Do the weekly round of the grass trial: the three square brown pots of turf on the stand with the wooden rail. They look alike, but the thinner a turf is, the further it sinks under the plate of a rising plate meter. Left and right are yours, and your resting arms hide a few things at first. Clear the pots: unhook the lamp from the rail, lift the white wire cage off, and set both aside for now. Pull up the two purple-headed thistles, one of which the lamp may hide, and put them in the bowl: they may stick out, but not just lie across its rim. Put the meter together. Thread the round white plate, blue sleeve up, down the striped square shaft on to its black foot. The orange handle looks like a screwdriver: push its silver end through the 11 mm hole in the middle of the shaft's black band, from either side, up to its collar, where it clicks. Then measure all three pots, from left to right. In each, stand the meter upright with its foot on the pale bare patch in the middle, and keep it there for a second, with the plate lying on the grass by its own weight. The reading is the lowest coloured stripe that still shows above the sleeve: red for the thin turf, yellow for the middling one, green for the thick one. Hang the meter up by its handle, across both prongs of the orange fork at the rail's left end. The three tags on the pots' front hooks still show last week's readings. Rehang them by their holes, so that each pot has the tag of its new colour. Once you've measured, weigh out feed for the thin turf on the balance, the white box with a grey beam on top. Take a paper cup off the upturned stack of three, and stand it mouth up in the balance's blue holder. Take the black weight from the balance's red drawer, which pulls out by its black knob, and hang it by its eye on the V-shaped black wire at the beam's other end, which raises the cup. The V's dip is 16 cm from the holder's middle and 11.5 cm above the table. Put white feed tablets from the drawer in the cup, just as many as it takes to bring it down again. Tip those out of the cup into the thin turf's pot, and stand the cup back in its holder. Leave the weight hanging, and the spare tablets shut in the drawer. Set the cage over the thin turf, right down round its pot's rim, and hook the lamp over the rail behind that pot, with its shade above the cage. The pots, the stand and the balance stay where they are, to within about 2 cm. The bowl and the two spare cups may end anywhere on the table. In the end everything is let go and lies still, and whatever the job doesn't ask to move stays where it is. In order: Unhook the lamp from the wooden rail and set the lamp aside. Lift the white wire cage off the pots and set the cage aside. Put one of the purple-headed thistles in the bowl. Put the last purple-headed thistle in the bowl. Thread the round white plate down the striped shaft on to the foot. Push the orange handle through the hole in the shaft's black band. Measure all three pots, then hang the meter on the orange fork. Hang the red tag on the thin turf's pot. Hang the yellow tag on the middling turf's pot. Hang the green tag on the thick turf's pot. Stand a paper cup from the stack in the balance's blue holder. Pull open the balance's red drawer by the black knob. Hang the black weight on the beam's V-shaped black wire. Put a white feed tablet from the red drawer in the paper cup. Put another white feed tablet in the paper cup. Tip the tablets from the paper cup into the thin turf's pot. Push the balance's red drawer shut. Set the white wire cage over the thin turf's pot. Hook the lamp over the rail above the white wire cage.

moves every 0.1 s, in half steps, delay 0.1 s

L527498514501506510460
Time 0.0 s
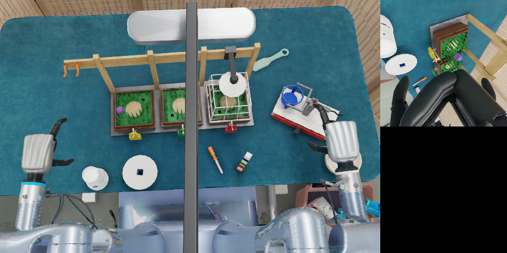C572 R585735328437558552496431573106e619681253 L411744316558566547489449585106e381680241

L552496530505512518460
L545494523503510508460
L543494523503508510472
L554494532505512520489
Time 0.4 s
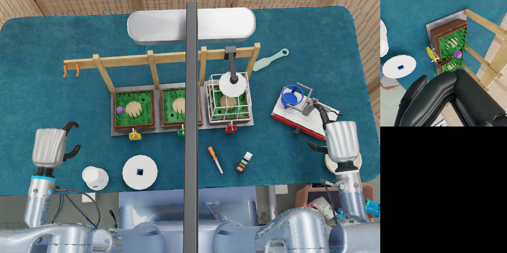C572 R585735328437558552496431573106e619681253 L419744320552572545501446584036e381682245

L568492537507514518500
L566494534505514518500
L568494535505514516500
L566492534505514518500
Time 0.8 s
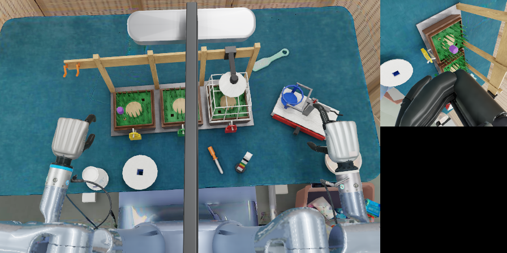C572 R585735328437558552496431573106e619681253 L432743328545578544518444581036e382685251

L566494534505514518500
L566492536505514518500
L566492534505514518500
L568492535505514518500
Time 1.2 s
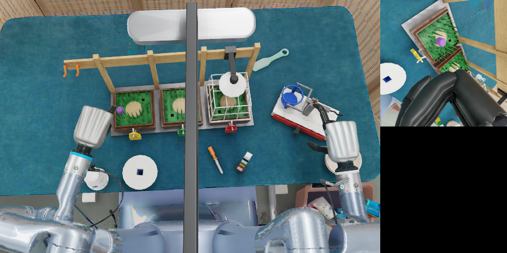C572 R585735328437558552496431573106e619681253 L445741335536583543534446577036e384689260

L568494535505514518500
L568494533505514518500
L568494533503514520500
L570492533503516520500
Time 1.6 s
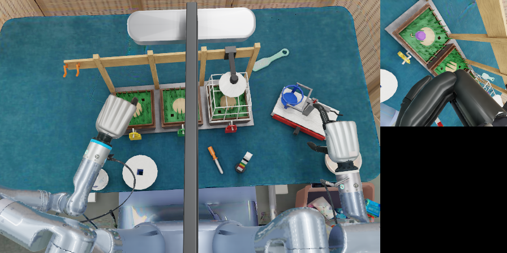C572 R585735328437558552496431573106e619681253 L457741342525587543550450571036e388691271

L568492533505516518500
L566494532505514518500
L568494535505514520500
L568492535505514520500
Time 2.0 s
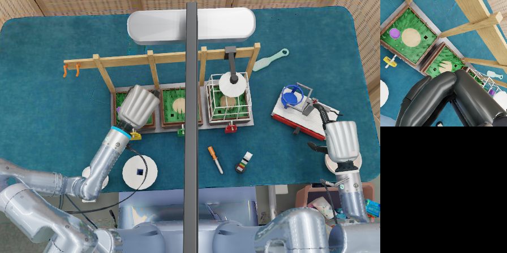C572 R585735328437558552496431573106e619681253 L472739350515588544566458562036e397689284

L568494533505514520500
L568494533505514520500
L568494533503514520500
L566494532503514520500
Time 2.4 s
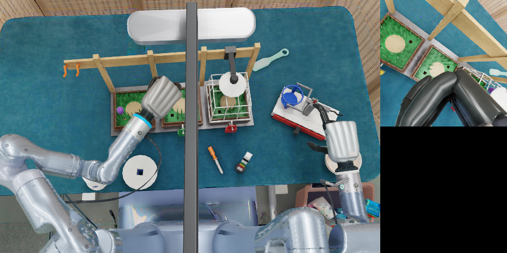C572 R585735328437558552496431573106e619681253 L483738356506589546576466555036e406685294

L568492533505516520500
L566492532505514520500
L566492532505514520500
L568494531505514522500
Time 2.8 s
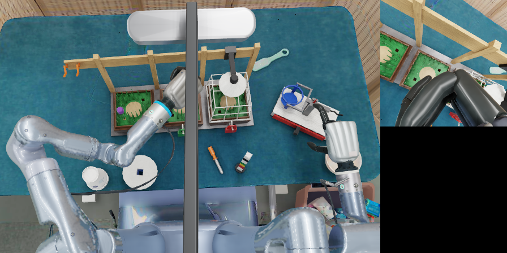C572 R585735328437558552496431573106e619681253 L496737363497587549586477546036e417679302

L568494531505514522500
L568494529505516520500
L566494530505516522500
L566496530505514522500
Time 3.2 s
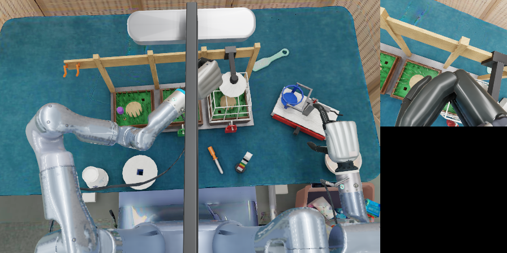C572 R585735328437558552496431573106e619681253 L509736371488584553593490537036e430672306

L568496529505514522500
L563500524503514520500
L553498520503512516500
L541500517503510514500
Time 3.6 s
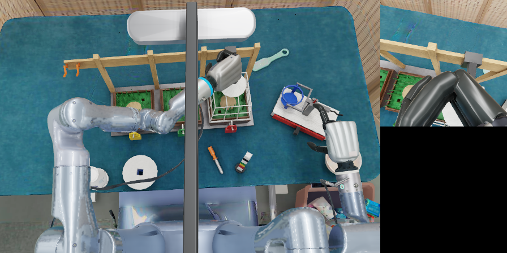C572 R585735328437558552496431573106e619681253 L522734377481579558596503528036e443667307

L533502512501508512500
L527502510501506510500
L522500507501504508500
L518502505500504506500
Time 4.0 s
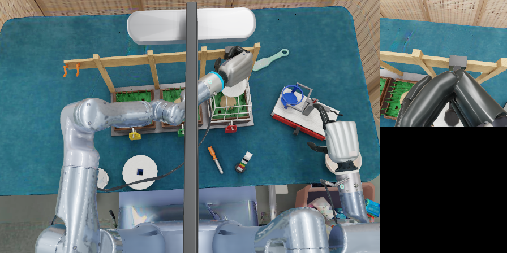C572 R585735328437558552496431573106e619681253 L526734380478577560597509525036e449666307

L516502505500504506500
L516502505502504506500
L516502503
L514502503500504504500
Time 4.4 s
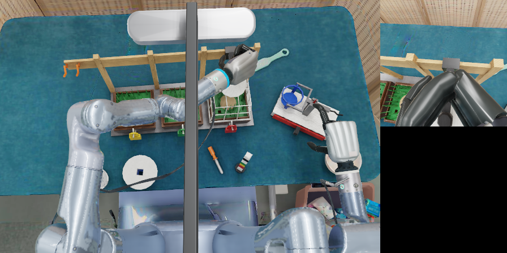C572 R585735328437558552496431573106e619681253 L529734381477576561597512523036e452666307

L510502503
L506500500
L504502496
L502502496
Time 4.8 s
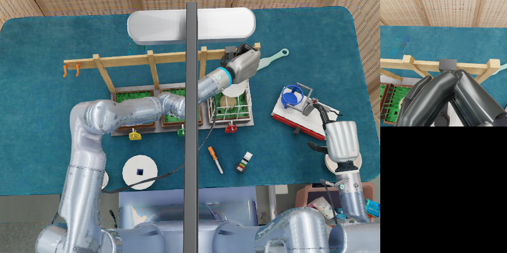C572 R585735328437558552496431573106e619681253 L530734382476576561597513521036e453666307

L502502496
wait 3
L500518504
L499538508
L495546508
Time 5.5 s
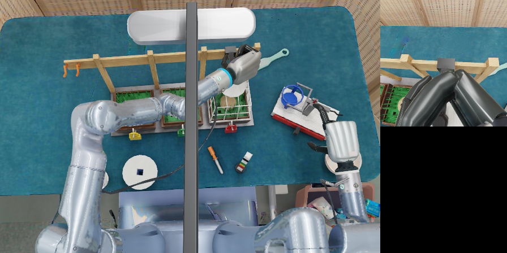C572 R585735328437558552496431573106e619681253 L530739382477576561597513521036e453670307

L496544506
L498530506
L498520504
L498508502
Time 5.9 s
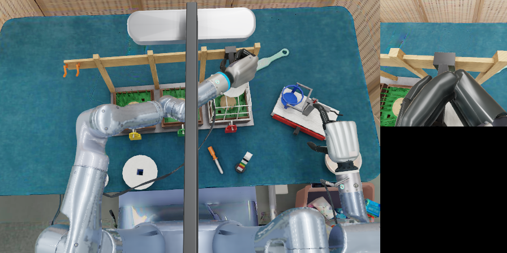C572 R585735328437558552496431573106e619681253 L530744383477576561597513521036e453676307

L496504502
L498500502500498500467
L498500500500498500467
L500500500500500500493
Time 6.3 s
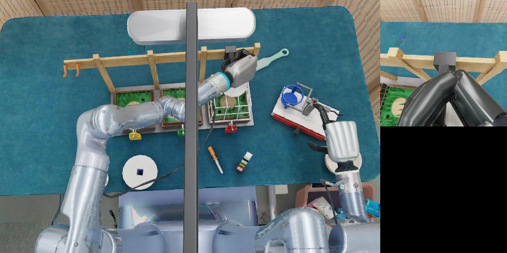C572 R585735328437558552496431573106e619681253 L530744383476576561597513522013e453676307

L500500500500500502493
L500500500500500500493
L500476500
L500450500
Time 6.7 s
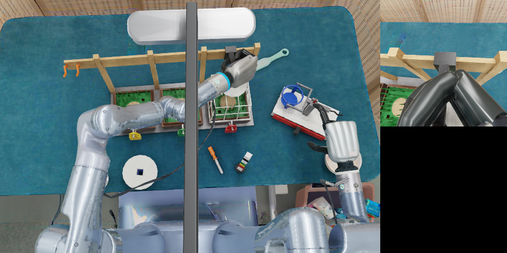C572 R585735328437558552496431573106e619681253 L530741383476576561597513522013e454672307

L502434500
L500434502
L498460506
L500484504
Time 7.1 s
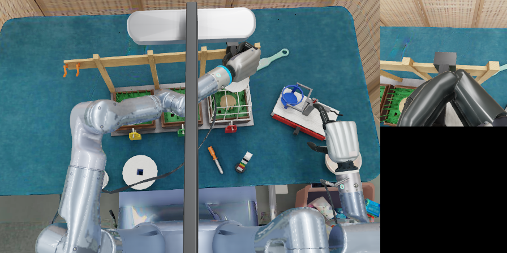C572 R585735328437558552496431573106e619681253 L530732383477576561597513521013e453665306

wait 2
L498498502
L498498502
L498496502
L498496502
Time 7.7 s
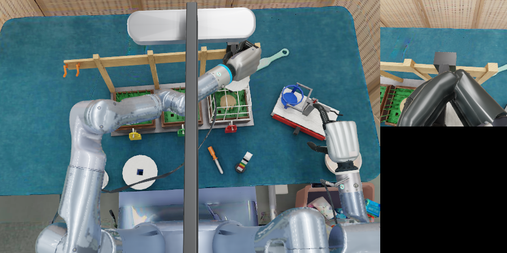C572 R585735328437558552496431573106e619681253 L530732383476576561597513521013e453664306

hold
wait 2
L475498484502496504492
L452496469503492508492
L440492466505490508492
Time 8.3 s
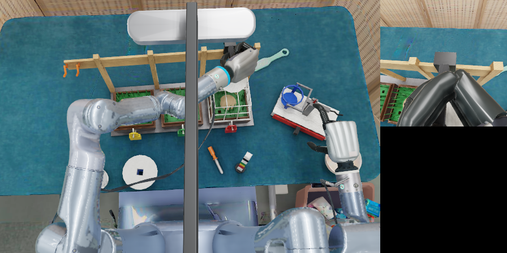C572 R585735328437558552496431573106e619681253 L525732379472575561596516524013e453660305

L438490468508490507492
L438492468506492506492
L438498468506492504492
L436502472506494502492
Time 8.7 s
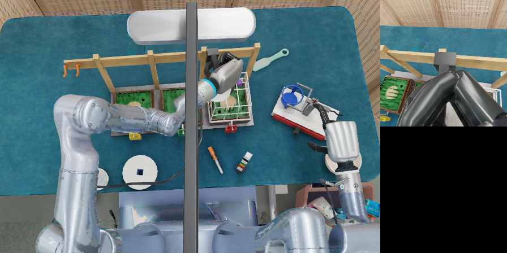C572 R585735328437558552496431573106e619681253 L511731371465571562593519531013e449653303

L434510474504494500492
L457504487
L459506487504498498492
L445512482
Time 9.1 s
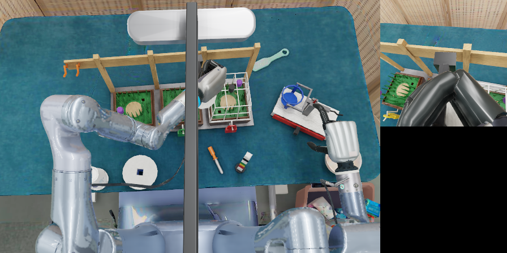C572 R585735328437558552496431573106e619681253 L501733367465569563593517533013e443654304

L429522479502496498492
L457510489
L459512487502498496492
L447514480504500494492
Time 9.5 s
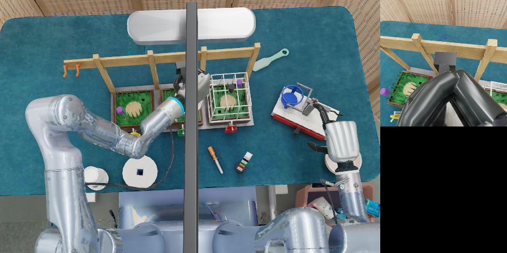C572 R585735328437558552496431573106e619681253 L491736363465569564593514535013e435657304

L427522477504498496492
L457512487
L459512487
L447514480502500496492
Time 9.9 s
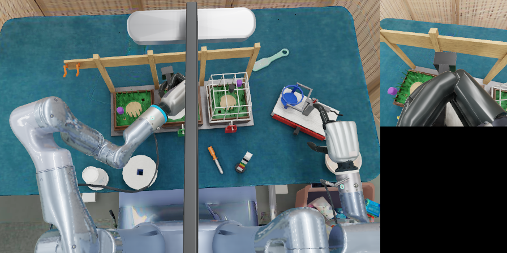C572 R585735328437558552496431573106e619681253 L480739360466568565593512535013e426662304

L429522477504496496492
L457512485
L461514483502500496492
L449516479
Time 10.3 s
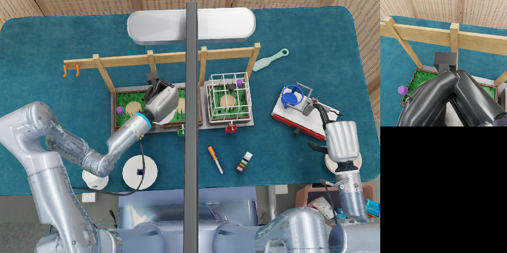C572 R585735328437558552496431573106e619681253 L470742356468568566593509537013e418666301

L429524475502496498492
L459512487
L459514485502498496492
L447516478504500494492
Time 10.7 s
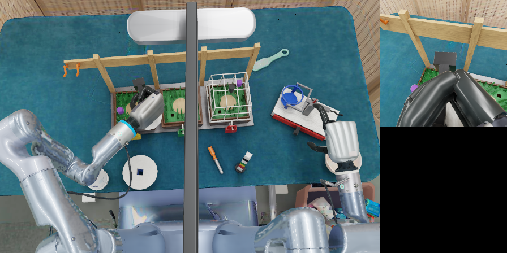C572 R585735328437558552496431573106e619681253 L459745353468567567592506539013e411670298

L429524475
L461514483
L459510485502500498492
L447512480504498494492
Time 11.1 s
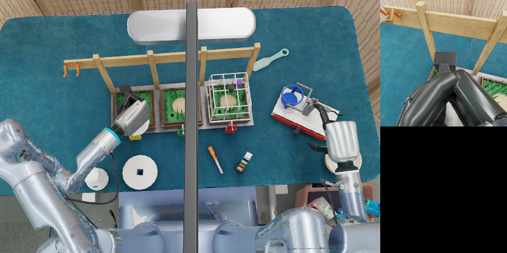C572 R585735328437558552496431573106e619681253 L451747350469567568592503538013e405673294

L429522475504496496492
L461514483
L463520485
L451526483
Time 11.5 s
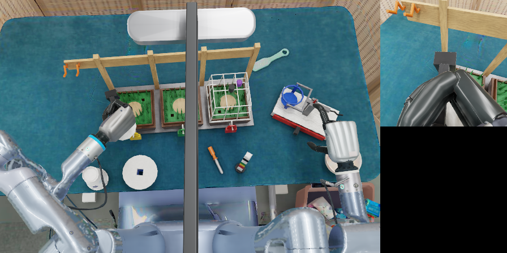C572 R585735328437558552496431573106e619681253 L440750347470566569592500540013e399677289

L435536478500498498492
L465520484
L473530488496500500492
L466546492492500501492
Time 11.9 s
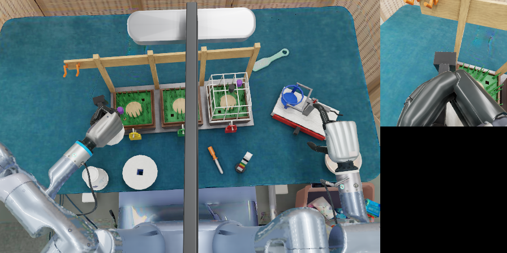C572 R585735328437558552496431573106e619681253 L429758344469567567591500541013e396682285

L453558489492500503492
L474538492
L476540492494500502492
L472552494490500501492
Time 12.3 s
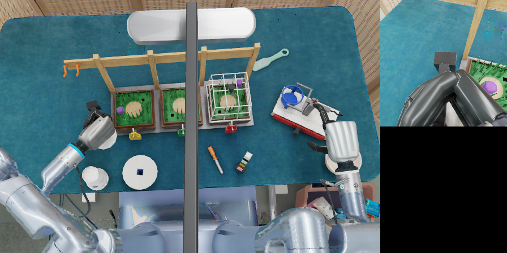C572 R585735328437558552496431573106e619681253 L423765343469570565591502541013e395686284

L460564493488500505492
L478540495492500503492
L478540493492500503492
L470554494490500501492
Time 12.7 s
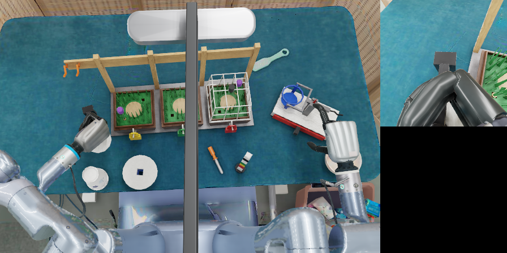C572 R585735328437558552496431573106e619681253 L416776342467574559591508541013e396692282

L462566491490500503492
L468566492490500503492
L472566492490500503492
L486542493
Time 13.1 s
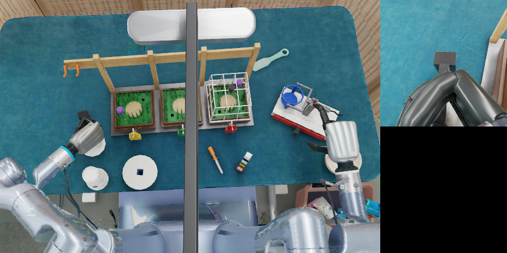C572 R585735328437558552496431573106e619681253 L409788342465577554590512541013e397700280

L498534494
L502540496
L502536494
L502524494
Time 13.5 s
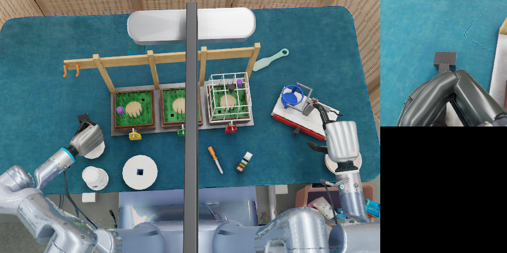C572 R585735328437558552496431573106e619681253 L409794342465577554591512541013e398706277

L502512498
L502508496
L500504496500500500528
L500504496500500500528
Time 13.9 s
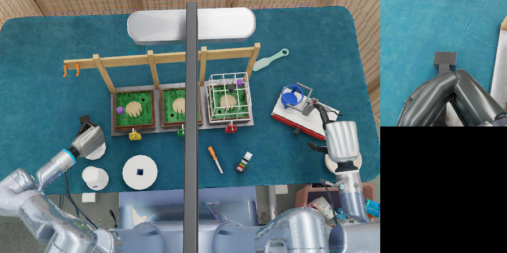C572 R585735328437558552496431573106e619681253 L409795342465577554591513541015e399708277

L502504498500500500516
L502504498498500500505
hold
hold
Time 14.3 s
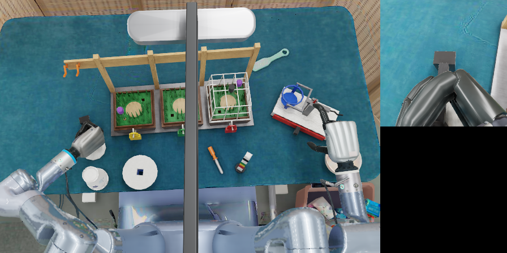C572 R585735328437558552496431573106e619681253 L409795341465577553591513541029e399707277

hold
L500484502
L500468500
L500460504
L500460504
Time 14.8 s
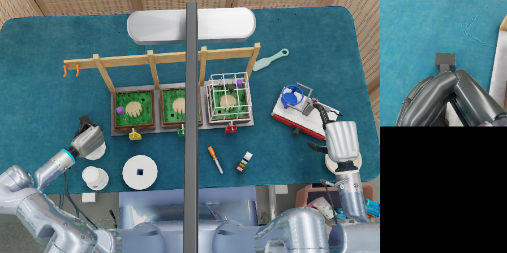C572 R585735328437558552496431573106e619681253 L409791341465577553590513541029e397703278

L500476504
L498492502
hold
hold
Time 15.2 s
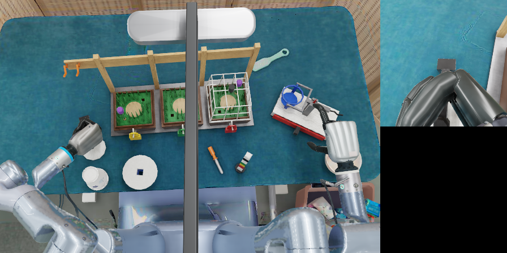C572 R585735328437558552496431573106e619681253 L410787341466578553591512540029e396697281

L522480495500504494500
L543462489501510490500
L565442486499514486500
L573434483497516484500
L579428483499518482500
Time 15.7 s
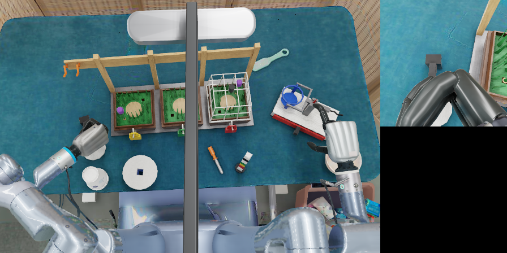C572 R585735328437558552496431573106e619681253 L422777338478581554595504532029e396691283

L579430483499516482500
L581430481497516482500
L581430483497516484500
L575446493499514490500
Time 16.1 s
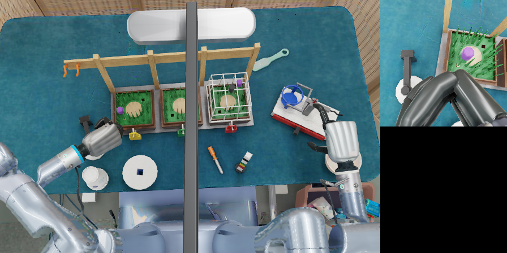C572 R585735328437558552496431573106e619681253 L439763334495584554597491522029e397681287

L568462503500510494500
L566470506500508494500
L538482505
L537492513502500500500
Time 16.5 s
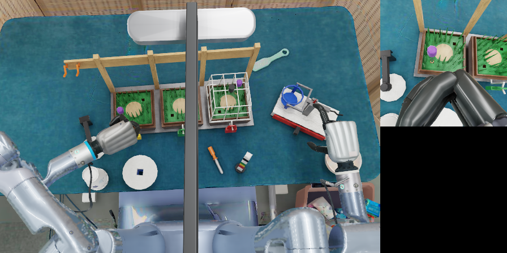C572 R585735328437558552496431573106e619681253 L452757335502583555598488516029e401676291

L553496520502500504500
L573492523502502502500
L543496513
L543498513
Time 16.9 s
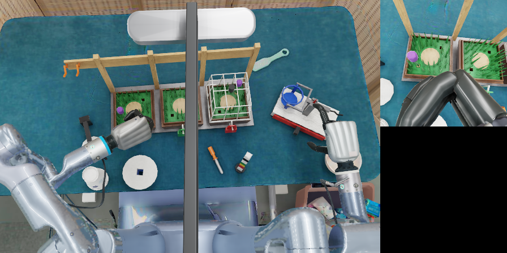C572 R585735328437558552496431573106e619681253 L461755338501583556598489515029e405675294

L557500520502500504500
L573496523
L543500513
L543498513500502502500
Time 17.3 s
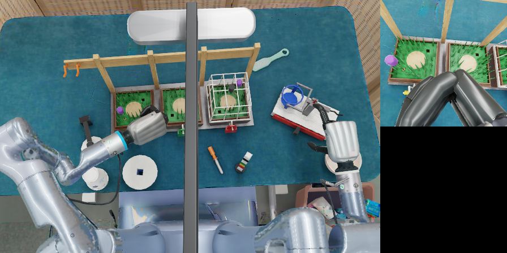C572 R585735328437558552496431573106e619681253 L473755343499582557599491514029e411675299

L557500518502502504500
L573496521
L543500511
L543500513502500502500
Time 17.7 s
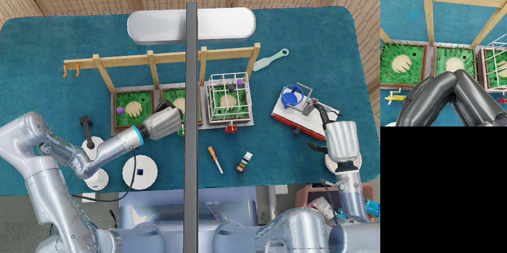C572 R585735328437558552496431573106e619681253 L483754346499581559599492513029e417675302

L557500520502500504500
L575496521500502502500
L543498513
L543500511502502502500
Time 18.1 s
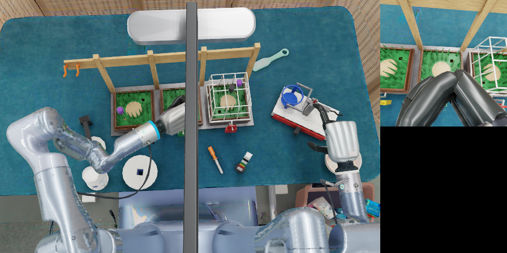C572 R585735328437558552496431573106e619681253 L494753350498580560599494513029e425676305

L555500520502500504500
L573496521502502504500
L543498511
L543500511
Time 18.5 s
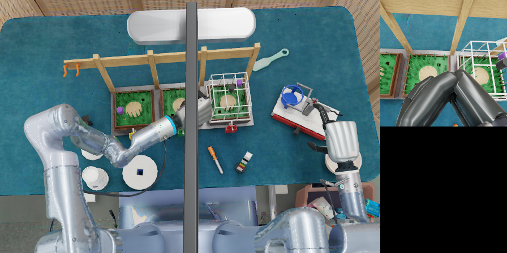C572 R585735328437558552496431573106e619681253 L504752354497579561599495512029e432676307

L557502520500500502500
L573496521502502502500
L544500509
L542500509502500504500
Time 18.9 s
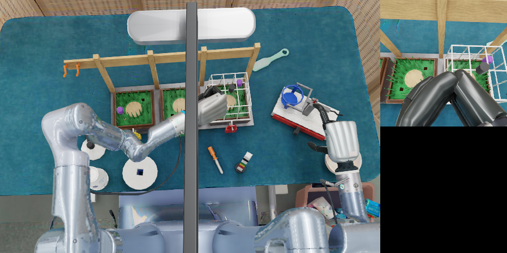C572 R585735328437558552496431573106e619681253 L515752357496578562599496511029e440676308

L549502517
L557498514500502502500
L543500511
L526502504
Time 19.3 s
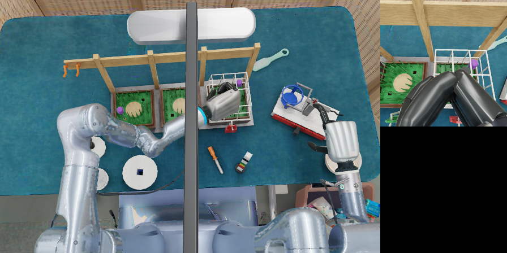C572 R585735328437558552496431573106e619681253 L524751361494577563599499511029e446676308

L520502503
L520502503500500502500
L522500503
L520502503
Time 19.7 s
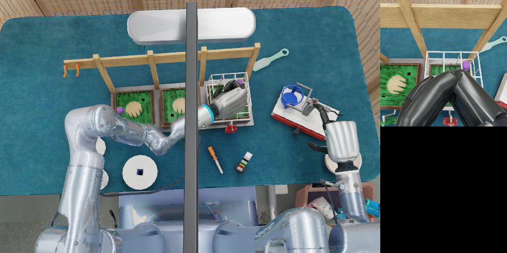C572 R585735328437558552496431573106e619681253 L528751362494577563599499511030e450677308

L516502503
L516502501500502500500
L516504501
L516502501
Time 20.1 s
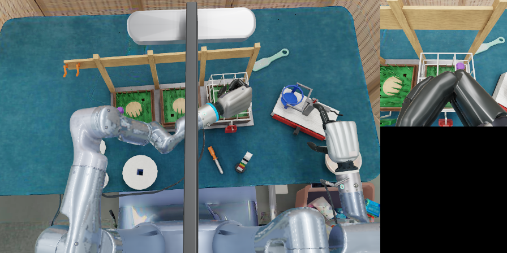C572 R585735328437558552496431573106e619681253 L531751364494577564599499511030e452677308

L510502499
L504502498
hold
hold
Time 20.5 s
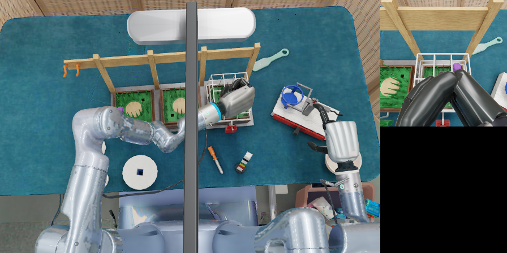C572 R585735328437558552496431573106e619681253 L532751363494577564599499510030e453679307

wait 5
L497518508
L497534516
L495544518500500504500
L495542516
L495530510
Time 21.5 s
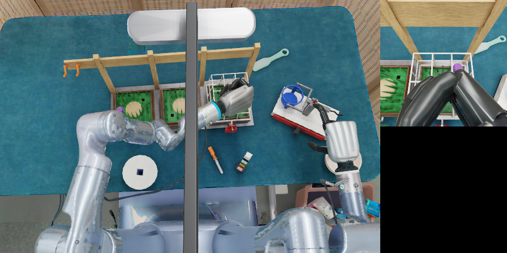C572 R585735328437558552496431573106e619681253 L532758367494577563599500511030e454683307

L494520506
L496510504
L496506502
L496504500502500500467
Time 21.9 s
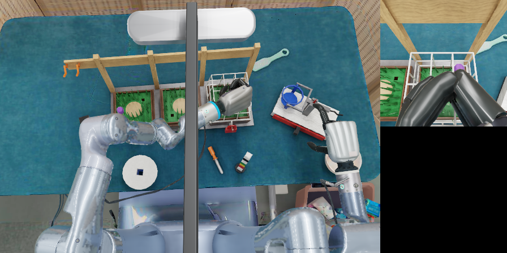C572 R585735328437558552496431573106e619681253 L532760368493577563599500510030e454686307

L496502500502500500467
L498502500500500500489
L498502500500500502489
L498502500500500502489
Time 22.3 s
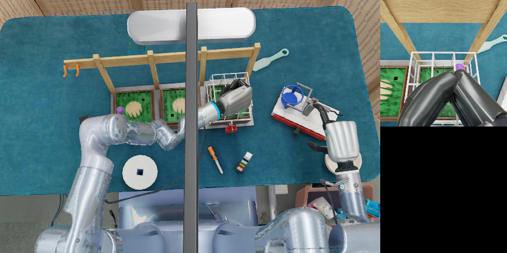C572 R585735328437558552496431573106e619681253 L532760368494577564599500510017e454685307

L498484500
L498466500
L502440502
L502426504
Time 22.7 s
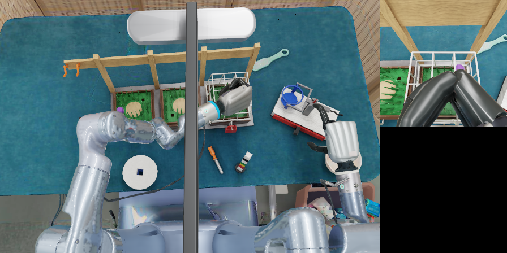C572 R585735328437558552496431573106e619681253 L531755367492577563599502510017e453680307

L504414506
L502414504
L504416504
L504422504
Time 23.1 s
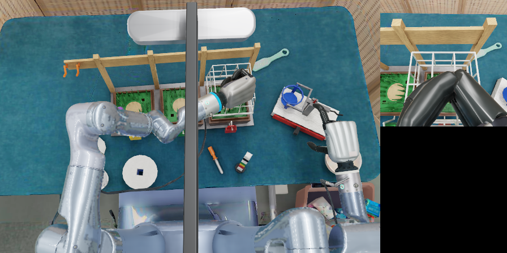C572 R585735328437558552496431573106e619681253 L531738368493577563599501510017e451667307

L504452502
L504480502
L502496500
L502494500
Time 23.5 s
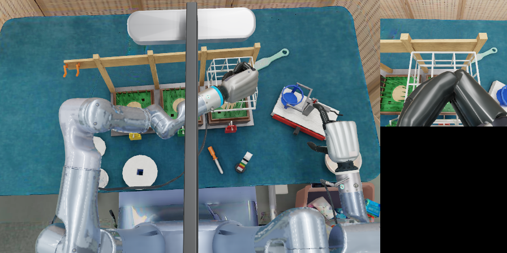C572 R585735328437558552496431573106e619681253 L531734368493577563599501510017e451662306

L502494500
L502494500
L502494502
L502496502
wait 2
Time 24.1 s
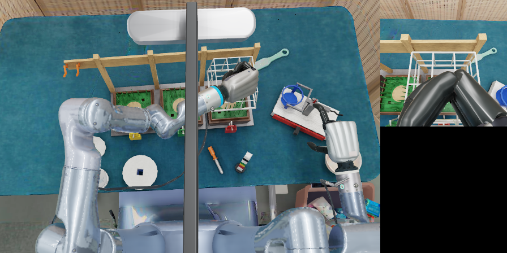C572 R585735328437558552496431573106e619681254 L532733368493577563599501511017e449662306

hold
R483508517503494486460 L472500492502498498490
R468518532504486474460 L443500484504498498490
R472512524503488486460 L453504491
R479508521503492488473 L452502493504496500490
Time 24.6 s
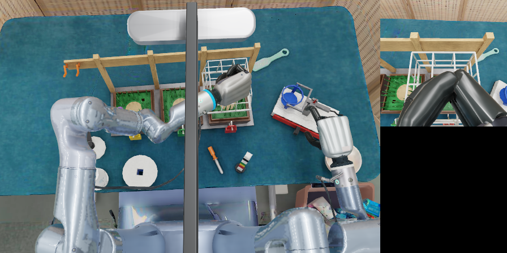C572 R581738332441564549483431570044e619682258 L524733365493576565599499511017e444661306

R476512524503490482491 L439500484
R470514528503488480500 L421506483502496498490
R481508517503492486500 L450500495
R481508517503492488500 L453502491504498500490
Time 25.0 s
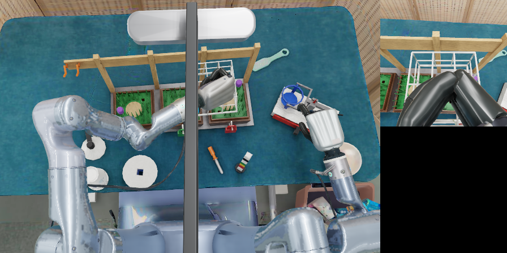C572 R577740336445569547472432568037e618682261 L514733363493575566599498513017e437660305

R476512524503490482500 L439500484504498500490
R470514528503488480500 L423506483504496500490
R481508519503492486500 L449502491
R481510519503492486500 L451504487502496498490
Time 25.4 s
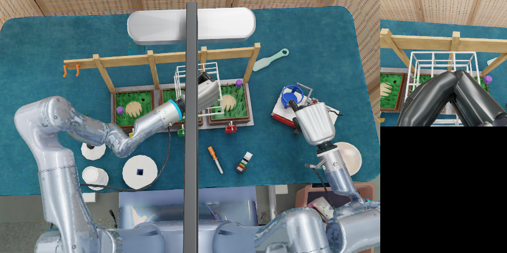C572 R573742341451575545460435564037e617682266 L503733360492572568599497514017e429661304

R476512524503490482500 L439502482504496498490
R470514528503488480500 L423506481
R481508517503492488500 L449502489
R481508517503492488500 L451502489504498500490
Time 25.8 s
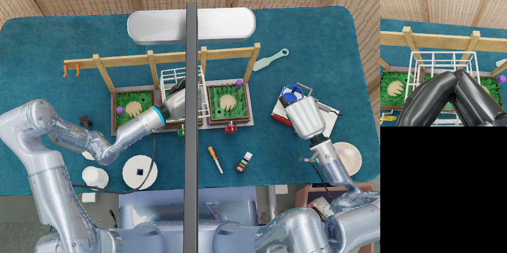C572 R569744345457579544449439560037e616682270 L491733357491571570599496516017e421661302

R476512524503490480500 L439502482504498498490
R470514528503488478500 L423506481504496498490
R481508519503492488500 L451502489
R483510519503492488500 L451504485502496500490
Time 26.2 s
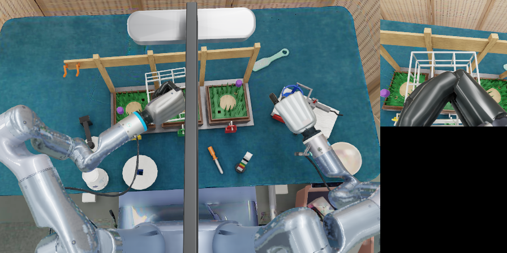C572 R565746349464583543438444555037e614682274 L480733354491569572598495517017e413662298

R476514524503490482500 L439502480
R470514528503488478500 L423506481502496500490
R481508519501492486500 L451502489
R483508519501494488500 L451502487504496500490
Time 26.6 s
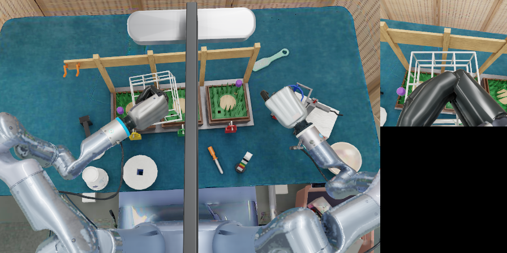C572 R560749354473586543427452549037e612681280 L468733350490567574598494519017e406662293

R478512525503492482500 L439500482
R472512528505488480500 L423506479504496500490
R481508519503492486500 L451502487
R481508519503492486500 L453504485502498498490
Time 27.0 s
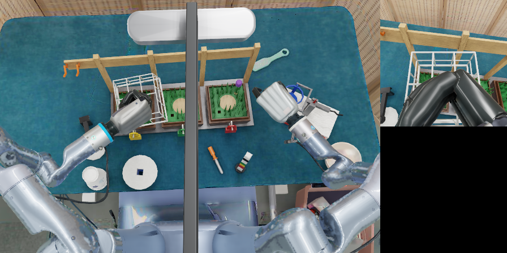C572 R556751358480588543419460543037e609681284 L457733347490565576598492520017e401663289

R476512524503490482500 L439500482504498498490
R472514528503488478500 L423504479502496500490
R481510519503494486500 L451502485
R481508519503494488500 L451502485504496500490
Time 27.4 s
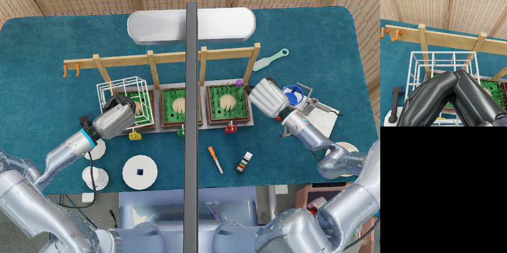C572 R551753363488589544412470537037e606680288 L445732344489563577597491521017e396664284

R476514522501490482500 L439502480
R472514528503488478500 L427508477502496498490
R483510519503492486500 L453502485
R483510517503494488500 L453504483502498500490
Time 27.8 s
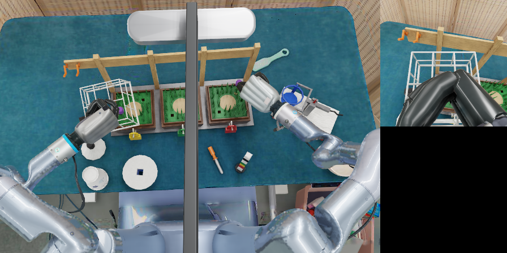C572 R547755367496589546407480531037e602679293 L434732341488561578597490523017e392666279

R478514523503490482500 L441502480504498498490
R470516526501488480500 L427506477
R481510517501492486500 L455506483
R483510515503492486500 L455504483502496500490
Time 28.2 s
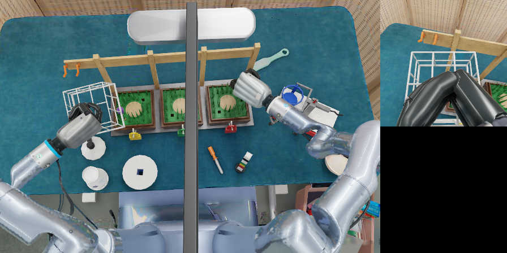C572 R543757371502588547404488525037e599678296 L423732338487560579597489524017e389668276

R481514521503492480500 L441502478504496498490
R472514526503490480500 L429506475504496498490
R481510517501492488500 L457506483
R494504506500496494500 L457508489500496498490
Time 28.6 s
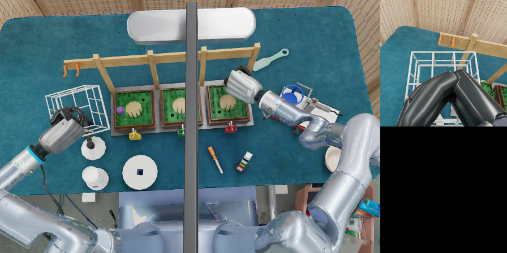C572 R539759376509587549402499519037e595678300 L412733335486557581596488525017e387672271

L440512492500492496490
L426514491500488498490
L458510493500492498490
L467522512496484498490
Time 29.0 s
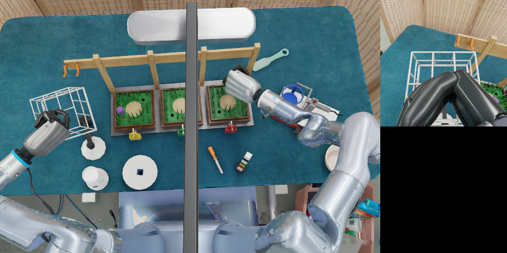C572 R539760376510587549402500519037e594677300 L401734334482557580594487530017e385676268

L462536530492474495490
L464536526492476497490
L472540530490474497490
L475546542486470495490
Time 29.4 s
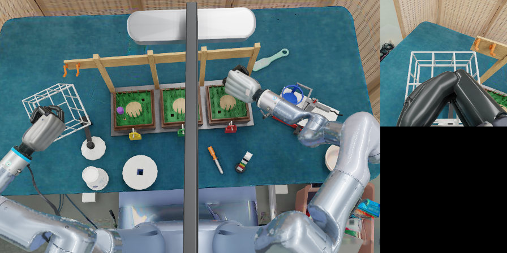C572 R539760375510587549402500519037e594677300 L394741339470562573587487547017e385678269

L484534533490478495490
L484534533490478497490
L477546541488472497490
L486536533490478497490
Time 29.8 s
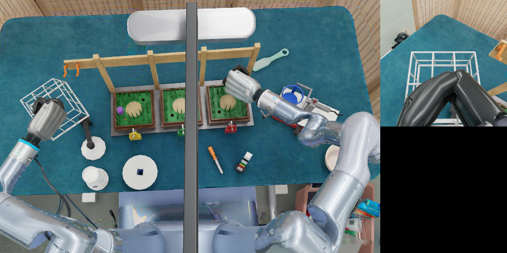C572 R539760375510587549402500519037e594677300 L389749348459568561577489563017e387679272

L484538531490478495490
L477544541488470495490
L486536533490478497490
L488536533490478495490
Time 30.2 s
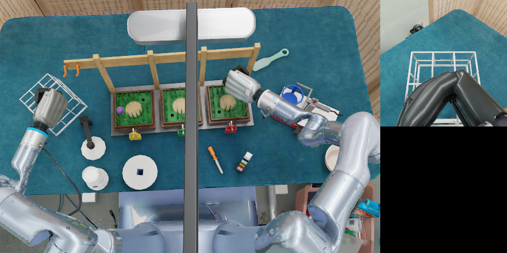C572 R539760375510587549402500519037e594677300 L386755355451572549565492576017e389681276

L477546541488472497490
L488536531490478495490
L488540527490480495490
L482552533490476497490
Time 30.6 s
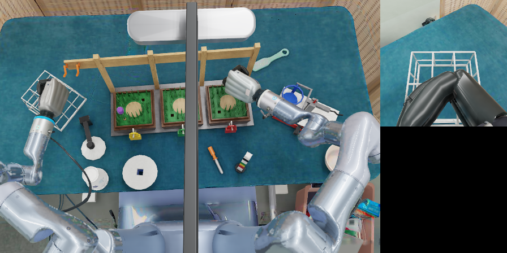C572 R539760375510587549402500519037e594677300 L380764363444576533549497587017e393685281

L493556522492484497490
L504554504496496498490
L502540496
L500528494
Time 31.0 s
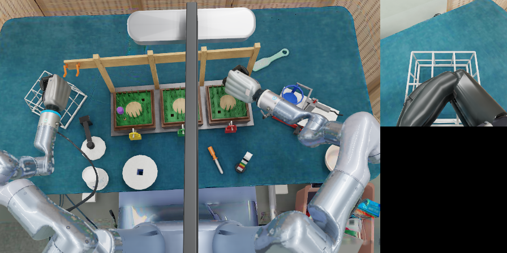C572 R539760375510587549402500519037e594677300 L380772366444577530545498589017e396690283

L500516496
L500510494
L500508494498500500525
L498508494498500500525
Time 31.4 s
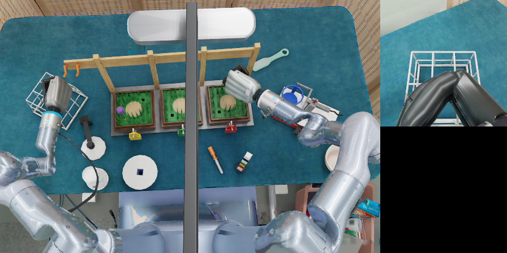C572 R539760375510587549402500519037e594677300 L380772366444577530545498589023e396692283

L498508494498500500513
L500508494
L500506496
L500504498
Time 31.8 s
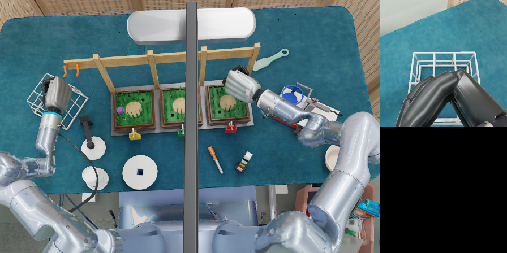C572 R539760375510587549402500519037e594677300 L380773366444577529545499589029e396692283

hold
L496484502
L492472503
L489464507
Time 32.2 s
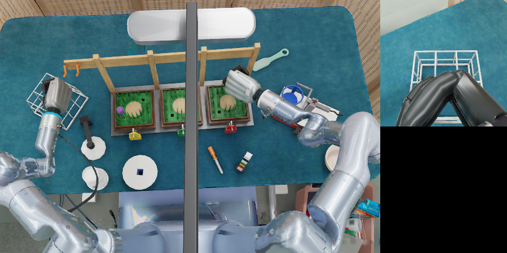C572 R539760375510587549402500519037e594677300 L379771365444578529545499589030e396690283

L496478506
L498482506
L498482504
L496478506
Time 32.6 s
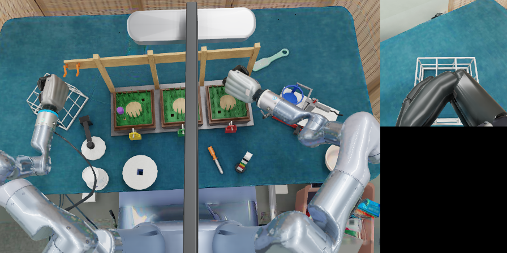C572 R539760375510587549402500519037e594677300 L378768365444578529545499589030e395686283

L496480506
L497482508
L498482506
L498484506
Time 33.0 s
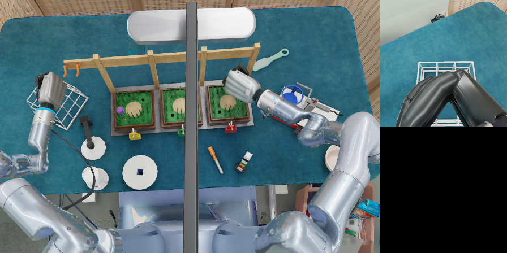C572 R539760375510587549402500519037e594677300 L378765366444578529545500589030e394684283

L498490506
L500494504
L502496504
L502496504
L502494504
L500496502
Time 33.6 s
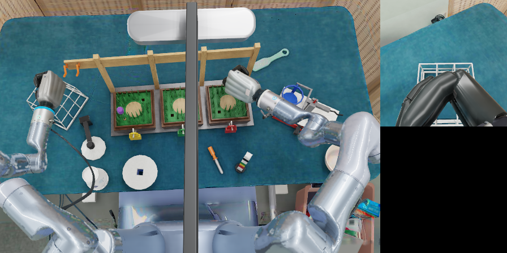C572 R539760375510587549402500519037e594677300 L378764366444578529545499589030e394683283

hold
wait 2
L504518500
L508536501
L512548497498498502500
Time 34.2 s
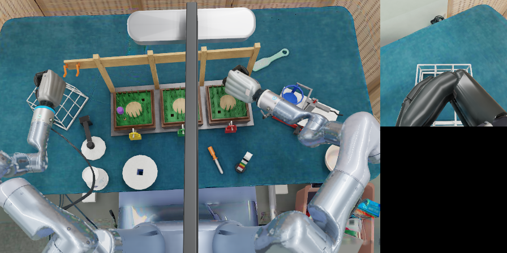C572 R539760375510587549402500519037e594677300 L378768367443577529545499589030e395686283

L510542497
L508528497
L504518496
L502516496
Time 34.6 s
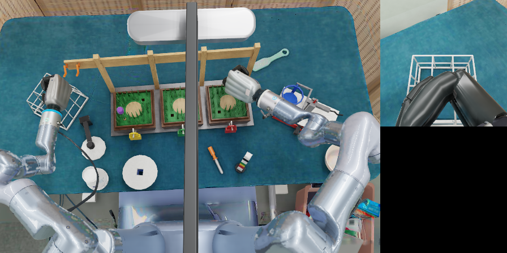C572 R539760375510587549402500519037e594677300 L380772367443577529544500590030e397691284

L502512496
L500508496
L498504498500500500466
L500504496500500500466
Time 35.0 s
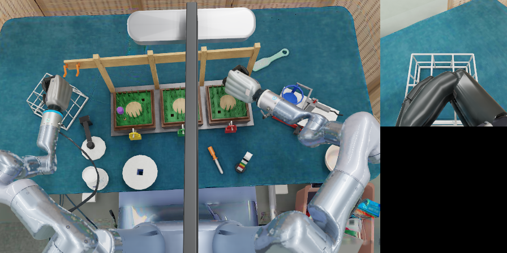C572 R539760375510587549402500519037e594677300 L379773367442576529544499590017e397692284

L502504496498500500489
L502504496498500500489
L500504498498500500489
L500486498
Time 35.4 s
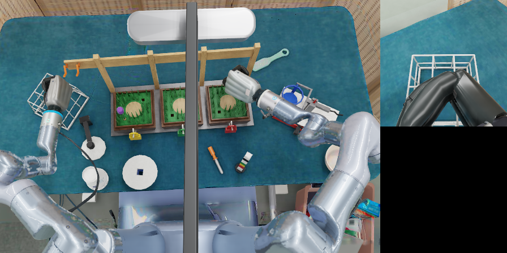C572 R539760375510587549402500519037e594677300 L380773367442577529544500590017e396691284

L500468498
L498470502
L498482506
L500494504
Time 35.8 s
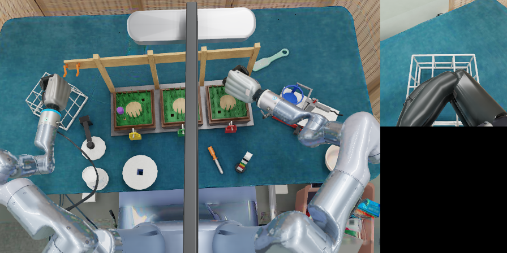C572 R539760375510587549402500519037e594677300 L380770366443577528544501590017e396688284

L500494504
L500494504
L500494504
L500494504
L500496502
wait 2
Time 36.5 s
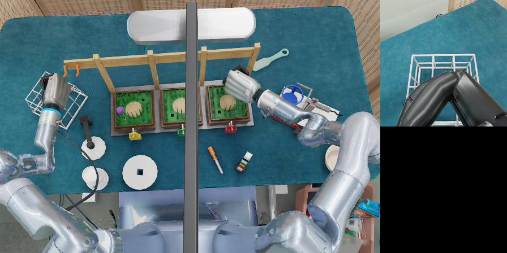C572 R539760375510587549402500519037e594677300 L380769366442577528544500590017e395688283

hold
L477500486
L452502471
L433504457
L435504456
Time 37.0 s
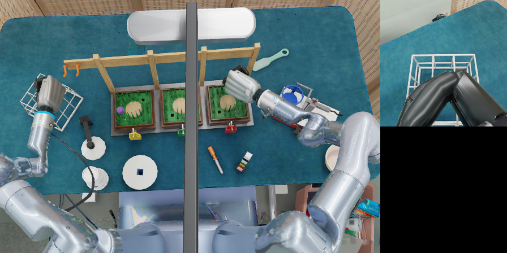C572 R539760375510587549402500519037e594677300 L371769361443577528544500590017e393688280

L454502469
L469510480
L481518485
L489524485
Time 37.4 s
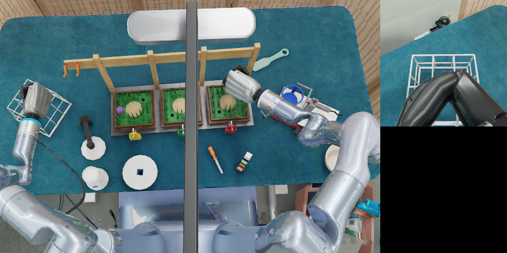C572 R539760375510587549402500519037e594677300 L364771358442577528544500590017e391690277

L499522492
L502514496
L500508496
L500506496498500500525
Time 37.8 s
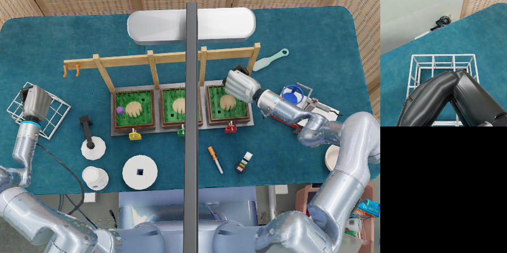C572 R539760375510587549402500519037e594677300 L364772357442577529544500590017e392692277

L500506496498500500525
L500506496498500500513
L500506496498500500505
L500504496
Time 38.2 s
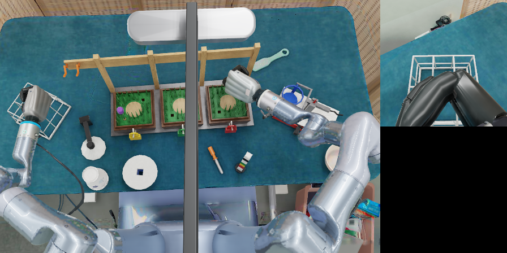C572 R539760375510587549402500519037e594677300 L364772357442577528544500590029e392692277

L500504498
hold
L496482502
L492462503
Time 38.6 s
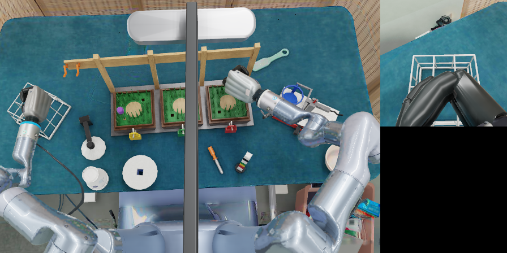C572 R539760375510587549402500519037e594677300 L365772356443577527544501590029e391690277

L485446509
L487446509
L493468508
L498486506
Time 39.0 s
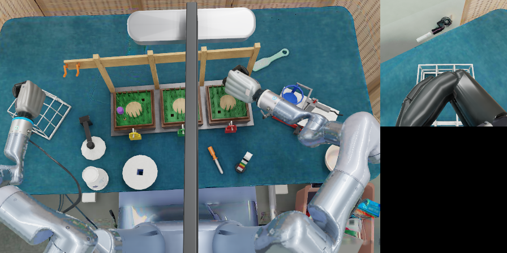C572 R539760375510587549402500519037e594678300 L362763358442577528544501590029e390683277

hold
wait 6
R502520504
R504540506
R504548504
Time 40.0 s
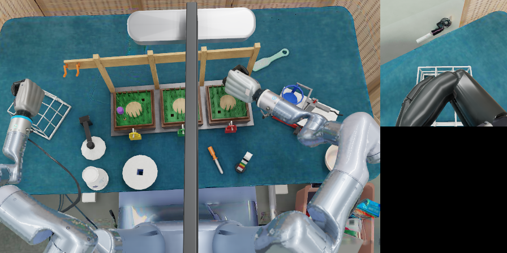C572 R539763376510586549402500519037e593680301 L362763358442577528544501590029e390682277

R504544504
R502530504
R500520502
R500508500
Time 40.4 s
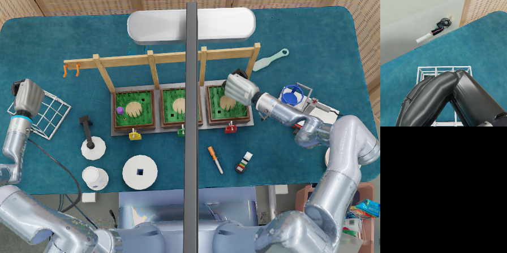C572 R539770377510586549402501519037e591686301 L362763358442577528544501590030e390682277

R500504498
R500502500500500502464
R500502500500500502464
R502502498500500500487
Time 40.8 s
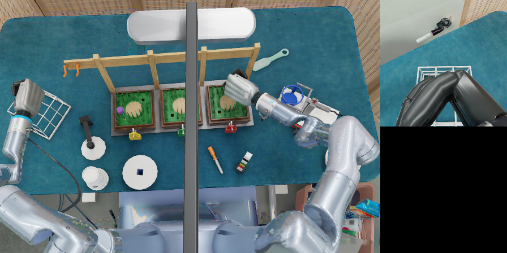C572 R539770377509586549402500519018e591687301 L362763358442577528544501590030e390682277

R500502498500500500487
R500502498500500500487
R500488500
R500474500
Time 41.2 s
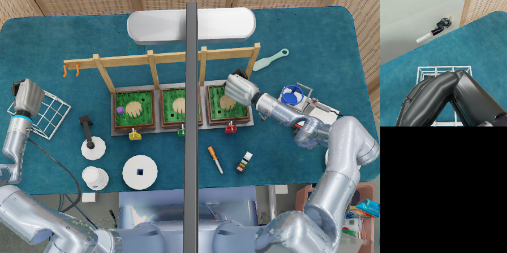C572 R540769377509587549402500519018e592685301 L362763358442577528544501590030e390682277

R500464502
R500460504
R500448504
R498436504
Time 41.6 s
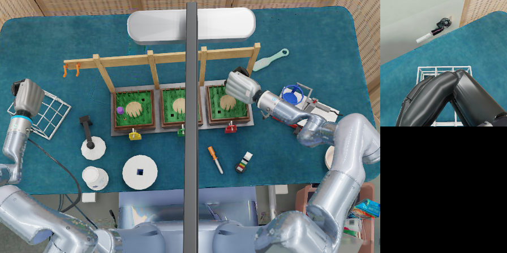C572 R540760377510587549402500519018e593678300 L362763358442577528544501590030e390682277

R498428504
R498424504
R498428504
R496430504
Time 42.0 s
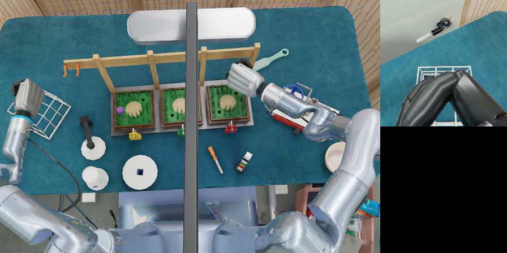C572 R540747377510587549402500519018e595668299 L362763358442577528544501590030e390682277

R498460502
R498484502
hold
hold
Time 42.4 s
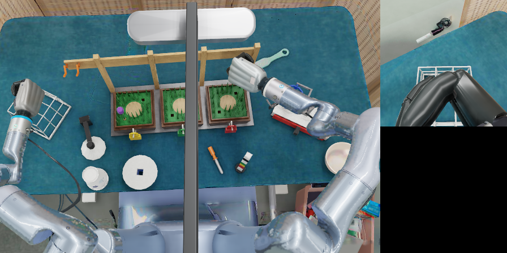C572 R540743377510587549402500519018e595663298 L362763358442577528544501590030e390682277

R500496502
R500496502
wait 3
R517484485504498500490
R534470468506498500490
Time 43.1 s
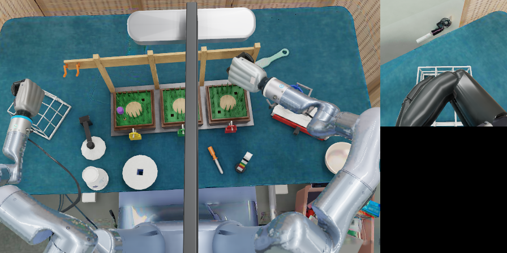C572 R541741375509586551402499518018e597661295 L362763358442577528544501590030e390682277

R549470457506498498490
R551474451506496498490
R551476453506494498490
R551490453507494492490
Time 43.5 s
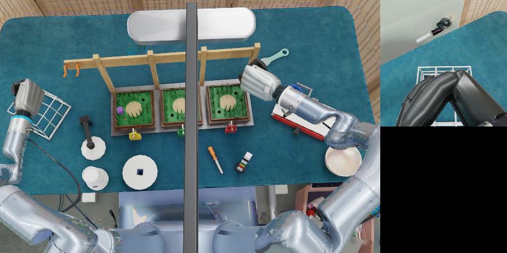C572 R550736367508583555401500515018e600657290 L362763358442577528544501590030e390682277

R553502449505492486490
R554510447503492486490
R553516449505492484490
R551524449503492482490
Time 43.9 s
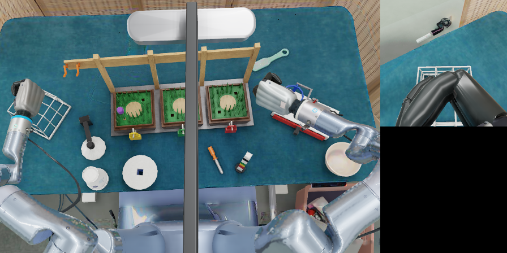C572 R560737357513580559401510509018e604653284 L362763358442577528544501590030e390682277

R550528449503490480490
R550526449503490480490
R551528449503492482490
R553526451503492480490
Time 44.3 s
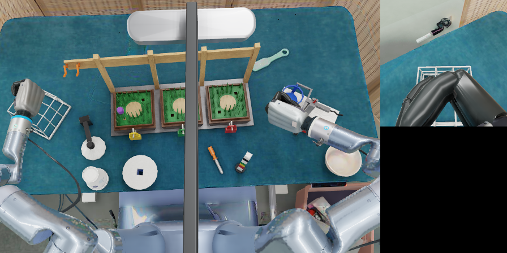C572 R571743346520575563403525501018e606653279 L362763358442577528544501590030e390682277

R551526449503490480490
R551526449503490480490
R551528449503492482490
R551526449503492482490
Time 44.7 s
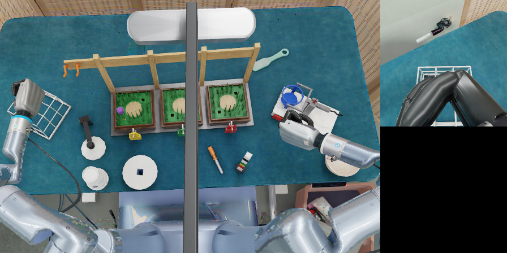C572 R579747337525570567407537496018e608653276 L362763358442577528544501590030e390682277

R552528447503492480490
R552528447503490480490
R551528449503492480490
R551528449503492482490
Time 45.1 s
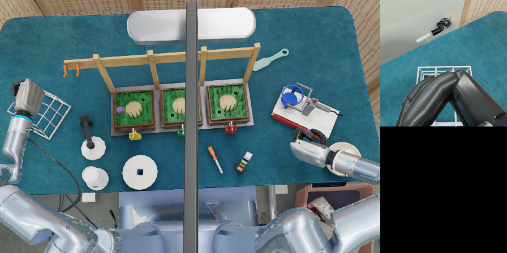C572 R590753326530562572415552491018e611655272 L362763358442577528544501590030e390682277

R550530447501492482490
R553532451503492482490
R555534456505492484490
R555534456505492484490
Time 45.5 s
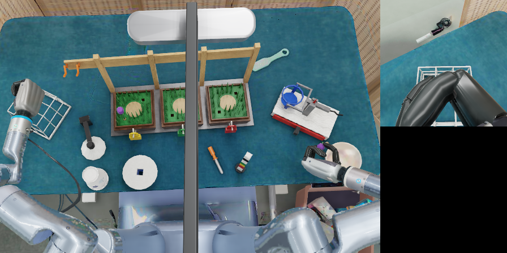C572 R601759318533555576423563488018e614659268 L362763358442577528544501590030e390682277

R555536460505492486490
R555538462505494486490
R546532469505496488490
R532538476502496494490
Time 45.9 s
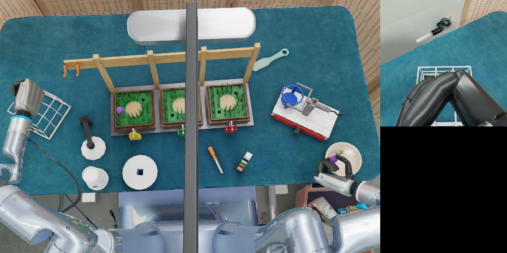C572 R610765312535550579430570487018e616666265 L362763358442577528544501590030e390682277

R523546484504496496490
R511554489
R502556494
R500550498
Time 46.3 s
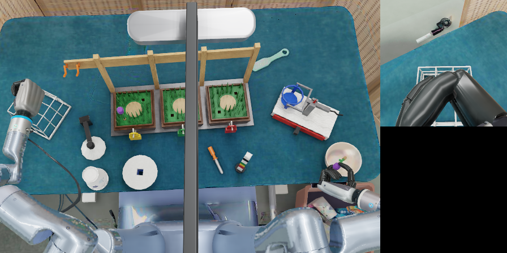C572 R613776310534547581431571487018e618677263 L362763358442577528544501590030e390682277

R500544498
R500530498
R500520498
R500510498
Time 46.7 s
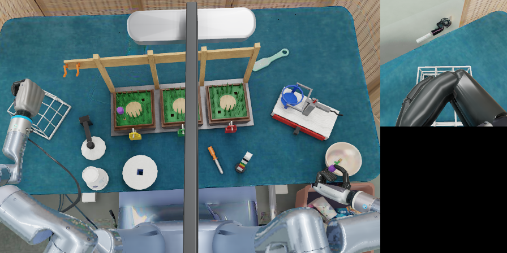C572 R613781310534547581431572487018e618683262 L362763358442577528544501590030e390682277

R500504498
R500502498500500500527
R500502498500500500527
R500500498500500500515
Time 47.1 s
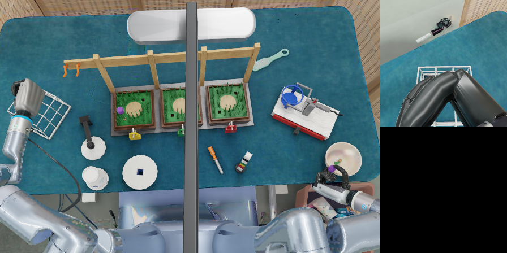C572 R613782310534547581431572487032e618683262 L362763358442577528544501590030e390682277

R500500498500500500505
hold
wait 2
R490482493
R483466489
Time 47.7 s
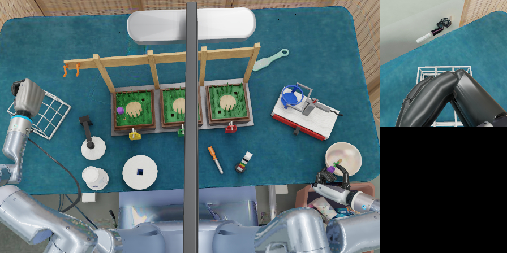C572 R612779309534547581431572487033e618680262 L362763358442577528544501590030e390682277

R481458487
R481458487
R489474491
R498492496
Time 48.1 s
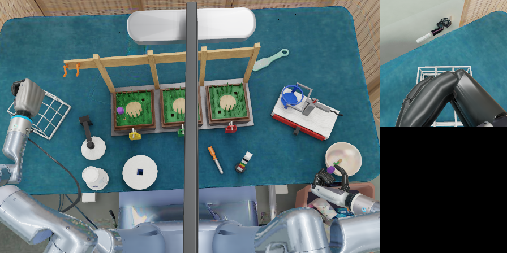C572 R609773307534547581431571487033e618673262 L362763358442577528544501590030e390682277

hold
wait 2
R477486509493500508500
R451470517489502513500
R424450529489500521500
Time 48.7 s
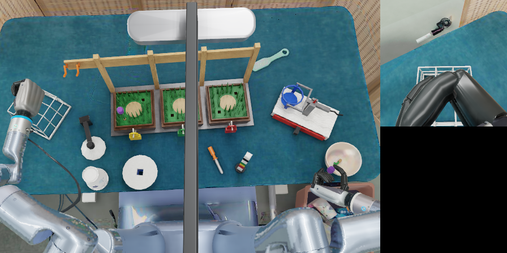C572 R604770308532552579428567485033e617669264 L362763358442577528544501590030e390682277

R412444530484500525500
R404438534484498527500
R402438534484498527500
R402436532486500525500
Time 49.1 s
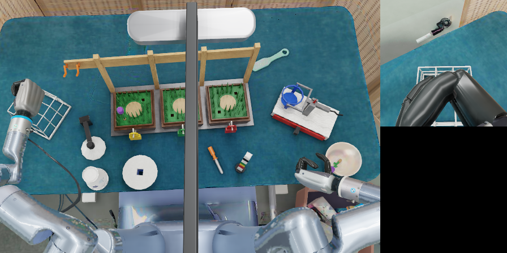C572 R586759314522567571416550479033e612658270 L362763358442577528544501590030e390682277

R402436532486500525500
R418448529486500523500
R432456528491498519500
R438460524493498516500
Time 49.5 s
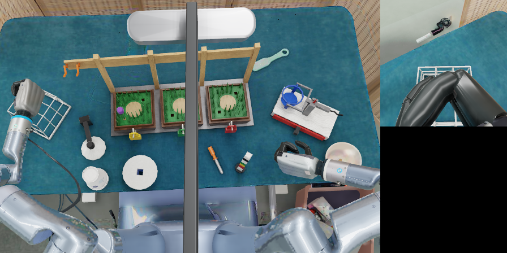C572 R568748320510577563408532475033e607651275 L362763358442577528544501590030e390682277

R457472515495500510500
R453482515495502510500
R439488518493504510500
R425484519493502512500
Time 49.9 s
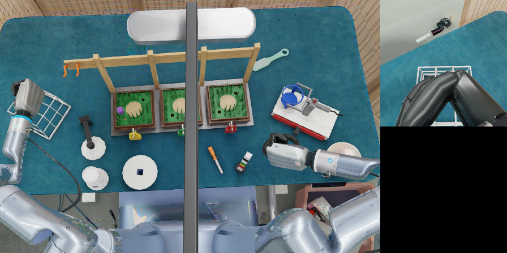C572 R557744324506580559406524476033e605648277 L362763358442577528544501590030e390682277

R449488511495502508500
R451498511496504506500
R439508512496506504500
R423508513496506506500
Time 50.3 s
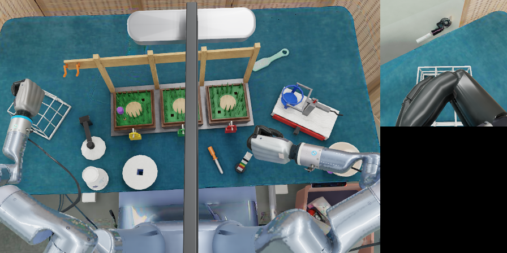C572 R546744327505582557404520480033e604649280 L362763358442577528544501590030e390682277

R445506506496504506500
R447508507496504504500
R437512512496506504500
R421510509494506506500
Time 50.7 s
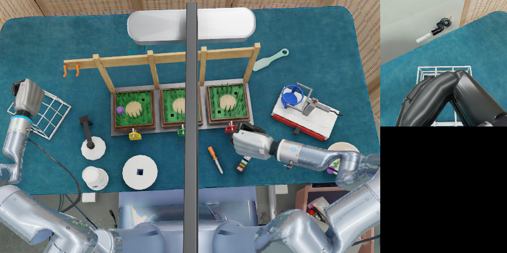C572 R536745329506583555403518483033e603653283 L362763358442577528544501590030e390682277

R446508504496504504500
R446508502496504504500
R437512510494506504500
R421510507491506507500
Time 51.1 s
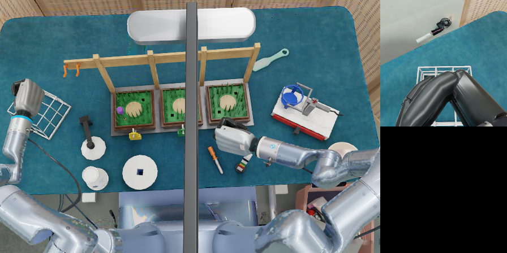C572 R523748332507585553402515488033e602660289 L362763358442577528544501590030e390682277

R446506504496504506500
R444508500494504506500
R435510510496506504500
R419510507494506506500
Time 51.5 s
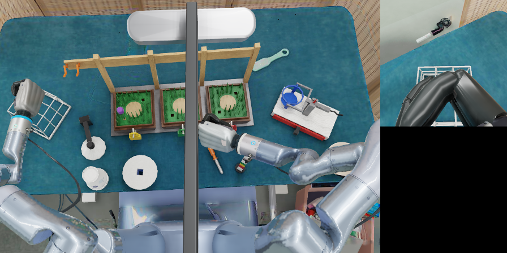C572 R514750334507586550401513492033e598666296 L362763358442577528544501590030e390682277

R444506502496504506500
R448506505496504504500
R439512514496508504500
R423510513496508506500
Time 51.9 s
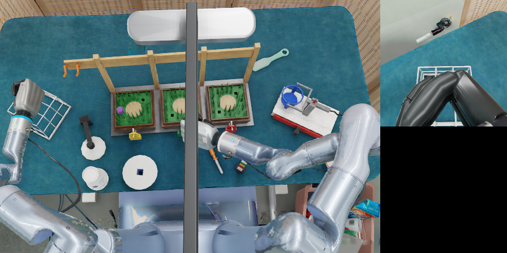C572 R500752336507588547401510497033e586671305 L362763358442577528544501590030e390682277

R447508507496504504500
R447504509498504504500
R439508516498508504500
R423508513498506504500
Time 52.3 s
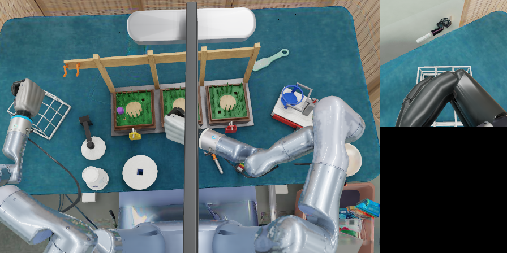C572 R488754338507590544400507501033e573674310 L362763358442577528544501590030e390682277

R447506509
R447504509498504504500
R437510514496508504500
R423508515496508506500
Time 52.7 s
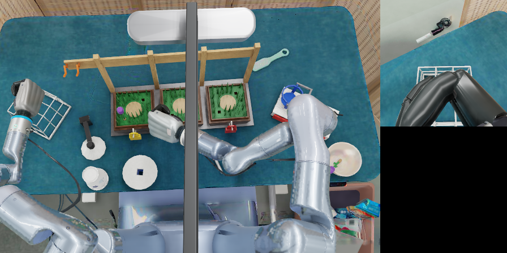C572 R477756341507591541400506505033e561677313 L362763358442577528544501590030e390682277

R447504509498506504500
R449504509498506502500
R437510514498506504500
R425510513498506506500
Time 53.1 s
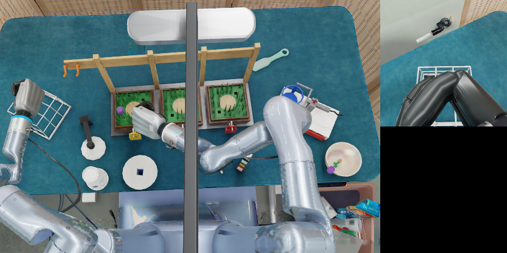C572 R465758343507592539401503510033e549679313 L362763358442577528544501590030e390682277

R449508507496506502500
R447506507496506502500
R441508512498506504500
R439508508498504504500
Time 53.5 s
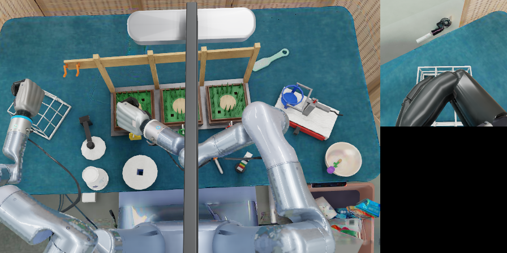C572 R454759346507593537401502515033e539682311 L362763358442577528544501590030e390682277

R451508507498504504500
R470504502
R476504502498502502500
R474504502496504502500
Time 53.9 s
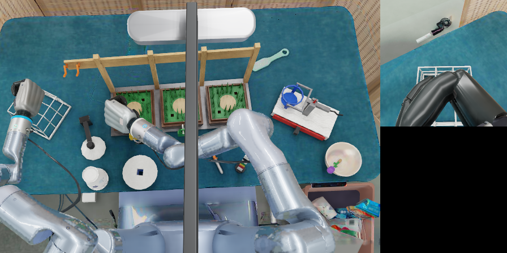C572 R449760347507593536401501516033e533684309 L362763358442577528544501590030e390682277

R474502502
R478504501
R482504501
R484502501498502502500
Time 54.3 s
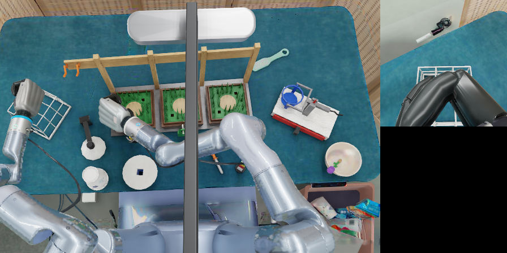C572 R445761348507594535402500518033e529685307 L362763358442577528544501590030e390682277

R484502501
R484502501
R488502499
R492502497
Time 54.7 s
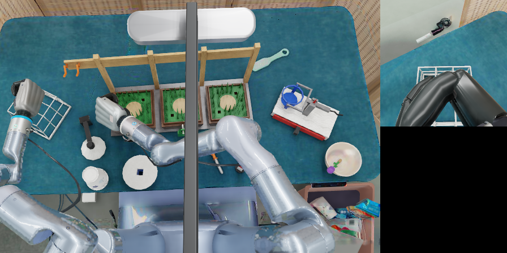C572 R442761348506594534402500518033e527685306 L362763358442577528544501590031e390682277

R496502498
R496500498
R498500498
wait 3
R500516504500502500500
R501534510
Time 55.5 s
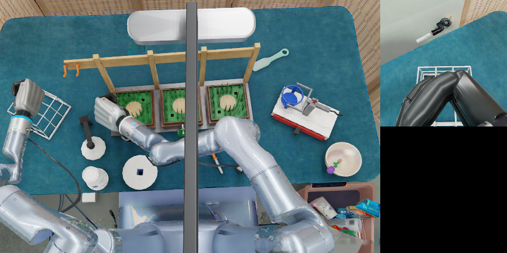C572 R442762348506594534402499519033e527687306 L362763358442577528544501590031e390682277

R503540514
R507540515
R507528513
R506518506
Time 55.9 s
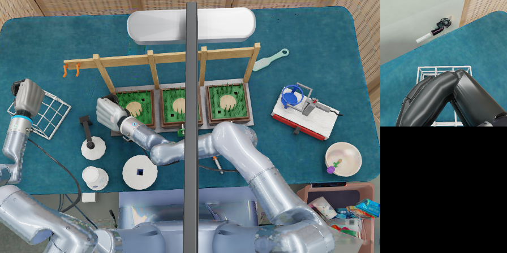C572 R442769350506594534402500519033e526692304 L362763358442577528544501590031e390682277

R504508504
R504504502
R504502502500500500463
R504502502500500500463
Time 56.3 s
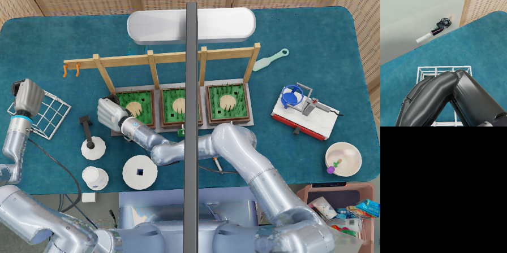C572 R442770351506594534402499519019e526693304 L362763358442577528544501590031e390682277

R504502502500500500485
R502502502500500498485
R502502502500500498485
R502488500
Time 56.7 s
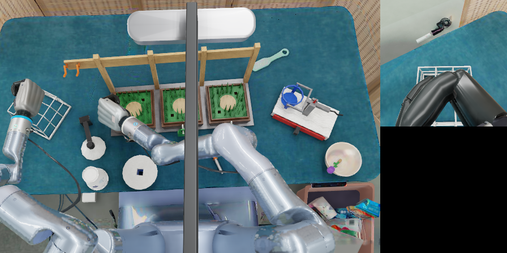C572 R442770351506594534402500519020e527692304 L362763358442577528544501590031e390682277

R502474500
R500464502
R498460504
R498448504
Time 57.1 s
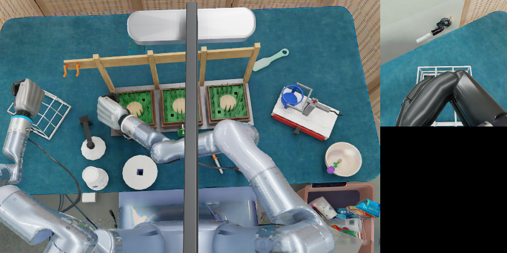C572 R443764351507594533402501519020e527686306 L362763358442577528544501590031e390682277

R498436504
R498426502
R498424502
R496428502
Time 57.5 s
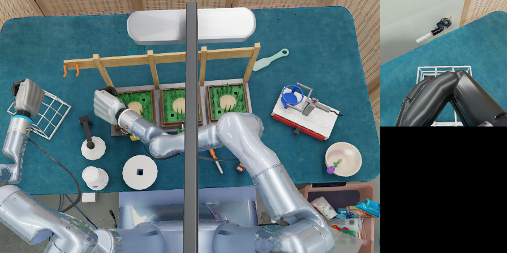C572 R443750351507594533402500520020e528675307 L362763358442577528544501590031e390682277

R496432502
R496460498
R496484498
R498498498
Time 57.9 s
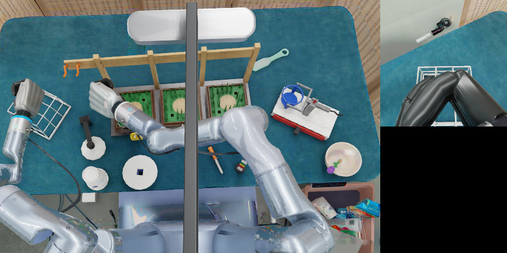C572 R443744351507594534402500520020e528669307 L362763358442577528544501590031e390682277

R498496500
R498496500
hold
hold
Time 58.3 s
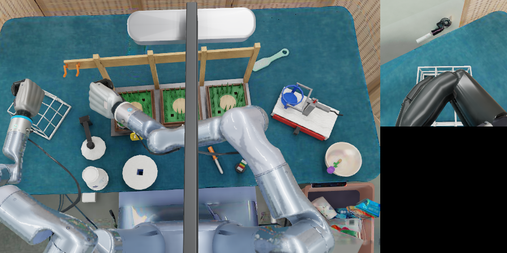C572 R442743351507594534402500519020e530669307 L362763358442577528544501590031e390681277

hold
R527492492503500510490 L511500481499496484488
R555484486507500520490 L523500461498492468488
R547492491503502514490 L510496473499494480500
R547492491503500514490 L505496480499494486500
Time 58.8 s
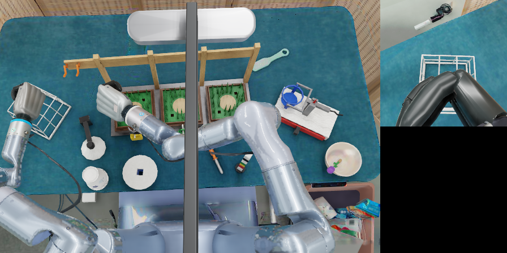C572 R450741349497593537402490518020e541673311 L365763353454585525540495591025e388678274

R555482486507498522490 L516498477499494480500
R573486487507502522490 L514498471497492478500
R551494493503502514490 L507498482499494486500
R549492491503502514490 L507496482499496486500
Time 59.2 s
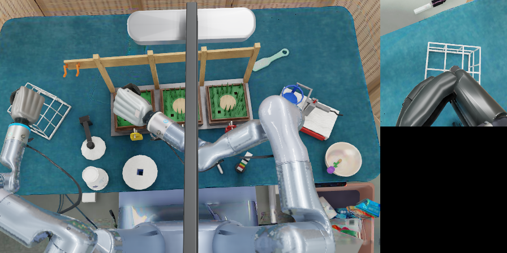C572 R460739346486590541404478517020e553678313 L368763349463590522536492593025e387675272

R561484488507500520490 L514498475499494478500
R573486485505500522490 L514498471499492478500
R553494491503502514490 L509498481499496486500
R551492491503502516490 L509498481499496486500
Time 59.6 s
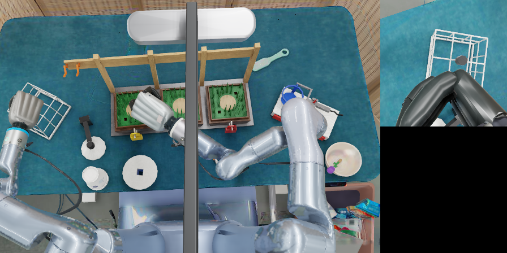C572 R471735344474586544408465515020e566684312 L371763344476595520530488595025e386672270

R561486486505500522490 L512498475497494480500
R575488487507502522490 L514498471497494478500
R553494493505502512490 L507498480499496488500
R553500491501504510490 L509500481499496486500
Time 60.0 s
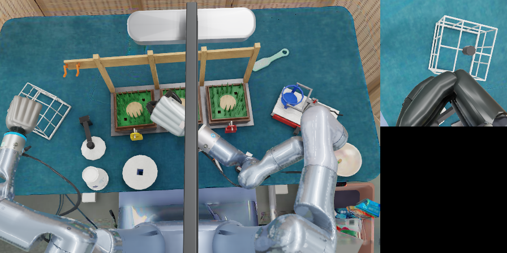C572 R482733341463580548413452513020e578690308 L373763339488598518525486596025e385670268

R563496486501506514490 L516498475499494478500
R575500487503508514490 L514498471499492478500
R551500491501506510490 L509498481499496486500
R551508493498508506490 L509498481499496486500
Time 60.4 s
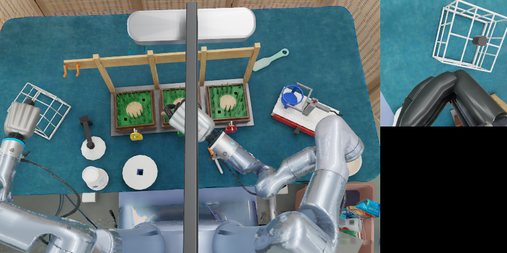C572 R495732338457575550419444516020e588693302 L377763334503599517518483597024e384668265

R563510490498512506490 L514498475497494480500
R575514487496514504490 L514500469497492478500
R549510491498510504490 L507500478499496488500
R549510491498510504490 L507500478499496486500
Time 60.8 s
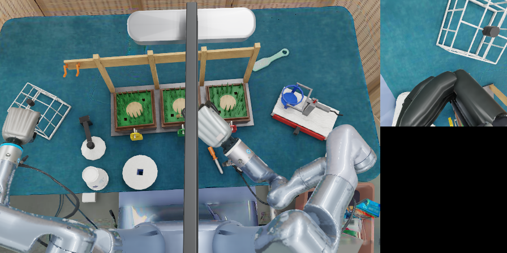C572 R506734336459575552422442523020e595695296 L379763330516597516512482598024e384666262

R561512488496512504490 L514498475497494478500
R573518487494516502490 L514500469497494478500
R549510491496510502490 L507502478499496488500
R547510491496510502490 L509502479497496486500
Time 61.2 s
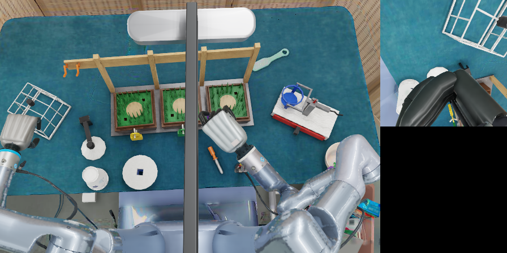C572 R518737333463576553425442530020e600696291 L382763325529595515505482598024e383666260

R561512488496514504490 L516502475495494480500
R573516485494516504490 L516502471495492480500
R551512491498510502490 L509502481497494486500
R551512491498510502490 L511504485495496486500
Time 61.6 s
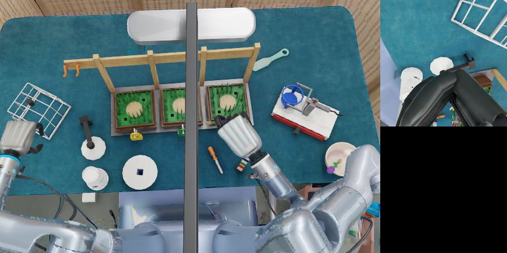C572 R528739331465577554428441538020e605696285 L385763321539591515499484599024e383665259

R561514488496512504490 L517506483491494481500
R573516487496516502490 L519508479489494481500
R549510491498510502490 L513504489493496487500
R549510491498510502490 L515506493491498489500
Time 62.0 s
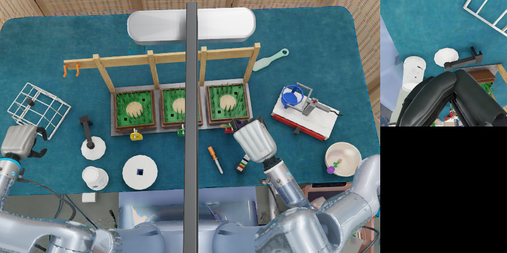C572 R540742329468577555433441545020e609696279 L388764318551585511493491599024e384663259

R563512488496512502490 L522510493487496483500
R573516485496516502490 L525512492485494481500
R549510491498510502490 L516506495491496489500
R549512489496510502490 L516508497491498491500
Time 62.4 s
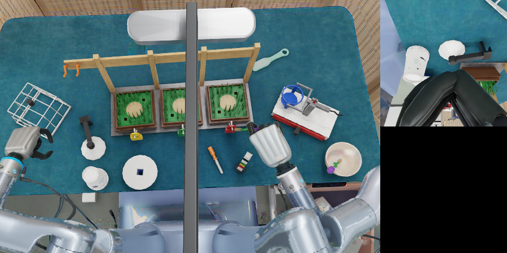C572 R552745327471579555438441552020e612695273 L393766317560580506489501599024e385661261

R563512488496512502490 L520512499485496487500
R573516485496516502490 L524514500481494485500
R549510489498510500490 L516508501489496489500
R547510489498510502490 L514508499489496489500
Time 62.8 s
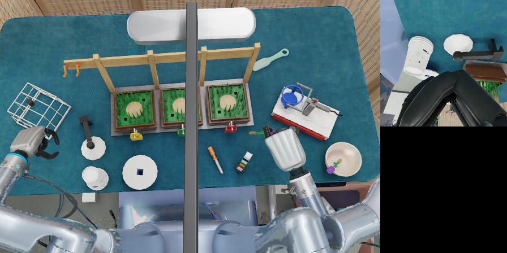C572 R563747324475580555444442559020e614694268 L397768317568574501485512598024e386660264

R561512488498512504490 L518512495485494487500
R573516485496516502490 L522512495483494487500
R551510489498510500490 L514508495489496491500
R549510489498510500490 L513508491491496489500
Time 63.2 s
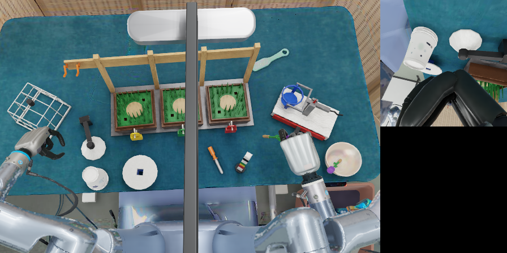C572 R573749322478580555449442564020e615693265 L400770316573568498483522596024e387659265

R563512488496512502490 L517508485489490485500
R575514485496516502490 L519512481487490485500
R551508489498510500490 L515508487491494489500
R547510489498510500490 L509508483493492491500
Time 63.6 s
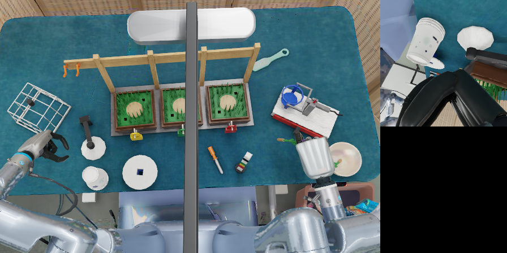C572 R586752320481582554456443570020e617692260 L403771313580560498479531593024e387659266

R561512488496512502490 L512506477491486485500
R573514485496516502490 L512508467489482483500
R551508491498510500490 L510508475493490491500
R549508491498510502490 L508504474495488492500
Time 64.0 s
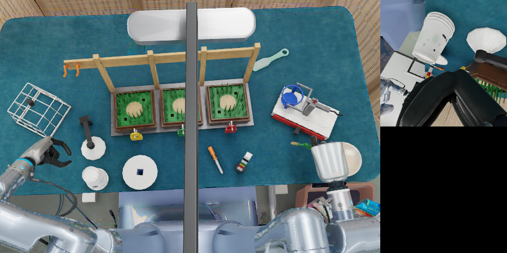C572 R597755317484583553463445575020e617691256 L406772309585552503473538588024e386660264

R561512488498512502490e504496468 L508502470495482488500
R573514485496516500490e504496466 L507504462493480485500
R549510489496510500490 L502502476495486490500
R549508489498510500490 L504502474495488490500
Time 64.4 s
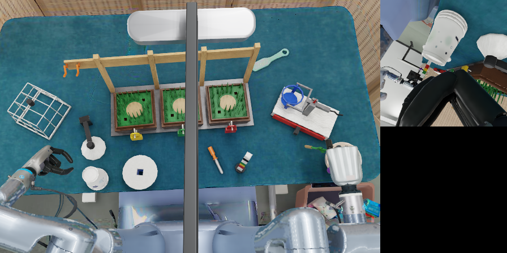C572 R607757315487584553469446579020e618691253 L407773303588546511467544584024e385660262

R561512488498512502490 L508502468495484488500
R571516485496514502490 L509504460493480485500
R545512489496510502490 L506502474497486490500
R547512489496510500490 L506504472497488492500
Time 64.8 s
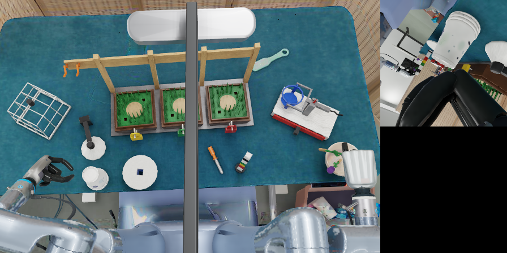C572 R619759313490585551477448582020e618691250 L408773298590539519462549578024e384661259

R561514488496512502490 L510502467495482488500
R573516485496514502490 L511504459491480483500
R541510491498508502490 L506502476495488490500
R533522492498508500490 L508504468495484488500
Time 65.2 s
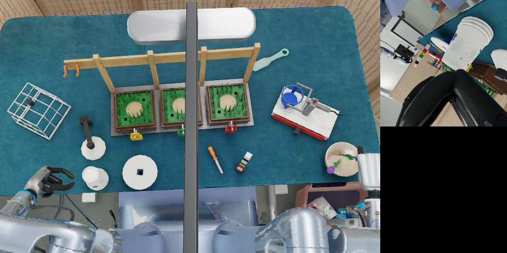C572 R630762311493586550484450585020e617692249 L409773292591532528458556572024e383662256

R539538491498510502490 L515504455491474481500
R531552490498506500490 L522510445485470479500
R512554495 L523510457487470479500
R502536498 L514508475493482487500
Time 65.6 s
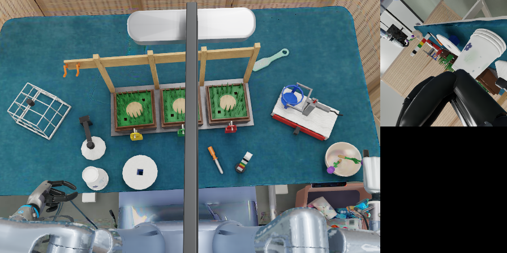C572 R635771310494587549487450586020e615699247 L413774283587522544454567558024e382664252

R502530498 L519512483491482487500
R502532498 L527512488487478485500
R498532498 L525512486489482487500
R500516498 L518512495491486491500
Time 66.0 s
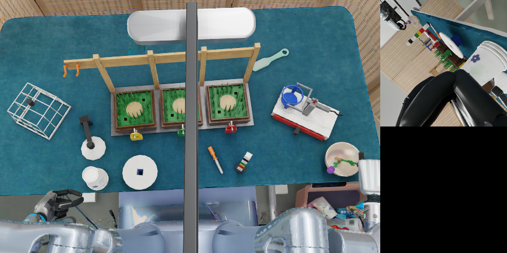C572 R635777310494587549487450586020e613706246 L417776280583518553453574548024e382667251

R502508498 L518512501490488493500
R502504498 L520510505492492493500
R500504498 L516508505496494496500
R500504498 L516508503496494496500
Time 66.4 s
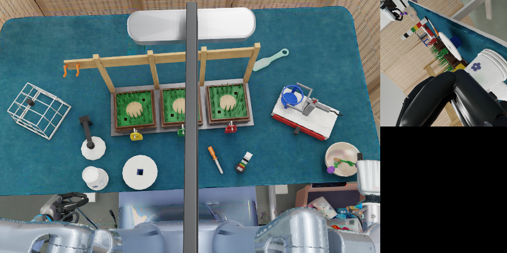C572 R635778310494587549487450586020e611708246 L420779280580518558453579540024e381669253

R500506498 L514508505494492496500
R502506498 L514508505494494496500
R502504498 L512504505496496496500
L508502503
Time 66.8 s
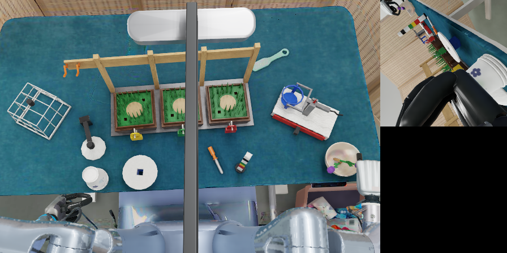C572 R635778310494587549487450586020e611708246 L422780281578518560454581535024e381670254

L504500502
hold
hold
L527516512490488493500
L551530519479478489500
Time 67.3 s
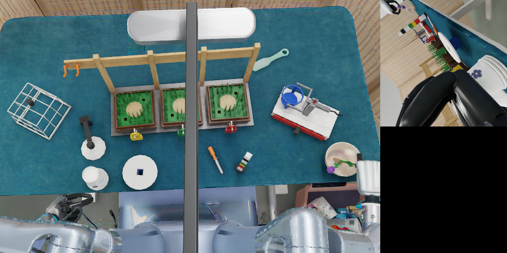C572 R635778310494587549487450586020e611709245 L425782282575519564454584528024e382672257

L541520515485486489500
R500500498500502500525 L537520517485484489500
R500500498500502500525 L545530519479478489500
R498500500500500500515 L541518515487486491500
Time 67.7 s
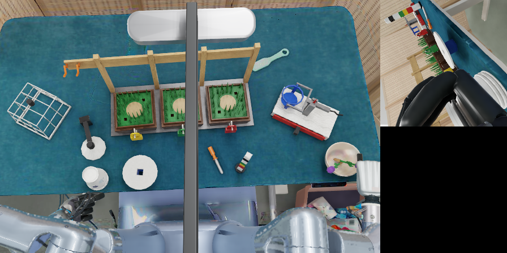C572 R635779310494587549488450586031e611708245 L433787285568522570458590513024e384676265

R500484496500500500505 L533518512487488491500
R501474492 L531522514485484491500
R501472492 L539520515487486491500
R498484494 L524514508490492495500
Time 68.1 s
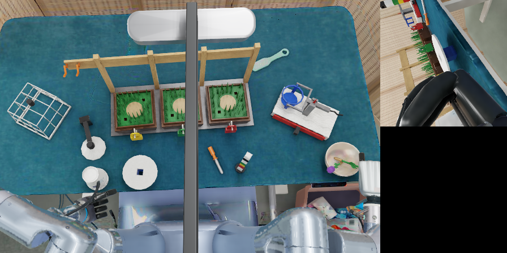C572 R636775309494587550489450586033e613705245 L440791288562525574462593500024e388680274

R498486494 L518512507492494495500
R496486494 L515512509492492495500
R498484494 L520510507494492496500
R498488494 L516508505494494496500
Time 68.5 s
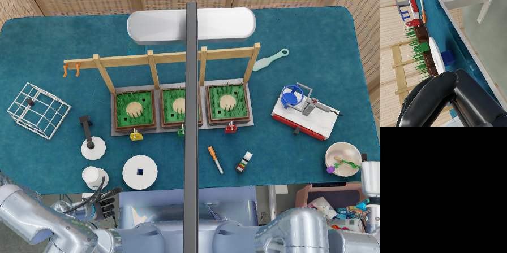C572 R636772308494587550489450586033e614702245 L443793289559527576466594493024e391682278

R498490496 L512508505494496498500
R498490496 L512508507496496498500
R498488496 L514508505496494496500
R498490496 L512506505494494498500
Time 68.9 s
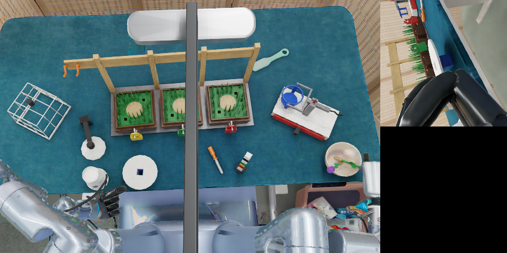C572 R636770307494587550489450586033e615700245 L446794290556529577468594488024e393684281

R496494498 L506504502
hold
hold
hold
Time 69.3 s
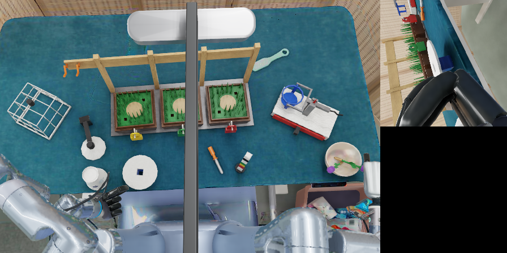C572 R636769307494587550489450586033e615699245 L447795290556530577469594487024e393684282

hold
hold
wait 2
L509500511
L516500523
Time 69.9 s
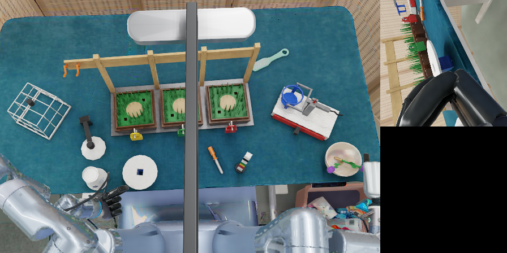C572 R635769307494587549488450586033e615699245 L447795291555530578468594486024e395684284

L522498530
L520498525
L517498517
L511500513
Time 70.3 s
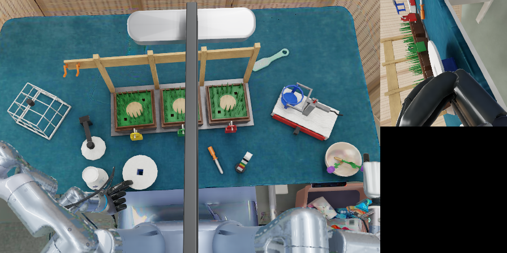C572 R635769307494587549488450586033e615699245 L451795295556530578468594486024e398684287

L506500506
L502498504
L502498502502502498479
L500500502502502498479
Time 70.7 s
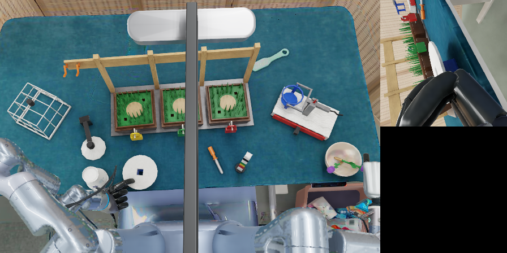C572 R635769307494587549488450586033e615699245 L452795296556529577469594487005e399684288

hold
hold
hold
L502490506
L503482508
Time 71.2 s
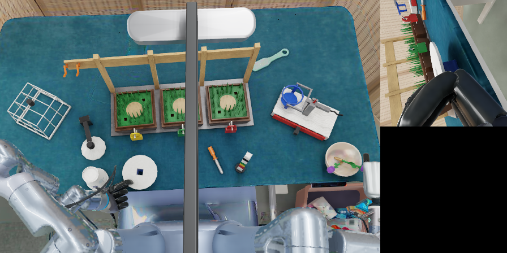C572 R635769307494587549488450586033e615699245 L451794296556529577469594487005e399683288

L509482515
L511486519
L513488519
L509494509
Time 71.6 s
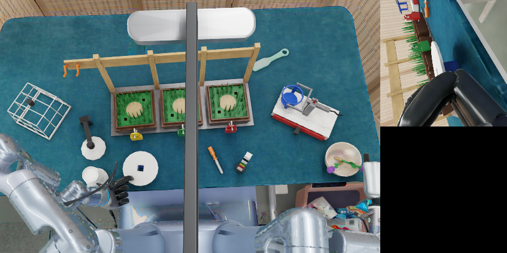C572 R635769307494587549488450586033e615699245 L453791300556529577469594488005e400680290

L508496507
L507494509
L509492513
L509494513
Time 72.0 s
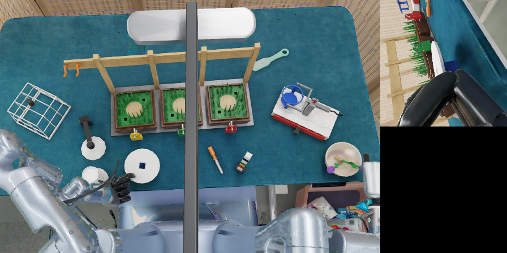C572 R635769307494587549488450586033e615699245 L454790301556529577469594487005e402679292

L509494513
L505496508
L504498504
hold
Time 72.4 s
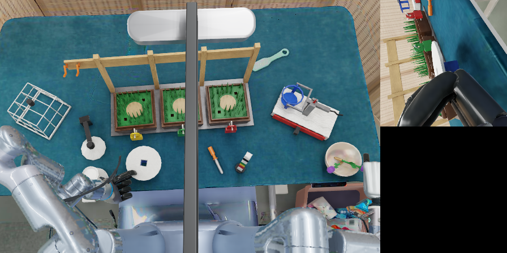C572 R635769307494587549488450586033e616698245 L455790303556529577469594487005e403678293

hold
R474494504491496511514 L506488504514506503500
R445488508484492523514 L509478511530514504500
R433484514482492527508 L511478509532518504500
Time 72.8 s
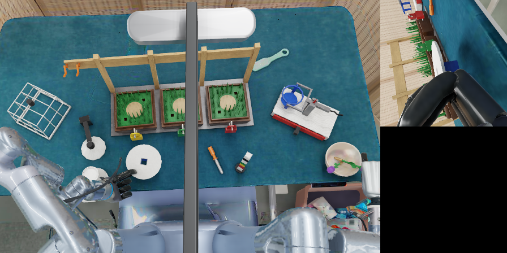C572 R630768307486588545490454588042e617693247 L455788304560522577467594499005e401680291

R429486513482492529500 L509478511532516504500
R449490511489494521500 L508484505522510501500
R451490509487494519500 L506486502520510503500
R439490510482492525500 L510482507526514504500
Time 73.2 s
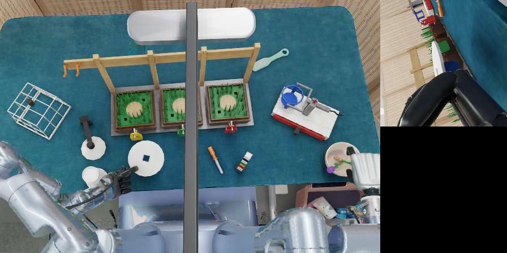C572 R616765309467588532493463593043e619681254 L457783307568508573465591523005e397687285

R451488511489492519500 L508486505522510501500
R451490509487492519500 L506486502522510503500
R437490510482492525500 L508480507528514504500
R451488511489494517500 L508484507520510501500
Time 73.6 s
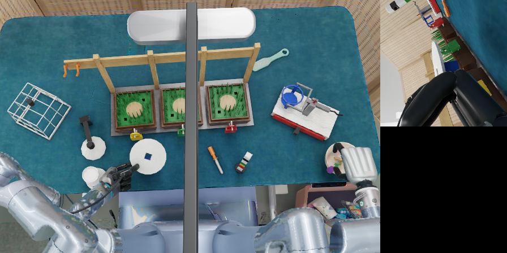C572 R606763311453585523493471595043e618674259 L458780309573498568465585540004e395692281

R451490509487494519500 L508486505520512503500
R437490510482492525500 L510482507528516504500
R449488511489492517500 L506484504522510501500
R451490509489492519500 L508484503522510501500
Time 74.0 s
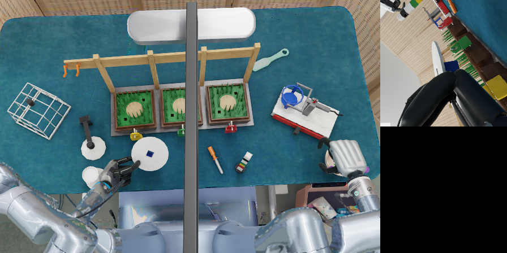C572 R596760313440579513493478597043e617667264 L459776310579490561467577555004e393696277

R439490508482492525500 L510480507528514504500
R451490509487492517500 L508486505520512503500
R451490509489494517500 L508484505520512503500
R439488510484492525500 L510480507528514504500
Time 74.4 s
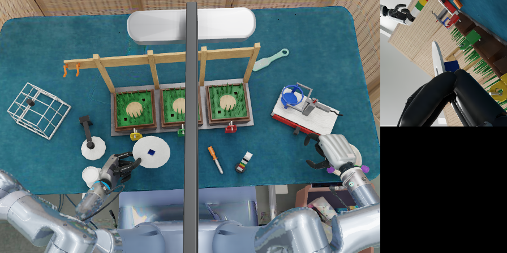C572 R585758315428569503492487599043e614663269 L460773312584483551471565570004e393699274

R449490509487492519500 L508484505522510501500
R453492511487492515500 L510486503522512501500
R439490510484492523500 L510480507528516504500
R451490509489492517500 L508484505522512503500
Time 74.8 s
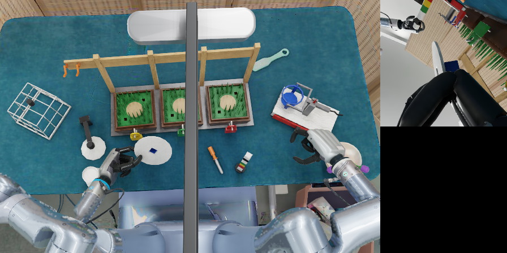C572 R572755317417555491487496599043e612660274 L462769315590477538477548584004e393702272

R451490509489492517500 L508484505522510501500
R439488512484492525500 L510480505526514502500
R451492511489492517500 L510482503520512501500
R451492511489492517500 L510484505522512503500
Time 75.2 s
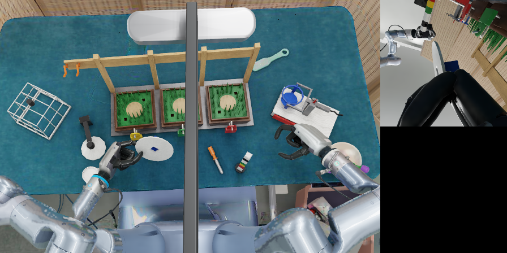C572 R563753318411543484483502599043e610660278 L463766316592474528482536592004e393703272

R437488512484492525500 L512480507528514504500
R449492509491492517500 L510482505522512501500
R451492509489492517500 L512480505522512501500
R439490512484492525500 L511478509528514504500
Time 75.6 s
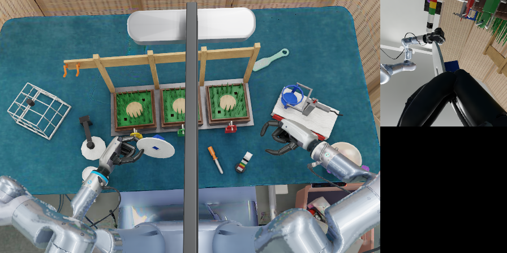C572 R553751320406525477479510597043e607661283 L464763317595473515490519598004e395705272

R449492511491490517500 L512480507522512501500
R447492509489492517500 L512480505522512501500
R437490512484492523500 L514478507528516502500
R447492509491492519500 L512480507522512501500
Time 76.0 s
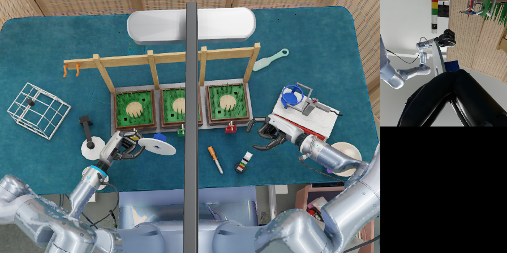C572 R540748322405506469470516594043e604666289 L466758320597474500499499600004e397707273

R449492511491492519500 L514480505522512501500
R437488512484492525500 L516476507528516504500
R447488509491492519500 L516480505522512501500
R447490509491492519500 L518478505522512501500
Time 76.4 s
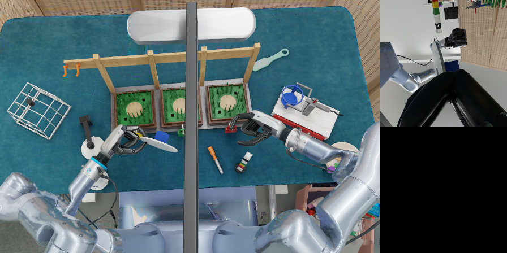C572 R530746323407491466464519592043e601671294 L467755321597477490507485599004e399709275

R437488514486492525500 L522476505528514504500
R445488508491492519500 L518476507524512502500
R447490509491492519500 L522478503522512501500
R437486512484492525500 L528474506528514504500
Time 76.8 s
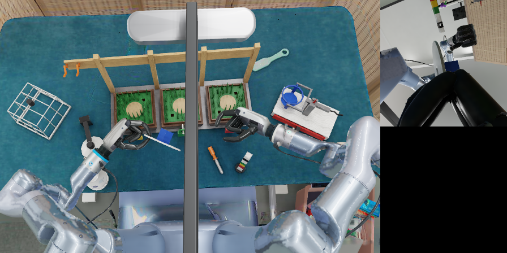C572 R518744326412470463456522587043e595678299 L471750323596484477517466593004e402710278

R447490507489492519500 L524478504522512503500
R447490507491492519500 L530474506524512504500
R441488512488492523500 L538468509532514504500
R456490505493494516500 L530474504522510501500
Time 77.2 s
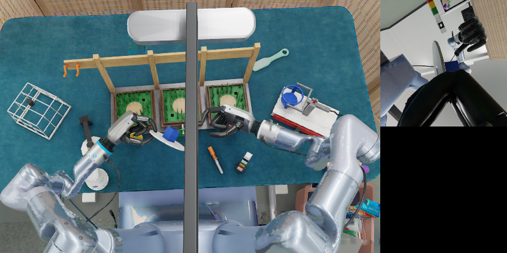C572 R509742328419455463449523583043e591684302 L476745325594492467525452584004e405710281

R482498503 L528480502518510501500
R496498504 L530478504522510503500
R498498502 L532474504524510504500
L520484499512508501500
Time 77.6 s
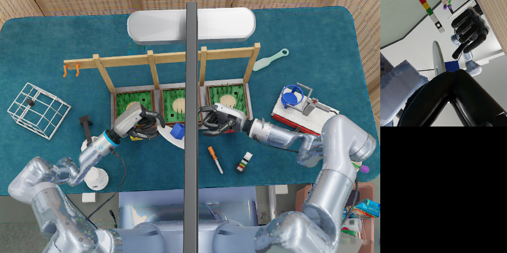C572 R507742327420453462448522582043e589687303 L482741327592500461531440574004e409710285

L516488499510506501500
L516488501512506501500
L516486501512506501500
L514488499510504501500
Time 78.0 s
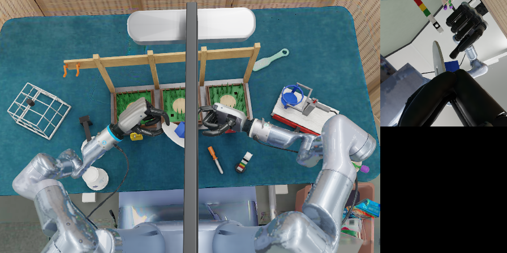C572 R506741328420453462448522582043e589687303 L484739327591504458534436569004e411710287

L514490499508504501500
L514490499508506501500
L514490499510506501500
L510494499506504500500
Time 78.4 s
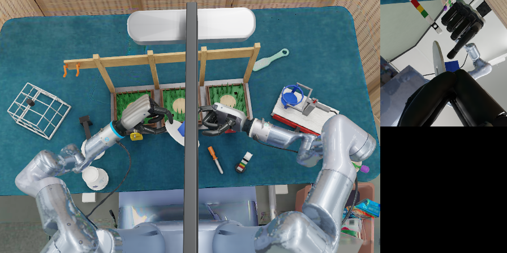C572 R506741328420453462448522582043e589687303 L486737328590507456536432563004e412709289

L506498496
L502500496
L502500496
hold
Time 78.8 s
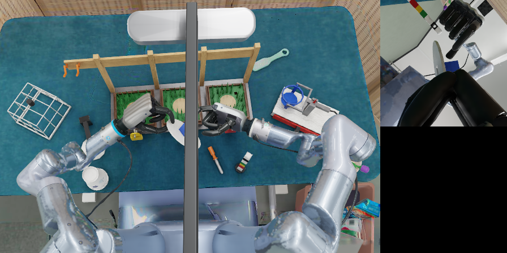C572 R506741328420453462448522583043e588686303 L487736328589508456537431563004e413709289

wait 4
R486492495
R476486492502498500500
R479482491
R484486493
R486490493502498500500
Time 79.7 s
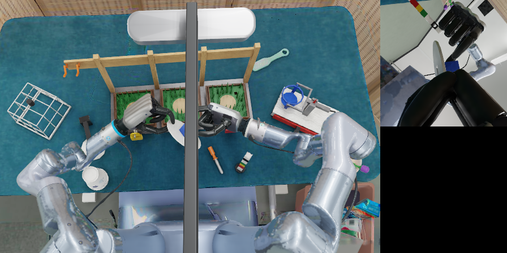C572 R502739326420453461447521582043e588685304 L487736327589508456537431563004e413709289

R486492495
R488492495
R490492495500498498500
R492492497
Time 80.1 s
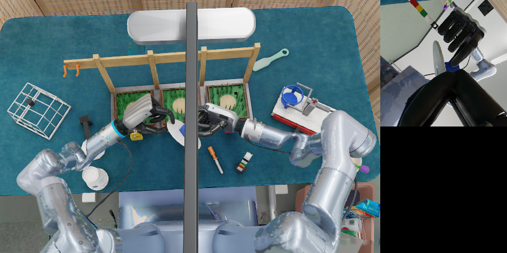C572 R500737325421454460446521582043e587683305 L487736327589508456537431563004e413709289

R492492497
R494496498
hold
R500502500502500500460
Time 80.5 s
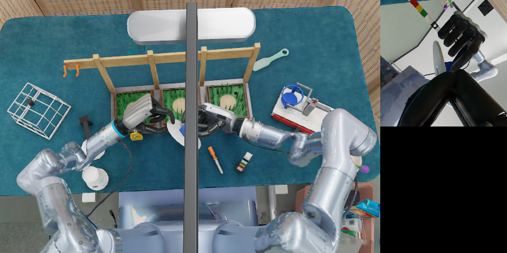C572 R499736325421454460446521581036e587682305 L487736328589508456537431563004e413709289

R500502500502500500460
R500502500500500500477
R500500500500500500477
R500500500500500500477
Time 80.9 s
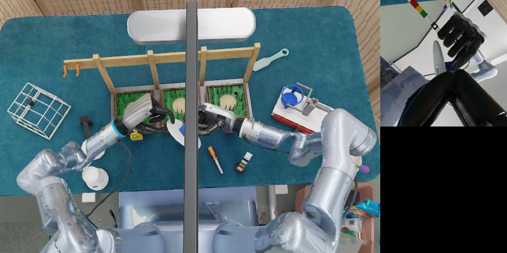C572 R499736325421454459446521581028e587682305 L487736328589508456537431563004e413709289

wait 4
L500500500500500500530
L500500500500500500530
L500500500500500500515
L500502504500498500505
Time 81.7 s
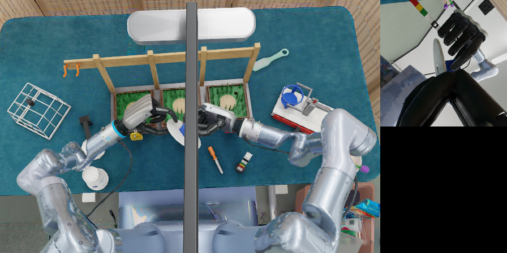C572 R499736325421454459446521581028e587682305 L487736327589507455537431562023e413709289

L500502504
L498500504
L498500504
L475494518
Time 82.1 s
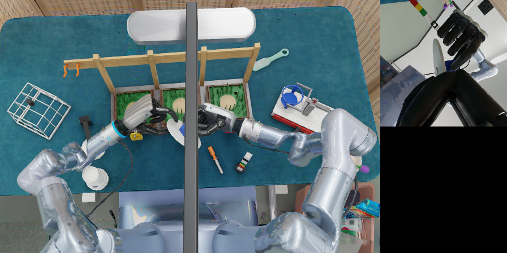C572 R499736325421454459446521581028e587682305 L487736328589507455537431563023e413709289

L454488535
L456492529515498511515
L469500512527496522515
L484504497528498526508
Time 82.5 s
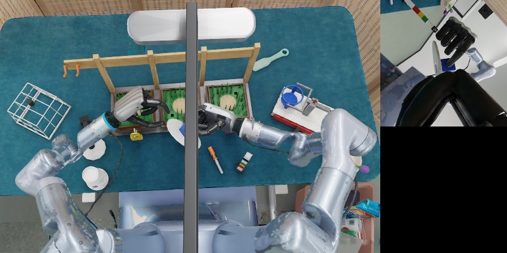C572 R499736325421454459446521581028e587682305 L479735333589522459542428555035e411705290

L495506490528498526500
R522506493513494493490 L497508486526500526500
R543510487523486486490 L497508486526500526500
R557514488525486484490 L497508488528498526500
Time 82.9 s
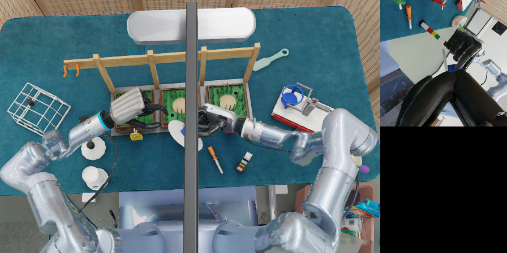C572 R502737323421461452443517580028e588680304 L479736331584543468554427542035e407697291

R557514488527484482490 L497508488526498526500
R557516486527484482490 L495508488526498526500
R557514488527484482490 L495508486526498528500
R557512486527484484490 L497510486526500528500
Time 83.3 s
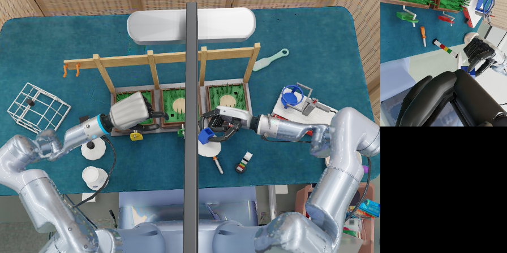C572 R515740319425484435434508574028e590674303 L478738328573566483568432526035e403686292

R559512486527484482490 L497510488526500526500
R557514486525484482490 L497510488528498526500
R557514486525484482490 L497510486528498526500
R557512486527484484490 L495508486526498526500
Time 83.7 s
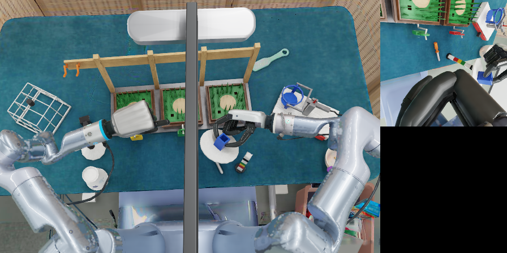C572 R525742316432504426427504568028e592670301 L478740327561579499579440514035e402679291

R557512486527486484490 L495510486526498526500
R555512486525486482490 L497510486526498526500
R551510485521486483490 L497510488522498524500
R533506490515490491490 L497506490513498515500
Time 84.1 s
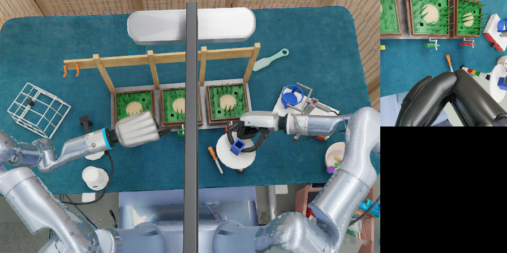C572 R537745313444527422419500559028e594665299 L478742324545588518589454505035e400672290

R526506494513494493490 L497506492511498513500
R529508492513494491490 L496506494513498513500
R527506492511494491490 L496506496511498513500
R520506493509494493490 L496504496509498511500
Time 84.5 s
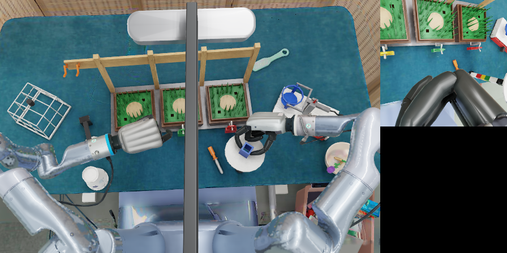C572 R541746312449537422416500555028e595662297 L477743323536589527592462502035e399669289

R516504495506496494490 L496502496508498507500
R510504497 L496506494515498515500
R504502498 L497508492524496524500
R504502498 L497510488526496524500
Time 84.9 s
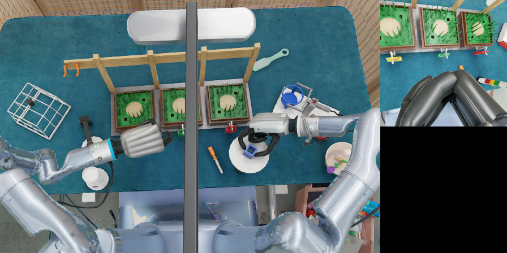C572 R543746312451540422415500553028e595661297 L477744322526588539596472498035e398668287

L495512488526496524500
L495508492513496513500
L498504496
hold
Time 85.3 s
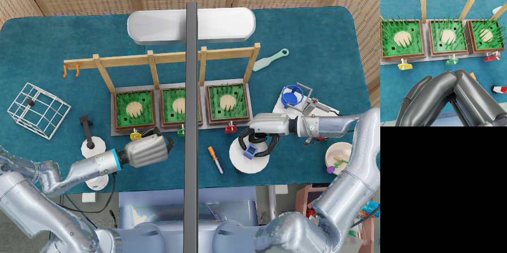C572 R543746311451539422415500553028e595661297 L477745321517585550598482498035e396669285

hold
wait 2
R500510500
R500520500
R498522500
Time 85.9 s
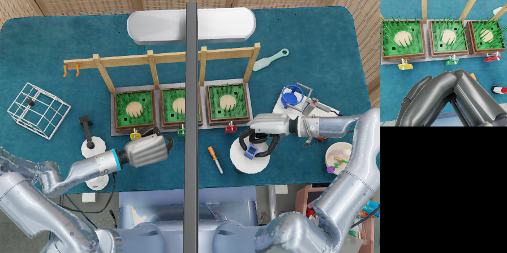C572 R544748311451540422415500553028e595663297 L477745321517585550598482498035e396669285

R498520502
R498520502
R498520502
R496526502
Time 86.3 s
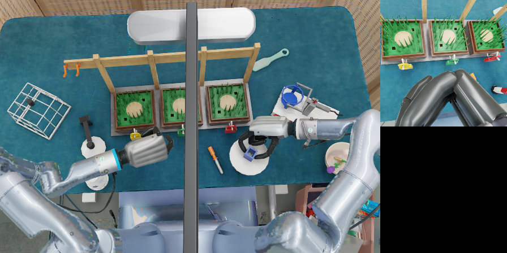C572 R544753311451540422415500553028e596667298 L477745321517585550598482498035e396669285

R496532502
R498544502500508500490
R498554502500514500490
R498550500498526500490
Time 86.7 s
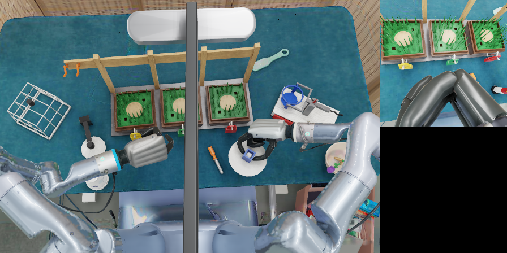C572 R544760311448540425418500557028e598672297 L477745321517585550598482498035e396669285

R496538500498534502490
R496532498498538502490
R496530498498540502490
R496530498496542502490
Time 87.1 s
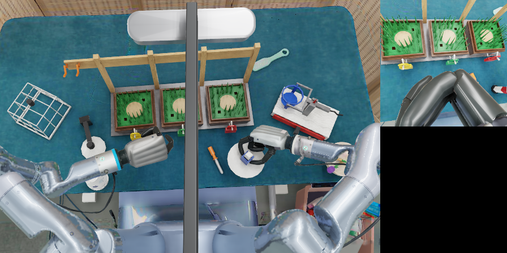C572 R544768312431541441435499576028e603677291 L477745321517585550598482498035e396669285

R496530498496540502490
R494530496496540504490
R494530496498540504490
R492530495496540504490
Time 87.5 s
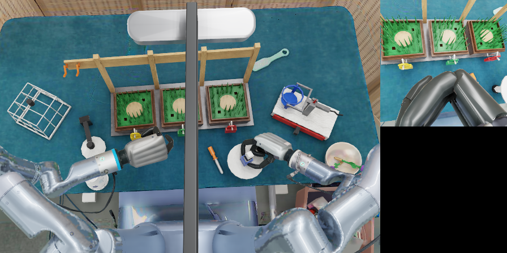C572 R544775312417542463459499591028e609684283 L477745321517585550598482498035e396669285

R492530495496540504490
R492530495498540504490
R492528497498540506490
R490526499498540506490
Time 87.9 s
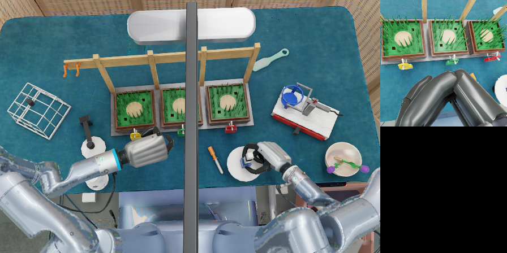C572 R544782311410542487486500599028e612695272 L477745321517585550598482498035e396669285

R492528499498540506490
R492528499500540506490
R492528501500540504490
R494528502500534504490
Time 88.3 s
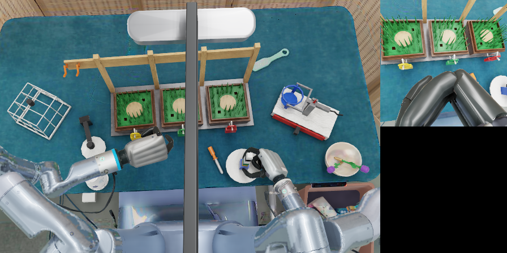C572 R544789311410541513514500599028e610708262 L477745321517585550598482498035e396669285

R496530504500526504490
R500532504500514502490
R500532502
R500518502
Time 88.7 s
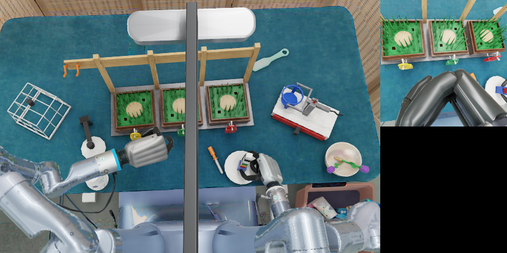C572 R544795311411540523525500597028e605716256 L477745321517585550598482498036e396669285

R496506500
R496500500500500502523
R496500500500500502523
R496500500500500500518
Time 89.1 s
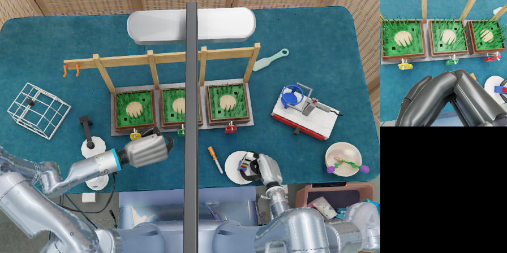C572 R544796311411540523525500597037e605717256 L477745321517585550598482498036e396669285

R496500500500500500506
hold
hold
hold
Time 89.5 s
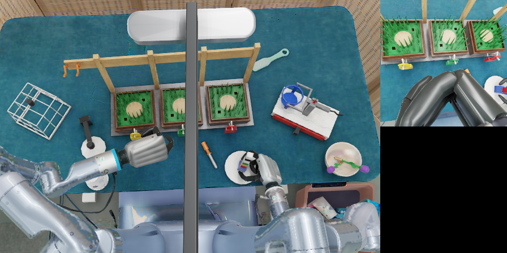C572 R543796311411540523525500597039e605717256 L477745321517585550598482498036e396669285

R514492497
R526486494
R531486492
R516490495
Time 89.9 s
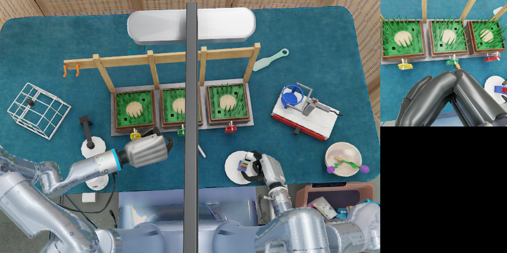C572 R547793310411540523525500597039e607714256 L477745321517585550598482498036e396669285

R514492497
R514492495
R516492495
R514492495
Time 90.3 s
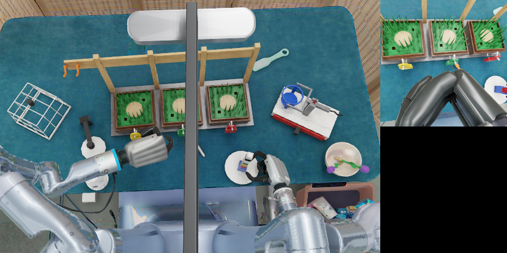C572 R550792310411540523525500597039e609712256 L477745321517585550598482498036e396669285

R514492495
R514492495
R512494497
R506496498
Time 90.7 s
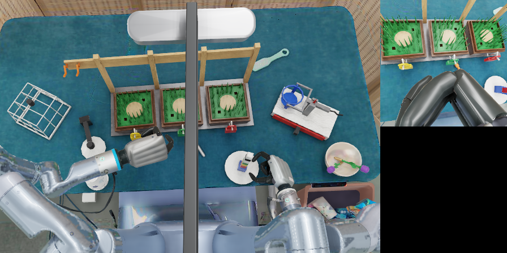C572 R552791309411540523525500597039e610710255 L477745321517585550598482498036e396669285

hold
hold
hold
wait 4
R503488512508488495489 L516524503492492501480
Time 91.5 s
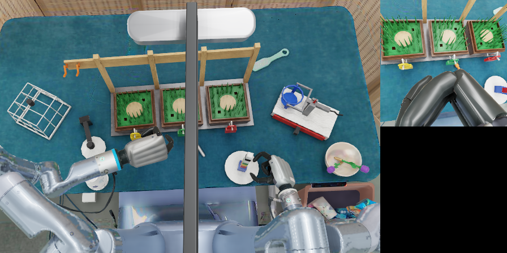C572 R552790309411540522524499597039e611708257 L477746321516586549598483499034e397672286

R507478522517476489489 L532550508484484503480
R510476527519474487500 L540560505480480503493
R509480523517476489500 L542560505480480503500
R507482520515480491500 L540558503478482501500
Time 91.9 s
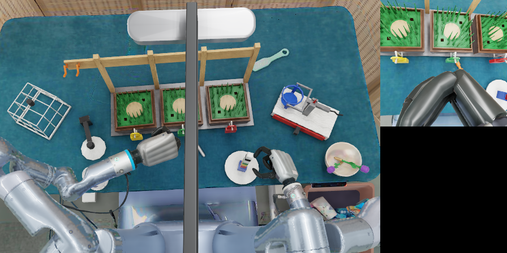C572 R553786313411544513508487599035e612706260 L483756323508591542598486513021e399680289

R507484520515480491500 L540558505480482501500
R505482522515480491500 L542558507482482503500
R507482522515480489500 L542556505480482501500
R503482522515480489500 L542556507480482501500
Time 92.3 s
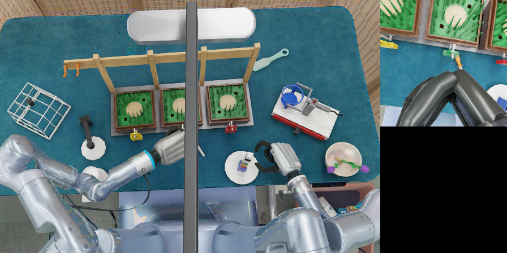C572 R554782317413548505493477597035e612702265 L491768324502596529596490527021e407692293

R501482522515480489500 L542558509482480503500
R499482522515480491500 L542554507482480503500
R496484524515480491500 L542554507482482501500
R494484524515480489500 L542556509482482501500
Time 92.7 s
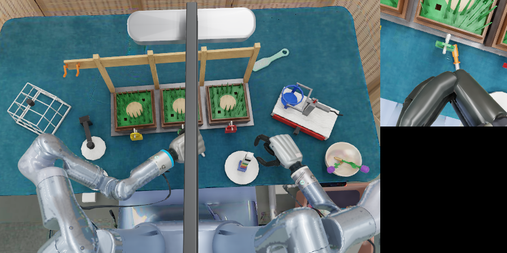C572 R554778322417555498476467591035e611699270 L500782326496599514590497543021e420702297

R494482524515482489500 L540554507484482503500
R488480529519478487500 L542554507484482503500
R484480531519476485500 L538552507484482503500
R486484523513484491500 L526532504488488501500
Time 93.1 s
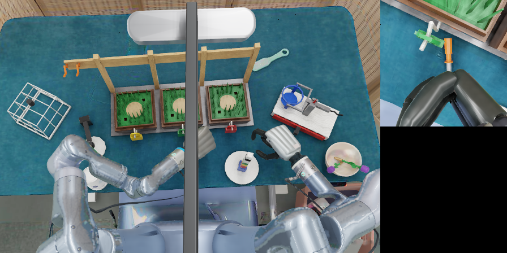C572 R551775326422562493460460582035e610697276 L507792328493600502584505554021e430708298

R484486523513484491500 L514512499
R478486525517482487500
R478486527517484489500
R487492515506490494500
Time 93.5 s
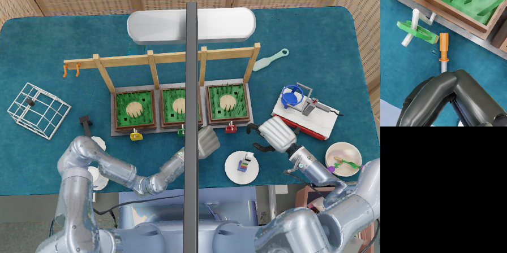C572 R548772330427568491449456574035e609695279 L508793328493600501583505555021e433709298

R491496513506492494500
R489494513506492494500
R487494515506492494500
R487494513506492494500
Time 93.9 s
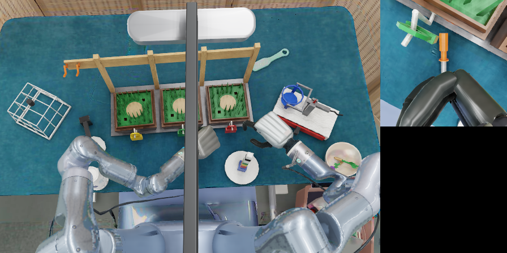C572 R546771332430571490444455569034e608694282 L508793328493600501583505555021e434709298

R489494513506492494500
R491494513506494494500 Le506492506
R491494513506494494500 Le508490507
R493498508504496498500 L496500502
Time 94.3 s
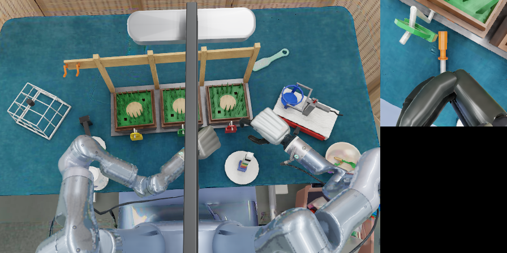C572 R544770334433574490439454565034e607693284 L509793327493600501584505555020e434708298

R496498504 L496498504
hold
hold
hold
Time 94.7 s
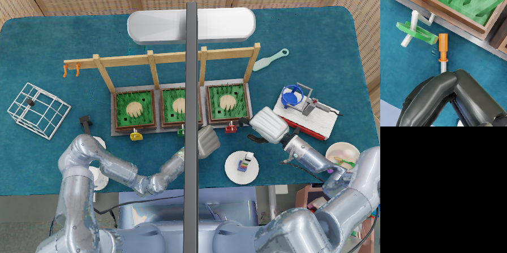C572 R544770335434574490438454564034e606693285 L508793328493600501583505555020e434708299

hold
hold
hold
L498518500
L498534500
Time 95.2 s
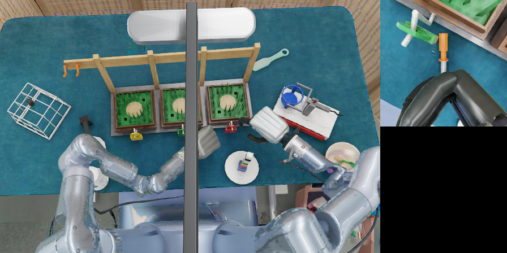C572 R543770335434574490439454564034e606693285 L508795329493600501583505555020e435709298

L498540496
L502538494
L500530496
L502520496
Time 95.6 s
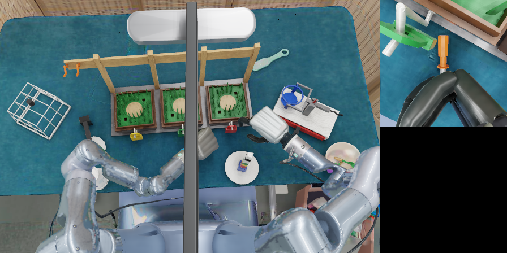C572 R543770335434574490439454564034e606693285 L507801328493600501583505555020e435712296

L502510498
L502504496
L502504496500502500481
L502504496500502500481
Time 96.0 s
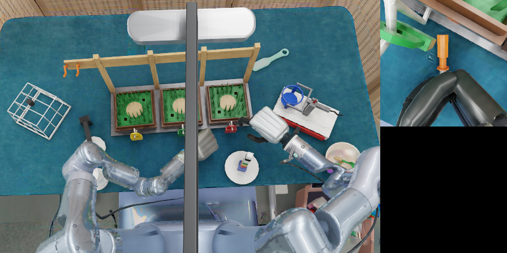C572 R543770335434574490439454564034e606693285 L507802329493600501584505555008e436713296

L500504496
L500504496
L500504496e508496505
L500504496e508496505
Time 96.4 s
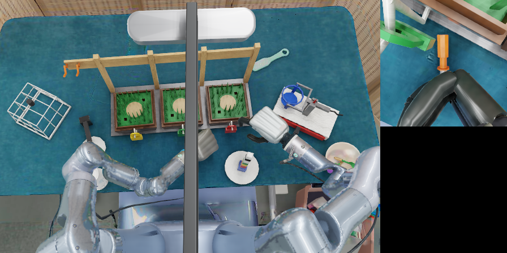C572 R543770335434574490439454564034e606693285 L508802329493600502583505555008e436713296

L500504496
L500504498
L500494496
L500484494
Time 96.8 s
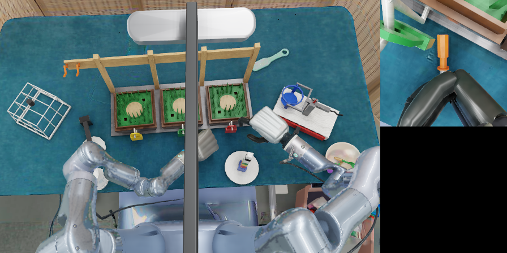C572 R543770335434574490439454564034e606693285 L508802328493600501584505554008e436712296

L505468492
L506456496
L506472498
L502490504
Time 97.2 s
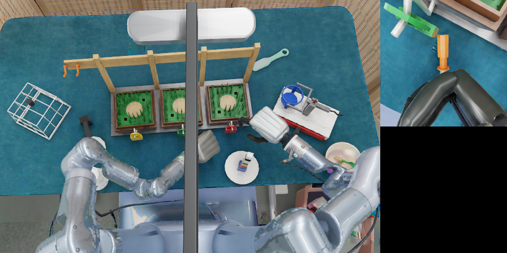C572 R543770335434574490439454564034e606693285 L509797325493600501584506554008e436710298

L500496506
L500496506
L500496506
L500496504
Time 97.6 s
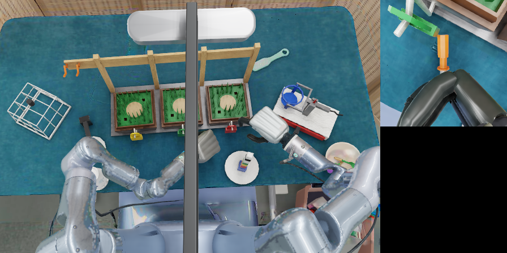C572 R543770335434574490439454564034e606693285 L508796326493600501584506554008e436710298

hold
hold
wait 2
R478490501504486494500 L509478487502504502497
R454480499509472489500 L518454473504508504497
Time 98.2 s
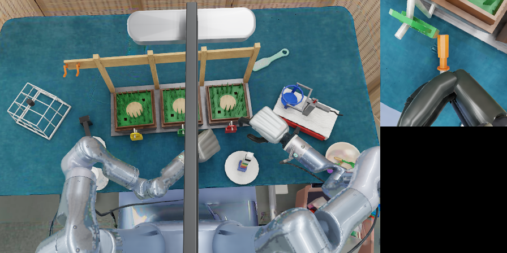C572 R540768335436576487434454559034e605690287 L509793324491600502585506552008e437708299

R444474500513466485500 L520452473507518509497
R446476498513466485500 L515462483511524515497
R446474498511466485500 L509470489513528517497
R446474500511466485500 L507474490513530517497
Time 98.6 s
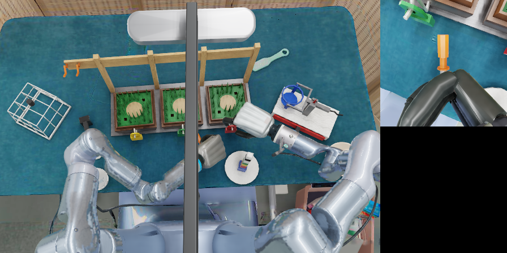C572 R530763335447582481419456539034e600684294 L513786320484598511591510539008e440702303

R444474500513466485500 L502474494513530519497
R444476498513466485500 L500470494513528521497
R446476498511466487500 L496468498513528521497
R454478501511470487500 L492470497509524519497
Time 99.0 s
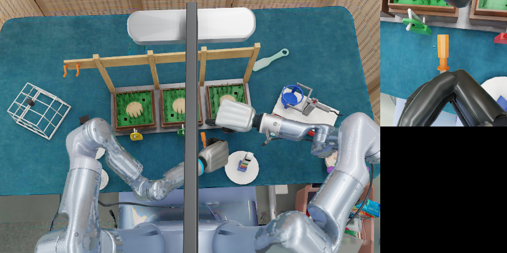C572 R517758334460588476409462514034e592677301 L513780319474593525596521521008e444692306

R472486504509482491500 L492478499505516512497
R492496503504494494500 L492478501507516515497
R504502504 L490476501509518517497e522446505
R504502502 L492476499507516515497
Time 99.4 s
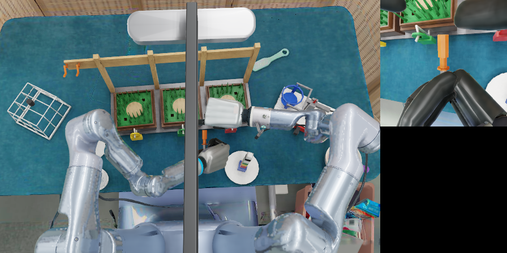C572 R513756335465591477406466505034e588673304 L511774319467588535594532509008e447682308

R504502500 L494486500503510508497
R504502500 L494490500502508506497
R504502502 L494490502503508508497
L496486502503510510497
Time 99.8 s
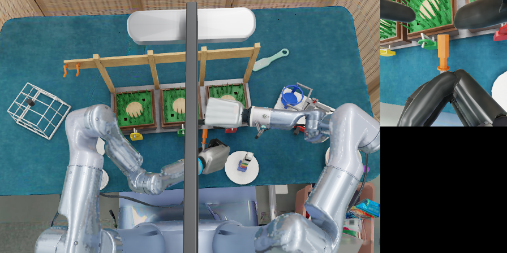C572 R513756335466591477406466505034e588673304 L509772319465585539593537504008e449675308

L494486500503510508497
L494486500503510508497
L494490500503508508497
L498494500502504504497
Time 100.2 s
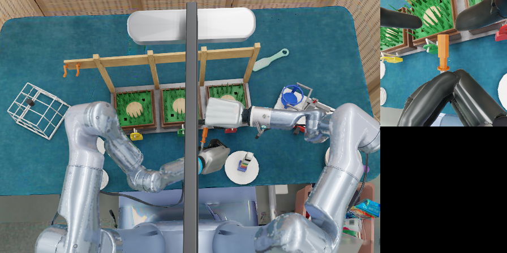C572 R514756335466591477406466505034e588673304 L509769319463582543591541500008e451670307

hold
hold
hold
R496512496
R492522493
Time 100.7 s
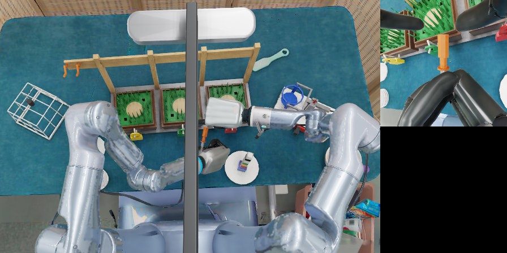C572 R513757334466591477406466505034e588674304 L508769319463582543591542499008e451669307

R491526491502500500500
R494514496
R494510496
R492510495
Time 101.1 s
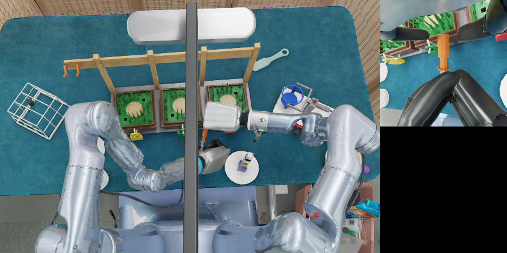C572 R512761333467592478406467504034e587677305 L508769319463582543591542499008e451669307

R494514496
R494512498502500500500
R496508498
R494506498
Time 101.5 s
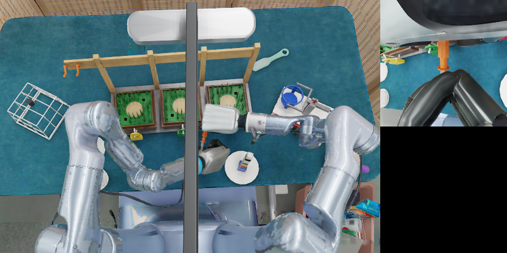C572 R512763333467592479406467504034e587678305 L508769319463582543591542499008e451669307

R494508498
R496504498
hold
R498500500500502502469
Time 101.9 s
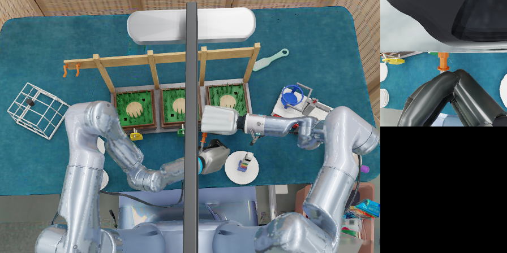C572 R511764333467592479406467504024e587679305 L508769319463582543591542499008e451669307

R498500500500502502469
R496500500500500502492
R498498500500500500492
R498498500500500500492
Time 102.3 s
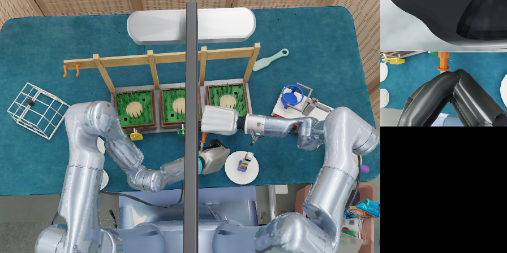C572 R511764332467592479406467504013e587679305 L508769319462582543591542499008e451669307

hold
hold
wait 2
L500500500500500500525
L500500500500500500525
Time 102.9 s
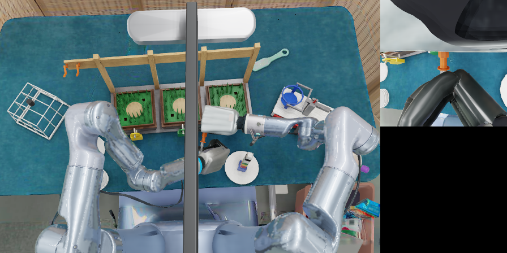C572 R511764333467592479406467504013e587679305 L508769319462582543591542499014e451669307

L500500500500500500513
L500500500500500500505
hold
hold
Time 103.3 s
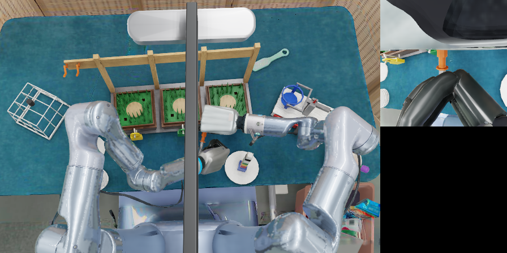C572 R511764333467592479406467504013e587679305 L508769319462582543591542499021e452669307

hold
L513480483500502498517
L524462466502504498517
L544454471505510492509
L553456486507516486500
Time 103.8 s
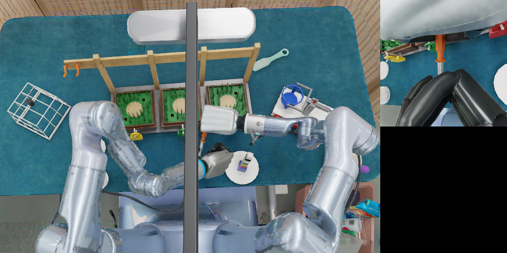C572 R511764333467592479406467504013e587679305 L513763314466583545592539496035e454666307

L555456494507518484500
L555458490507520486500
L557458492507520486500
L559458492507518484500
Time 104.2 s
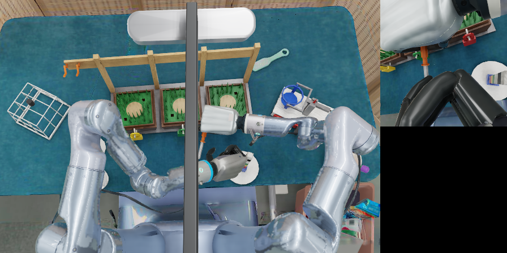C572 R511764333467592479406467504013e587679305 L527753313484583554595529484035e453665307

L536472494505512488500
R521498511495502492492 L539482493503510484500
R541496523489504481492 L555480492502512476500e485536507
R538496527495504482492 L551484489501512480500
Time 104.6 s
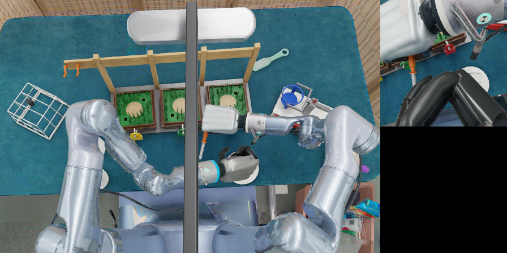C572 R515763334471592474404472507013e586676305 L535748312498583556596517478035e450669307

R544496529493504480492 L543500489499508478500
R558496532486504475492 L547512487494504470500
R550494535493502478492 L533514488495504478500
R550494533495502478492 L513506491499502492500
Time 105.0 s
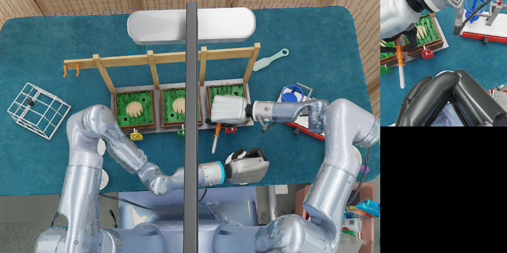C572 R525762339485593467401489512013e582667306 L544749310515582556596501474035e447680308

R558496530488506475492 L502502496
R548496531493504480492
R551500521487504483492
R561502510477508482492
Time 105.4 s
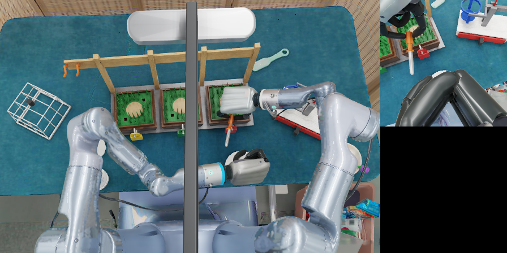C572 R534762343494590457401502517013e579664307 L544749310515582556596500474035e447682308

R547504513489504485492
R536504500488502493492
R537506488480506495492
R543510491482506493492
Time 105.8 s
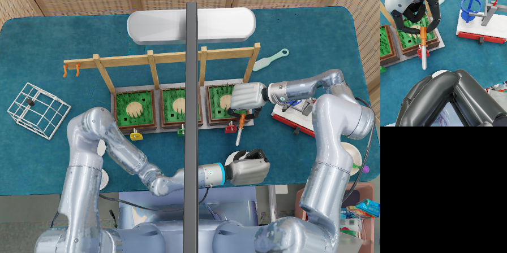C572 R543763343499584446403512521013e577666308 L544749310515582555597500474035e447682308

R526506496490504497492
R520506495492504499492
R521506491490504499492
R520506493492502497492
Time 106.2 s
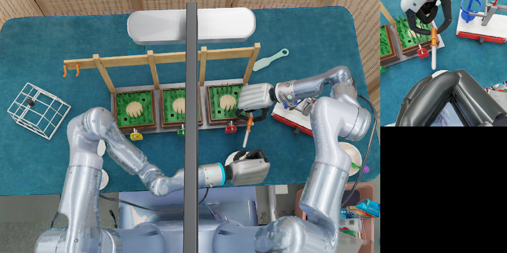C572 R548764341498579439404515523013e578670309 L544749310515582555597500474035e447682308

R516504495494502498492
R514504495494502500492
R515506493494502500492
R516506493494504498492
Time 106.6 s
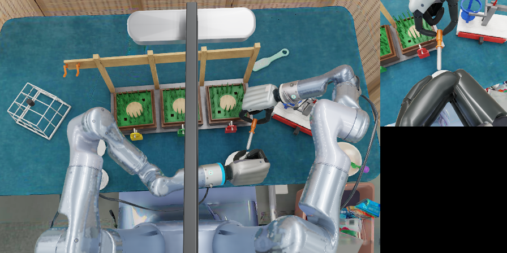C572 R551765340497576435404516524013e579673309 L544749310515582555597500474035e447682308

R512504495494502498492
R508502499
hold
hold
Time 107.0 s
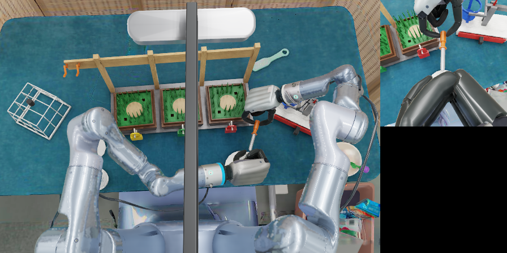C572 R552765339497575433405518524013e579675309 L544749310515582555597500474035e447684308

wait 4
R502500506 L502518502504500498500
R501500510 L502530504506500496500
R503500512 L498532504506500498500
R503500510 L500524504506500498500
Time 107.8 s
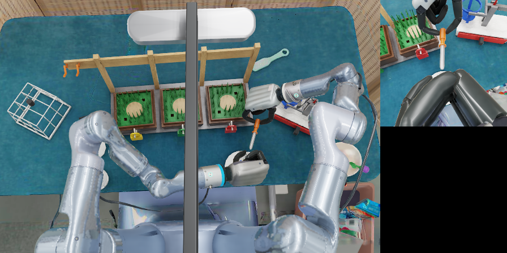C572 R553765341497574433405518524013e579677309 L544754311516579559596500474035e447688307

R503500508 L500520504
R502500506 L498518504504500498500
R502500506 L498516504
R502502506 L500516502504500498500
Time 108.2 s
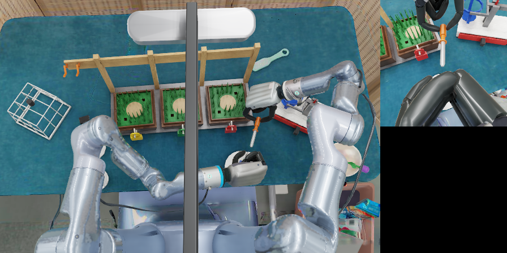C572 R553765342497574433405518524013e579679309 L544757311517578560596500474035e447692306

R500502504 L500514502
L498514500
L498508502
hold
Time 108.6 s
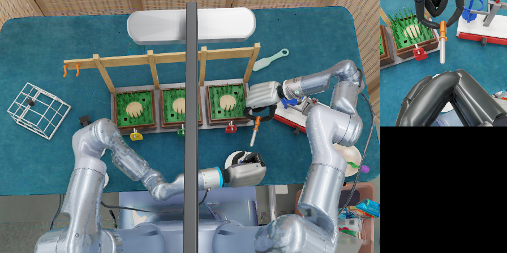C572 R553765343497575433405518524013e579680309 L544759312517577562596500474035e447694305

L500500500500500500461
L500500500500500500461
L500502500500500500489
L500502500500500500488
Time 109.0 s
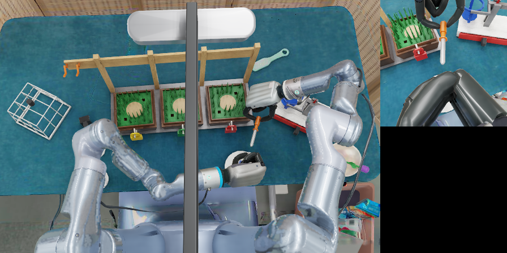C572 R553765343497575433405518524013e580678308 L544759312517577562596499474017e447695305

L498500500500500500488
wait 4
R499496488506500502492
R496494474512498503492
R494492472506500502492
R491494477
R493498484
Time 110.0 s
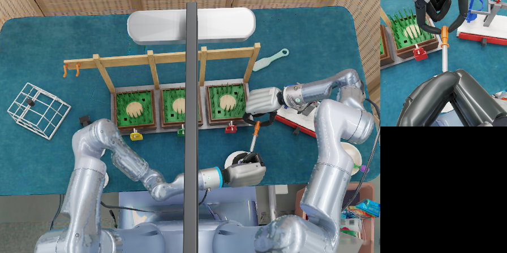C572 R552765337497578437404516524013e581670308 L544759312517577562596499474017e447695305

R493498485
R495498488
R497498488
R493498478
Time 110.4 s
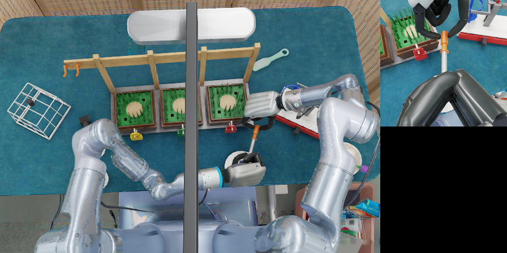C572 R551765334497578438404515524013e581666307 L544759312517577562596500474017e447695305

R490500467
R489500461
R492498471
R494498476
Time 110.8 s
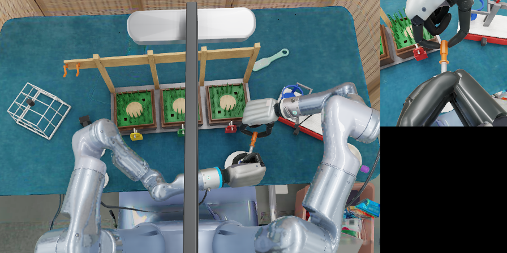C572 R550765328497578437404515524013e581662306 L544759312517577562596500473018e447695305

R497500488
R495500486
R495500486
R497500486
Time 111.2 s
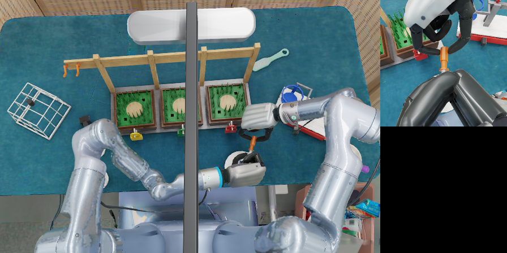C572 R549765325497578437404515524013e582660305 L544759312517577562596500473018e447695305

R499500490
R497500490
R497500488
R497500490
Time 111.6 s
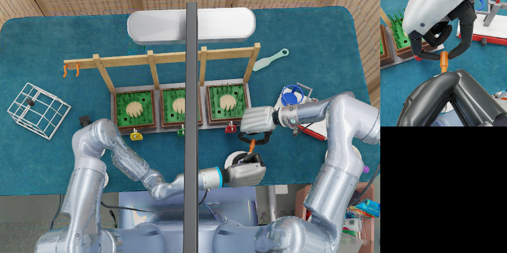C572 R548765323497578437404515524013e582659305 L544759312517577562596500473018e447695305

hold
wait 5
R500500498
R498500496
R498500496
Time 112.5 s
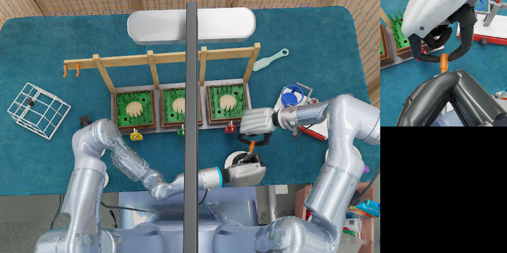C572 R548765322497578438404515524013e582658304 L544759312517577562596500473018e447695305

R498500496
R498500496
R498500496
R498500496
R498500496
R498500496
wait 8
R500500496500500500526
R500500496500500500526
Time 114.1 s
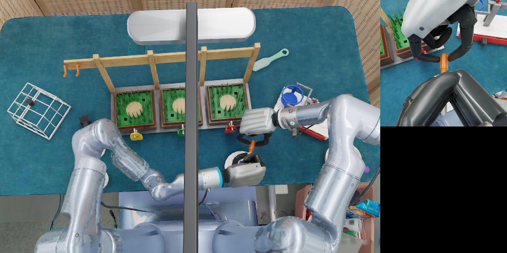C572 R548765322497578438404515524015e582658304 L544759312517577562596500473018e447695305

R500500498500500500514
R503500508502500498505
R503500508
R502500504
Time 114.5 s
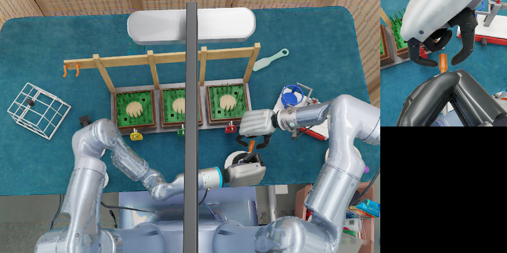C572 R547765321497578438404515523027e582658304 L544759312517577562596500474018e447695305

hold
R506490524
R511482547
R520482555508502501523 L500472498
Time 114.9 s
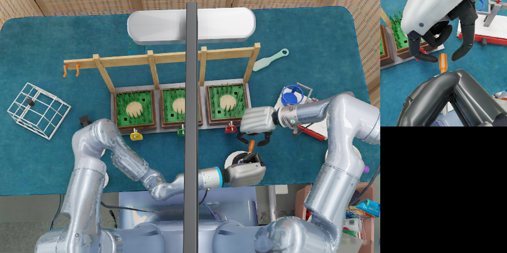C572 R549762328497579438404516525032e582658304 L544759312517577561597500474018e447692306

R527484548512504499523 L500442498
R533498516518510499512 L506420500
R535508490524512500505 L504418504
R530512472516512499500 L502432504
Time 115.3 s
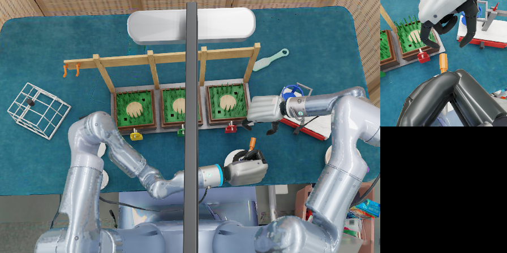C572 R555762331495586450406513530046e586657301 L543747312516578561597500474018e445684307

R526510476516514499500 L487438509
R528512476520514499500 L471438516
R526512472516514499500 L471444518502498498490
R522512473514514501500 L460460523
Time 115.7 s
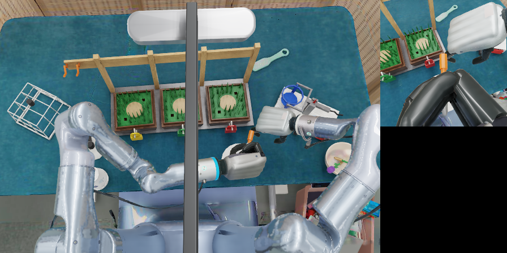C572 R561765326494593463408509539047e595655294 L539737314516577561597500475018e439674307

R524512476518512501500 L448470527502498498490
R528512474518512499500 L440474534
R515506481508510501500 L465482520
R513506483508510503500 L465484518502498500490e461478485
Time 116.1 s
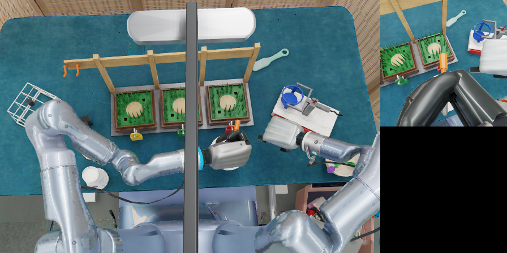C572 R566767322492596474411505546047e602657288 L528733320515577562597500477018e427668305

R519510485518510499500 L453480521e445474478
R524514476518512501500 L438478534504498498490
R509506483510508505500 L462484522
R501502492 L465482520
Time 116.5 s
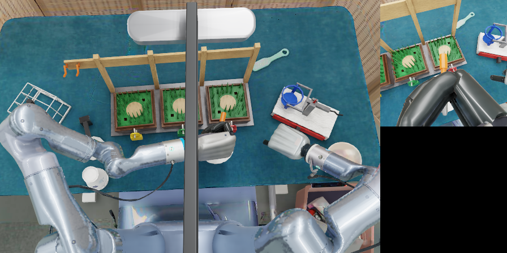C572 R570769319491599486414500551047e607660283 L517730325514578561598499478018e415664299

R496498502 L452478523502500498490
L437478538506496500490
L462484522
L465484520
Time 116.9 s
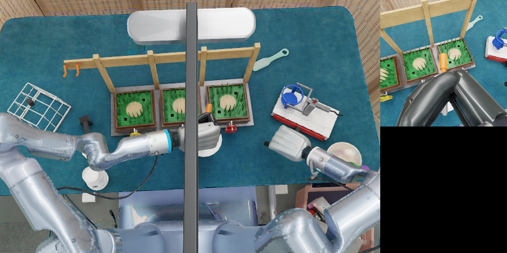C572 R570769319491599486414499551047e608661282 L507728330513578561598499480018e406660293

L452480525502500498490
L437478538508498501490
L463484520506500500490
L463490518
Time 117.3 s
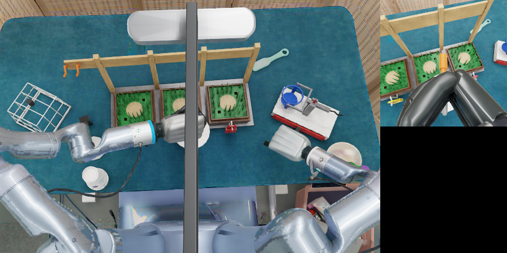C572 R570769319491599486414499552047e608661282 L497726335512578561598499482018e402656287

L450490525502500498490
L438488534506498500490
L465490518
L465494516
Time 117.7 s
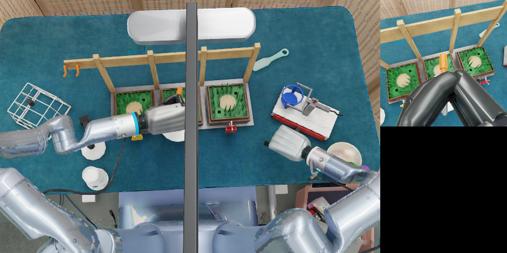C572 R570769319491599486414499552047e608661282 L488725340511577563599499484018e401653284

L452496523502500498490
L438498532
L465496516
L465496514502500500490
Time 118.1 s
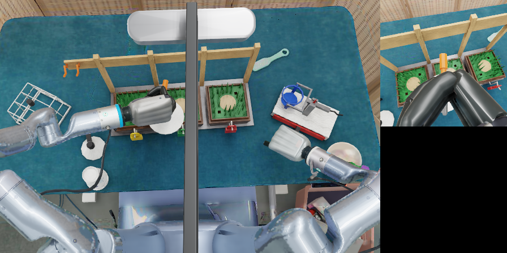C572 R570769319491599486414499552047e608661282 L477725345510577563599499485018e400652283

L453496521
L436498532502498500490
L465498516
L469500514502500500490
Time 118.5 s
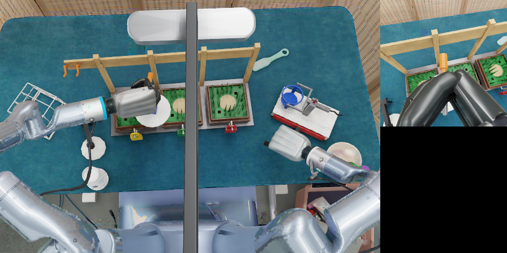C572 R570769319491599486414499552047e608661282 L466724351509577563599499487018e399653282

L457500519
L438502528500498500490
L467500514
L469504514
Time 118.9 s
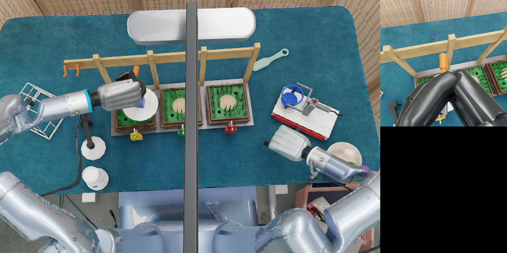C572 R570769319491599486414499552047e608661282 L456725356508577564599499489018e398655283

L457508519500500498490
L463510516
L490526503
L500544498
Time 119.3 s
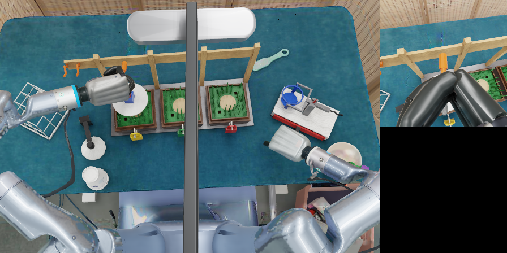C572 R570769319491599486414499552047e608661282 L449728359507576564600499490018e397660284

L500558496
L504552494
L508532495
L506526496
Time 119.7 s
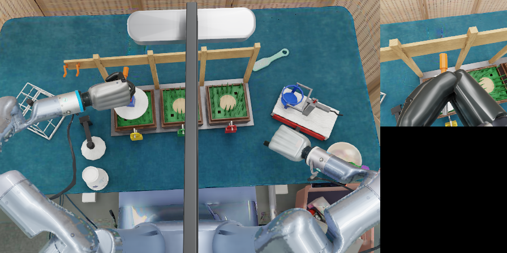C572 R570769319491599486414499552047e608661282 L449737359507577564600499490018e397667286

L506526498
L506528496
L506522494
L504514494
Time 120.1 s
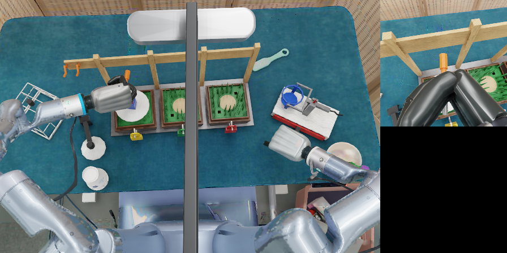C572 R570769319491599486414499552047e608661282 L449742359507577564600499490018e397671287

L504512496
L506512496
L506512494
L504512496
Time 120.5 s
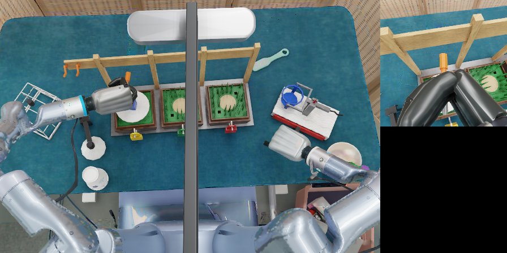C572 R570769319491599486414499552047e608661282 L449744359507577564600499490018e398673287

L504514496
L506510496
L506504494
L504502496
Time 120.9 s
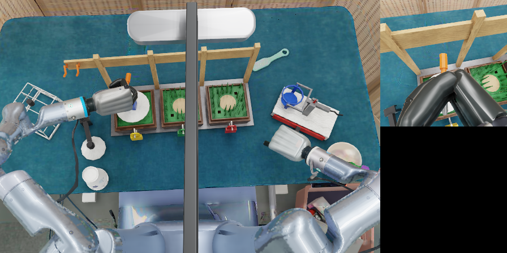C572 R570769319491599486414499552047e608661282 L449745359507577564600499490018e398674288

L504502496
L504502496
L506502494
L504502496
L502502496
L502500498
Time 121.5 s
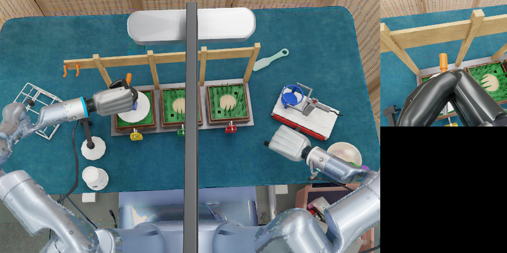C572 R570769319491599486414499552047e608661282 L450745359508577564599498490018e398674288

hold
hold
hold
hold
hold
L500502500
L500504500
L500504500
L500504500
L500504500
L500504500
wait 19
L498474500
L498442500
L498408504
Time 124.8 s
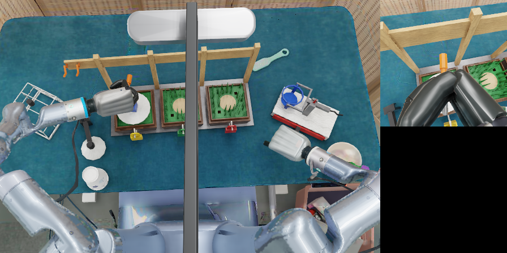C572 R570769319491599486414499552047e608661282 L450740358508578562599499489018e398668286

L499394508
L529400510508500499490
L559410510510500499490
L574438509508498497490
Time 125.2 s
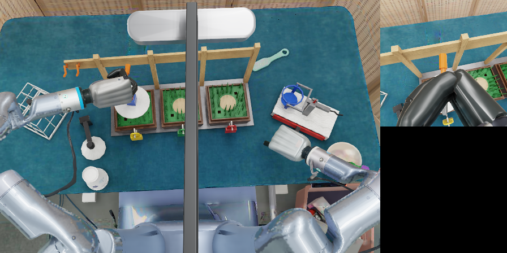C572 R570769319491599486414499552047e608661282 L456725358508577564599499489018e399657285

L571460513506496498490
L569474511502496498490
L545474509
L545490511502494496490
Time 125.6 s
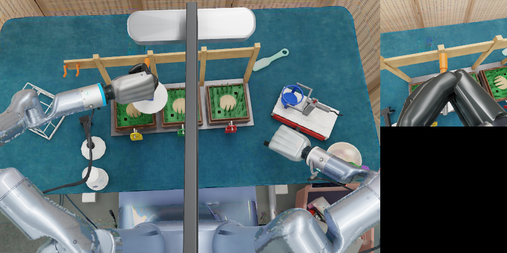C572 R570769319491599486414499552047e608661282 L468720359507575566600499491018e402652286

L557504516500488496490
L577508511496490494490
L552502507496494496490
L550504507496494496490
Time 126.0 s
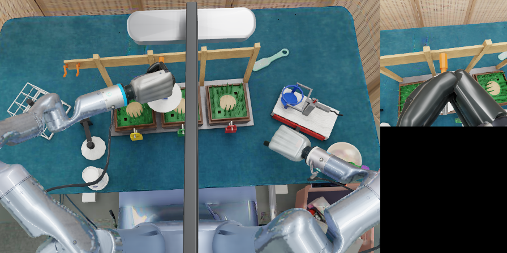C572 R570769319491599486414499552047e608661282 L479724361503576565600498497018e404655289

L559510514498490496490e507536520
L562510508496492494490e507538520
L534524504496494494490
L516540505498496496490
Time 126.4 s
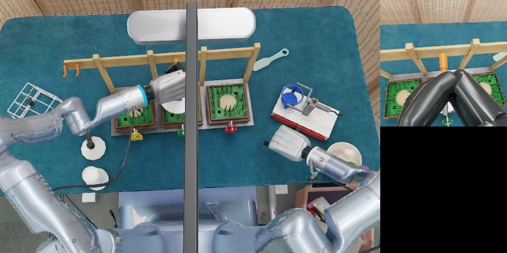C572 R570769319491599486414499552047e608661282 L489729362501577564600497502018e406662293

L508550505
L502546504
L500528504
L500520504
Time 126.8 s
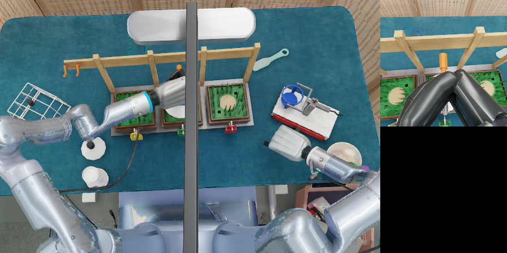C572 R570769319491599486414499552047e608661282 L490738363501578563600497502018e407670296

L500518504
L498520504
L500514504
L500506504
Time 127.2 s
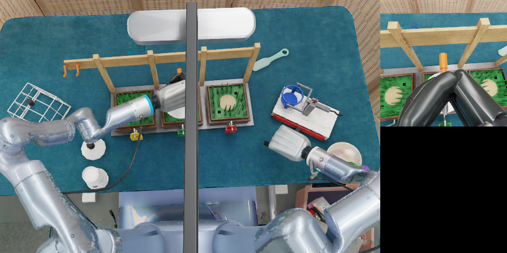C572 R570769319491599486414499552047e608661282 L490743363501577563600497502018e407673296

L500504504
L500504506
L498506504
L498506504
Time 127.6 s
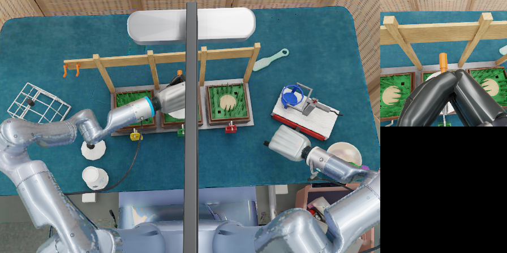C572 R570769319491599486414499552047e608661282 L490745362501577563600497502018e408676297

L498506506
L498506504
L496504502
L494504502
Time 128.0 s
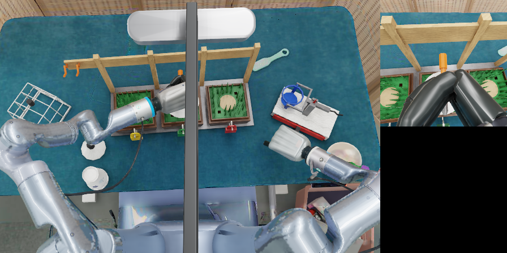C572 R570769319491599486414499552047e608661282 L491745363502576564600496502018e408677297

L494504502
L494504502
L494504502
L494504502
L496504502
L496504500
L496504500
L498504500
L498504500
L498504500
L498504500
L498504500
L498504500
L498504500
L498504500
L498504500
L498504500
L498504500
L498504500
L498504500
L498474500
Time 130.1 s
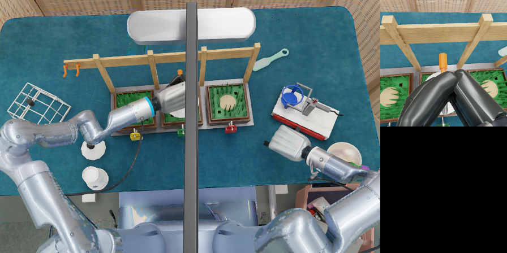C572 R570769319491599486414499552048e608661282 L490745363502577564600495503018e408675296

L498442500
L504406504
L511382509506500496490
L538388509503506490490
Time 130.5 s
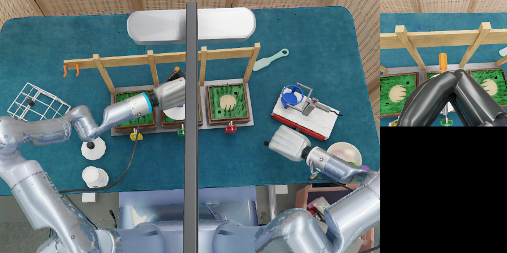C572 R570769319491599486414499552048e608661282 L489732363500579561600496504018e408665295

L563396510499514484490
L579432511507516492490
L584466510510514499490
L588492502504512500490
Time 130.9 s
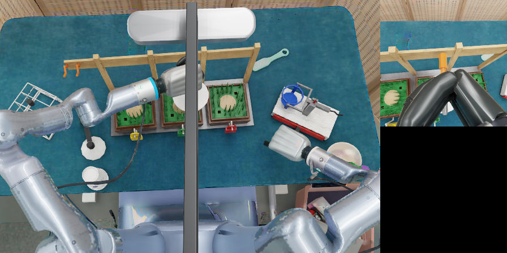C572 R570769319491599486414499552048e608661282 L502724365507580560600494497018e413660297

L564486502504508498490
L564484502506508498490
L574490507506508500490
L588490502506510498490
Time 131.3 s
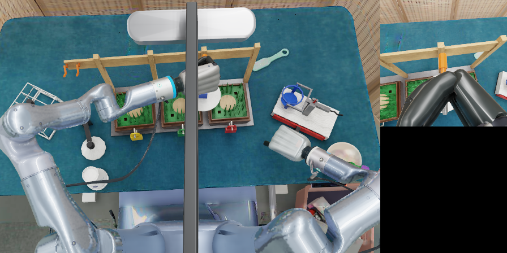C572 R570769319491599486414499552048e608661282 L514725366507579561600496493018e421662302

L564486500504508498490
L562490500504508498490
L574494505506508500490
L574496499506510500490
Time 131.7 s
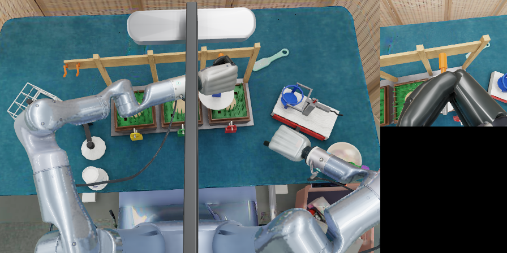C572 R570769319491599486414499552048e608661282 L523727368507578562600498490018e428665305

L552510497504508498490
L534528498504506496490
L522542495
L516536495
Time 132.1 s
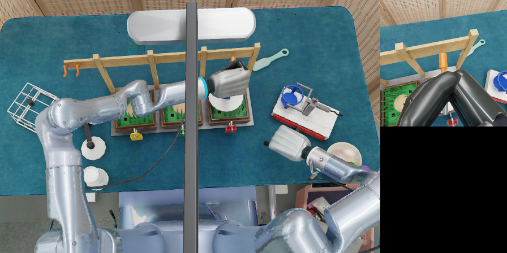C572 R570769319491599486414499552048e608661282 L530736368509578562599499487018e434672307

L510520497
L512512497
L512510499
L510514497
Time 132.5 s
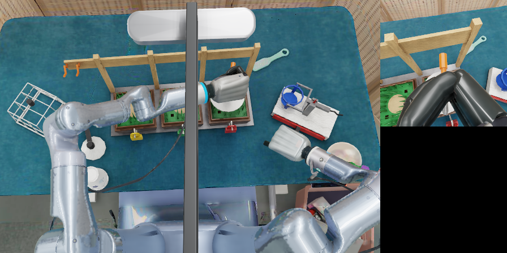C572 R570769319491599486414499552048e608661282 L530741368509578562599499487018e436677307

L510508497
L510498497
L510494499
L512496501
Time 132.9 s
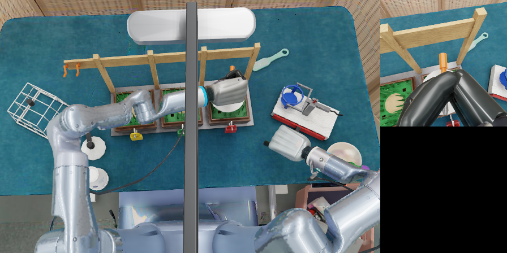C572 R570769319491599486414499552048e608661282 L530745367509578562599499487018e437680307

L510498499
L510500497
L508506497
L506506494
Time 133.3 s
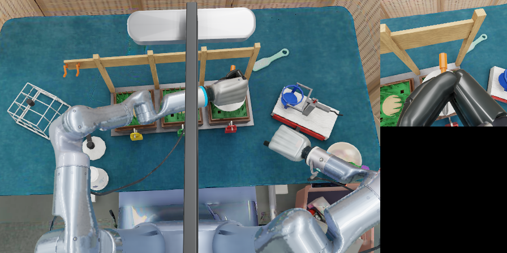C572 R570769319491599486414499552048e608661282 L530745368511577563599497487018e437681307

L505504492
L505504492
L504504494
L504504494
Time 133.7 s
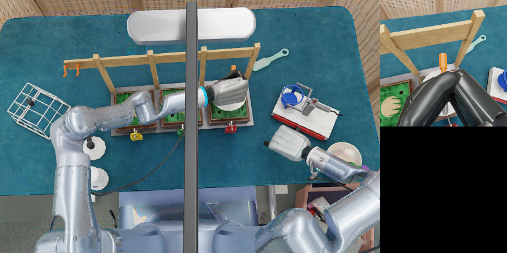C572 R570769319491599486414499552048e608661282 L530745368511577563599497487018e437682307

L505504492
L505504492
L505504492
L504504494
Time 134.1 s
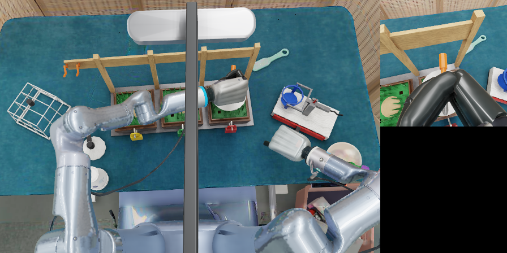C572 R570769319491599486414499552048e608661282 L530745368511577563599497487018e437682307

L504504494
L505504492
L505504492
L505504492
L504504494
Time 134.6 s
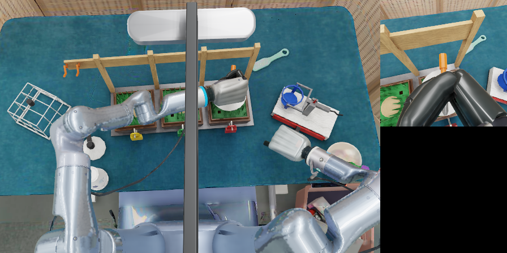C572 R570769319491599486414499552048e608661282 L530745368511577563599497487018e437682307

L504504494
L505504492
L505504492
L505504492
L504504494
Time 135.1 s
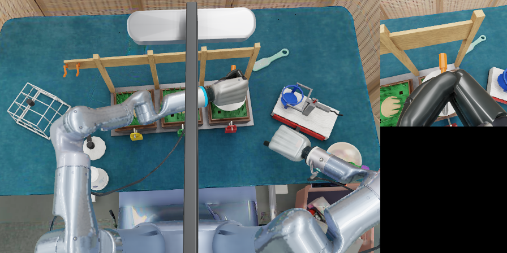C572 R570769319491599486414499552048e608661282 L530745368511577563599497487018e437682307

L504504494
L504504494
L505504492
L505504492
L505474492
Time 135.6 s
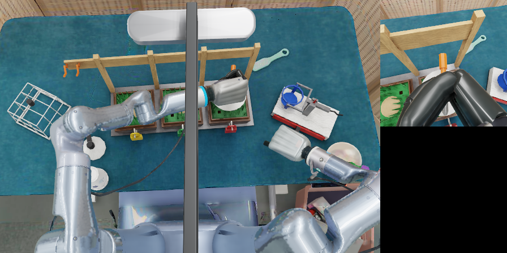C572 R570769319491599486414499552048e608661282 L530745368511577563599497487018e436679307

L505444492
L506410500
L512386505
L484404499504488496490
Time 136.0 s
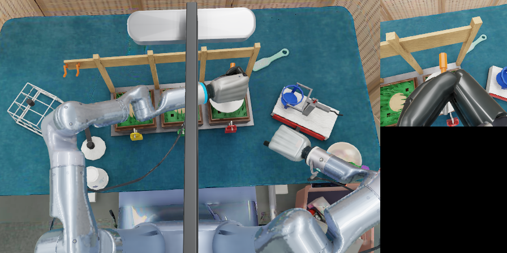C572 R570769319491599486414499552048e608661282 L529732367508577564599500488018e432672306

L462426493504476498490
L467466490492480495490
L462474491494476494490
L446470492502470496490
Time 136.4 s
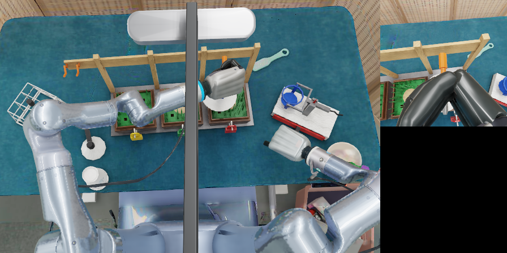C572 R570769319491599486414499552048e608661282 L521727365498577564600501501018e428665305

L458474497500474494490
L458470501504474496490
L446470494504470498490
L460472497504478496490
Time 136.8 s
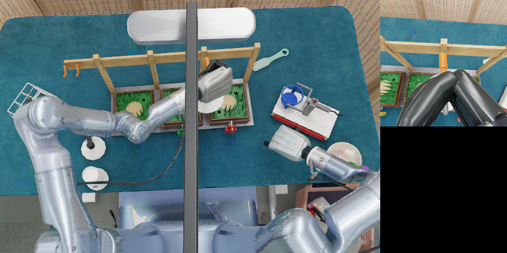C572 R570769319491599486414499552048e608661282 L509726363485578560597501522018e431656303

L458472499504476498490
L446470494504470498490
L460474497504476498490
L456474499506476498490
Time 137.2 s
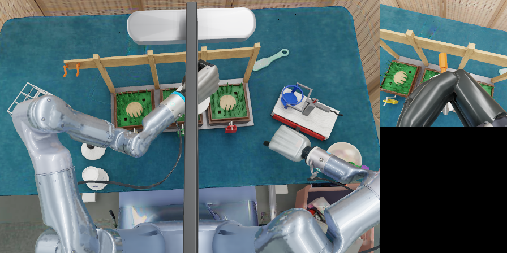C572 R570769319491599486414499552048e608661282 L498724362473578556591502541018e434651302

L446472494506470500490
L456474497506476500490
L458474497506476498490
L446474494504470498490
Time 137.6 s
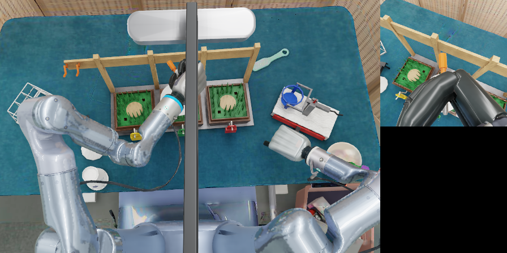C572 R570769319491599486414499552048e608661282 L486722360461578550581503559018e437649301

L460476495504478498490
L462476495504478500490
L446474494504470500490
L458476495506478500490
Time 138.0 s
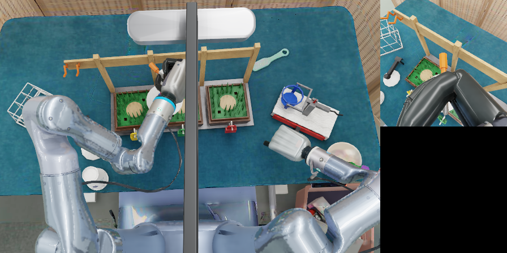C572 R570769319491599486414499552048e608661282 L474720359452577542568503573018e439647301

L460480493504478500490
L449478491504470500490
L458478493504476500490
L460478495504478498490
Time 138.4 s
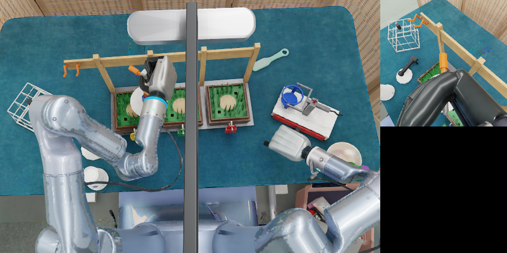C572 R570769319491599486414499552048e608661282 L464719357444577532554504584018e441647301

L448478495504472498490
L456476497506476500490
L458478495504476500490
L446478492504470500490
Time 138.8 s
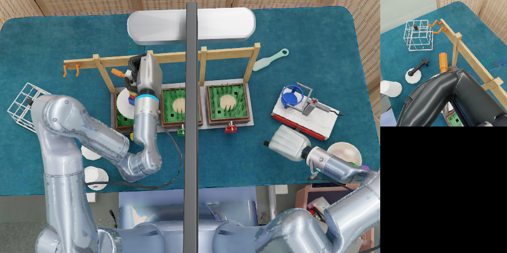C572 R570769319491599486414499552048e608661282 L455717355440576523540504592018e442646300

L454480495504476500490
L456478495504478500490
L444478494504472500490
L452480495504476502490
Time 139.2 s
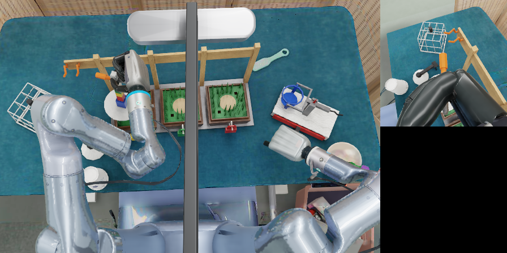C572 R570769319491599486414499552048e608661282 L442715353435576509519505598018e441646300

L452486497504478502490
L442492500504474500490
L438492498504474502490
L441504506506482500490
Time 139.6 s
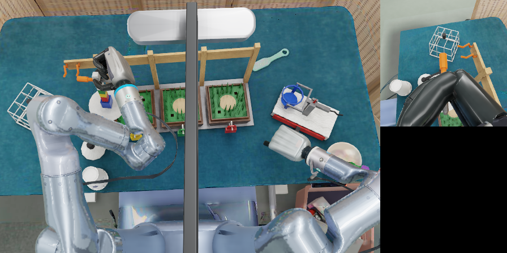C572 R570769319491599486414499552048e608661282 L432715353434575500504504600018e438647301

L441518514506486500490
L439526516506488500490
L467514512504494500490
L469518514506496500490
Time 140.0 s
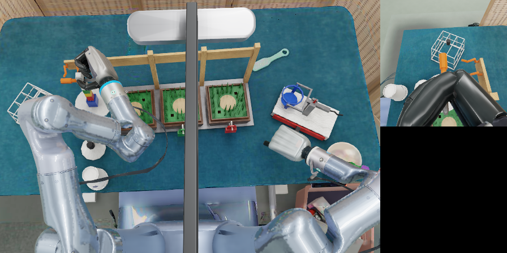C572 R570769319491599486414499552048e608661282 L420721355435576496496501600018e434652302

L467526520508498499490
L461528515
L473520516504498500490
L485506511
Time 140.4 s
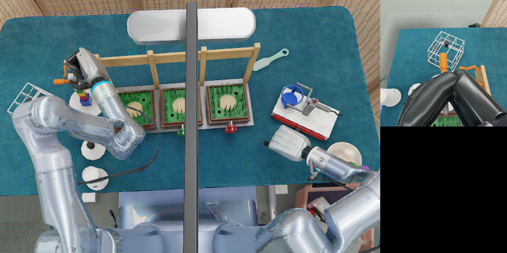C572 R570769319491599486414499552048e608661282 L413728358435576496494500600018e431656303

L489504509
L487504513506500500490
L487506511
L491502509
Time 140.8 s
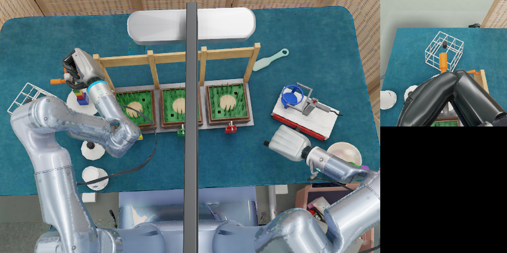C572 R570769319491599486414499552048e608661282 L410731359436576496493499600018e429659304

L493500508
L491498507
L493500510504498500490
L493500510
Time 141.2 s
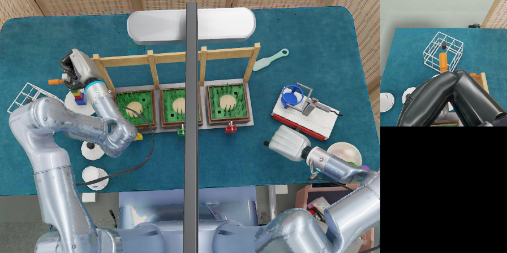C572 R570769319491599486414499552048e608661282 L408732360436576496492498600018e428660304

L497498508
L500492504
L504490504
L504490504
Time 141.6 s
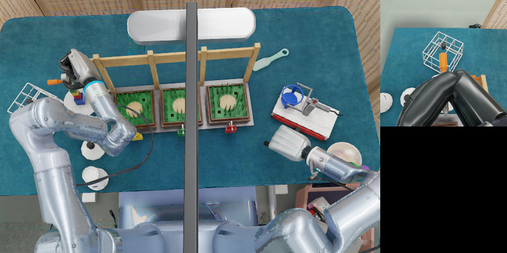C572 R570769319491599486414499552048e608661282 L408733360436576496492498600018e428661304

L504488506
L504488506
L504492504
L502492504
L502496502
hold
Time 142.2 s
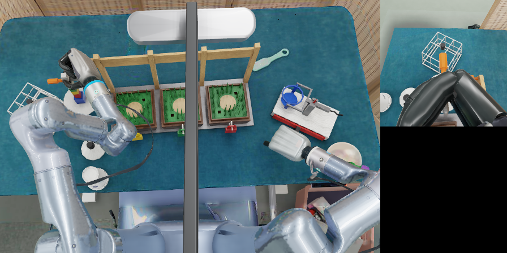C572 R570769319491599486414499552048e608661282 L408732360435576497492497600018e428661304

hold
hold
hold
L499502520
L497504538
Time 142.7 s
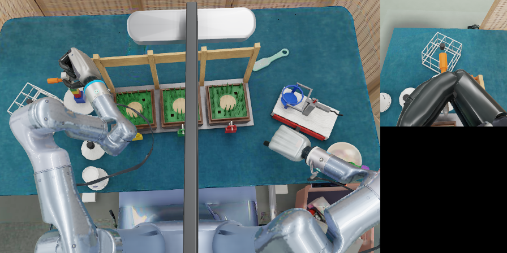C572 R570769319491599486414499552048e608661282 L407732362435576497492497600018e428661304

L499508544
L499514542
L498524526
L499534510
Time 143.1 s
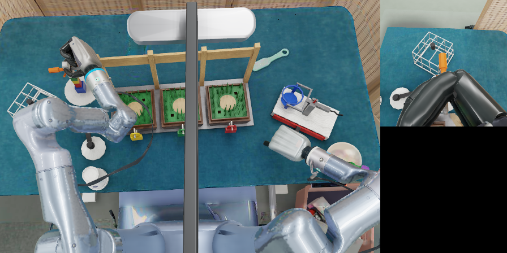C572 R570769319491599486414499552048e608661282 L407733371435576498492496600018e429663305

L498532498
L498522498
L496512498
L496506498
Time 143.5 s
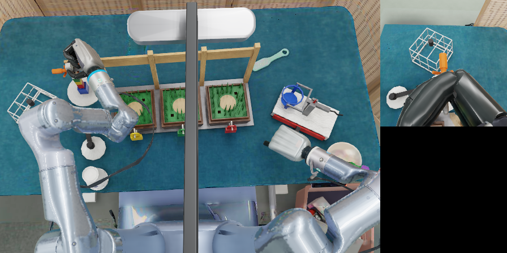C572 R570769319491599486414499552048e608661282 L408737371436576498492497600018e429666305

L496504498500500498530
L496504498500500498530
L496504498500500500517
L496506496498500500505
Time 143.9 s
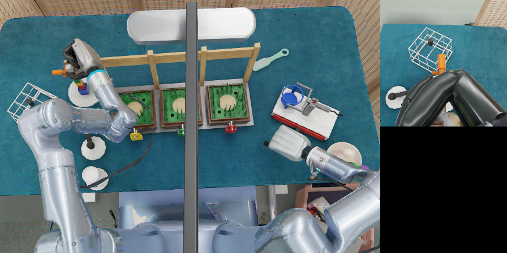C572 R570769319491599486414499552049e608661282 L407737371436577498493496600035e429666305

L498506496
L498504498
hold
L498486500
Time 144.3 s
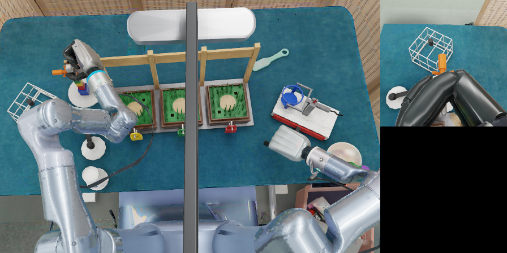C572 R570769319491599486414499552049e608661282 L407737370436577498493497600035e429665305

L500470500
L504460502
L506460502
L504478502
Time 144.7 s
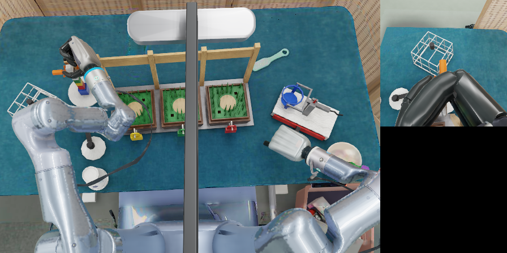C572 R570769319491599486414499552049e608661282 L407731370436576497492497600035e428662304

L504492502
L504500502
L504500502
L504498502
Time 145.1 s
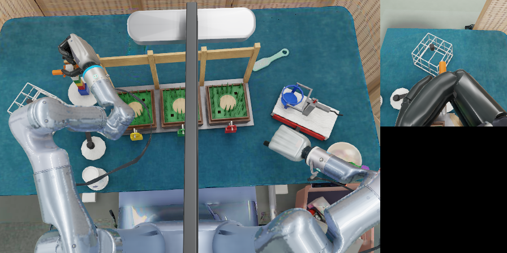C572 R570769319491599486414499552049e608661282 L407730370436577498493497600035e428660304

L504498502
hold
hold
hold
hold
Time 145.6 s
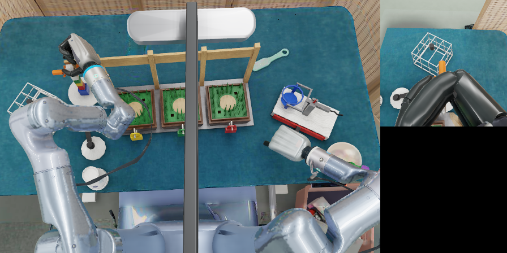C572 R570769319491599486414499552049e608662283 L407730370436577498493497600035e427660303

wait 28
R482506507511490493500 L525504488502514496515
R463514516523480488500 L552508475505528490515
R449516513523478489500 L556514466505534492508
R453518513523478488500 L550516465506534494500
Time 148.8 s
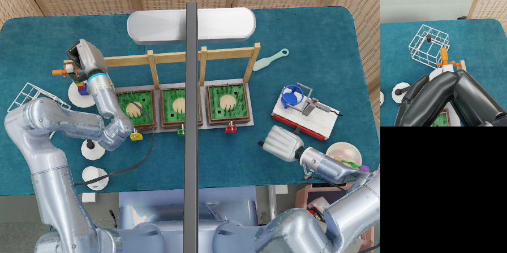C572 R564771322500600500409500541049e608665283 L417732366441580510509494599047e426659303

R469512508515488493500 L530512478502522496500
R469512508512488495500 L530520474500524498500
R465514514521480489500 L540528467502532498500
R471512508515486493500 L528526472500522500500
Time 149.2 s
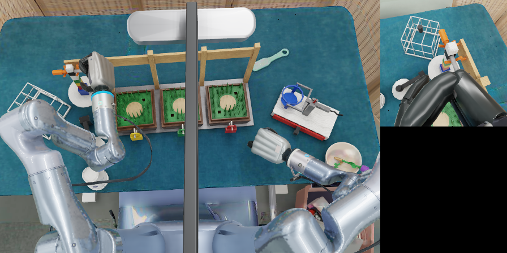C572 R557774324507599515404502528049e608671285 L425736361447581524529492595047e423662303

R471512510515488493500 L526528472502522500500
R467514516521482487500 L534538464502532500500
R471512508513488493500 L526536468498524500500
R471512510515486493500 L524532470500524500500
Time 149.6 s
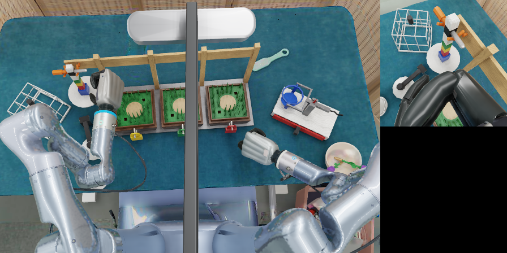C572 R551776327511595528402506518049e607678287 L431742355452581535547490588047e420671303

R465514518523480488500 L534538464502532500500
R471512510515486493500 L524536468498524500500
R471512510515486493500 L526532470500524500500
R463514518523480488500 L535538462502532500500
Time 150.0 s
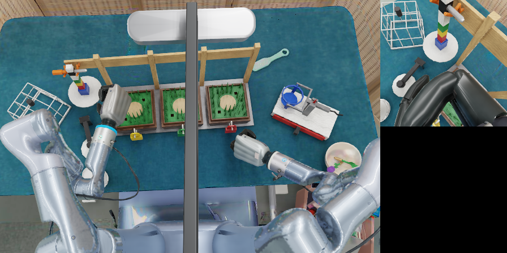C572 R545778330514589543401513506049e606683288 L438748348459580545564490576047e419678303

R469512510515486493500 L526536468498524500500
R471512512515486493500 L526532470500524500500
R465514518523480488500 L535538462502532500500
R469510510515486491500 L526534466498524500500e481532487
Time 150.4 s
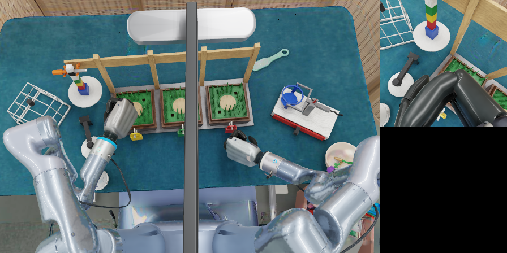C572 R538781332514581556402519497049e603689290 L444755342468579552578490562047e417686301

R469510510515486491500 L526532470500524500500e481528485
R463512518523480489500 L534540464502532502500
R471512510515486493500 L526536466498524502500
R490506505504494496500 L524538468500522506500
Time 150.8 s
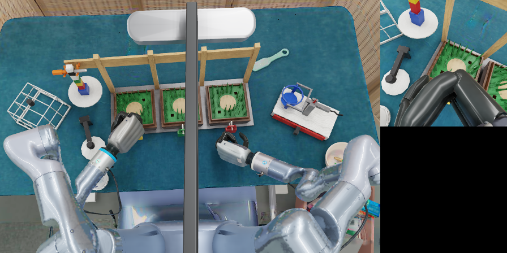C572 R533783334513574566404526490049e601693292 L449761337476578557587491549047e416691299

L526550466503530512500
L520540471499522510500
L516540475501518514500
L518548473505524520500e505528492
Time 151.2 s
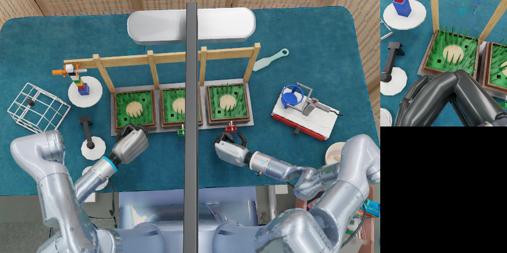C572 R533783335513574566404526489049e600693292 L452768333478574564594498534047e417697298

L514540475501518514500e501520492
L507534480501512514500
L507536482505514520500
L507540480503514518500
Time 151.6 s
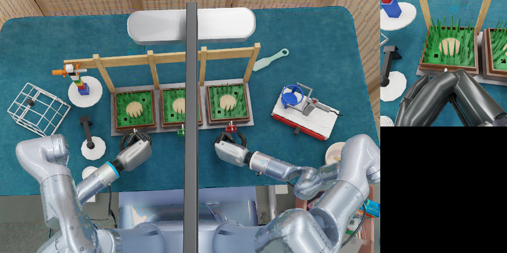C572 R533783335513574566404526489049e600693292 L454776329477569569597511522047e419700298

L505524488499508510500
L505520490499506508500
L505520490501506510500
L505520488501506510500
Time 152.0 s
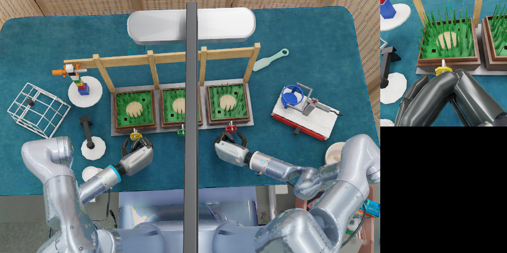C572 R533783335513574566404526489049e600693292 L455780327475566571597518517047e421703297

L503518490501506508500
L503516492501506508500
L503516492501506508500
L505518490499506508500
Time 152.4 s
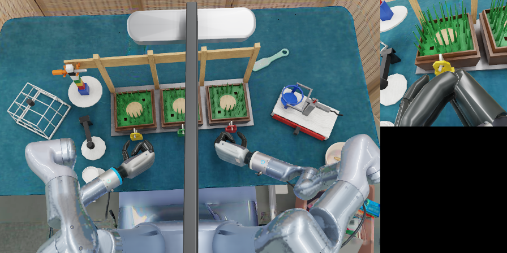C572 R533783335513574566404526489049e600693292 L456783326474563573596524514047e422704297

L503512492
L502506494
L500502498
hold
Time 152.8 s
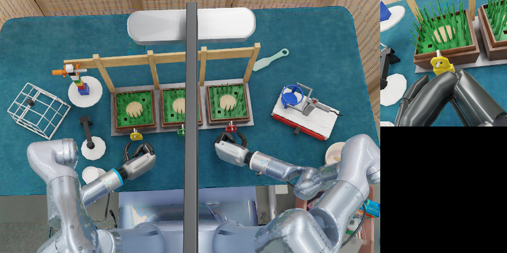C572 R533783335513574566404526489049e599694292 L456785326474562574596526512047e422705297

L500502496
L500502496
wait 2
R503514512 L497514514
R504528526 L492526528
R504530532502502500500 L488526533
R502528530 L488524531
R501520520 L491518521
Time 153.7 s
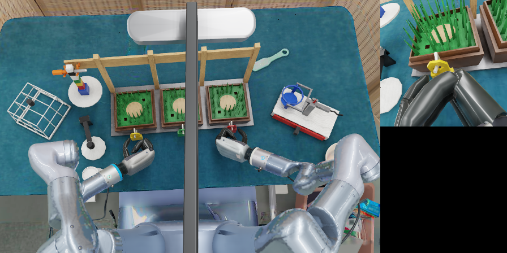C572 R534789340514574566404526490049e597697294 L454790332474563573596526512047e423706296

R499512512 L493512512
R498504504 L498506504
hold
R496500500500500502460 L500502500500500500460
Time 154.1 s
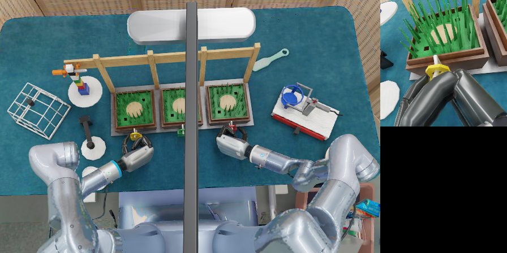C572 R535791342514574566404527490044e595699294 L453791333474563574596526512044e423707296

R496500500500500502460 L500502500500500500460
R496498500502500502466 L500502500500500500466
R496498500500500500466 L500500500500500500466
R498500498500500500466 L500500500500500500466
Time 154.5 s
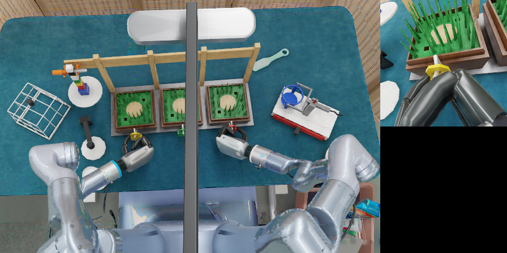C572 R534790342513574566404526490039e595699294 L453791333474562574596526512040e423707296

R500494494 L500494496
R501488492 L501488492
R501486486 L503486486
R505486482 L503484484
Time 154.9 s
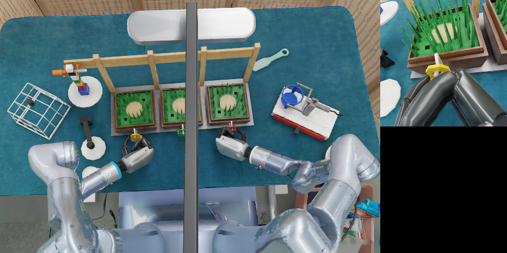C572 R534789340513574567404526490039e597698293 L453790331474563573596526512040e422707296

R506482476 L503480478
R506480474 L504476476
R505488484 L501482488
R504496496 L500492500
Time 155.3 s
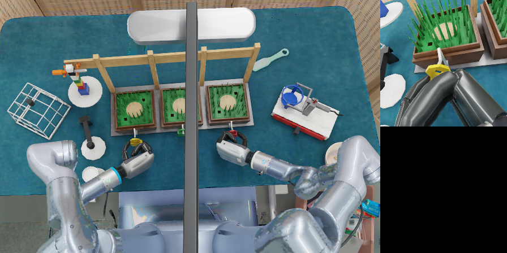C572 R534786335513574566404526490039e599696292 L454787327474563573596526512040e422706296

R504500502 L498496504
R504500502 L498496504
R504500502 L500496502
R504500502 L500496502
L500496502
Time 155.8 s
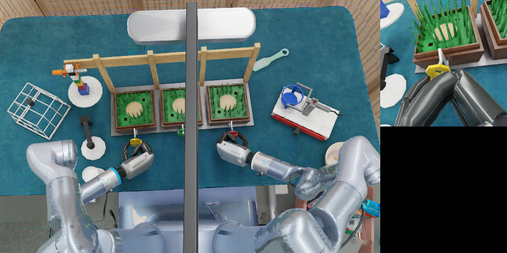C572 R534786336513574566404526490039e600696292 L454787327474563573596526512040e422706296

hold
hold
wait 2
R481498483500496500490 L487492483
R462494463500492500490 L474484466
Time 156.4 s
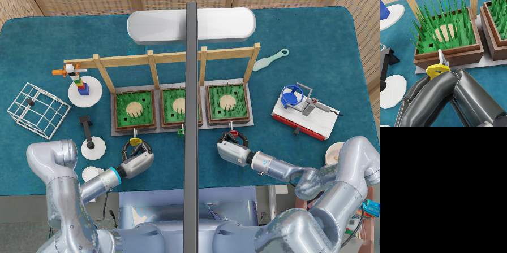C572 R533785334513573567404527489039e599696292 L453785325474562574596526511040e420705296

R440498466498490502490 L456480473
R429502479498490504490 L445478490
R421500487500488504490 L438476498
R451500491500492502490 L462486497
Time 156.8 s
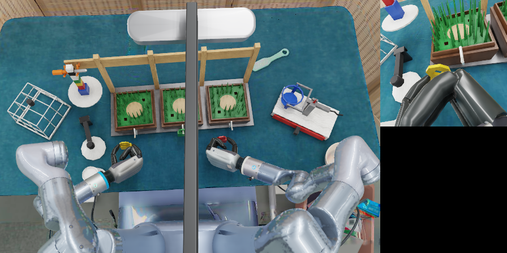C572 R520785330507573568405526482039e596699293 L443781322474562574596526511040e415702295

R451500491500492502490 L462486497
R437502490500490500490 L452482495
R421500489500488502490 L438478496
R449500491500494502490 L462486497
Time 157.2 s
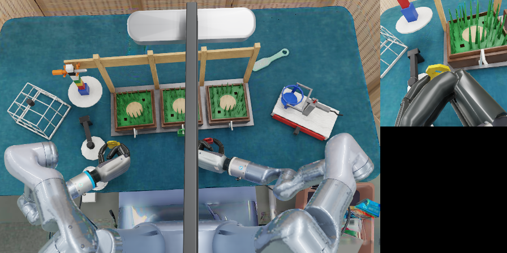C572 R509786329503573568406526477039e591702296 L434777322474562574596526511040e410700293

R451500491502492502490 L462486497
R437502490500490500490 L452482495
R423500489500488500490 L440478496
R450500493500492502490 L462486495
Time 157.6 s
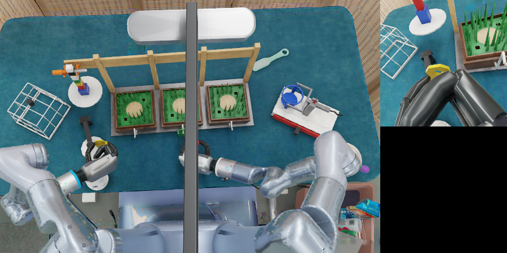C572 R497786327499573569408526471039e585705298 L425773321474562574596526511040e406697291

R450500493500494502490 L472490496e475486484
R436502494500492500490 L470488496e473484482
R421500489500488502490 L460486497
R450500493502492502490 L474492498
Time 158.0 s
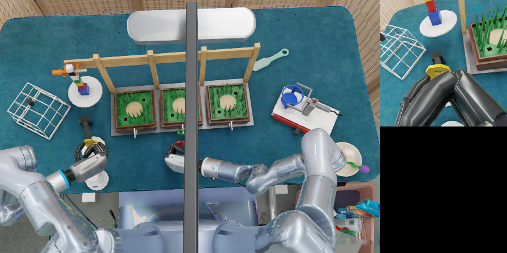C572 R487786326495572569409525466039e579707301 L419771321474562574596526511040e402695289

R452500497500496500490 L490498497
R438500500500496500490
R422496499498494502490
R450500499
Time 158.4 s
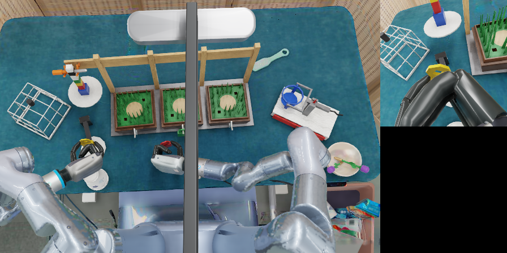C572 R476786326493573568410525464039e571709302 L418771321474562574596526511040e401694288

R450498501500496502490
R444500502
R440496502498496500490 Le490494493
R452498501 Le490494493
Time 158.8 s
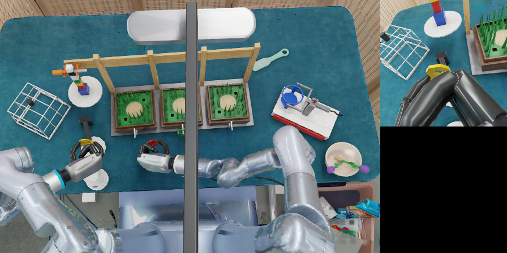C572 R465786327491573567411524462039e563710303 L418771321474563574596526511040e401694288

R472498502
R476500498
R476500500500498502490
R474498498
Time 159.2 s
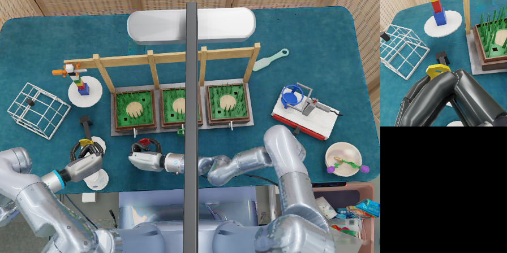C572 R460786327490574567411524461039e558710304 L418771321474563574596526512040e400693287

R480500501
R480500499
R482500499
R482500499498498500490e478490505
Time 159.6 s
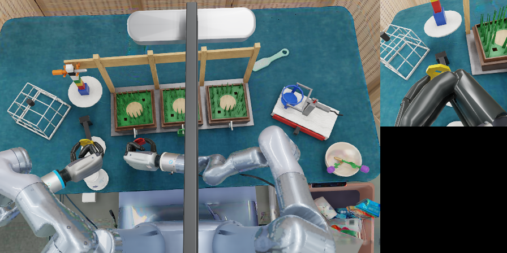C572 R457786328490573567411524461039e555711304 L418771321474563574596526512040e400693287

R484500499e478488507
R490498499
hold
hold
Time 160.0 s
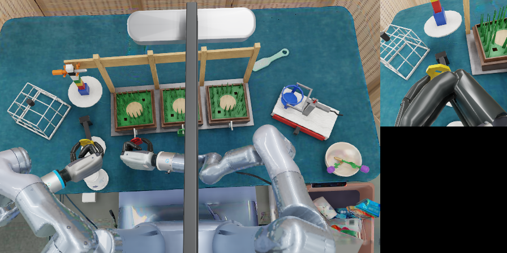C572 R455785328489574567412524460039e552710304 L418771321474563574596526512040e400693287

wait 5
R498504506498500502490
R497508510498502504490
R499510516
R499512514
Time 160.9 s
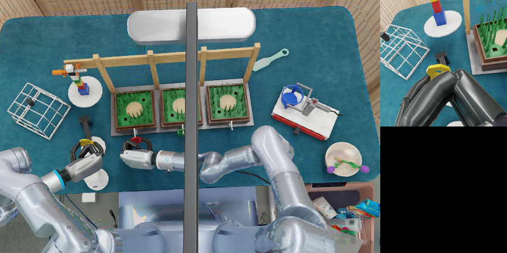C572 R454787329489575565411521460039e551710304 L418771321474563574596526512040e400693287

R499510516
R497508514
R497508514
R497508514
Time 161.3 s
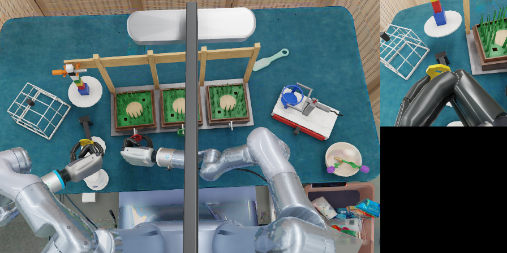C572 R454789332489575566411521460039e549711304 L418771321474563574596526512040e400693287

R499508510
R500510506
R500506502
Re492494501
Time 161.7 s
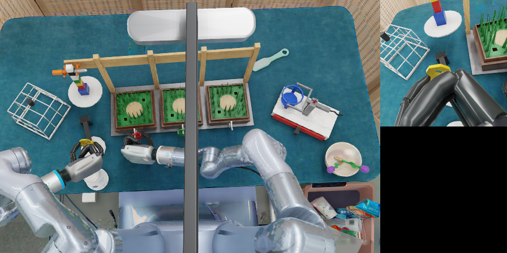C572 R454791333489574566411521460039e547711303 L418771321474563574596526512040e400693287

R500500498500498500518e492494503
R500500500500498500518
R500500500500500500514
R500500500500500500506
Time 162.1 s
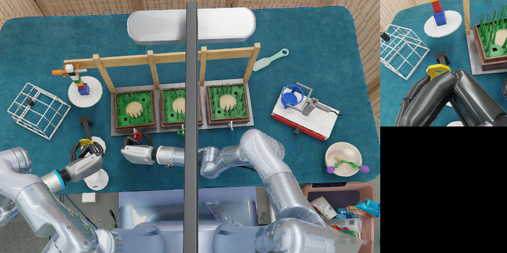C572 R453790334488574566411522460044e546710303 L418771321474563574596526512040e400693287

hold
hold
hold
R503486488
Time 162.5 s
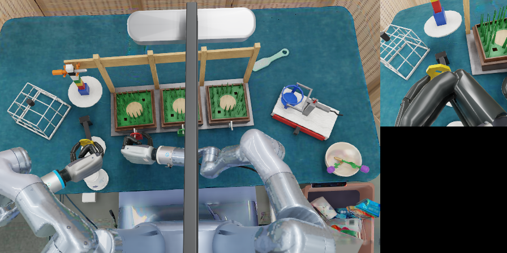C572 R454791333488574566411521460045e547710304 L418771321474563574596526512040e400693287

R506474476
R504468472
R506468470
R503480482
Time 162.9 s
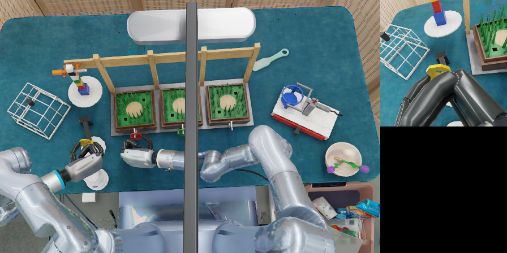C572 R455785328488573567411522460045e551709305 L418771321474563574596526512040e400693287

R500494494
hold
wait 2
R522512497502504498505
R544526495504506498505
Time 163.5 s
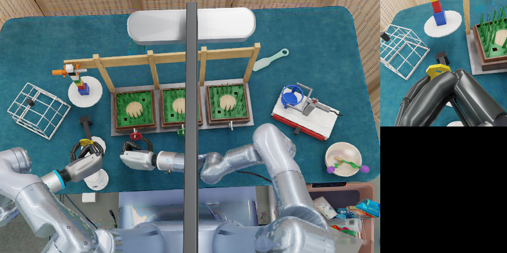C572 R457785328489573567411523461046e555710304 L418771321474563574596526512040e400693287

R561536488502508498500
R563534488506508498500
R555530488504508500500
R559518494504510502500
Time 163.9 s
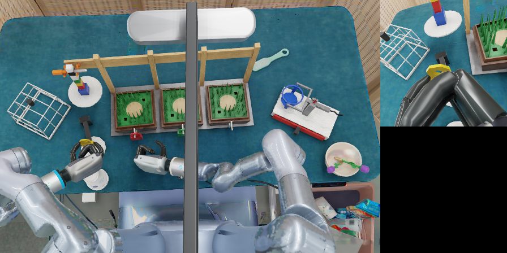C572 R468791326494571570409525467046e561714301 L418771321474563574596526512040e400693287

R566506498506512504500
R564504502506514504500
R558490508508514505500
R549478509508514507500
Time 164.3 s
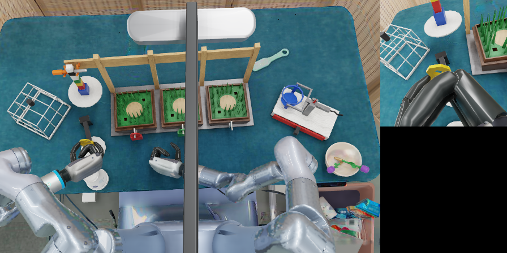C572 R480791326498568574406523476046e569717298 L418771321474563574596526512040e400693287

R543476511505512508500
R534482506504508506500e520496495
R522490503504506502500e508496501
R530482506506508504500
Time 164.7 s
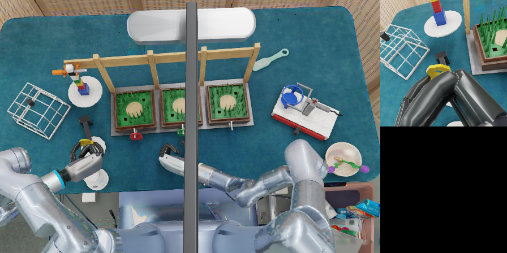C572 R488787328501565576403520484046e575717296 L418771321474563574596526512040e400693287

R543472511505512508500
R531480510504510504500
R510494503
hold
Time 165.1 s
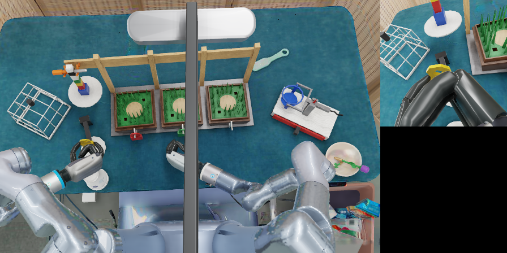C572 R493784330503563577402518489046e578716295 L418771321474563574596526512040e400693287

hold
hold
R501512516
R502524530
R501526538
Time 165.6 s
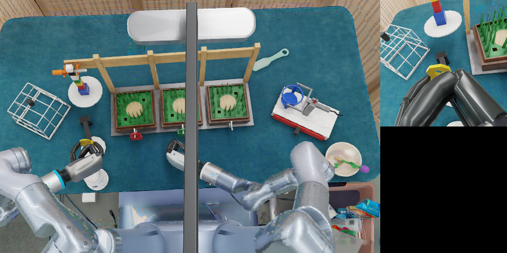C572 R493787333503564577402517490046e577717295 L418771321474563574596526512040e400693287

R500524534504500498500
R498518524
R497510514
R498504506
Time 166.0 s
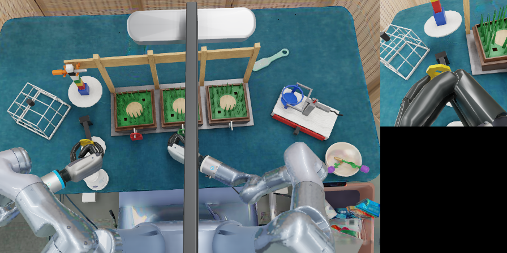C572 R494790338504563578402518491046e574718295 L418771321474563574596526512040e400693287

hold
R498500500500500500460
R498500498500500500460
R498500498500500500467
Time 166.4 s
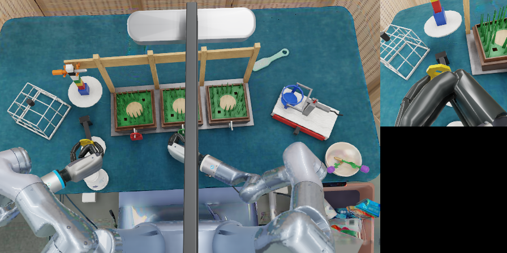C572 R494791338504563578402518491038e573718295 L418771321474563574596526512040e400693287

R498500500500500500467
R498500500500500500467
R498494496500498500490
R501488490
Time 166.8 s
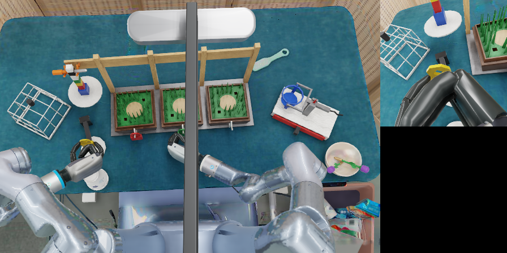C572 R493790338504563578402518491038e574718295 L418771321474563574596526512040e400693287

R501486484
R505488482
R507484478
R508480474
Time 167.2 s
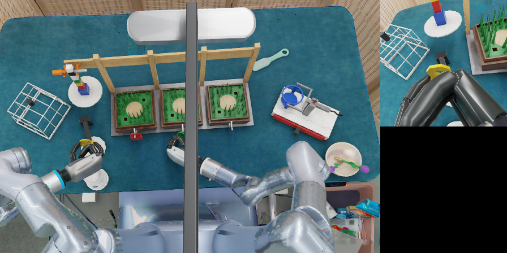C572 R493786333503562578402518489038e576717295 L418771321474563574596526512040e400693287

R505488484
R504498496
R506500502
R506500502
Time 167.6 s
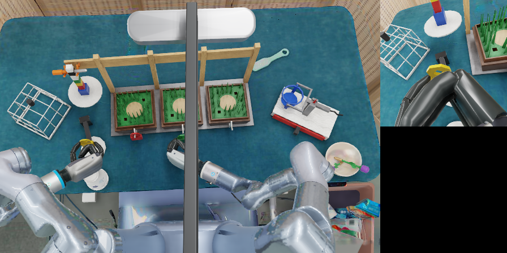C572 R493786332503563578402518489038e577717295 L418771321474563574596526512040e400693287

R506500502
R504500502
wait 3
R519500487500498500490 L528506500500498498490
R538500472 L554512500
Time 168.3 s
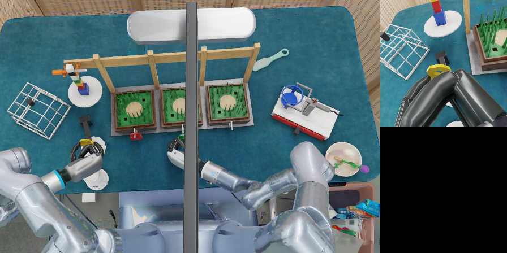C572 R495785331503563578402518489038e579716294 L419771320473562574596526513040e401694288

R557506484500498496490 L572518501498500494490
R564508500 L572518503
R567508513502498496490 L570516503498500496490
R567506513 L570516501
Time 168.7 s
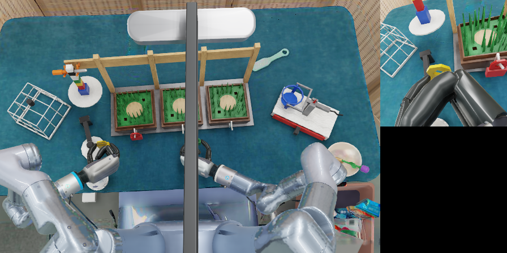C572 R507787329503563578403519488038e585713293 L434774321475563573596523513040e406696291

R569504515 L572516501498500496490
R569502515 L574518501498502494490
R567500517502502500490 L572516501
R565496518 L572518499498500496490
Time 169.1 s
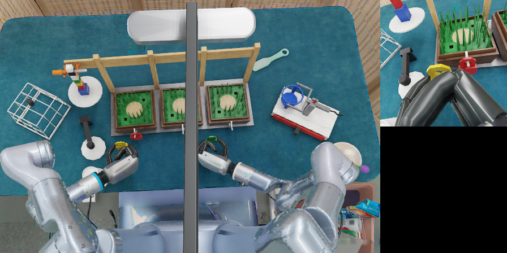C572 R522787332503563578402519489038e590709292 L450778321477564573597521512040e413700294

R565494518502502502490 L574518499496500494490
R557494516 L574516501e524520504
R547496513500502502490 L574516501498500496490e524520502
R541496513 L570518499
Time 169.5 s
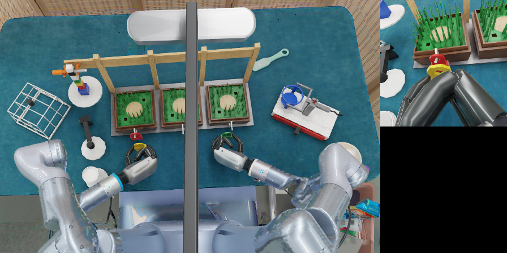C572 R533786335503563577402516490038e593707291 L464781321479566572598518512040e419704296

R524498508 L572516503
R508500503 L574516509
L571514511
L567514519502504504490
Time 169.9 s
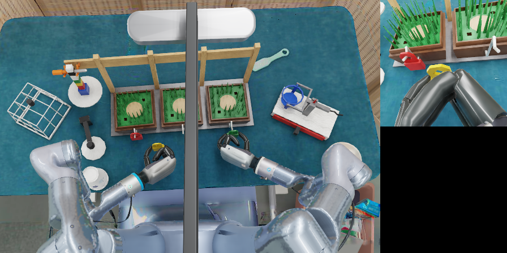C572 R535786336503563578402517490038e594706291 L477784323479566572598518512040e425707297

L561510524502504506490
L549508523502502506490
L541506519502502506490
L523504510
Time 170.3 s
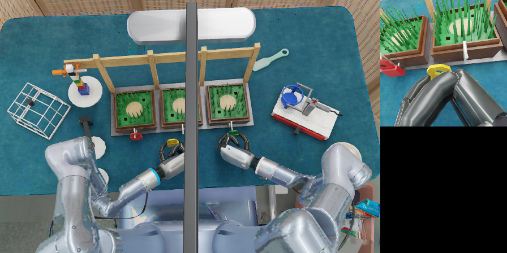C572 R535786336503563578402517490038e594706291 L487785328477564573597522511040e432707299

L519504509
L519504511500502504490
L521502509
L518502507e500498500
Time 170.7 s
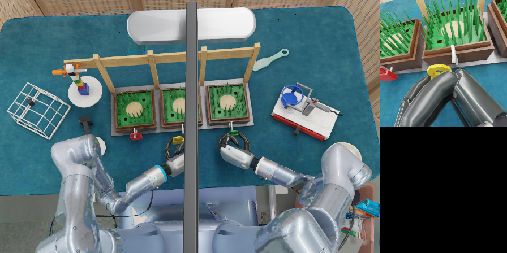C572 R535786336503563578402517490038e594706291 L491786330477563574597524510040e435706300

L513502509500502502490e498500500
L511502509500502504490
L511500511
L511502509
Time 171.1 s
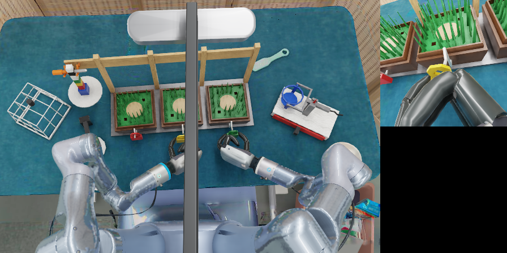C572 R535786336503563578402517490038e594706291 L493786332476563574596526509040e436706300

L508502505
L506502498
hold
hold
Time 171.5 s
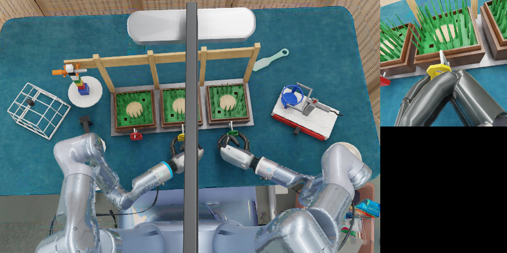C572 R535786336503563578402517490038e594707291 L494786332476563574596526509040e436706300

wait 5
R500504506 L500504506
R499508512502502502490 L499508510500502498490
R497510516 L499508512
R497508516 L497510512
R499506516 L495510514
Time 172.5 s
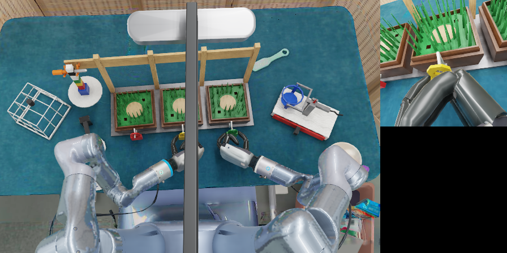C572 R535788338503563578402516491038e592709291 L494788335477563574596525508040e437706300

R497506516 L495510512
R495506518 L497510510
R497506518 L497510510
R499508514 L498512506
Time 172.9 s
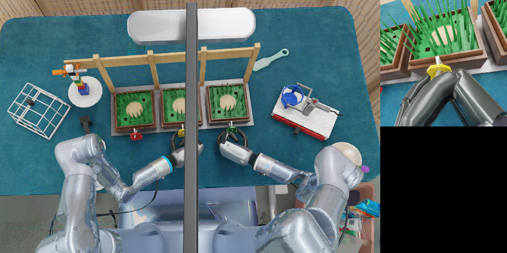C572 R535790341503563578402516491038e591711291 L493790337477563574596525508040e437706300

R497510510 L498512504
R498506504 L498510498
L498506498e488504495
R500500500498500500519 L498506496498500502519e488502497
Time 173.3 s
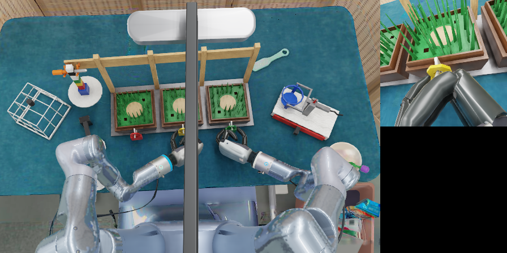C572 R534791342503562578402516491038e590712291 L493791338478562575597525508040e437707300

R500500500498500500519 L498506496498500502519
R500502502500500498514 L496506496498500500513
R500500502500500498505 L496502498498500500505
hold
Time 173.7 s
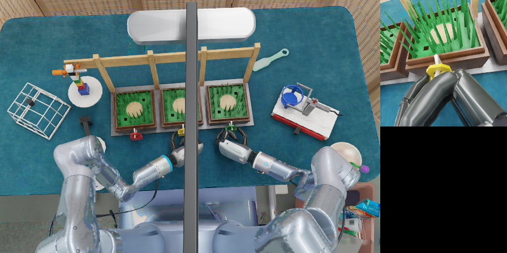C572 R534791342503563578402516491044e590712291 L493791337477564574596525508045e436708299

hold
hold
R501488488 L505488488
R500478472 L510476475
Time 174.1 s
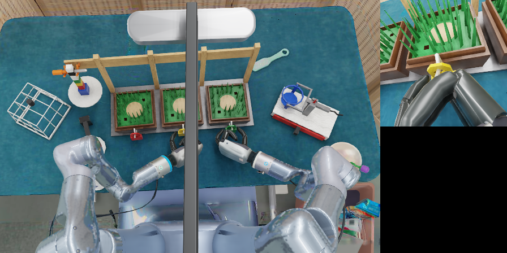C572 R534789340503562578402517491044e591710291 L494790335477563574596526507045e435707300

R498474464 L510472469
R500474464 L508472472
R501486478 L505482484
R503498492 L502492498
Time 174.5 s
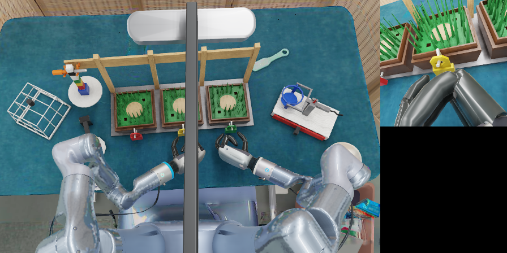C572 R533785335503562578402516491044e594707291 L495786331478564574596525507045e435706300

R504502498 L498498504
R504502498
R502502498
hold
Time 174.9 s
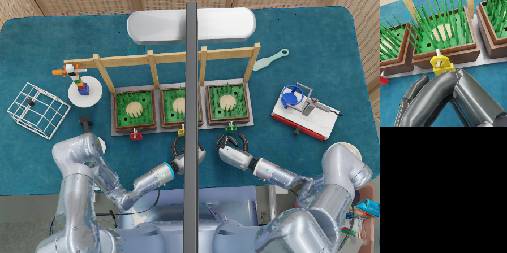C572 R534785335503563578402516491044e594706291 L495786331477563574596526508045e433705300

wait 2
L477484490496500494531
L451470481491500485531
L424458473487500481515
L412448466485502479500
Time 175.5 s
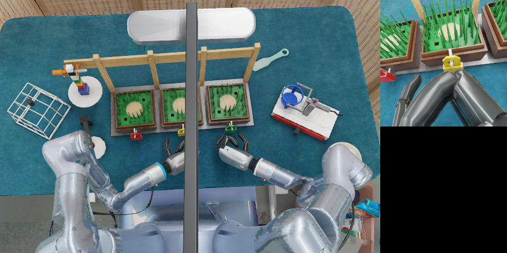C572 R534785335503563578402516491044e594706291 L485779326486572568599514506073e425699300

L406442464485502479500
L404442464485500479500
L404444464484500477500
L404444464484502477500
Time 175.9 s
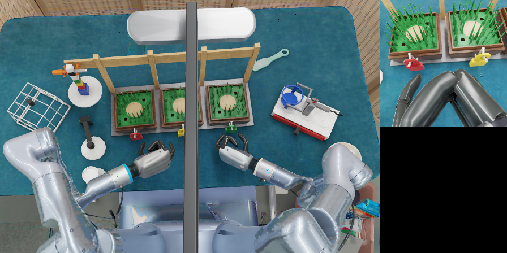C572 R534785335503563578402516491044e594706291 L466767319500581558600497505073e411688297

L416458466489504489500
L430474467492506499500
L440482468492508501500
L446500466493510518500
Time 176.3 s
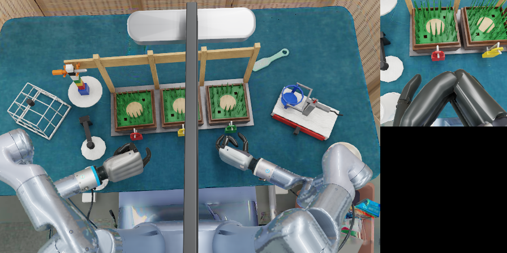C572 R534785335503563578402516491044e594706291 L453761313504585553600494502073e404681294

L450520463496514532500
L448528462488504523500
L440526464481490509500e477490480
L450520471484486503500e475496478
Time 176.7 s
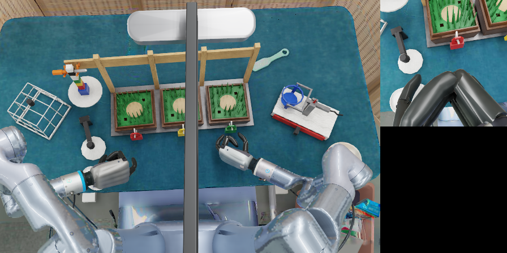C572 R534785335503563578402516491044e594706291 L442766306493589546600508500073e402676292

L450520473482482497500
L446520472479476491500
L463512481488484495500
L469510484488486495500
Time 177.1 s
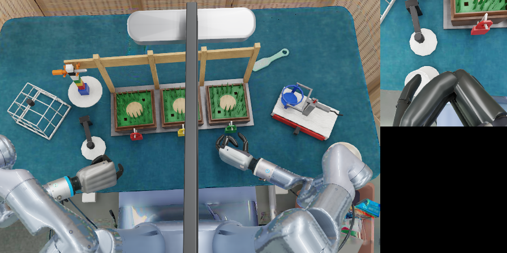C572 R534785335503563578402516491044e594706291 L433769302491594533599505513073e397678287

L465512482485482491500
L461512481486482493500
L479508489492490497500
L483508491494492498500
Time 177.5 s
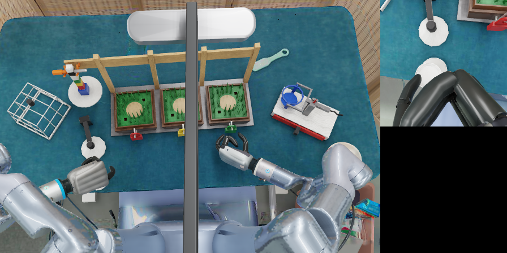C572 R534785335503563578402516491045e594706291 L427771300493597524597502523073e395679285

L481508489492490495500
L483508489492492497500
L487506489494494498500
L485506489494494498500
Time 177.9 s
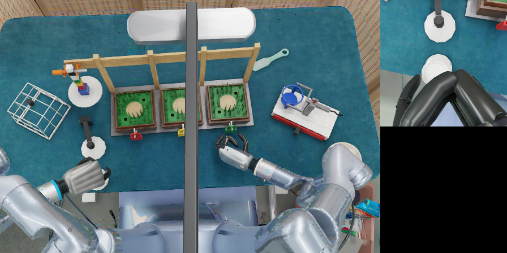C572 R534785335503563578402516491045e594706291 L424771298494598520596500528073e394680283

L485508489494492498500
L487506491494492498500
L491506491496494498500
L494504494
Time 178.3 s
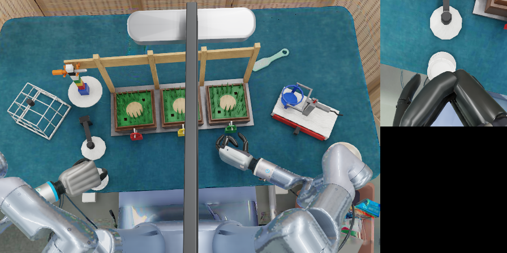C572 R534785335503563578402516491045e594706291 L422772298494598517595500532073e393680282

L498504494
hold
hold
hold
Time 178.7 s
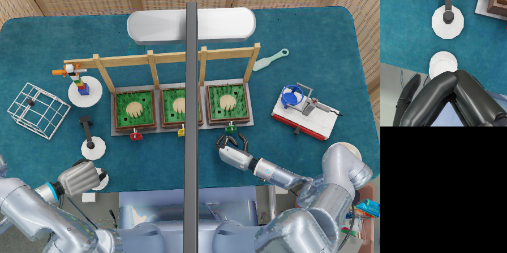C572 R534785335503563578402516491045e594706291 L421772297495598517595500532073e393681282

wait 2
L500518502
L498538504
L500544504
L500540504
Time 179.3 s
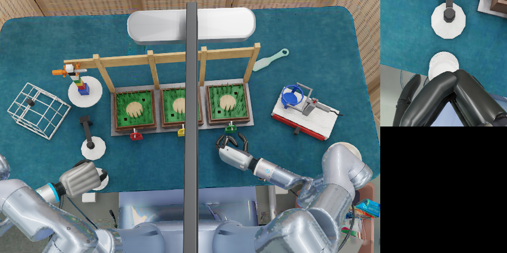C572 R534785335503563578402516491045e594706291 L421778297494598517595500532073e393685281

L502528504
L502518502
L502508502
hold
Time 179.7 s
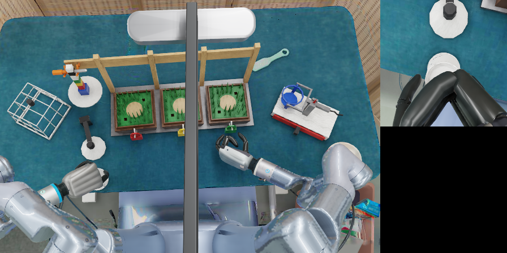C572 R534785335503563578402516491045e594706291 L421783298494598517595500532073e393689280

L500500502500500500460
L500500502500500500460
L500500502500500500460
L500500502500500500460
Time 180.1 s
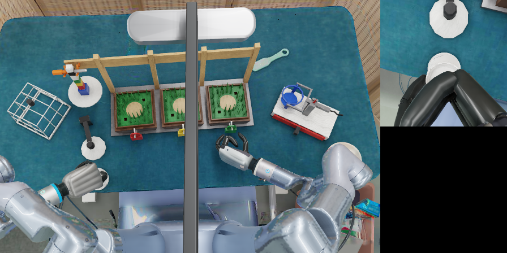C572 R534785335503563578402516491045e594706291 L421783298494598516595500532054e393689280

L500500500500500500460
L500500500500500500460
L500488500
L500476500
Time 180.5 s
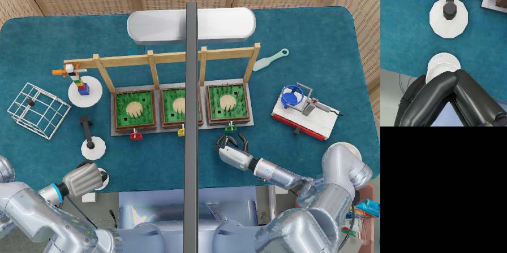C572 R534785335503563578402516491045e594706291 L421781298495599516594500533054e393687281

L500464500
L500458500
L500442500
L498428500
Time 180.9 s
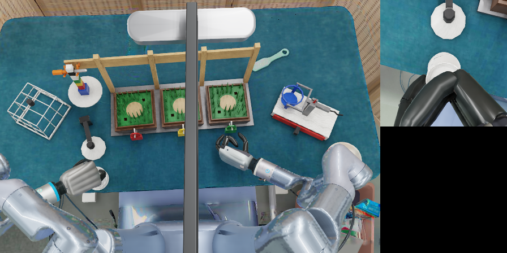C572 R534785335503563578402516491045e594706291 L421774298495599516594500533054e393681282

L498424502
L498428502
L500458502
L500486502
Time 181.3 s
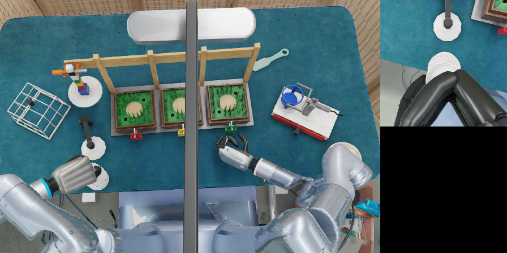C572 R534785335503563578402516491045e594706291 L421761298495598517595500533054e394671283

hold
hold
hold
hold
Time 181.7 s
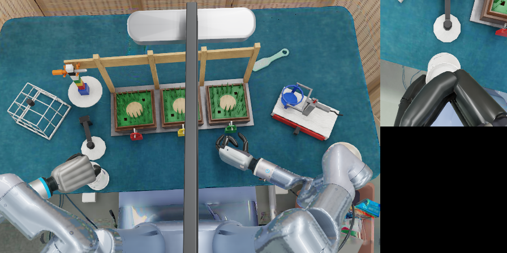C572 R534785335503563578402516491045e595706291 L421761298494598517595500532054e395669284

hold
R500484494495502516540 L520478505499498490490
R499468488490504531540 L539456511497496480490
R499464488494504530526 L549446517500496476490
R497470488494502524511 L547448517502496476490
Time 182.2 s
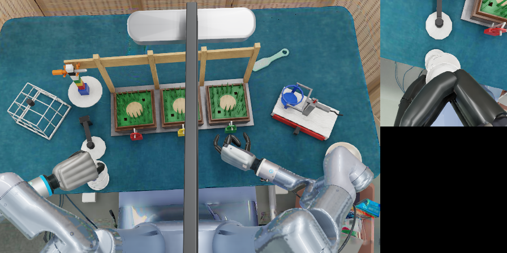C572 R534780333494567574400498493085e596707289 L429752300508599514593488535054e396666284

R497474490494502524506 L549446519502496474490
R498482494497502514500 L531466514501498484490
R498482494497502514500 L531468514499496484490
R499474490493504522500 L545460515496494476490
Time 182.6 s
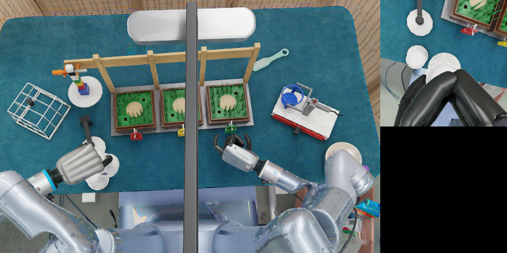C572 R534776332487569572401487495087e597709287 L435746302519597513590477538054e397664285

R499472490494504524500 L549456519498494476490
R497466490492504528500 L551466519494494474490e502492498
R497460488490504533500 L557474524488492467490e500502500
R497456486492506536500 L555490524484492469490
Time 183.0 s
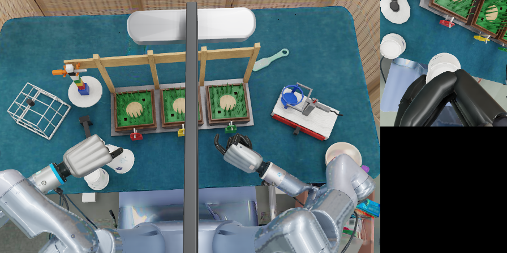C572 R533769329474570567407464500087e598711284 L448738306542591508579460546054e398665287

R497456486492506536500 L555500520482492469490
R497456486489504537500 L557506520480492469490
R497456486490506535500 L555508520480492469490
R497458486490506535500 L555510520480492469490
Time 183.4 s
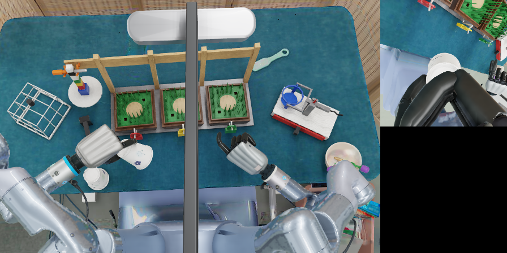C572 R533762326461567563417445507087e598713281 L458739310559581499568452555054e400670289

R495458486489506537500 L553510520480492469490
R497456486492506536500 L555510520480492471490e506540506
R497456484490504535500 L555512518478494470490e508542505
R497456484489506537500 L551512517478492468490
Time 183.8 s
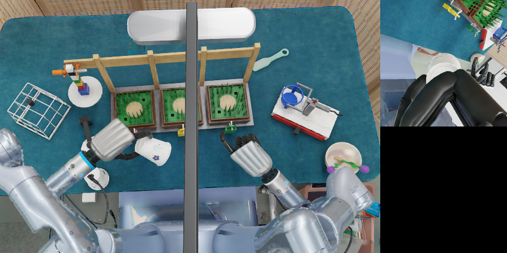C572 R533752323445559559436425516087e598716276 L470741314578562489551447568054e403680292

R497456486489506537500 L551514519480492471490
R497456486489506537500e508514466 L553512518478492470490
R497456486490506535500e511512461 L553512518478492468490
R499458486490506535500 L553512518478492468490
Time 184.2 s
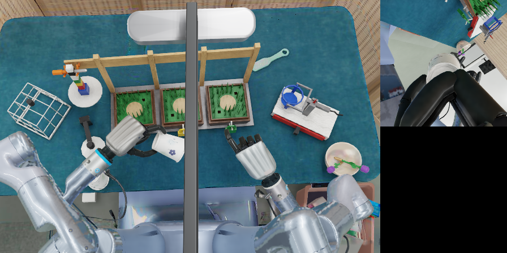C572 R532745320434549557455414523087e599718272 L480742317589543486537449577054e406689293

R497458486490506535500 L553514520478490470490
R499474492495504522500 L553512520478490470490
R498490498497502508500e508504476 L553512518478492468490
Re510500475 L553512518478492468490
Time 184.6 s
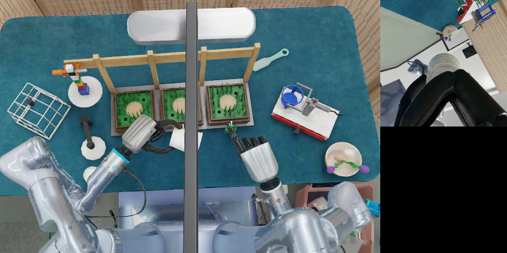C572 R531740318429541556470409529087e599720268 L490744321597519486522456587054e411699293

L553514518478492470490
L531508510487494483490
L525508510489494485490
L529508514485494481490
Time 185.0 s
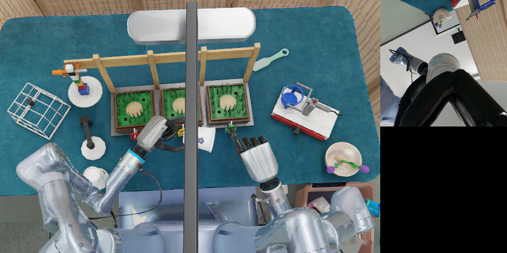C572 R532740318429542557470409529087e600720265 L499746324599500489511465593054e416708292

Re505500484 L533510510485494481490
Re507500480 L518504507493496489490
L514504505495496492490
L513504509493496489490
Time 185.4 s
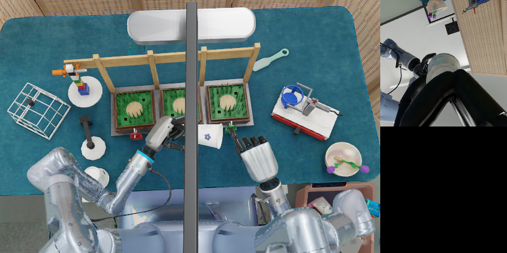C572 R532740318429541557470409529087e600720264 L503747325599492491506469595054e419712291

L516506505493496489490
L514504507495496492490
L514504505493498491490
L514504507493498491490
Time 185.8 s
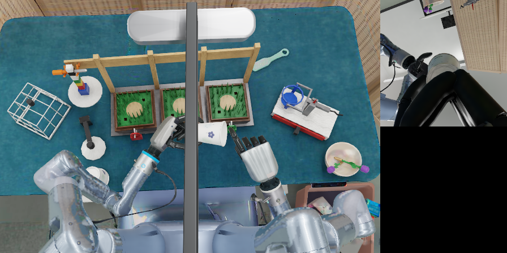C572 R532740318429542557470409529087e601720264 L506748326598484493503474597054e422715290

L514504507495496492490
L508502505e501512490
Re503500490 Le495506492
Re503500490
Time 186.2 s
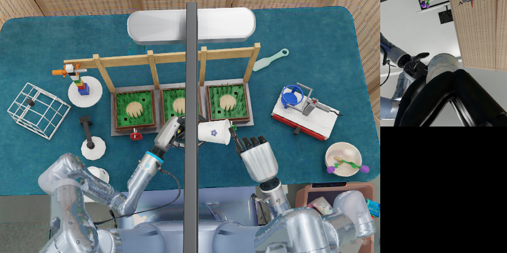C572 R531740318429541557470409529087e601720263 L508748326598480494501476597054e423717289

hold
hold
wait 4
R489506509502498500500
R479512517
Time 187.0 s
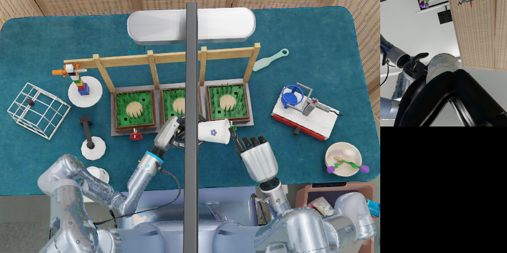C572 R531740318429541557470409528087e600721263 L508748327598481495500476597054e422717288

R477512516504498498500
R481510515
R485508513
R485508511502500498500
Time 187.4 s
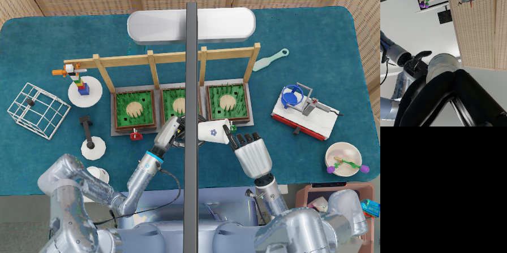C572 R527742321428541557469409527087e597723265 L508748327598481495500476597054e422717288

R487506509
R489506509
R489506509
R487506509
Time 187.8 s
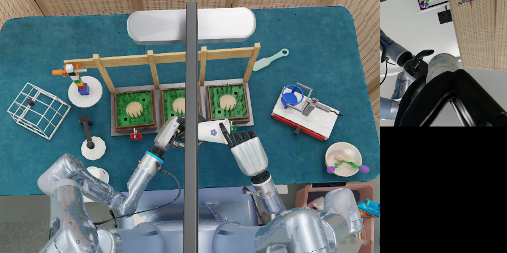C572 R525743323429541557469409526087e595724266 L508748327598481495500476597054e422717288

R492504505
R498502504
R500500502500498500460
R500500502500498500460
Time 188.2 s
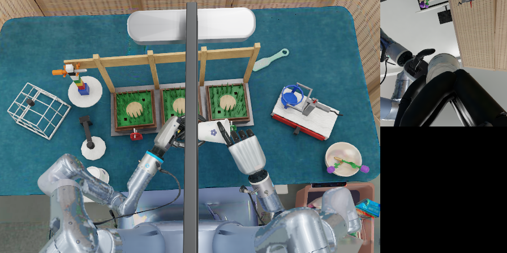C572 R524744324428541556469409526068e595725266 L508748327598480495500476597054e422717288

R500500502502500498460
R500500502502500498460
R500500502500500500460
R500500500500500500460
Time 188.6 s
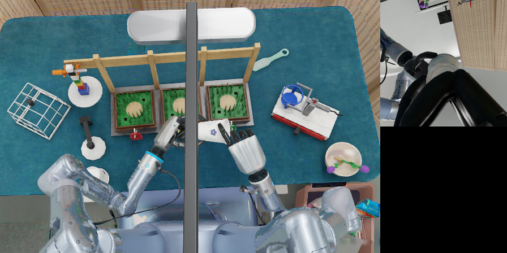C572 R524744324428541557468409525067e595725267 L508748327598481495500475597054e422717288

hold
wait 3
L500500498500502500533
L500500498500502500533
L502500498500500502519
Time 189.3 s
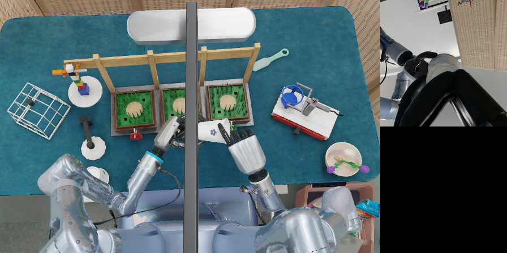C572 R524744324428541557468409525067e595725267 L508748326598480494501476597071e422717288

L500500502500500502506
L498498504
L498500504
hold
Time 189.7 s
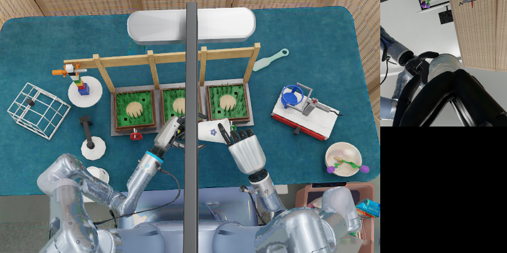C572 R524744324428541557468409525067e595725267 L508748326598481494501476597073e422716289

L474508504
L450514505
L430520503503500508463
L428516497505502514463
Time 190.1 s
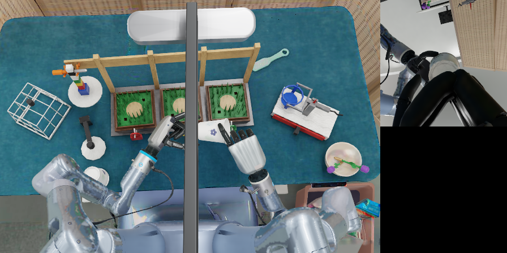C572 R524744324428541557468409525067e595724267 L498751327598484493503475597049e417714288

L450510499503502510488
R523500518501502486490 L452506495503504516500
R544500533500504474490 L439506488506508528500
R536500528499504480490 L450504495505506522500
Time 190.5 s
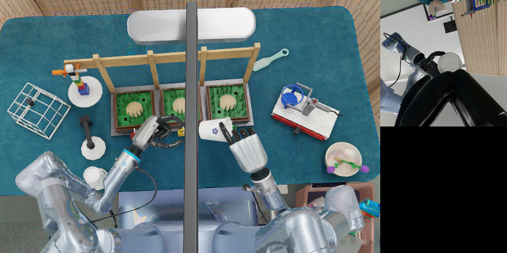C572 R529744327433547558460412526067e598721268 L488752326599497490508473596039e411708288

R534500528499504478490 L454502493505506520500
R546502537498504470490 L447504486506508526500
R542498533497504478490 L452504493507506522500
R540498533500502476490 L452502493507506522500
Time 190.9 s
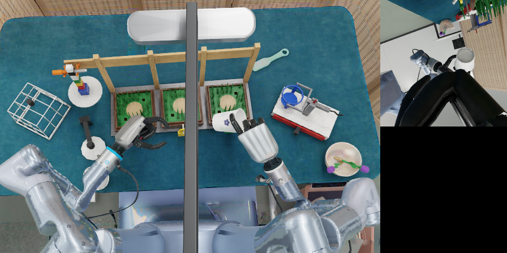C572 R537744334445559559445421528067e606709271 L477753325598515486518471594039e405697290

R547502539498504470490 L443504488506508528500
R542500533500504476490 L452504493505506522500
R538498531500502476490 L455504491505508522500e478456493
R548500537498504470490 L443506486506510528500e477448490
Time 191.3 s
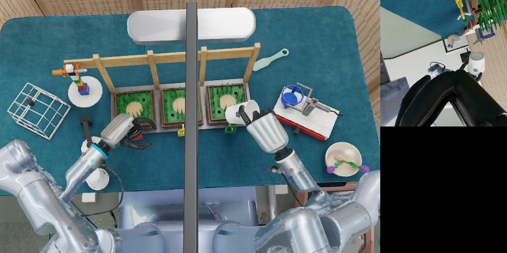C572 R545744340457567560433431529067e610700274 L469754323594530482527471592039e401689290

R540498533500504476490 L450504493505504522500
R538500531500504476490 L453506491503504522500
R548502537498504470490 L443506486504508528500
R540498533500504476490 L452504493505506522500
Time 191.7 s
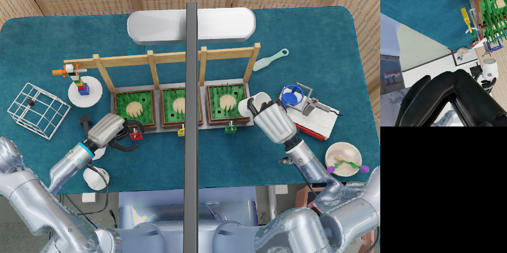C572 R556744348475575561421448532067e612689276 L456755322585549480536473589039e398680288

R540498533500504476490 L455504491505506522500
R548504537498504470490 L443506488506508528500
R542500533498504476490 L453502491505506522500
R542506531495504478490 L455504491505506520500
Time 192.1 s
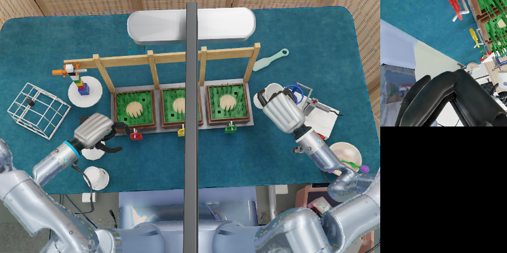C572 R563744354489578561415461535067e612681278 L447755320576562479543476587039e397673287

R550512535492504473490 L447506488506508526500
R546512531492504475490 L451506491505506522500
R546516531489504477490 L453502491505506522500
R554524532486504475490 L445504490506508526500
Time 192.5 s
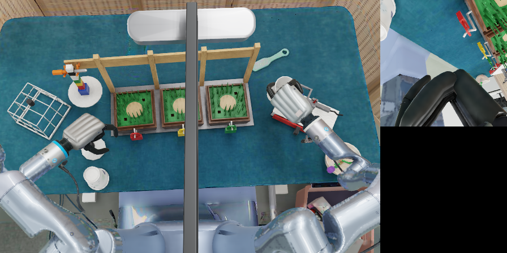C572 R572747360504583556410478539067e611674280 L438756318563574479551480584039e397668286

R552520530488506477490 L451504491505506522500
R548522529485506479490 L447506490504506526500
R550526531483506479490 L437506488506508530500
R539516523489504483490 L455502491503506520500
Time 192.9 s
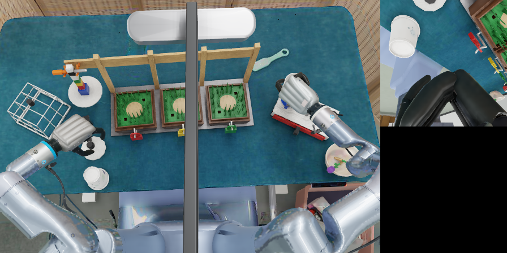C572 R583751367519586547410496544067e609669283 L426757317546586480559487580040e397663284

R516506507496502494490 L460504491503506518500
L456504491505506520500
L455504489503504520500e493482485
L470504492501502514500
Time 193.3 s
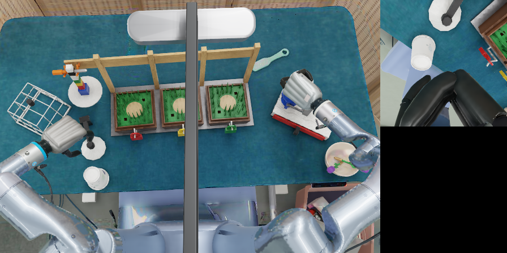C572 R584752368522586545410500544067e608668285 L418758316533592481563493577040e396660283

L476502494501502510500
L478502495503502510500
L476502492501502510500
L481504491499502508500
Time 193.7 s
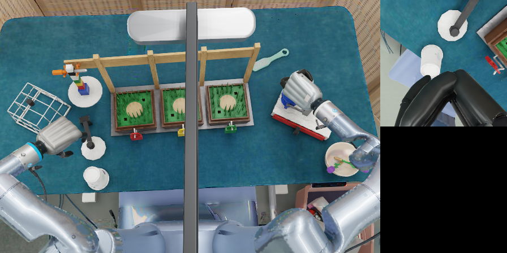C572 R585752368522586545410500544067e608668285 L413758315527595482565496576040e396658282

L484504493501502508500
L484502495502502506500
L482502493500500506500
L484502493500500506500
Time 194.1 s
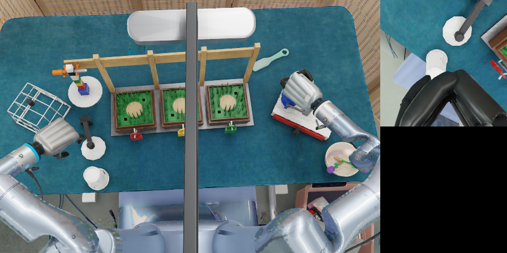C572 R585752368522586545410500544067e608668285 L410759315521596483566499575040e396658281

L492502493
L496502496
L498502496
L498502496
L498502496
L498502496
L498500496
hold
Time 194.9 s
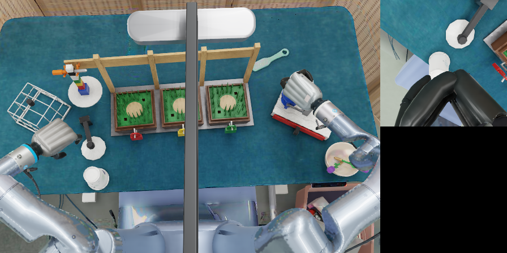C572 R585752368522586545410500544067e608668285 L409759314520596483566500575040e396657281

hold
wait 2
R502512500
R502524498
R502530498
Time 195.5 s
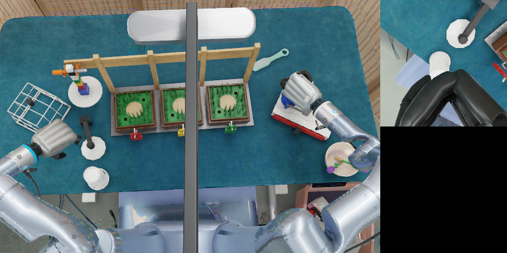C572 R585755368522587545411500545067e608671285 L409759314520596483566500575040e396657281

R500530498
R500534498
R500536500
R500536500
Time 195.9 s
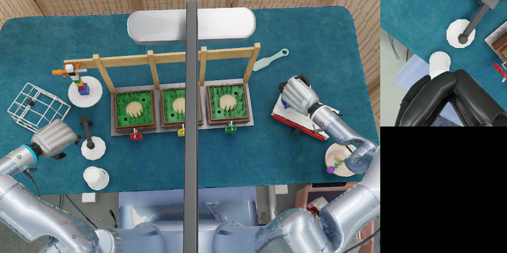C572 R585762367522587545411500545067e608677286 L409759314520596483566500575040e396657281

R500534500
R500526500
R500518500
R502510498
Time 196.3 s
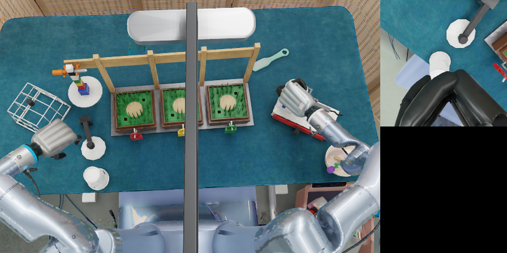C572 R585767368522586545411499545067e607682286 L409759314520596483566500575040e396657281

R500504498
R500502498500498500531
R500502498500498500531
R500500498500500500519
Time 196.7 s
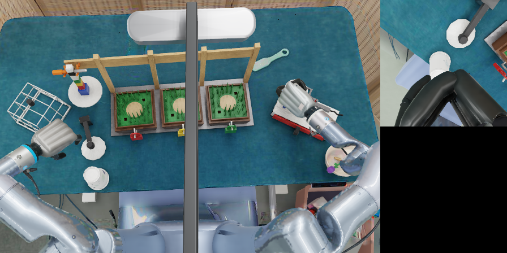C572 R585767367522586545410499544083e607682286 L409759314520596483566500575040e396657281

R500498500500500500505
hold
hold
hold
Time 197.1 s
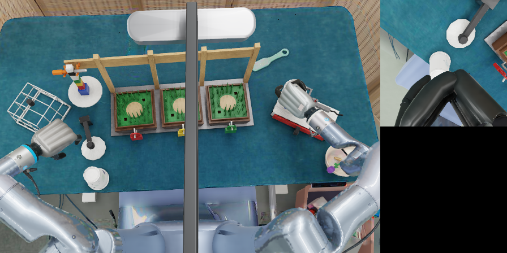C572 R585767367522587545410499544085e608682286 L409759314520596483566500575040e396657281

R500484502
R500470500
R498462502
R498462502
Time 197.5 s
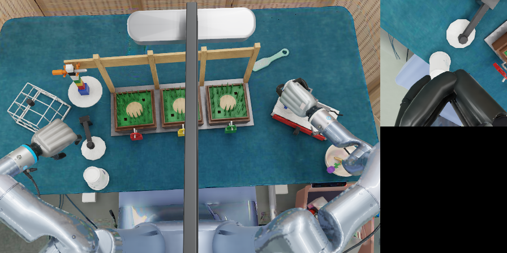C572 R585763367522587545410500544085e608679286 L409759314520596483566500575040e396657281

R498476502
R498492502
hold
hold
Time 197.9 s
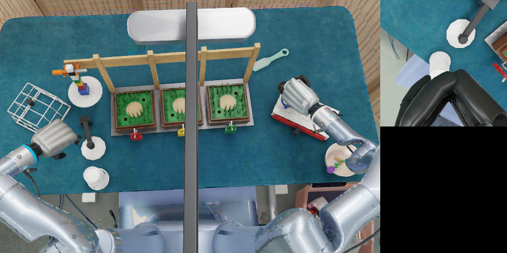C572 R585760367522586545410500544085e608675285 L409759314520596483566500575040e396657281

R492498473500500502460
R484496445498500504460
R487510431496502502472
R493522431498502500489
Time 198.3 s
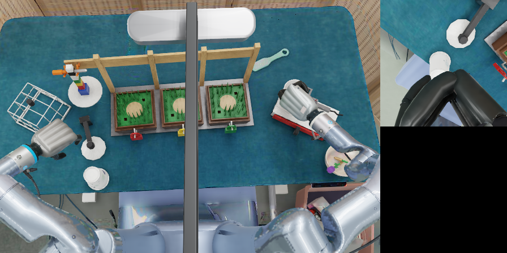C572 R583760357522586545410500544039e611675281 L409759314520596483566500575040e396657281

R496528436496504500500
R505544452498504496500
R512560465501506492500
R518568467499506490500
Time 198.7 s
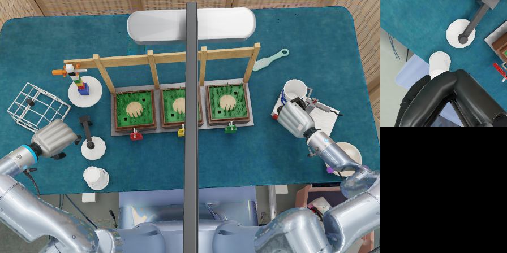C572 R584770349528585544411505546036e612680277 L409759314520596483566500575040e396657281

R518568473499506492500
R519562479501506490500
R515554483501506492500
R513542487500504494500
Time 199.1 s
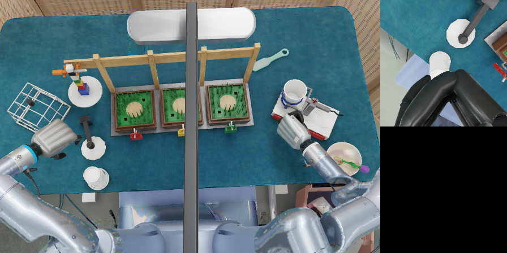C572 R588781345535583544414510549036e612689275 L409759314520596483566500575040e396657281

R509524491
R507520492500502498500
R506520494502502496500
R507522492
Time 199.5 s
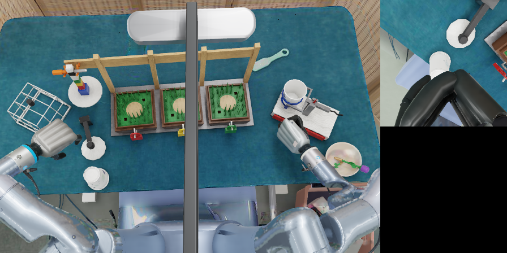C572 R589785344537582544414512550036e612694274 L409759314520596483566500575040e396657281

R507518492500502498500
R504514494
R504514494500502498500
R504516494
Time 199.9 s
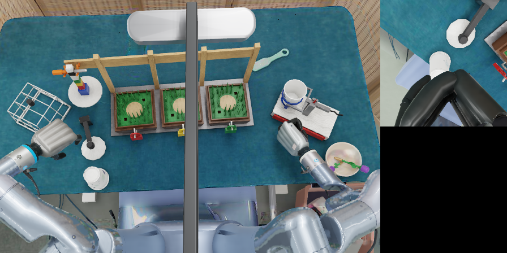C572 R590788343539581544415513551036e611697273 L409759314520596483566500575040e396657281

R504514494500502496500
R502508496
R500504496
hold
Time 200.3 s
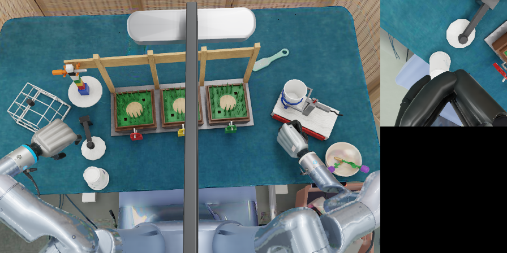C572 R590789342540580544416515552036e611699273 L409759314520596483566500575040e396657281

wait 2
R506520506
R511538511
R511540513
R507538513
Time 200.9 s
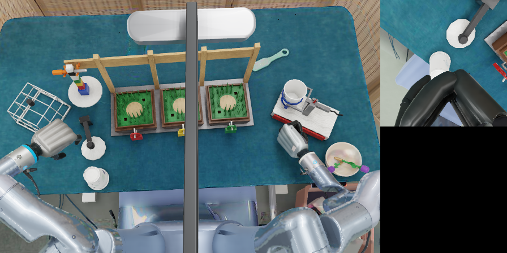C572 R593796344540581543416514552036e608704273 L409759314520596483566500575040e396657281

R505526510
R501516508
R500506506
hold
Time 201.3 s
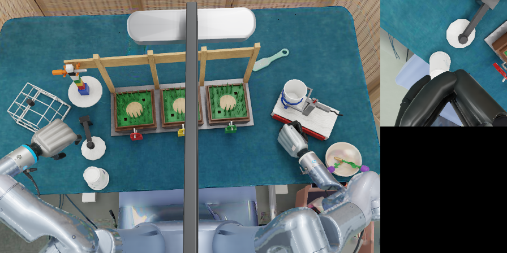C572 R594799345541581543416515552036e606708273 L409759314520596483566500575040e396657281

R496500500502498502466
R496498500502498502466
R498500500500498500491
R498500500500498500491
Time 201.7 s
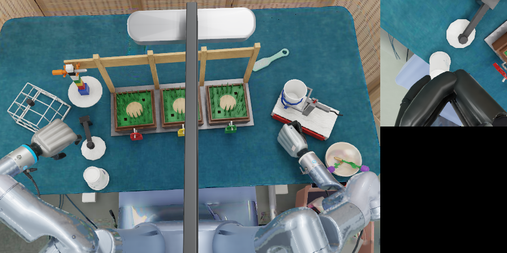C572 R593799345540581544416514552014e606709273 L409759314520596483566500575040e396657281

R498500500500498500491
R491500483
R484500469
R479500458
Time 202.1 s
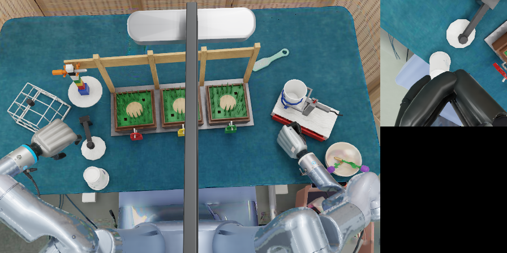C572 R591799341540580544415514551014e607708272 L409759314520596483566500575040e396657281

R479500458
R481500461
R481500461
R479500458
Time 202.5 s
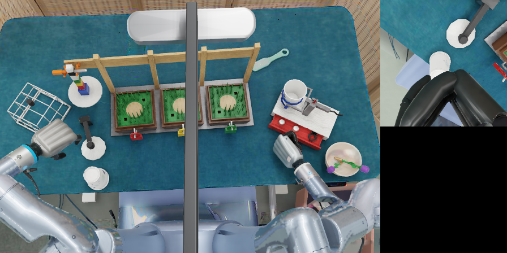C572 R588799334540580544415514551014e608708268 L409759314520596483566500575040e396657281

R479500458
R481500459
R481500459
R488500475
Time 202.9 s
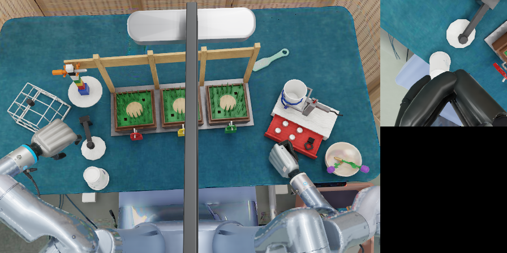C572 R584799326540580544415514551014e609709264 L409759314520596483566500575040e396657281

R497500492
R500500500500502502527
R500500500500502502527
R500500500500502502516
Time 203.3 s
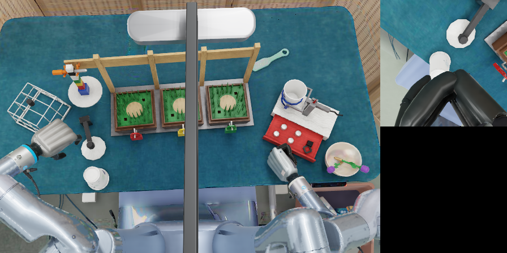C572 R584799325540580544415514551028e609709263 L409759314520596483566500575040e396657281

R500500500500502500505
hold
hold
hold
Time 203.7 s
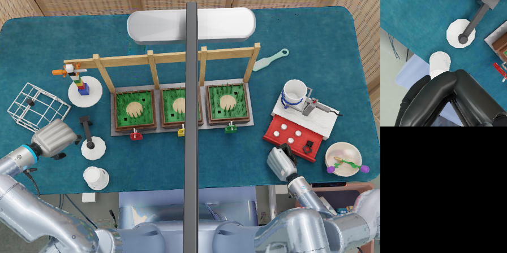C572 R583799325540580544415514551029e610707263 L409759314520596483566500575040e396657281

R498482496
R496460494
R496450494
R496450494
R498472496
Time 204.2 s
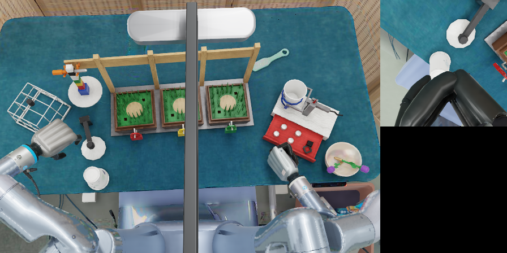C572 R582791324540580544415514551029e612703263 L409759314520596483566500575040e396657281

R502492500
hold
hold
R525498510489498509496
R549496521477498518500
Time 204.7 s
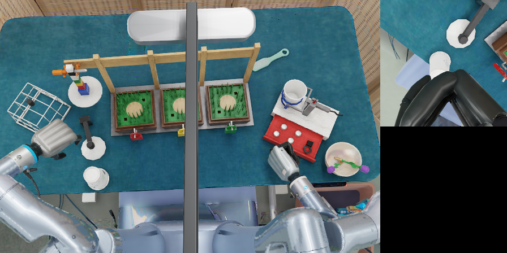C572 R583790323535585540415511552029e613698265 L409759314520596483566500575040e396657281

R568490535475494514500
R564490532475492514500
R568492533477492512500
R568492535477492514500
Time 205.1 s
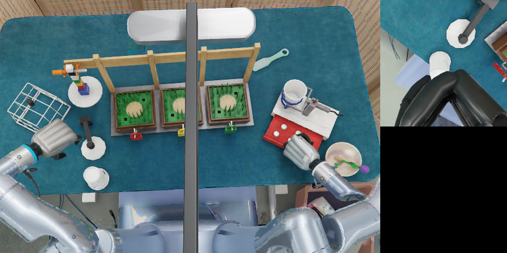C572 R597789330518597518413507548029e613691274 L409759314520596483566500575040e396657281

R552510530483492509500
R534526524492492503500
R509542509496494502500
R506544506
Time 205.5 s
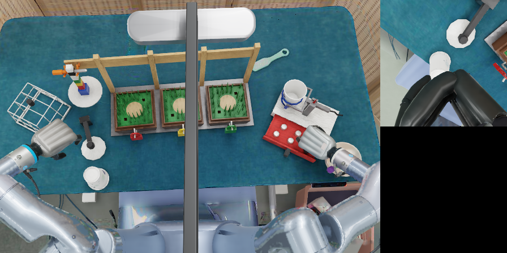C572 R604794334514598513411507545029e610695277 L409759314520596483566500575040e396657281

R500534498
R500522498
R498508498
R498504498
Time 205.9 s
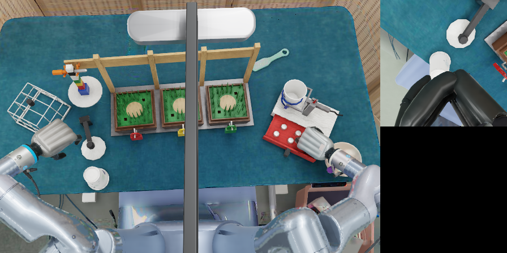C572 R604798334514598513411507545029e608702276 L409759314520596483566500575040e396657281

R498504496500500500471
R498504496498500500471
R498502498498500500487
R498502498500500500487
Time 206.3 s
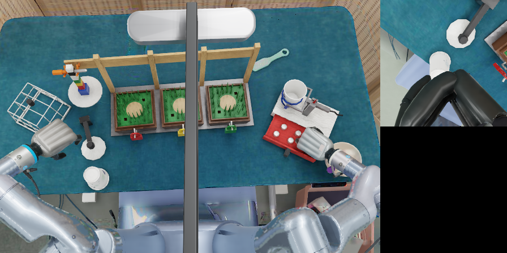C572 R604798334514598513411507545018e608702276 L409759314520596483566500575040e396657281

R498502498500500500487
R498484498
R498464498
R502450504
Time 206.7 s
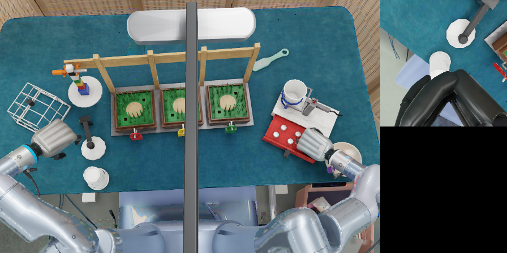C572 R604796333514598512411507545018e609698277 L409759314520596483566500575040e396657281

R502448506
R502466506
R502486506
R500496506
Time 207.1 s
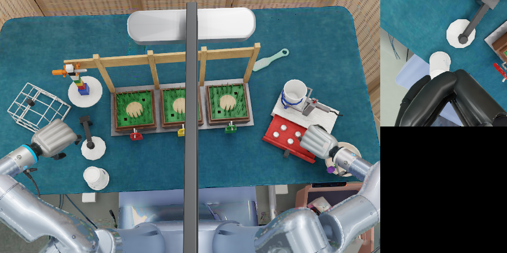C572 R604790333514598512411507545018e611691278 L409759314520596483566500575040e396657281

R500496506
R500496506
R500494506
R500496504
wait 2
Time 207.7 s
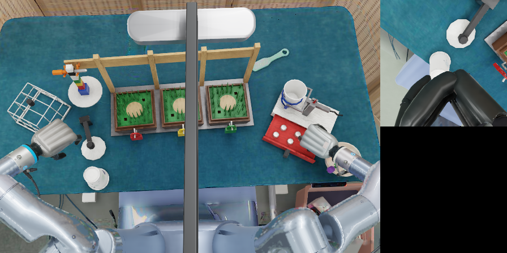C572 R604789334514598513411507545018e611689278 L409759314520596483566500575040e396657281

hold
R500478500495510510490
R498458502491522521490
R500450504490528523490
R500452502490528523490
R504458498490528523490
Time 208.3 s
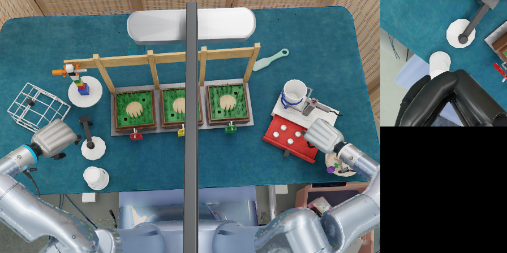C572 R603779334497600504422495563018e613682277 L409759314520596483566500575040e396657281

R506464500492528524490
R510472499492528524490
R514476497492528524490
R518480497492530524490
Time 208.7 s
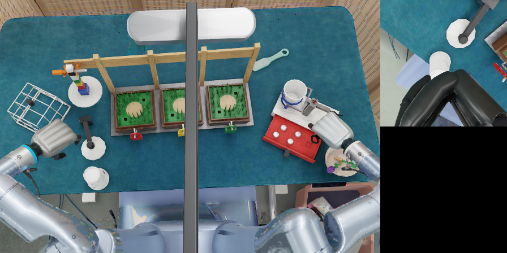C572 R605774334481598501436487576018e614678275 L409759314520596483566500575040e396657281

R518482497494530526490
R522488497494528526490
R524492498496528524490
R526496498497528522490
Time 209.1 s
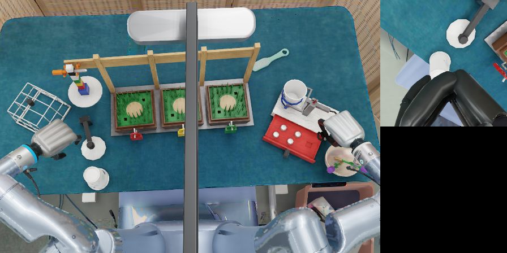C572 R610771334462592504459480589018e615677272 L409759314520596483566500575040e396657281

R524500496496530526490
R526500498496530526490
R528502498496528524490
R528502498496528524490
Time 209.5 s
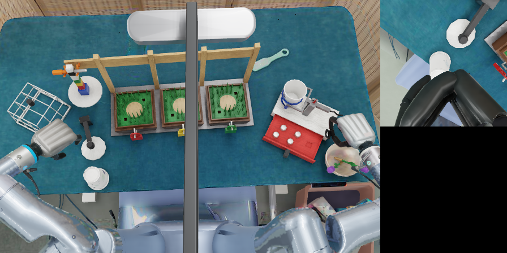C572 R614770334448585510480476595018e616679270 L409759314520596483566500575040e396657281

R526502496496530524490
R526502498496530524490
R524502498494530526490
R524504498494528526490
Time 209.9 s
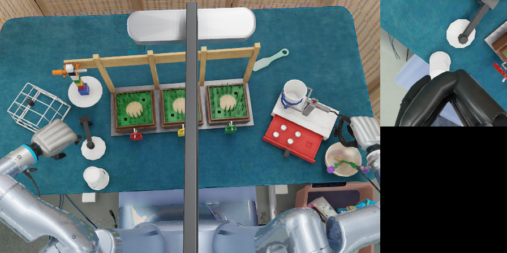C572 R619770335435573522509478597018e617680267 L409759314520596483566500575040e396657281

R526504500496528524490
R526506506496528524490
R522508507496528528490
R519512513496526528490
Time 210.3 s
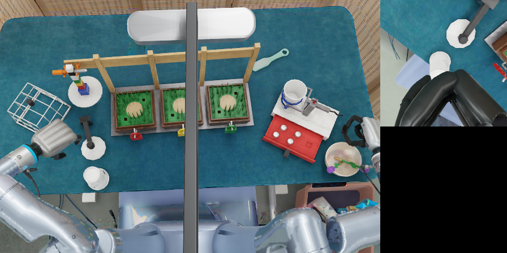C572 R624770336429562533529483594018e617681267 L409759314520596483566500575040e396657281

R521514519496526528490
R516518527496524528490
R510518531496518524490
R507514522497512516490
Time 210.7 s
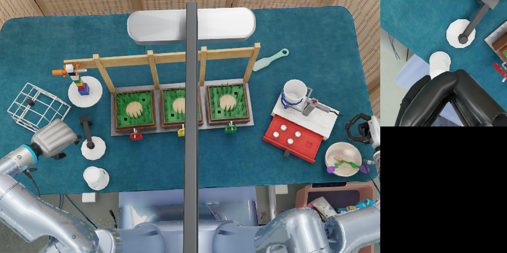C572 R627773341424547545548494587018e616685268 L409759314520596483566500575040e396657281

R505512518499508512490
R503512516499508512490
R501512514497506508490
R501508514499506508490
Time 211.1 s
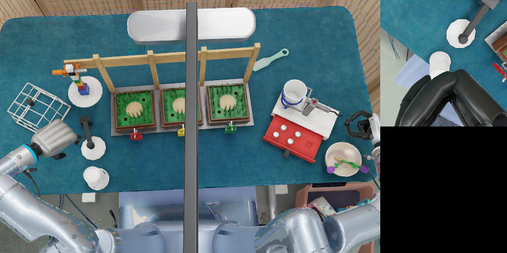C572 R628775345423542549553499585018e615687270 L409759314520596483566500575040e396657281

R501506514499506508490
R501510512499504508490
R501508514499504508490
R500508506
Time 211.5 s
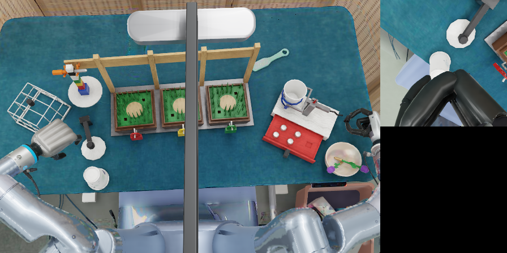C572 R628776347423538551556501583018e614689271 L409759314520596483566500575040e396657281

R500504500
R500504500
hold
R498504498
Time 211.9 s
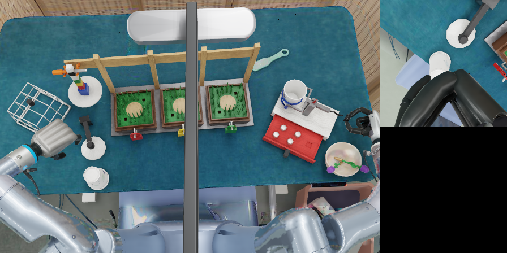C572 R628776348423538551556502583018e614690271 L409759314520596483566500575040e396657281

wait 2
R492506499
R486512503
R482514507
R481514509
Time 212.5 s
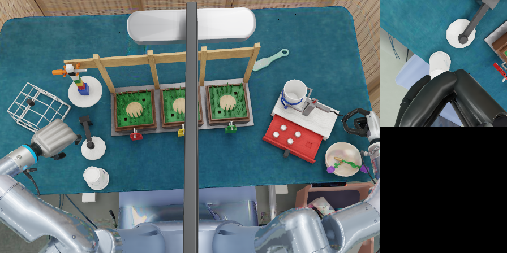C572 R626778348423538551556502583018e614691272 L409759314520596483566500575040e396657281

R481514509
R484514507
R485516507500500504490
R489520507
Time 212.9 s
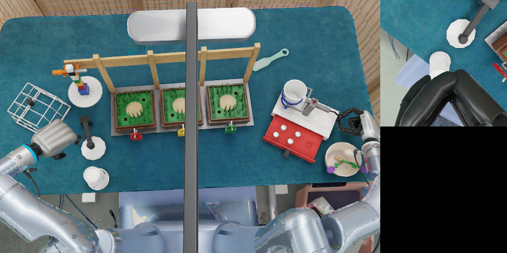C572 R623781349422537551556503583018e613694272 L409759314520596483566500575040e396657281

R494524504502500502490
R496526502
R498526500504500502490
R498524500
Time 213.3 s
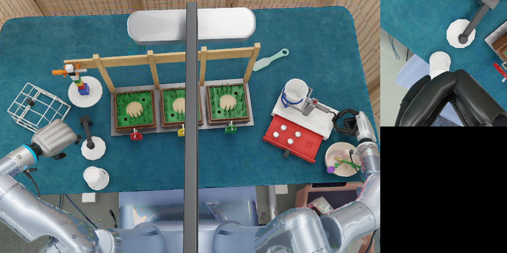C572 R622786351422534552556502583018e611700272 L409759314520596483566500575040e396657281

R498516498
R500506498
R502500498500500500516
R502500496500500500516
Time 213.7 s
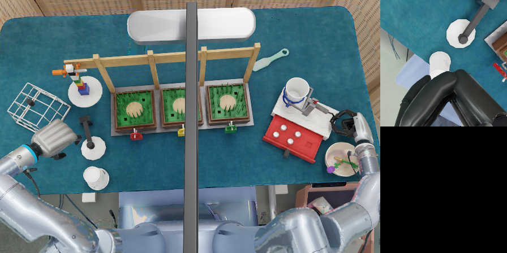C572 R621788351422534552556502583018e609703272 L409759314520596483566500575040e396657281

R500500496500500500512
R502500498500500500505
hold
hold
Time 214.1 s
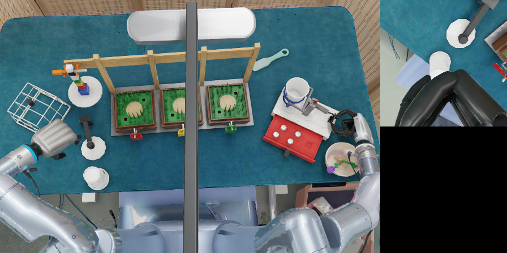C572 R622788350422534552556502583023e610703272 L409759314520596483566500575040e396657281

hold
R509488493
R517476487
R525470484
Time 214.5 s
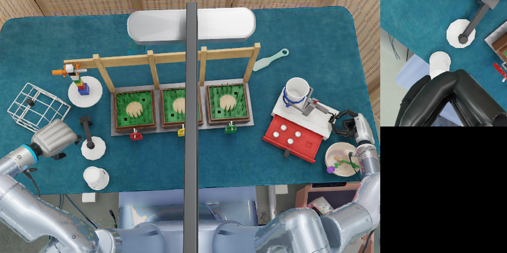C572 R623786349422534552556502583023e610701271 L409759314520596483566500575040e396657281

R525470484
R515482491
R506494498
hold
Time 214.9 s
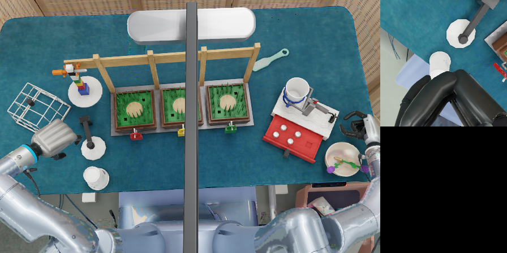C572 R626782347422534552556502583023e613696270 L409759314520596483566500575040e396657281

hold
R501480486503494488506
R502462472504486474506
R502454472506484472505
R498458474506482472500
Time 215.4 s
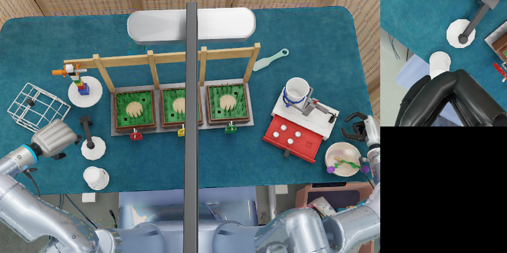C572 R626776342424547545546491588026e615690268 L409759314520596483566500575040e396657281

R490470475504480474500
R483478479504478474500
R475492482502476474500
R469500486500476476500
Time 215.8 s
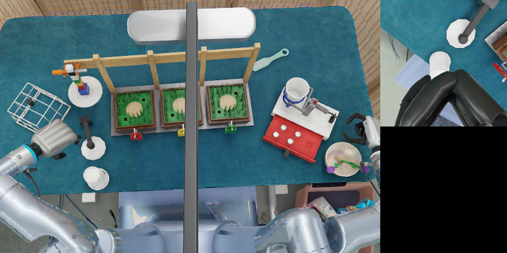C572 R623772338428560535530482594026e616686267 L409759314520596483566500575040e396657281

R462510491497474480500
R456514499497470480500
R454520501497470478500
R452524501497470480500
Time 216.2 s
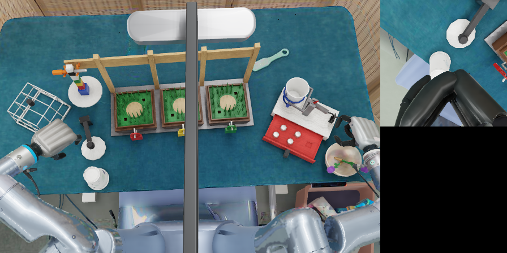C572 R615776337434572519507481598026e616685269 L409759314520596483566500575040e396657281

R450526499495470482500
R452524499495470480500
R452524501497472480500
R450526499495472480500
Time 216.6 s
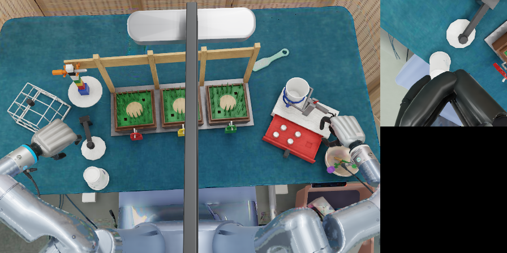C572 R605781336445583502481485597026e614684274 L409759314520596483566500575040e396657281

R450526499495470480500
R450524499495470480500
R472514500497484490500
R474514498497486492500
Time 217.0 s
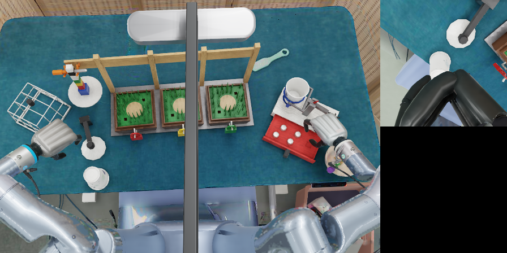C572 R597785336454588492464489593026e612684278 L409759314520596483566500575040e396657281

R474518498497482486500
R466516500497482488500
R480508499498490494500
R484508499498492496500
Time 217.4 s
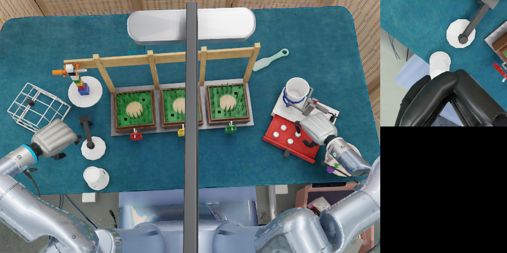C572 R593787336462592487454494589026e611683281 L409759314520596483566500575040e396657281

R484510499498490494500
R482510501498490494500
R484508499498490494500
R484508499498490494500
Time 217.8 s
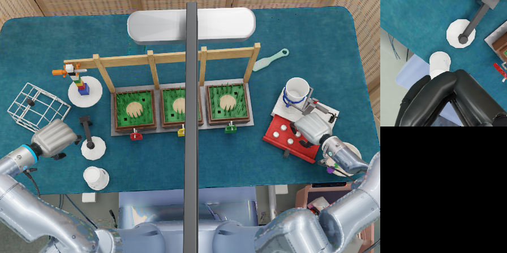C572 R590789336468593484448497585026e610683283 L409759314520596483566500575040e396657281

R484508499498492494500
R488508499498494494500
R494504500
hold
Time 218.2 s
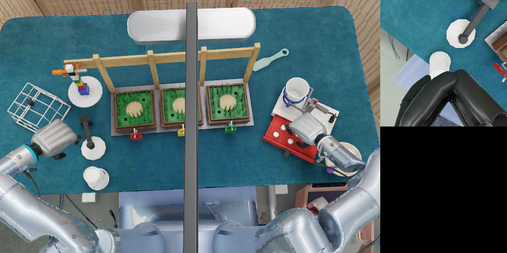C572 R588790335471594482445499583026e609683284 L409759314520596483566500575040e396657281

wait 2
R496516502
R494534500
R494540496
R498536496
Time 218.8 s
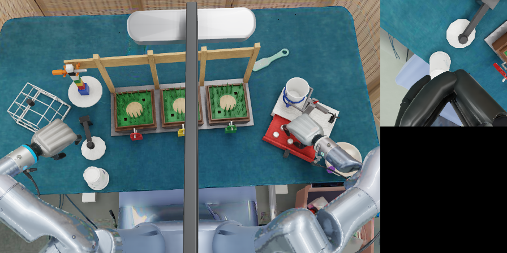C572 R587796335472594481444500583026e608688284 L409759314520596483566500575040e396657281

R500524500
R500514500
R500506500
hold
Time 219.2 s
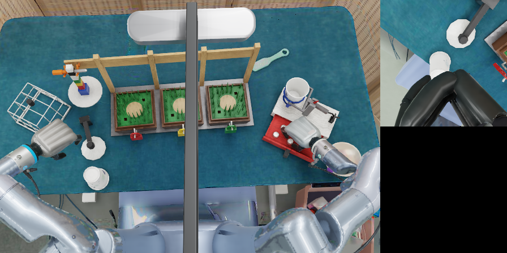C572 R587799335472594482444500583026e607691284 L409759314520596483566500575040e396657281

R500500500500500500470
R500500500500500500470
R500500500500500502484
R500500500500500502484
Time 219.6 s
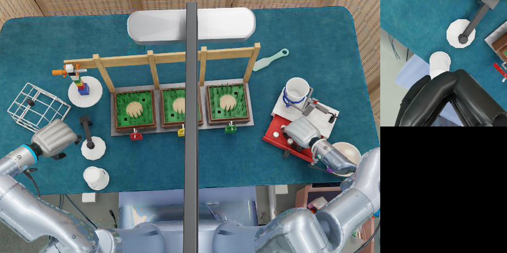C572 R587799335471594481445499583021e607691284 L409759314520596483566500575040e396657281

R500500500500500500484
R500484498
R500468498
R502456504
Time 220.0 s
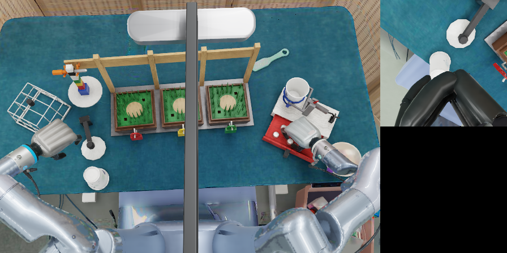C572 R587796334471594481444500583021e608688284 L409759314520596483566500575040e396657281

R502456504
R500472504
R500490504
hold
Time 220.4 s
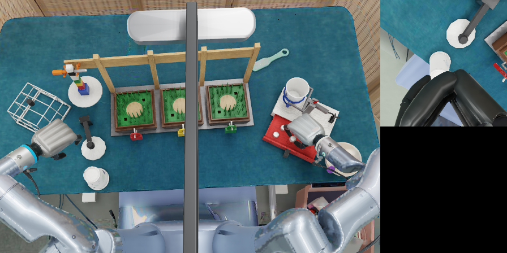C572 R587791335471594481445500583021e609682284 L409759314520596483566500575040e396657281

hold
hold
R499472516504498502490
R498446528508496507490
R495418542511494511490
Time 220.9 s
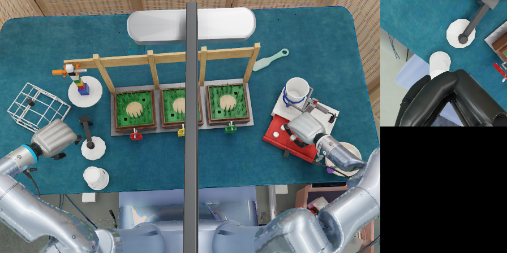C572 R586784338468593483444495582021e609678284 L409759314520596483566500575040e396657281

R495406546513492511490
R499398550515492511490
R499398550515492511490
R498400554513494509490
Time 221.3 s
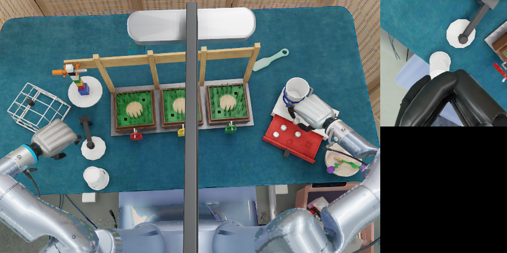C572 R585764348460591490441483579021e607669285 L409759314520596483566500575040e396657281

R496402558511494509490
R500438566500500496490
R503474572489504483490
R502492558487506483490
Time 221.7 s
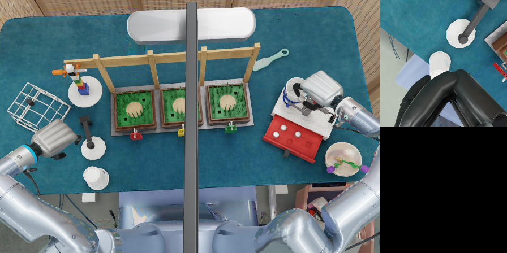C572 R585753359461591489442485580021e604663288 L409759314520596483566500575040e396657281

R504506554487506481490
R506524555481508481490
R502536536489504485490
R501544514499500492490
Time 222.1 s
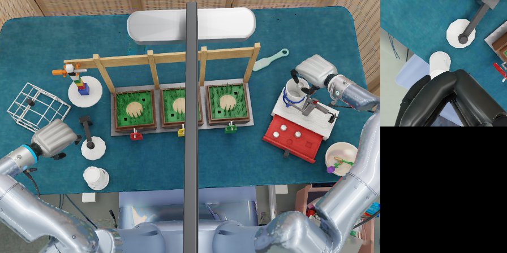C572 R585758370472594482444499583021e597662295 L409759314520596483566500575040e396657281

R502538498
R502524498
R502510502
R502504500
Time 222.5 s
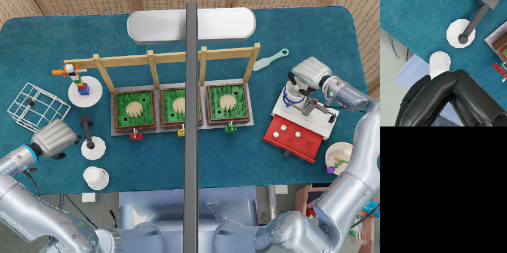C572 R585762369472594482444499583021e597665297 L409759314520596483566500575040e396657281

R502500500500500500515
R502500500500500500515
R502500500500500500511
R502500500500500500505
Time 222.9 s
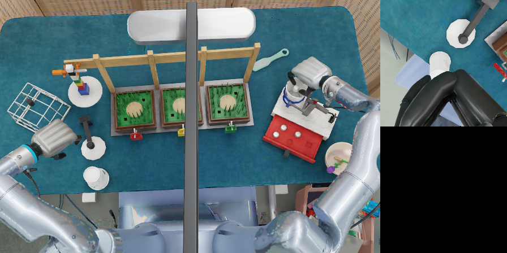C572 R585762370472594482444499583024e597665297 L409759314520596483566500575040e396657281

hold
hold
hold
R500482500
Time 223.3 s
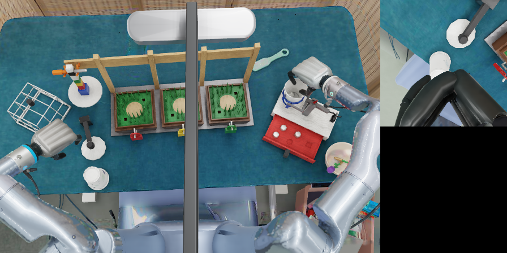C572 R585761369472594482444500583024e597663296 L409759314520596483566500575040e396657281

R500462500
R500448502
R500448502
R500470500
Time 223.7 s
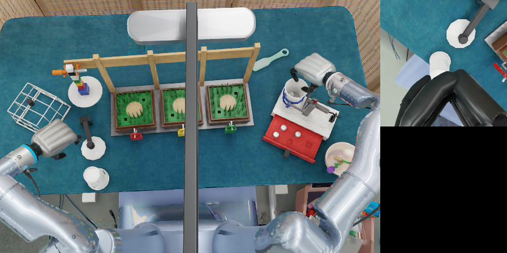C572 R586753369471594481445500583024e596660295 L409759314520596483566500575040e396657281

R500490500
R498500498
hold
hold
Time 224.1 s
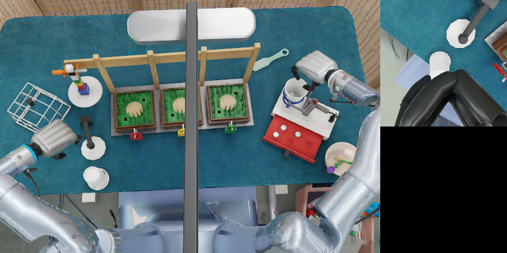C572 R586752369474595484443498582025e598657292 L409759314520596483566500575040e396657281

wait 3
R505504478512500495505
R509510455527502488505
R508516434529508492500
R505514432530508496500
R504514434530506494500
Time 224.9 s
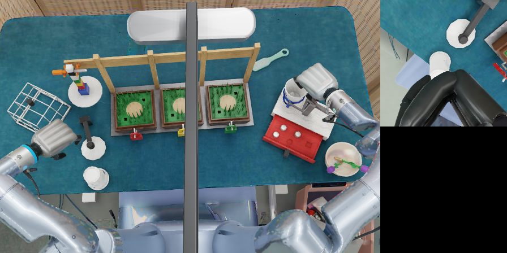C572 R589754359485599505443487581026e605659285 L409759314520596483566500575040e396657281

R504520434531506492500
R504538440523506491500
R507552448515506491500
R509550458511504491500
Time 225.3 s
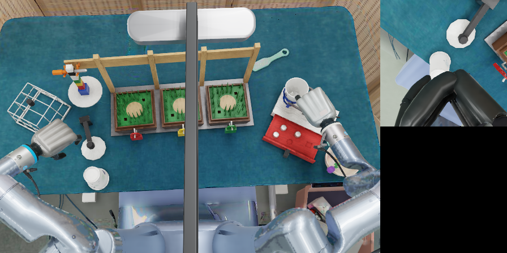C572 R590762347496597524442478579026e612671278 L409759314520596483566500575040e396657281

R508560470501504490500
R507568484493504489500
R507574488489504489500
R505546492492502493500
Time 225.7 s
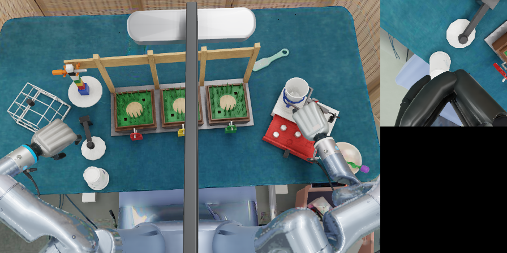C572 R592775343505598520442486581026e612680278 L409759314520596483566500575040e396657281

R503546492490502493500
R508560495489504489500
R505570490487504489500
R503564492491502491500
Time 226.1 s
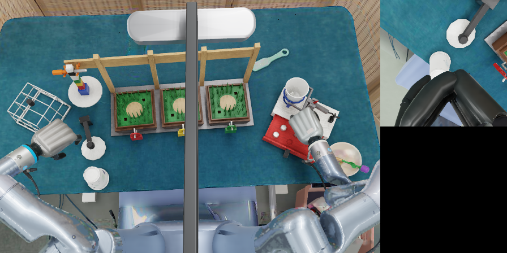C572 R594786342512598513443496582026e610687280 L409759314520596483566500575040e396657281

R502562496492502495500
R502558498
R502550500
R502536500
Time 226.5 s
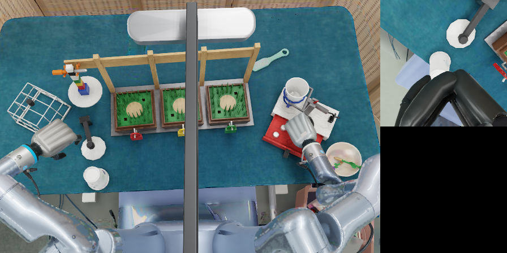C572 R594795342514598511444499583026e608694281 L409759314520596483566500575040e396657281

R504524498
R500514496
R500506496
R500504498500500500471
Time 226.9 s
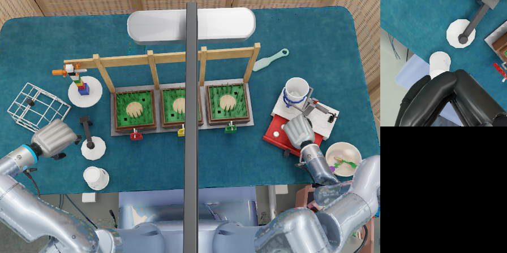C572 R594798342514598510444499583026e607698281 L409759314520596483566500575040e396657281

R500504498500500500471
R500502498500500500484
R500502498498502500484
R500502498498500500484
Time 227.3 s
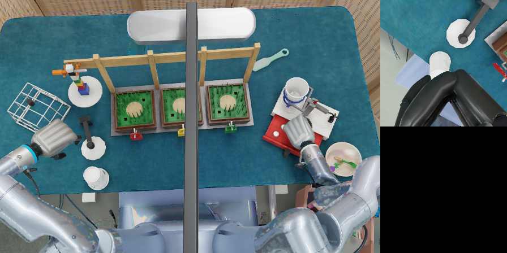C572 R594798342514598510444499583021e608697281 L409759314520596483566500575040e396657281

R500484498
R500468498
R500456504
R500454506
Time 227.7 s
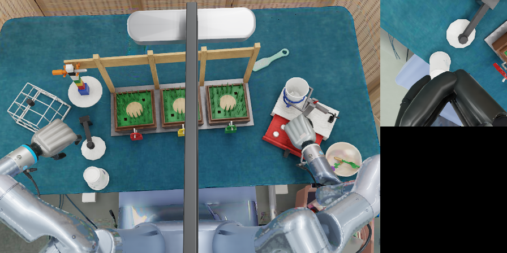C572 R594793341514599509444501583021e609693281 L409759314520596483566500575040e396657281

R500468506
R502486506
R500494506
R500496506
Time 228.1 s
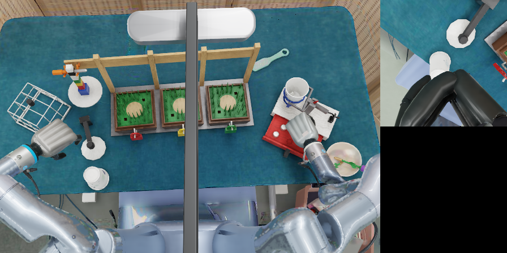C572 R594791341514599509444501583021e610689281 L409759314520596483566500575040e396657281

R500496506
R500494506
R500496504
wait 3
R494472500502502502490
R488444497502504502490
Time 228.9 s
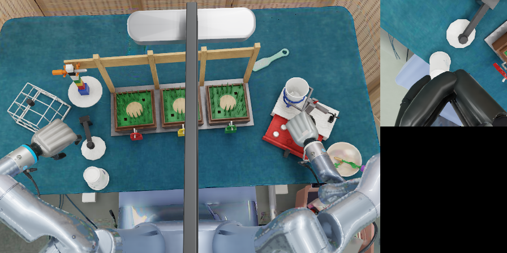C572 R594789341514599509444500583021e610686281 L409759314520596483566500575040e396657281

R484416503502504504490
R480404505500504506490
R483398521500502506490
R482400533499500508490
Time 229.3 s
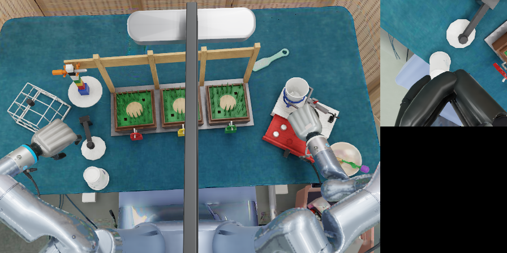C572 R590770343511599509447498585021e610672281 L409759314520596483566500575040e396657281

R487404551502498506490
R488412561502496504490
R489446567500496498490
R491476572501496492490
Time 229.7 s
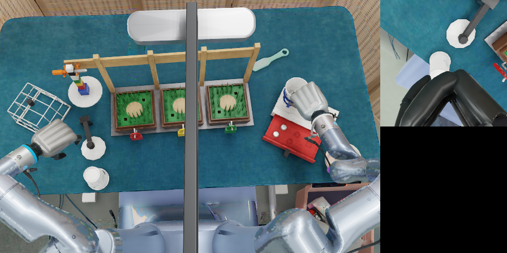C572 R588754355507599510446495584021e606657283 L409759314520596483566500575040e396657281

R490492563499498492490
R490506561499498492490
R490518559499498492490
R494534536498498494490
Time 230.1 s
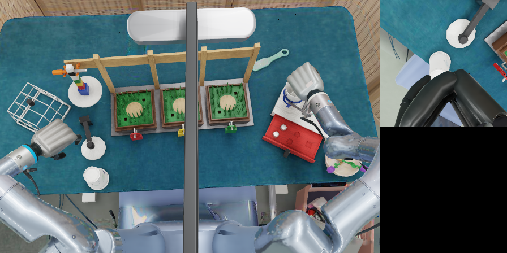C572 R586754368513599510445499583021e602658288 L409759314520596483566500575040e396657281

R497542512
R502538498
R504524498
R504510500
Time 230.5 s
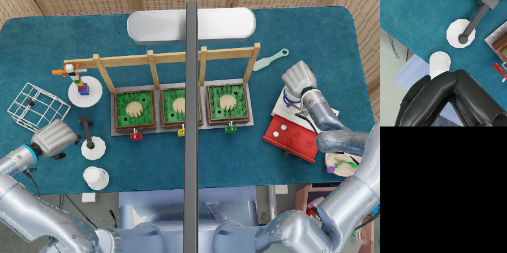C572 R585760370514599510444500583021e601663292 L409759314520596483566500575040e396657281

R504506498
R504504498500500498515
R504502498500500498515
R504502496500502500510
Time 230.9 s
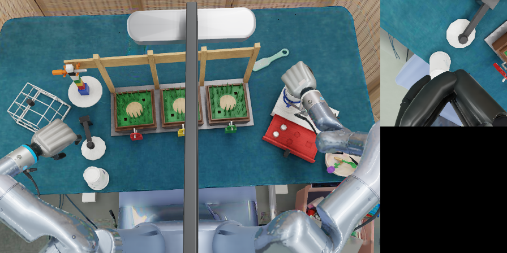C572 R585761370515598510444500583023e601664292 L409759314520596483566500575040e396657281

R502502496
R502502498
R502502498
R500484498
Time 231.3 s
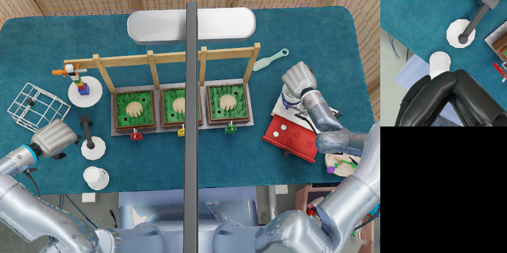C572 R585761370514598510444500583023e601662292 L409759314520596483566500575040e396657281

R500464498
R500452502
R498452504
R496470502
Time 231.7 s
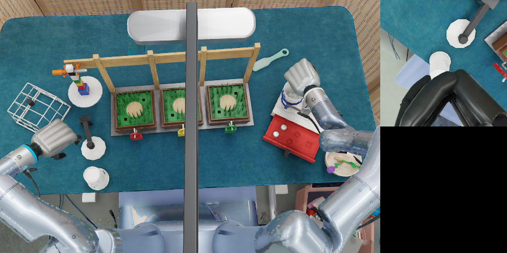C572 R586753369515598510445500583023e600658290 L409759314520596483566500575040e396657281

R496488502
hold
hold
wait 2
R496500504507502488540
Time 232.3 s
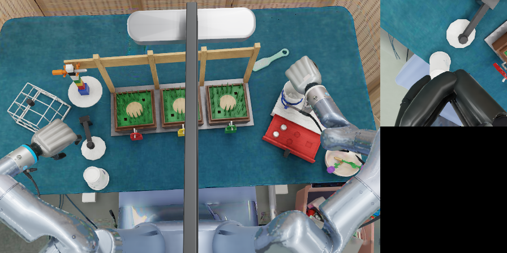C572 R586751370517598511445500583033e598657292 L409759314520596483566500575040e396657281

R494504504514506475540
R484512501514506473540
R484512501514506473535
R486510503516508473522
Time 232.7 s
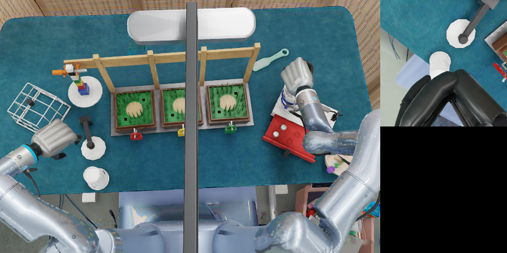C572 R585752371536591519448502585084e593662298 L409759314520596483566500575040e396657281

R486510501516508473508
R486512499516506471500
R486514499516508471500
R486516497516510471500
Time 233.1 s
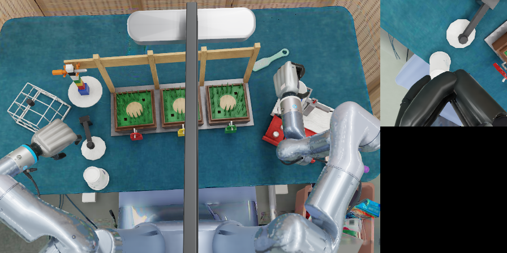C572 R583754371556579526454503589089e584675306 L409759314520596483566500575040e396657281

R484516495516510471500
R484518493514510473500
R484520493512510475500
R488514493509506483500
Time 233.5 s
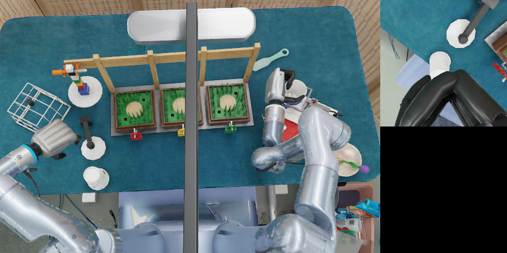C572 R581758370573563528461504592089e574690309 L409759314520596483566500575040e396657281

R490510493507504488500
R494508494505506486500
R492512493505506486500
R492510495507506486500
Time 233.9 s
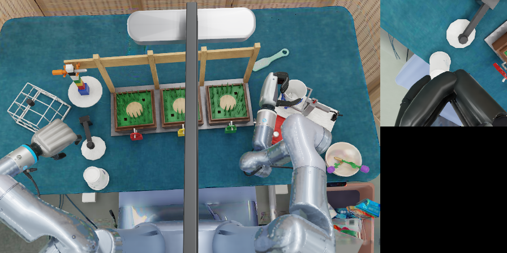C572 R579760368580553527465504594089e568699308 L409759314520596483566500575040e396657281

R494508496507506488500
R496504496502504494500
hold
hold
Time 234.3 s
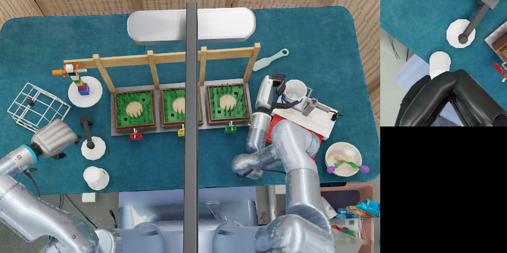C572 R578762367582550526468503595089e565704307 L409759314520596483566500575040e396657281

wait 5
R510514503502500500500
R518528505
R522534503502500498500
R520530503
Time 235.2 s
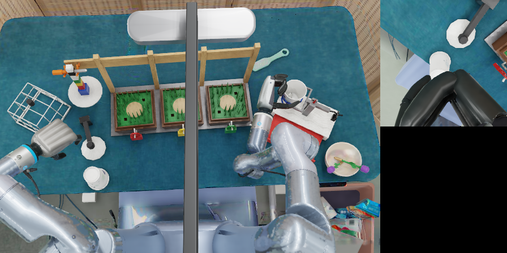C572 R581765368583549527468501595089e565706305 L409759314520596483566500575040e396657281

R514522501
R510516501
R504510500
R502506498
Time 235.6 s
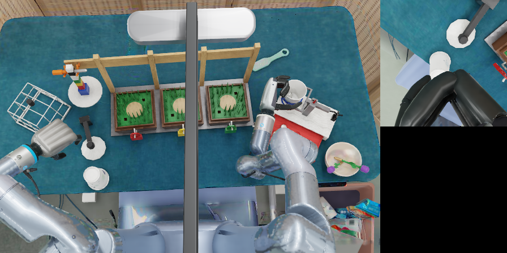C572 R583768369583548527468501595089e565709304 L409759314520596483566500575040e396657281

R500504500500498502460
R500504500500498502460
R500502498500500500460
R500502500500500500460
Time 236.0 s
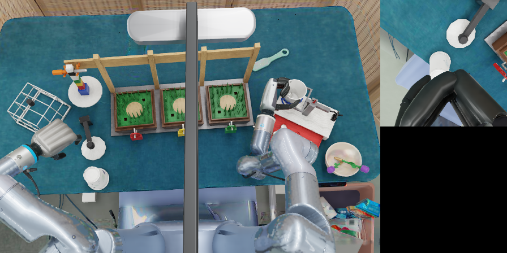C572 R583768369583549528468501595066e566710304 L409759314520596483566500575040e396657281

R500502500500500500460
R500502500498500500460
R502490498
R504478498
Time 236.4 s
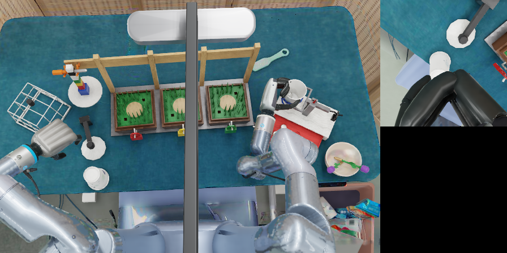C572 R583767369582549528467502594066e566708304 L409759314520596483566500575040e396657281

R504468498
R504466498
R504466498
R502466500
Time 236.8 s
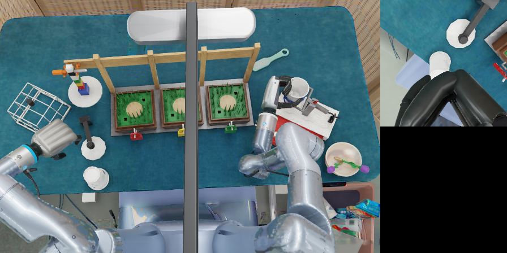C572 R583762368582549528467502594066e568704306 L409759314520596483566500575040e396657281

R504476500
R504486500
R502494500
R504494500
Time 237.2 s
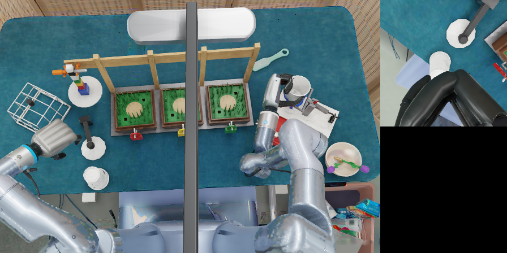C572 R583760368582550528467502594066e569702307 L409759314520596483566500575040e396657281

R504494500
R502494500
R502494500
R502496500
hold
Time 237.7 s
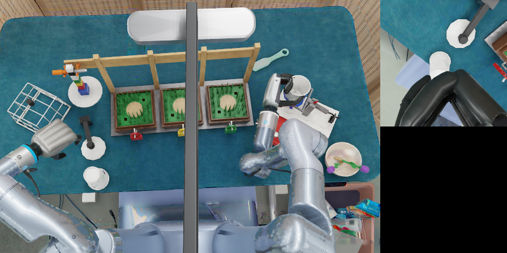C572 R584759368583549528467502595066e569700308 L409759314520596483566500575040e396657281

hold
R502470500
R502440500
R476436498502496504490
R448452497501490510490
R426478497499486514490
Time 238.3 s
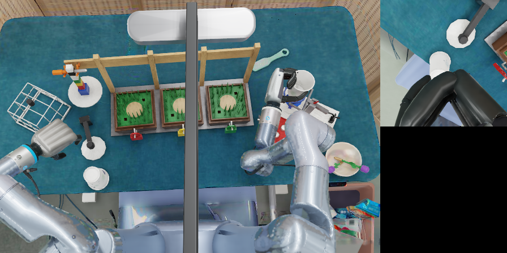C572 R580748368581551529466500594066e570693310 L409759314520596483566500575040e396657281

R422494497499486514490
R418504497499484514490
R440506496497488510490
R440504496497490510490
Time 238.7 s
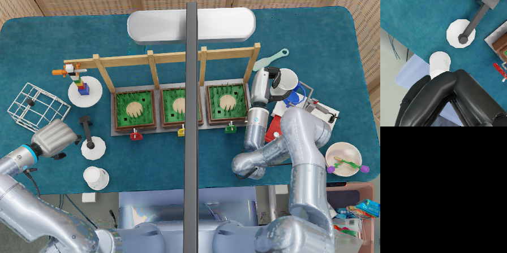C572 R567746367574557535458498591066e566691311 L409759314520596483566500575040e396657281

R430502495499488512490
R416504494499484514490
R442506496499488510490
R440504496499488510490
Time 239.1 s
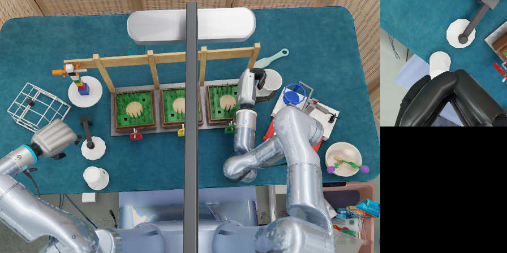C572 R555746366567562541452494588066e561692311 L409759314520596483566500575040e396657281

R428504493499488512490
R414504492499486516490
R440504496497488512490
R442502496497488510490
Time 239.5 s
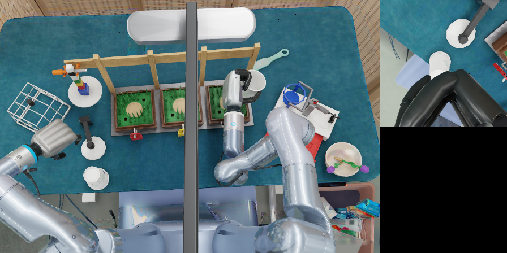C572 R543746365560566545447491584066e557693311 L409759314520596483566500575040e396657281

R428502495499486512490
R414504492499484514490
R440506494497490510490
R440504496497490510490
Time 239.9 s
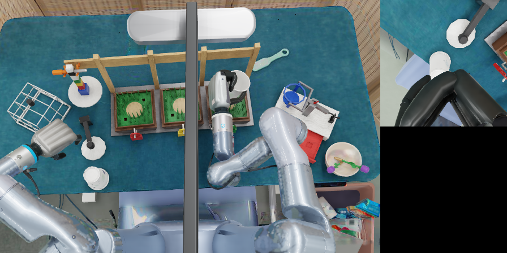C572 R531746364552570548442488580066e553693311 L409759314520596483566500575040e396657281

R428502495499486512490
R416504492499484514490
R440504494499490510490
R440504494497490512490
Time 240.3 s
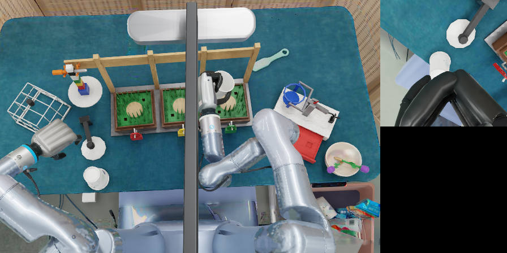C572 R519746364543574552437483576066e549694311 L409759314520596483566500575040e396657281

R428504491497486514490
R414504490497484516490
R440504492497490510490
R441504490495490510490
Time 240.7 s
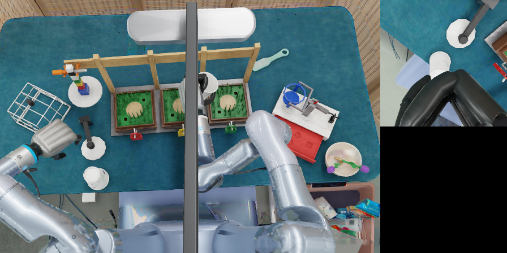C572 R507746362534578553434480572066e545695310 L409759314520596483566500575040e396657281

R429508487493488514490
R417510484493486516490
R441506488495490512490
R441506488493490512490
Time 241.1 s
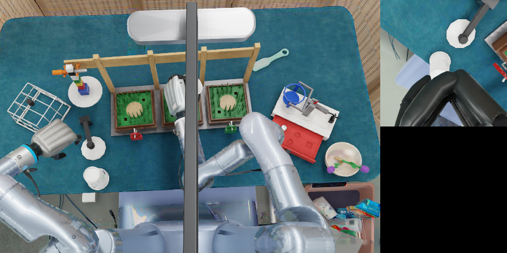C572 R495747361524582552431477569066e541695309 L409759314520596483566500575040e396657281

R429508485491488513490
R419510481489486515490
R443508486493490510490
R443506486493490510490e476494494
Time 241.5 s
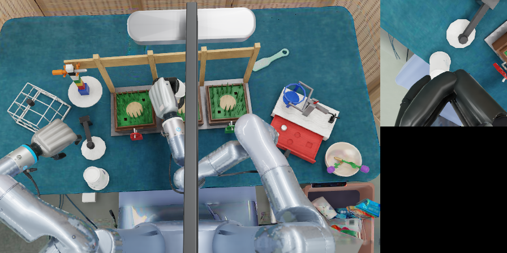C572 R484748359516586549429475566066e538696308 L409759314520596483566500575040e396657281

R429508483491488513490e472494492
R419508481491486515490
R445508486493492512490
R443506486493492510490
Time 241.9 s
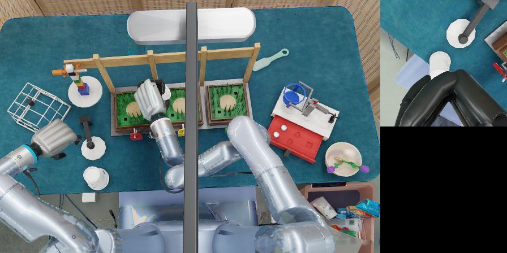C572 R472749356505589545427472563066e533695307 L409759314520596483566500575040e396657281

R429506483491488513490
R419510479489486515490
R445506486493490510490e476494492
R443506486493490510490e473492490
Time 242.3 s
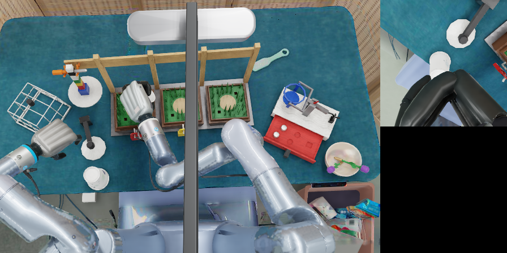C572 R460750354495592540426470560066e529696305 L409759314520596483566500575040e396657281

R437506486493490512490
R435508482493488512490
R445508484493490510490
R465504490496494506490
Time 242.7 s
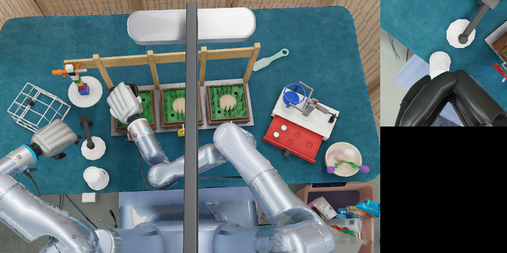C572 R450751352487593536425467558066e526695303 L409759314520596483566500575040e396657281

R471502490498494504490e482490493
R469504488496494506490e480488493
R471504490498494504490
R476502492498494504490
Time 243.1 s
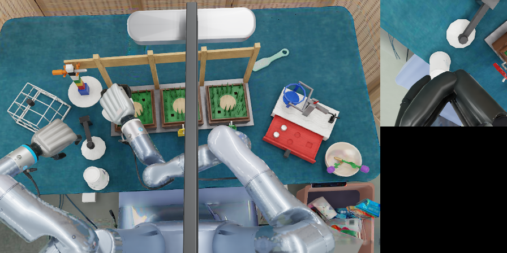C572 R445752351483593533425466557066e523694302 L409759314520596483566500575040e396657281

R477504490498494504490
R477504490498496504490
R479504491498496504490e484490493
R479504489496494504490e484486493
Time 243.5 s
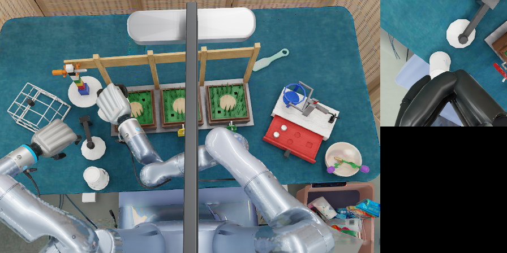C572 R442752350480593531425465556066e522694301 L409759314520596483566500575040e396657281

R484502495
R490500497
R492502495
R494504494
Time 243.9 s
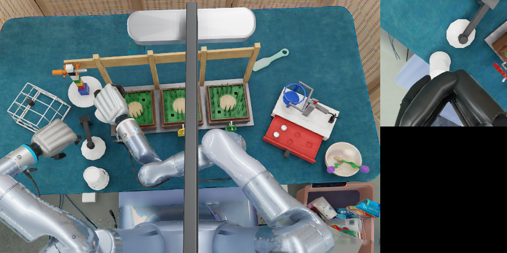C572 R441752350480593531425465556066e520693301 L409759314520596483566500575040e396657281

R494504494
R494504494
R494502494
R494502494
R496502496
R498502498
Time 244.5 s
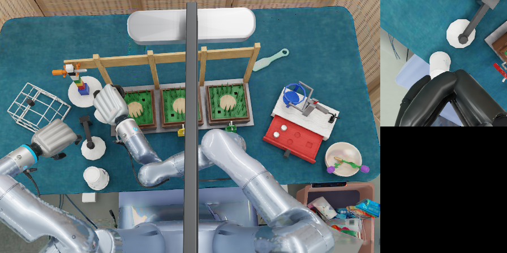C572 R441752350479593531424465555066e521693301 L409759314520596483566500575040e396657281

hold
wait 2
R504508504491500511490
R509516509482500525490
R519520513480502527490
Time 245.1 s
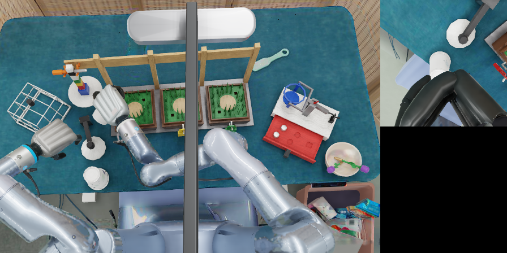C572 R441754350468592523428461558066e525695303 L409759314520596483566500575040e396657281

R519520515478502527490
R517522513478500527490
R519522515478500527490
R519522513478500527490e537510511
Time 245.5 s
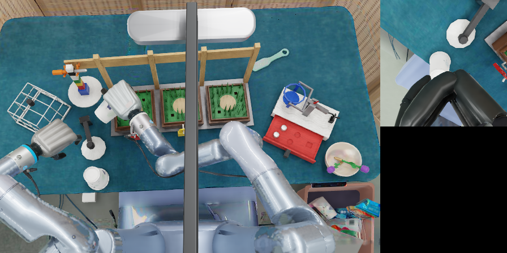C572 R443758352448585507437457565066e534698306 L409759314520596483566500575040e396657281

R519520515478502525490e534510508
R521514517480502523490
R519508515478502527490
R517502517478502527490
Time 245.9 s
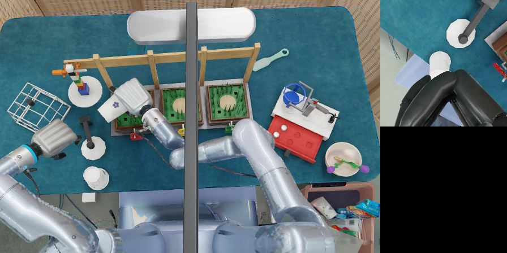C572 R446761353434575495445457571066e540701307 L409759314520596483566500575040e396657281

R517502517480502525490
R515502515482500523490
R515504513483500521490
R513504513485502519490e516506499
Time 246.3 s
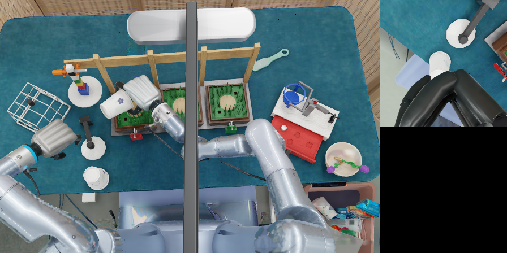C572 R448761355422560485453458577066e547705307 L409759314520596483566500575040e396657281

R513502513485502519490e510506499
R513504511485500519490
R515506513485502519490
R513508513485502519490
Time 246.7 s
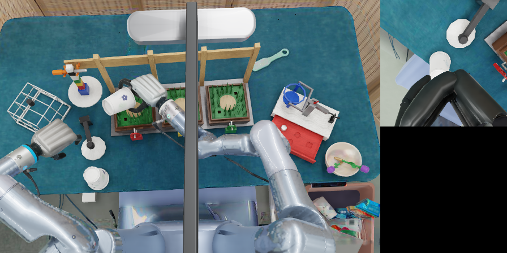C572 R450761357413545478459461583066e550707306 L409759314520596483566500575040e396657281

R511508511485500519490
R513508511485502519490
R513510511485502519490
R508508507491500509490
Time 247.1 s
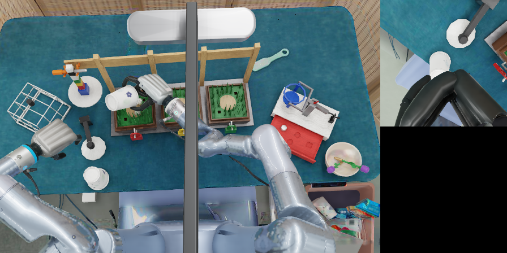C572 R451761358407526474466467588066e550710304 L409759314520596483566500575040e396657281

R506508504
hold
hold
hold
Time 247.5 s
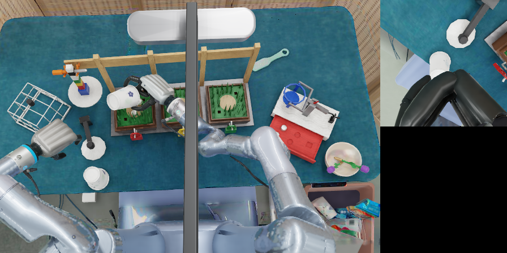C572 R451762358407526474466467588066e551710304 L409759314520596483566500575040e396657281

hold
R498494498511500487490 L481502521504496506494
R492486493520500475490 L459504541507492511494
R487474491515500481490 L448506553509492513500
R487476491513500485490 L452506551507492513500
R488480493515500483490 L450506551507490513500
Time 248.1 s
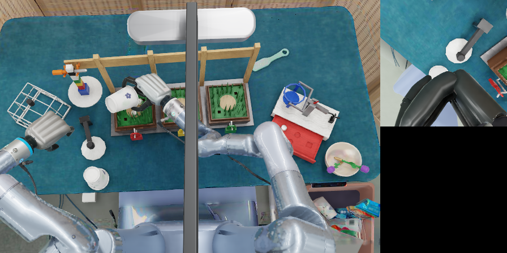C572 R451761357414546479459462583066e551707306 L399760323512599489561501579037e396658282

R488480493515500483490 L452506553509490513500
R488478493513500485490 L452506553509490511500
R490480493513500485490 L452506551507490511500
R494486496509500491490 L470506530503494508500
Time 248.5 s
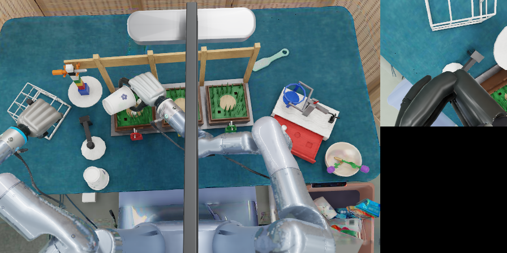C572 R449758356421559485454459579066e549702308 L389761334504600496556501583037e396661283

R506480496509500491490e495468512 L470506530505494508500
R520474499511502487490e503458516 L459506543507492511500
R524466500513500485490 L450506551507490511500
R514480497509500491490 L470506528504494506500
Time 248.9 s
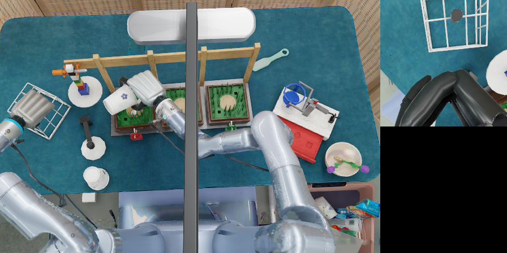C572 R453753356427568490450457575066e551695311 L381761343497600500551501586037e396664284

R528474502 L470506528506494506500
R550468501502500498490 L457506541507492511500
R567460511504504496490 L451506549507490513500
R542476507 L472506528504494506500
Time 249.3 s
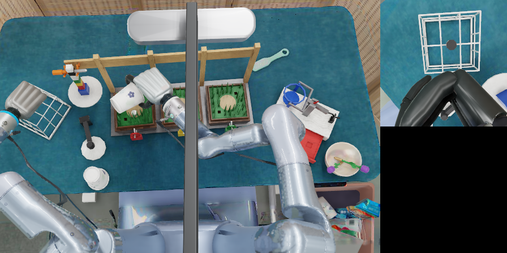C572 R461748356429570492449457575066e556689312 L373762350490599504547501588037e396668285

R540476505500502498490 L479506521504496504500
R552470503502500496490 L472506526504494506500
R566462508504502496490 L468506532505492508500
R542476505 L483504519504496504500
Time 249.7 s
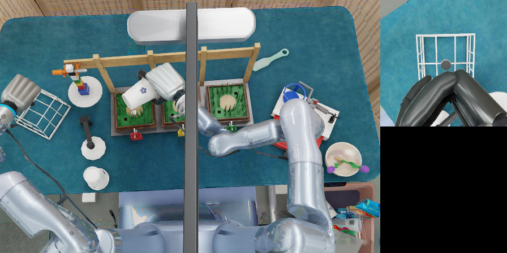C572 R471742357430571493449457575066e564683312 L367762356485599507544500590037e396671286

R540476505502502496490 L496504504
R552468501
R566460506502502496490
R542476505
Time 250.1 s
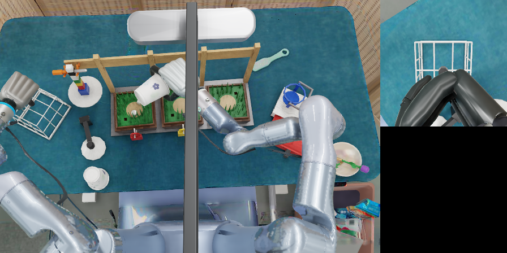C572 R481736358431573495449457575066e573676311 L367763356484598508543500590037e396672286

R540478503502500496490
R552474499502500494490
R568466507505502492490
R540480503
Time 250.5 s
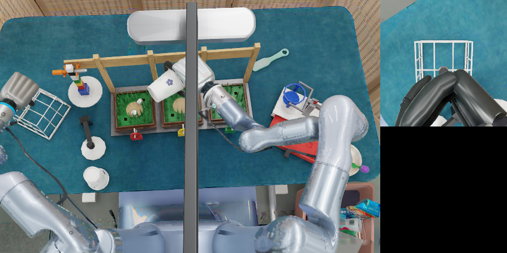C572 R491730359434575497448457574066e581667307 L367763356485599507543500590037e396673286

R544490503505500488490
R558492500507500482490
R570490505509500481490
R570498503512498475490
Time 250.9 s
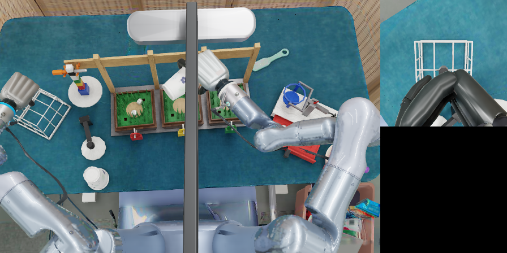C572 R501728360442581501443459572066e586661303 L367763356485599507543500590037e396673286

R572506503514498469490
R548506501507500478490
R548506501507500478490
R560508502512498471490
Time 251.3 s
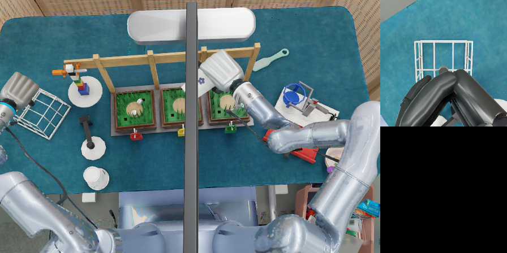C572 R513730360458591507436465568066e589654299 L367763356485599507543500590037e396673286

R544504501509498481490
R544506499507498480490
R560510500512498471490
R546506501507500478490
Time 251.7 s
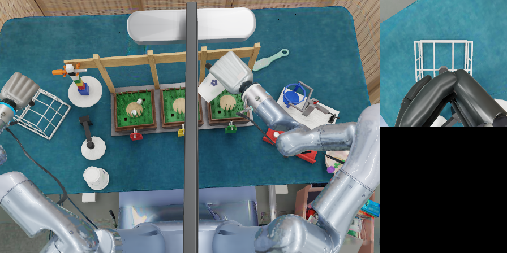C572 R525731361477596514428473565066e590650296 L367763356485599507543500590037e396673286

R546506501509500481490
R560508504514498473490
R546508501509500481490
R546508503511502481490
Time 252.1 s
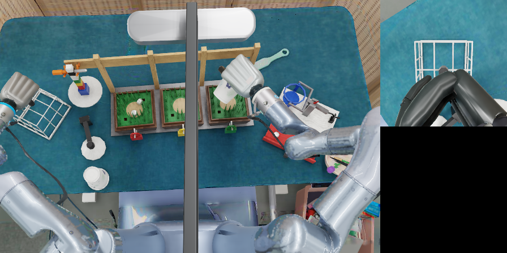C572 R534733361490597521425479562066e591649294 L367763356485599507543500590037e396673286

R558512506516502473490
R544512503509502483490
R542514503511502485490
R558516506520504475490
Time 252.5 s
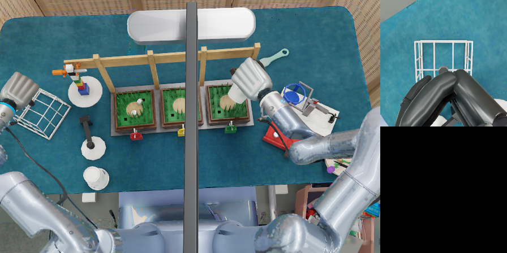C572 R544734363506595531422485561066e592651295 L367763356485599507543500590037e396673286

R544516503513504485490
R540516503513504487490
R557516510522504477490
R544518503513504485490
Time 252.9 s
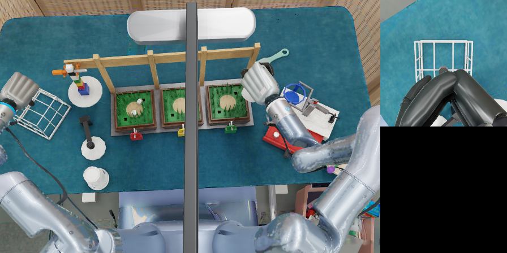C572 R555738364521588543422489561066e594657296 L367763356485599507543500590037e396673286

R542518503513504485490
R555516510522504475490
R544518505513504485490
R542516505513504485490
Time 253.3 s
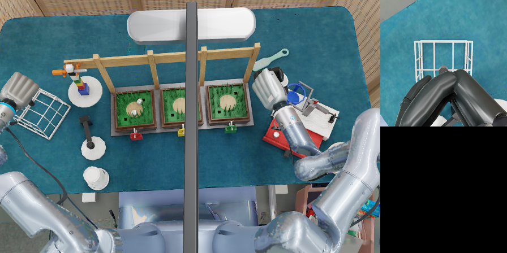C572 R565741365534578552422493562066e596667298 L367763356485599507543500590037e396673286

R557514510522504477490
R544518503513504485490
R538516503511504487490
R540510507515502483490
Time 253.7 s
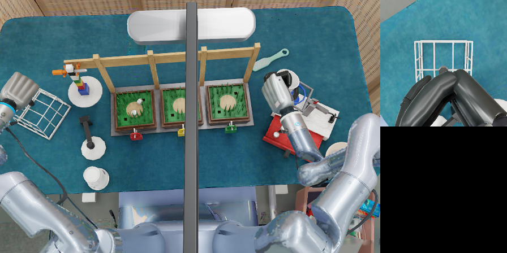C572 R573744366544567559422496563066e597675297 L367763356485599507543500590037e396673286

R544516505513504483490
R526508504511502491490
R520506503509502493490
R522506503509502491490
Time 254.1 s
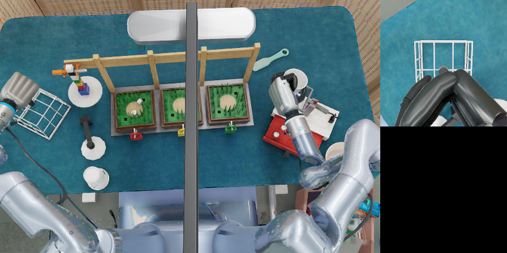C572 R579746367550560563423498564066e598681297 L367763356485599507543500590037e396673286

R522506501507502492490
R518504501506502494490
R514502503506502494490
R514504503504500494490
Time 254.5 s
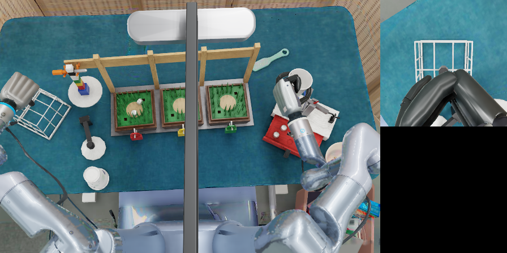C572 R583747368554554565424499564066e598685296 L367763356485599507543500590037e396673286

R514504503504500494490
R514504501504502494490
R506502500
hold
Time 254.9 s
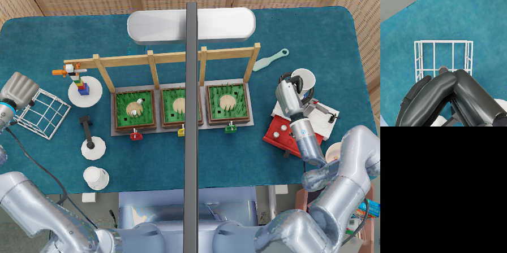C572 R584748368555551566424500565066e598687296 L367763356485599507543500590037e396673286

hold
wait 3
R502510498
R502524498502500502490
R502532496
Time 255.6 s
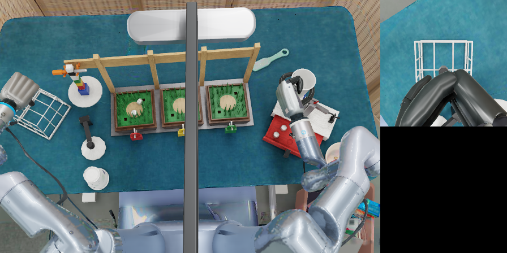C572 R585751368556551566424499565066e598690295 L367763356485599507543500590037e396673286

R500534496
R500536498
R498538500
R498538500
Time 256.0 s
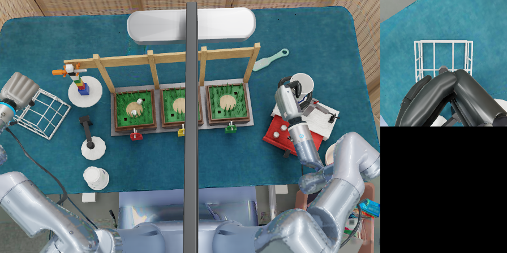C572 R585757368556551566424498565066e597696294 L367763356485599507543500590037e396673286

R498538500
R498530498
R500522498
R500512498
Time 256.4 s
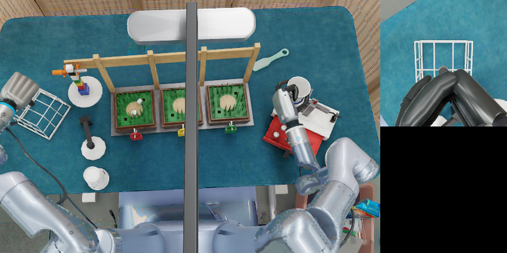C572 R585763368555551566424498565066e595701293 L367763356485599507543500590037e396673286

R500506498
R502504498498500500531
R502504498498500500531
R500504498498500500520
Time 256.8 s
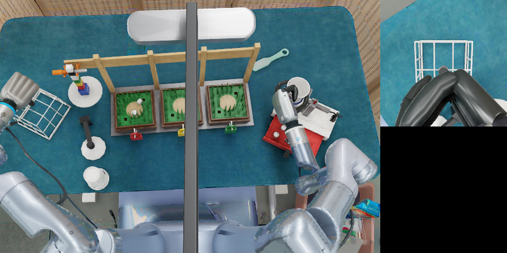C572 R585763368555551566424498565082e595702293 L367763356485599507543500590037e396673286

R500502500498500502506
hold
hold
hold
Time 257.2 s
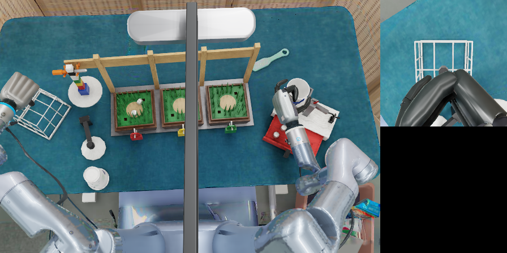C572 R585763367555551566424498565085e596700293 L367763356485599507543500590037e396673286

R502480502
R504458506
R505444508
R505444508
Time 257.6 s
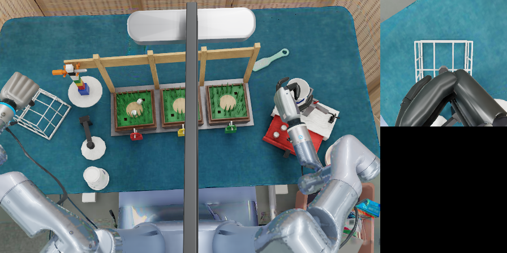C572 R586757368555552565424499565085e597696294 L367763356485599507543500590037e396673286

R504466506
R502486504
hold
hold
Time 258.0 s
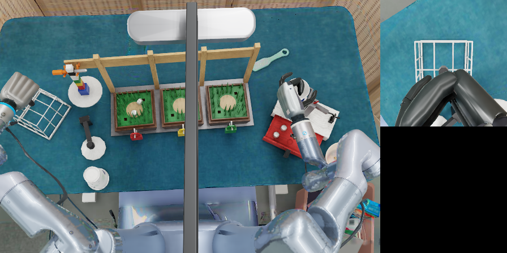C572 R587753369555552566424498565085e598692294 L367763356485599507543500590037e396673286

R491504479499502514460
R487512457500506528460
R484516445500506536460
R484518445498506536460
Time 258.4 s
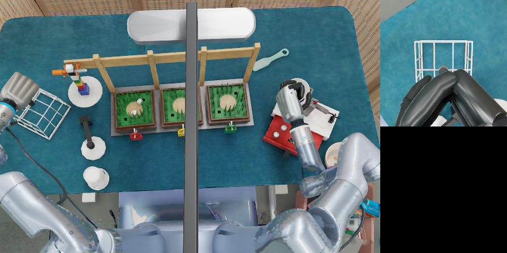C572 R584755362547561564427487567033e600694292 L367763356485599507543500590037e396673286

R486516445498508536471
R486516443498508536500
R486516445498506536500
R486516445497506538500
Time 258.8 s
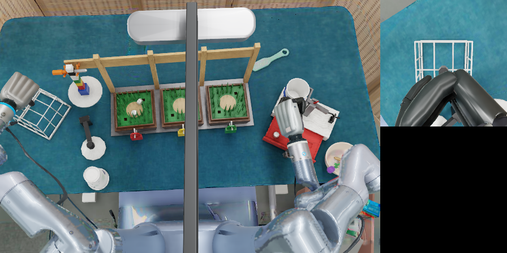C572 R581759349531574560437468571000e602701286 L367763356485599507543500590037e396673286

R486522443498508536500
R488528441496510534500
R490538441494512532500
R494544443494514530500
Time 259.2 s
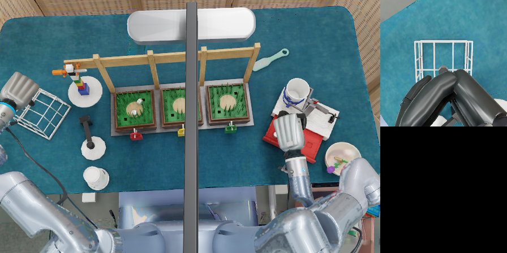C572 R579764339518580557450458575000e603707279 L367763356485599507543500590037e396673286

R495534462495510520500
R500538468493510516500e501528460
R502550464491512515500e497534454
R503558462491514515500
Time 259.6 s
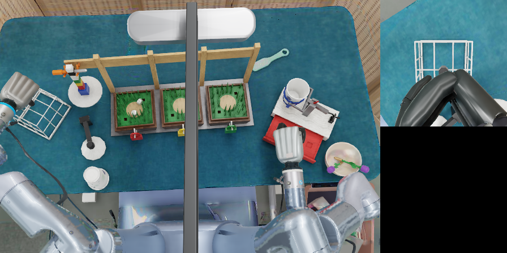C572 R578774330510586550464456582000e602715271 L367763356485599507543500590037e396673286

R500558464491514515500
R503562462489516515500
R503560462489514515500
R502558464491514513500
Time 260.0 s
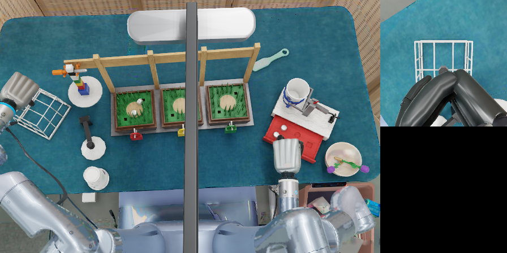C572 R578786323505590543477459588000e599721264 L367763356485599507543500590037e396673286

R504552468491514511500
R502546472491510511500
R501536478493508510500
R503522486496506504500
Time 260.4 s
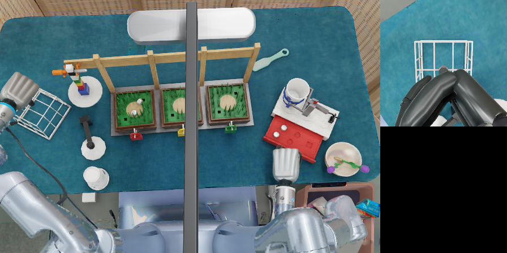C572 R579794318501592538486462591000e597725261 L367763356485599507543500590037e396673286

R501516488498504504500
R501518488498504504500
R501518488496504504500
R501516490498504504500
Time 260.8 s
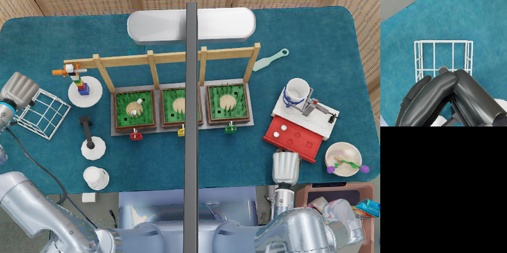C572 R579798316499593536489464593000e595726259 L367763356485599507543500590037e396673286

R503514492498504504500
R501514492
R501512492498504504500
R501512492
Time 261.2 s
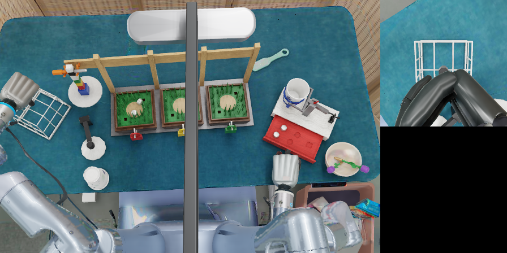C572 R579800314498594535492465593000e595727258 L367763356485599507543500590037e396673286

R502506496
hold
hold
hold
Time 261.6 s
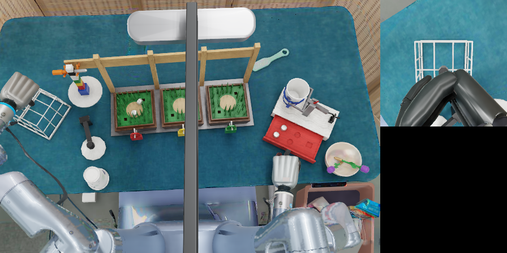C572 R579801314498594535492465593000e595727258 L367763356485599507543500590036e396673286

R511502519
R519502539
R525496552
R525496552
R529496552
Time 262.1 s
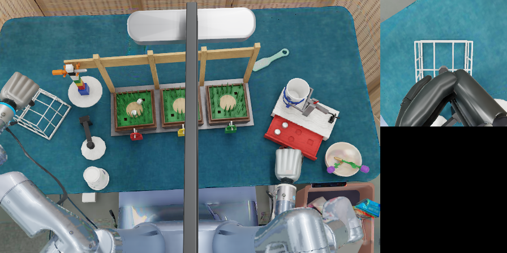C572 R583802323497594534493466594000e596725262 L367763356485599507543500590036e396673286

R528496554
R528496554
R529496552
R523496542
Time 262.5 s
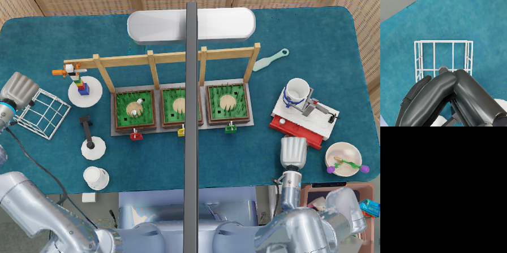C572 R588802332497594534493466594000e597723267 L367763356485599507543500590036e396673286

R518496533
R516496527
R514496523
R509496513
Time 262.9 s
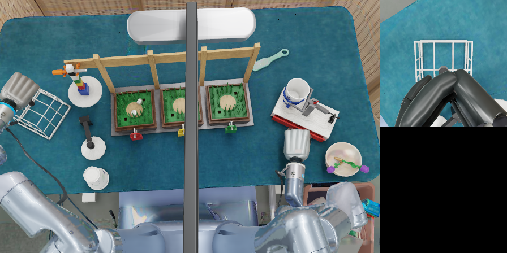C572 R590802337497594534493466594000e597721269 L367763356485599507543500590036e396673286

R506496506
R499474492
R491450477
R486432467502502500540
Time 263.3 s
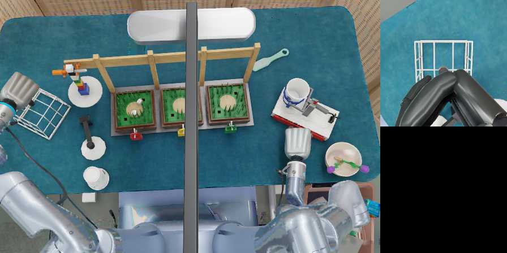C572 R589795335499594535493465594006e601717269 L367763356485599507543500590036e396673286

R482424463500500502540
R482428467500500502523
R486434471500500502506
R491464483
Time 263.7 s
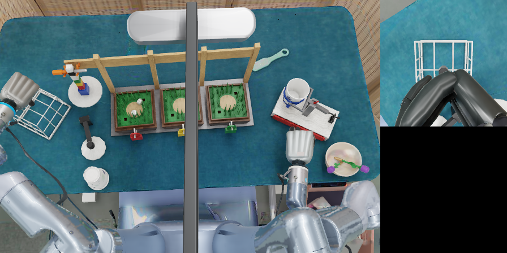C572 R586782329498594534493466594033e605712268 L367763356485599507543500590036e396673286

R500488494
hold
hold
hold
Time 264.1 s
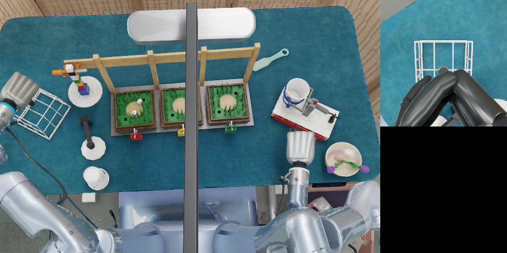C572 R586781328497594534493466594033e607711268 L367763357484598508543500590036e396675286

hold
L498520500
L496540502
L496550500
L496546500
L496534500
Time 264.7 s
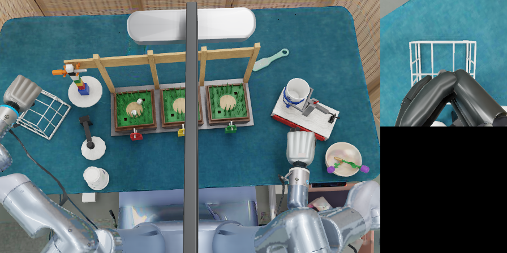C572 R586781328497594534493466594033e607711268 L366771357484598508544500590036e396680285

L498522498
L498510500
hold
L498500500500500500466
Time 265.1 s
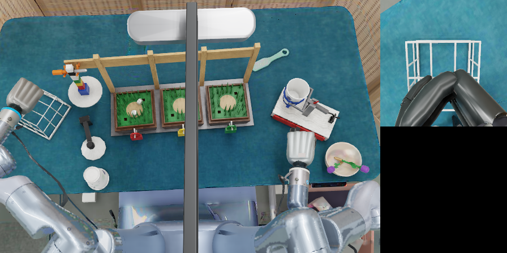C572 R586781328497594534493466594033e607711268 L366774357485599508544500590036e396684285

L498500500500500500466
L498500498500500500489
L500500498500500500489
L500500500500500500489
L500480500
L500460500
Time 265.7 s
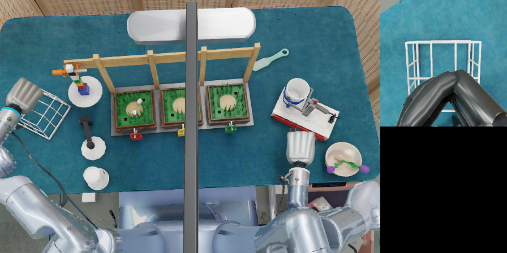C572 R586781328498594534493466594033e607711268 L366773356485599507543500590017e396682285

L498446506
L500444506
L500466504
L500484504
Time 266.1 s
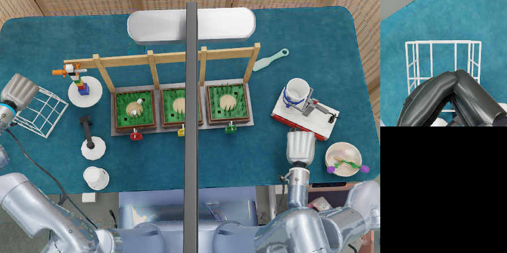C572 R586781328498594534493466594033e607711268 L366764357485599507543500590017e396676286

hold
L500496502
L500496504
L500496504
L500496502
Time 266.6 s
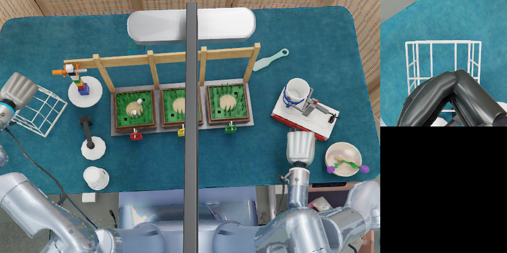C572 R586781328498594534493466594033e607711268 L366764357485599507543500590017e396675286

hold
hold
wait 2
L513486481500504500490
L526470464502506500490
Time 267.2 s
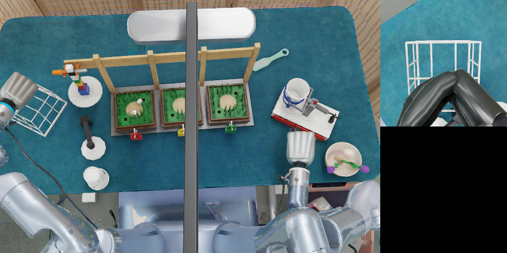C572 R586781328498594534493466594033e607711268 L368762354484598508545500589017e396670285

L538452446504508500490
L544442437504510502490
L547438433504512502490
L549436433506512500490
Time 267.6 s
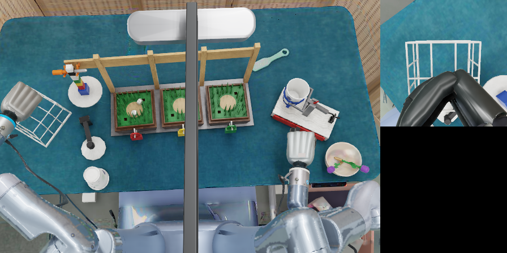C572 R586781328498594534493466594033e607711268 L377751340484598512552499585017e396658280

L551438433504514500490
L555440433504514500490
L561456464504518502490
L567472490500520500490
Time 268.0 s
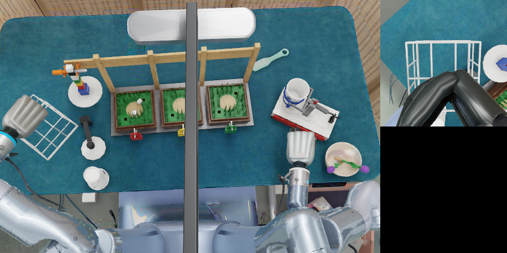C572 R586781328498594534493466594033e607711268 L389741330484598516562497578017e397648276

L564480502500522500490
L559490516500522500490
L562498528498522500490
L566502532498524500490
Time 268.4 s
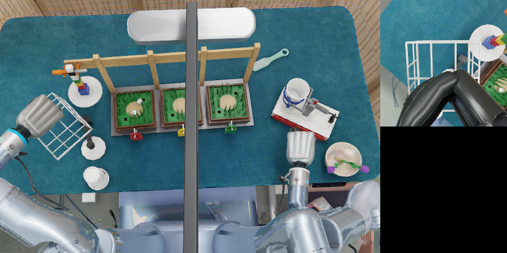C572 R586781328498594534493466594033e607711268 L400739333487598517572498569017e400645277

L566504532498524500490
L566504532498524500490
L566504534498524500490
L566504534498524500490
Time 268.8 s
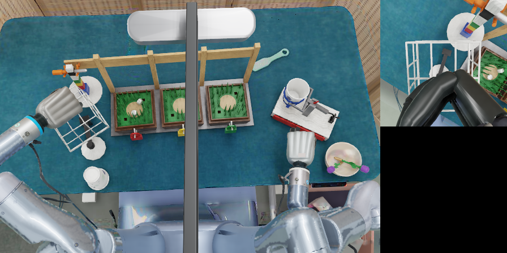C572 R586781328498594534493466594033e607711268 L413740340490598518583498556017e404644282

L566504532498524500490e513506519
L566504532498524500490e513508519
L564504532498524500490
L566504532498524500490
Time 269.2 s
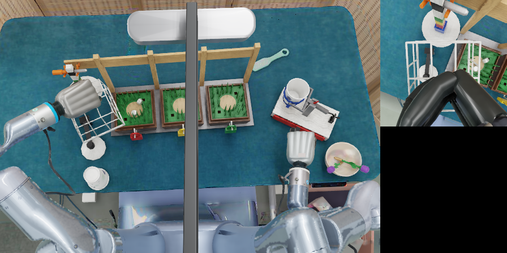C572 R586781328498594534493466594033e607711268 L426740346493598518591499542017e407646286

L566504532498524500490
L564504532500524500490
L558504528500522500490
L551504521498518498490
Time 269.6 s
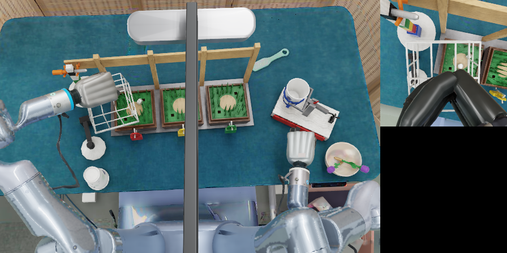C572 R586781328498594534493466594033e607711268 L438740353496598518596499527017e412648291

L543504519498514498490
L525504510500508500490
L522502507500508500490
L521502509500508500490
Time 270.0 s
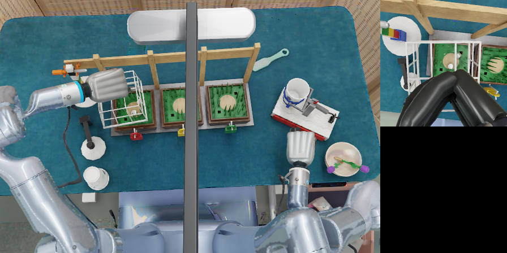C572 R586781328498594534493466594033e607711268 L444741355497598517598499520017e415651295

L523500510500508500490
L520502507498506500490
L518502507500506500490
L518502505
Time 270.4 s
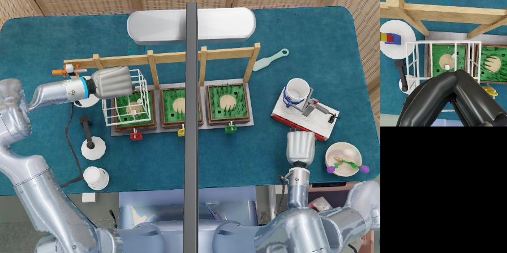C572 R586781328498594534493466594033e607711268 L447741357498598517599500515017e416652296

L518500505500504498490
L516500507498504498490
L510502505
L506502500
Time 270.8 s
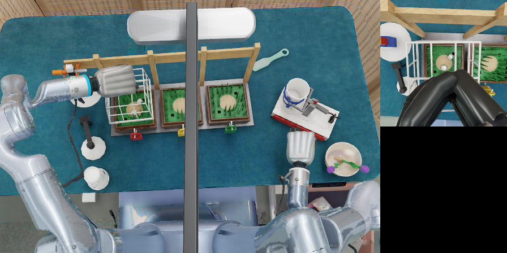C572 R586781328498594534493466594033e607711268 L450741358499599517599499513017e417653297

L504502498
hold
hold
hold
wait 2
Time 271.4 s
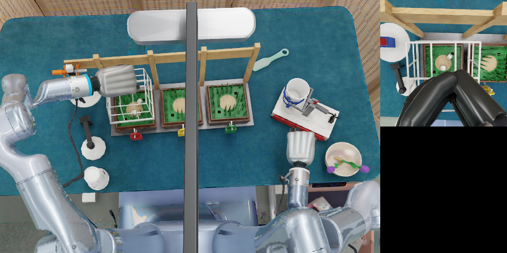C572 R586781328498594534493466594033e607711268 L450741358499599517599499513017e417654297

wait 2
L498514500
L498530500
L496544500
L498552500
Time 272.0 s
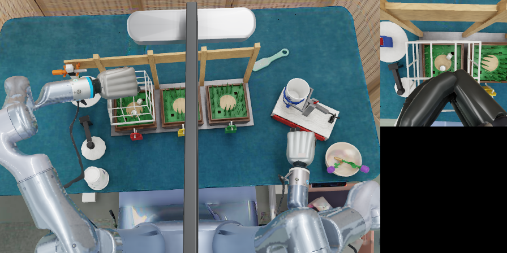C572 R586781328498594534493466594033e607711268 L450748358499599517599499512017e417659299

L498554500
L498552500
L496536502
L498522502
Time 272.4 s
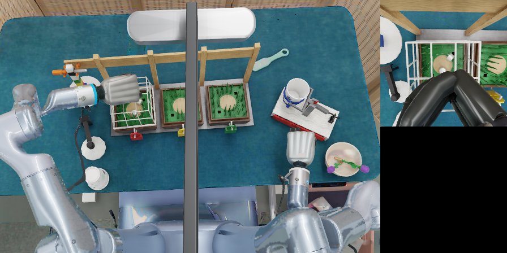C572 R586781328498594534493466594033e607711268 L450756358499599516599499512017e416665300

L498514504
L498516502
L496516502
L498516500
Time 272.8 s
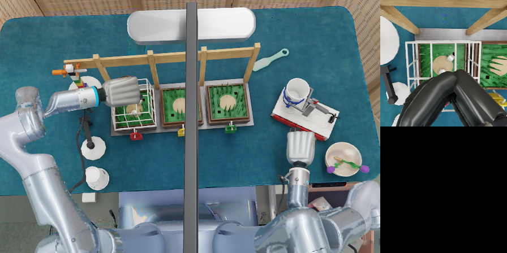C572 R586781328498594534493466594034e607711268 L450759358499599517599499512017e416668301

L498510500
L498504500
L498502502500500500525
L498502502500500500525
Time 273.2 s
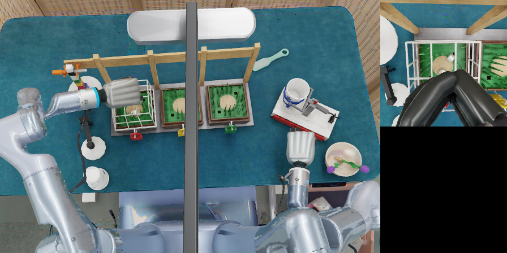C572 R586781328498594534493466594034e607711268 L450760358499599517599499512023e416669301

L496502500500500500513
hold
hold
hold
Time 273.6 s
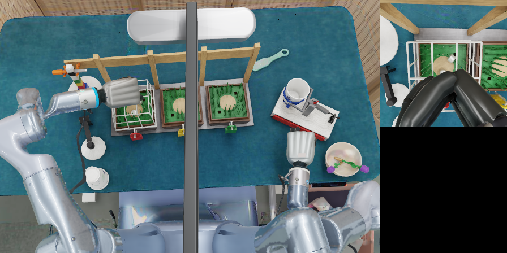C572 R586781328498594534493466594034e607711268 L450760358499599517599499512029e416668301

hold
L500480498
L500462498
L500450502
L500450500
L498470500
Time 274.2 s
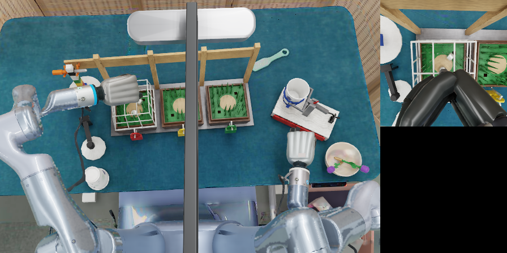C572 R586781328498594534493466594034e607711268 L450752357499599516599499512029e416664300

L498488504
hold
hold
hold
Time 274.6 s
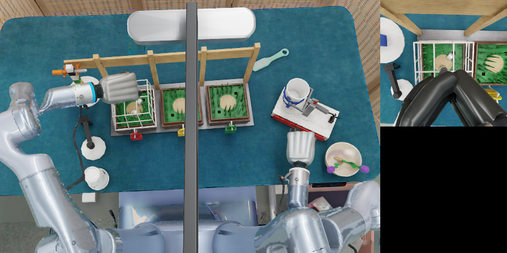C572 R586781328498594534493466594034e607711268 L449751357500599517599498513029e414661298

hold
L473498488500490496500
L447500476503480492500
L430504471501474490500
L432504471501474490500
L434504474503474492500
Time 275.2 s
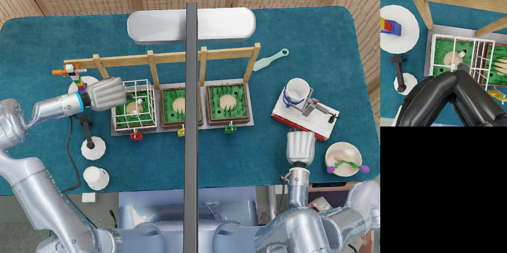C572 R586781328498594534493466594034e607711268 L436752351502598518595493529029e408662294

L439518476502480498500
L443532478502486504500
L445542476502488506500
L467528484500492502500
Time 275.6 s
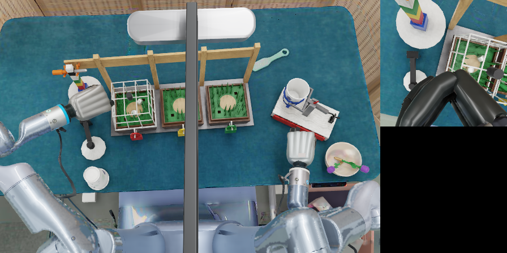C572 R586781328498594534493466594034e607711268 L425758347498598520593494538029e403665291

L473536488500496506500
L471550490501500514500
L463566481499500516500
L477542488499498510500
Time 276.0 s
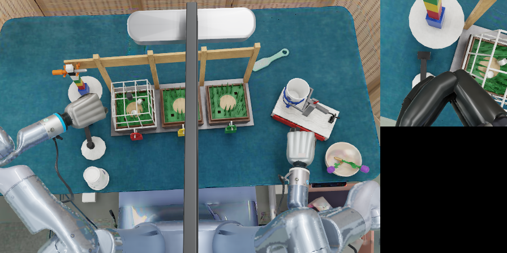C572 R586781328498594534493466594034e607711268 L420766345490597521593501537029e401670290

L477542488501498510500
L473546490501500512500
L471552484499500512500
L477540488501500510500
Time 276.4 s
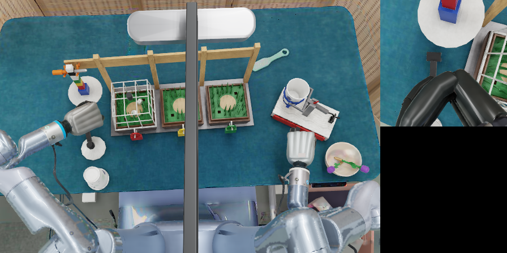C572 R586781328498594534493466594034e607711268 L415775343483596522593508537029e400675290

L487526491500498506500
L488520495500498506500
L488520495
L486522493500500504500
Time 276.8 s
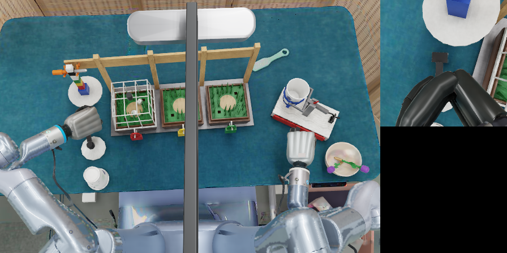C572 R586781328498594534493466594034e607711268 L413779342479595522592512537030e400679290

L488518495500500506500
L492516495
L492514495500500504500
L490514495
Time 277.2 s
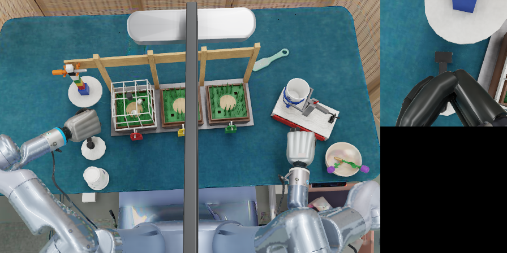C572 R586781328498594534493466594034e607711268 L411782341476594523592515536030e399681289

L490516495500498504500
L494512496
L498506498
hold
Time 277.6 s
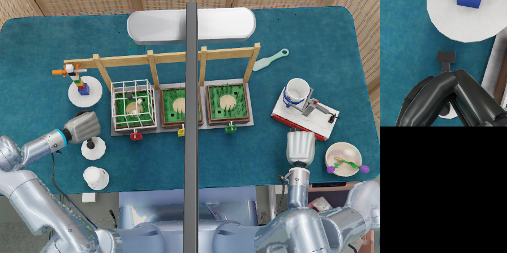C572 R586781328498594534493466594034e607711268 L410784341474594522591517537030e399684289

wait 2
L496522502
L496540502
L498548500
L500544502500502498500
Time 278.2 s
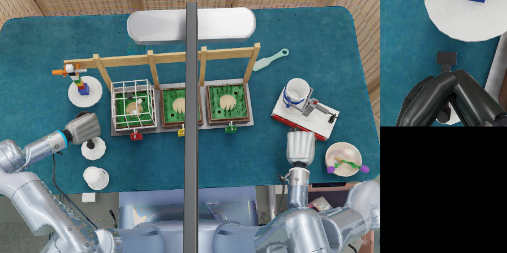C572 R586781328498594534493466594034e607711268 L409791341474594522591517537030e400689288

L500532502
L502520498
L502508498
L502502498
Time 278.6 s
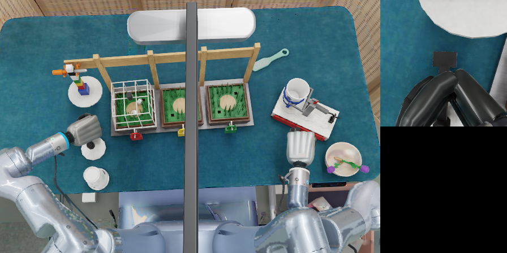C572 R586781328498594534493466594034e607711268 L409795342474594523592516537030e400695286

L502500498500500500467
L502500498500500500467
L502500500500500500493
L500500500500500500492
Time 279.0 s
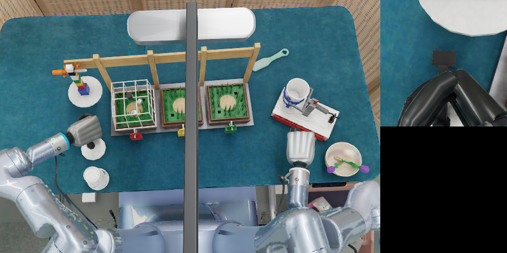C572 R586781328498594534493466594034e607711268 L409794341474594522592516537013e400692287

L500500500500500500492
L500478500
L500456500
L500440506
L500440506
L498464504
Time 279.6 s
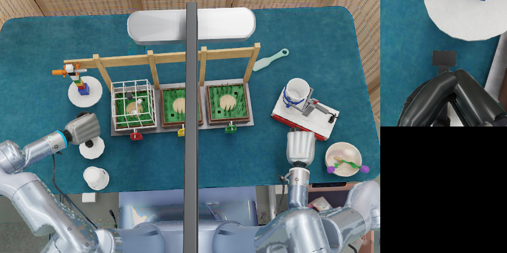C572 R586781328498594534493466594034e607711268 L409785341475594522592516537013e399686288

L498486504
hold
hold
hold
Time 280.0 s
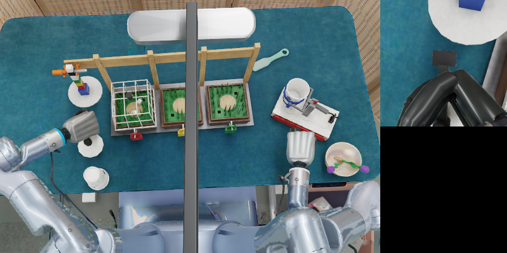C572 R586781328498594534493466594034e607711268 L409784341474594523592516537013e399681289

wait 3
L507474490494502494492
L513448481489504487492
L523418484489506485492
L533406484487508483492
L546404507493512485492
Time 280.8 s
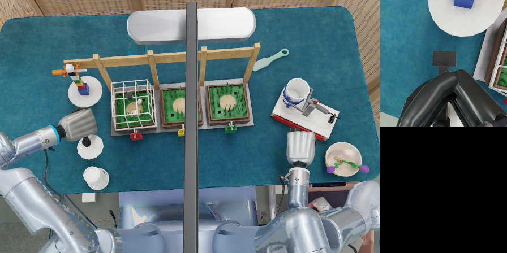C572 R586781328498594534493466594034e607711268 L415767337487598513595508531013e401669290

L552412526499512492492
L561420540504512494492
L565424550508514497492
L567426553508512499492
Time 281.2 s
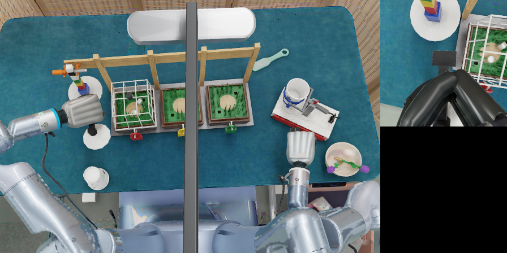C572 R586781328498594534493466594034e607711268 L426753344492598516597504524013e406658292

L567426553508512499492
L564430556508512501492
L564434562510512503492
L552452564509508509492
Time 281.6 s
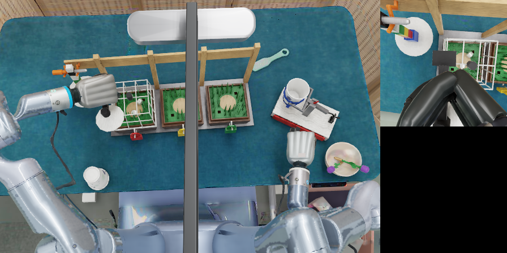C572 R586781328498594534493466594034e607711268 L440737357493597522599504515013e415650294

L536470557509502513492
L525482548507500513492
L520484537505500510492
L511492523502500506492
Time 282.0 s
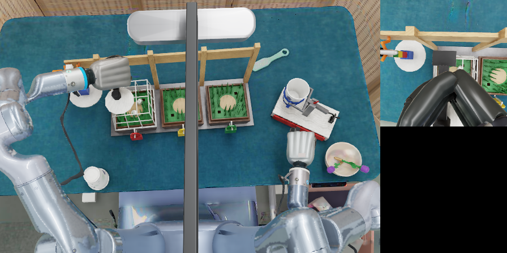C572 R586781328498594534493466594034e607711268 L445733365486595527598511515013e420646295

L509498519502500504492
L507500520504500506492
L509498521502500506492
L507498518502498506492
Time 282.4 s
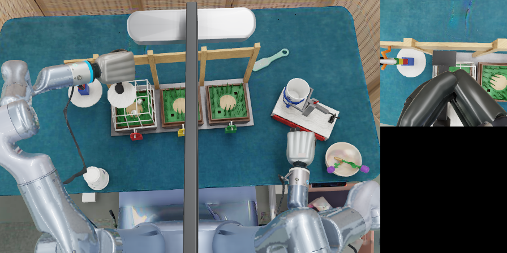C572 R586781328498594534493466594034e607711268 L447733369482594528598514515013e423646296

L505500514502498506492
L507500513502500504492
L507500515502500504492
L505500514
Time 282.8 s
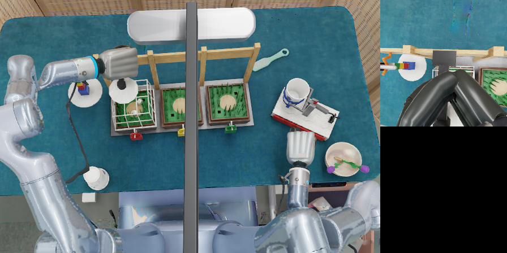C572 R586781328498594534493466594034e607711268 L448732371479593530597518515013e425645296

L503500508
hold
hold
hold
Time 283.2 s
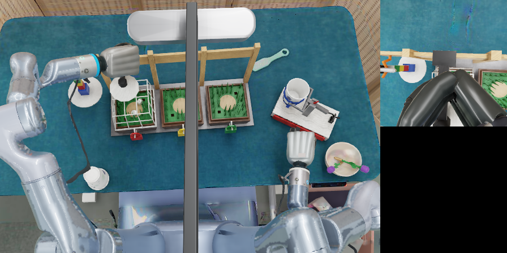C572 R586781328498594534493466594034e607711268 L448732372478593530597518515013e425646297

hold
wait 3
L498516504504500496492
L497532508507502492492
L496536504501500492492
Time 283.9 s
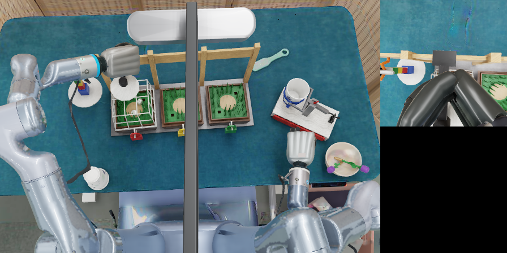C572 R586781328498594534493466594034e607711268 L448736374481593532598515515013e424649298

L498526506500500494492
L502520504
L500522502
L500522502
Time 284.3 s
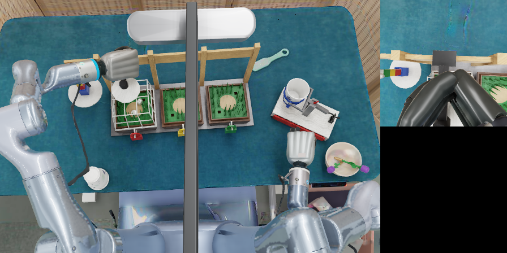C572 R586781328498594534493466594034e607711268 L448741374482593532598513515013e422654300

L500524500
L500518500
L498512500
L498508500
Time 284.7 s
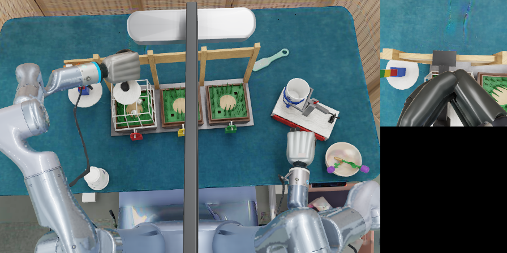C572 R586781328498594534493466594034e607711268 L448743374483593533598513515013e422656301

L498510500
L498510500
L498508500
L498506500
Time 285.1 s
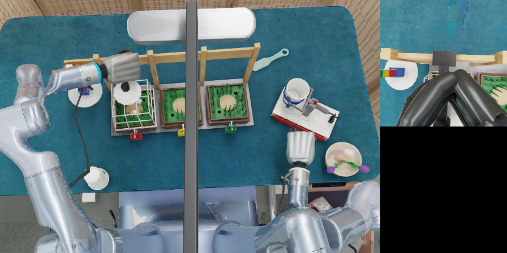C572 R586781328498594534493466594034e607711268 L448744374483593533598513515013e422657301

L498506500
L498506500500498500526
L498504500500500500526
L498504500500500500514
L500500498500500500505
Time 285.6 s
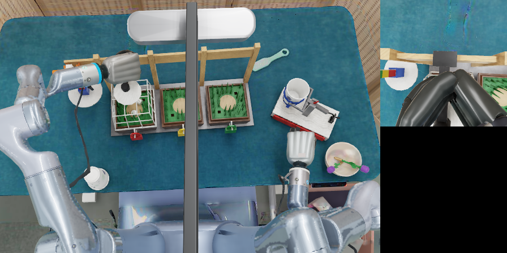C572 R586781328498594534493466594034e607711268 L448745375483593533598513515027e422657301

hold
hold
L500496502
L502470498
L502446496
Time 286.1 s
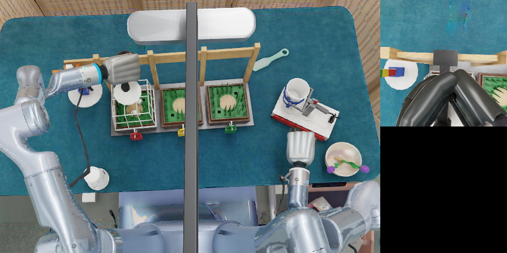C572 R586781328498594534493466594034e607711268 L448741374483593532598513515027e422654299

L487434485
L468438472
L450442463
L445444458
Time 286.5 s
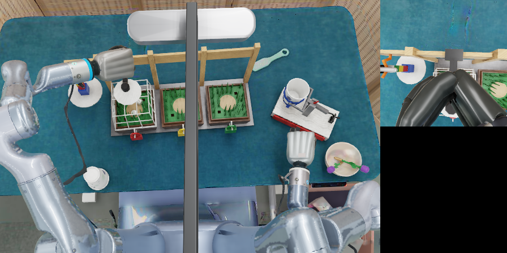C572 R586781328498594534493466594034e607711268 L442728368483593533598513515027e420645294

L447450458
L450458463
L471478478
L489496491
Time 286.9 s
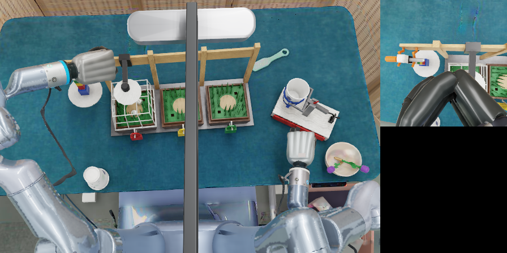C572 R586781328498594534493466594034e607711268 L434721363483593533598513515027e417640289

L496504496
L496504496
L496504498
L496504498
L498502498
hold
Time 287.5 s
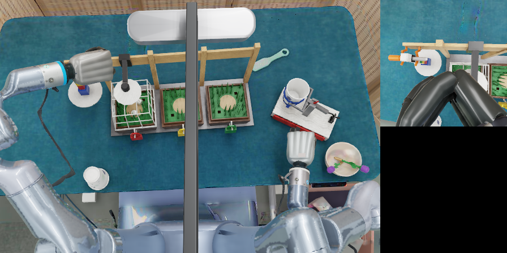C572 R586781328498594534493466594034e607711268 L434722363483593533598513515027e417640289

hold
hold
hold
hold
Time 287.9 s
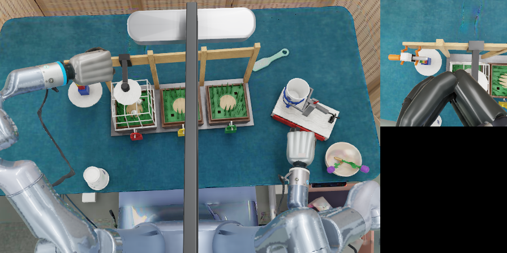C572 R586781328498594534493466594035e607711268 L434722363483593533598513515027e417640289

hold
hold
hold
hold
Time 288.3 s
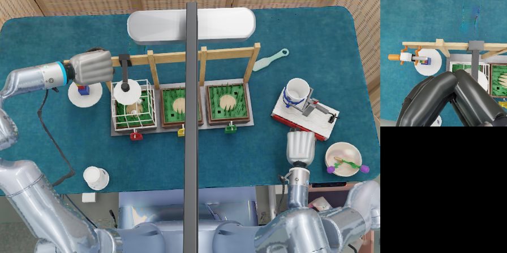C572 R586781328498594534493466594035e607711268 L434722363483593533598513515027e417640289

hold
hold
hold
hold
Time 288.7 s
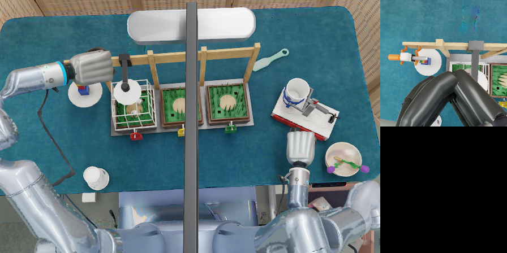C572 R586781328498594534493466594035e607711268 L434722363483593533598513515027e417640289

done
